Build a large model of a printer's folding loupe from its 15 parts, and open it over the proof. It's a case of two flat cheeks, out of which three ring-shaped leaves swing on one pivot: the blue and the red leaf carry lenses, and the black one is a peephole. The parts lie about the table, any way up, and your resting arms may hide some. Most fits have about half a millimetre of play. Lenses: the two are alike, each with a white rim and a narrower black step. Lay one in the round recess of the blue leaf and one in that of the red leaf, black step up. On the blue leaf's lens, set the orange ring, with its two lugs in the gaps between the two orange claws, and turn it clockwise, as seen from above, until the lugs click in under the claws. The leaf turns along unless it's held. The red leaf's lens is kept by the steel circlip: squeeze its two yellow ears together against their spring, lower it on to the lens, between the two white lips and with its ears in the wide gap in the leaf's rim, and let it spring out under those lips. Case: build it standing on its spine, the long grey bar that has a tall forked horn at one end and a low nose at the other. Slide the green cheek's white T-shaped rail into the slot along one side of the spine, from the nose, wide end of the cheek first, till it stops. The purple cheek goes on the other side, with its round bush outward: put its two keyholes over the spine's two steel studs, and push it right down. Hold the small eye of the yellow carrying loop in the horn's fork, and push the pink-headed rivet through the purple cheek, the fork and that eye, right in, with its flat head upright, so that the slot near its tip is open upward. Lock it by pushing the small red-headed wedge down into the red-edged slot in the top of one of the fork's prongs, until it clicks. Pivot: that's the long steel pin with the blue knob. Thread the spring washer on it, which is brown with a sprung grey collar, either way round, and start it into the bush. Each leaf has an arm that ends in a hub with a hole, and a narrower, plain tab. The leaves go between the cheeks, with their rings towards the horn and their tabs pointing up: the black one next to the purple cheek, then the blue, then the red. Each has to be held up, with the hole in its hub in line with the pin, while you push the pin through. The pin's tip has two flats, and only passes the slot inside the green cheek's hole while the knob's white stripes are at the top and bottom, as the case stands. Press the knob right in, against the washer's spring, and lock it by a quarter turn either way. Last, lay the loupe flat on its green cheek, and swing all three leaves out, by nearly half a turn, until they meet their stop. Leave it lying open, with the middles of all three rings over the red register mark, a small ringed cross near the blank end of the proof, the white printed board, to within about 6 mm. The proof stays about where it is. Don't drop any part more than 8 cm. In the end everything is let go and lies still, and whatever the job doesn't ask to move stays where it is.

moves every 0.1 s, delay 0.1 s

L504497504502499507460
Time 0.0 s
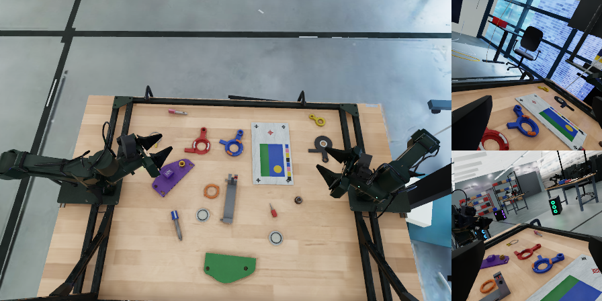C566 R574703337416496555551529581080 L456708352582501557552458425080

L508494510505497513460
L517492519508496523460
L524493525509495531473
L531500536507496537484
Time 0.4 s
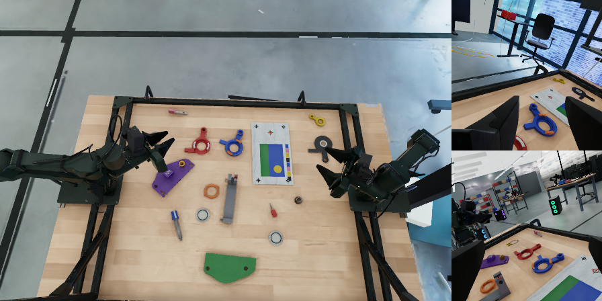C566 R574703337416496555551529581080 L460706357578515561563478425031

L535508543505497539494
L532519548501498536500
L528524548498499533500
L526535538495508529500
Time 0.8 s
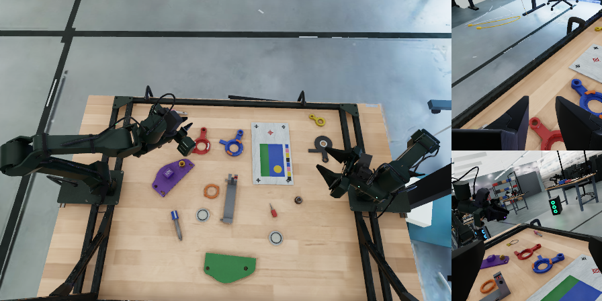C566 R574703337416496555551529581080 L474712374558549565566518427021

L527540526492517526500
L527544509490529522500
L528543499488536518500
L525543492487540512500
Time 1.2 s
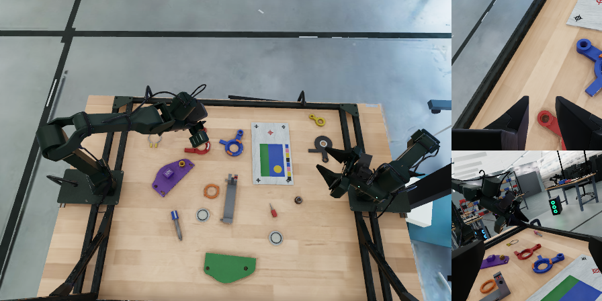C566 R574703337416496555551529581080 L484729382552574543535527410021

L522541491486541507500
L517533493486537501500
L513526494487533496500
L509518495490524494500
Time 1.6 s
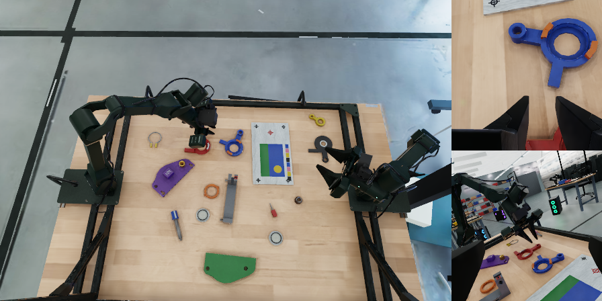C566 R574703337416496555551529581080 L492744378557582497481510402021

L506512497493517495500
L503506498496508498500
L501502499
hold
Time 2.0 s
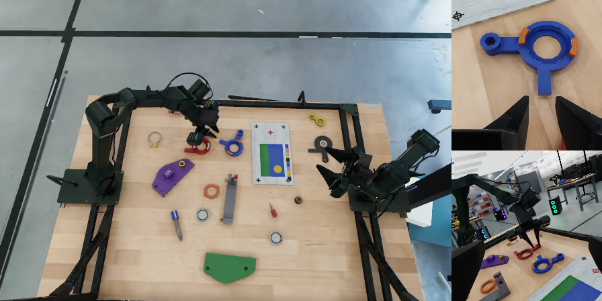C566 R574703337416496555551529581080 L494748377559578478462502407021

hold
hold
hold
R492497491495494501466 L504507497
R484493481489489501466 L508514493
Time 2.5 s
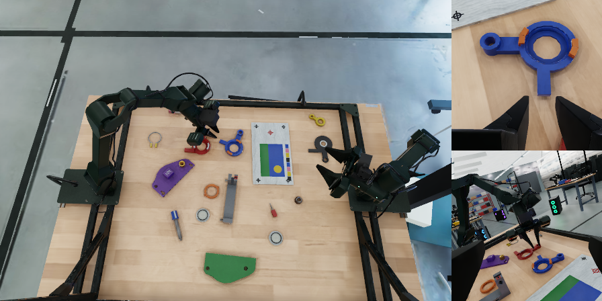C566 R573702336416497554551530581074 L494749376559578478462502407021

R472496466478482499478 L511517492
R464500456470479495495 L512517493
R462513451462481488500 L510512496
R464522451459486483500 L507509498
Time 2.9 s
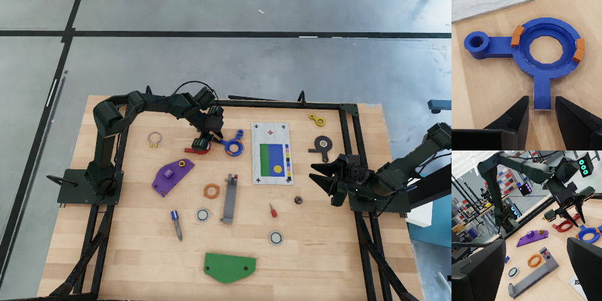C566 R561702323406513530532554577047 L498755374559578478462502407021

R470532456458493478500 L503504499500500500479
R475536460459498475500 L501501500499499500479
R482541464460505472500 L500500500499500500487
R486541468462509471500 L501499500500500499487
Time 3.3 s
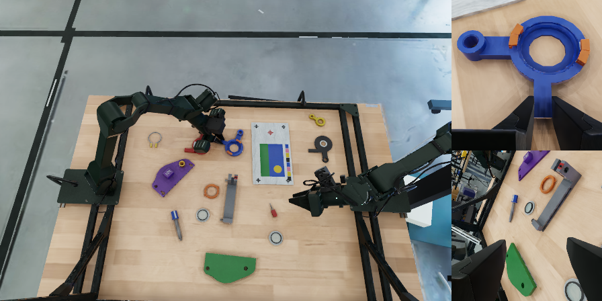C566 R549717305415552504549577542046 L499757373559578478463502407014

R491541472465514469500 L500490500500500500487
R493540474467516468500 L499480499
R497539476469520468500 L498482487500510500490
R500538478471522467500 L496491475500519500490
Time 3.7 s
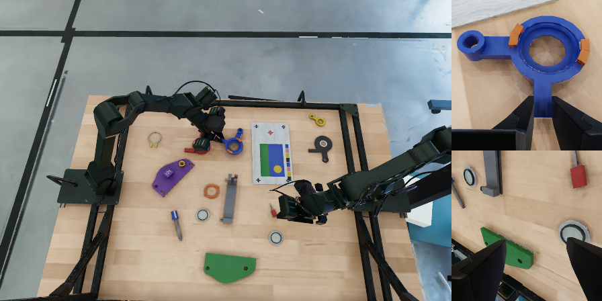C566 R546733294442581486582557492046 L499752373558578477462501408013

R502532480475521469500 L496505479500516500490
R503529484479521471500 L498516489500509500490
R502521489486516478500 L499516497
R501514492490512484500 L500511499
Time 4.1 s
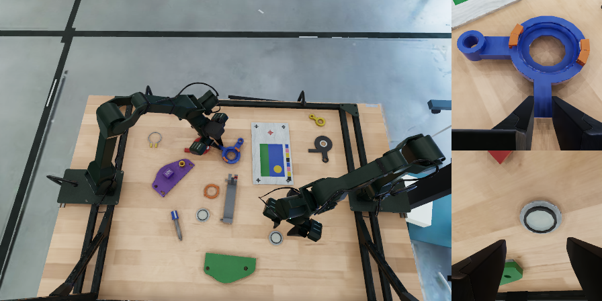C566 R547746287471591470588513454046 L497755366552578467446501416013

R500507497495506493500 L500505500500500499514
R500502499 L500501499500500499508
L500500500500500500506
hold
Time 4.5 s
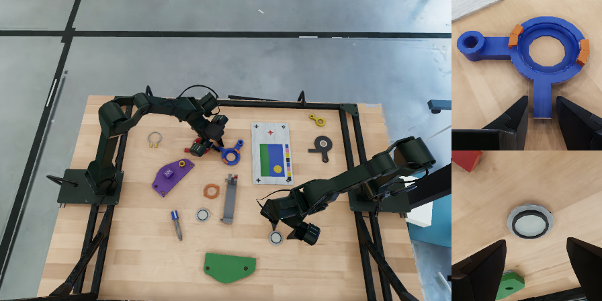C566 R547749286477591466584501446046 L498757366553578467445502416022

hold
hold
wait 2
L493493503
L487484506
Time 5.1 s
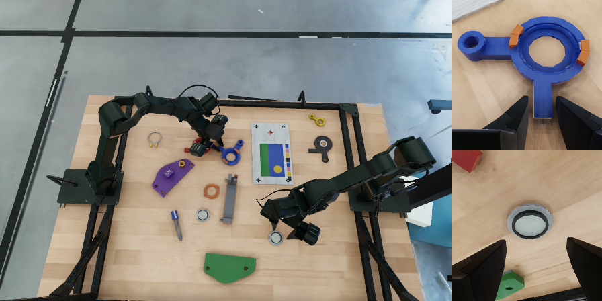C566 R548749286477591466584501446046 L497756366553578467445501416022

L483483493504509504540
L480488476507519508540
L475492459510530513530
L472493453511536515510
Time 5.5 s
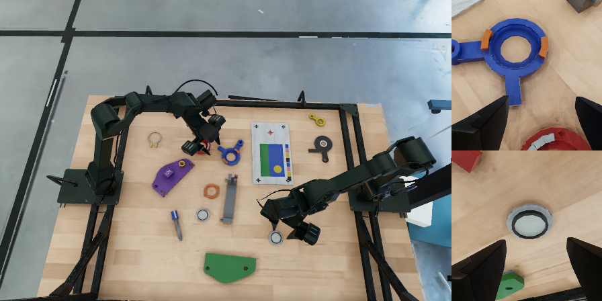C566 R548749286477591466584501447046 L490751361540584463431501427057

L476495455513540512500
L482495461514541507500
L496498470515541501500
L506500475515541497500
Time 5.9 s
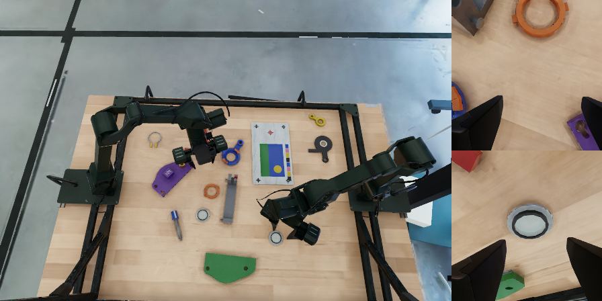C566 R548749286477591466584501447046 L481749344508594466403499475062

L511501477514541495500
L510501477514542495500
L510499476514542496500
L510499476514542496500
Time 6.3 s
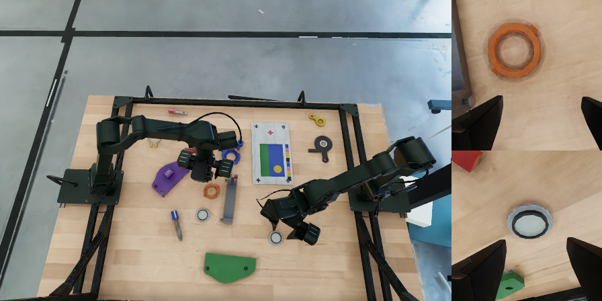C566 R548749286477591466584501447046 L485749335500599483406505533062

L509498478512538497500
L508498481511534498500
L506498485508525499500
L504499489505518499500
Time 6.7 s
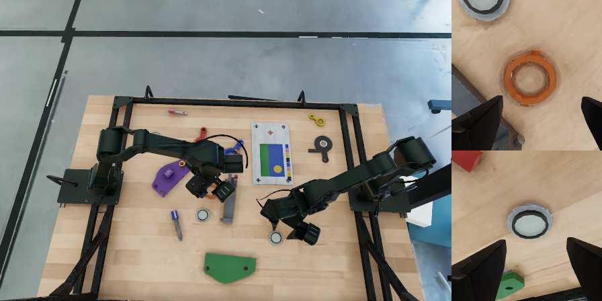C566 R548749286477591466584501447046 L488748327499600500435500576062

L502499496502509500500
hold
hold
hold
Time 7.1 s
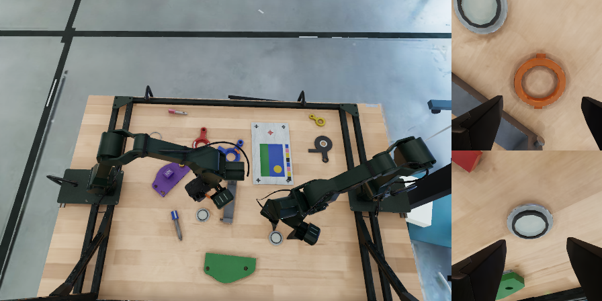C566 R548749286477591466584501447046 L489748325499600502444498583062

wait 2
R496507497 L499508500
R493514496 L499517499
R493518494 L499521500
R494516494 L500519500
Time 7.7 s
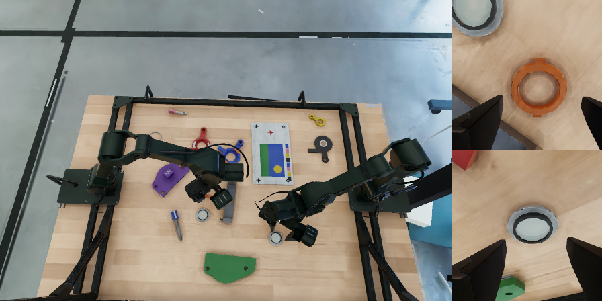C566 R546752285477591466585501447046 L488752325499600502444497583062

R496513495 L500514500500501500500
R497510497 L500511499
R499504498500500500460 L499506500500501500460
R499501499500500500460 L500502500500501500460
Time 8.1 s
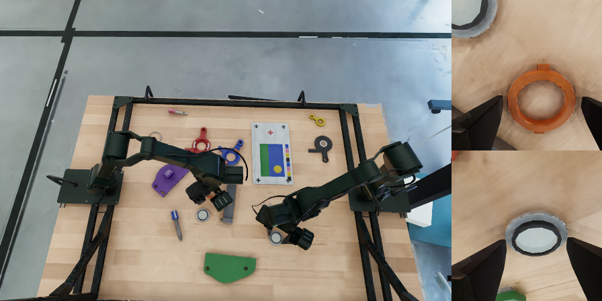C566 R545757283477591466585501447042 L488758325499600502444498583058

R499500500500500500464 L500500500500500500460
R499500500500500500464 L500500500500500500460
R500500500500501500464 L500500500500500500460
hold
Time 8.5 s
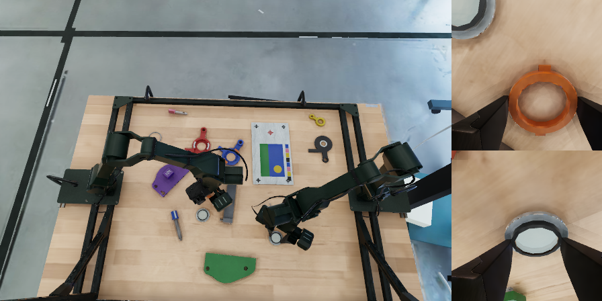C566 R544757283477591466585501447037 L488758325499600502445498583053

hold
R500488500 L500492500
R500476502501500500490 L500484500
R491474520507507503490 L500481500
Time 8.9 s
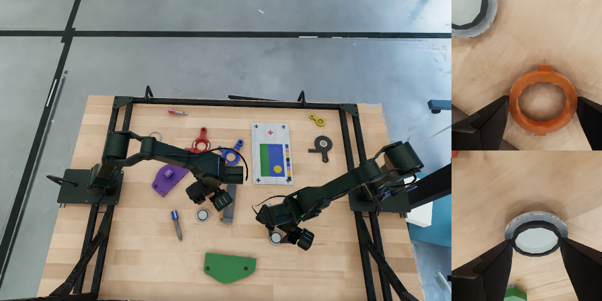C566 R545754283477591467584501446037 L488756325499600502445498583053

R484481538513514505490 L500482499
R476485554517519507490 L500490499
R475486561519521508490 L500497500
R478484565521523509490
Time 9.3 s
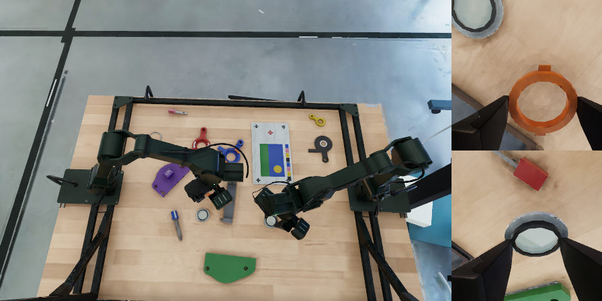C566 R538747299467594489572518433037 L488750325499600502445497583053

R483481566521523508490
R489477565521523508490
R493474565520523507490
R498471564520523507490
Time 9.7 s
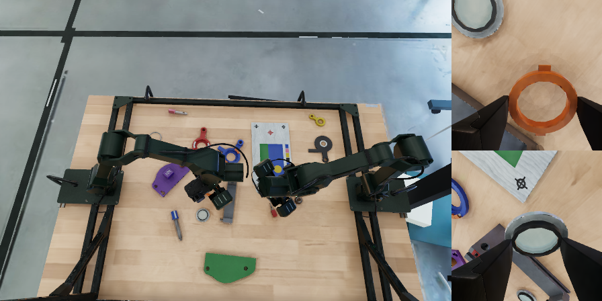C566 R532739325460587529546546424037 L488750325499600502445497583053

R502469564520523507490
R508466561521523507490
R513462558521522506490
R510468555516522506490
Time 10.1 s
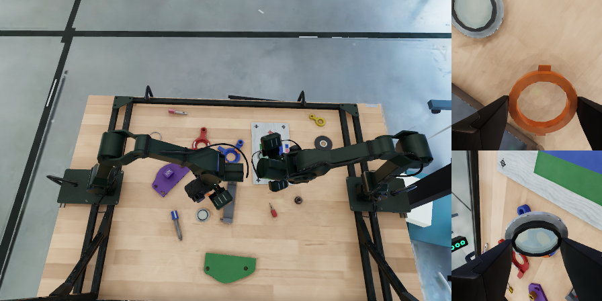C566 R534727350468570563518570431037 L488750325499600502445497583053

R504476553511521507490
R482509528491511507490
R463538504474500506490
R453551488464495507490
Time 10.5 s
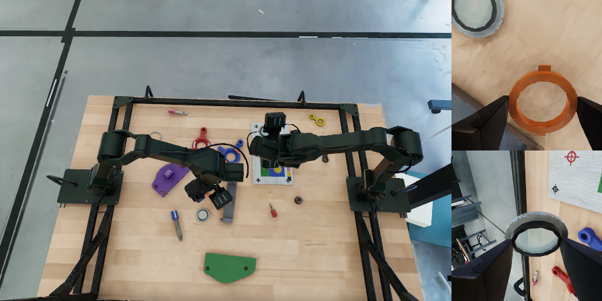C566 R532724366477567571497573431037 L488750325499600502445497583053

R453550486462495508490
R456544486463496509490
R457541485462496509490
R468528489471498508490
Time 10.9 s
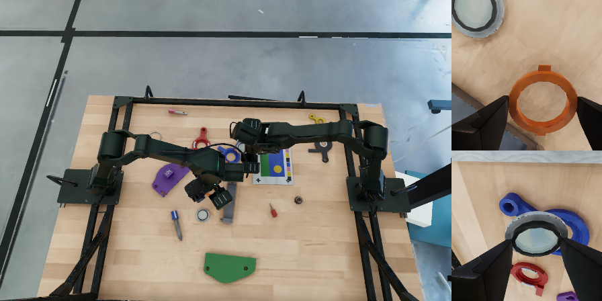C566 R514745361465590527496528404037 L488750325499600502445497583053

R477519491478498506490
R489509496490499503490
R496502498497500501490
hold
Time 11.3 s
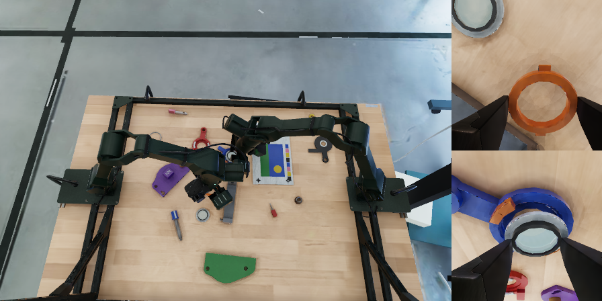C566 R507752358459591503496502400037 L488750325499600502445497583053

hold
hold
hold
R498501503499501500490
R497502504498502500490
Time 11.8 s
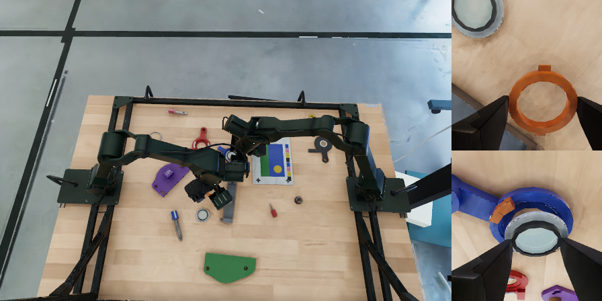C566 R507752358459591504496503400037 L488751325499600502445497583053

R498505503
R499508500
R500509500
R499507500
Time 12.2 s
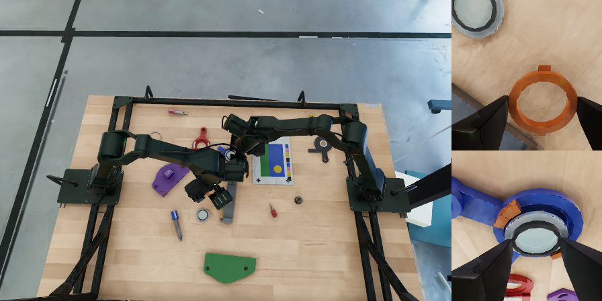C566 R506754359459591504494501400037 L488751325499600502445497583053

R500504499500500500514
R500501500500500501505
hold
hold
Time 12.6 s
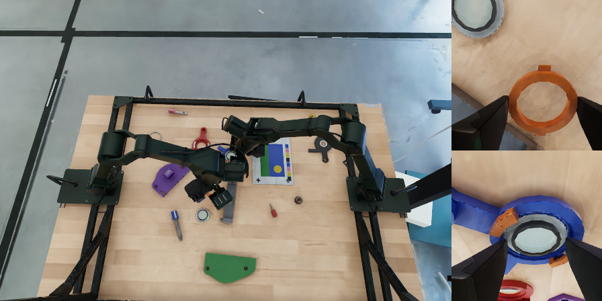C566 R506755359458591504494501400043 L488751325499600502445497583053

hold
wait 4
R502492499
R504483499
R509482500504489499500
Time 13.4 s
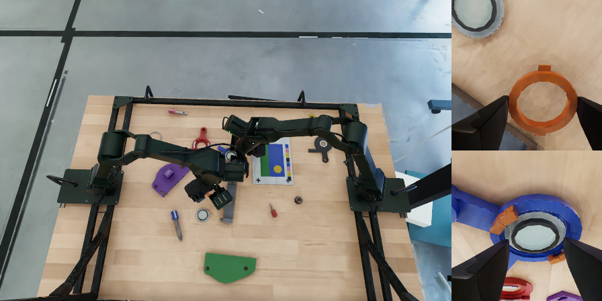C566 R507753359458591504494501400041 L488751325499600502445497583053

R513485502507479498500
R515492503510466497500
R515496504511460497500
R514497504512456499500
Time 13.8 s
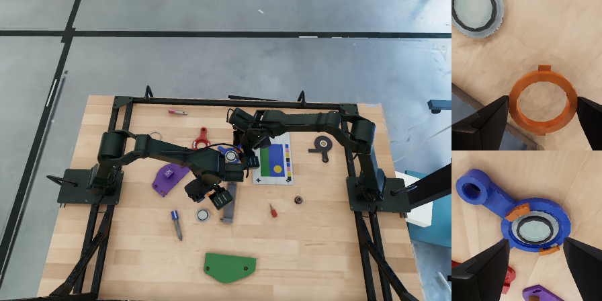C566 R512748359461592498527510404041 L488751325499600502445497583053

R514496503512455501500
R514496503511455502500
R514494502511454503500
R514494502510455505500
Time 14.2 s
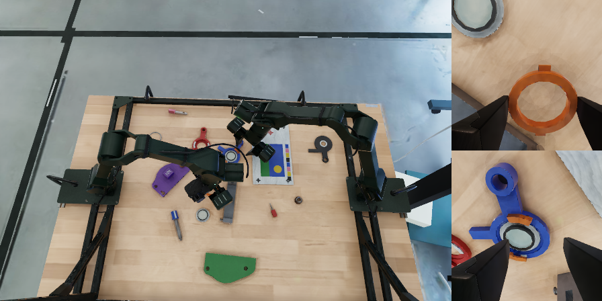C566 R518747361465593487578522442041 L488751325499600502445497583053

R514494501510454507500
R514493501509455509500
R514492502509455510500
R512493502509456511500
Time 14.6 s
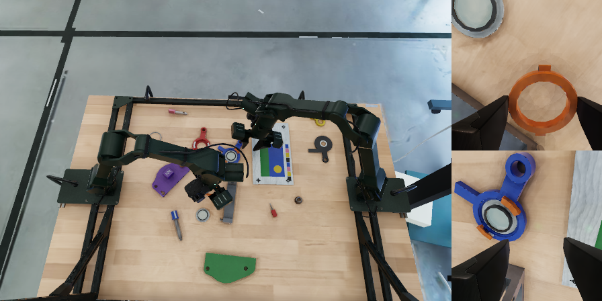C566 R523744362467591476594534502041 L488750325499600502445497583053

R509493502509456513500
R502497506508457515500
R495501509508457516500
R492504512508458518500
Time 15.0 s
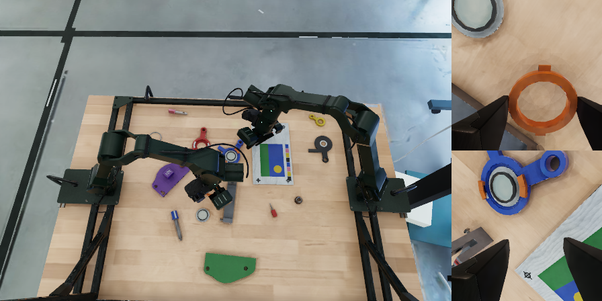C566 R525742364468588466567547558041 L488750325499600502445497583053

R491505512509458519500
R492505512509460521500 L498498507499493502490
R492504513509461522500 L496496514499487504490
R493506512509461523500 L493492524498476508490
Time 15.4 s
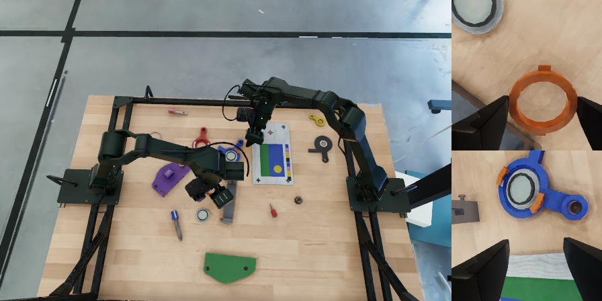C566 R521744368467584456510549587041 L488750327498600502441497580053

R493506513510461525500 L489489530498469511490
R494507513510463526500 L493489538498464510490
R494507513510464527500 L498490541499462509490
R496507512510468526500 L520500540502471501490
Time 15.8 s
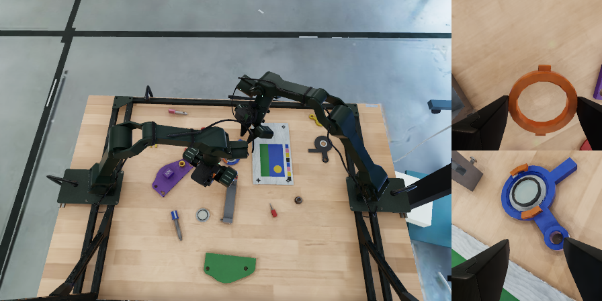C566 R518747373464578448449530581041 L485746339485599496413488548053

R497506511509471525500 L540509536505481493490
R498504508506479518500 L545513532506488490490
R498502506505486514500 L541513530506489490490
R500501503502494506500 L529510523505492493490
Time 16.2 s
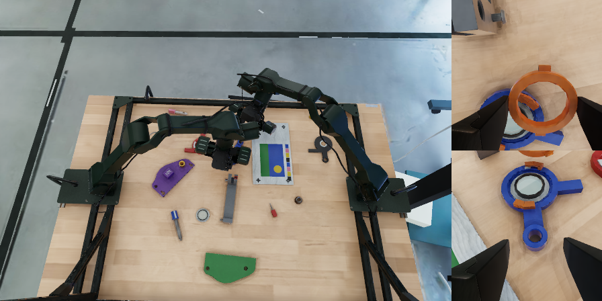C566 R518749376461572442418502558041 L499750353493600498403494522053

R500501502501498502500 L521507517503494495490
L511503508501497497490
L503501503
hold
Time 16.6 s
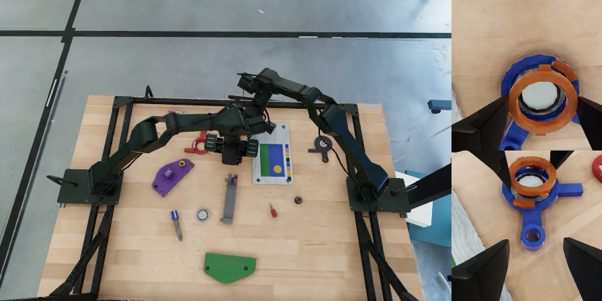C566 R517749377461571442416498555041 L506753359499600502401499515053

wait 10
R497507496 L501503500500499500490
R495514492500500499500 L501505500500497500490
R494516489 L501506500
R493513489 L500507500
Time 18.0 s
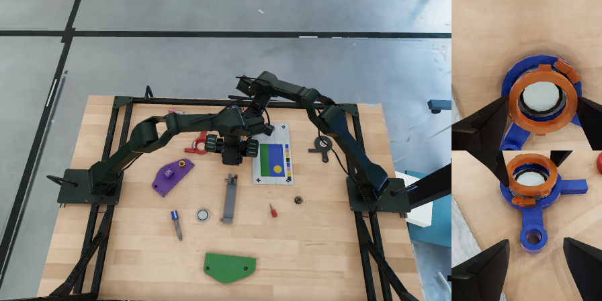C566 R516752375461571442416499555041 L506754359499600502401499513053

R495511492 L500507500
R496507494 L500506500
R498504496500500500460 L500503500
R499500498500500500460
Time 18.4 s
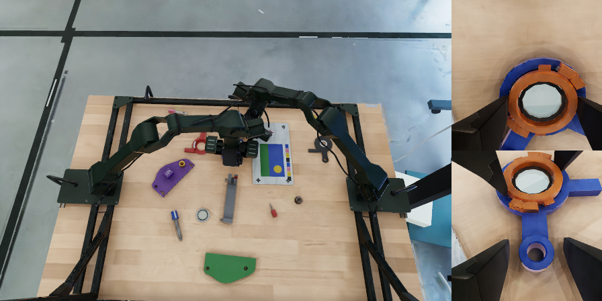C566 R514756372461572442416499555035 L506756359499600502401499512053

R500499500500500500473
R500499501501500500477
R500499501501500500477
R500499500500500500477
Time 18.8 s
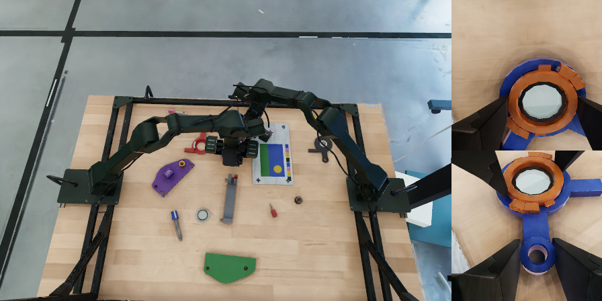C566 R514756372462572442416499555024 L506756359499600502401499512053

hold
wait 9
L500500500500509500490
L500500499500517501490
L499501500501523501490
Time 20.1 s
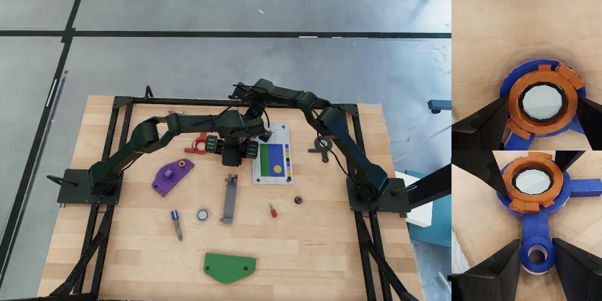C566 R514756372462572442416499555024 L506756359499600502402499520053

L500500500501525500490
L499501500500526501490
L500500499500527501490
L501500498500528500490
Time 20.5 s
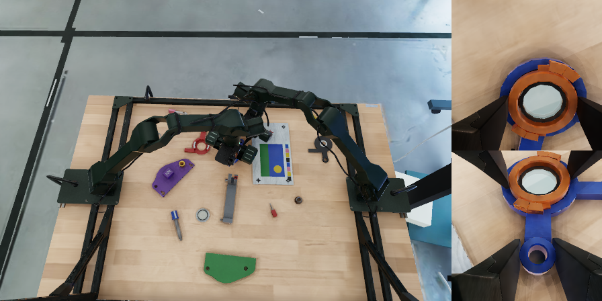C566 R515756372462572442417501555024 L506756360498600502414497550053

L501500498501528500490
L501501498501524500490
L501500498500520500490
L501500498500511500490
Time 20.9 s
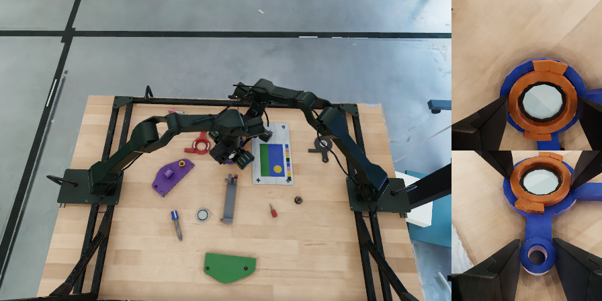C566 R515756372462572442417501555024 L505756360499600503436497577053

L502500498500504500490
L501501498
hold
hold
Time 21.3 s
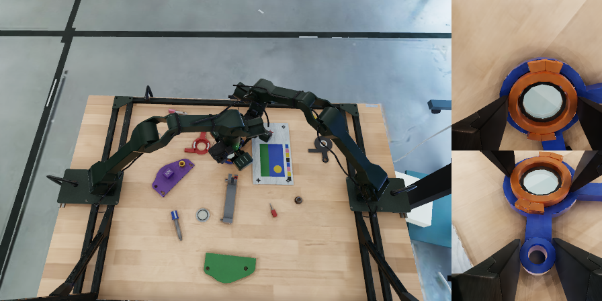C566 R515756371462572442416500555024 L505756360498600503442497581053

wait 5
L501499500500504500490
L501499499500508500490
L500500500500509500490
L501500499500509500490
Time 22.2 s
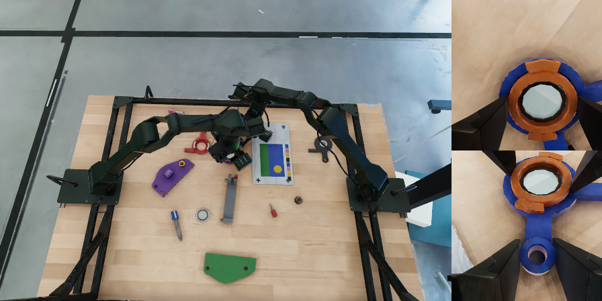C566 R515756371462572442416501555024 L505756360498600503446497584053

L501500499500506500490
hold
L501500498
L501500498
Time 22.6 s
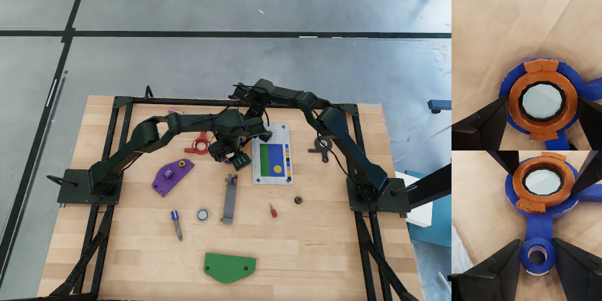C566 R515756371463572442417501555024 L505756361498600503451496587053

hold
L501500498
L501500498
L501500498
L502499499
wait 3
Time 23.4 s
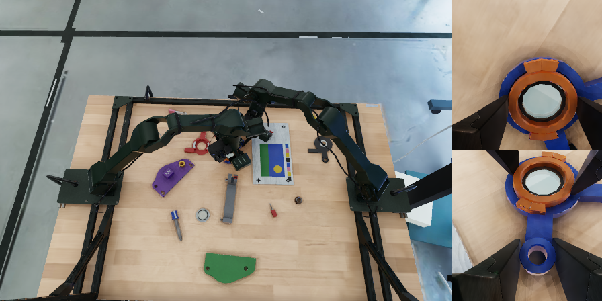C566 R515756371463572442417501555024 L505756361498600503451496587053

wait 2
L501501498
L501500498
hold
L501500498
L501500498
hold
R500500500500500501515 L501500498500501499514
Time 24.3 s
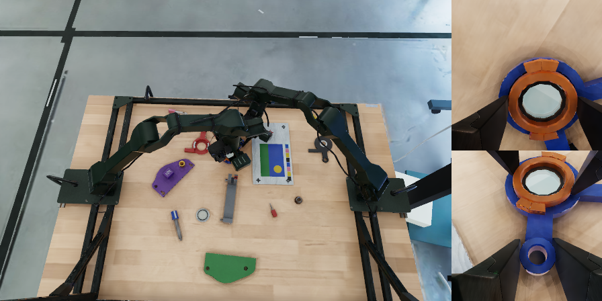C566 R515756371463572442417501555024 L505756361498600503451496587053

R499500500500500501515 L501500498500501499507
R499501500500499500513 L501500498500501500505
hold
R502502499
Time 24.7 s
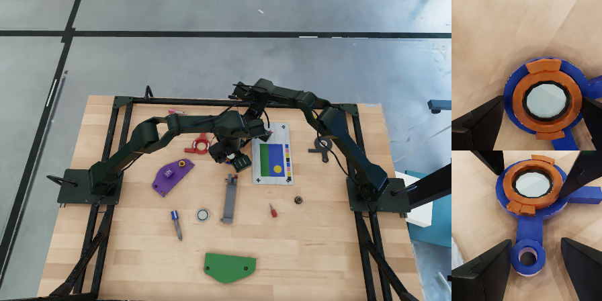C566 R514756372461572442416499555038 L507756359500600503453498588060

R502501499 L499500501
R502501499 L498500502
R501501500
hold
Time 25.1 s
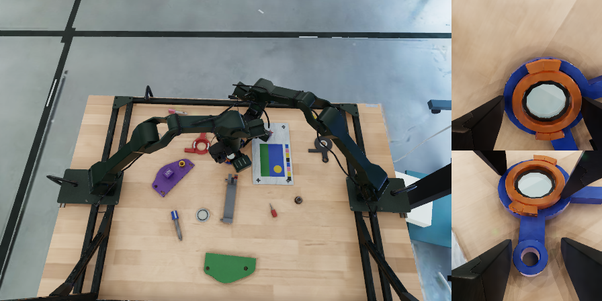C566 R514756372461572442416499555038 L506756359499600503453498588060

R505495505 L500491500
R509489510 L499483501
R510486511 L490478490496494503486
R509488510 L481477478493489506486
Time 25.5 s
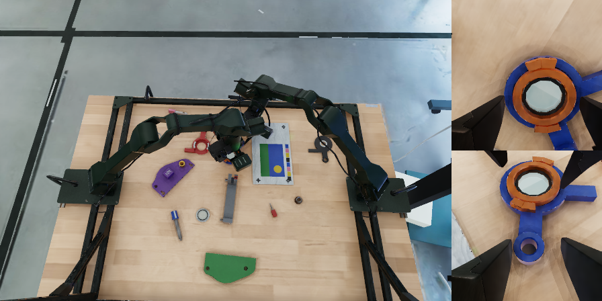C566 R516753374461572442416499555038 L506752359498600502452498588057

R506494505 L469480465490481511491
R503499502 L459484456487476515500
R502501500 L458487450487474517500
L461489448489475517500
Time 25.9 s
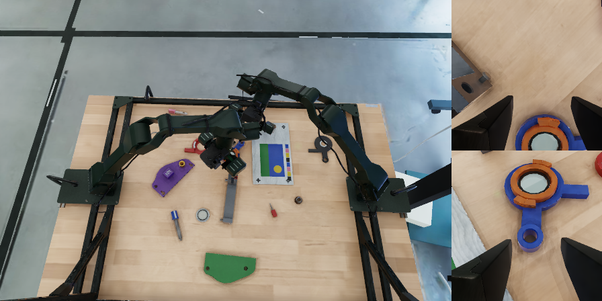C566 R517750376461571442416499555038 L493745344484598486430499572046

L477498442492484510500
L492507439494491503500
L497512440496496500500
L496512444496497500500
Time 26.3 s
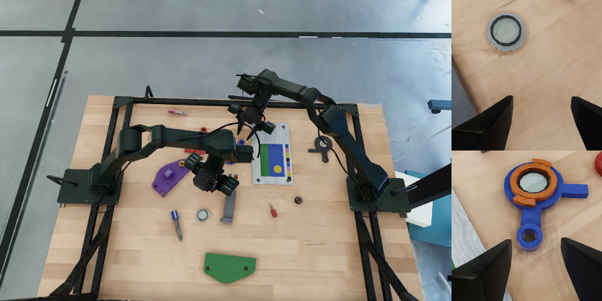C566 R517750377461572442416499555038 L484745321476593472418496557046

L496508458497498500500
L497506470498498500500
L499502486
L500500496
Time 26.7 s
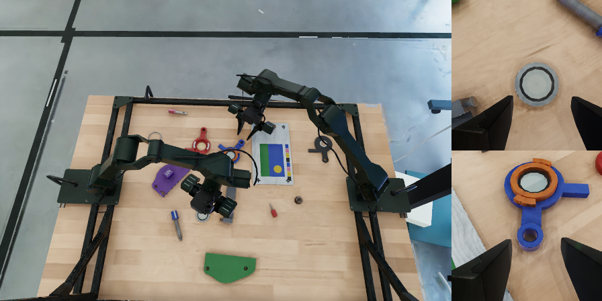C566 R517750377462572442416499555038 L482748305477592468416498554046

L500498501
hold
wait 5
L499507497
L497515495
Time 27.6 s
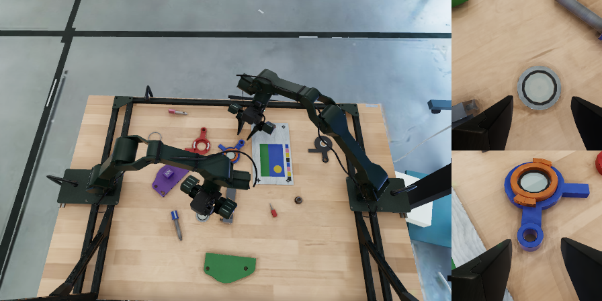C566 R517750377462572442416499555038 L482748305477592468416498554046

L495519493
L496518493
L497513495
L498509497
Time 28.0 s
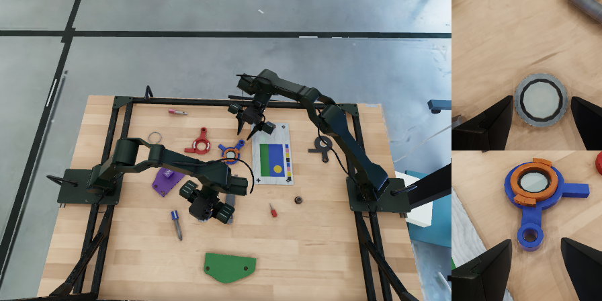C566 R517750377462572442416499555038 L481755302478592469416498554046

L499504498499501500460
L499502499499501500460
L500500499500500500464
L500501500500500500464
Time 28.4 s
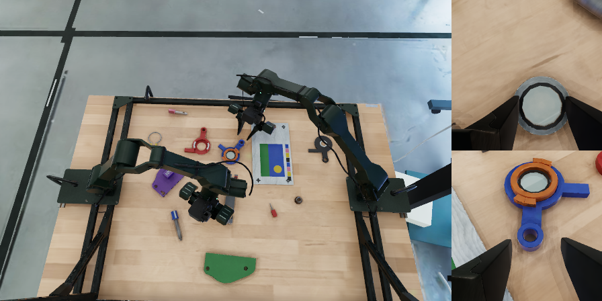C566 R517750376462572442416500555038 L480757302477592468416498555036

L500500500500499500464
hold
hold
L500489500
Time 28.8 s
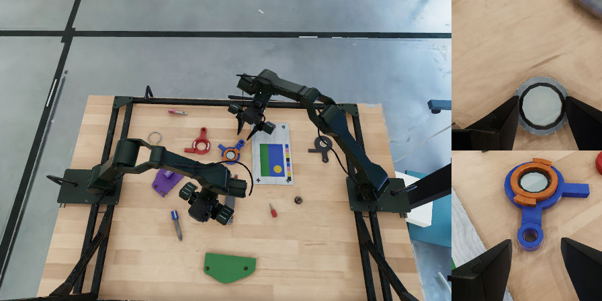C566 R517750376462572442416500555038 L480757302477592468416498554036

L500478500
L508478516500491498490
L515484532500482496490
L519491549501473495490
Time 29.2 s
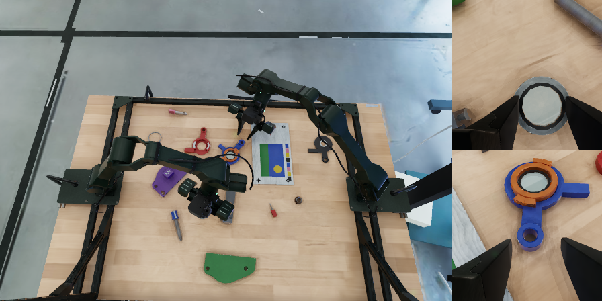C566 R517750376462572442416499555038 L482750306481592467412499548036

L520494556500469494490
L517495560500467495490
L514494561500467495490
L508493562500468494490
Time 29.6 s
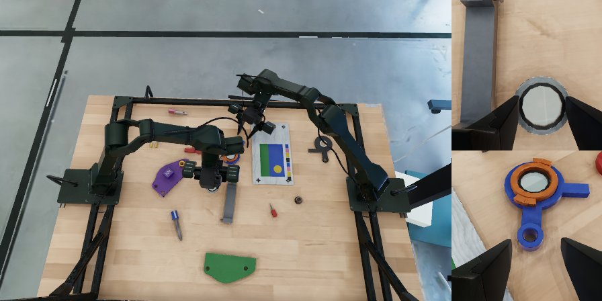C566 R517750376462572442416499555038 L490747328503593464400506507036

L504493563500469494490
L496496561499470496490
L488500559498470499490
L476510548495474504490
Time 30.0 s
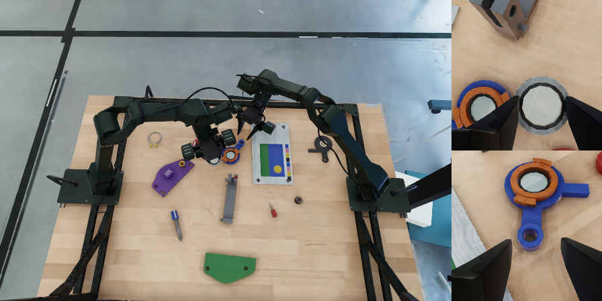C566 R517750376462572442416499555038 L490746352523592470407512464036

L469517539494478507490
L473516526495485507490
L480512518496490505490
L491506508498495502490
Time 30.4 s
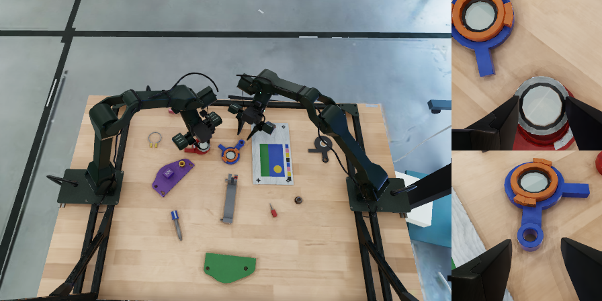C566 R517750376462572442416499555038 L480751367524592471420502440036

L497503502
hold
hold
hold
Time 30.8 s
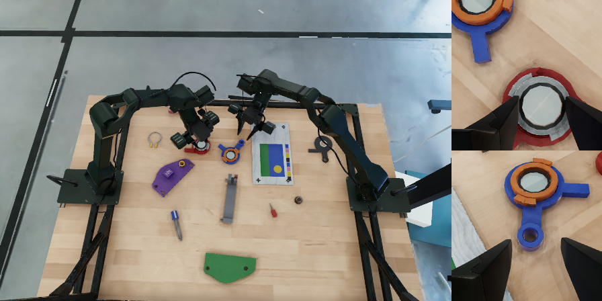C566 R517750376462572442416499555038 L479752368524592470422500437036

hold
L499503501
L499508500501500499490
L500509500
L500508500
L500504500500500500514
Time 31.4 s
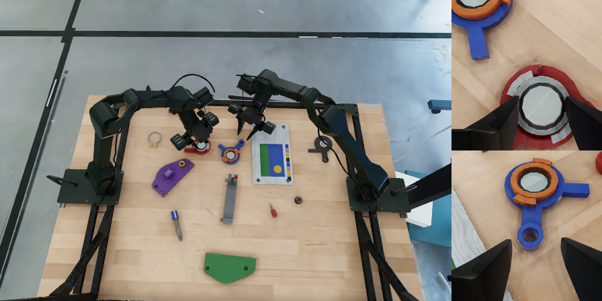C566 R518750376462572442416500555038 L479754368525592471422502437036

L499502500500500500505
hold
hold
hold
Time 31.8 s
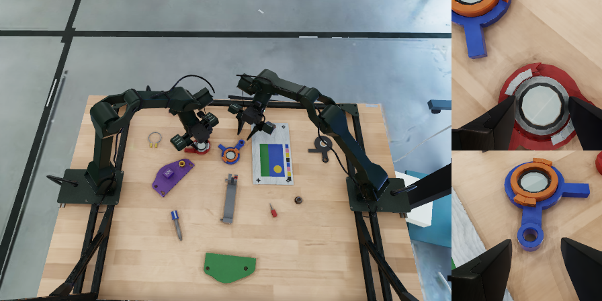C566 R518750376462572442416500555038 L478755368525592471422502437041

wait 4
L499492501
L498484503
L491483506498491504491
L483486507496483508491
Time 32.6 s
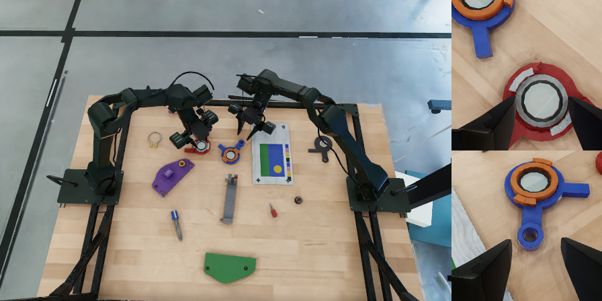C566 R518750376462572442416500555038 L478751369525592471423501436040

L477493508493471513495
L473499507492464516500
L471501505492460517500
L469502505492459517500
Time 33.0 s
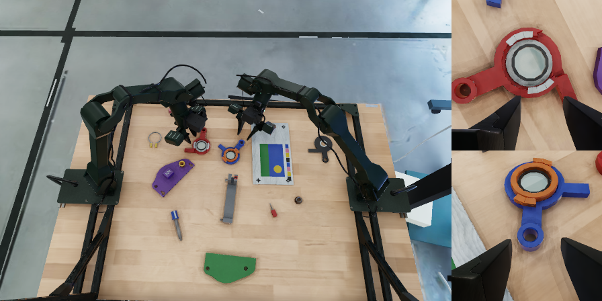C566 R518750376462572442416500555038 L469748372519594473457483411033

L469501504492459517500
L470501502493459518500
L470500501494459518500
L470500500494459518500
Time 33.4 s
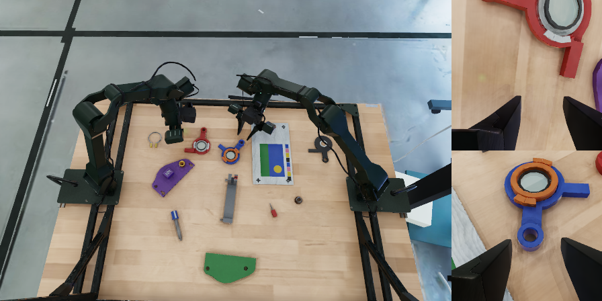C566 R518750376462572442416500555038 L457749374511596473517472406033

L470499499495458517500
L470499499496458517500
L470499497496458517500
L470499497497459518500
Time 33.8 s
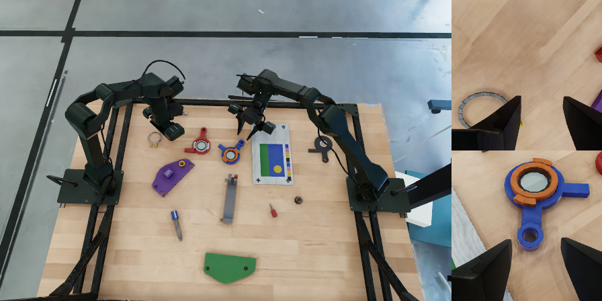C566 R518750376462572442416500555038 L445748374504596473572478434033

L473498495498463517500
L476498495498467515500
L482499497499475511500
L487500498499482508500
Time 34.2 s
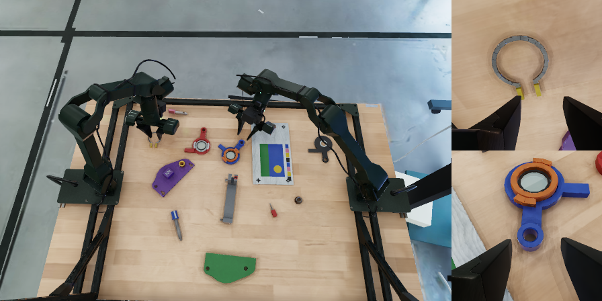C566 R518750376462572442416500555038 L435748373497595470597496478033

L494500499500492504500
L498500499
hold
hold
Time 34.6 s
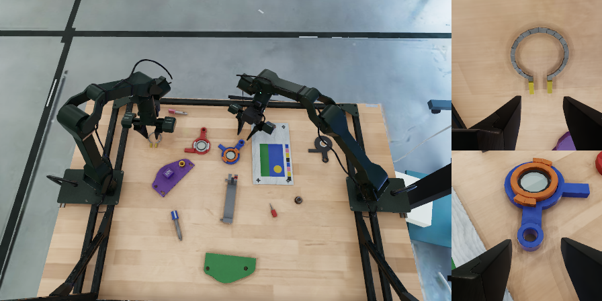C566 R518750376462572442416500555038 L433748373495595470599501489033

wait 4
L500507496500495499500
L501515492500491499500
L500519492500493500500
L500518494500496500500
L500514495
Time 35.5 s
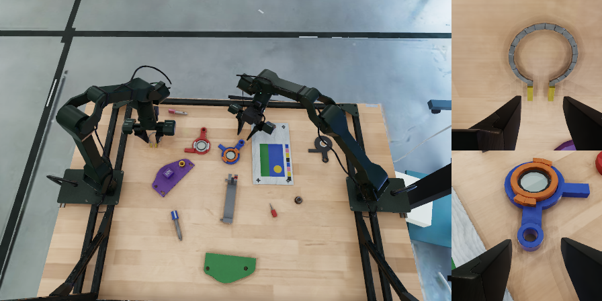C566 R518750376462572442416500555038 L433753371498595470600501497033

L500510496
L500505498500500500467
L500502499499500500467
L500501500499500500480
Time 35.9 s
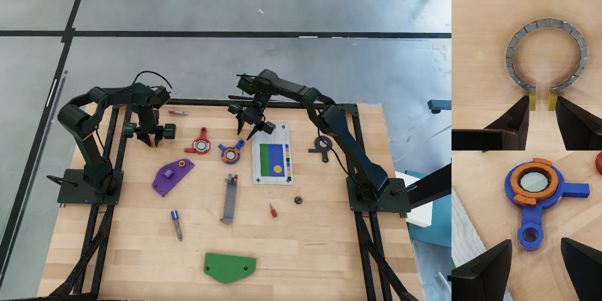C566 R518750376462572442416500555038 L433756369498595470600501497016

L500500501500500500489
L500500500500500500489
L500500500500500500489
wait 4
L500490499
L501479500
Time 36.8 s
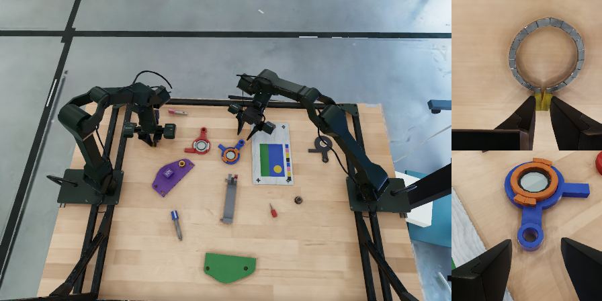C566 R518750376462572442416500555038 L433756369498595470600501497011

L517476503501501500490
L532479504502502500490
L548484502502502500490
L556487499502502500490
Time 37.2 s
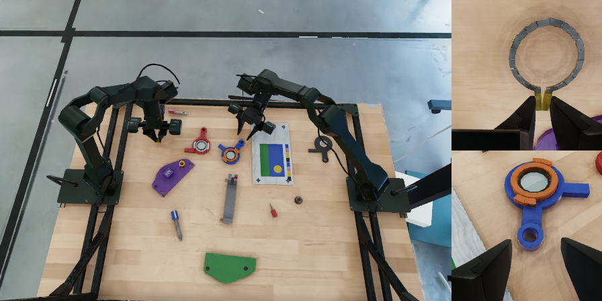C566 R518750376462572442416500555038 L441748370497596471600501495011

L561497493502503500490
L561506489502503499490
L554513485
L549514482501502499490
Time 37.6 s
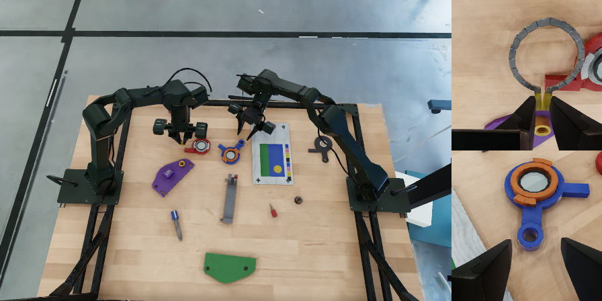C566 R518750376462572442416500555038 L464748366496596474600502491011

L535512485
L526508488
L512504495
L505501499
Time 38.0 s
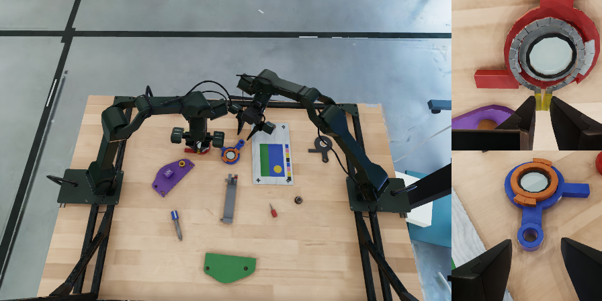C566 R517750376462572442416500555038 L477752361496597475599501490011

hold
hold
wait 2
L500502498
L500505497501501499490
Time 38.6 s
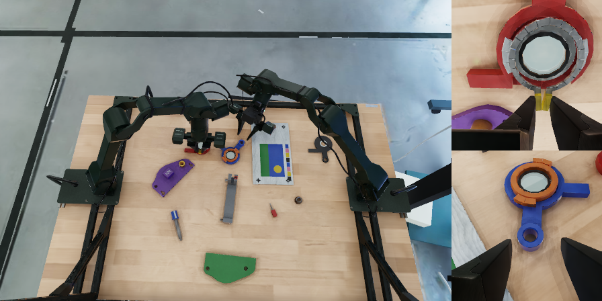C566 R517750376462572442416500555038 L478753361496597475599501490011

L499508498
L500508500
L500507500
L500507500
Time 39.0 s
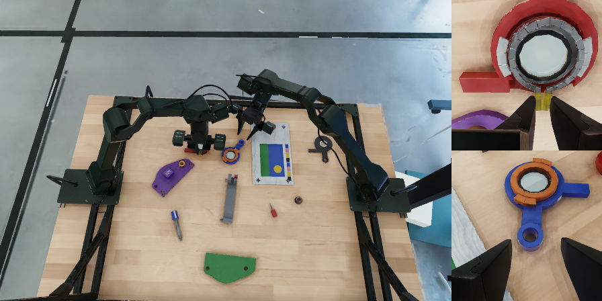C566 R517750376462572442416500555038 L478755360497597476599500489011

L500504500
hold
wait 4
L500501500500500500519
L499501499499500501519
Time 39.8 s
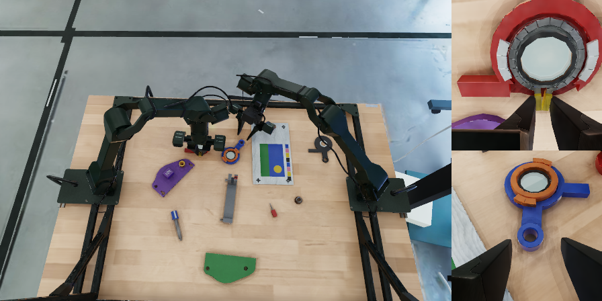C566 R517750376462572442416500555038 L478756360497597475599501489013

L500500500500500500515
hold
hold
hold
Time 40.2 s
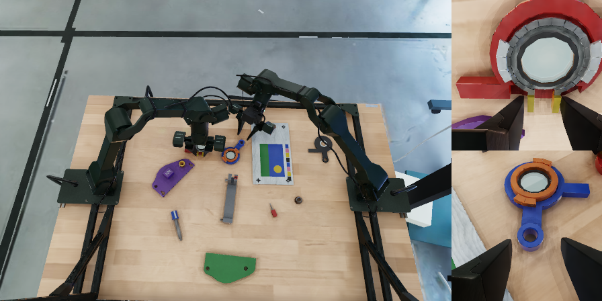C566 R517750376462572442416500555038 L478757360496597475599501489029

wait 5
L500491501
L500483501
L503479490501506501540
L505480477502512502540
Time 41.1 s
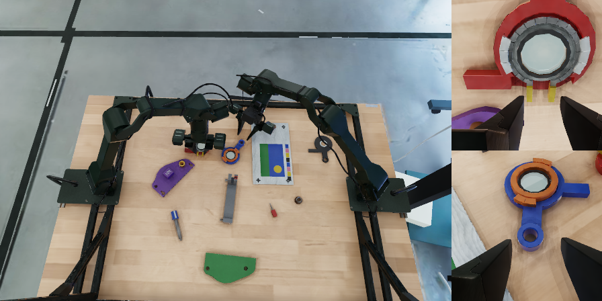C566 R517750376462572442416500555038 L478752360497597476599501488035

L506486457504522502538
L506491444505528503519
L504495437507532502508
L502495437507532501500
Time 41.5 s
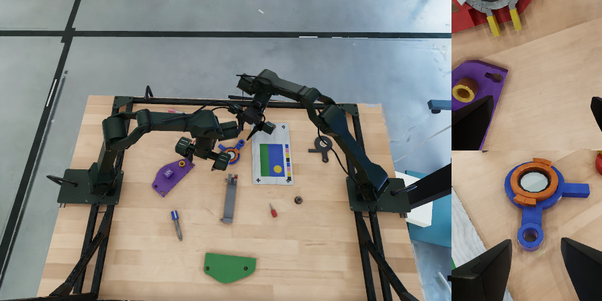C566 R517750376462572442416500555038 L480747342487598484591505458078

L508500439508534496500
L519504441508536491500
L522506441507537488500
L523505439506536487500
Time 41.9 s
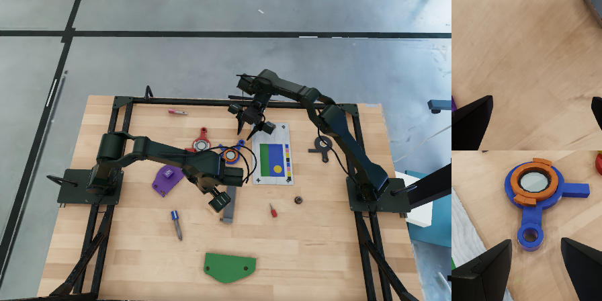C566 R517750376462572442416500555038 L485747317491600500561506421079

L519504437505534486500
L514503436505532486500
L507502436504531487500
L503500436504530488500
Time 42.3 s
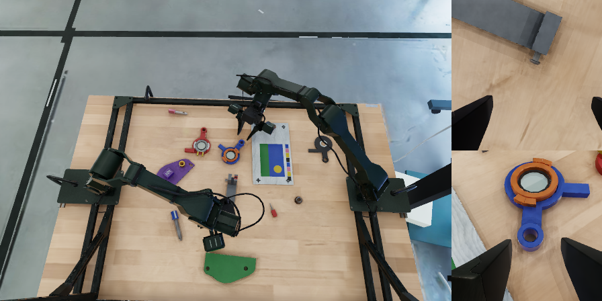C566 R517750376462572442416500555038 L491749291511599506518504402079

L498499440504527488500
L496498443503524489500
L496497457502518492500
L496498469501513494500
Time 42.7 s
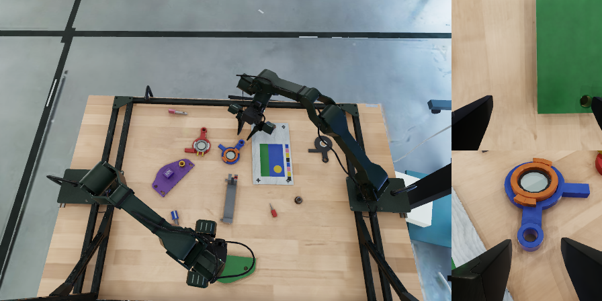C566 R517750376462572442416500555038 L489749267528596503483508402079

L498500486501506497500
L499501496
L501500500
hold
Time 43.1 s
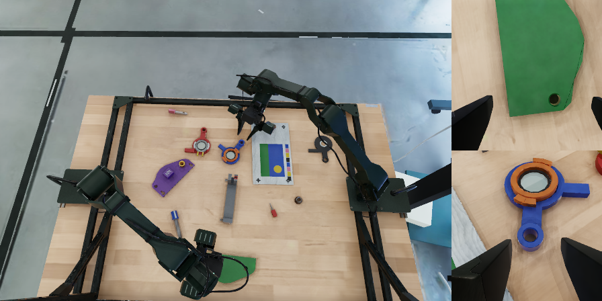C566 R517750376462572442416500555038 L489748262532595501475510404079

hold
hold
hold
hold
R495493497499507496489 L502508500
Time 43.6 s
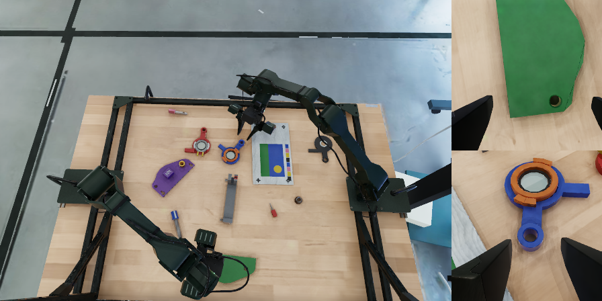C566 R518750376462572442416500555038 L489748262532595501475510404079

R490487494498513492489 L504516499499499500500
R481474487495523488493 L505519500
R478466484493530485500 L505518500
R475458478490537484500 L504513500
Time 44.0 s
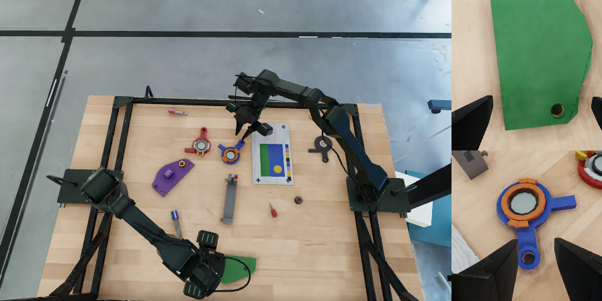C566 R513744373458574448431512572027 L490754261532595501476509403079

R474454476488540486500 L503510500
R476451474484541489500 L501505501500500500460
R478449472482541491500 L500502500500501500460
R482449471479539493500 L500501500500500500460
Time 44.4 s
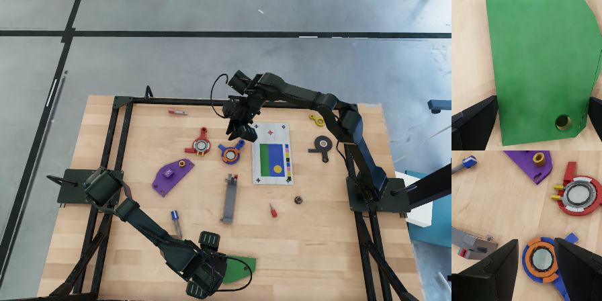C566 R502725364447575461483536592027 L492757261532595501476509403070

R485447470476539495500 L499500500500500500460
R489452472476534498500 L499489500500500500460
R492456474477530500500 L499479501
R496467481483521501500 L500475515500488498490
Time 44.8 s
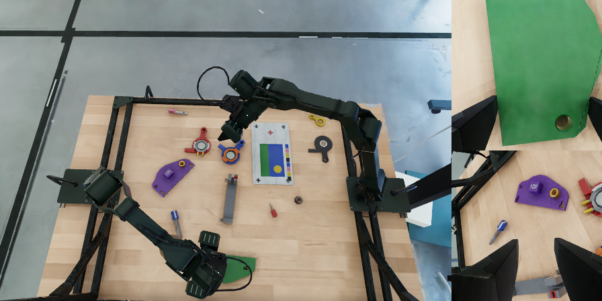C566 R496706353433568470530562573027 L491755262532595501476509403070

R498476486487515500500 L499477530501477496490
R499489494494507500500 L497481547502465492490
R499496499 L495482556503459490490
L492482559503457487490
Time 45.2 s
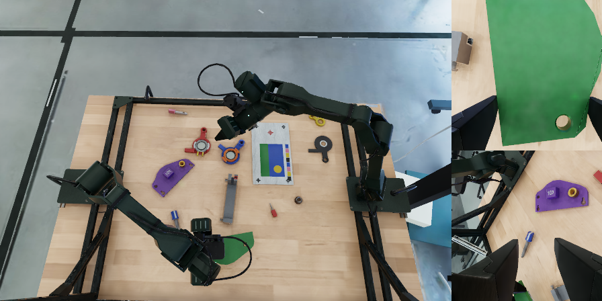C566 R495698349427563474542571556027 L491746275536592515511512401070

L491481560502457485490
L487479559502458482490
L485478559502458480490
L482476557503460477490
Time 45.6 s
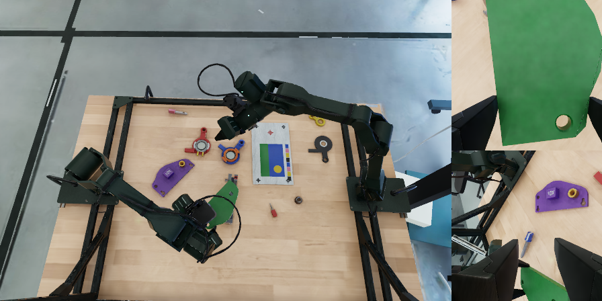C566 R495698349427563474542571557027 L488738299539582541567506426070

L480476556503462475490
L487470554506470476490
L494464553509477478490
L502462548512486483490
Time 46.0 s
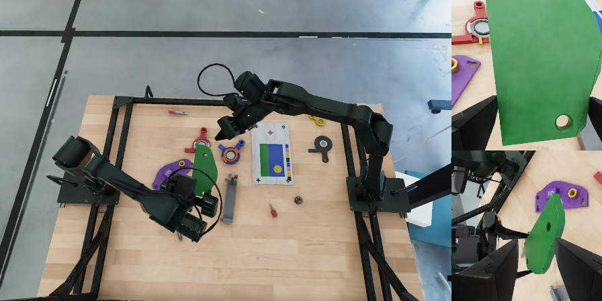C566 R495698349427563474542571557027 L482726322539565565591481464070

L505463543512490487490
L505472532510494491490
L504479522507496493490
L502490510503498496490
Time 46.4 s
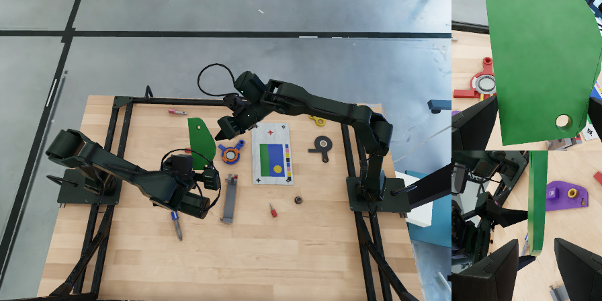C566 R495698349427563474542571557027 L484713338540548578591470472070

L500497504
hold
hold
R495506497
R488510495
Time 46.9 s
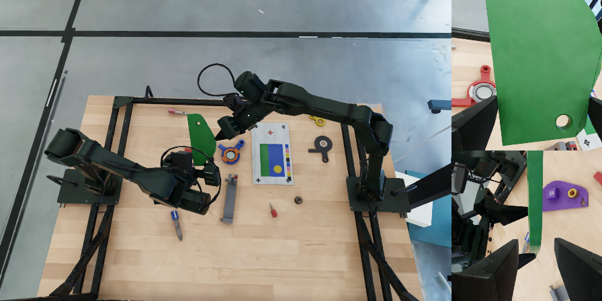C566 R495698349427563474542571557027 L484711340540546579591468473070

R485513494499499500500
R486512495
R490508497
R492505497
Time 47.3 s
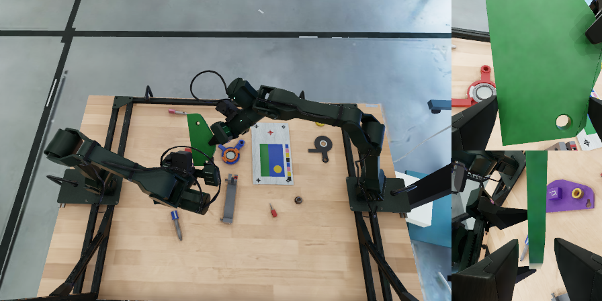C566 R490703347427563473541571557027 L484711340540546579591468473070

R496503498500500499473
R499501499500500499473
R500500500500500500486
R500500500500500500491
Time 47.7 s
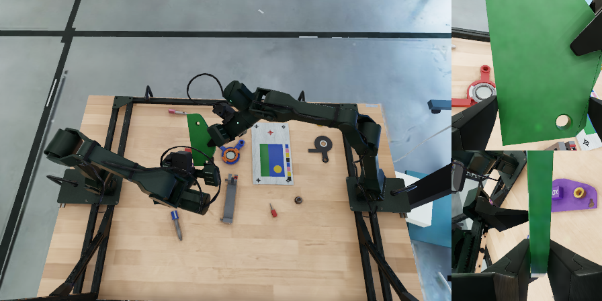C566 R488704346428564473542571557010 L484711339540546579591468473070

R501501500500500500491
R500500500500500500491
hold
hold
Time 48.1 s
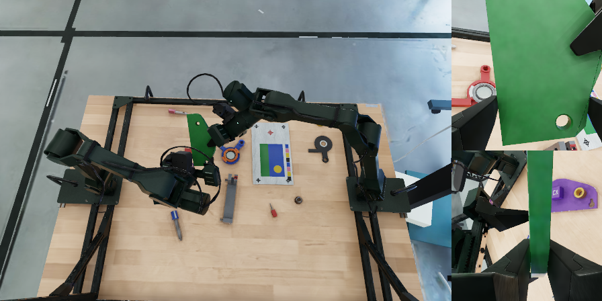C566 R488704346428564473542571557010 L484711339540546579591468473070

L500500500500500500514
L500500500500500500510
L500500500500500500510
hold
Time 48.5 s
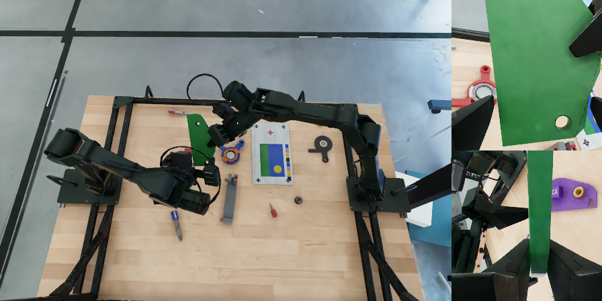C566 R488704346428564473542571556010 L484711339540546579591468473078

hold
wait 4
L497496492
L493491484
L491490482
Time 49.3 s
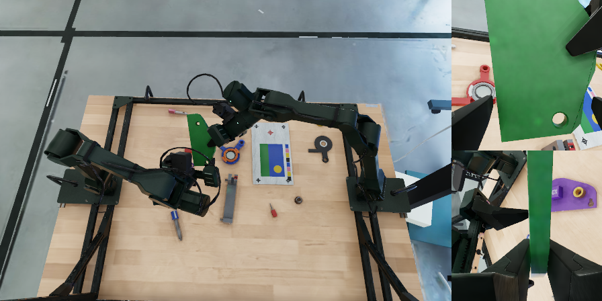C566 R488704346428564473542571556010 L484710337540546579591468473079

L491492484
R510498495505497499491 L496495491
R519496488511494498491 L498499497
R534494479519488497491
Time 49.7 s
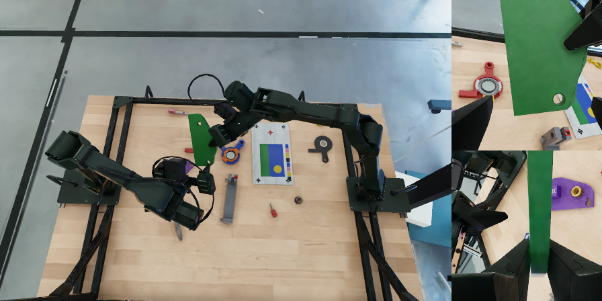C566 R491703345429566474541568560010 L481707332540546579591468473079

R544494473523484496491
R553495473526480495491
R556497474527478494491
R545514473528473490491
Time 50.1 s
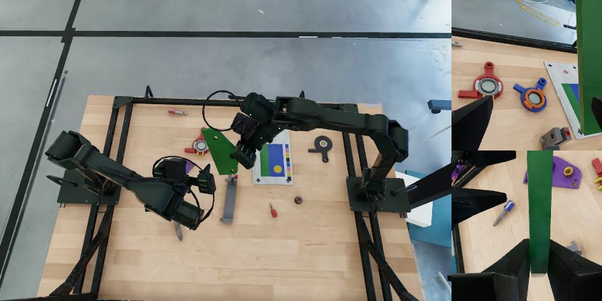C566 R508700334439577481526542587010 L481707332540546580591468473079

R532531471528469486491
R524538473527466484491
R522539475526465483491
R521534478524465483491
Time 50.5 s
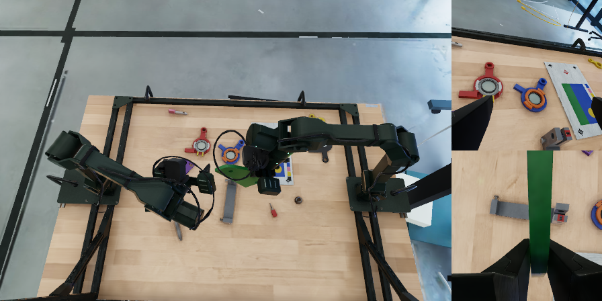C566 R521710323463592490488506599010 L481707332540546580591468473079

R522531479523464483491
R523527482522463483491 L503512502498502504460
R523524484522463483491 L506524504495504507460
R509522481522462484491 L510543505491508511470
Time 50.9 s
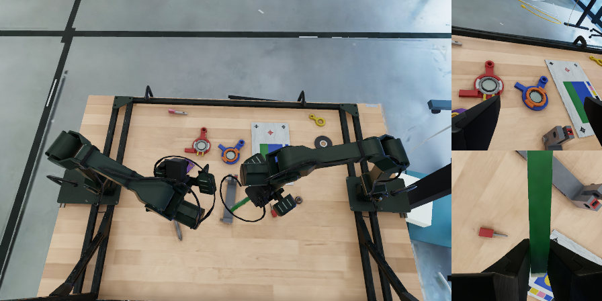C566 R530722314488599507439487578010 L481710333540548578591470472057

R494522478521462486491 L513554507489510513489
R485522473521461488491 L517561509488517513500
R483523471521460488491 L520563509488523512500
R484521471520464488491 L522557511492534507500
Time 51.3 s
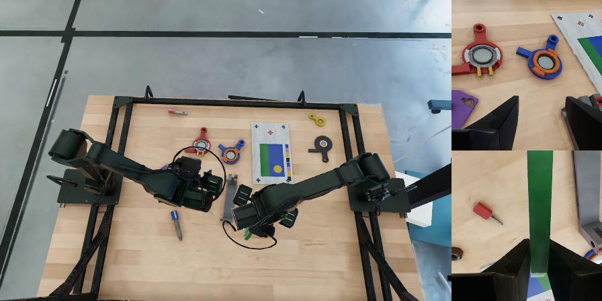C566 R528731304496595532406486530010 L487732336542566562589482459037

R487520473518468489491 L523550512496542502500
R492514479513477492491 L516531512506545495500
R494511485509483494491 L510513511514545489500
R498505494505492497491 L499496509522540486500
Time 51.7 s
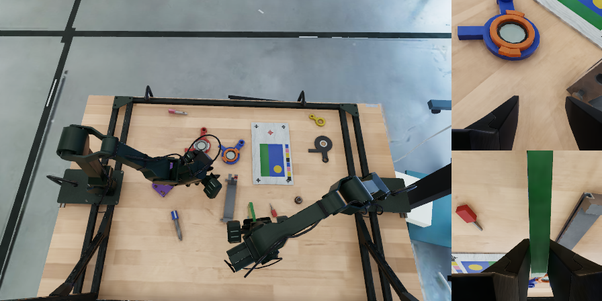C566 R523739294492587549401498489010 L494750341567567531554483418037

R500502498502497499491 L492484508527536483500
L503483493520531480500
L517485481511529479500
L522490476502523483500
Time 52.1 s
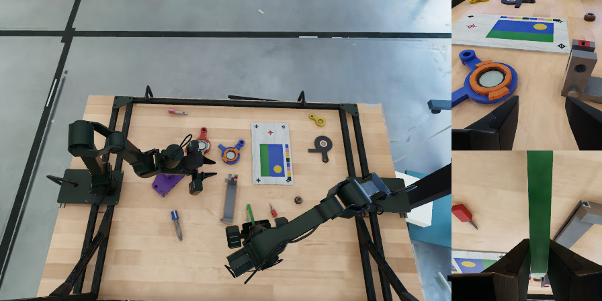C566 R523739293491586551401500484010 L495745340591542507507502400037

L519495479499516487500
L511498488498508494500
L504499495499503498500
hold
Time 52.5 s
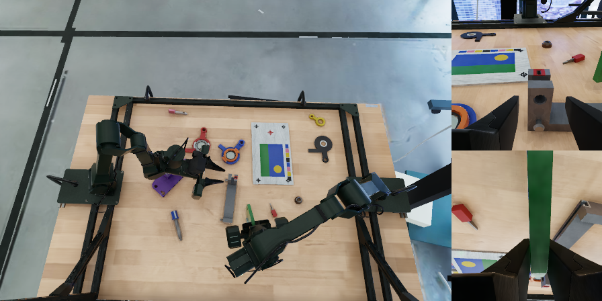C566 R523740293491586551401500484010 L501743333595528488487502401037

hold
hold
hold
L508502499
L516503499
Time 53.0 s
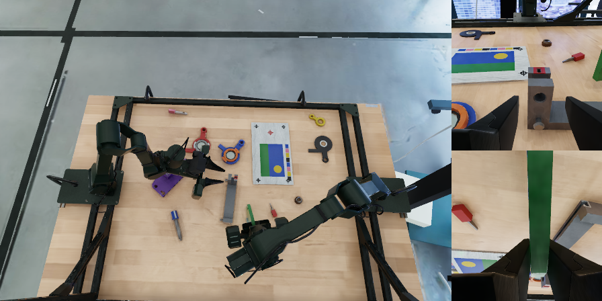C566 R523740293491586551401500484010 L502744333595528488487501401037

L520504498
L518505498
L514504498
L510503499
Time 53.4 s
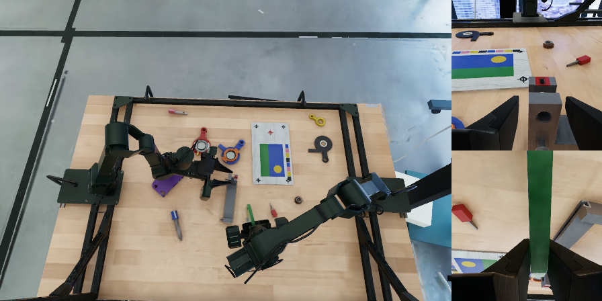C566 R523740293491586551401500484010 L509745332595528488487501401037

L505502500500500499463
L501501500500500499463
L500500500500500500476
L500500500500500501478
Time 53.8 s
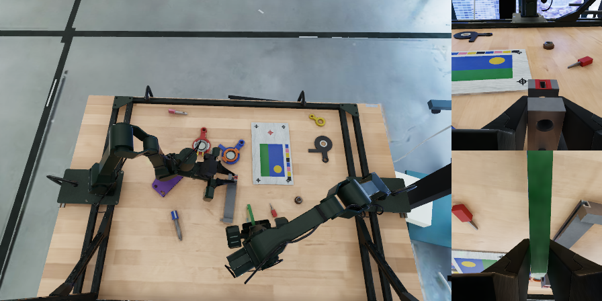C566 R523740293491586551401500484010 L511746332596527488487501401023

L499500500500500500478
L500500500500500500478
L500500500
hold
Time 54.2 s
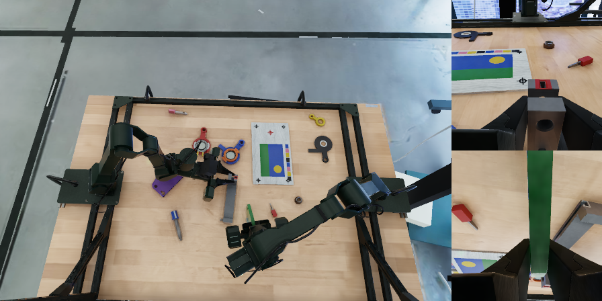C566 R523740293491586551401500484010 L510746332595527488487501401023

L500496502500497500490
L499493505500495500490
L499495510500488500490
L498498515500484499490
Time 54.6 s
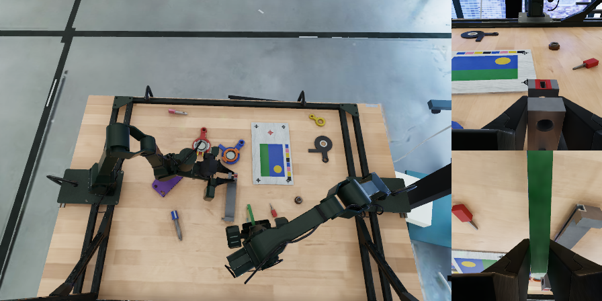C566 R523740293491586551401500484010 L510745334596528494493502400023

R497503503 L498500515499483499490
R494506506499501500491 L498500515499485500490
R494506506 L499504507500491500490
R494506503 L500506502500496500490
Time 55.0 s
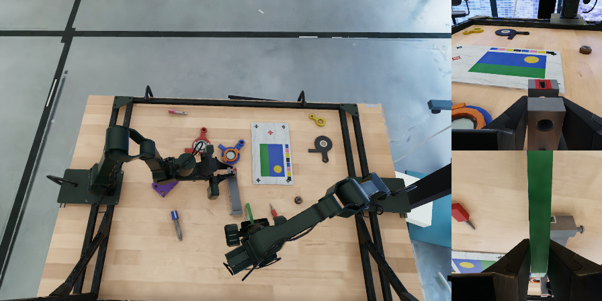C566 R522741295492586550401500485010 L510745339595528514514502401023

R496503500 L500504500
hold
hold
hold
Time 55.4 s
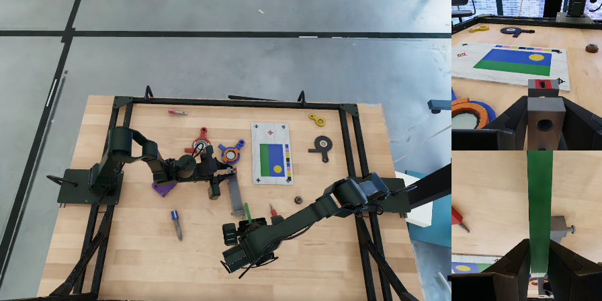C566 R520742295492586550401500485010 L510746340595527516516502401023

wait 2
R499501500
R498504500
R497503503
R498501506
R499501508
R499500507
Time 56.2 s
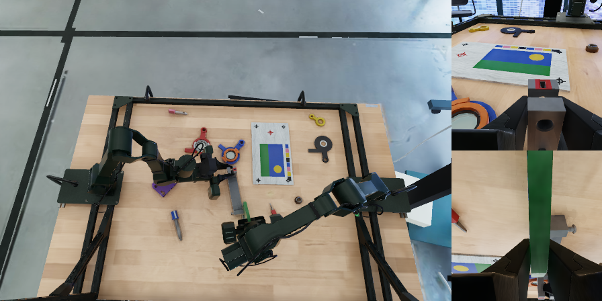C566 R520743297492586550401500485010 L510746340595527516516502401023

R498500508
R498500509
R497500516500499500491
R496501521
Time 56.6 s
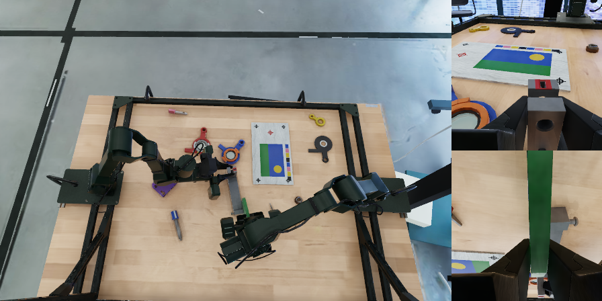C566 R519743300492586550401500484010 L510746340595527516516502401023

R496501526
R495500525
R495499525
R495500525
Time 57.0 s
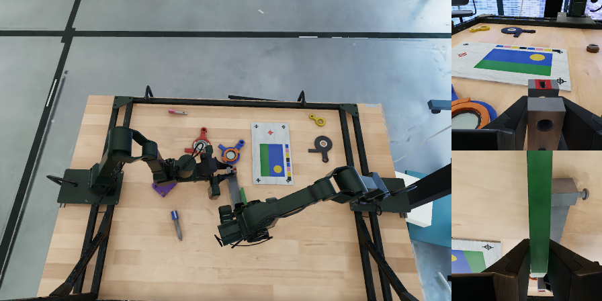C566 R517743310492586550401500484010 L510746340595527516516502401023

R496501525
R496500526501500501491
R495500525
R495500524
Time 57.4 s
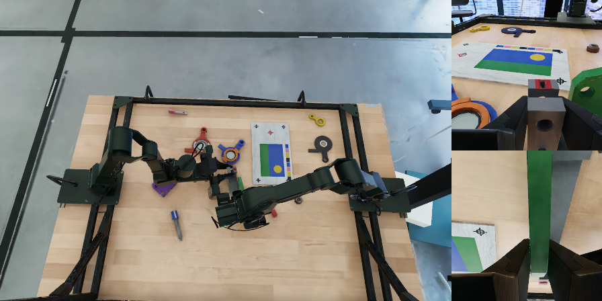C566 R516743320491586550401500484010 L510746340595527516516502401023

R497501518
R499500512
R498500509
R498501509
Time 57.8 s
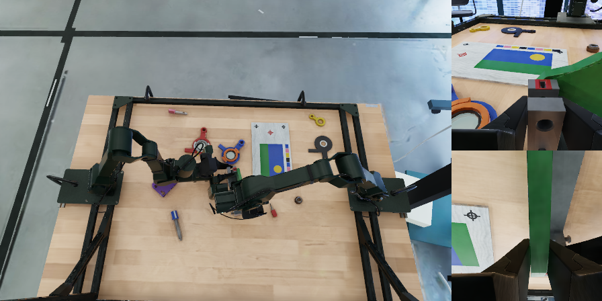C566 R514743327491586550401499484010 L510746340595527516516502401023

R499501505
hold
hold
hold
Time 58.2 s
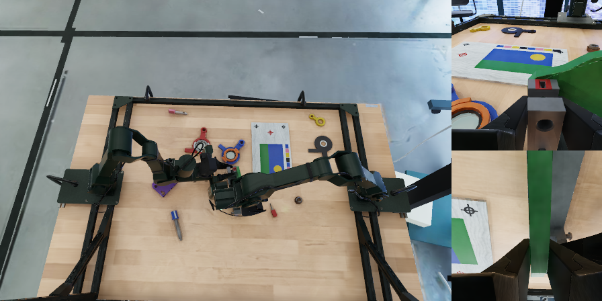C566 R514743329491586550401499484010 L510746340595527516516502401023

R500500500500500500517 L500501500500500500514
R500500500500500500517 L500501499500500500514
R500500499500500500514 L500500500500500500513
hold
hold
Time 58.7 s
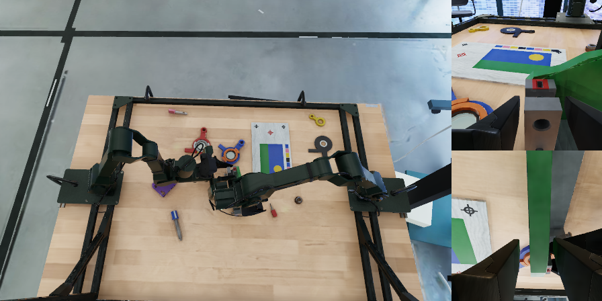C566 R514743329491586550401499484026 L510746340595527516516502401036

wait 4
R501493496 L489497498
R502485492 L478494496
R503482490 L473490496488498503507
R502483490 L475487496476497505507
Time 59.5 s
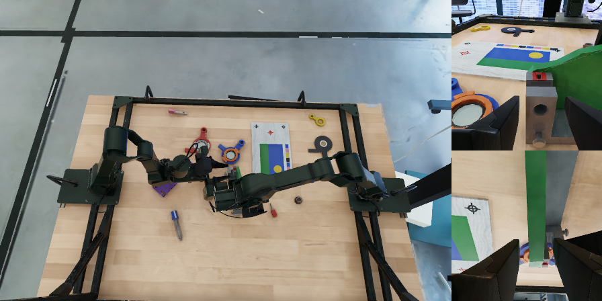C566 R515739327491586550401500484026 L505744339595528515516500401037

R501492494 L475489503465491508500
R500497498 L474492509460488510500
L476498526460480510500
L479505540462475511500
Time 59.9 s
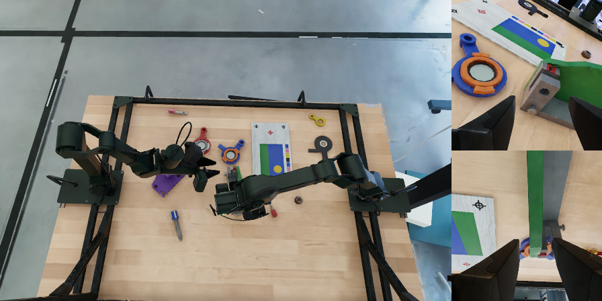C566 R515736325491586550401499484026 L494740342588546512533457416042

L477505543464472510500
L473502540464472509500
L469499533464471507500
L466496529465469507500
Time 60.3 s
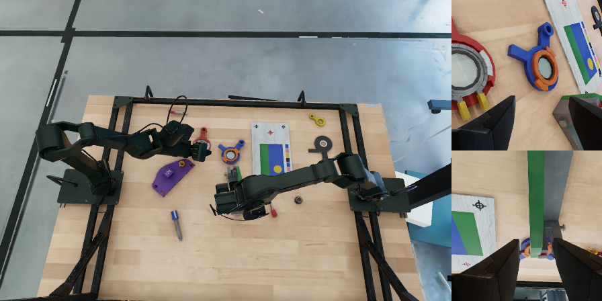C566 R515736325491586550401500484026 L484741358575564516565433465042

L463494523466468506500
L461492519467467505500
L459492510467468505500
L459491503466468505500
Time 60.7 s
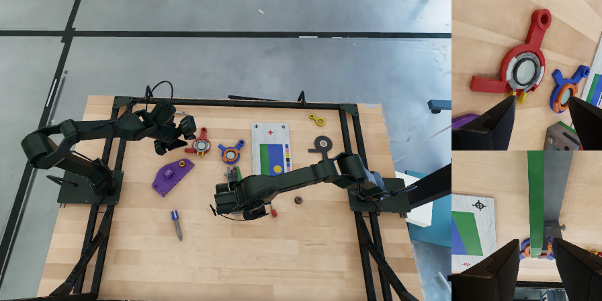C566 R515736325491586550401500484026 L469739368561578514573438529042

L463503477467478510500
L467514455468488514500
L472519447471495514500
L475519449473497513500
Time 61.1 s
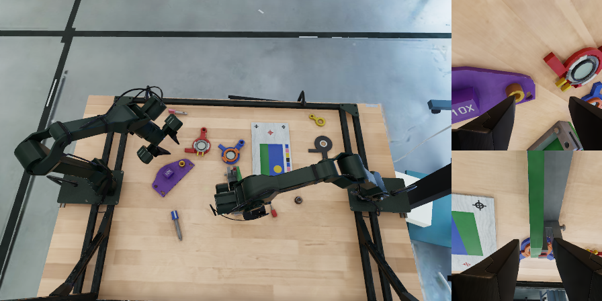C566 R515736325491586550401500484026 L455741357546588492566472569042

L482515461480498510500
L487511472486499508500
L494505488493500504500
L498501496
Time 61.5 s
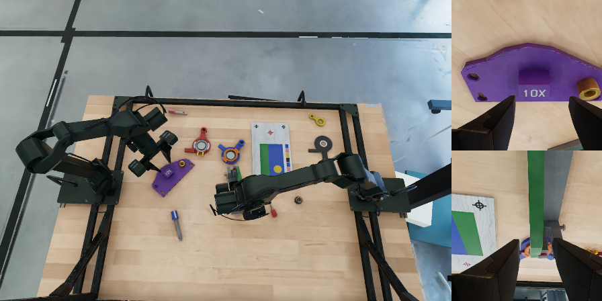C566 R515736325491586550401500484026 L448746343535589471566498575042

hold
hold
hold
R505495504498506503500 L503507497
R510491508496512507500 L506515495
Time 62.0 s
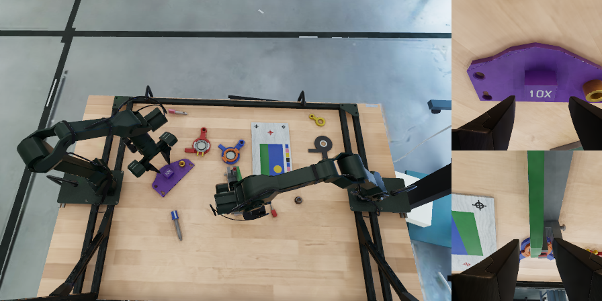C566 R515736325491586550401499485026 L447747342535589469567500575042

R518484513493522513500 L507518494
R523481516491529516500 L507516494
R530479519489534518500 L505513495
R533478519488537520500 L503510497
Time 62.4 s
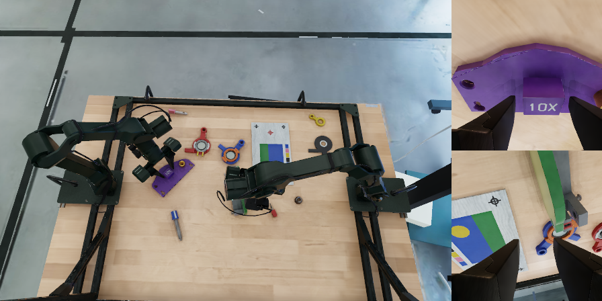C566 R523729331491589545403481518026 L450753340535589469567499574042

R534483516487538520500 L501505499500499500460
R534487515487538520500 L499502499500499500460
R508512505483530522500 L499500500500500500470
R482535495481521524500 L499500500500500500471
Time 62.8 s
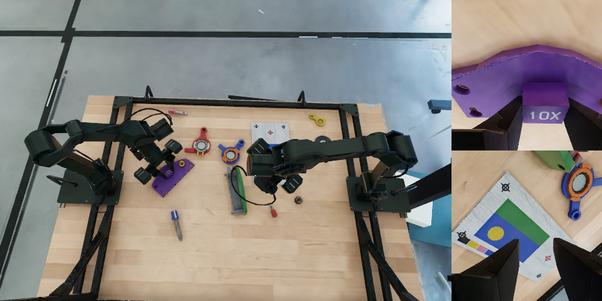C566 R535723337485592536434464566026 L451755339535589470566499575030

R468548489478515527500 L501489500501500500471
R466549487476513528500 L501478500
R473543486472512531500 L509474501509509495490
R480535485470510532500 L517477503516518491490
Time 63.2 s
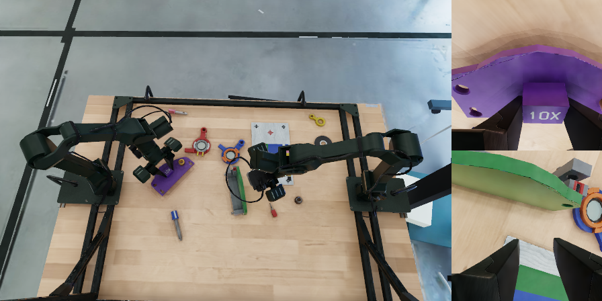C566 R524741333456589514466469589026 L451749339535589471567497574030

R494522485473506529500 L526479503524526486490
R504511486476503526500 L530478503528529484490
R509504488482501519500 L533477500531531484490
R509499491487500514500 L533477498531531484490
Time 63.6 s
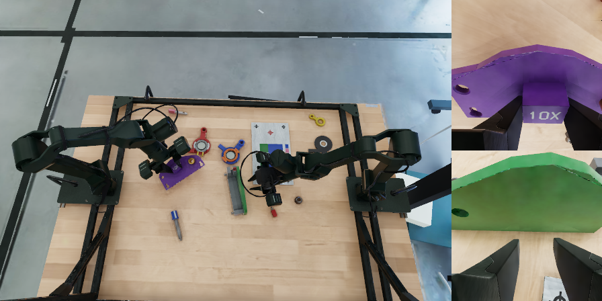C566 R523749328425565491482492598026 L462741340544589486585464539030

R504497496494500508500 L531486493531532486490
R501499499498501503500 L529494489531533489490
L526500485532532491490
L525500483532531492490
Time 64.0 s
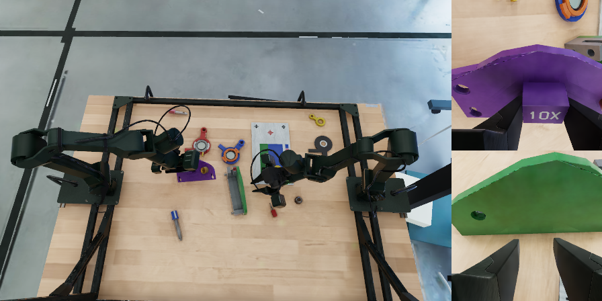C566 R524748326419557487483499599026 L474736336557582498580444479030

L524499479533531491490
L523497476534531491490
L530505481535528489490
L539513486536526487490
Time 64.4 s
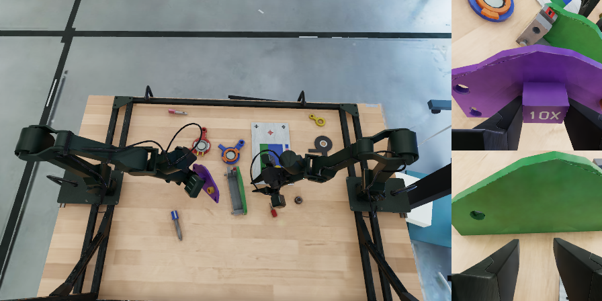C566 R524749326419557487484499599026 L484736327568573506551458425030

L537519491534520486490
L532520494532516486490
L520517497524511490490
L511511498518507493490
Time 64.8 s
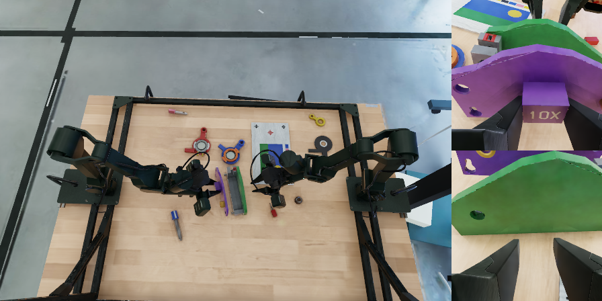C566 R524749326419557487484499599026 L498743323583554513521491403030

L505505499509503497490
L501502501503501499490
hold
hold
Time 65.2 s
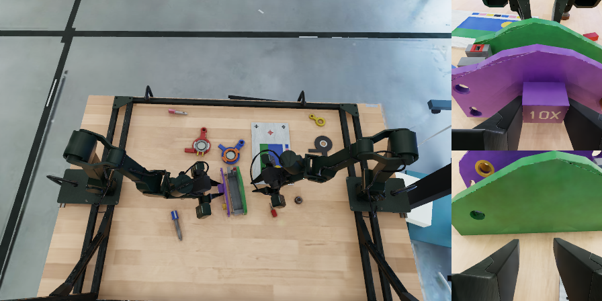C566 R524749326419557487484499599026 L500746322586549515516502401030

hold
hold
R494505499 L502500500
R488509498 L505500500
R484510496 L506500500
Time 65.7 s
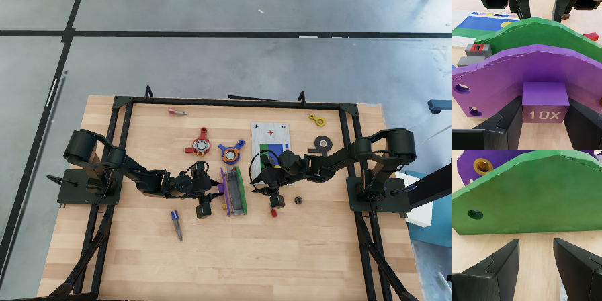C566 R523750326419557487484499599026 L500746322586549515516502401030

R484510497 L506500501
R487508498 L506501501
R491505498 L507499502
R495502499 L507499502
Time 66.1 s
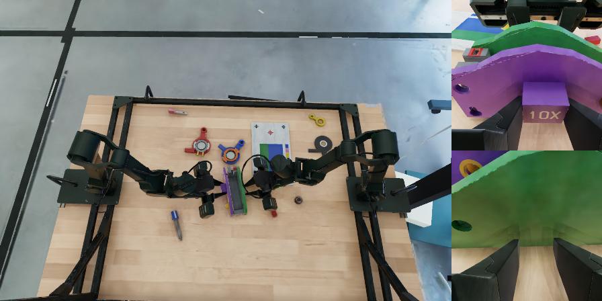C566 R518754325419557487484499599026 L502746323586549515516501401030

R498500499 L507500501
L505501501
L502501500
L501502500
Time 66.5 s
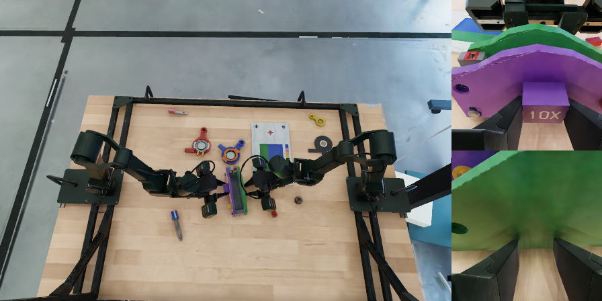C566 R517754325419558487484499599026 L504746323586549515516501401030

L500504500
L500505501
L500507501
L500504500
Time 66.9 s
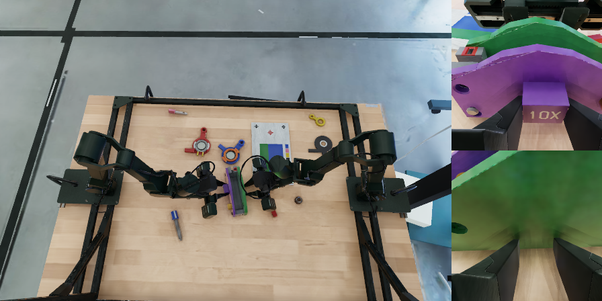C566 R517754325419558487484499599026 L504748323586549515516501401030

hold
hold
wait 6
R509494502 L500501501500500500514
R519488505499500499500 L500501501500500500514
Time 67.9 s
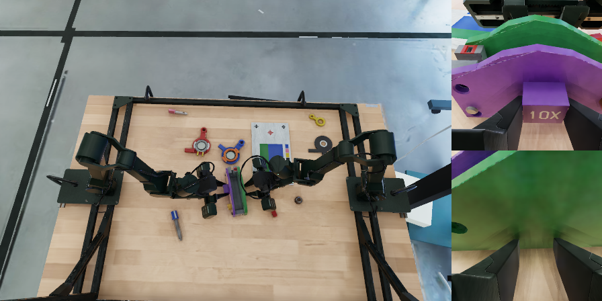C566 R518754325419557488484499599026 L504748323586548515516502401030

R518489521492510496526 L499502501501499501513
R514495534484519493526 L500500500
R510497547477529492516 L489495497
R509497553474534492500 L479487496500501500500
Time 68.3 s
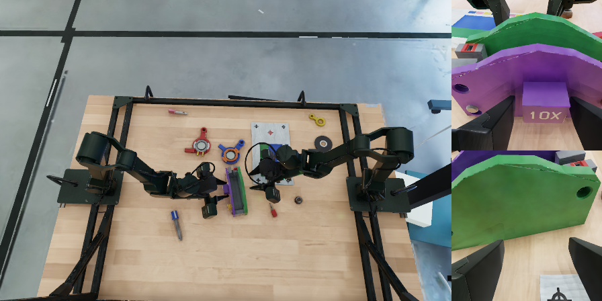C566 R523749335420560494502514599050 L504748323586549515516502401043

R512497556473537493500 L471484504504511509478
R515497556473537494500 L470481510509520517478
R519496554473537496500 L475491531512519522486
R522495552474538497500 L482496549513513522500
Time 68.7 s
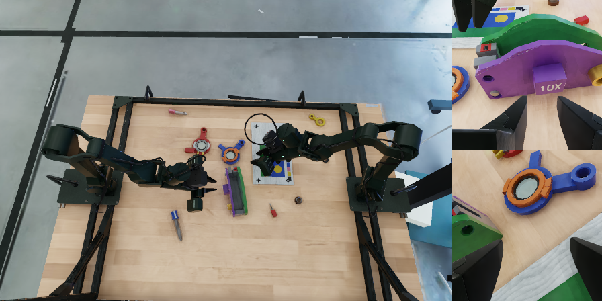C566 R529748357426567511551545574052 L493742326579561505499510401023

R527495549474538498500 L486503564511505520500
R529493548475539499500 L486506565509502518500
R533493545475539501500 L482507566505500516500
R536493543476540502500 L477505564503501516500
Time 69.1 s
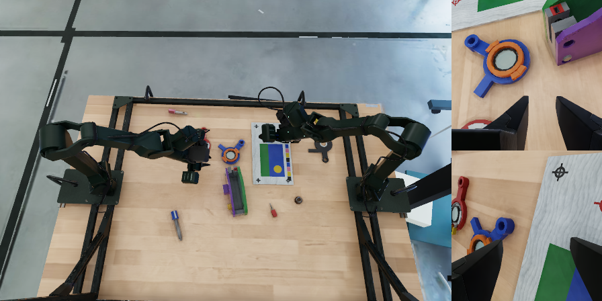C566 R540745377436573524577561518052 L487743350561578509487522403022

R539492539477540503500 L470503560501502515500
R540490536478540504500 L465501557499502513500
R543494531478540504500 L459499554496502511500
R544498526477540504500 L455498551495502510500
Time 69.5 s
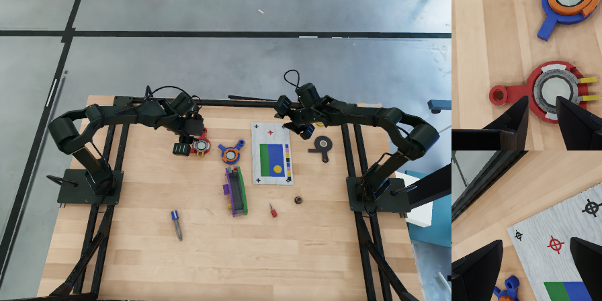C566 R555741392449579533566561457052 L475744375545589508481519404021

R545505518477540504500 L454501550494500507500
R546511511476540504500 L455505550493498504500
R546515505476540504500 L456506545492497502500
R545515502477540504500 L456505541493497500500
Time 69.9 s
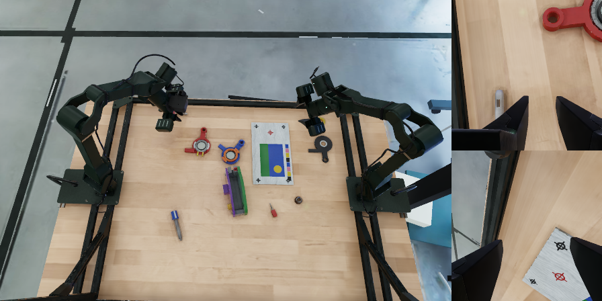C566 R573743398463587533524543413052 L457745395537593500481508402021

R544513499478541504500 L465505530495498499500
R543512497478541504500 L474504521496498499500
R539510496481538504500 L488502509
R535508494483534503500 L496501502
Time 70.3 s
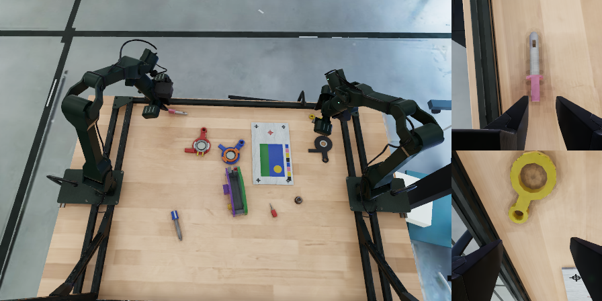C566 R591747398474594524469516406052 L444746407538592495484501401021

R525506494487526502500
R518505494490518502500
R508503496495508501500
R503502498498503500500
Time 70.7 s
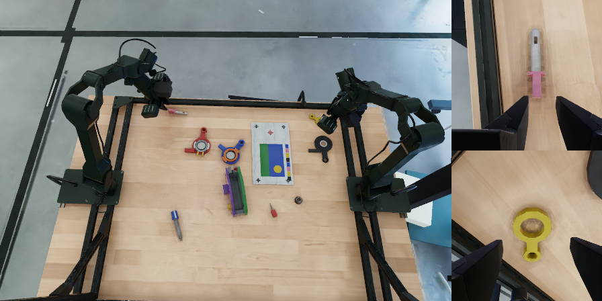C566 R600749396478596518439501420052 L444746407538592495484501401021

hold
R500502499
R501502499
R500501498
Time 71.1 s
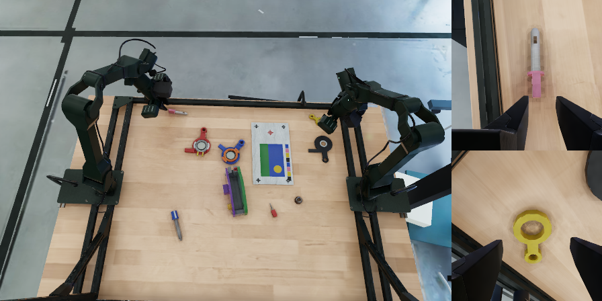C566 R599749396478596517439500421052 L444746407538592495484501401021

R500501498
R501501498
R501502498
R500502498
R500501498
R501502498
R501502498
R498509501 L503508501
R496516504 L507516500
R496519504 L508518501500498500500
R496519502499499500500 L508517501
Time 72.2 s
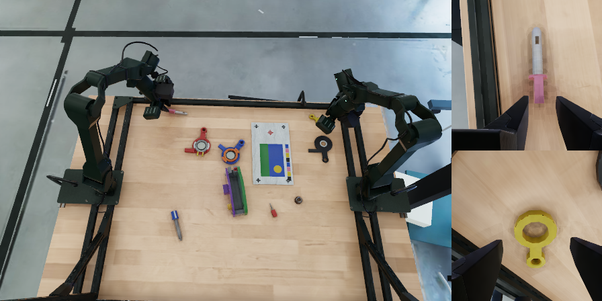C566 R599752397478596518439501421052 L446750407538592495484501401021

R498515500 L506513501
R499511500 L504509500
R499507498500500500460 L502504499500499500478
R499503498500500500460 L500502500500499500478
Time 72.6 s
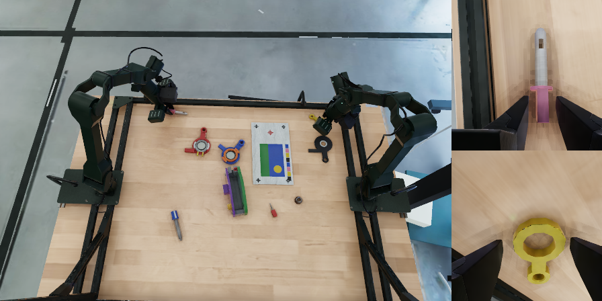C566 R598757398478596517439501421046 L448755407539592495486501401016

R500502498499500500461 L500500500500500500490
R501501499499500500464 L500500500500500500493
R501501498499500500464 L500500501500500500493
R500501498499500500464 L500499501501500500493
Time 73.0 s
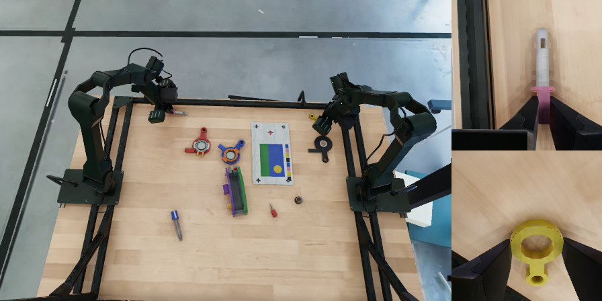C566 R598757398478596518439501421037 L448755407539592495486501401008

R500502498
hold
R499489498500499500490 L500489500
R499477497500498500490 L500478499
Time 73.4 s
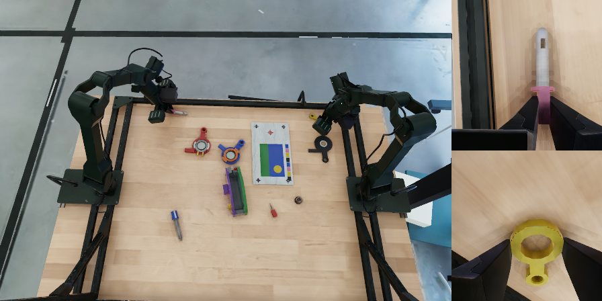C566 R598757399478596518439501421037 L448755407539592496486501401008

R483478502507485502490 L511478487498498501493
R467486505512474503490 L519484474496497502493
R452492505518463504490 L528491460495495503493
R447494505520459505490 L530495451494494504493
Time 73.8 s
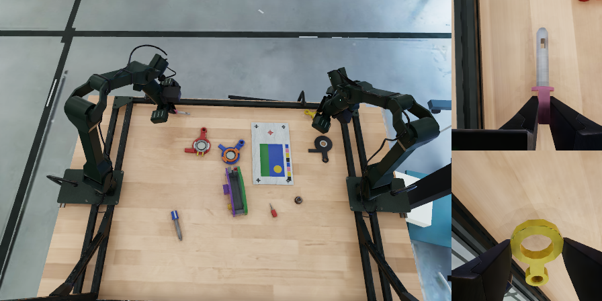C566 R589750400471593523459509409037 L453747400537593494489498401008

R444494501523457505490 L528498445494494505493
R442491498524457505490 L525498445495493505493
R443490492525458505490 L520498443495493504493
R444489487526459505490 L516500441495492504493
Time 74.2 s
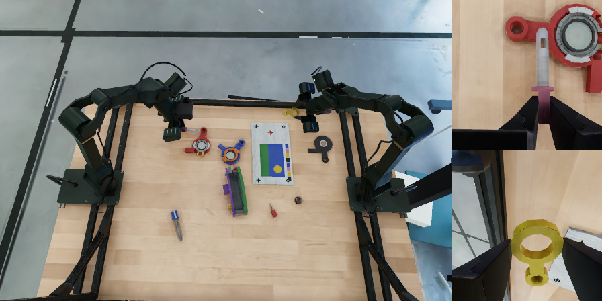C566 R566746402449582527514539409037 L464746378531595490498491400008

R446488483528460506490 L510500440496492504493
R447488479529461506490 L506502439496492504493
R449488474530462507490 L515504446502492499493
R450489470531463508490 L526506452507494494493
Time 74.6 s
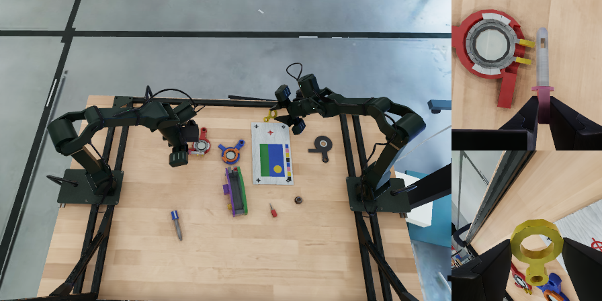C566 R544741396429567522551570450037 L468746354528596489509487401008

R454492465532464509490 L537504462511495488493
R456493462532465509490 L540501469512496485493
R460493457533466511490 L532499476509497487493
R463491454534467513490 L523498483506498490493
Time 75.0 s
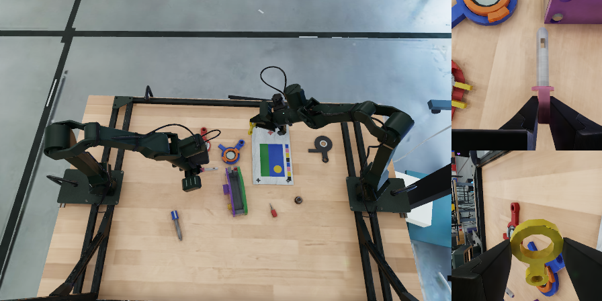C566 R524737383414550508550585513037 L482747339543590505514499401008

R468491450534469515490 L510500491502499496493
R471492447534470516490 L503500497
R478492448532473516490
R482493451530475516490
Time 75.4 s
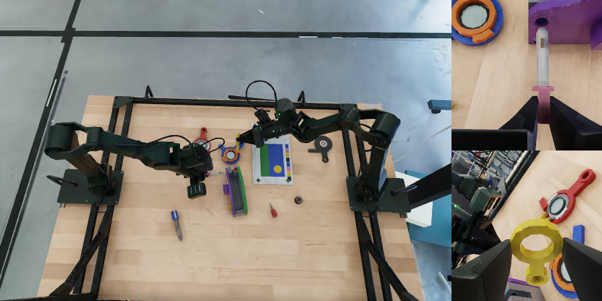C566 R510732364406532487515572568037 L486747336548587509515502401008

R488495463522482513490
R492498474515487509490
R497499487507494504490
R500500496502498501490
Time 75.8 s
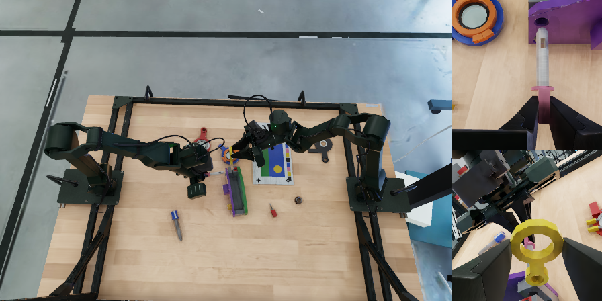C566 R505729351407523472487550585037 L486747336548587509515502401008

R501502500
R501502500
R501502499
R501502499
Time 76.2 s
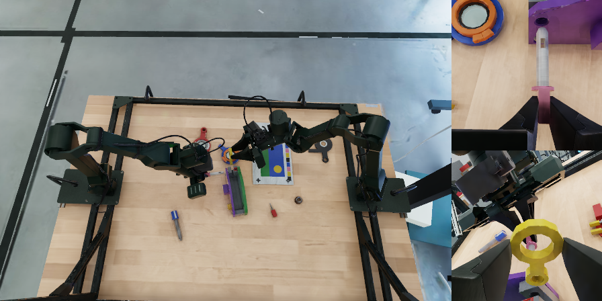C566 R505729350407522472486549586037 L486747336548587509515502401008

R500502499
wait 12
R502501499 L500500500
R503501498498500500490 L499501500498500500493
R503503498 L499502500
R501504497
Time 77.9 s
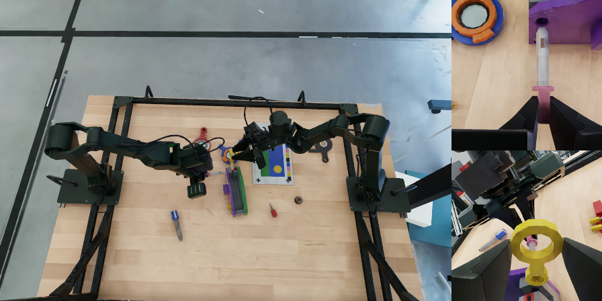C566 R506730350407522472486550585037 L486747336548587508515500401008

R501505497
R501505497
R501507497
R501508496
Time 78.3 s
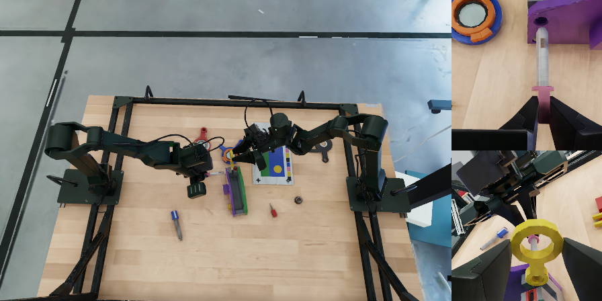C566 R506732349407522471486551585037 L486747336548587507515500401008

R501510494
R501511494
R501511494
R501510494
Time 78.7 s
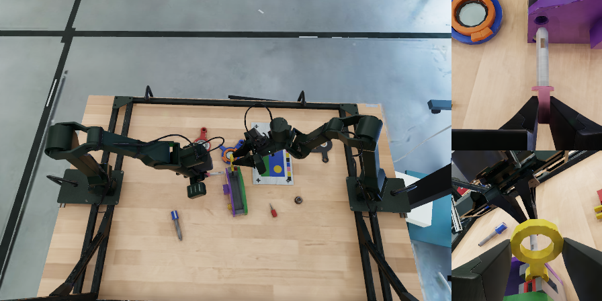C566 R506735347407522471486551585037 L485748336548587507515500401008

R501506496
R501502499
hold
hold
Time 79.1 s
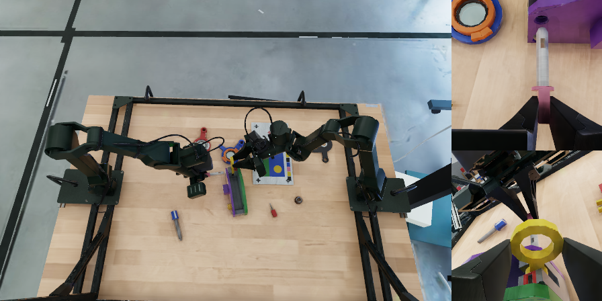C566 R506737345407522471486551585037 L485748336548588507515500401008

L504500501
L507500501
L508499502
L508499502
L510499502
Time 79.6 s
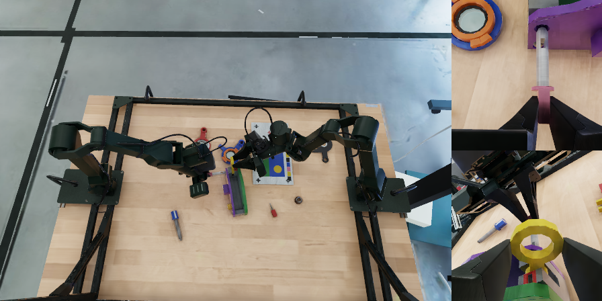C566 R506737345407522471486551585037 L488748336548588507516500401008

L512499502
L513500502
L514500503
L514500502
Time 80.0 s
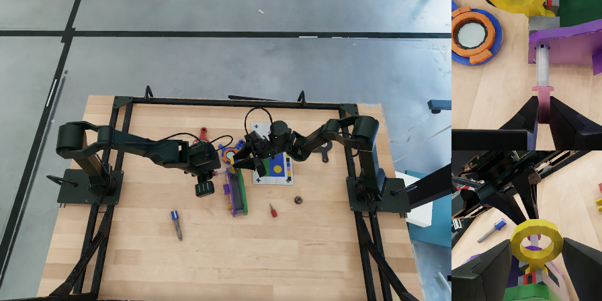C566 R506738345407522471486551585037 L493747337548587508516500401008

L514500502
L513500502
L511500502
L509500502
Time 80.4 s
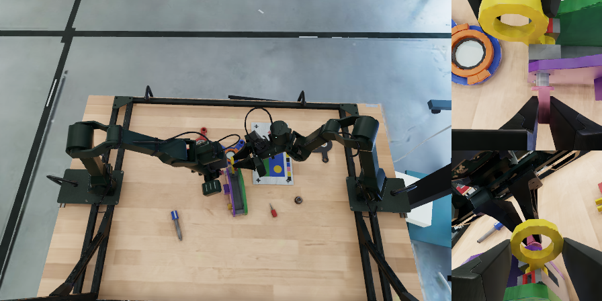C566 R507738346407522472486551585037 L498748338548587507516500401008

L507500502
L504499500
hold
hold
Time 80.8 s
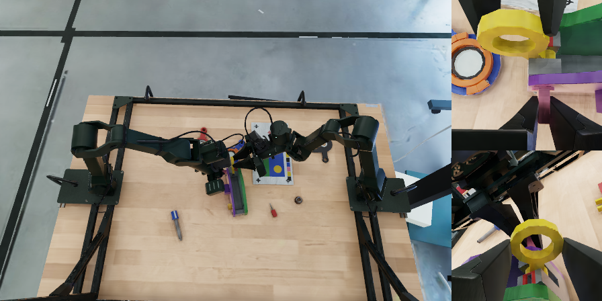C566 R507738346407522471486551585037 L500748338548588507516500401008

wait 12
R500500500500500500516
R500500500500500500516
R500500500500500500514
hold
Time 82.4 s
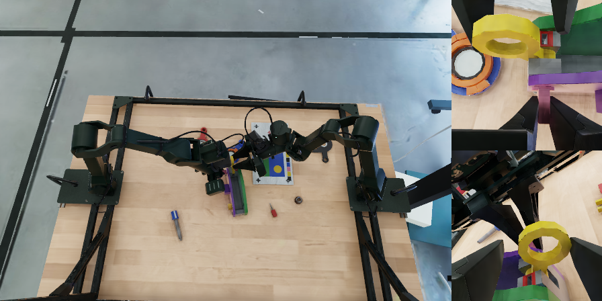C566 R506737346407522471486551585051 L500748338548588507516500401008

hold
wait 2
L500501500501500500514
L500500500501500500514
L500500500500500500512
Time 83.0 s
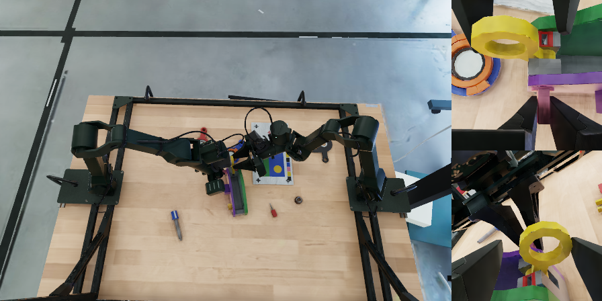C566 R506737346407522471486551585052 L500747338548587508516500401014

hold
hold
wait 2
R511498504
R521496507
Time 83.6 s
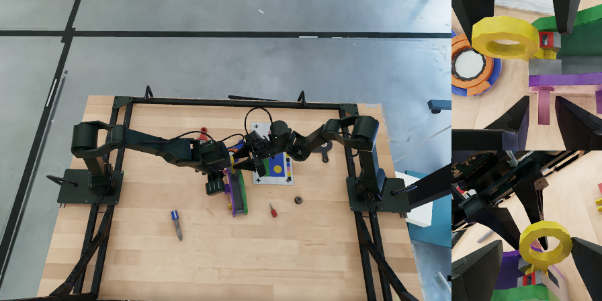C566 R507737346407522471486551585052 L500748338548587508516500401020

R513491512495511494476 L496492499
R498485514490521488476 L491485498
R492479517486532485485 L489483499
R493476517484538484500 L489485499
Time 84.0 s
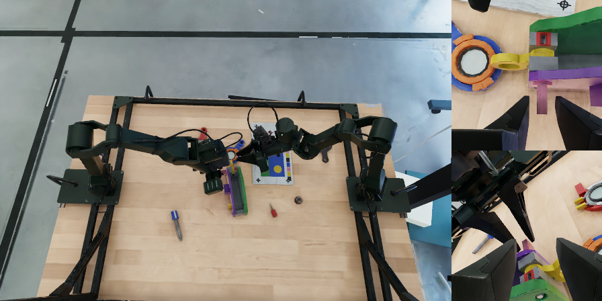C566 R510733350406530487508559581029 L498744338548587508516500401020

R505478513486541484500 L494491499
R517483510488541483500 L498497500
R527515501490531478500
R531543493491522475500
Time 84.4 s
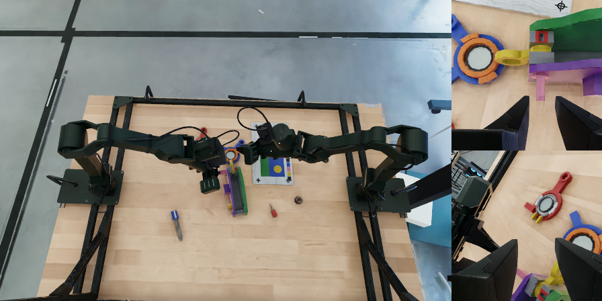C566 R514727355420553529560562551028 L496741338548587508516500401020

R538553489494519473500
R543549488497519472500
R552539491503519472500
R557531492507518471500
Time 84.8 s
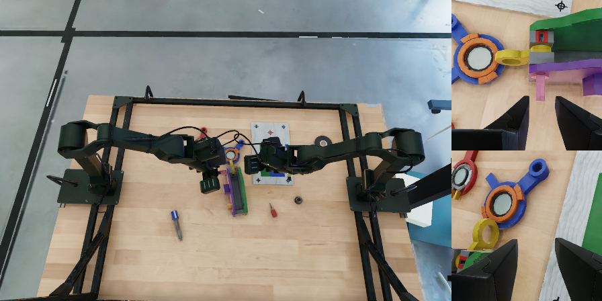C566 R531745350456579542590536526028 L496741338548587508516500401020

R562515497516517470500
R564502500523515470500
R539493483521506480500
R513491465515499489500
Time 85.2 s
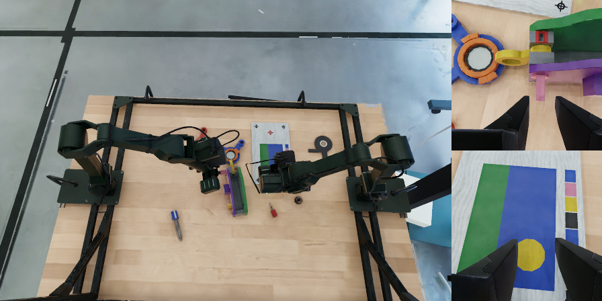C566 R554750347499576565599494509028 L496741338548587508516500401020

R490494450506494499500
R480499444500491504500
R481502440497491506500
R486502438497491506500
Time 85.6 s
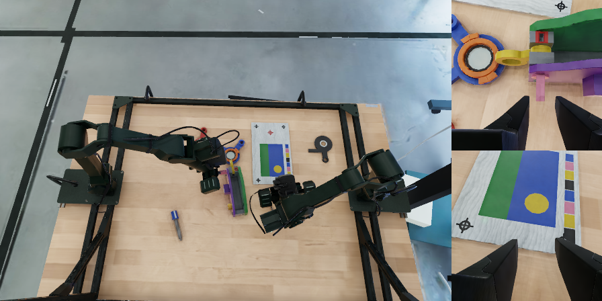C566 R550748327494570571598492517028 L496740338548587508516500401020

R492502441497492505500
R495502445497492504500
R499502458498494503500
R500501470498496502500
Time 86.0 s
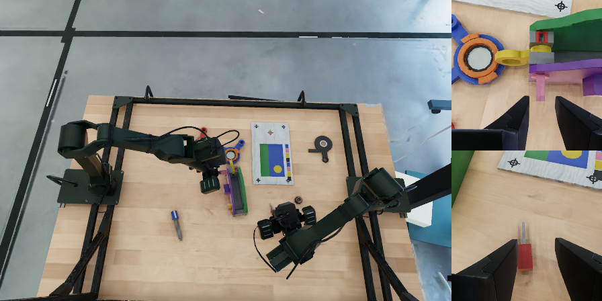C566 R547749305481572567596499529028 L496740338548587508516500401020

R500501486
R500501495
hold
hold
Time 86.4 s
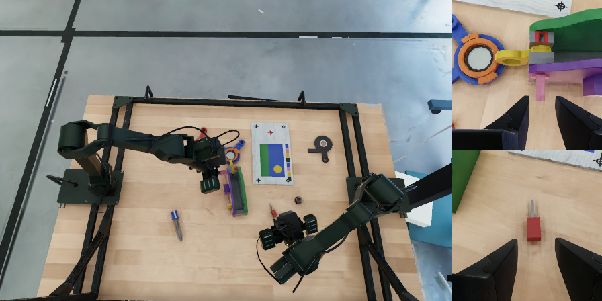C566 R547749299478573565595500531028 L496740338548587508516500401020

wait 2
R498506505
R496512510
R495515513
R496514511
R497510509
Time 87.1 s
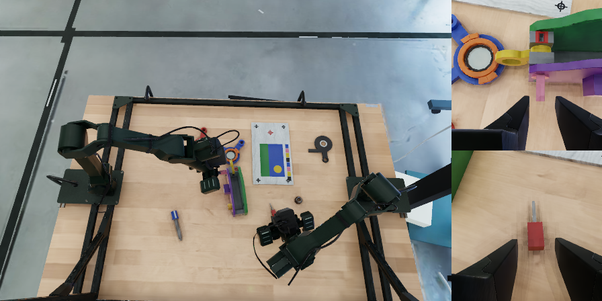C566 R545754303479573565595501530028 L496740338548587508516500401020

R497507506
R499504503500500500472
R500501502500500500472
R500500500500500500485
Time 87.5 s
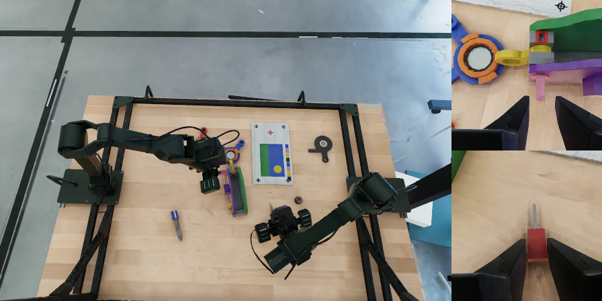C566 R545756305479573565595501530015 L496741338548587508516500401020

R500500500500500500488
R500500499500500500488
R500500500500500500488
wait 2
R500488500
R500476501500501500490
R495467512495510503490
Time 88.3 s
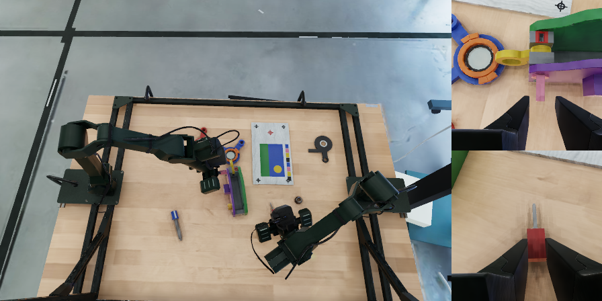C566 R545754305479573565595500530013 L496741338548587508516500401020

R491465524491518506490
R489461537487526509490
R489459544484530511490
R484471533478533516490
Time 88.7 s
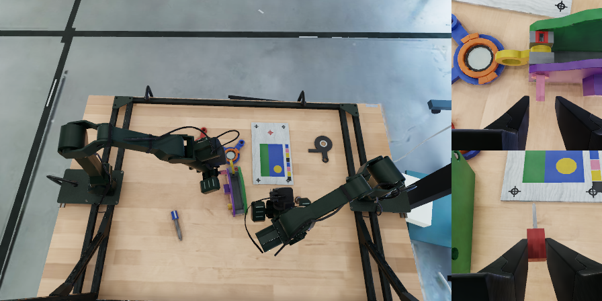C566 R542739316489580559599511503013 L496741338548587508516500401020

R480485519474533520490
R475493509471531522490
R472493508471530523490
R469487509470529524490
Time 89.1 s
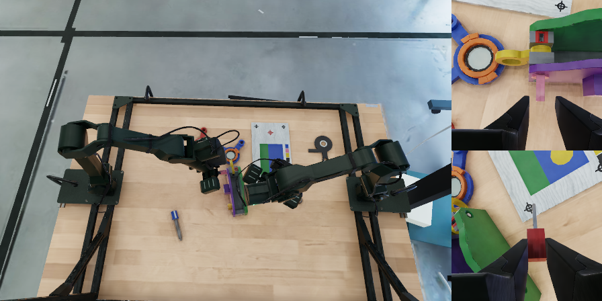C566 R534733325487593533583529452013 L496741338548587508516500401020

R467482509470529524490
R466475514469527525490
R466471517469526526490
R471488525471523524490
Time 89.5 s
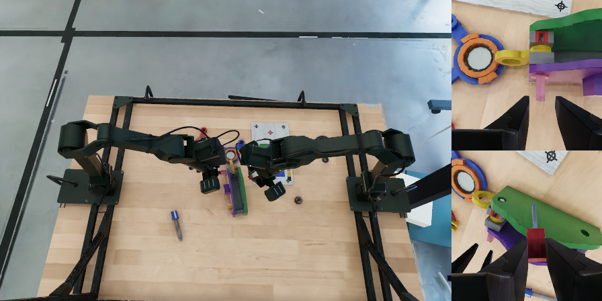C566 R521726329461592505545524414013 L496741338548587508516500401020

R475509529474520521490
R484520526482514515490
R489518518489510510490
R495510508495504505490
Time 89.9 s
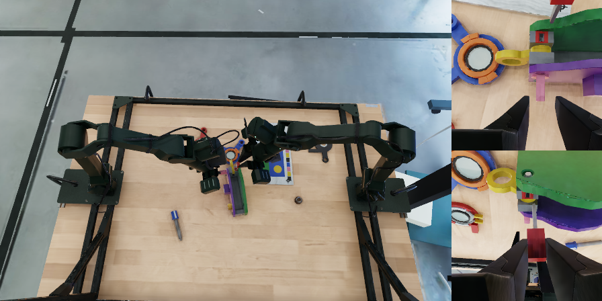C566 R512729339438578492517503402013 L496741338548587508516500401020

R499504503
hold
hold
hold
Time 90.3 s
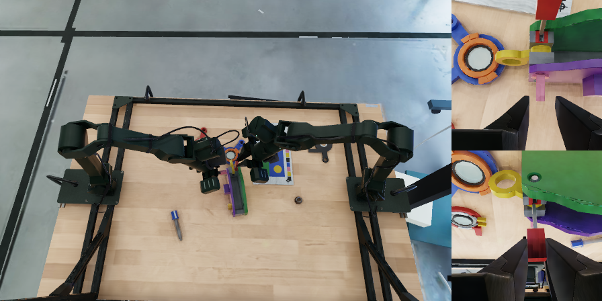C566 R512731341435576491515501401013 L496741338548587508516500401020

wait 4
R500501499
R499504499501500501490
R500507499
R500507501
R501509500
R500510501
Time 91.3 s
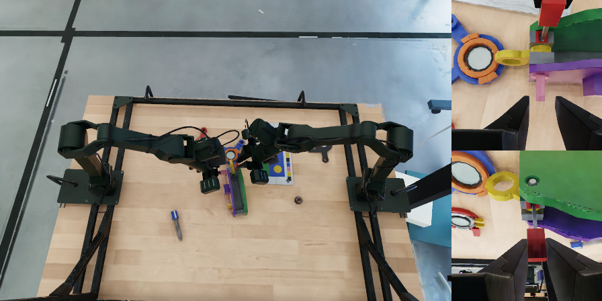C566 R511733340434575492515502401013 L496741338548587508516500401021

R500511500
R500512501
R500511500
R500510501
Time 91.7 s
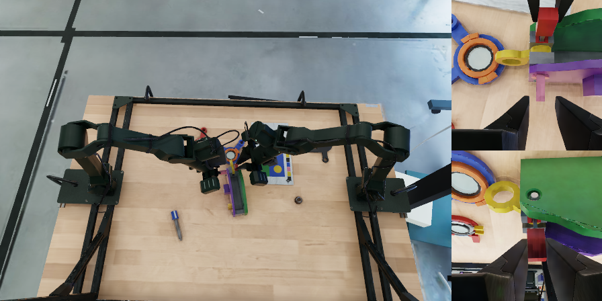C566 R511737340434575492515502401013 L496741338548587508516500401021

R500508501
R500508500
R500505500
R501502500
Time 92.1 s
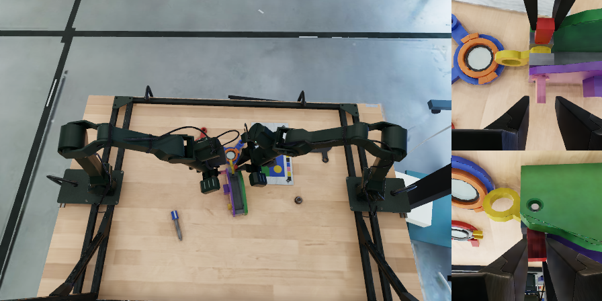C566 R511739341434575492515502401013 L496741338548587508516500401021

R501502500
R501503500
R501502500
R501503500
R501502500
R501502500
R501502501
R501503500
R501502500
hold
R501502500
hold
R501502500500501500515 L494499493501508502513
R501502500500501499515 L487498486502515504513
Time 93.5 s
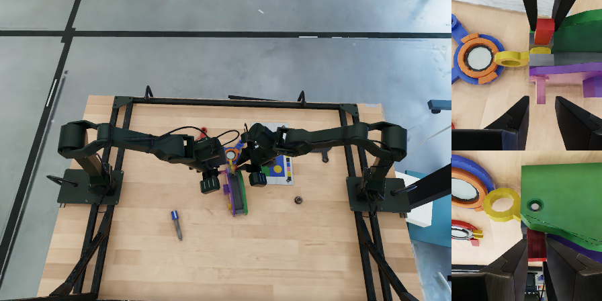C566 R511739341434574492515503401014 L496740338548588507515500401023

R500501500500500499513 L478499475503527507508
L471499469504535508500
R508492500 L464506464504543508500
R516483501 L460513462503546507500
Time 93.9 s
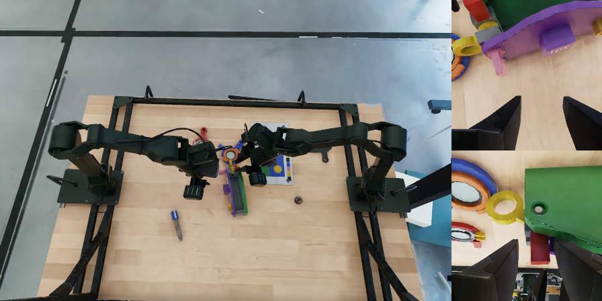C566 R512740341435575493514503401027 L486740327539592493475504403033

R526485487501497490512 L457516462500547505500
R530489475503495481512 L455515463499547503500
R538504463506491472508 L458512469497543500500
R542515461508490468500 L460510472496539499500
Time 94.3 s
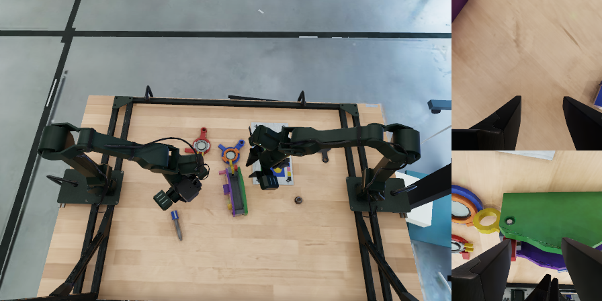C566 R523736334450586491520501402039 L468746313522594473421500438033

R545525464511488468500 L470507480497528499500
R548531469512486469500 L478504485498520499500
R552528476515484468500 L490502493499510500500
R556522479518482467500 L497500498499503500500
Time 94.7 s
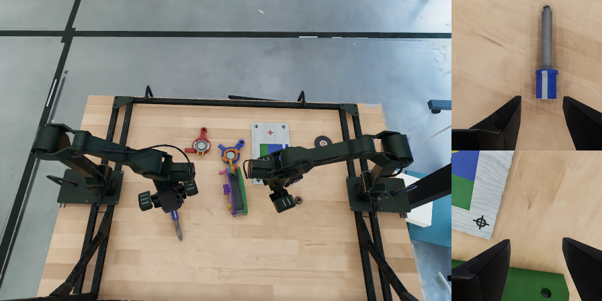C566 R541745320494600500538502408040 L457748305511592462404499471033

R552511486519481470500
R547505491518481473500
R532500496514485481500
R523499498510489487500
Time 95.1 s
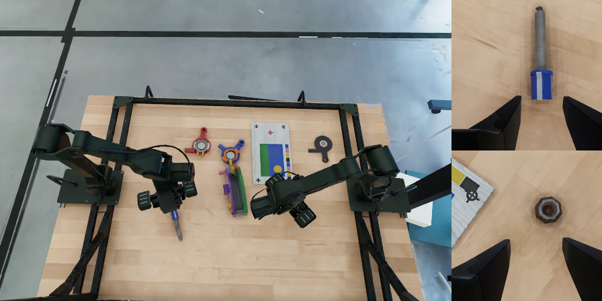C566 R561749315530591527562502422040 L456748305510592462404499472033

R510499499505495494500
R503500500
hold
hold
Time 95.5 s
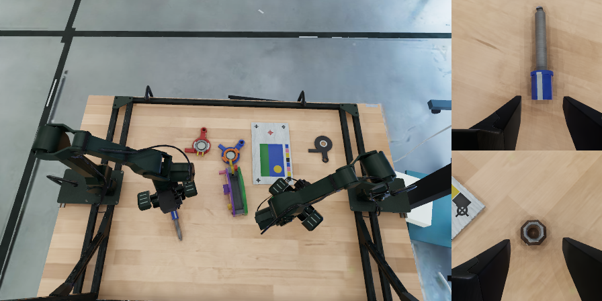C566 R566749314536586535568501426040 L456748305510592462404499472033

hold
R498499499
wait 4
R503507503 L500508497
R506515505 L500515493500498500500
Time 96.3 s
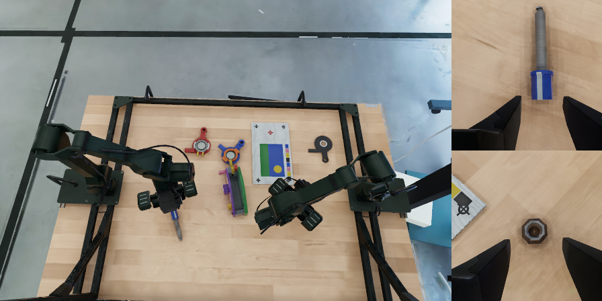C566 R566750314536587535568501426040 L456748305510592462404499472033

R506517507500499500500 L500518492
R506516507 L501517493
R504512505 L501514495
R504509504 L501510496
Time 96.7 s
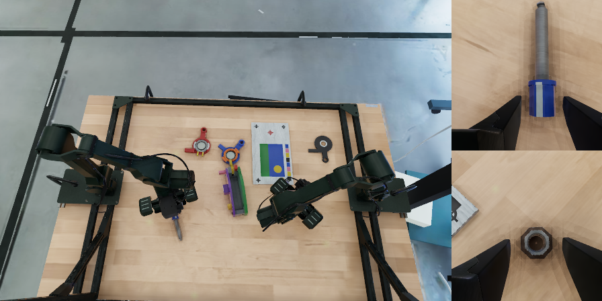C566 R568756317536587535568502427040 L457755302511592462404499470033

R502505502499499500460 L500505499500500500467
R501502500499499500460 L500502500500500500467
R500500500500500500474 L500501500500500501479
R500500500500500500475 L500501500500500501479
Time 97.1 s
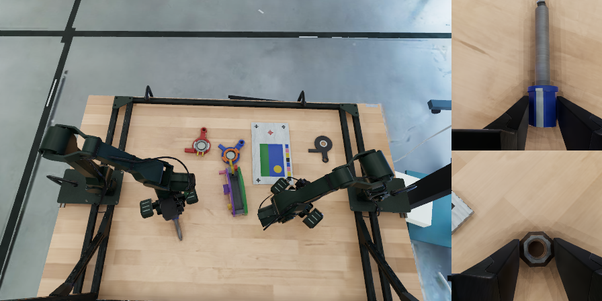C566 R569757317535587535569501427026 L457756301511592462405499470021

R500500500500500500475 L500501500500500500479
R500500500500500500476
hold
hold
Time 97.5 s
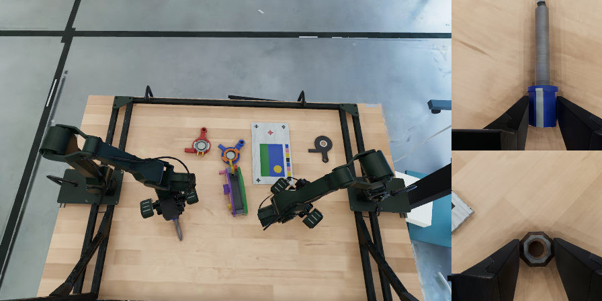C566 R569757317535587535569501427026 L457756301511592461405499470021

R500488500 L500489500
R499476500501499501490 L501477500501499500490
R484472499506495513490 L518479499504487497490
R470475497511492523490 L533487498506475495490
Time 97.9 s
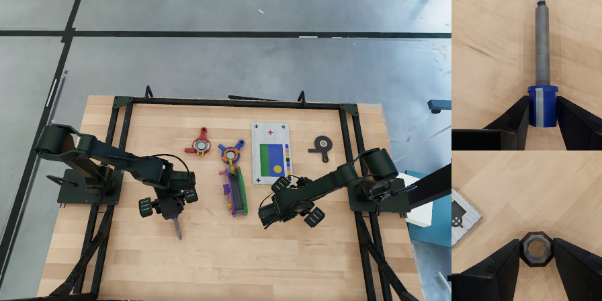C566 R568752317533587537570504428026 L458752301512592463405499468021

R456472494515490535490 L548489494504463490490
R450469491517489541490 L554489491501458488490
R450461484515491544490 L553484486495457485490
R453456478512493545490 L549480483490458483490
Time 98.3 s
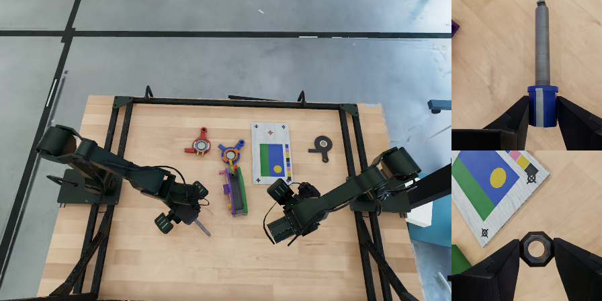C566 R550740314484581556565551444026 L477747298539590480434513426021

R455465467505494540490 L540477481485463482490
R453477459499494535490 L534476481484467483490
R455489456495494527490 L523481486487477488490
R458495456493495523490 L516486490491484491490
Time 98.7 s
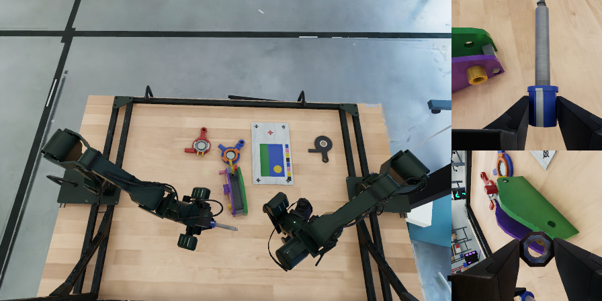C566 R531729301442558557534581452026 L492739290565575492480506402021

R468499466494496516490 L508493496495492495490
R477499475496497511490 L503497498499498498490
R489499488499498505490
R497500496
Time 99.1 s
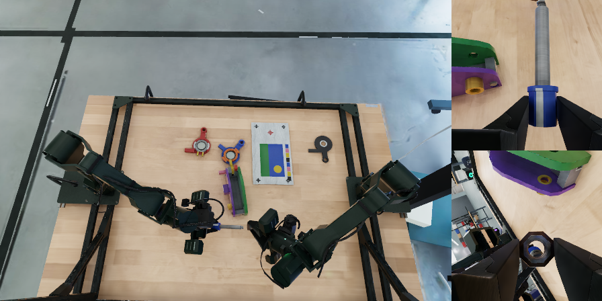C566 R519729289428548551519584449026 L495737289570571494490501400021

hold
hold
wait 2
R496501501
R492501500500499501490
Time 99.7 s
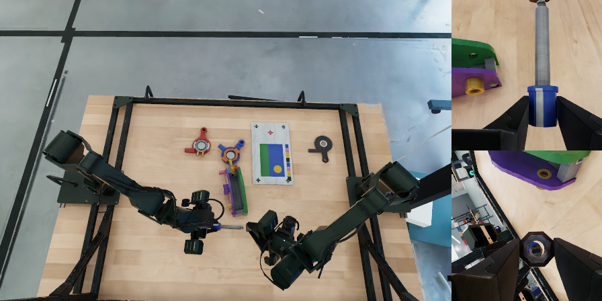C566 R519729289428547550519584449026 L495736288570571494490502401021

R490502499
R491503500
R491503500
R490503500
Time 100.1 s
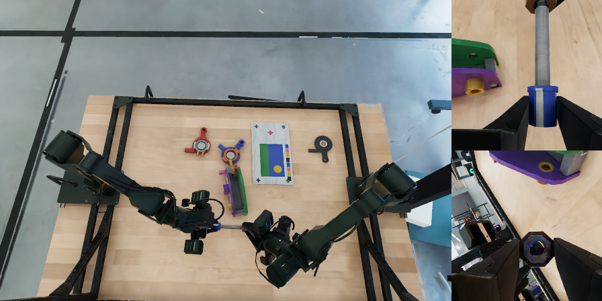C566 R515730289427547550519584449026 L495736289570571494490502401021

R487503500
R486504501
R485504501
R483504501
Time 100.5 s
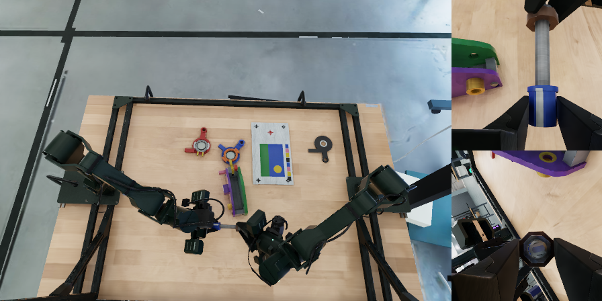C566 R510731289427547550519584449026 L495737289570571494490502401021

R483504501
R484504501
R491502501
R496501500
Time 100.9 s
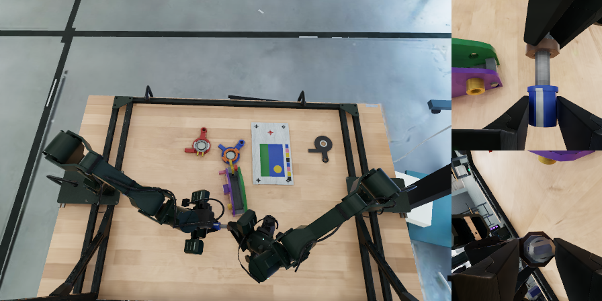C566 R504733290427547550519584449026 L495737289570571494490502401021

hold
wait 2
R500500499500500501515
R500501500500500500515
R500500500500500500513
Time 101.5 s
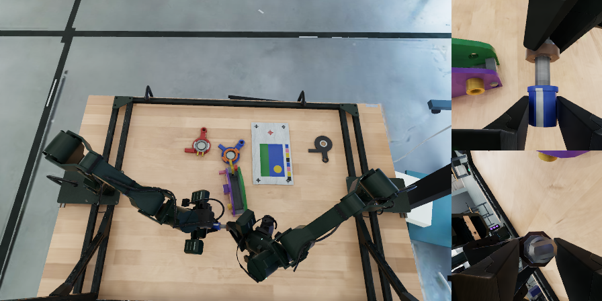C566 R504733290427547550519584449032 L495737289570571494490502401021

hold
hold
hold
hold
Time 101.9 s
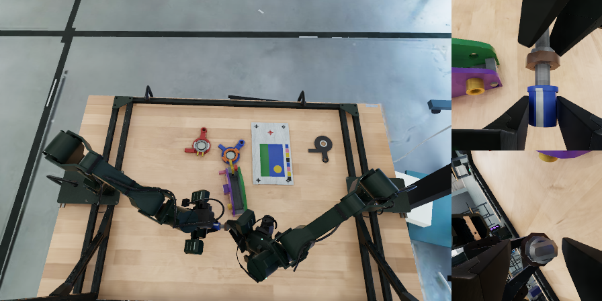C566 R504733290427547550519584449039 L495737289570571494490502401021

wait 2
R507496496
R513492492
R516491490
R514491491
R508495495 L491509504501500503490
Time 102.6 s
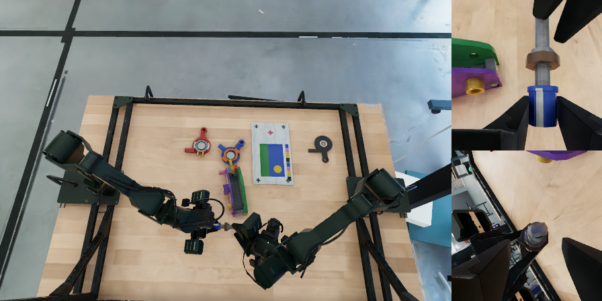C566 R508730286427547550519584449039 L495737289570571494490502401021

R503497499 L482517507504500507490
L470529510507501511490
L461536513508501514490
R501502505504495495483 L468532523502491514490
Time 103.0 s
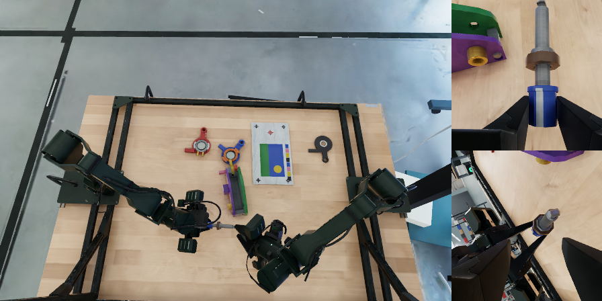C566 R509729286427547550519584449039 L487745292562578498488507401021

R502503511508490490483 L480523531496480512490
R504507519515482484489 L494510527494479506490
R506508523519476480500 L500503520494483503490
R508509525523470478500 L502500510497491501490
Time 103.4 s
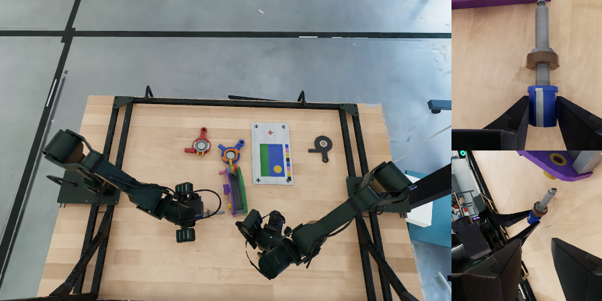C566 R511731291427552543540585466023 L480752302551586508510503401021

R511508524524467478500 L501499503499497500490
R513508523525464482500
R515507522525463485500
R516505519526462489500
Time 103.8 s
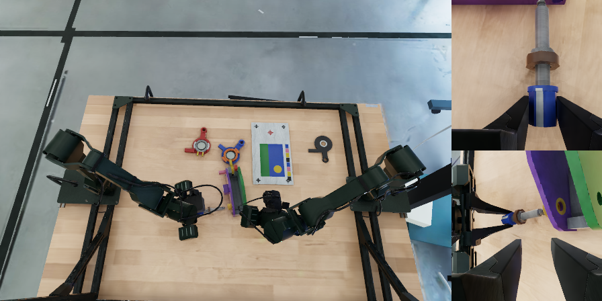C566 R516734301427562527568571518022 L480752304550586509515502401021

R518504517527461491500
R520505515527461495500
R520504513527461498500
R514513511529462502500
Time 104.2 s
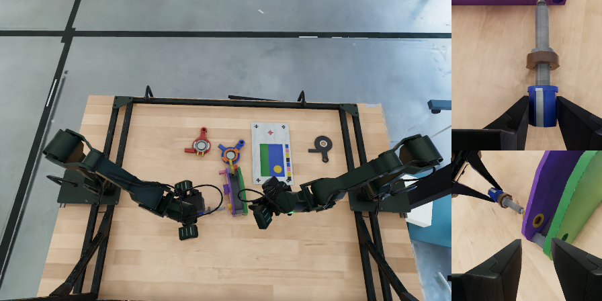C566 R523735308424565509549547573022 L480752304550586509515501401021

R508520511529463504500
R506521509527466506500
R506520508525470507500
R505516505518478506500
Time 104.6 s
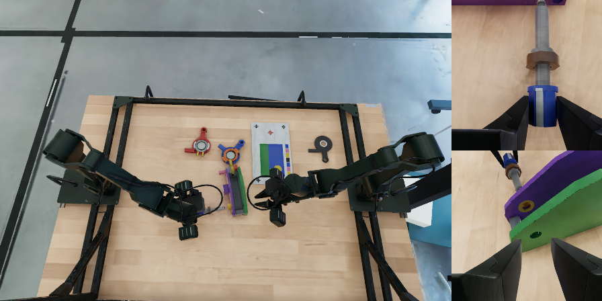C566 R526742312421561494503515599022 L480752304550586509515502401021

R503510504513484505500
R501504502506493502500
R501502500502498501500
R500501500
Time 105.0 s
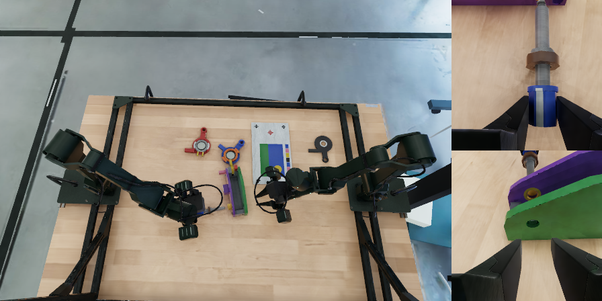C566 R527745313419558487484499599022 L480752304550586509515502401021

hold
hold
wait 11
R494504499
R488508498
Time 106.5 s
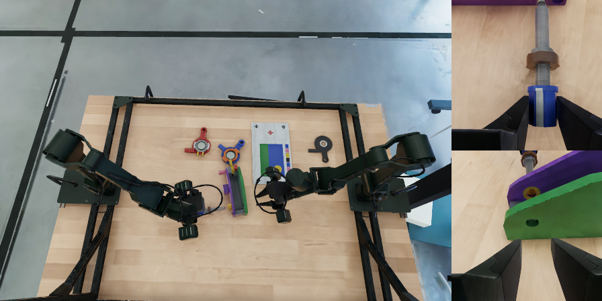C566 R527745313419558487484499599022 L480752304550586509515502401021

R485511497 L502501500
R485511497 L506500501
R488508497 L507500501
R491506498 L508499501
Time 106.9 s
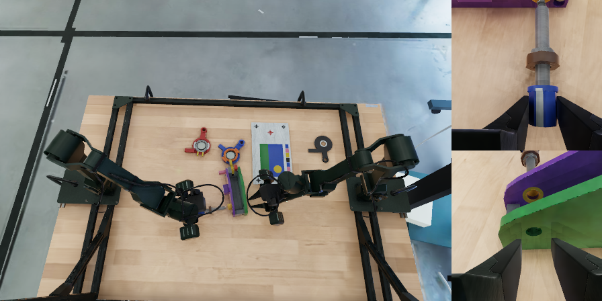C566 R521749312419558487484499599022 L481752304550586509515502401021

R496503499 L507500501
L508500501
L508499501
L507500501
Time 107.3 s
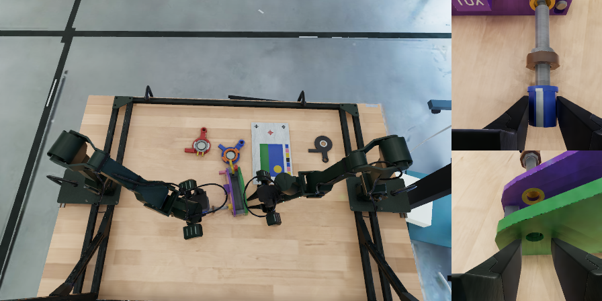C566 R520751312420558487484499599022 L484752304550586509515502401021

L509499502
L509499502
L510499502
L510499501
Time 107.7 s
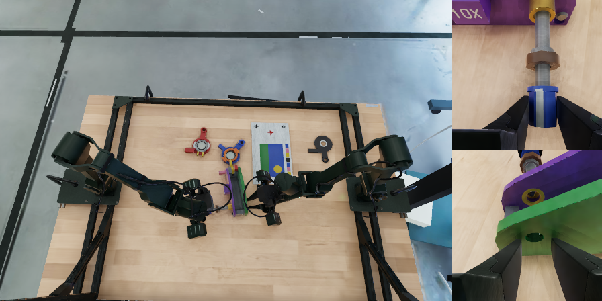C566 R520751312419558487484499599022 L487752305549587509515502401021

L510499501
L511499502
L509498502
L506498501
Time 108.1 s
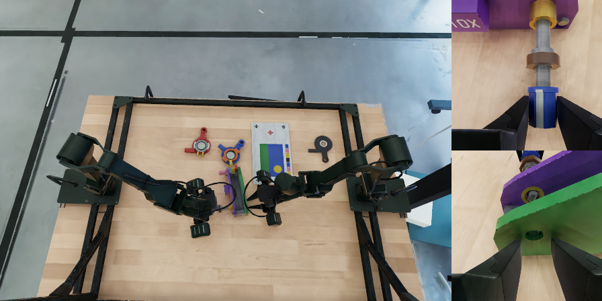C566 R520751312420558487484499599022 L490753305548587509515502401021

L503498500
L502498500
L502498500
L502498500
L502498500
L501499500
L502498500
L502498500
L502498500
L501499500
L502498500
hold
L502498500
L502497500
L502496500
L502497500
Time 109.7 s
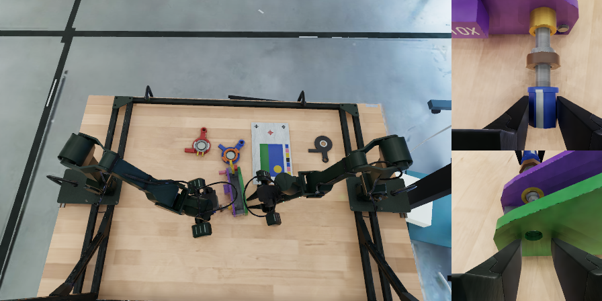C566 R520751312419558487484499599022 L490753306549587509515502401021

L502498501
L502497500
L502497500
L502498500
L502498500
L502498500
L502498500
L502498500
L502498499
L502498500
L502498500
L502498499
L502498500
L501499499
L502498500
L502498500
L502499500
L504499500
L505500501
L505500501
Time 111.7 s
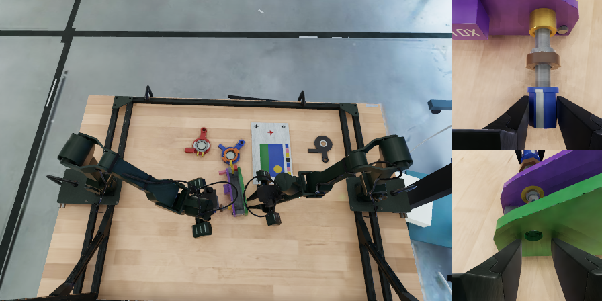C566 R520751312419558487484499599022 L491752306549587509515502401021

L504499500
L503499500
L502499500
L502499500
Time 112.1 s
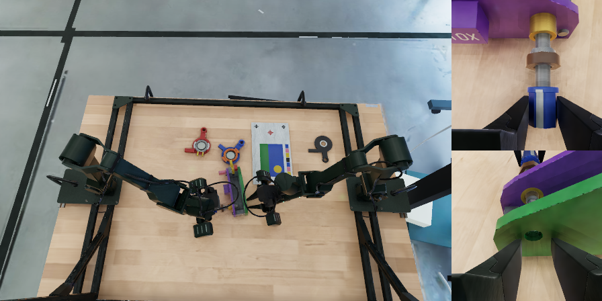C566 R520751312419558488484499599022 L492753306549587509515502401021

L502498501
hold
L502498500
L502498501
hold
R509494502
R518488504
R513494521504503491500
R505503538507505482500
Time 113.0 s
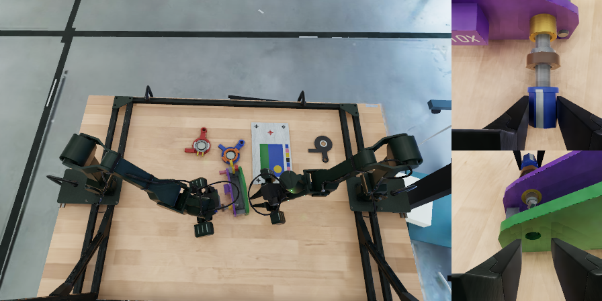C566 R523747314420558488485499599022 L492752306549587509515501401021

R504504553508506475500
R507502559507506472500
R517493558504506471500
R528488554501505470500
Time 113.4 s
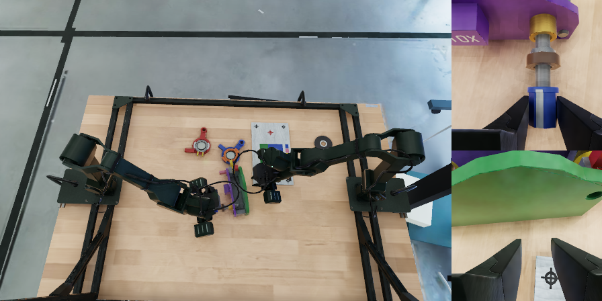C566 R526748334444583500492494599022 L492752306549587509515502401021

R539492547500505470500
R546498540500505471500
R553509533501505470500
R555515530502505469500
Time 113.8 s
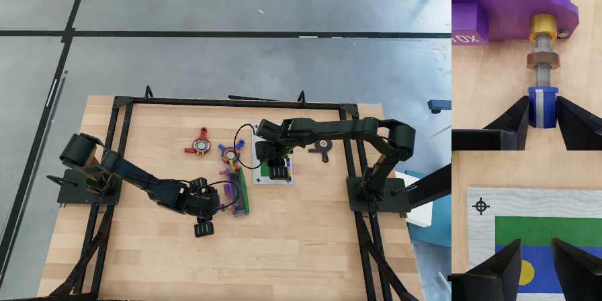C566 R542746352482598503497497600022 L492752306549587509515502401021

R559514526502504468500
R560509525501503468500
R557502521499502470500
R553498517497501472500
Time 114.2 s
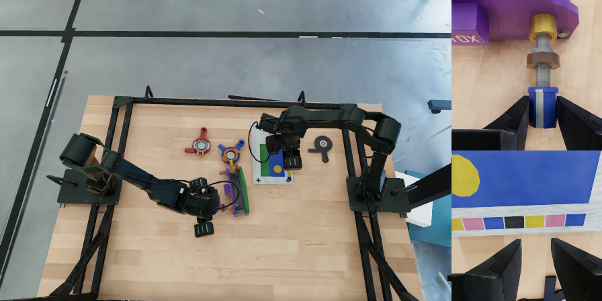C566 R565750362525597503500496600022 L492752306549587509515502401021

R541497512497500479500
R530497508498500484500
R514499504499500492500
R505500501
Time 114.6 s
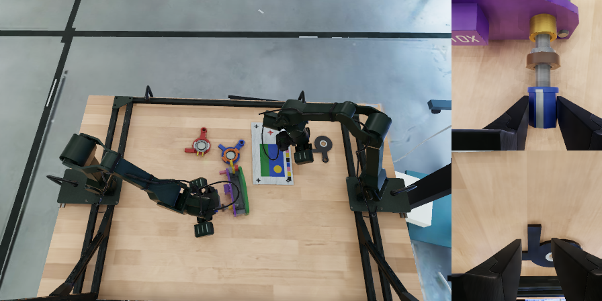C566 R580750367549587500500500600022 L492752306549587509515502401021

hold
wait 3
R504507500
R509514500500501500500
R510517501
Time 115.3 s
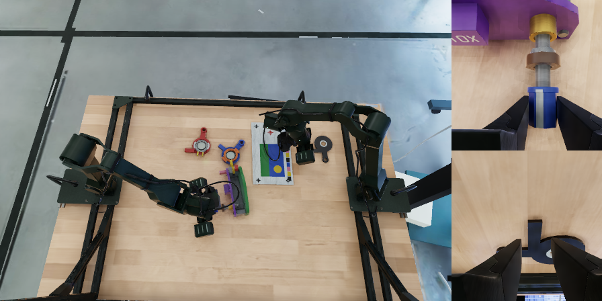C566 R581751366550586500500500600022 L492752306549587509515502401021

R510517501
R507512501500501500500
R505509500
R503504500500501500478
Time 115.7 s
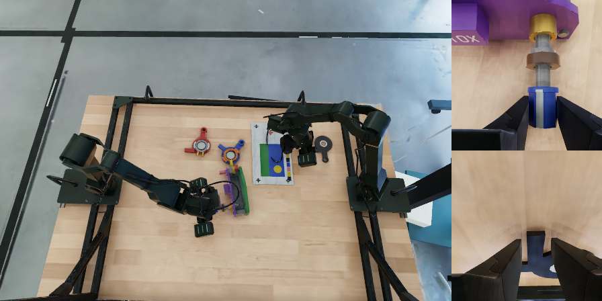C566 R585757367550587499502500600022 L492752306549587509515502401021

R502502500500500500478
R500500500500500500488
R500500500500500500488
R500500500500500500488
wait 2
R499488500
R498476500501500501490
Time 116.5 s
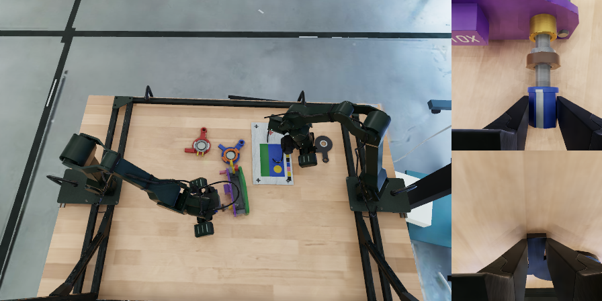C566 R585757367550587499502500600014 L492752306549587509515502401021

R478473502504493510490
R460477504506487517490
R443478506509483525490
R435476506510481528490
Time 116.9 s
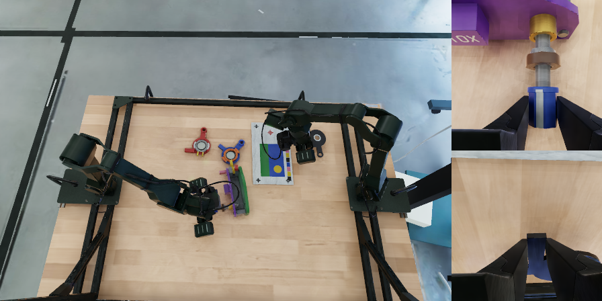C566 R575747368536593510491493599014 L492752306549587509515502401021

R436470501510480528490
R438465498510480527490
R443459493510481525490
R444455491510481525490
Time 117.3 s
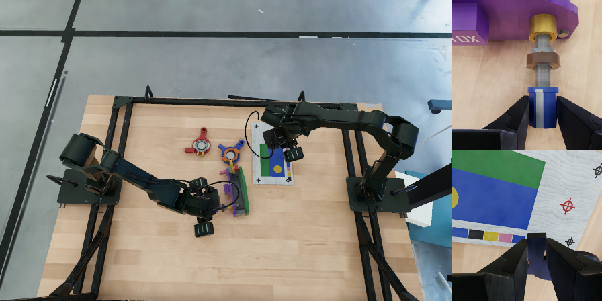C566 R549735368494596527471472592014 L492752306549587509515502401021

R451451486510481524490
R455448483511482523490
R459446480510484523490
R460447477509484523490
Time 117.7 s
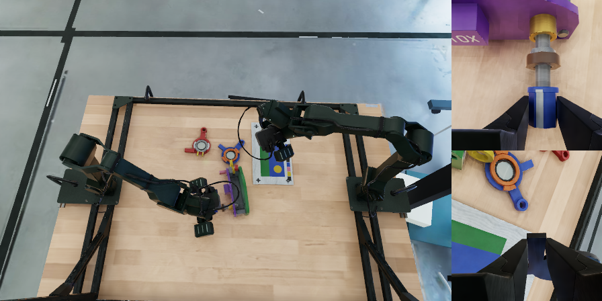C566 R529715363456583534463449577014 L492752306549587509515502401021

R465471461498491524490
R469495447486497524490
R479514437477500521490
R486518436474501519490
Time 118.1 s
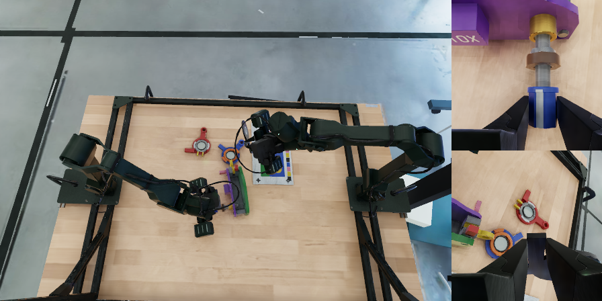C566 R516707346428566524474443578014 L492752306549587509515502401021

R495518437474500515490
R500518440473499513490
R503512454479499510490
R503508468485499507490
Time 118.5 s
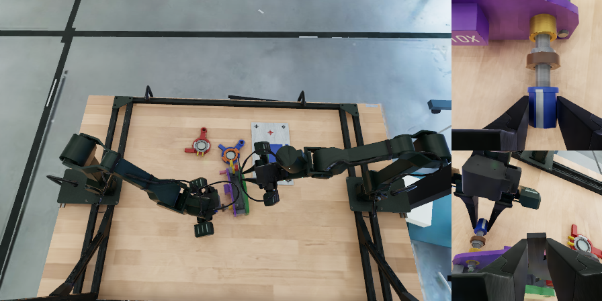C566 R513714322416553503484469594014 L492752306549587509515502401021

R502503485493500503490
R501501496
hold
hold
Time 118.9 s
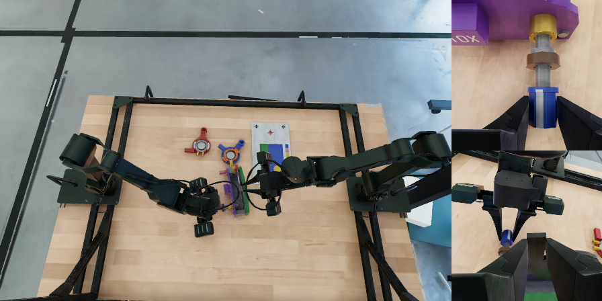C566 R514715316413550498485477596014 L492752306549587509515502401021

hold
R498502500
R496504499500499499490
R496510499
R498514500
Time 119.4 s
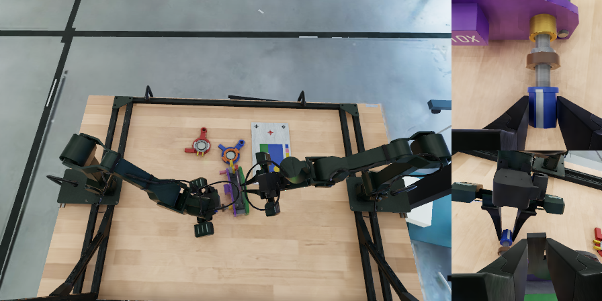C566 R513717316413550498485477596014 L492752306549587509515502401021

R499519500
R500522500
R500524500
R499525500
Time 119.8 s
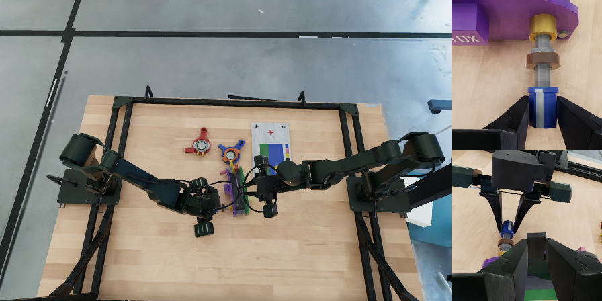C566 R513724316414550498485477596014 L492752306549587509515502401021

R499521501
R499517501
R500513501
R500512502
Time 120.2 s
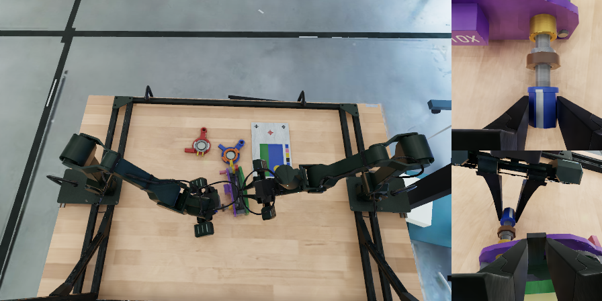C566 R513732316414550498485477596014 L492752306549587509515502401021

R499507502
R498504501
R496501499
R494500499500500501490
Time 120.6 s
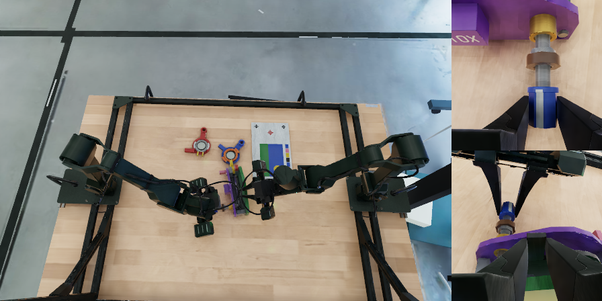C566 R512734317414550498485477596014 L492752306549587509515502401021

R493499499499500502490
R494500499
R494499500499499502490
R493498499498499503490
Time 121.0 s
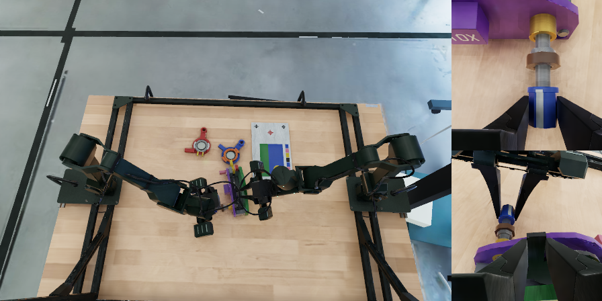C566 R510735316413549498484477596014 L492752306549587509515502401021

R495499499
R498501500
hold
hold
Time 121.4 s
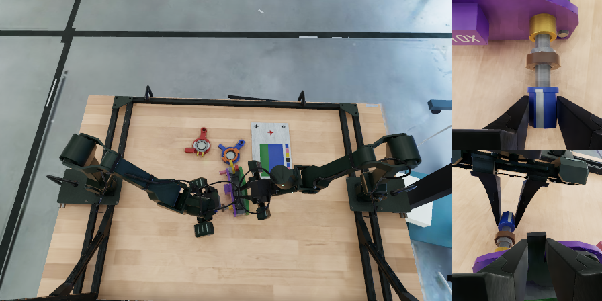C566 R509734316412547496484479596013 L492752306549587509515501401021

R500500500500500499514 L499501500500500500514
R500501501500500499507 L499501500500500500513
R500501500500500500505 L500500500500500500511
L499502500
L499502500
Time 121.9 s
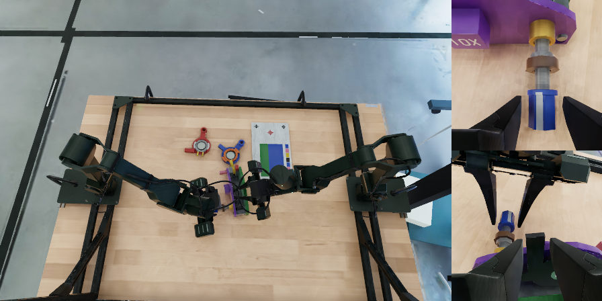C566 R509734316412547496484479596021 L493752306550586509515501401033

L499501500
L498502500
L498502500
L498502500
R508496500 L492492499
R516492502 L486482499
R518491501 L495473512500494500500
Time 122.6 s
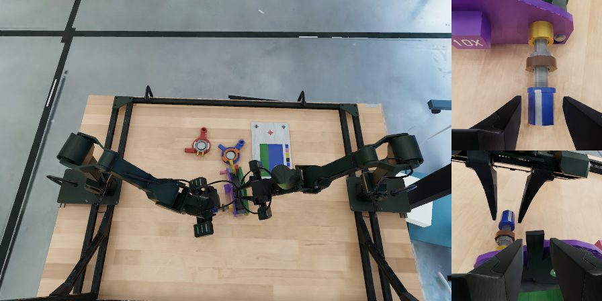C566 R511733316412547496484479596020 L492749305550586509515501401033

R516491501 L507470527500487500500
R509494500 L516466542500482499500
R503497499 L519466549500480499500
L516466553501479498500
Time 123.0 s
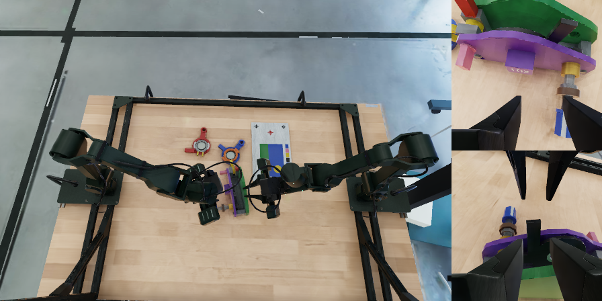C566 R516731317412547496484479596020 L495736317549585518533501406033

L512466554501479498500
L505466554501480499500
L501465554501480499500
L496465555501480498500
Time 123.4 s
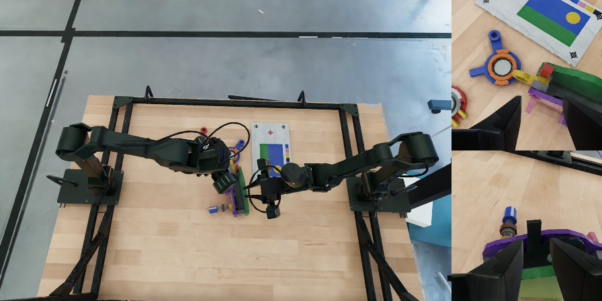C566 R516731316412547496484479596020 L501721339545583533559501419033

L493466555501480498500
L505499543497486503500
L518530532493492507500
L524554520491497509500
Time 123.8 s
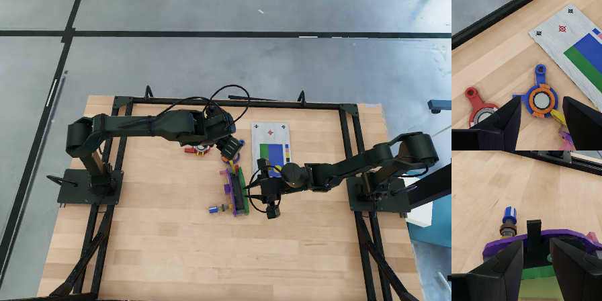C566 R516731317412547496484479596020 L502714359536583542576500435033

L524560513491499509500
L518559510492499508500
L515556509491500507500
L510543506493500505500
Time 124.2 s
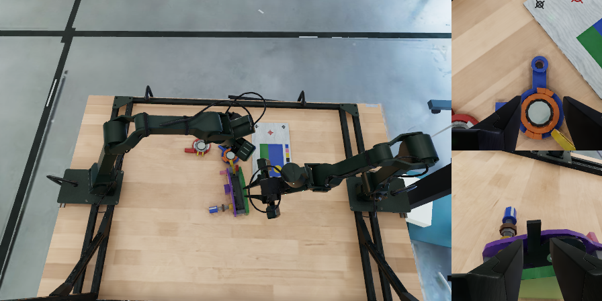C566 R516731317412547496484479596020 L511737365525591532578501437033

L506533504495500505500
L503516502498500502500
L501506500
L499502499
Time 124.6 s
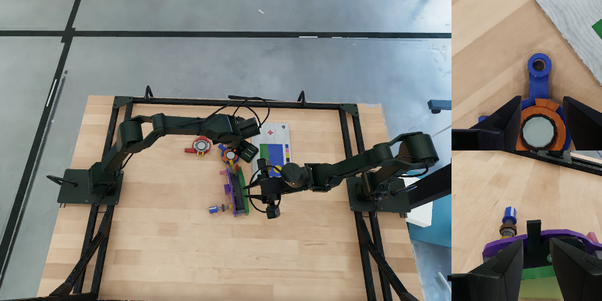C566 R516731317412547496484479596020 L513748366521594527578501437033

L498502499
L498502499
L498503499
L498503499
L498502500
L499501499
L499502499
L499502499
L498503499
L498502500
L498503499
L498503499
L498502500
L499502499
L499502499
L498502500
L498502500
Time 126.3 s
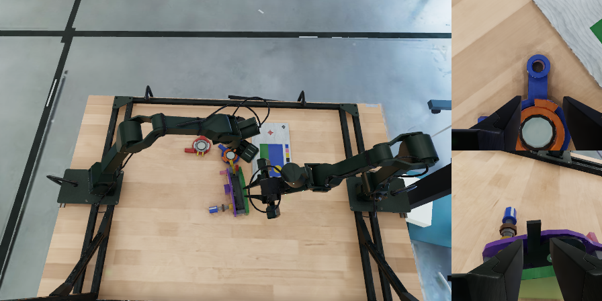C566 R516731317412547496484479596020 L513748366521594528578501437033

L498502499
L498503498
hold
R499498500493503500500 L501510502
R498496500486505501500 L502517504
R495490500474508503500 L503520505
R494487499467511504500 L502520505
R494485499460512504500 L501516503
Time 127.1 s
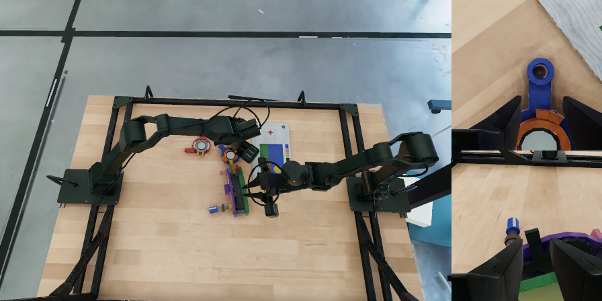C566 R515728317410543493494503600020 L514753368521594528578501437033

R495485499457512504500 L500512502
R495485500455510503500 L500507500499500501467
R495483500455509503500 L498505500499500502467
R497484500455507502500 L498502499499500501479
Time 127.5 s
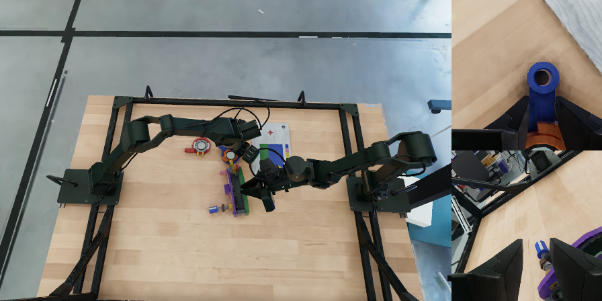C566 R512722317406531487508559580020 L515757369521594527578501437020

R497484499454506501500 L498502500500500501481
R498483500454505500500 L498490499500501501481
R499483501454503499500 L498478498500501501481
R500483500454501499500 L494465492501507501490
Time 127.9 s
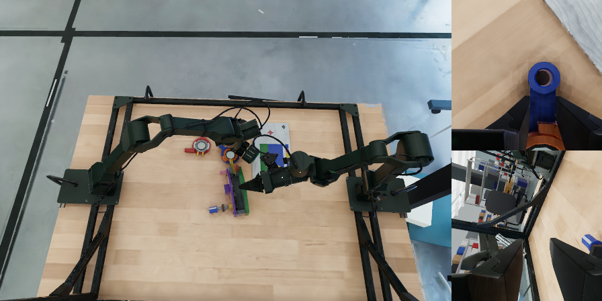C566 R511716317403517481512595528020 L514754369520594528578502437020

R501482499453500499500 L490457486503513502490
R502482500453498497500 L483451479505520504490
R503482501454497497500 L477448474506524505490
R503483501455495496500 L475456466507532509490
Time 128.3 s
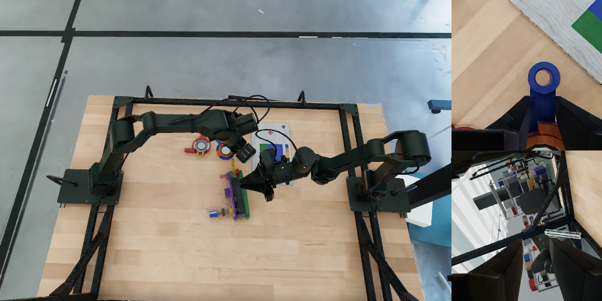C566 R512709316403504475513592464020 L510736363523593528563507423020

R504484500455494495500 L474466460508538512490
R505484500459493495500 L476480454509543516490
R506486500463492495500 L478486453509545516490
R504491499473493496500 L477490454509545517490
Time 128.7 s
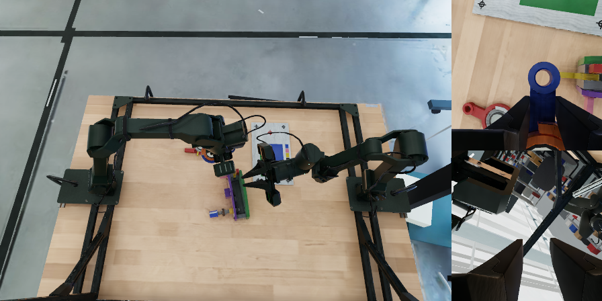C566 R513703316405491469521555419020 L501722347523594525512523403020

R503494500480496497500 L476490456509545517490
R502497499491498499500 L478489458510546515490
L480489457509547512490
L497488455510547503490
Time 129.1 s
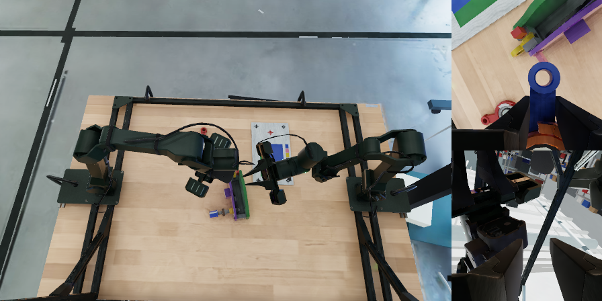C566 R514700315406486468526534410020 L492717329519595524448531421020

L513488453509546495490
L519488454509543492490
L518487456508539491490
L512490466506529492490
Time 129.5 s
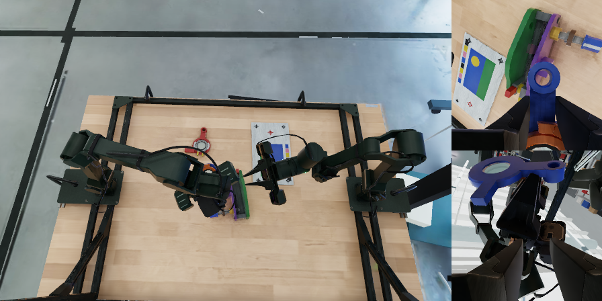C566 R514700315406486468526534410020 L496712310539591518414542470020

L508493476505521494490
L503498489503510498490
L500501497
hold
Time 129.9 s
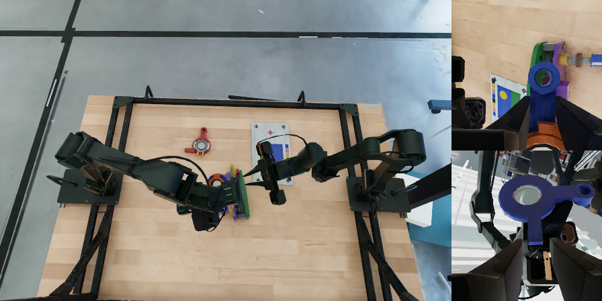C566 R514700315406486468526534410020 L499709302549587511413549495020

L499502500
L499502500
L499502500
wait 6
R492499498
R485497495
R482496493501500500500
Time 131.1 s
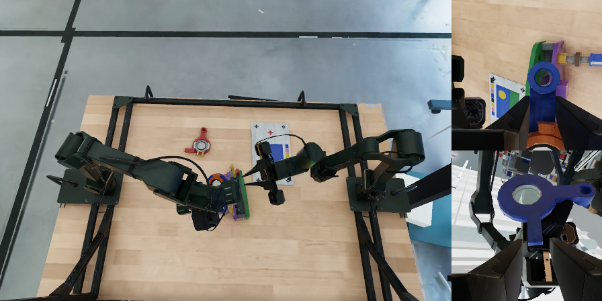C566 R513700315407486467526534410020 L499709302548587511413549495020

R483496493
R487497496
R490498497
R495499499500501500480
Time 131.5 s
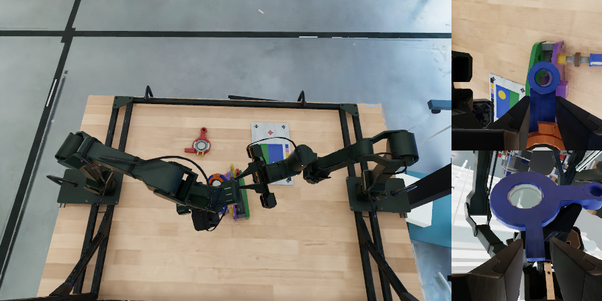C566 R507699313406487467527535410020 L499709302548587511413549495020

R498500499501501500480
R500501499501500500487
R500500500500500500487
R500500500500500500487
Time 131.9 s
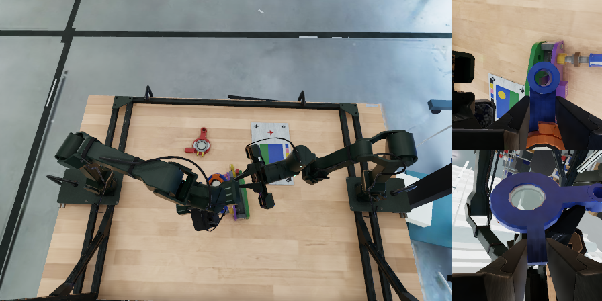C566 R506699312406487468526536410014 L498709302548587511413549495020

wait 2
L501499500500499500515
L500500500500499500515
L500500500500500500513
hold
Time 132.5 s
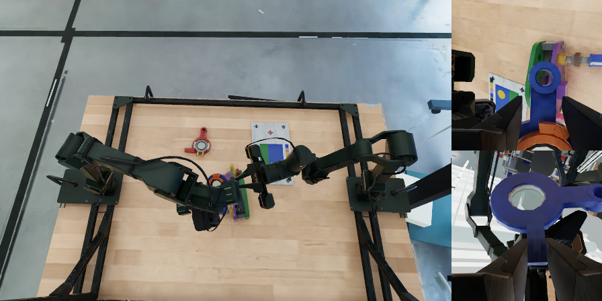C566 R506699312406487468526536410014 L499709302548587512413549494032

hold
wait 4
L494489499
L488479497
L474478500495491499500
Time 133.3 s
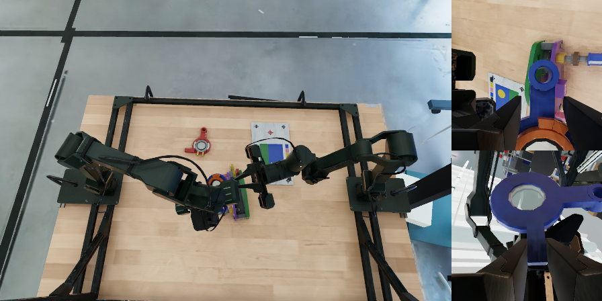C566 R506699312406487468526536410014 L497707302548587512413548494033

L462483504491482498500
R492501506499504493490 L448493508487471496500
R483504512497508486490 L439500512485465495500
R479505521497515475490 L462518508482464492500
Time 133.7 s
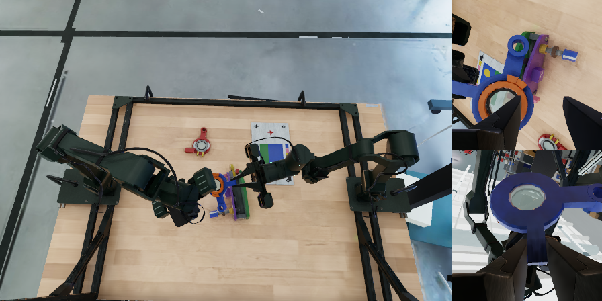C566 R504700314405492471525534409014 L481701303548587514421549464033

R481508527497520467490 L489532502481466489500
R503506530501522461490 L516546495480470487500
R523505531504523459490 L529552492480473485500
R535518512505514463490 L529558494478472483500
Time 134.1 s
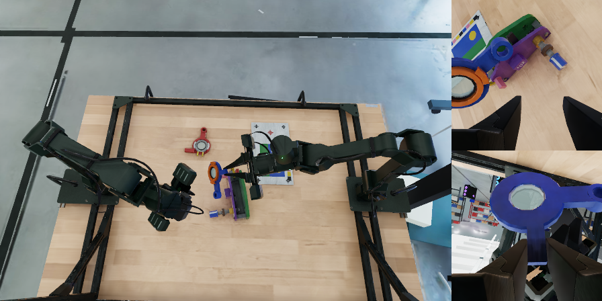C566 R501703325407538497512524404014 L478714303555583515455543422033

R536535493504505467490 L523561497476471483500
R527536486502500476490 L512556503475472483500
R519525489502500484490 L505550505475474483500
R509512496501500493490 L500536506480481488500
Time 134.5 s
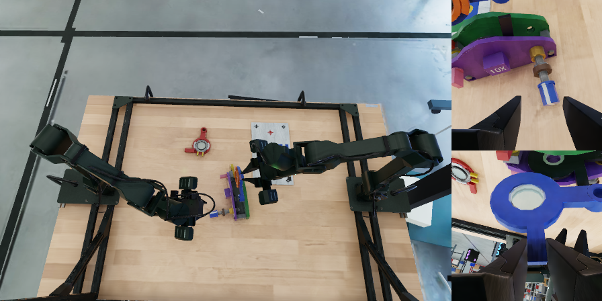C566 R514714323430571506515523404014 L486737303568572513498519402033

R503503499 L498525505485487492500
L500510502493493495500
L499504500498498498500
hold
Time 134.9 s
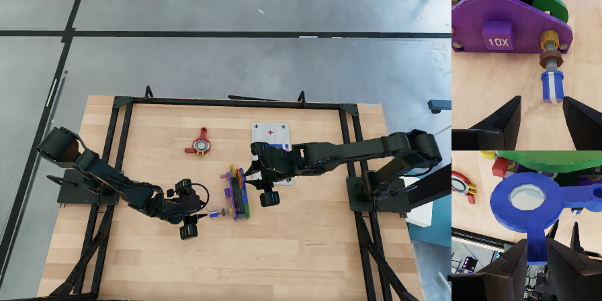C566 R516716322433574507516523404014 L486745304573567512516501401033

hold
hold
hold
R502493494
R503484489
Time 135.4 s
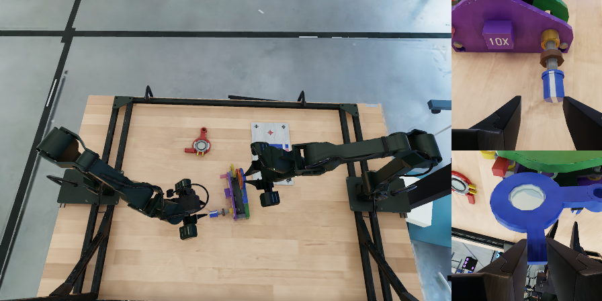C566 R516715322433574507516523404014 L486745305573567513516501401033

R503495489500501501490
R502511492
R501513497
R500504499
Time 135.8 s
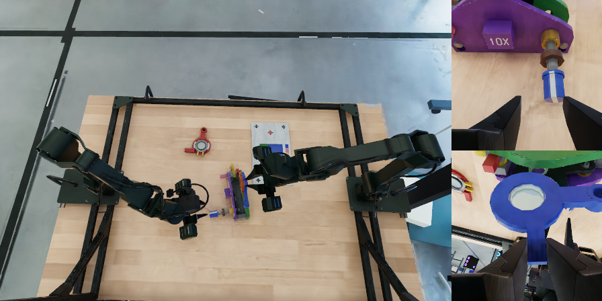C566 R517715318433574507515523404014 L486745305573567513516501401033

hold
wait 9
R497502500 L507505501
R494504498500499500490 L513510502
R495509498 L515512503
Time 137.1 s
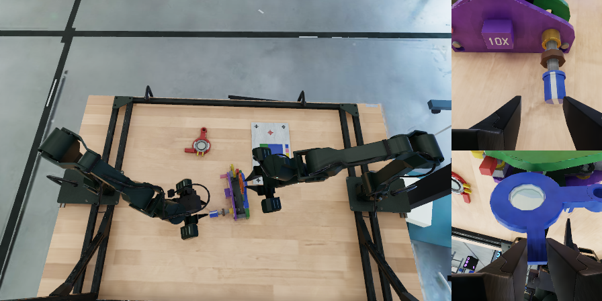C566 R516716318433574507515523404014 L487747305573567513516501401033

R497514499 L514512503
R499519500 L510510503
R499522500 L508507502
R500525500 L503504501500500500466
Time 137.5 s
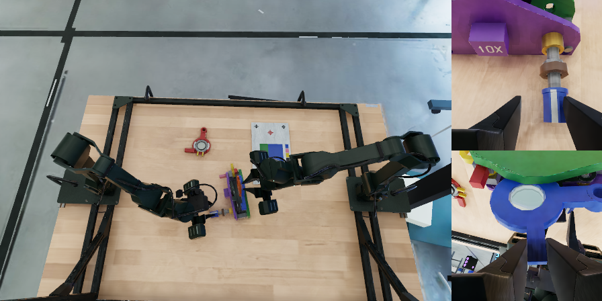C566 R515722318433573507515523404014 L492751306573567512516501401033

R500526501 L502501501500500500466
R499521501 L500501501501500500479
R499516501
R499512501 L499501498500500501500
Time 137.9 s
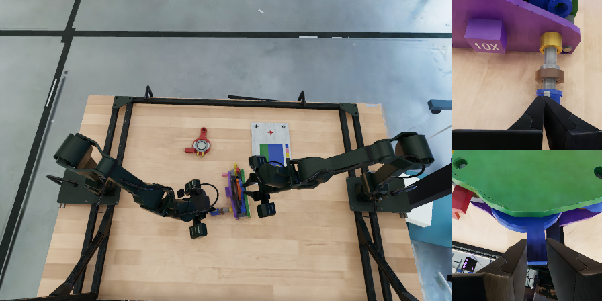C566 R515731318433574507515523404014 L493751306573567512516501401000

R499510502 L500501496
R498506501 L500500496500500502500
R497503500 L500500495
R496501500500500501490 L500500495500499502500
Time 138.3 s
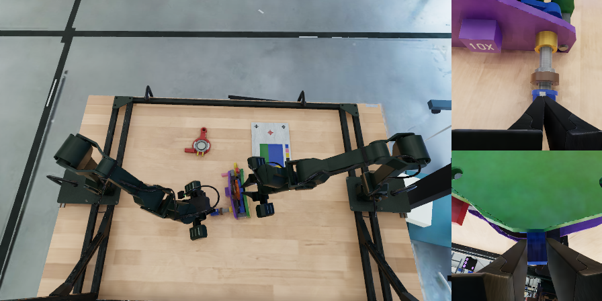C566 R515734319432573507515523404014 L493751305572568512515502401000

R496502499499500502490 L501500495
R494502499 L501500496500500502500
R494502500498499502490 L500501496
R497501499 L500501497
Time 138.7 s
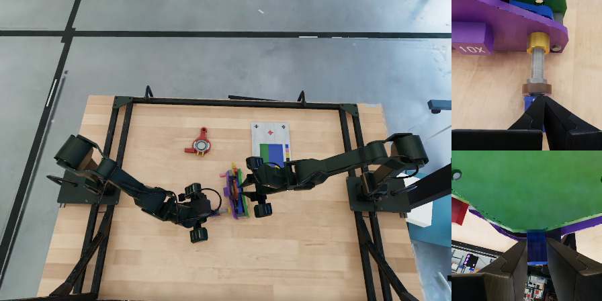C566 R513734319430571507514523404014 L493751303571570513516502401000

hold
R500503500
R500502500
hold
R500502499
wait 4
R501501500 L501498500
R502502501 L501497500
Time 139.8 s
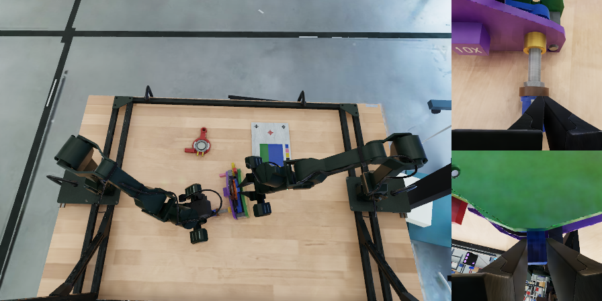C566 R512734319430571506515522404014 L493751302570570512515502401000

R502501501 L502495500
R502502501 L501495500
R502501501 L502495500
R503502500 L502495500
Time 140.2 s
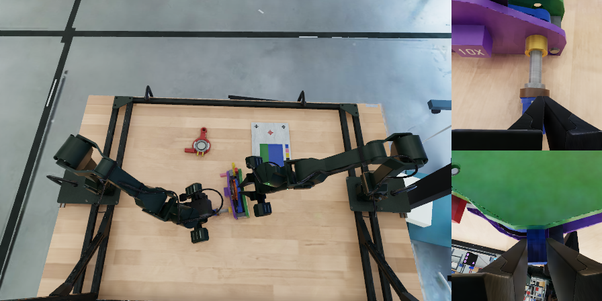C566 R512734319429571505515522404014 L493750302570570513516502401000

R502501500 L502495499
R502501500 L502494499
R502501501 L501495500
R503501501 L501494500
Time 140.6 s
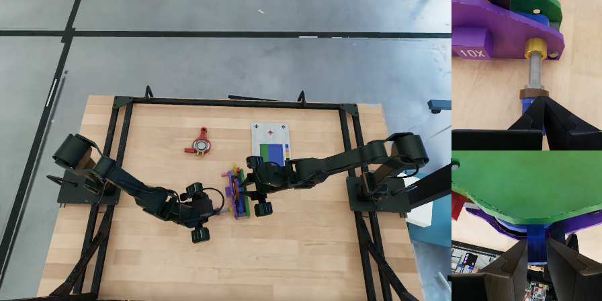C566 R513735319430571505515522404014 L494748302570570513516502401000

L499492499
L498489499
L491492500499501499534
L484497501500502498534
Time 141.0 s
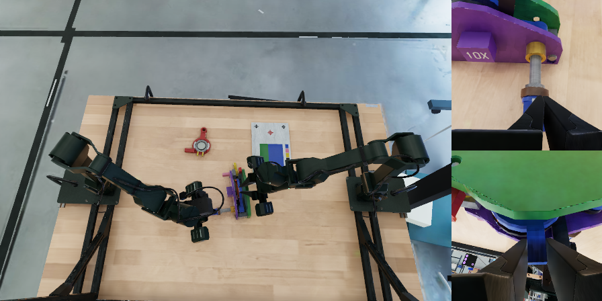C566 R514735319430571505515522403014 L493746302570570513516502401004

L481500502500502497525
L481500501500502497507
L489500501
L496500500
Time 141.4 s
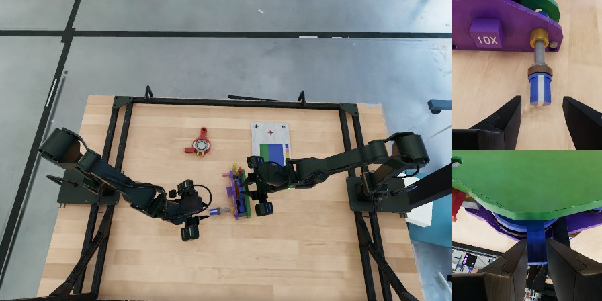C566 R514735319430571505515522404014 L487745303572568511513501401033

hold
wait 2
L505505500
L511512502
L514514502
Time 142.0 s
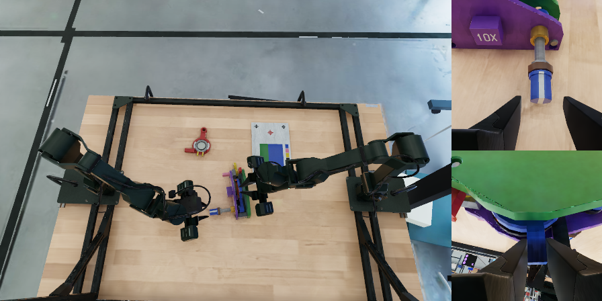C566 R514735319430571505515522404014 L488747303573568511513501401033

L514512501
L511509501
L508507501
L504503500500501499466
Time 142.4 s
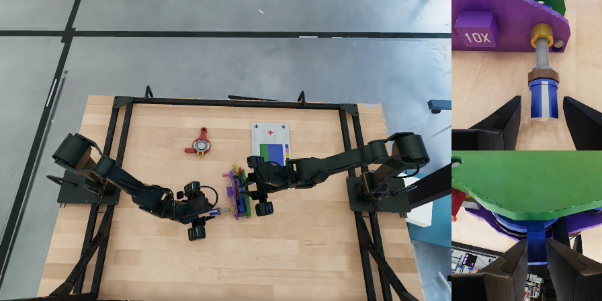C566 R514735319430571505515522404014 L492751304573568511513501401033

L501501500500501500466
L500500499500500500479
L500500500500500500481
L499500500500500500481
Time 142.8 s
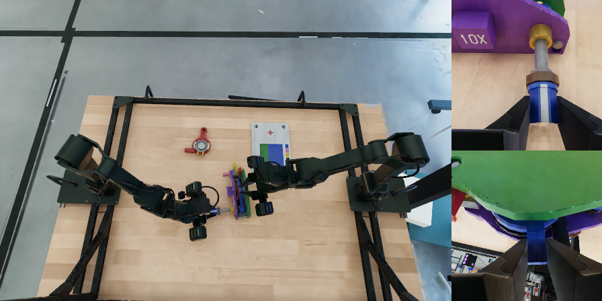C566 R514735319430571505515522404014 L493752304573567510513501401020

L500500499500500500481
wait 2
L501500500
L502498500500500502490
L502499500500500503490
L504498500500500503490
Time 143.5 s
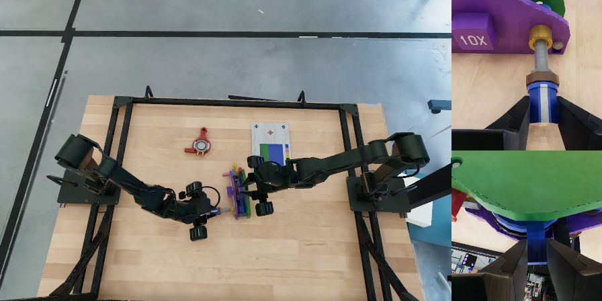C566 R514735319430571505515522404014 L493752304572569510513502401020

L503498500
hold
hold
hold
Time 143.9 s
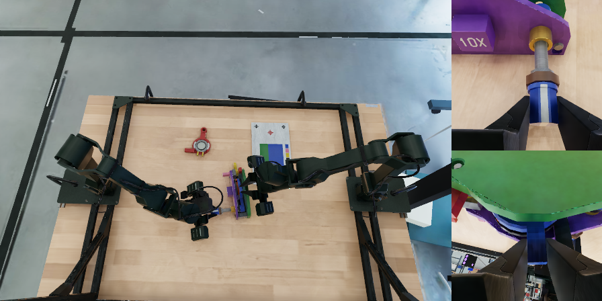C566 R514735320430571505515522404014 L494751304570570510513502401020

hold
L501500500504500500490
R499500500500500501490 L501500501507500501490
R498499499 L501500501510500501490
R499500500500500502490 L501499501510500501490
L500500501510499501490
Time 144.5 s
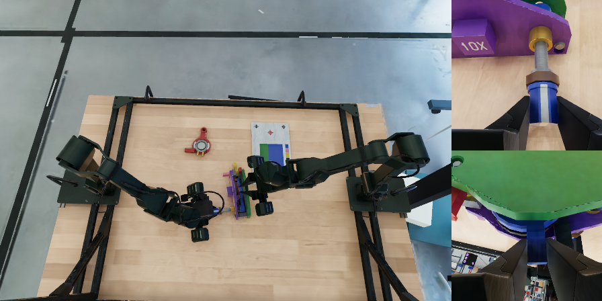C566 R514735320429571505515522404014 L494751304570570517513512402020

R500501500500500502490 L500500501509499502490
R499500500 L501499500502500500490
R499501500500500502490 L501500500494501499490
L501500500490500498490
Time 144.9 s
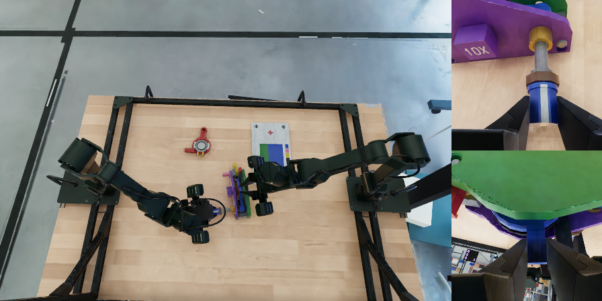C566 R513735320427569505514522404014 L494751304569569522512519403020

R500500499500500502490 L501499499490500498490
L501500500490500499490
L501500500490501499490
L500499500494500499490
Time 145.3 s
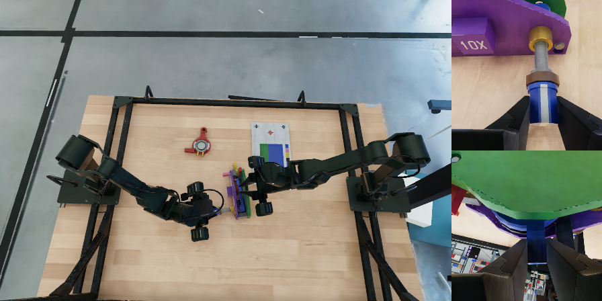C566 R513735320426567506513523404014 L494751304570570512512505401020

L500500500
hold
hold
hold
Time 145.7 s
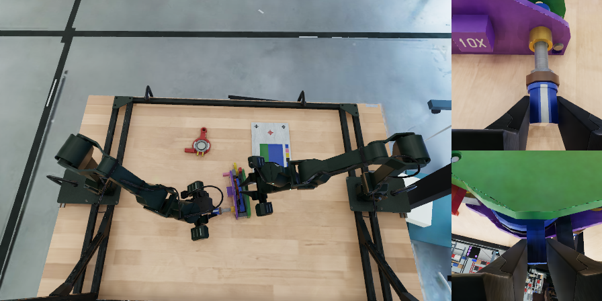C566 R513735320426567506513523404014 L494751304570570510513501401020

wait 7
R500500501499500501490
L500500500500500500515
R501501501500500502490 L500500500500501500515
L500500500500500500513
hold
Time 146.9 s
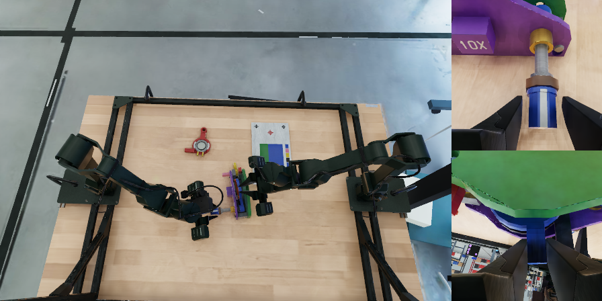C566 R513735320424565505513522403014 L494751304571570510513501401032

L492493499
L485487497
L492480502504500497487
L503476506507500494487
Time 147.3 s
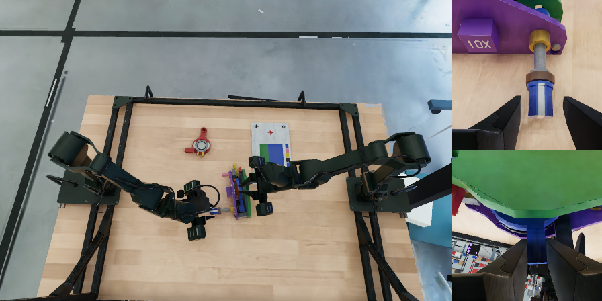C566 R513735320424565505513522403014 L491748304571570510513502401031

L515476510508499491492
L521478511509499490500
L523480512509499490500
L523479511510499491500
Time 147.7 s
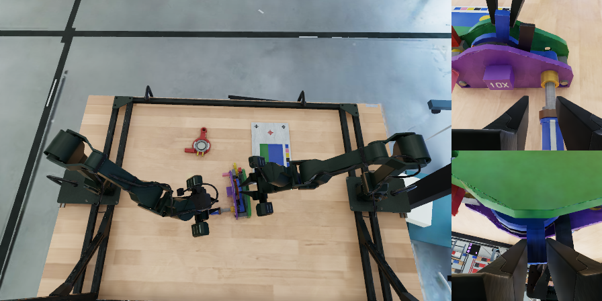C566 R513735319424565505513522403014 L498738307579559518515511402021

L520482509509499492500
L517485508507500493500
L509493505504500496500
L503498502
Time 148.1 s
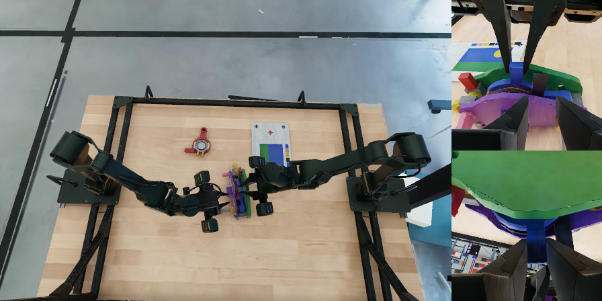C566 R513735320424565505513522403014 L505732311584548525517520403021

hold
hold
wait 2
L506503501
L512506503501500500500
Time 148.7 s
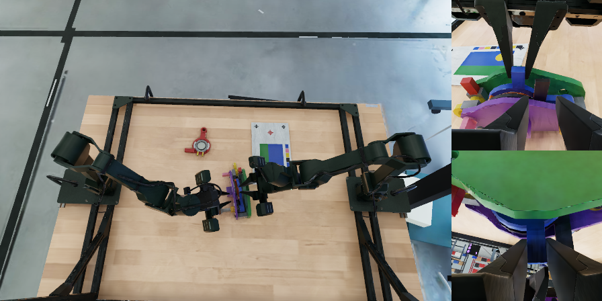C566 R513735320424565505513522403014 L506732311585547525517521404021

L513506503502500499500
L511505502
L508505502
L507504502501500500500
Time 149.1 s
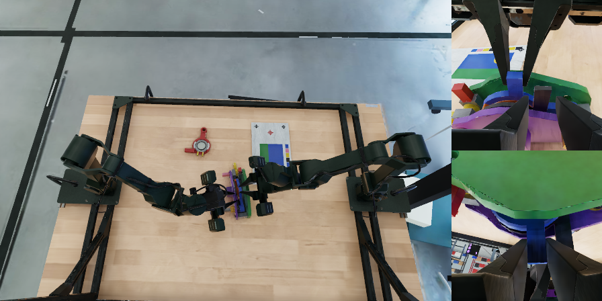C566 R513735320424565505513522403014 L510735312585546526518522404021

L504502501501501500478
L501500500500500500478
L500500500500500500487
L500499500500500499487
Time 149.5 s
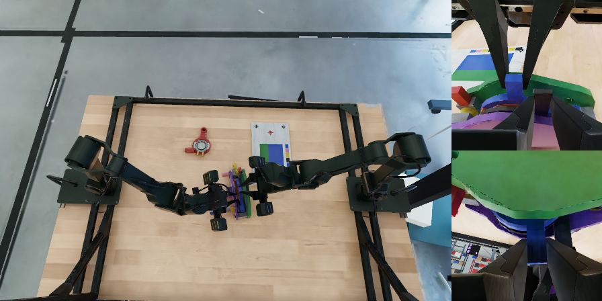C566 R513735320424565505513522403014 L512735313585546526517523404013

L499500500500500500487
hold
hold
hold
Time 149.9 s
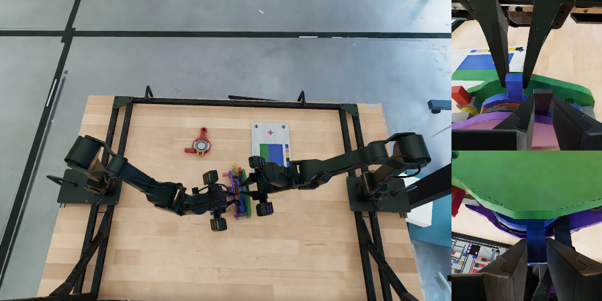C566 R513735319424565505513522403014 L511735313585546526517523404013

L501499500500501500490
L501498500
L500498500500502500490
hold
L499500500500501501490
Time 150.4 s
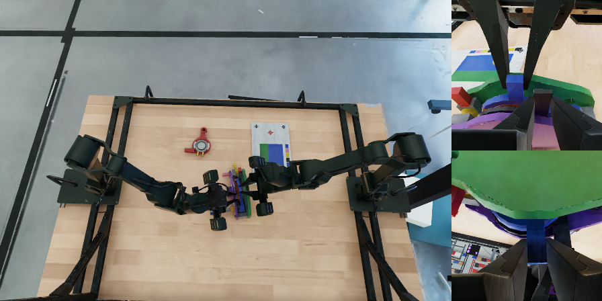C566 R513735319424565505513522403014 L512735313585546525516523404013

hold
R500500499499500501490 L500499499500501502490
R500500499499500502490
R499500500500500503490 L500499499500501502490
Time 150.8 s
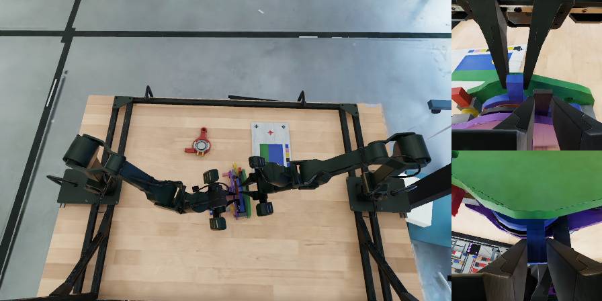C566 R513735319424565505513522403014 L511735313585547524514523404013

hold
R500499500500500502490 L499499500499501501490
R499499501499500503490
hold
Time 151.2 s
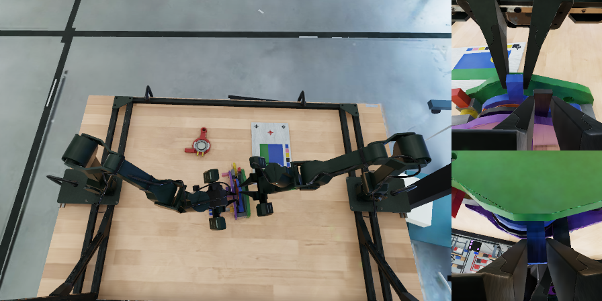C566 R513735319422562505512523403014 L511735313584549523513523403013

hold
hold
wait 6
R500499500500501501490
R501499500
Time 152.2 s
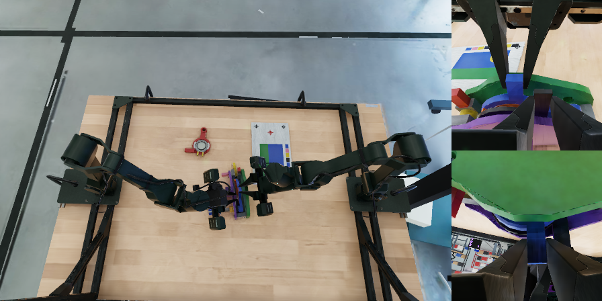C566 R513735319421561504512522403014 L511735313584550522513522403013

R501500500500502500490
R502500500
R501499499500502500490
R502499500500503500490
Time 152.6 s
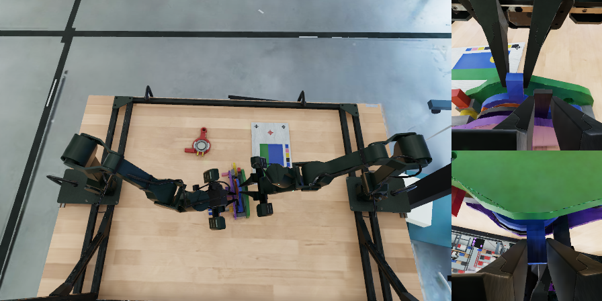C566 R513734319420560506510522403014 L511735313584549522513522403013

R501499500
R500500501 L499501500
R499501501
R499500500 L499500500
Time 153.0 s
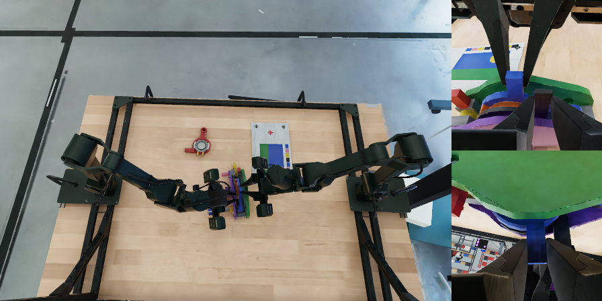C566 R513734319421560508507522403014 L511735313584549522513522403013

R498500499 L498500500
hold
hold
R499500499500499499490 L499500500
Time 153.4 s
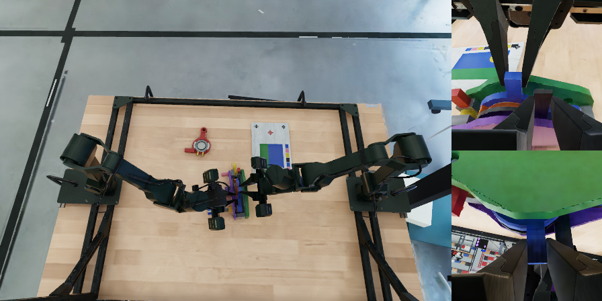C566 R513734319421560508507522403014 L511735312584549522512522403013

R498499499
hold
R499501500
hold
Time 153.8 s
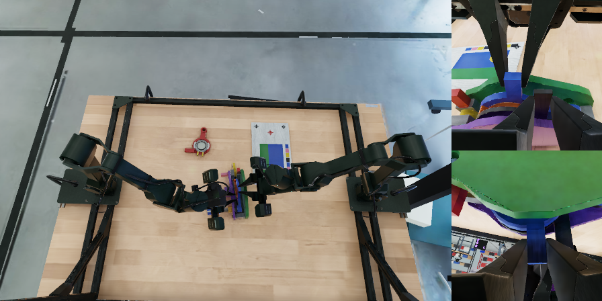C566 R512734319421561507508522403014 L510735312584549522512522403013

hold
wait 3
L500501500501500499514
L500501500501500500508
L500500500500500500506
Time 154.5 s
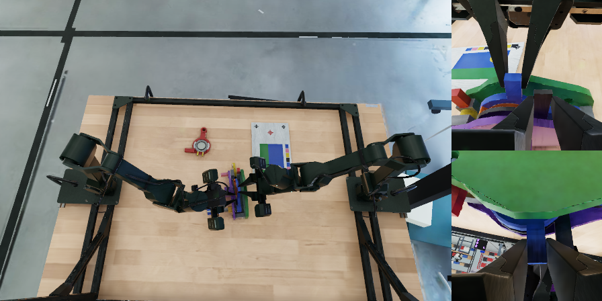C566 R512734319421561507508522403014 L510735312584549522513522403018

hold
hold
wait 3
L491497497
R499500500 L482492493
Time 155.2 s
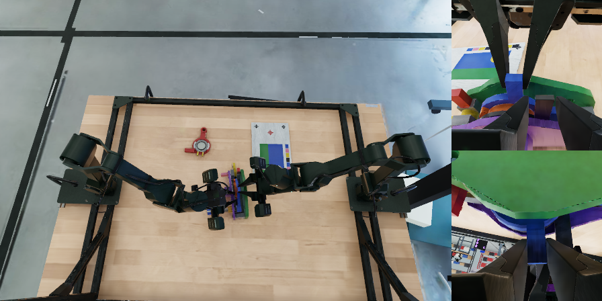C566 R512734319421561507508522403014 L510735312584549523513523403021

L473500490496500504512
L469511490492500507512
L468518488490500508508
L469519487490501508500
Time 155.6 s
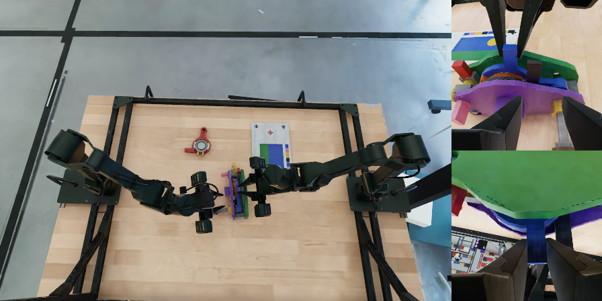C566 R512734319421561507508522403014 L499736309581555519512517402032

L469519487490501508500
L469518487489500508500
L478516491492500506500
L485515495495500504500
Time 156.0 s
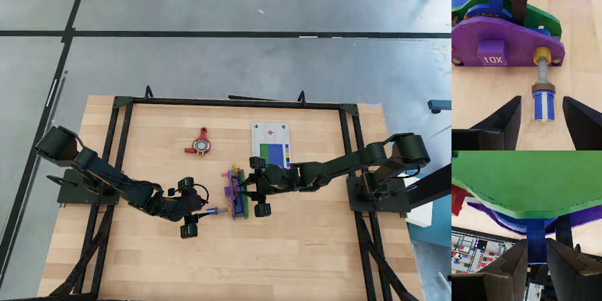C566 R512734319421561507508522403014 L487743304575566511511504401033

L494509498
L498504500
hold
hold
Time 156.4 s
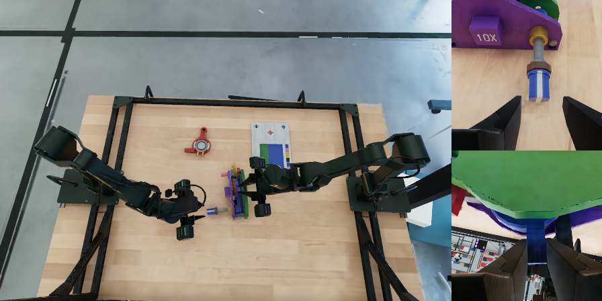C566 R512734319421561507508522403014 L484746303573567509511501401033

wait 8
L506505501
L512511502500501499500
L515513502
L515512502
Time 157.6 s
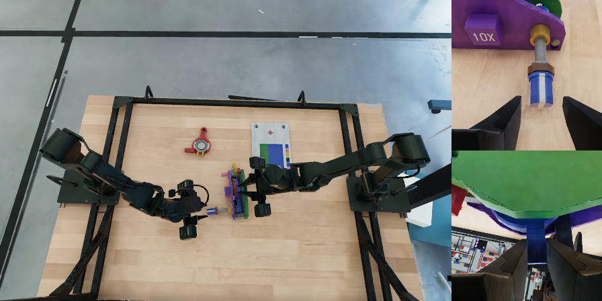C566 R512734319421561507508522403014 L487749304574567508510501401033

L511509501
L508506501500501499500
L504503500500501499467
L502501501500500500467
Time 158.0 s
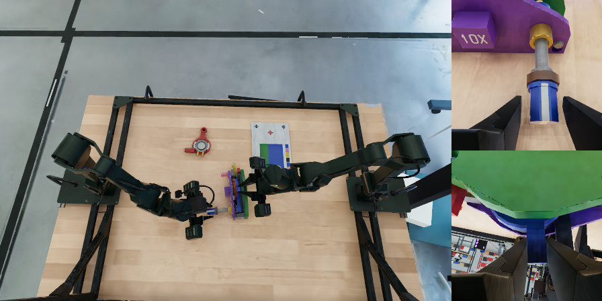C566 R512734319421561507508522403014 L491752304574567508509501400027

L500500500500500500479
L500500500500500500481
L500500500501500500481
L500500500500500500481
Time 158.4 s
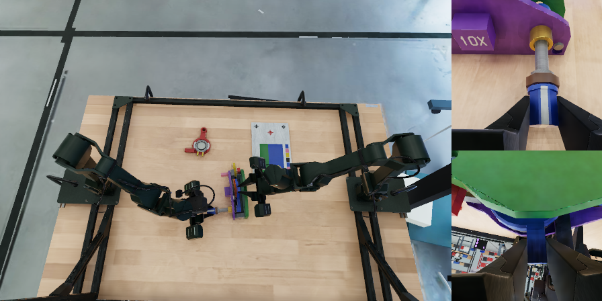C566 R512734319421561507508522403014 L491752304574566507509501400020

hold
hold
L500501501503499501490
R500500500500502500490 L501500500506499501490
L501500500508499501490
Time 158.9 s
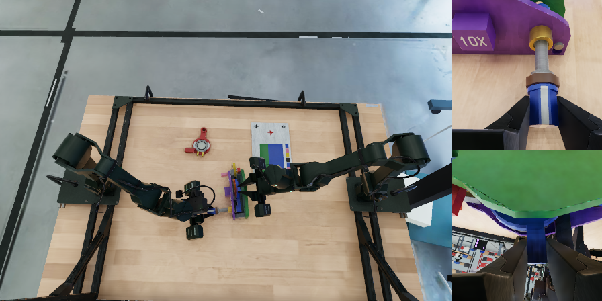C566 R512734319421561507508522403014 L491752304574566509509503400020

L502499501508500500490
R500499500500501500490 L501500501508500501490
L501500500507499501490
L502500500501499500490
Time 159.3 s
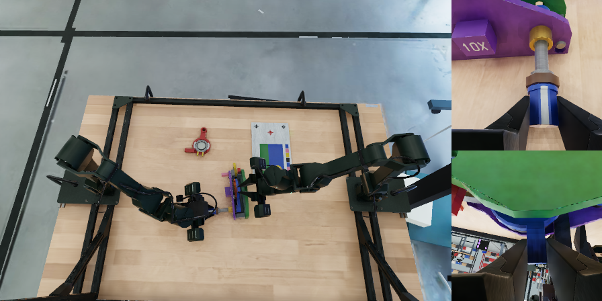C566 R512734319421561509506522403014 L492752305573566517509514401020

L501500500496500499490
L501500501493501499490
L501500501492501499490
L502500500492500499490
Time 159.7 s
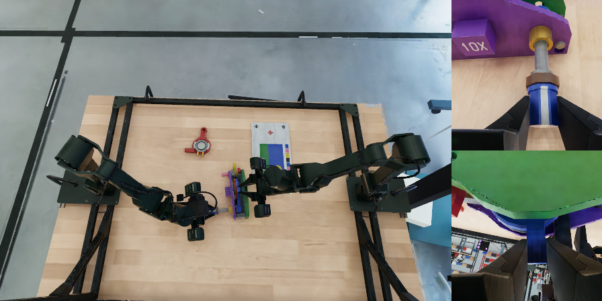C566 R512734319421561509506522403014 L492752304574566513509510401020

L501500500493500499490
L501500500496500500490
hold
hold
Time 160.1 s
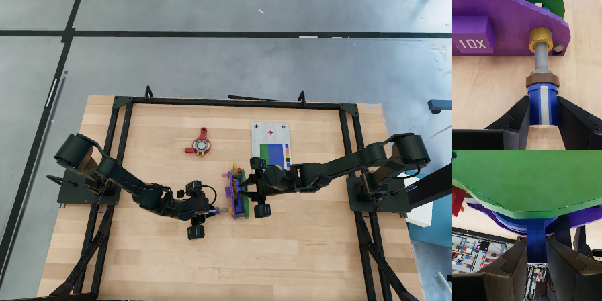C566 R512734319421561509506522403014 L493752304574566508509502400020

hold
hold
R500500500500501500514 L500500501500500500515
R500500500500501500507 L500499501500500499515
R499500500500500500505 L500500500500500500513
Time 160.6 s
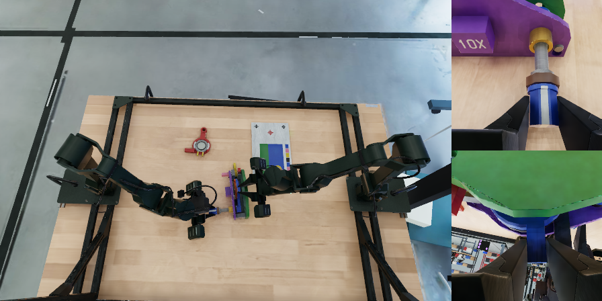C566 R512734319421561509506522403019 L493752304574567508509501400026

hold
hold
hold
hold
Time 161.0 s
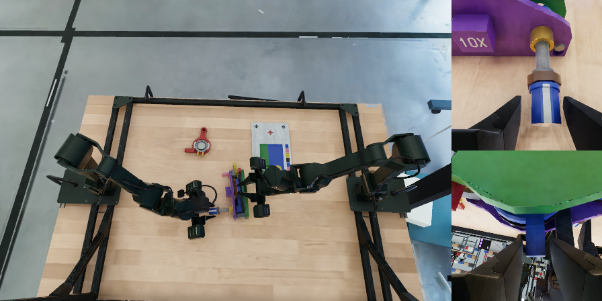C566 R512734319421561509505522403021 L493752305574567508509502400033

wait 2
R508496500 L492492499
R515491499 L483485498
R517488498 L493475508500495496500
R515489498 L508468517500490492500
R508493499 L523461526500485488500
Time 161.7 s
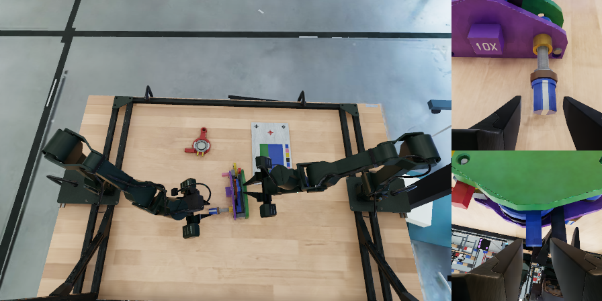C566 R517730319421561509506522403021 L490745306576564511513501401033

R503498499 L531457530500483487500
L532455534500482486500
L528455535500482486500
L523457539500481487500
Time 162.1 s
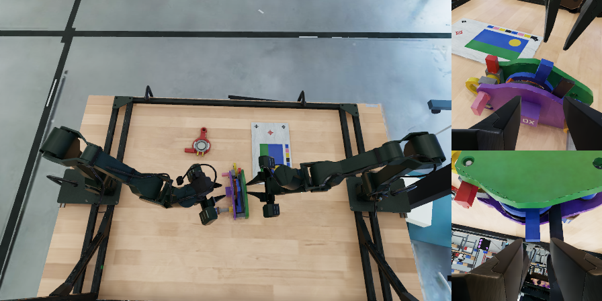C566 R518729318421561509506522403021 L502728318582549529535497406033

L521456541499480487500
L510480548496478494500
L501505554493477501500
L490528552491478508500
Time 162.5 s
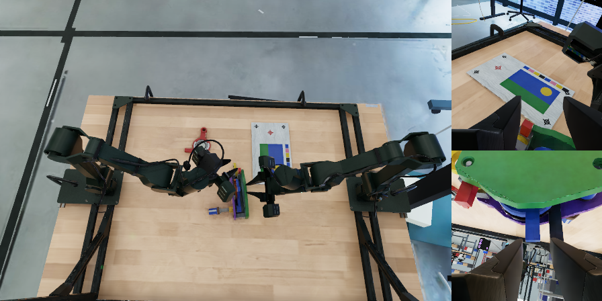C566 R518729318421561509506522403021 L509716336576541551560488421033

L484536547490479511500
L476541543489479512500
L472539542488479511500
L468537540489478510500
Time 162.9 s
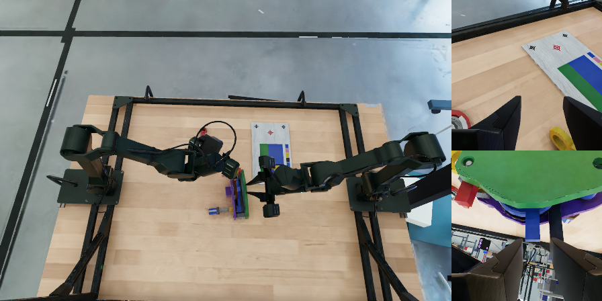C566 R518729318421561509506522403021 L501730356550558564583489445033

L464536538489477510500
L462531534490477510500
L462528530491478509500
L472520521494483507500
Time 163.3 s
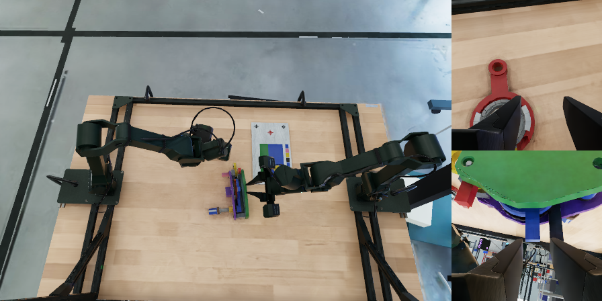C566 R518729318421561509506522403021 L487744371520572566597496475033

L479514515496488505500
L491506507498494502500
L497502502
hold
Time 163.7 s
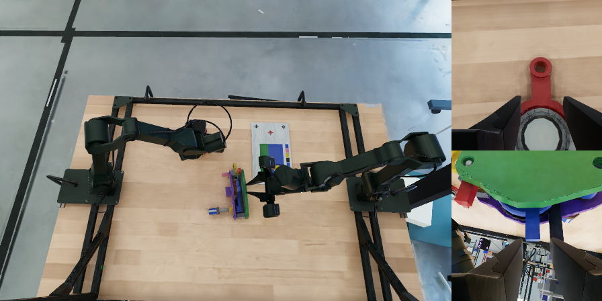C566 R518729318421561509506522403021 L479749377506576564599501489033

hold
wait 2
R501501500506494500500 L500507506
R502501499512488500500 L501513511
R505505498521477499500 L501515513
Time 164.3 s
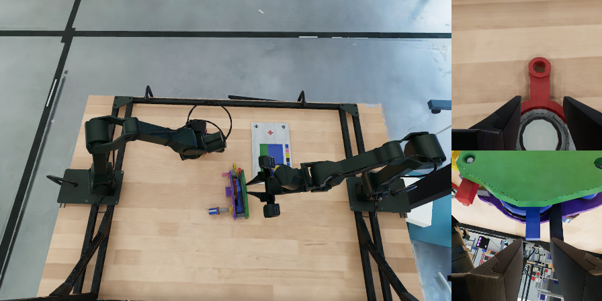C566 R518729318421560509510527404021 L480750378506576564599501490033

R507505497527471499500 L502514512
R508505496531466501500 L502511509
R509505494533464502500 L500508507
R509505495534464504500 L500503503500501500466
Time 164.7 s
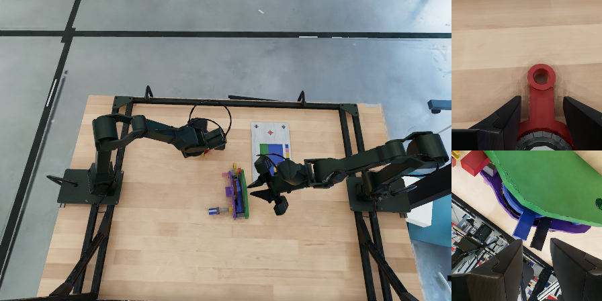C566 R521731317420560497546557432021 L480755382506577564599501490033

R509503495534464506500 L500501501500501500466
R510501493534464509500 L500501501500500500479
R509500493533465510500 L500500501500500500481
R504493488533466514500 L500488499500500500481
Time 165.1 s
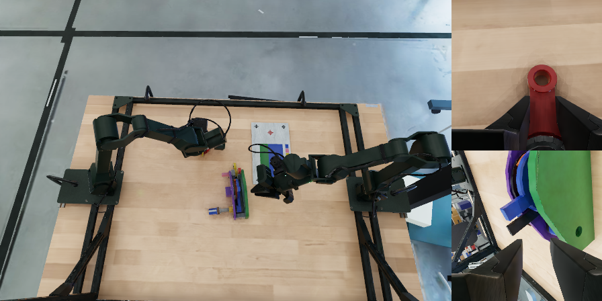C566 R524731315420558483559580494021 L480756383506577564599501489020

R500487486533467517500 L501476498501501500481
R499483484533468519500 L511473483502514502490
R500483483533469520500 L521477468503526504490
R499482484532471522500 L527480452505537507490
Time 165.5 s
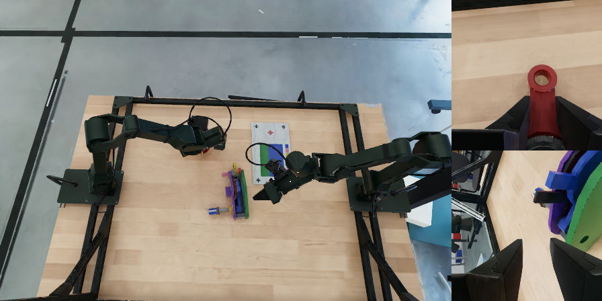C566 R524726310419551470530579553021 L483748378513576564597503477020

R500482483532471523500 L529481443506542507490
R501481484533472525500 L526481439509545506490
R503482484533473526500 L523480438511545505490
R503484486530476526500 L516479437513544504490
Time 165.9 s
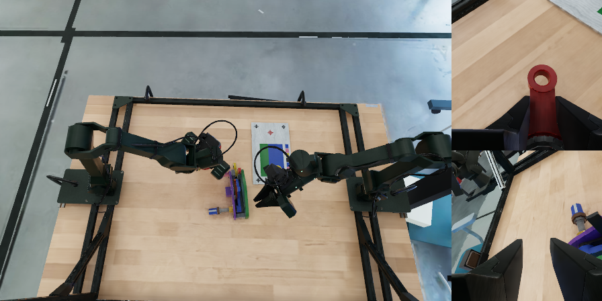C566 R523718303419541458479548585021 L493740355542573555568515428020

R503485487528479524500 L512479436514543503490
R503489490520485518500 L506479435516543501490
R502492493514489513500 L502478435518542499490
R501497497507495506500 L501478435519542497490
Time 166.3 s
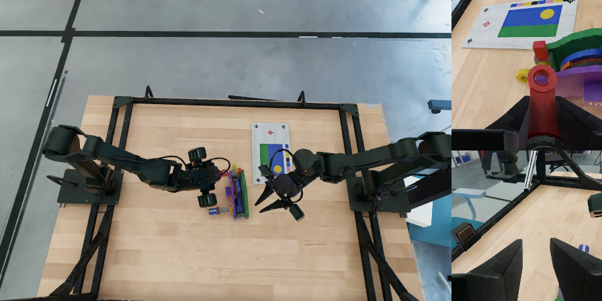C566 R524712298421534448447507585021 L497732329567565535515534407020

R500498499502498502500 L503479436520541496490
L520484442520535495490
L537489446519529494490
L544493448518526493490
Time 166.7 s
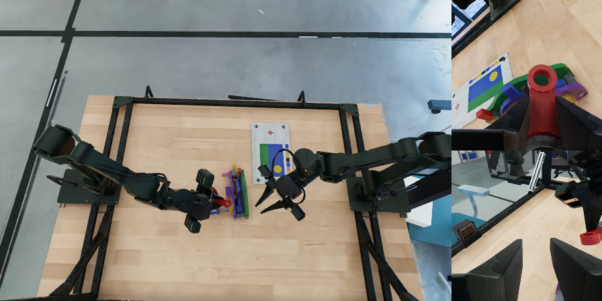C566 R524711298422533447444502583021 L502725303583555510470558424020

L544494446519526491490
L539498447519524490490
L535501450518522490490
L525502461514517492490
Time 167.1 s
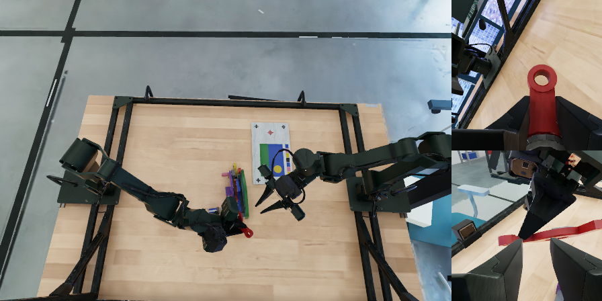C566 R524711298422533447444502583021 L518725282589545492457578455020

L518501472511512494490
L509500487505505497490
L504500495
hold
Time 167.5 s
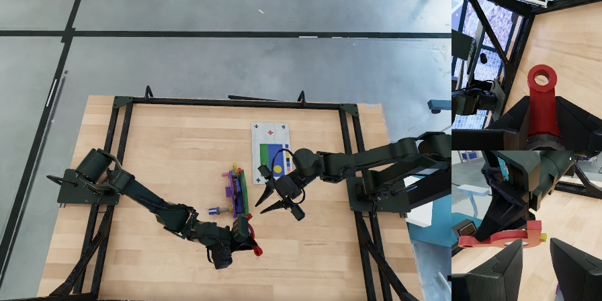C566 R524711298422533447444502583021 L523726272590541484456585471020

hold
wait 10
R494503496
R488505491
R485505489
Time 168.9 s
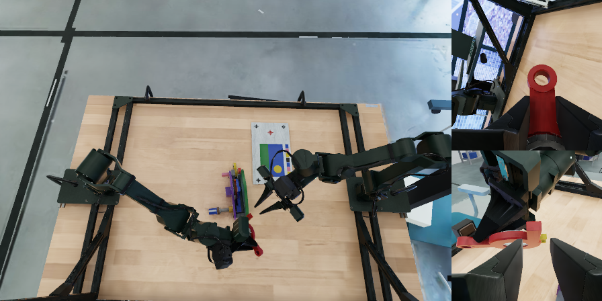C566 R523712296422533446444502583021 L524726272590540484457585471020

R485505490
R488504492
R492503494
R496501498500501501480
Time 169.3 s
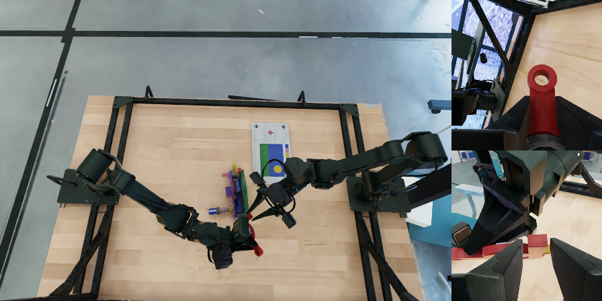C566 R518714293422533447444502583021 L524726272590540484457585471020

R498500500500501501480
R499499500500500500487
R500500500500500500487
R500500500500500500487
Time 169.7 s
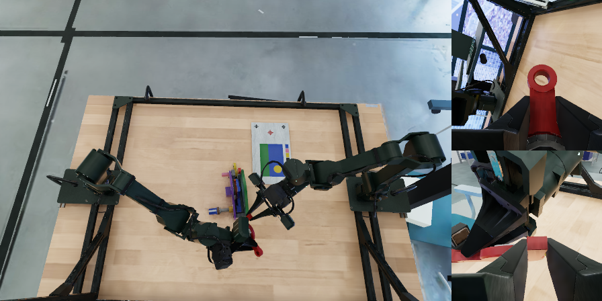C566 R517714292422533447444502583014 L524726272590540484456585471020

hold
hold
L500500501500500500515
L499500501500500500515
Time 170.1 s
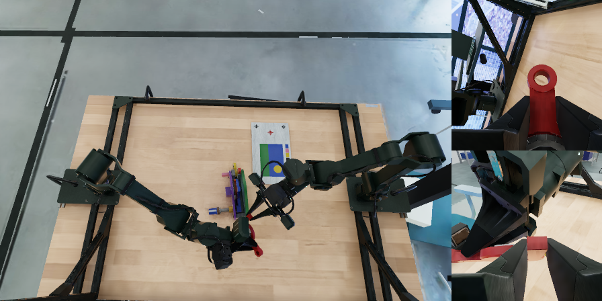C566 R517715292422533447445502583014 L524726272590541484456585471020

L500499501500500500513
hold
hold
hold
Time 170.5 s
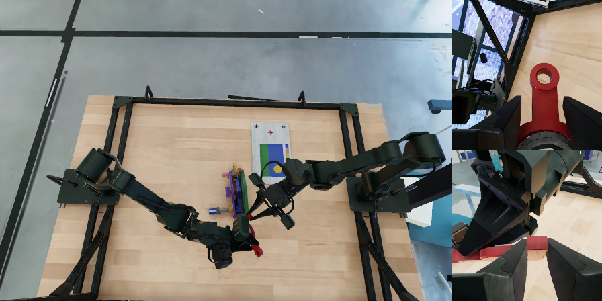C566 R517715292422533447445502583014 L524726273590540484457585471033

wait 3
L490496502
L479492503
L474490504510501505500
L475488504519502509500
L473484507530505515500
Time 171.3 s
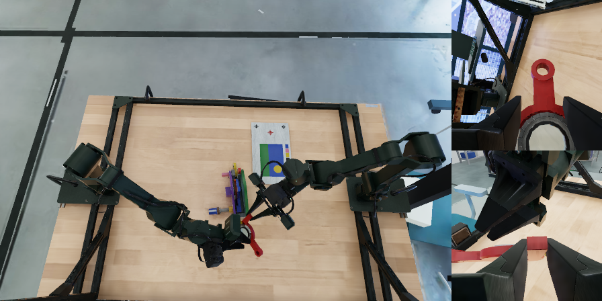C566 R517715292422533447445502583014 L516722274588545486453585478033

L471483510537507519500
R493491505502503498490 L473497513539510520500
R486483511503506496490 L477516516539511521500
R482468520506511493490 L483533518539513521500
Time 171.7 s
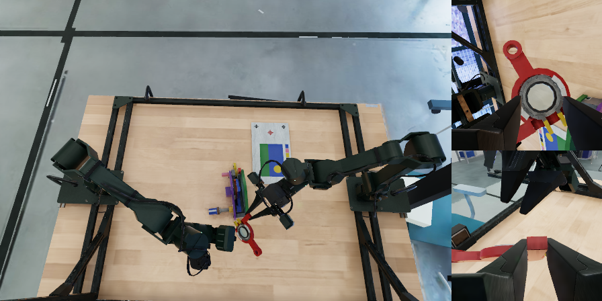C566 R515713293421535449446502584014 L505719278573568505434570525033

R481459525508514490490 L486539518539515522500
R491452531510516488490 L485539517537516523500
R500450535511517488490 L484534518536517524500
R508487539513517486490 L484529518535518525500
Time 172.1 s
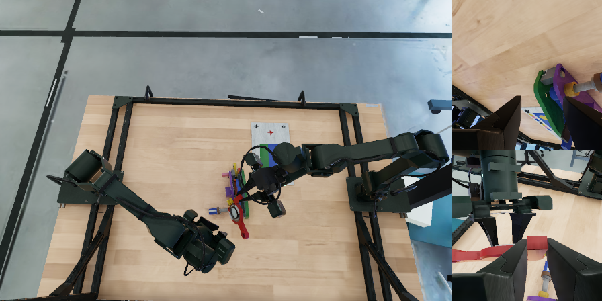C566 R510696305420552471464498593014 L498733286554578530429524567033

R510526543515518484490 L484526519534518526500
R508547540515516485490 L484521518532519527500
R507547536513514487490 L484517518532519528500
R505535526509510491490 L486513516528518527500
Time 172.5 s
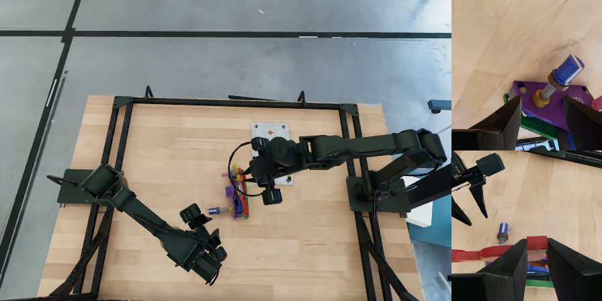C566 R514704321429570500485484597014 L492742294538575555451466580033

R504526518507507493490 L487511514525516525500
R503514508504503496490 L491508511518512519500
R504512505502502496490 L494505508513509513500
R503511503501501496490 L497502504507504506500
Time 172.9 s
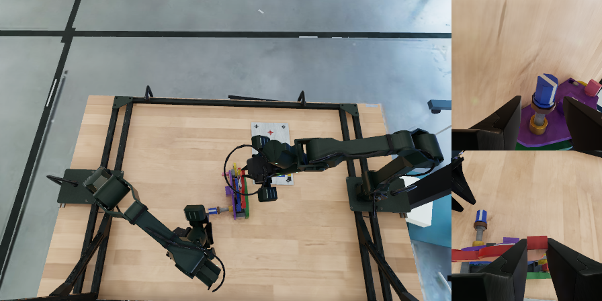C566 R514708325431571509491478597014 L487746299529566570483432571033

R503510502500501497490 L499501501503501502500
R503511503500501497490
R503510503501501497490
R504510502501500496490
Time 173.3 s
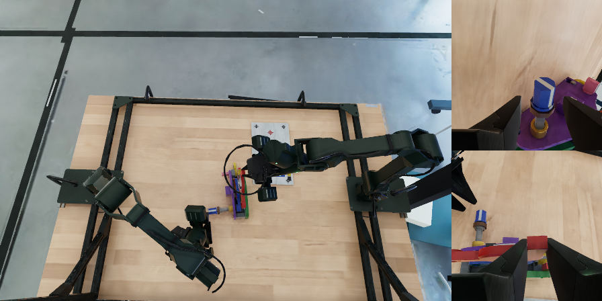C566 R514708326431571510491478597014 L487746300528564572487429569033

R503510502501500496490
R503510502501500497490
R503511502501501497490
R503511502501501496490
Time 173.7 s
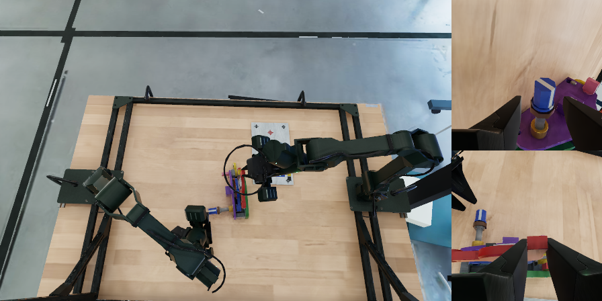C566 R514708325431571510491478597014 L487746300528564572487428569033

R503510503501500497490
R503510503500500497490
R504511503500501496490
R504510502501501496490
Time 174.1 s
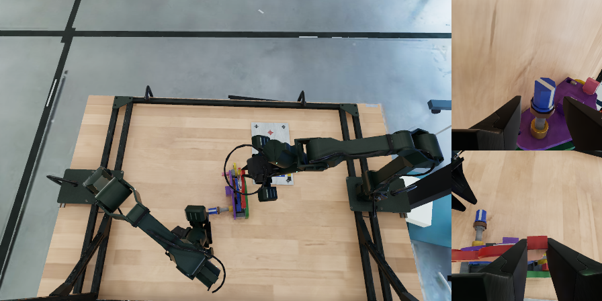C566 R514708326431571509491478597014 L487746300528564572487428569033

R503509502501501497490
R503510502501500497490
R503511502501500497490
R503510502501501497490
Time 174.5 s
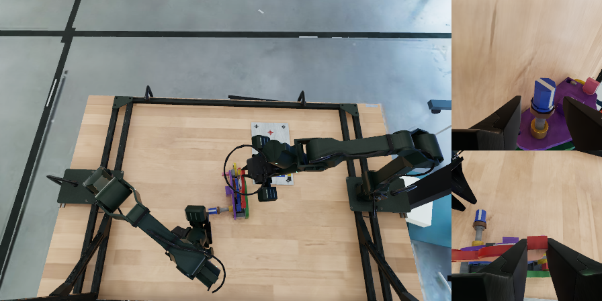C566 R514708326431571510491478597014 L487746300528564572487428569033

R503510502501501497490
R503510503500501496490
R503510503500500496490
R503510502501500497490
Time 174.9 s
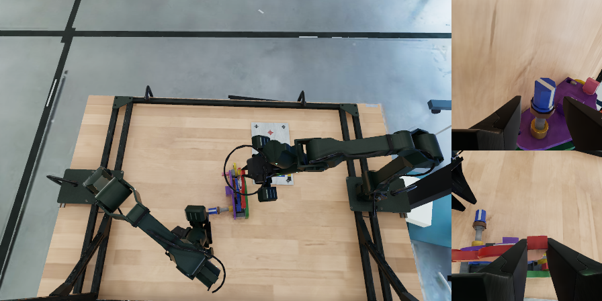C566 R514708326431571510491478597014 L487746300528564572487428569033

R503509502
R504511502501501496490
R503510502501501496490
R503510502501500497490
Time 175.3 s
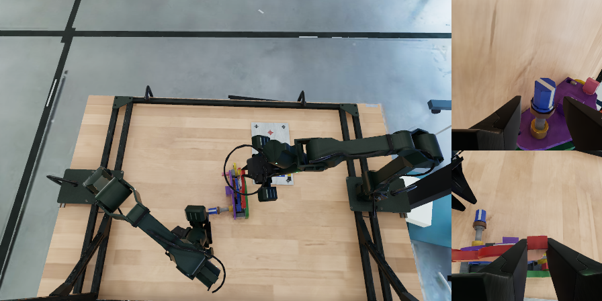C566 R514708326431571510491478597014 L487746300528564572487428569033

R503509502
R503511503500501497490
R504511503501501496490
R504510502501501496490
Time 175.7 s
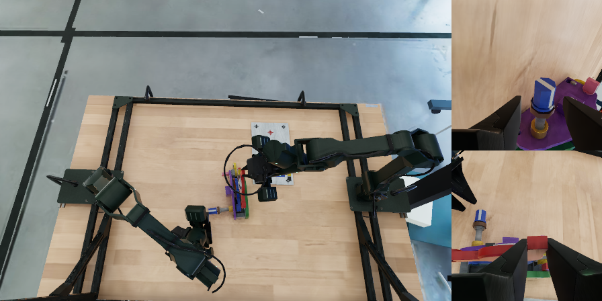C566 R514708326431571510491478597014 L487746300528564572487428569033

R503506502500500497490
R503501503500500497490
R503497502501501497490
R502494502
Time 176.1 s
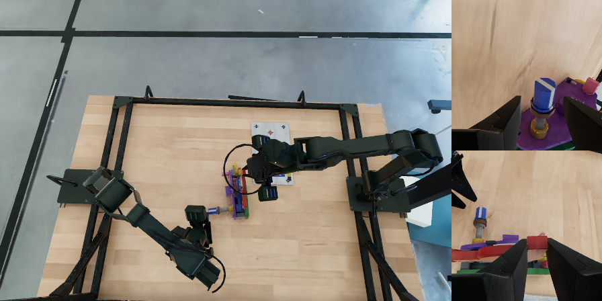C566 R514708326433573510491478597014 L487746300528564572487428569033

R501501502
R500505500
R500510499
R500510499
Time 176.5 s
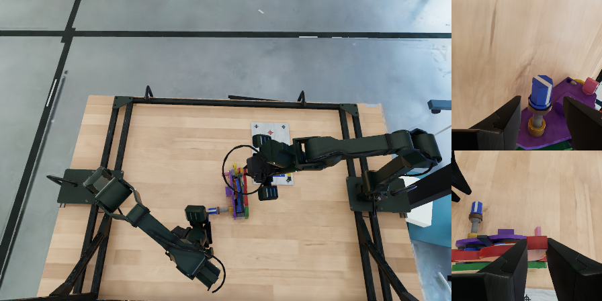C566 R515710327435575512492477597014 L487746300528564572487428569033

R500505499
hold
hold
hold
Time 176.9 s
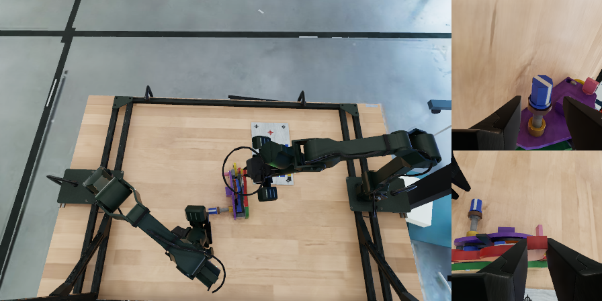C566 R515712327435575512492477597014 L487746300528564572487428569033

R497502500499499499490 L502504506500500503500
R494503500 L504508512499500505500
R496505499 L505511514499500504500
R498507499 L504511513
R500510500 L502509509
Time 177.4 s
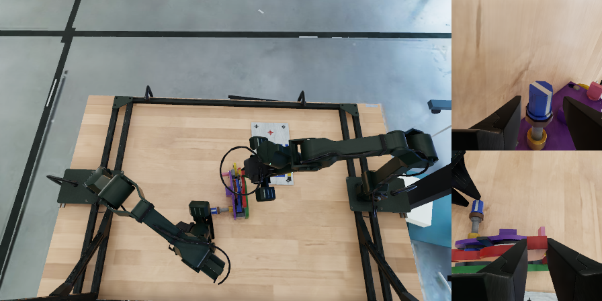C566 R514713327435576511491478597014 L489749304525565571490428569033

R500513500 L502507507
R500514500 L501504504500500500466
R501515500 L500501501500500500466
R501517500 L500500500500500500479
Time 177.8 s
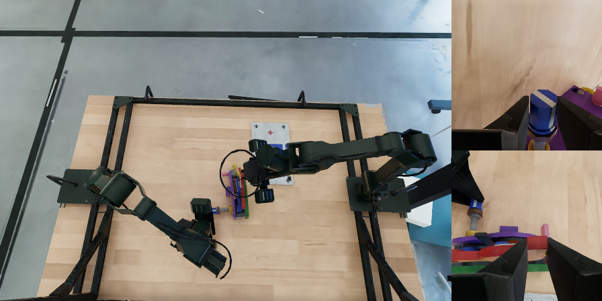C566 R514718327435576511490478597014 L489751306525565571490428569020

R500519500 L501500500500500500481
R500522501 L501499500500500502481
R500523500 L501498499499499504481
R500519501
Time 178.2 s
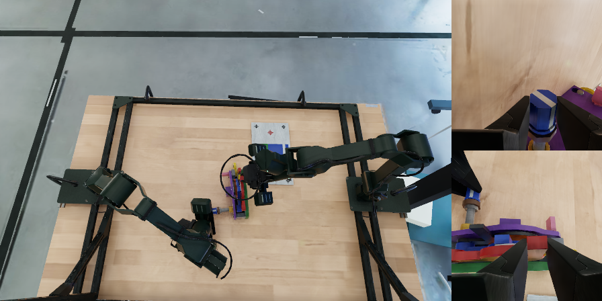C566 R514725327435576511490478597014 L489751306524566571491428569020

R499514501
R501515502
R502516502
R503514501
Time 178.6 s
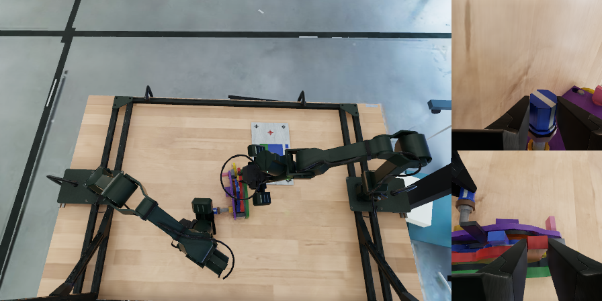C566 R513728328433573511492478597015 L489750306522567571492429570020

R503511501500500497490
R504510500500500497490
R503509499
R504510500500500497490
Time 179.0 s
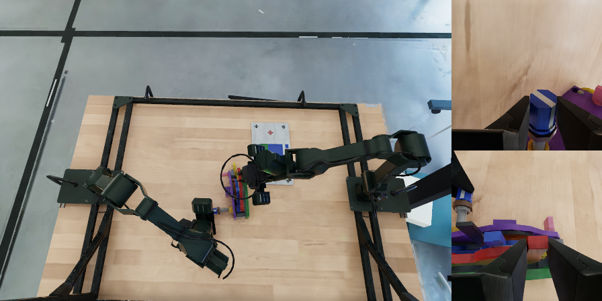C566 R512728328432572511493478597015 L489750306522567571492429570020

R504509499500499497490
R504509499500499497490
R503510499500500497490
R503510499500500497490
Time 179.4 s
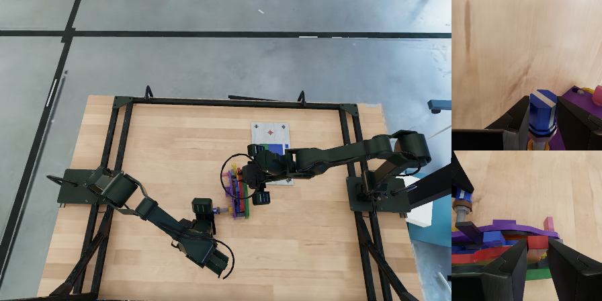C566 R512728328432572511492478597015 L489750306522567571492429570020

R504510499500499497490
R504508499500499497490
R504509499500500497490
R504509499500500497490
R503509499500499497490
R504510499500500497490
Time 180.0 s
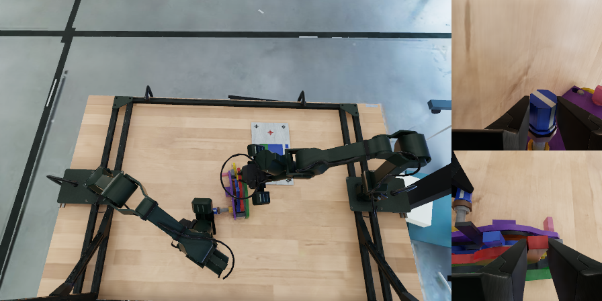C566 R512728328432572511492478597015 L489750306522567571492429570020

R503510499
R504509499500499497490
R504509498500499497490
R504509499
R503510499500500497490
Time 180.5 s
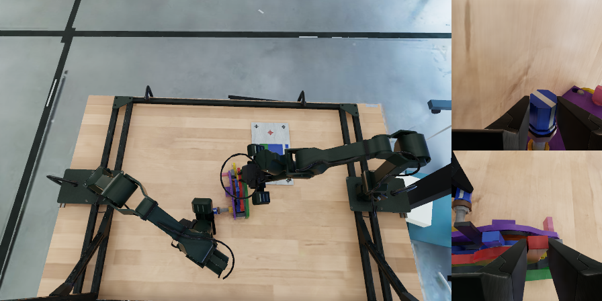C566 R512728329432573511492477597015 L489750306522567571492429570020

R504510498500500497490
R504504498500499497490
R505499497500499497490
R504496496
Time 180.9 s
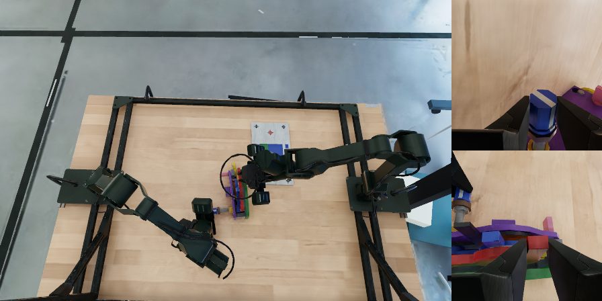C566 R512728328433573512492477597015 L489751306522567571492429570020

R504493496
R501489499
R501490500
R501500501
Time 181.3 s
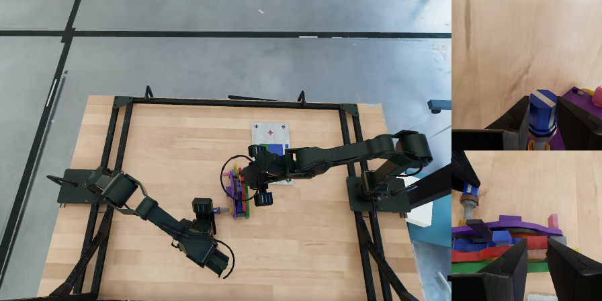C566 R514727327436576511490478597014 L490751306522567571492429570020

R501509500
R501513500
R500512501
R500511502
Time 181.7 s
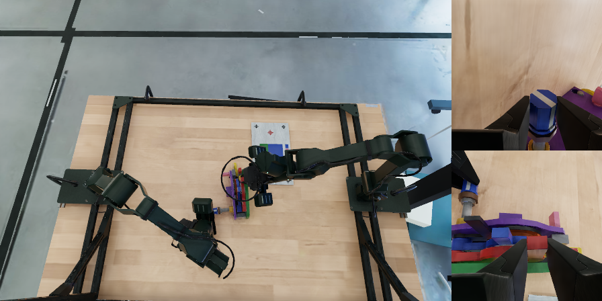C566 R514729327435576511490478597014 L490751306522567571492429570020

R500511502
R500507503
R501503501
hold
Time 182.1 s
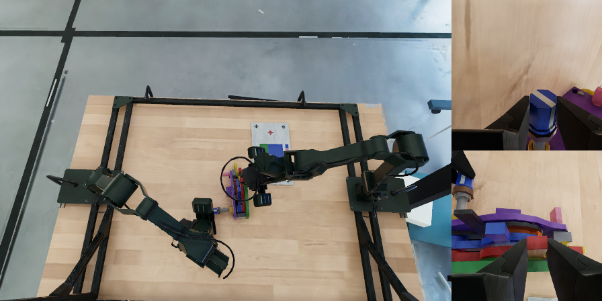C566 R514732328436576511490478597014 L490751306522567571492429570020

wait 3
R500502500
hold
L502501501500501500490
L504500502
L505500502
L505500501
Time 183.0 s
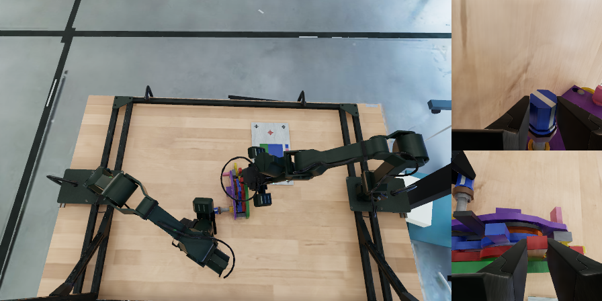C566 R514732328436576511490478597014 L490751307523567571492429570020

L505499501
L505500501
L505500501
L505500500
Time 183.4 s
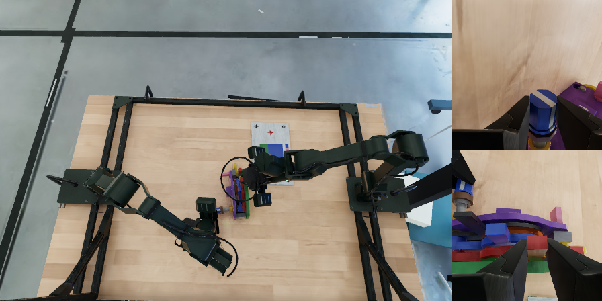C566 R514732328436576511490478597014 L492751307523567571493429570020

L503499500
hold
hold
hold
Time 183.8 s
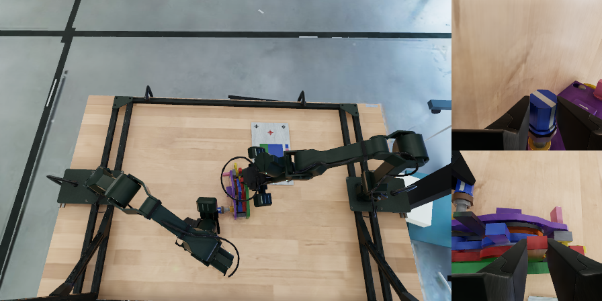C566 R514732328436576511490478597014 L493750307522567571493428570020

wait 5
L502500501
L503500500
L503500501
hold
hold
hold
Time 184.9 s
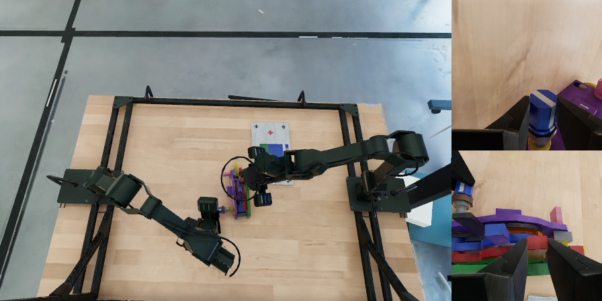C566 R514732328436576510490478597014 L493750307522567571494429570020

hold
R500499499500500500514
R501500499500500500507
R500499500500500500505
hold
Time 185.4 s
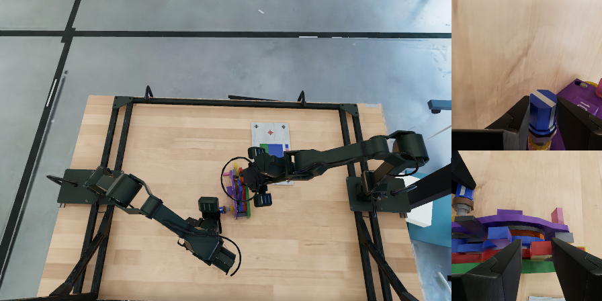C566 R514732328436576510490478597021 L494751307523567571492429570020

hold
hold
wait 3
R508491499
R515482497
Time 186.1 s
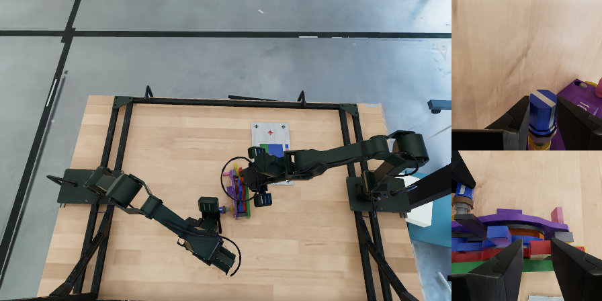C566 R515732328436576511490478597021 L494751307523567571492429570020

R513475480494495508500
R506474465488490514500
R501476449481486521500
R499478441478484525500
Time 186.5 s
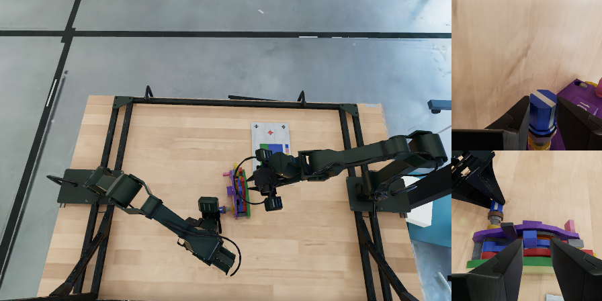C566 R518722318426567497484486598021 L494751307523567571492429570020

R507513464486493514500
R515544490494503502500
R522558508499510495500
R525554510500510494500
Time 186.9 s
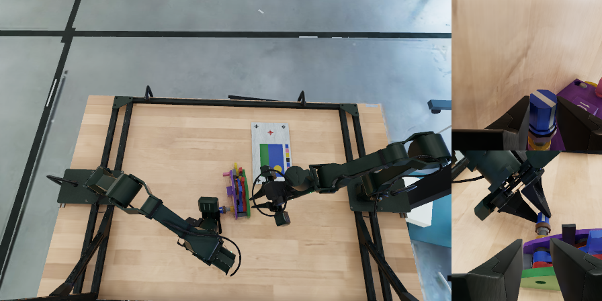C566 R522730307417553483480500598021 L494751307523567571492429570020

R521539509501507496500
R516528507501505497500
R508514503501502498500
R502504501
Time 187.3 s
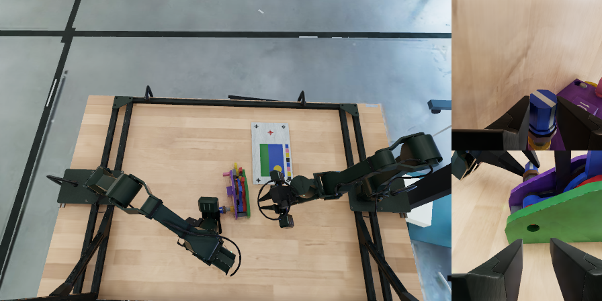C566 R529744310419557491489499599021 L494751307523567571492429570020

hold
hold
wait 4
R494504500 L500501498498499500490
R489510499 L500501497497497501490
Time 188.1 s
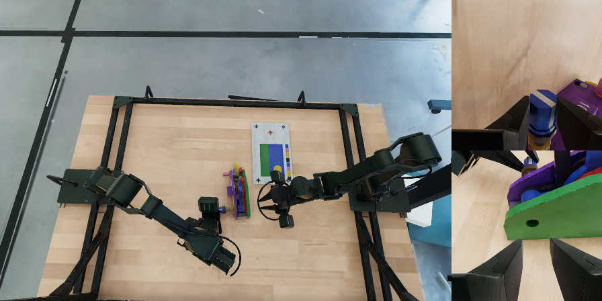C566 R529745310419558492489499599021 L494751307523567571492429570020

R485511497 L500501498497498501490
R484511497
R488508498
R491506498
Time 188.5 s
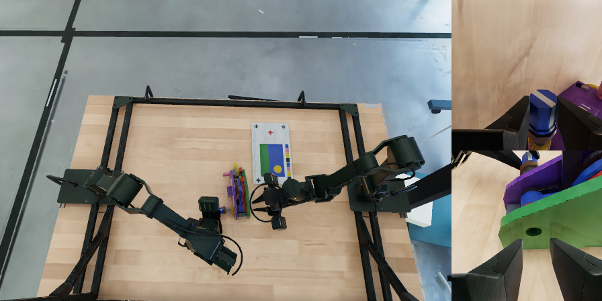C566 R524749309419558492489499599021 L494751307521569569491431571020

R496503499 L502501500
L504500500
L505500501
L505500500
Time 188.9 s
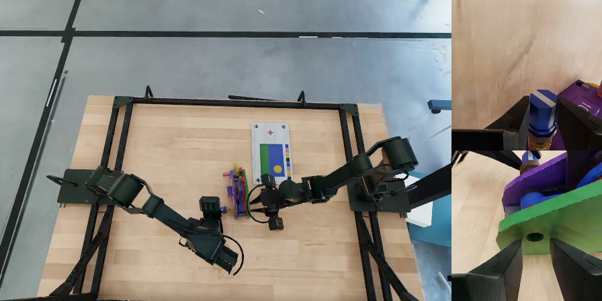C566 R522750309419558492489499599021 L495750307521569569492431571020

L505500500
R500500499 L505500501
R499500499 L505500501500500501490
L506499500
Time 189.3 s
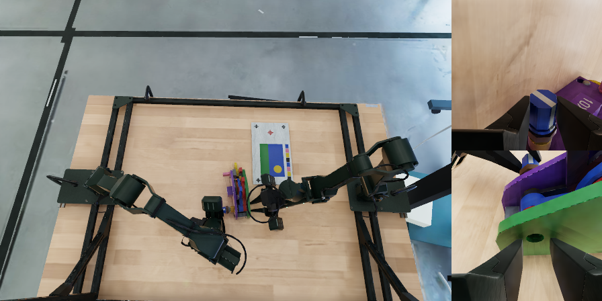C566 R522750309419558492489499599021 L497750307520569569492431572020

R498499500 L506499500500500501490
R498499500 L505499500
L504499500
L502499500
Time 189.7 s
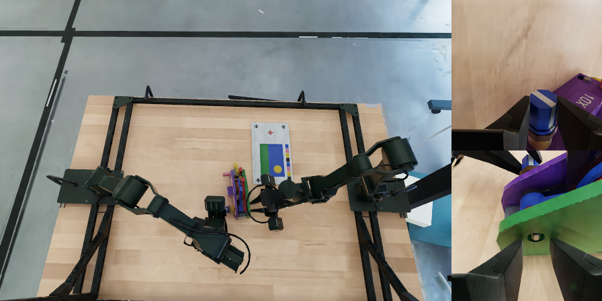C566 R522751309419559492489499599021 L498750307519569570493430571020

L502500500
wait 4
L502500500
L503500500
L503500500492500499490
L503500500484499498490
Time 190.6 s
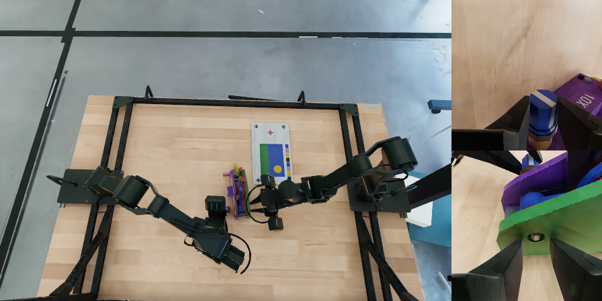C566 R522751309419559492489499599021 L498750307518570569494431572020

L503500499478500496490
R499498500 L502501498474500495490
R499499500 L503500498473500495490
L503500499473500496490
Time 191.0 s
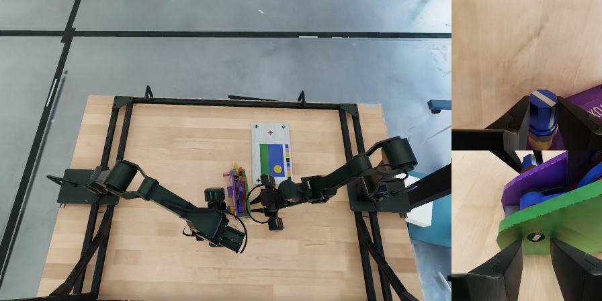C566 R522751309419559492489499599021 L498751307520588544491457590020

R499498499 L502500499473500496490
L503500498472500495490
L503499499473500495490
L502499499473500496490
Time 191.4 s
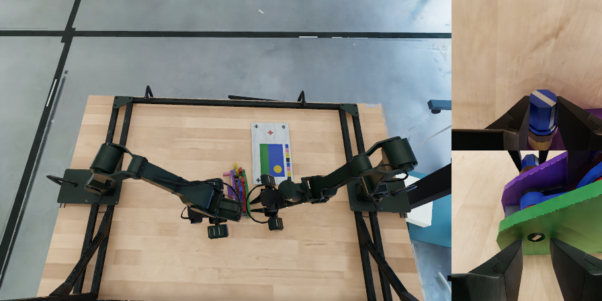C566 R522751309419559492489499599021 L498751306524597508489494599020

L502499498473500496490
L503499499472500496490
L502499499473500496490
L502499499473500496490
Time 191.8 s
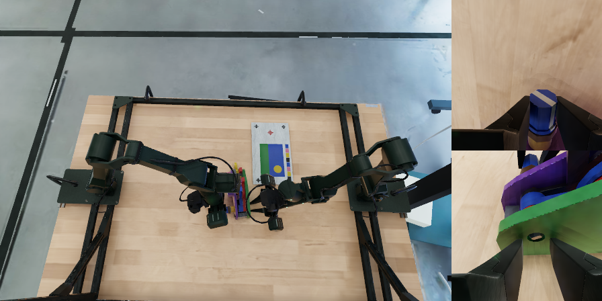C566 R522751309419559492489499599021 L499751305528592472489532594020

L502499499473500495490
L502499499473500495490
L502498499478500496490
L502498499483500497490
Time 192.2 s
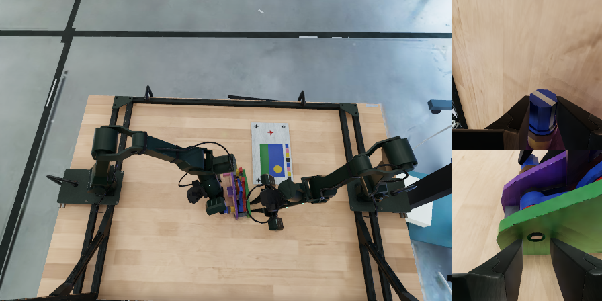C566 R522751309419559492489499599021 L499751304532573440491565575020

R500499500 L500499500491500498490
R502500500 L498500500
R502500500
hold
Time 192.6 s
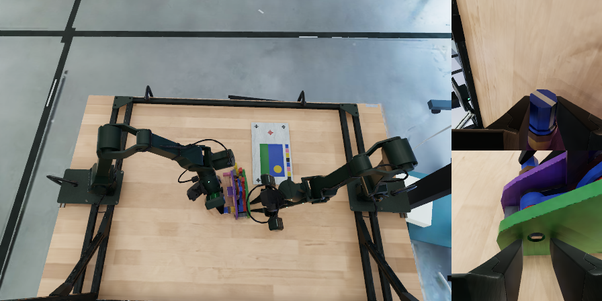C566 R522750309419558492489499599021 L499751304534565432492574567020

hold
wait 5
R507495501 L500499500500500500514
R514491502 L500499500500500500513
R516490502 L500500500500500500511
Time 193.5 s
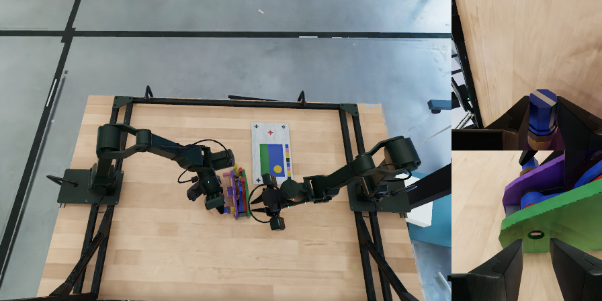C566 R524749309419558492489499599021 L499751304534565433492574567025

R514491502
R507493501 L497493507
R503498500 L493486514
L492486516510500496512
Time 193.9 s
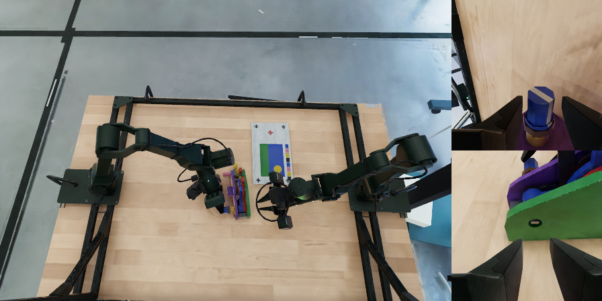C566 R529746309419558491489499599021 L498750306534566433491573567031

L492490513519499492512
L495492512528497486507
L496494512533495483500
L497487515535492479500
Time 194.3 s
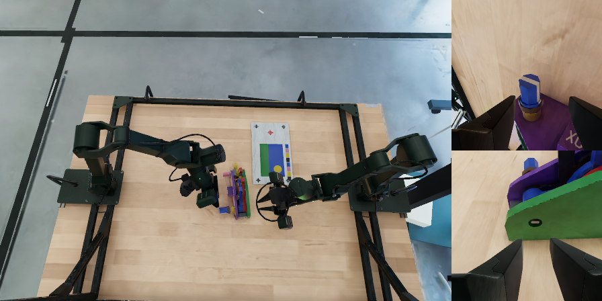C566 R529746309419558491489499599021 L495746312545576454499552585042

L497480518534490477500
L503489516528488478500
L510501514524488480500
L511508510516490485500
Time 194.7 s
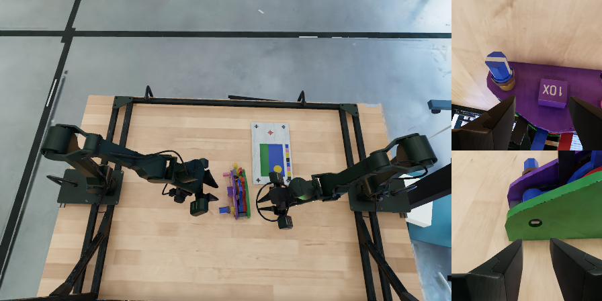C566 R529746309419558491489499599021 L496741318571570496496511599042

L510509508511492489500
L505507503505497495500
L502502500
hold
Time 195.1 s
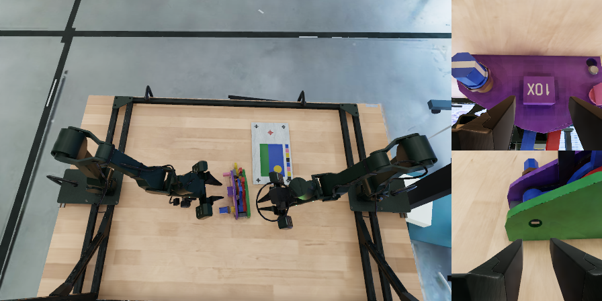C566 R529746309419558491489499599021 L499744321580559511488498599042

hold
hold
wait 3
R506504510504499495500 L507504501
R514509521508499488500 L513509503
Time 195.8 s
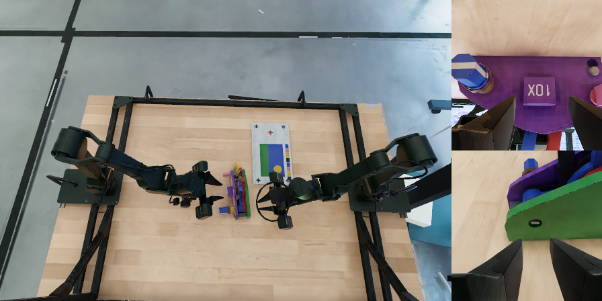C566 R529746310419559492489499599021 L500744321580559510488498599042

R527511534512498480500 L515511502
R538511542513497473500 L515511501501500499500
R524491549507504478500 L512509502
R506469551500511485500 L508506501
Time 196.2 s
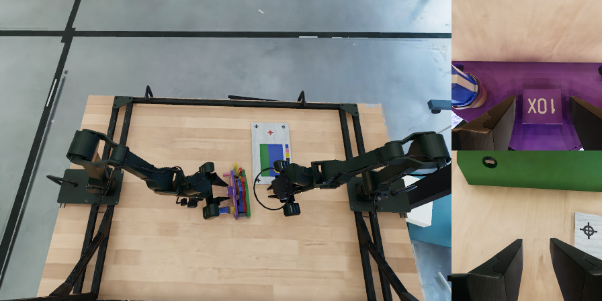C566 R540749324440580500485488598021 L505748322580559511488498599042

R499455550497516492500 L504502501500501500460
R503454549496516493500 L501501500500501500460
R511453544495516494500 L501500500500500500470
R517451542494516494500 L500501500500500500471
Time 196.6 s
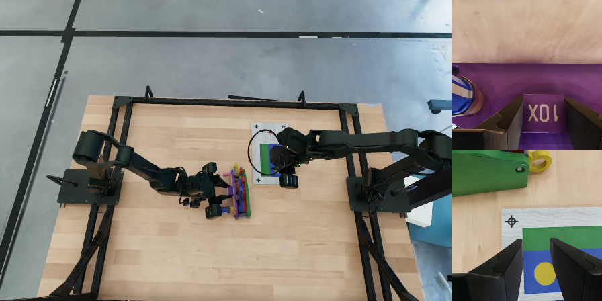C566 R542733344452587508505493600021 L507749322580559510489498599030

R526451536494515494500 L503497500499500507471
R531450532494515495500 L505494500498500515490
R535454526494515496500 L508490501497500519490
R535456520495514496500 L508491501497500521490
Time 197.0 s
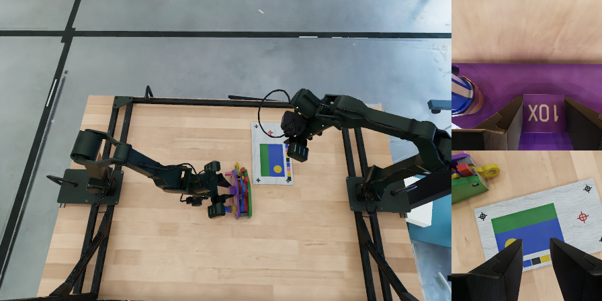C566 R552713359460591511526500596021 L508748322572569510489497599030

R528468513496510497500 L509491501497499521490
R521476508497507498500 L509491502497499521490
R510490503498503499500 L509493502497500521490
R503497500 L510493501497500521490
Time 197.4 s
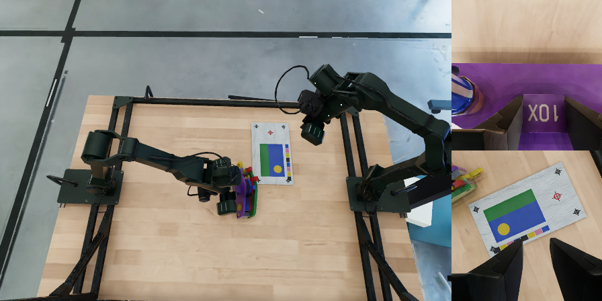C566 R562701364465593511539504592021 L512745322549587507489498599030

L511494501498499521490
L511494501498499521490
L508487501498500515490
L504481501498499509490
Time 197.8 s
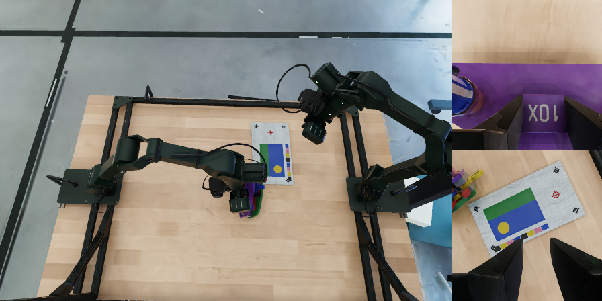C566 R563701364465593511540504592021 L516742323522598505489497599030

L503480503497490502490
L504481505496481496490
L505485509493468493490
L504487511491461492490
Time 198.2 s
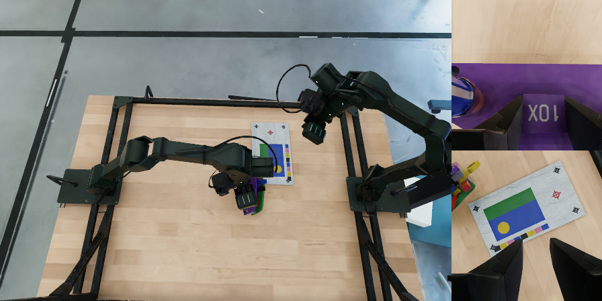C566 R563701364465593511540504592021 L516737324518598504471501596030

L504486512489456491490
L504487512488455491490
L504486513487455491490
L504486513486455491490
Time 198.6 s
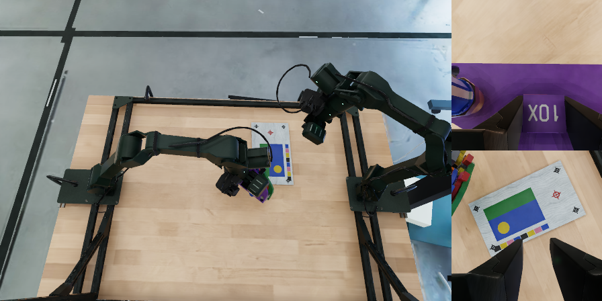C566 R563701364465593511540504592021 L518733328526597505423518561030

L504485513485455490490
L504485513484456490490
L511490514483457490490
L519493515483457490490
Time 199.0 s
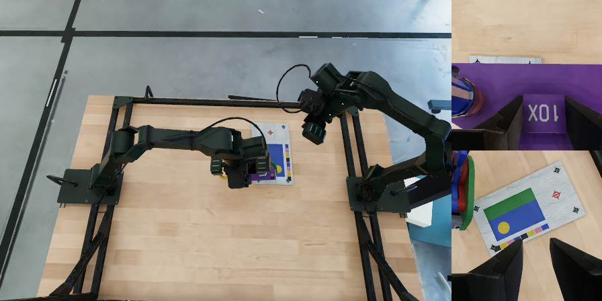C566 R563701363465593511540504592021 L520729333534594505406534500030

L527499516482457490490
L533502517481457489490
L533505518480458489490
L533504520479458489490
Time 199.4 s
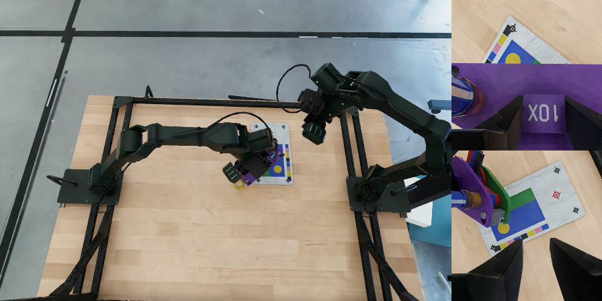C566 R563701363465593511540504592021 L530730339542591506430537439030

L532504520478459489490
L531504519478460488490
L527503519479463488490
L525503517480467489490
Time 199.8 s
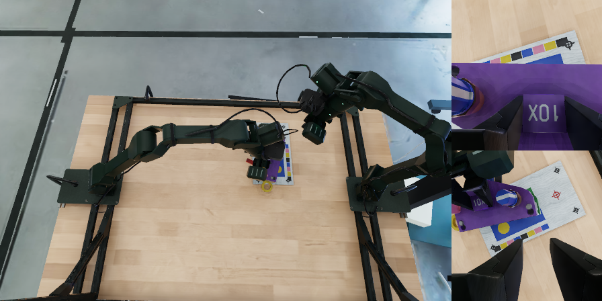C566 R563701363465593511540504592021 L543735347550586508482520404030

L518502513485476492490
L513499510489482493490
L507497504495492496490
L504495502499498498490
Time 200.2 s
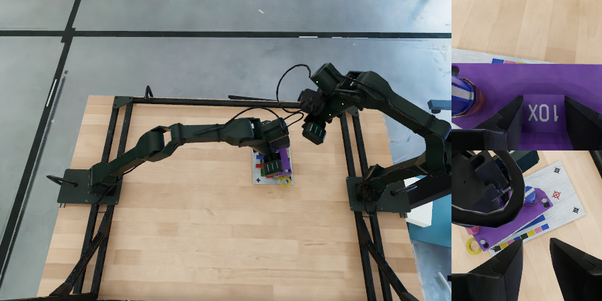C566 R563701363465593511540504592021 L549737352554584510515502401030

L502494501
L502495499
L502495500
L502494499
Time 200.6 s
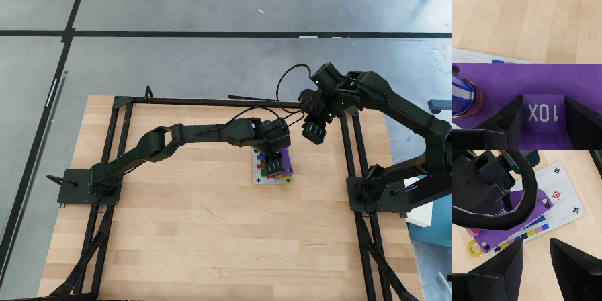C566 R563701363465593511540504592021 L550737352554584510516502401030

L501494500
L501494500
L501494501
L502494500
L502493501
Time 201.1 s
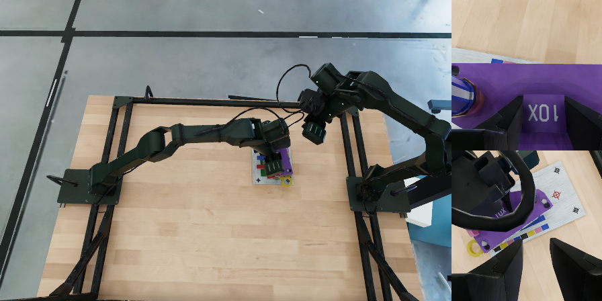C566 R563701363465593511540504592021 L549738352554584510515502401030

L502494500
L502494500
L501495500
L501494500
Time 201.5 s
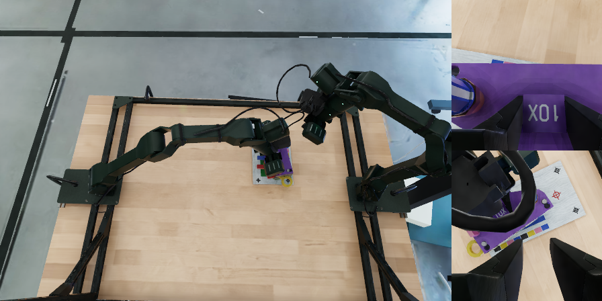C566 R563701363465593511540504592021 L550737352554584510515502401030

L502494500
L502502502500500498490
L504508501500500496490
L504510502500500497490
L503506501
L502502500
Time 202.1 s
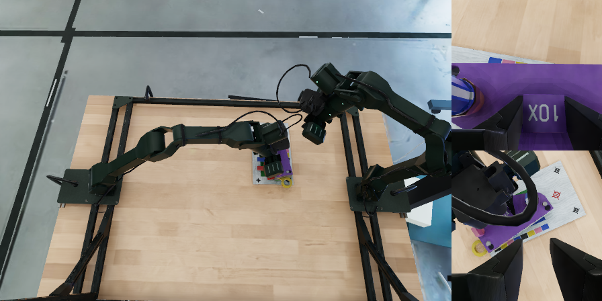C566 R563701363465593511540504592021 L550742352555583510515501401030

L501503500
L500504500500500501490
L500504500500500502490
L500503500500500501514
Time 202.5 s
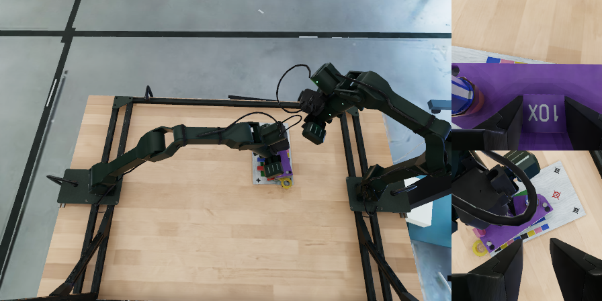C566 R563701363465593511540504592021 L550743352556582509515501401030

L500501500500499500514
L499501500500499500513
hold
hold
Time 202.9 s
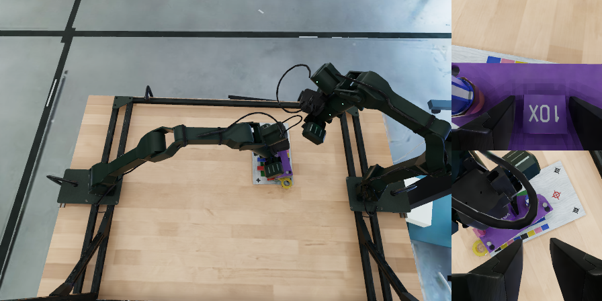C566 R563701363465593511540504592021 L550743353556583510516501401043

hold
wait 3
L494492499
L487482497
L481475492500499501500
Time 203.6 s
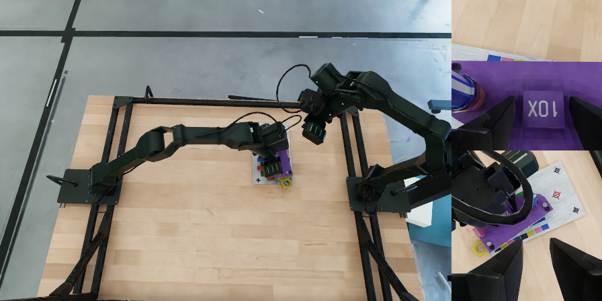C566 R563701363465593511540504592021 L549741352556583510516501401043

L479472487501497502500
R493502496500492500480 L477472473505492504500
R487505492500483499480 L476470460508488504500
R477509484500470498491 L472468457511486503500
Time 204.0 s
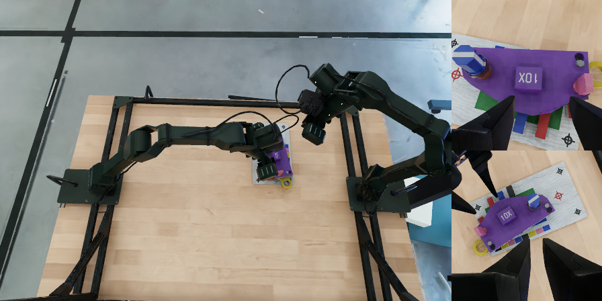C566 R561701363465593508533504594005 L541730345552584518523507403043

R471512479500461498500 L469466460512487502500
R467516473500454500500 L467463465512487499500
R466517470500452501500 L467459466513489497500
R467518467499451503500 L468460471513491495500
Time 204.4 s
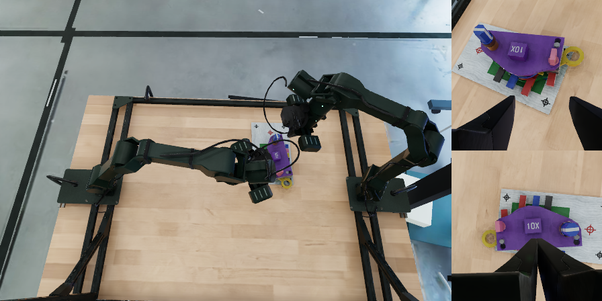C566 R549707354467594488479505598000 L528715329547579541539523411043

R469518466498451505500 L469461476512492494500
R471521464497452507500 L476471483509494495500
R472522463497452508500 L483479488506496496500
R484539478507457498500 L492490495503498498500
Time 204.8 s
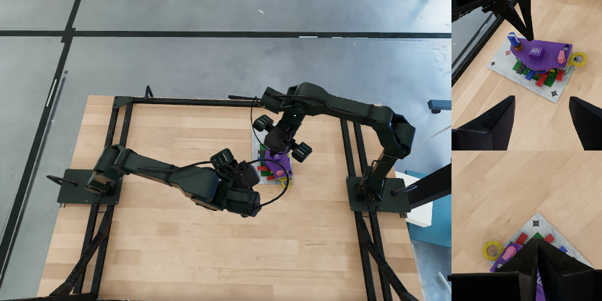C566 R536715339477591465422504562000 L518701320548567556549533419043

R495555495518463489500 L498496499
R505557510525470483500
R508551516527474482500
R507536514521481486500
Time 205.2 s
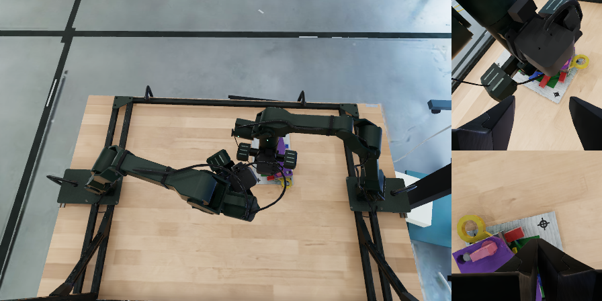C566 R535735337507598482402510517000 L517699320548566558551533421043

R506526511515487490500
R503512506507493495500
R501504502503497499500
hold
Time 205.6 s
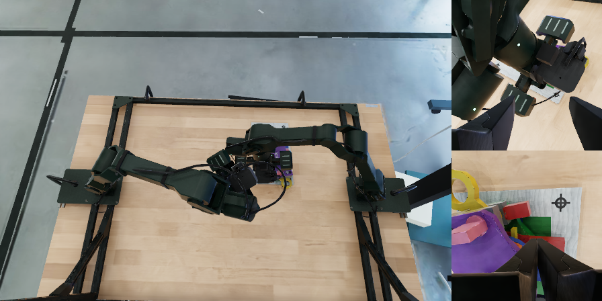C566 R537744341520598502402520504000 L517699320548566558551533421043

hold
hold
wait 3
R500509501
R500519501
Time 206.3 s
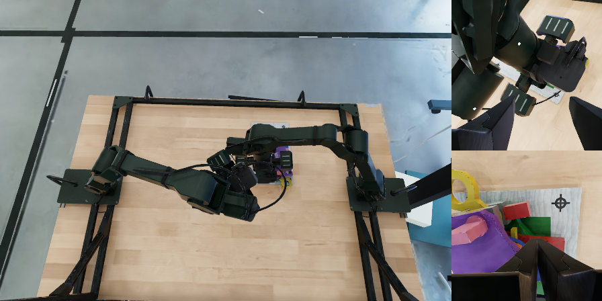C566 R537744341520598502402520504000 L517699320548566558551533421043

R500524501
R499525501
R500518502
R499511503
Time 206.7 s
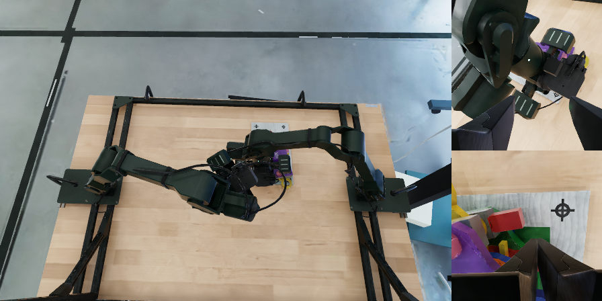C566 R537753341520598502402520504000 L517699320548566558551533421043

R494504505500506501500
R490502506500511502500
R483500509500517504500
R480500511500521505500
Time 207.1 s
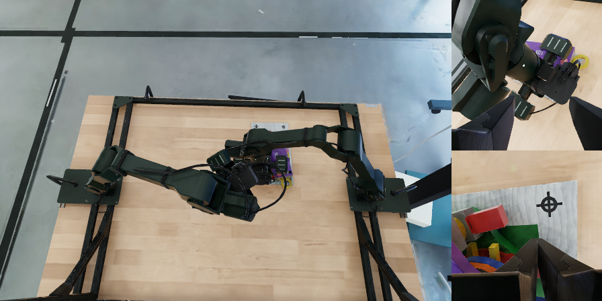C566 R534755343518598500402518513000 L517699320548566558551533421043

R480500514501523506500
R480500515501523506500
R481500517502523506500
R483499518502523505500
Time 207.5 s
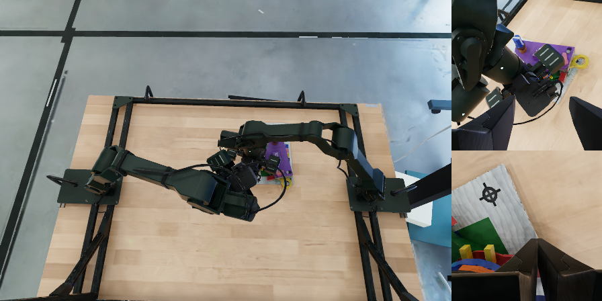C566 R526755348510599497410510543000 L517699320548566558551533421043

R486499520502523505500
R486500520502523505500
R489500522503523504500
R490500523503523503500
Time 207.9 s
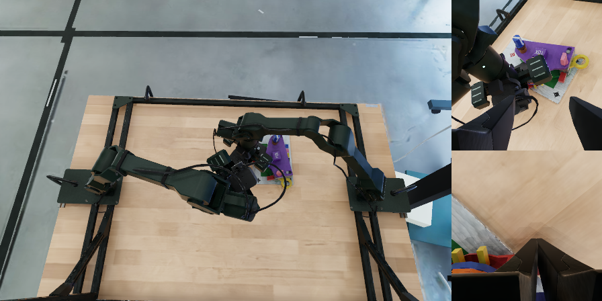C566 R520755356502600499428502569000 L517699320548566558551533421043

R493500523501522502500
R495500524500522501500
R497500524500523500500
R498499524500523500500
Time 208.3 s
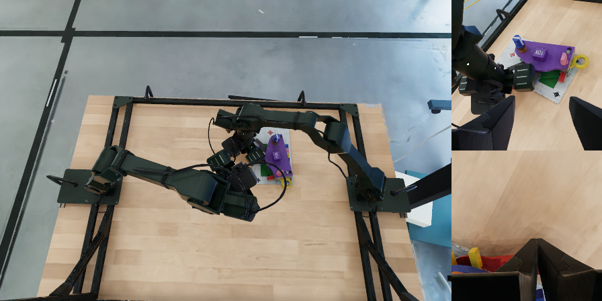C566 R517755366499600501452499588000 L517699320548566558551533421043

R500499524499522500500
R503501525499523500500
R504500523499523501500
R506501523500522500500
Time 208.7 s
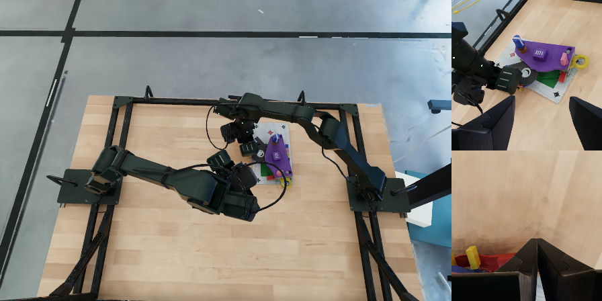C566 R518754376500600501482499598000 L517699320548566558551533421043

R508500522499522500500
R510500522499522500500
R512501520499523500500
R513501520499522500500
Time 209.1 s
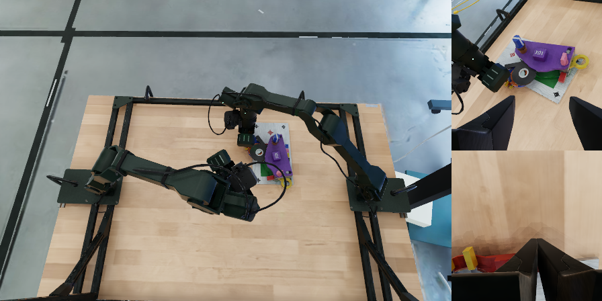C566 R522754385500600501513499599000 L517699320548566558551533421043

R512501516500519500500
R512501513500516500500
R510501509499513500500
R509500508499511500500
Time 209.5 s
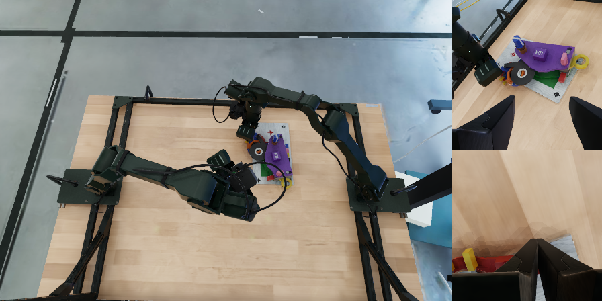C566 R526754391500600501537499593000 L517699320548566558551533421043

R509501508500511500500
R508501507500511501500
R505501504500506500500
R502501501
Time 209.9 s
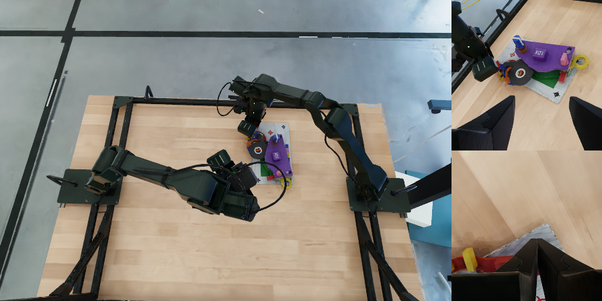C566 R530755394500600501551499586000 L517699320548566558551533421043

R499496499
R497492497
R498479497
R500469497
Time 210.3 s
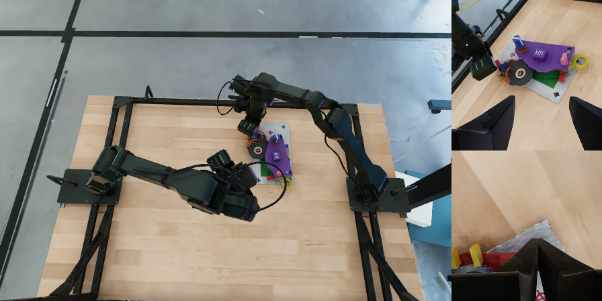C566 R530752393500600501551499586000 L517699320548566558551533421043

R503472481501491495500
R507481463501482489500
R512488447502473483500
R516489439502468481500
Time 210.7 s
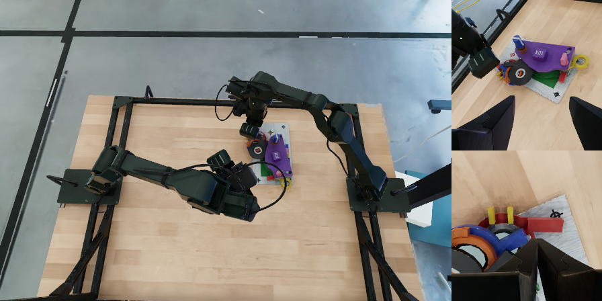C566 R531742383510600502536495593000 L517699320548566558551533421043

R511500443506469483500
R503510447509472488500
R496516463510482494500
R493516476509489498500
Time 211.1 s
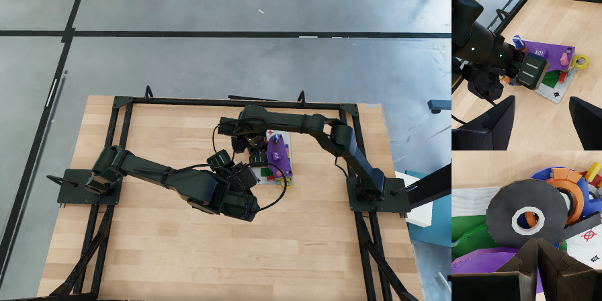C566 R533743361526595518494483598000 L517699320548566558551533421043

R495509491505495500500
R498503497
hold
hold
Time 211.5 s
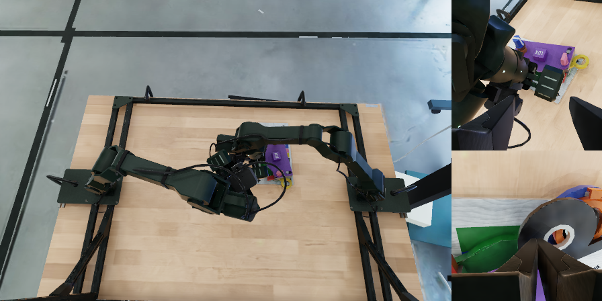C566 R532746357525593525487477597000 L517699320548566558551533421043

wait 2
R500501492499502508500
R500501484499504516500
R499508484499504516500
R500515487499503512500
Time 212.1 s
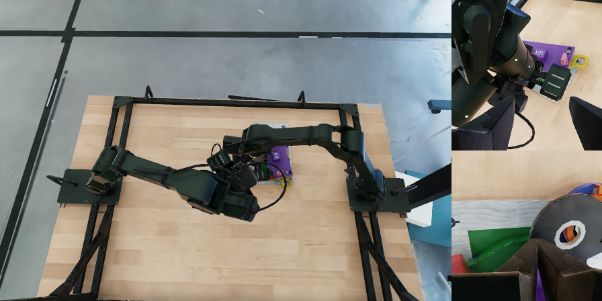C566 R532746353514596524493476597000 L517699320548566558551533421043

R500519494499502506500
R499520499
R498514503
R500509506500501500500
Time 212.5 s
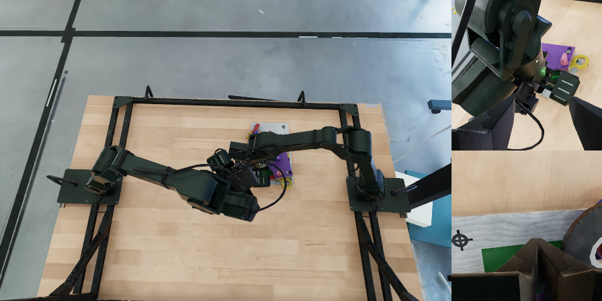C566 R532753351507597524497477597000 L517699320548566558551533421043

R494503508500509501500
R490500510499517502500
R487498513500522504500
R489499515500524504500
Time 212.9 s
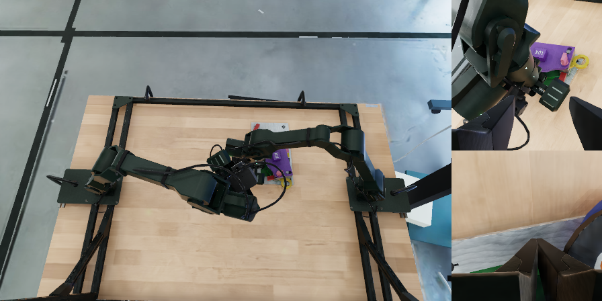C566 R530755355509597522512477597000 L517699320548566558551533421043

R489499516500524504500
R491499516500524503500
R492499517500524503500
R494499518501524503500
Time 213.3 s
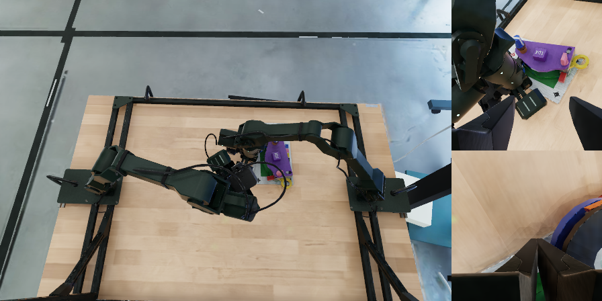C566 R526754361511597520544477587000 L517699320548566558551533421043

R495500518501525503500
R496500518501525503500
R499499519501524502500
R500499519502524502500
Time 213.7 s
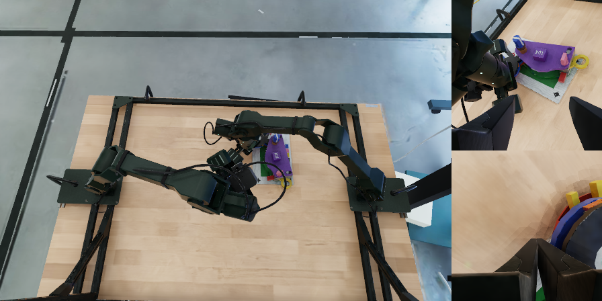C566 R525754369514597518571477567000 L517699320548566558551533421043

R503499519502524502500
R503499519502525503500
R505499518502524502500
R506499518502524502500
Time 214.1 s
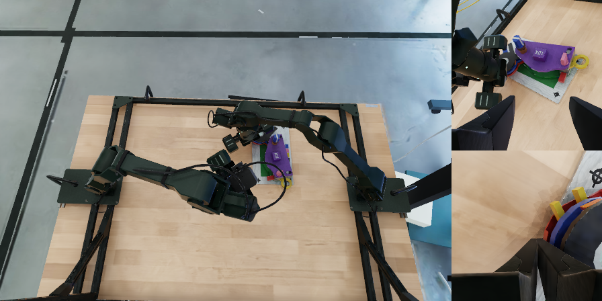C566 R526754376517597516588478542000 L517699320548566558551533421043

R509500517502524501500
R510500517502524501500
R512500515502525500500
R512500514503525500500
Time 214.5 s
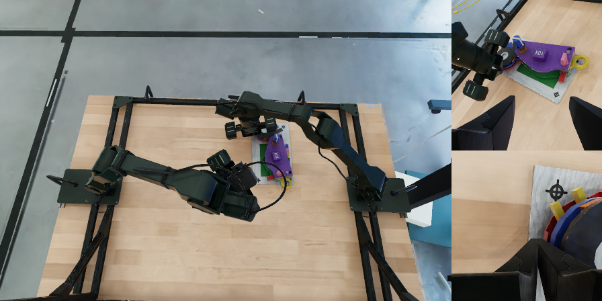C566 R530754383521597513597478506000 L517699320548566558551533421043

R512500511502522500500
R512500510502519500500
R510500508501516500500
R509499507501514500500
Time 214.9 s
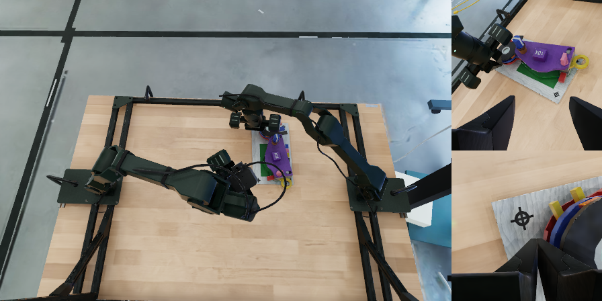C566 R535754388525596510595478476000 L517699320548566558551533421043

R508500504501512500500
R508500504501511500500
R505500503501507500500
hold
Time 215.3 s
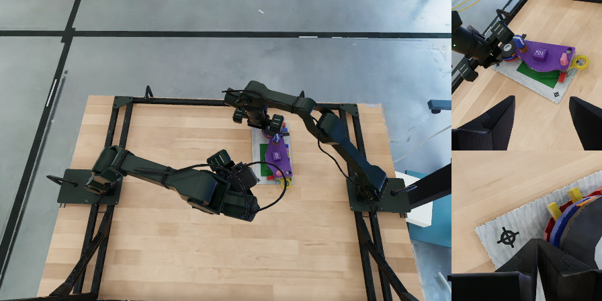C566 R538754389526596508590479462000 L517699320548566558551533421043

R498498498
R497495497500500501500
R497485498502500504500
R499476500504500506500
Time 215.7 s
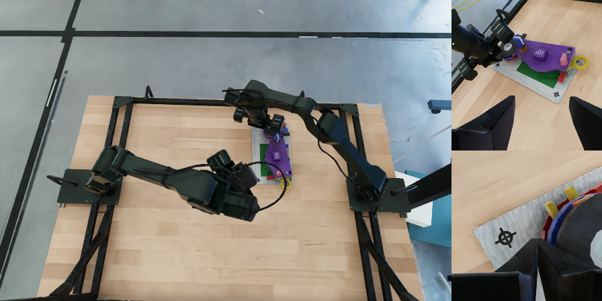C566 R538752389526596508589480460000 L517699320548566558551533421043

R499471500505500507536
R500470500505500508536
R500471500506500509527
R499471500507500510508
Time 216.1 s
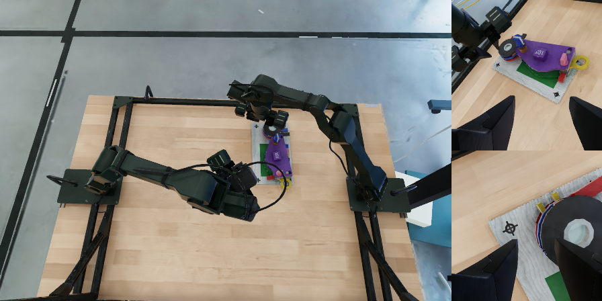C566 R538741389516598515591491459031 L517699320548566558551533421043

R499476500507500509500
R499479500506500508500
R500489500503500504500
R499496499
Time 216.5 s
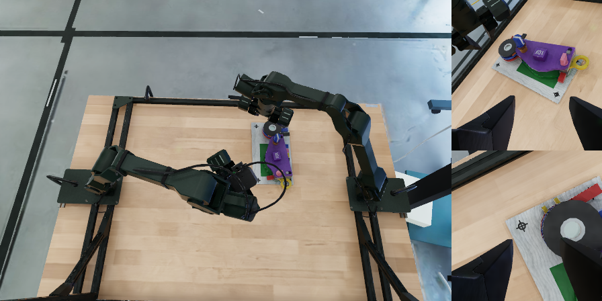C566 R537732389505597524591505459036 L517699320548566558551533421043

hold
hold
hold
hold
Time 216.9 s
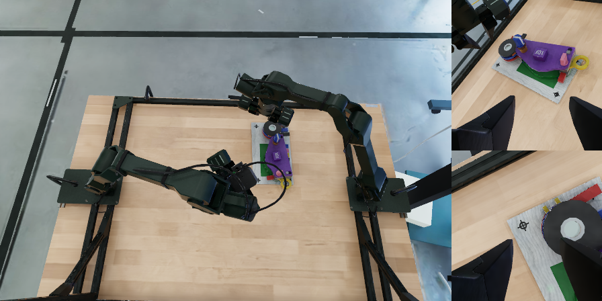C566 R537732389505597524591506459036 L517699320548566558551533421043

hold
hold
hold
hold
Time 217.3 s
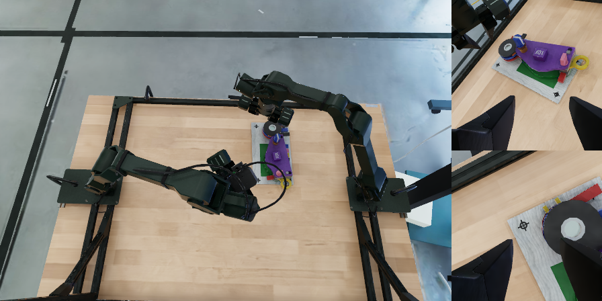C566 R537732389505597524591506459036 L517699320548566558551533421043

hold
hold
hold
hold
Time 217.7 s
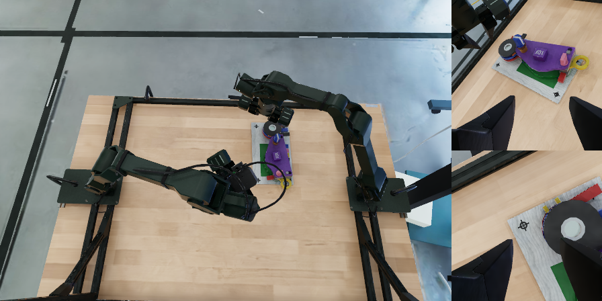C566 R537732389505597524591506459036 L517699320548566558551533421043

hold
hold
hold
hold
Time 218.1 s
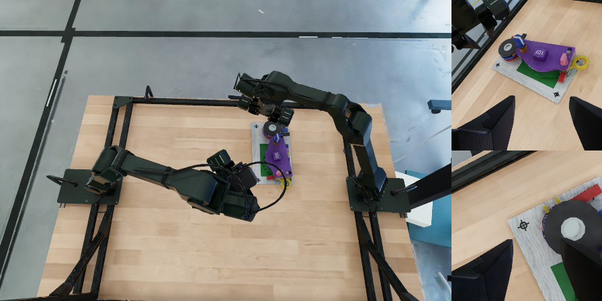C566 R537732389505597524591506459036 L517699320548566558551533421043

done
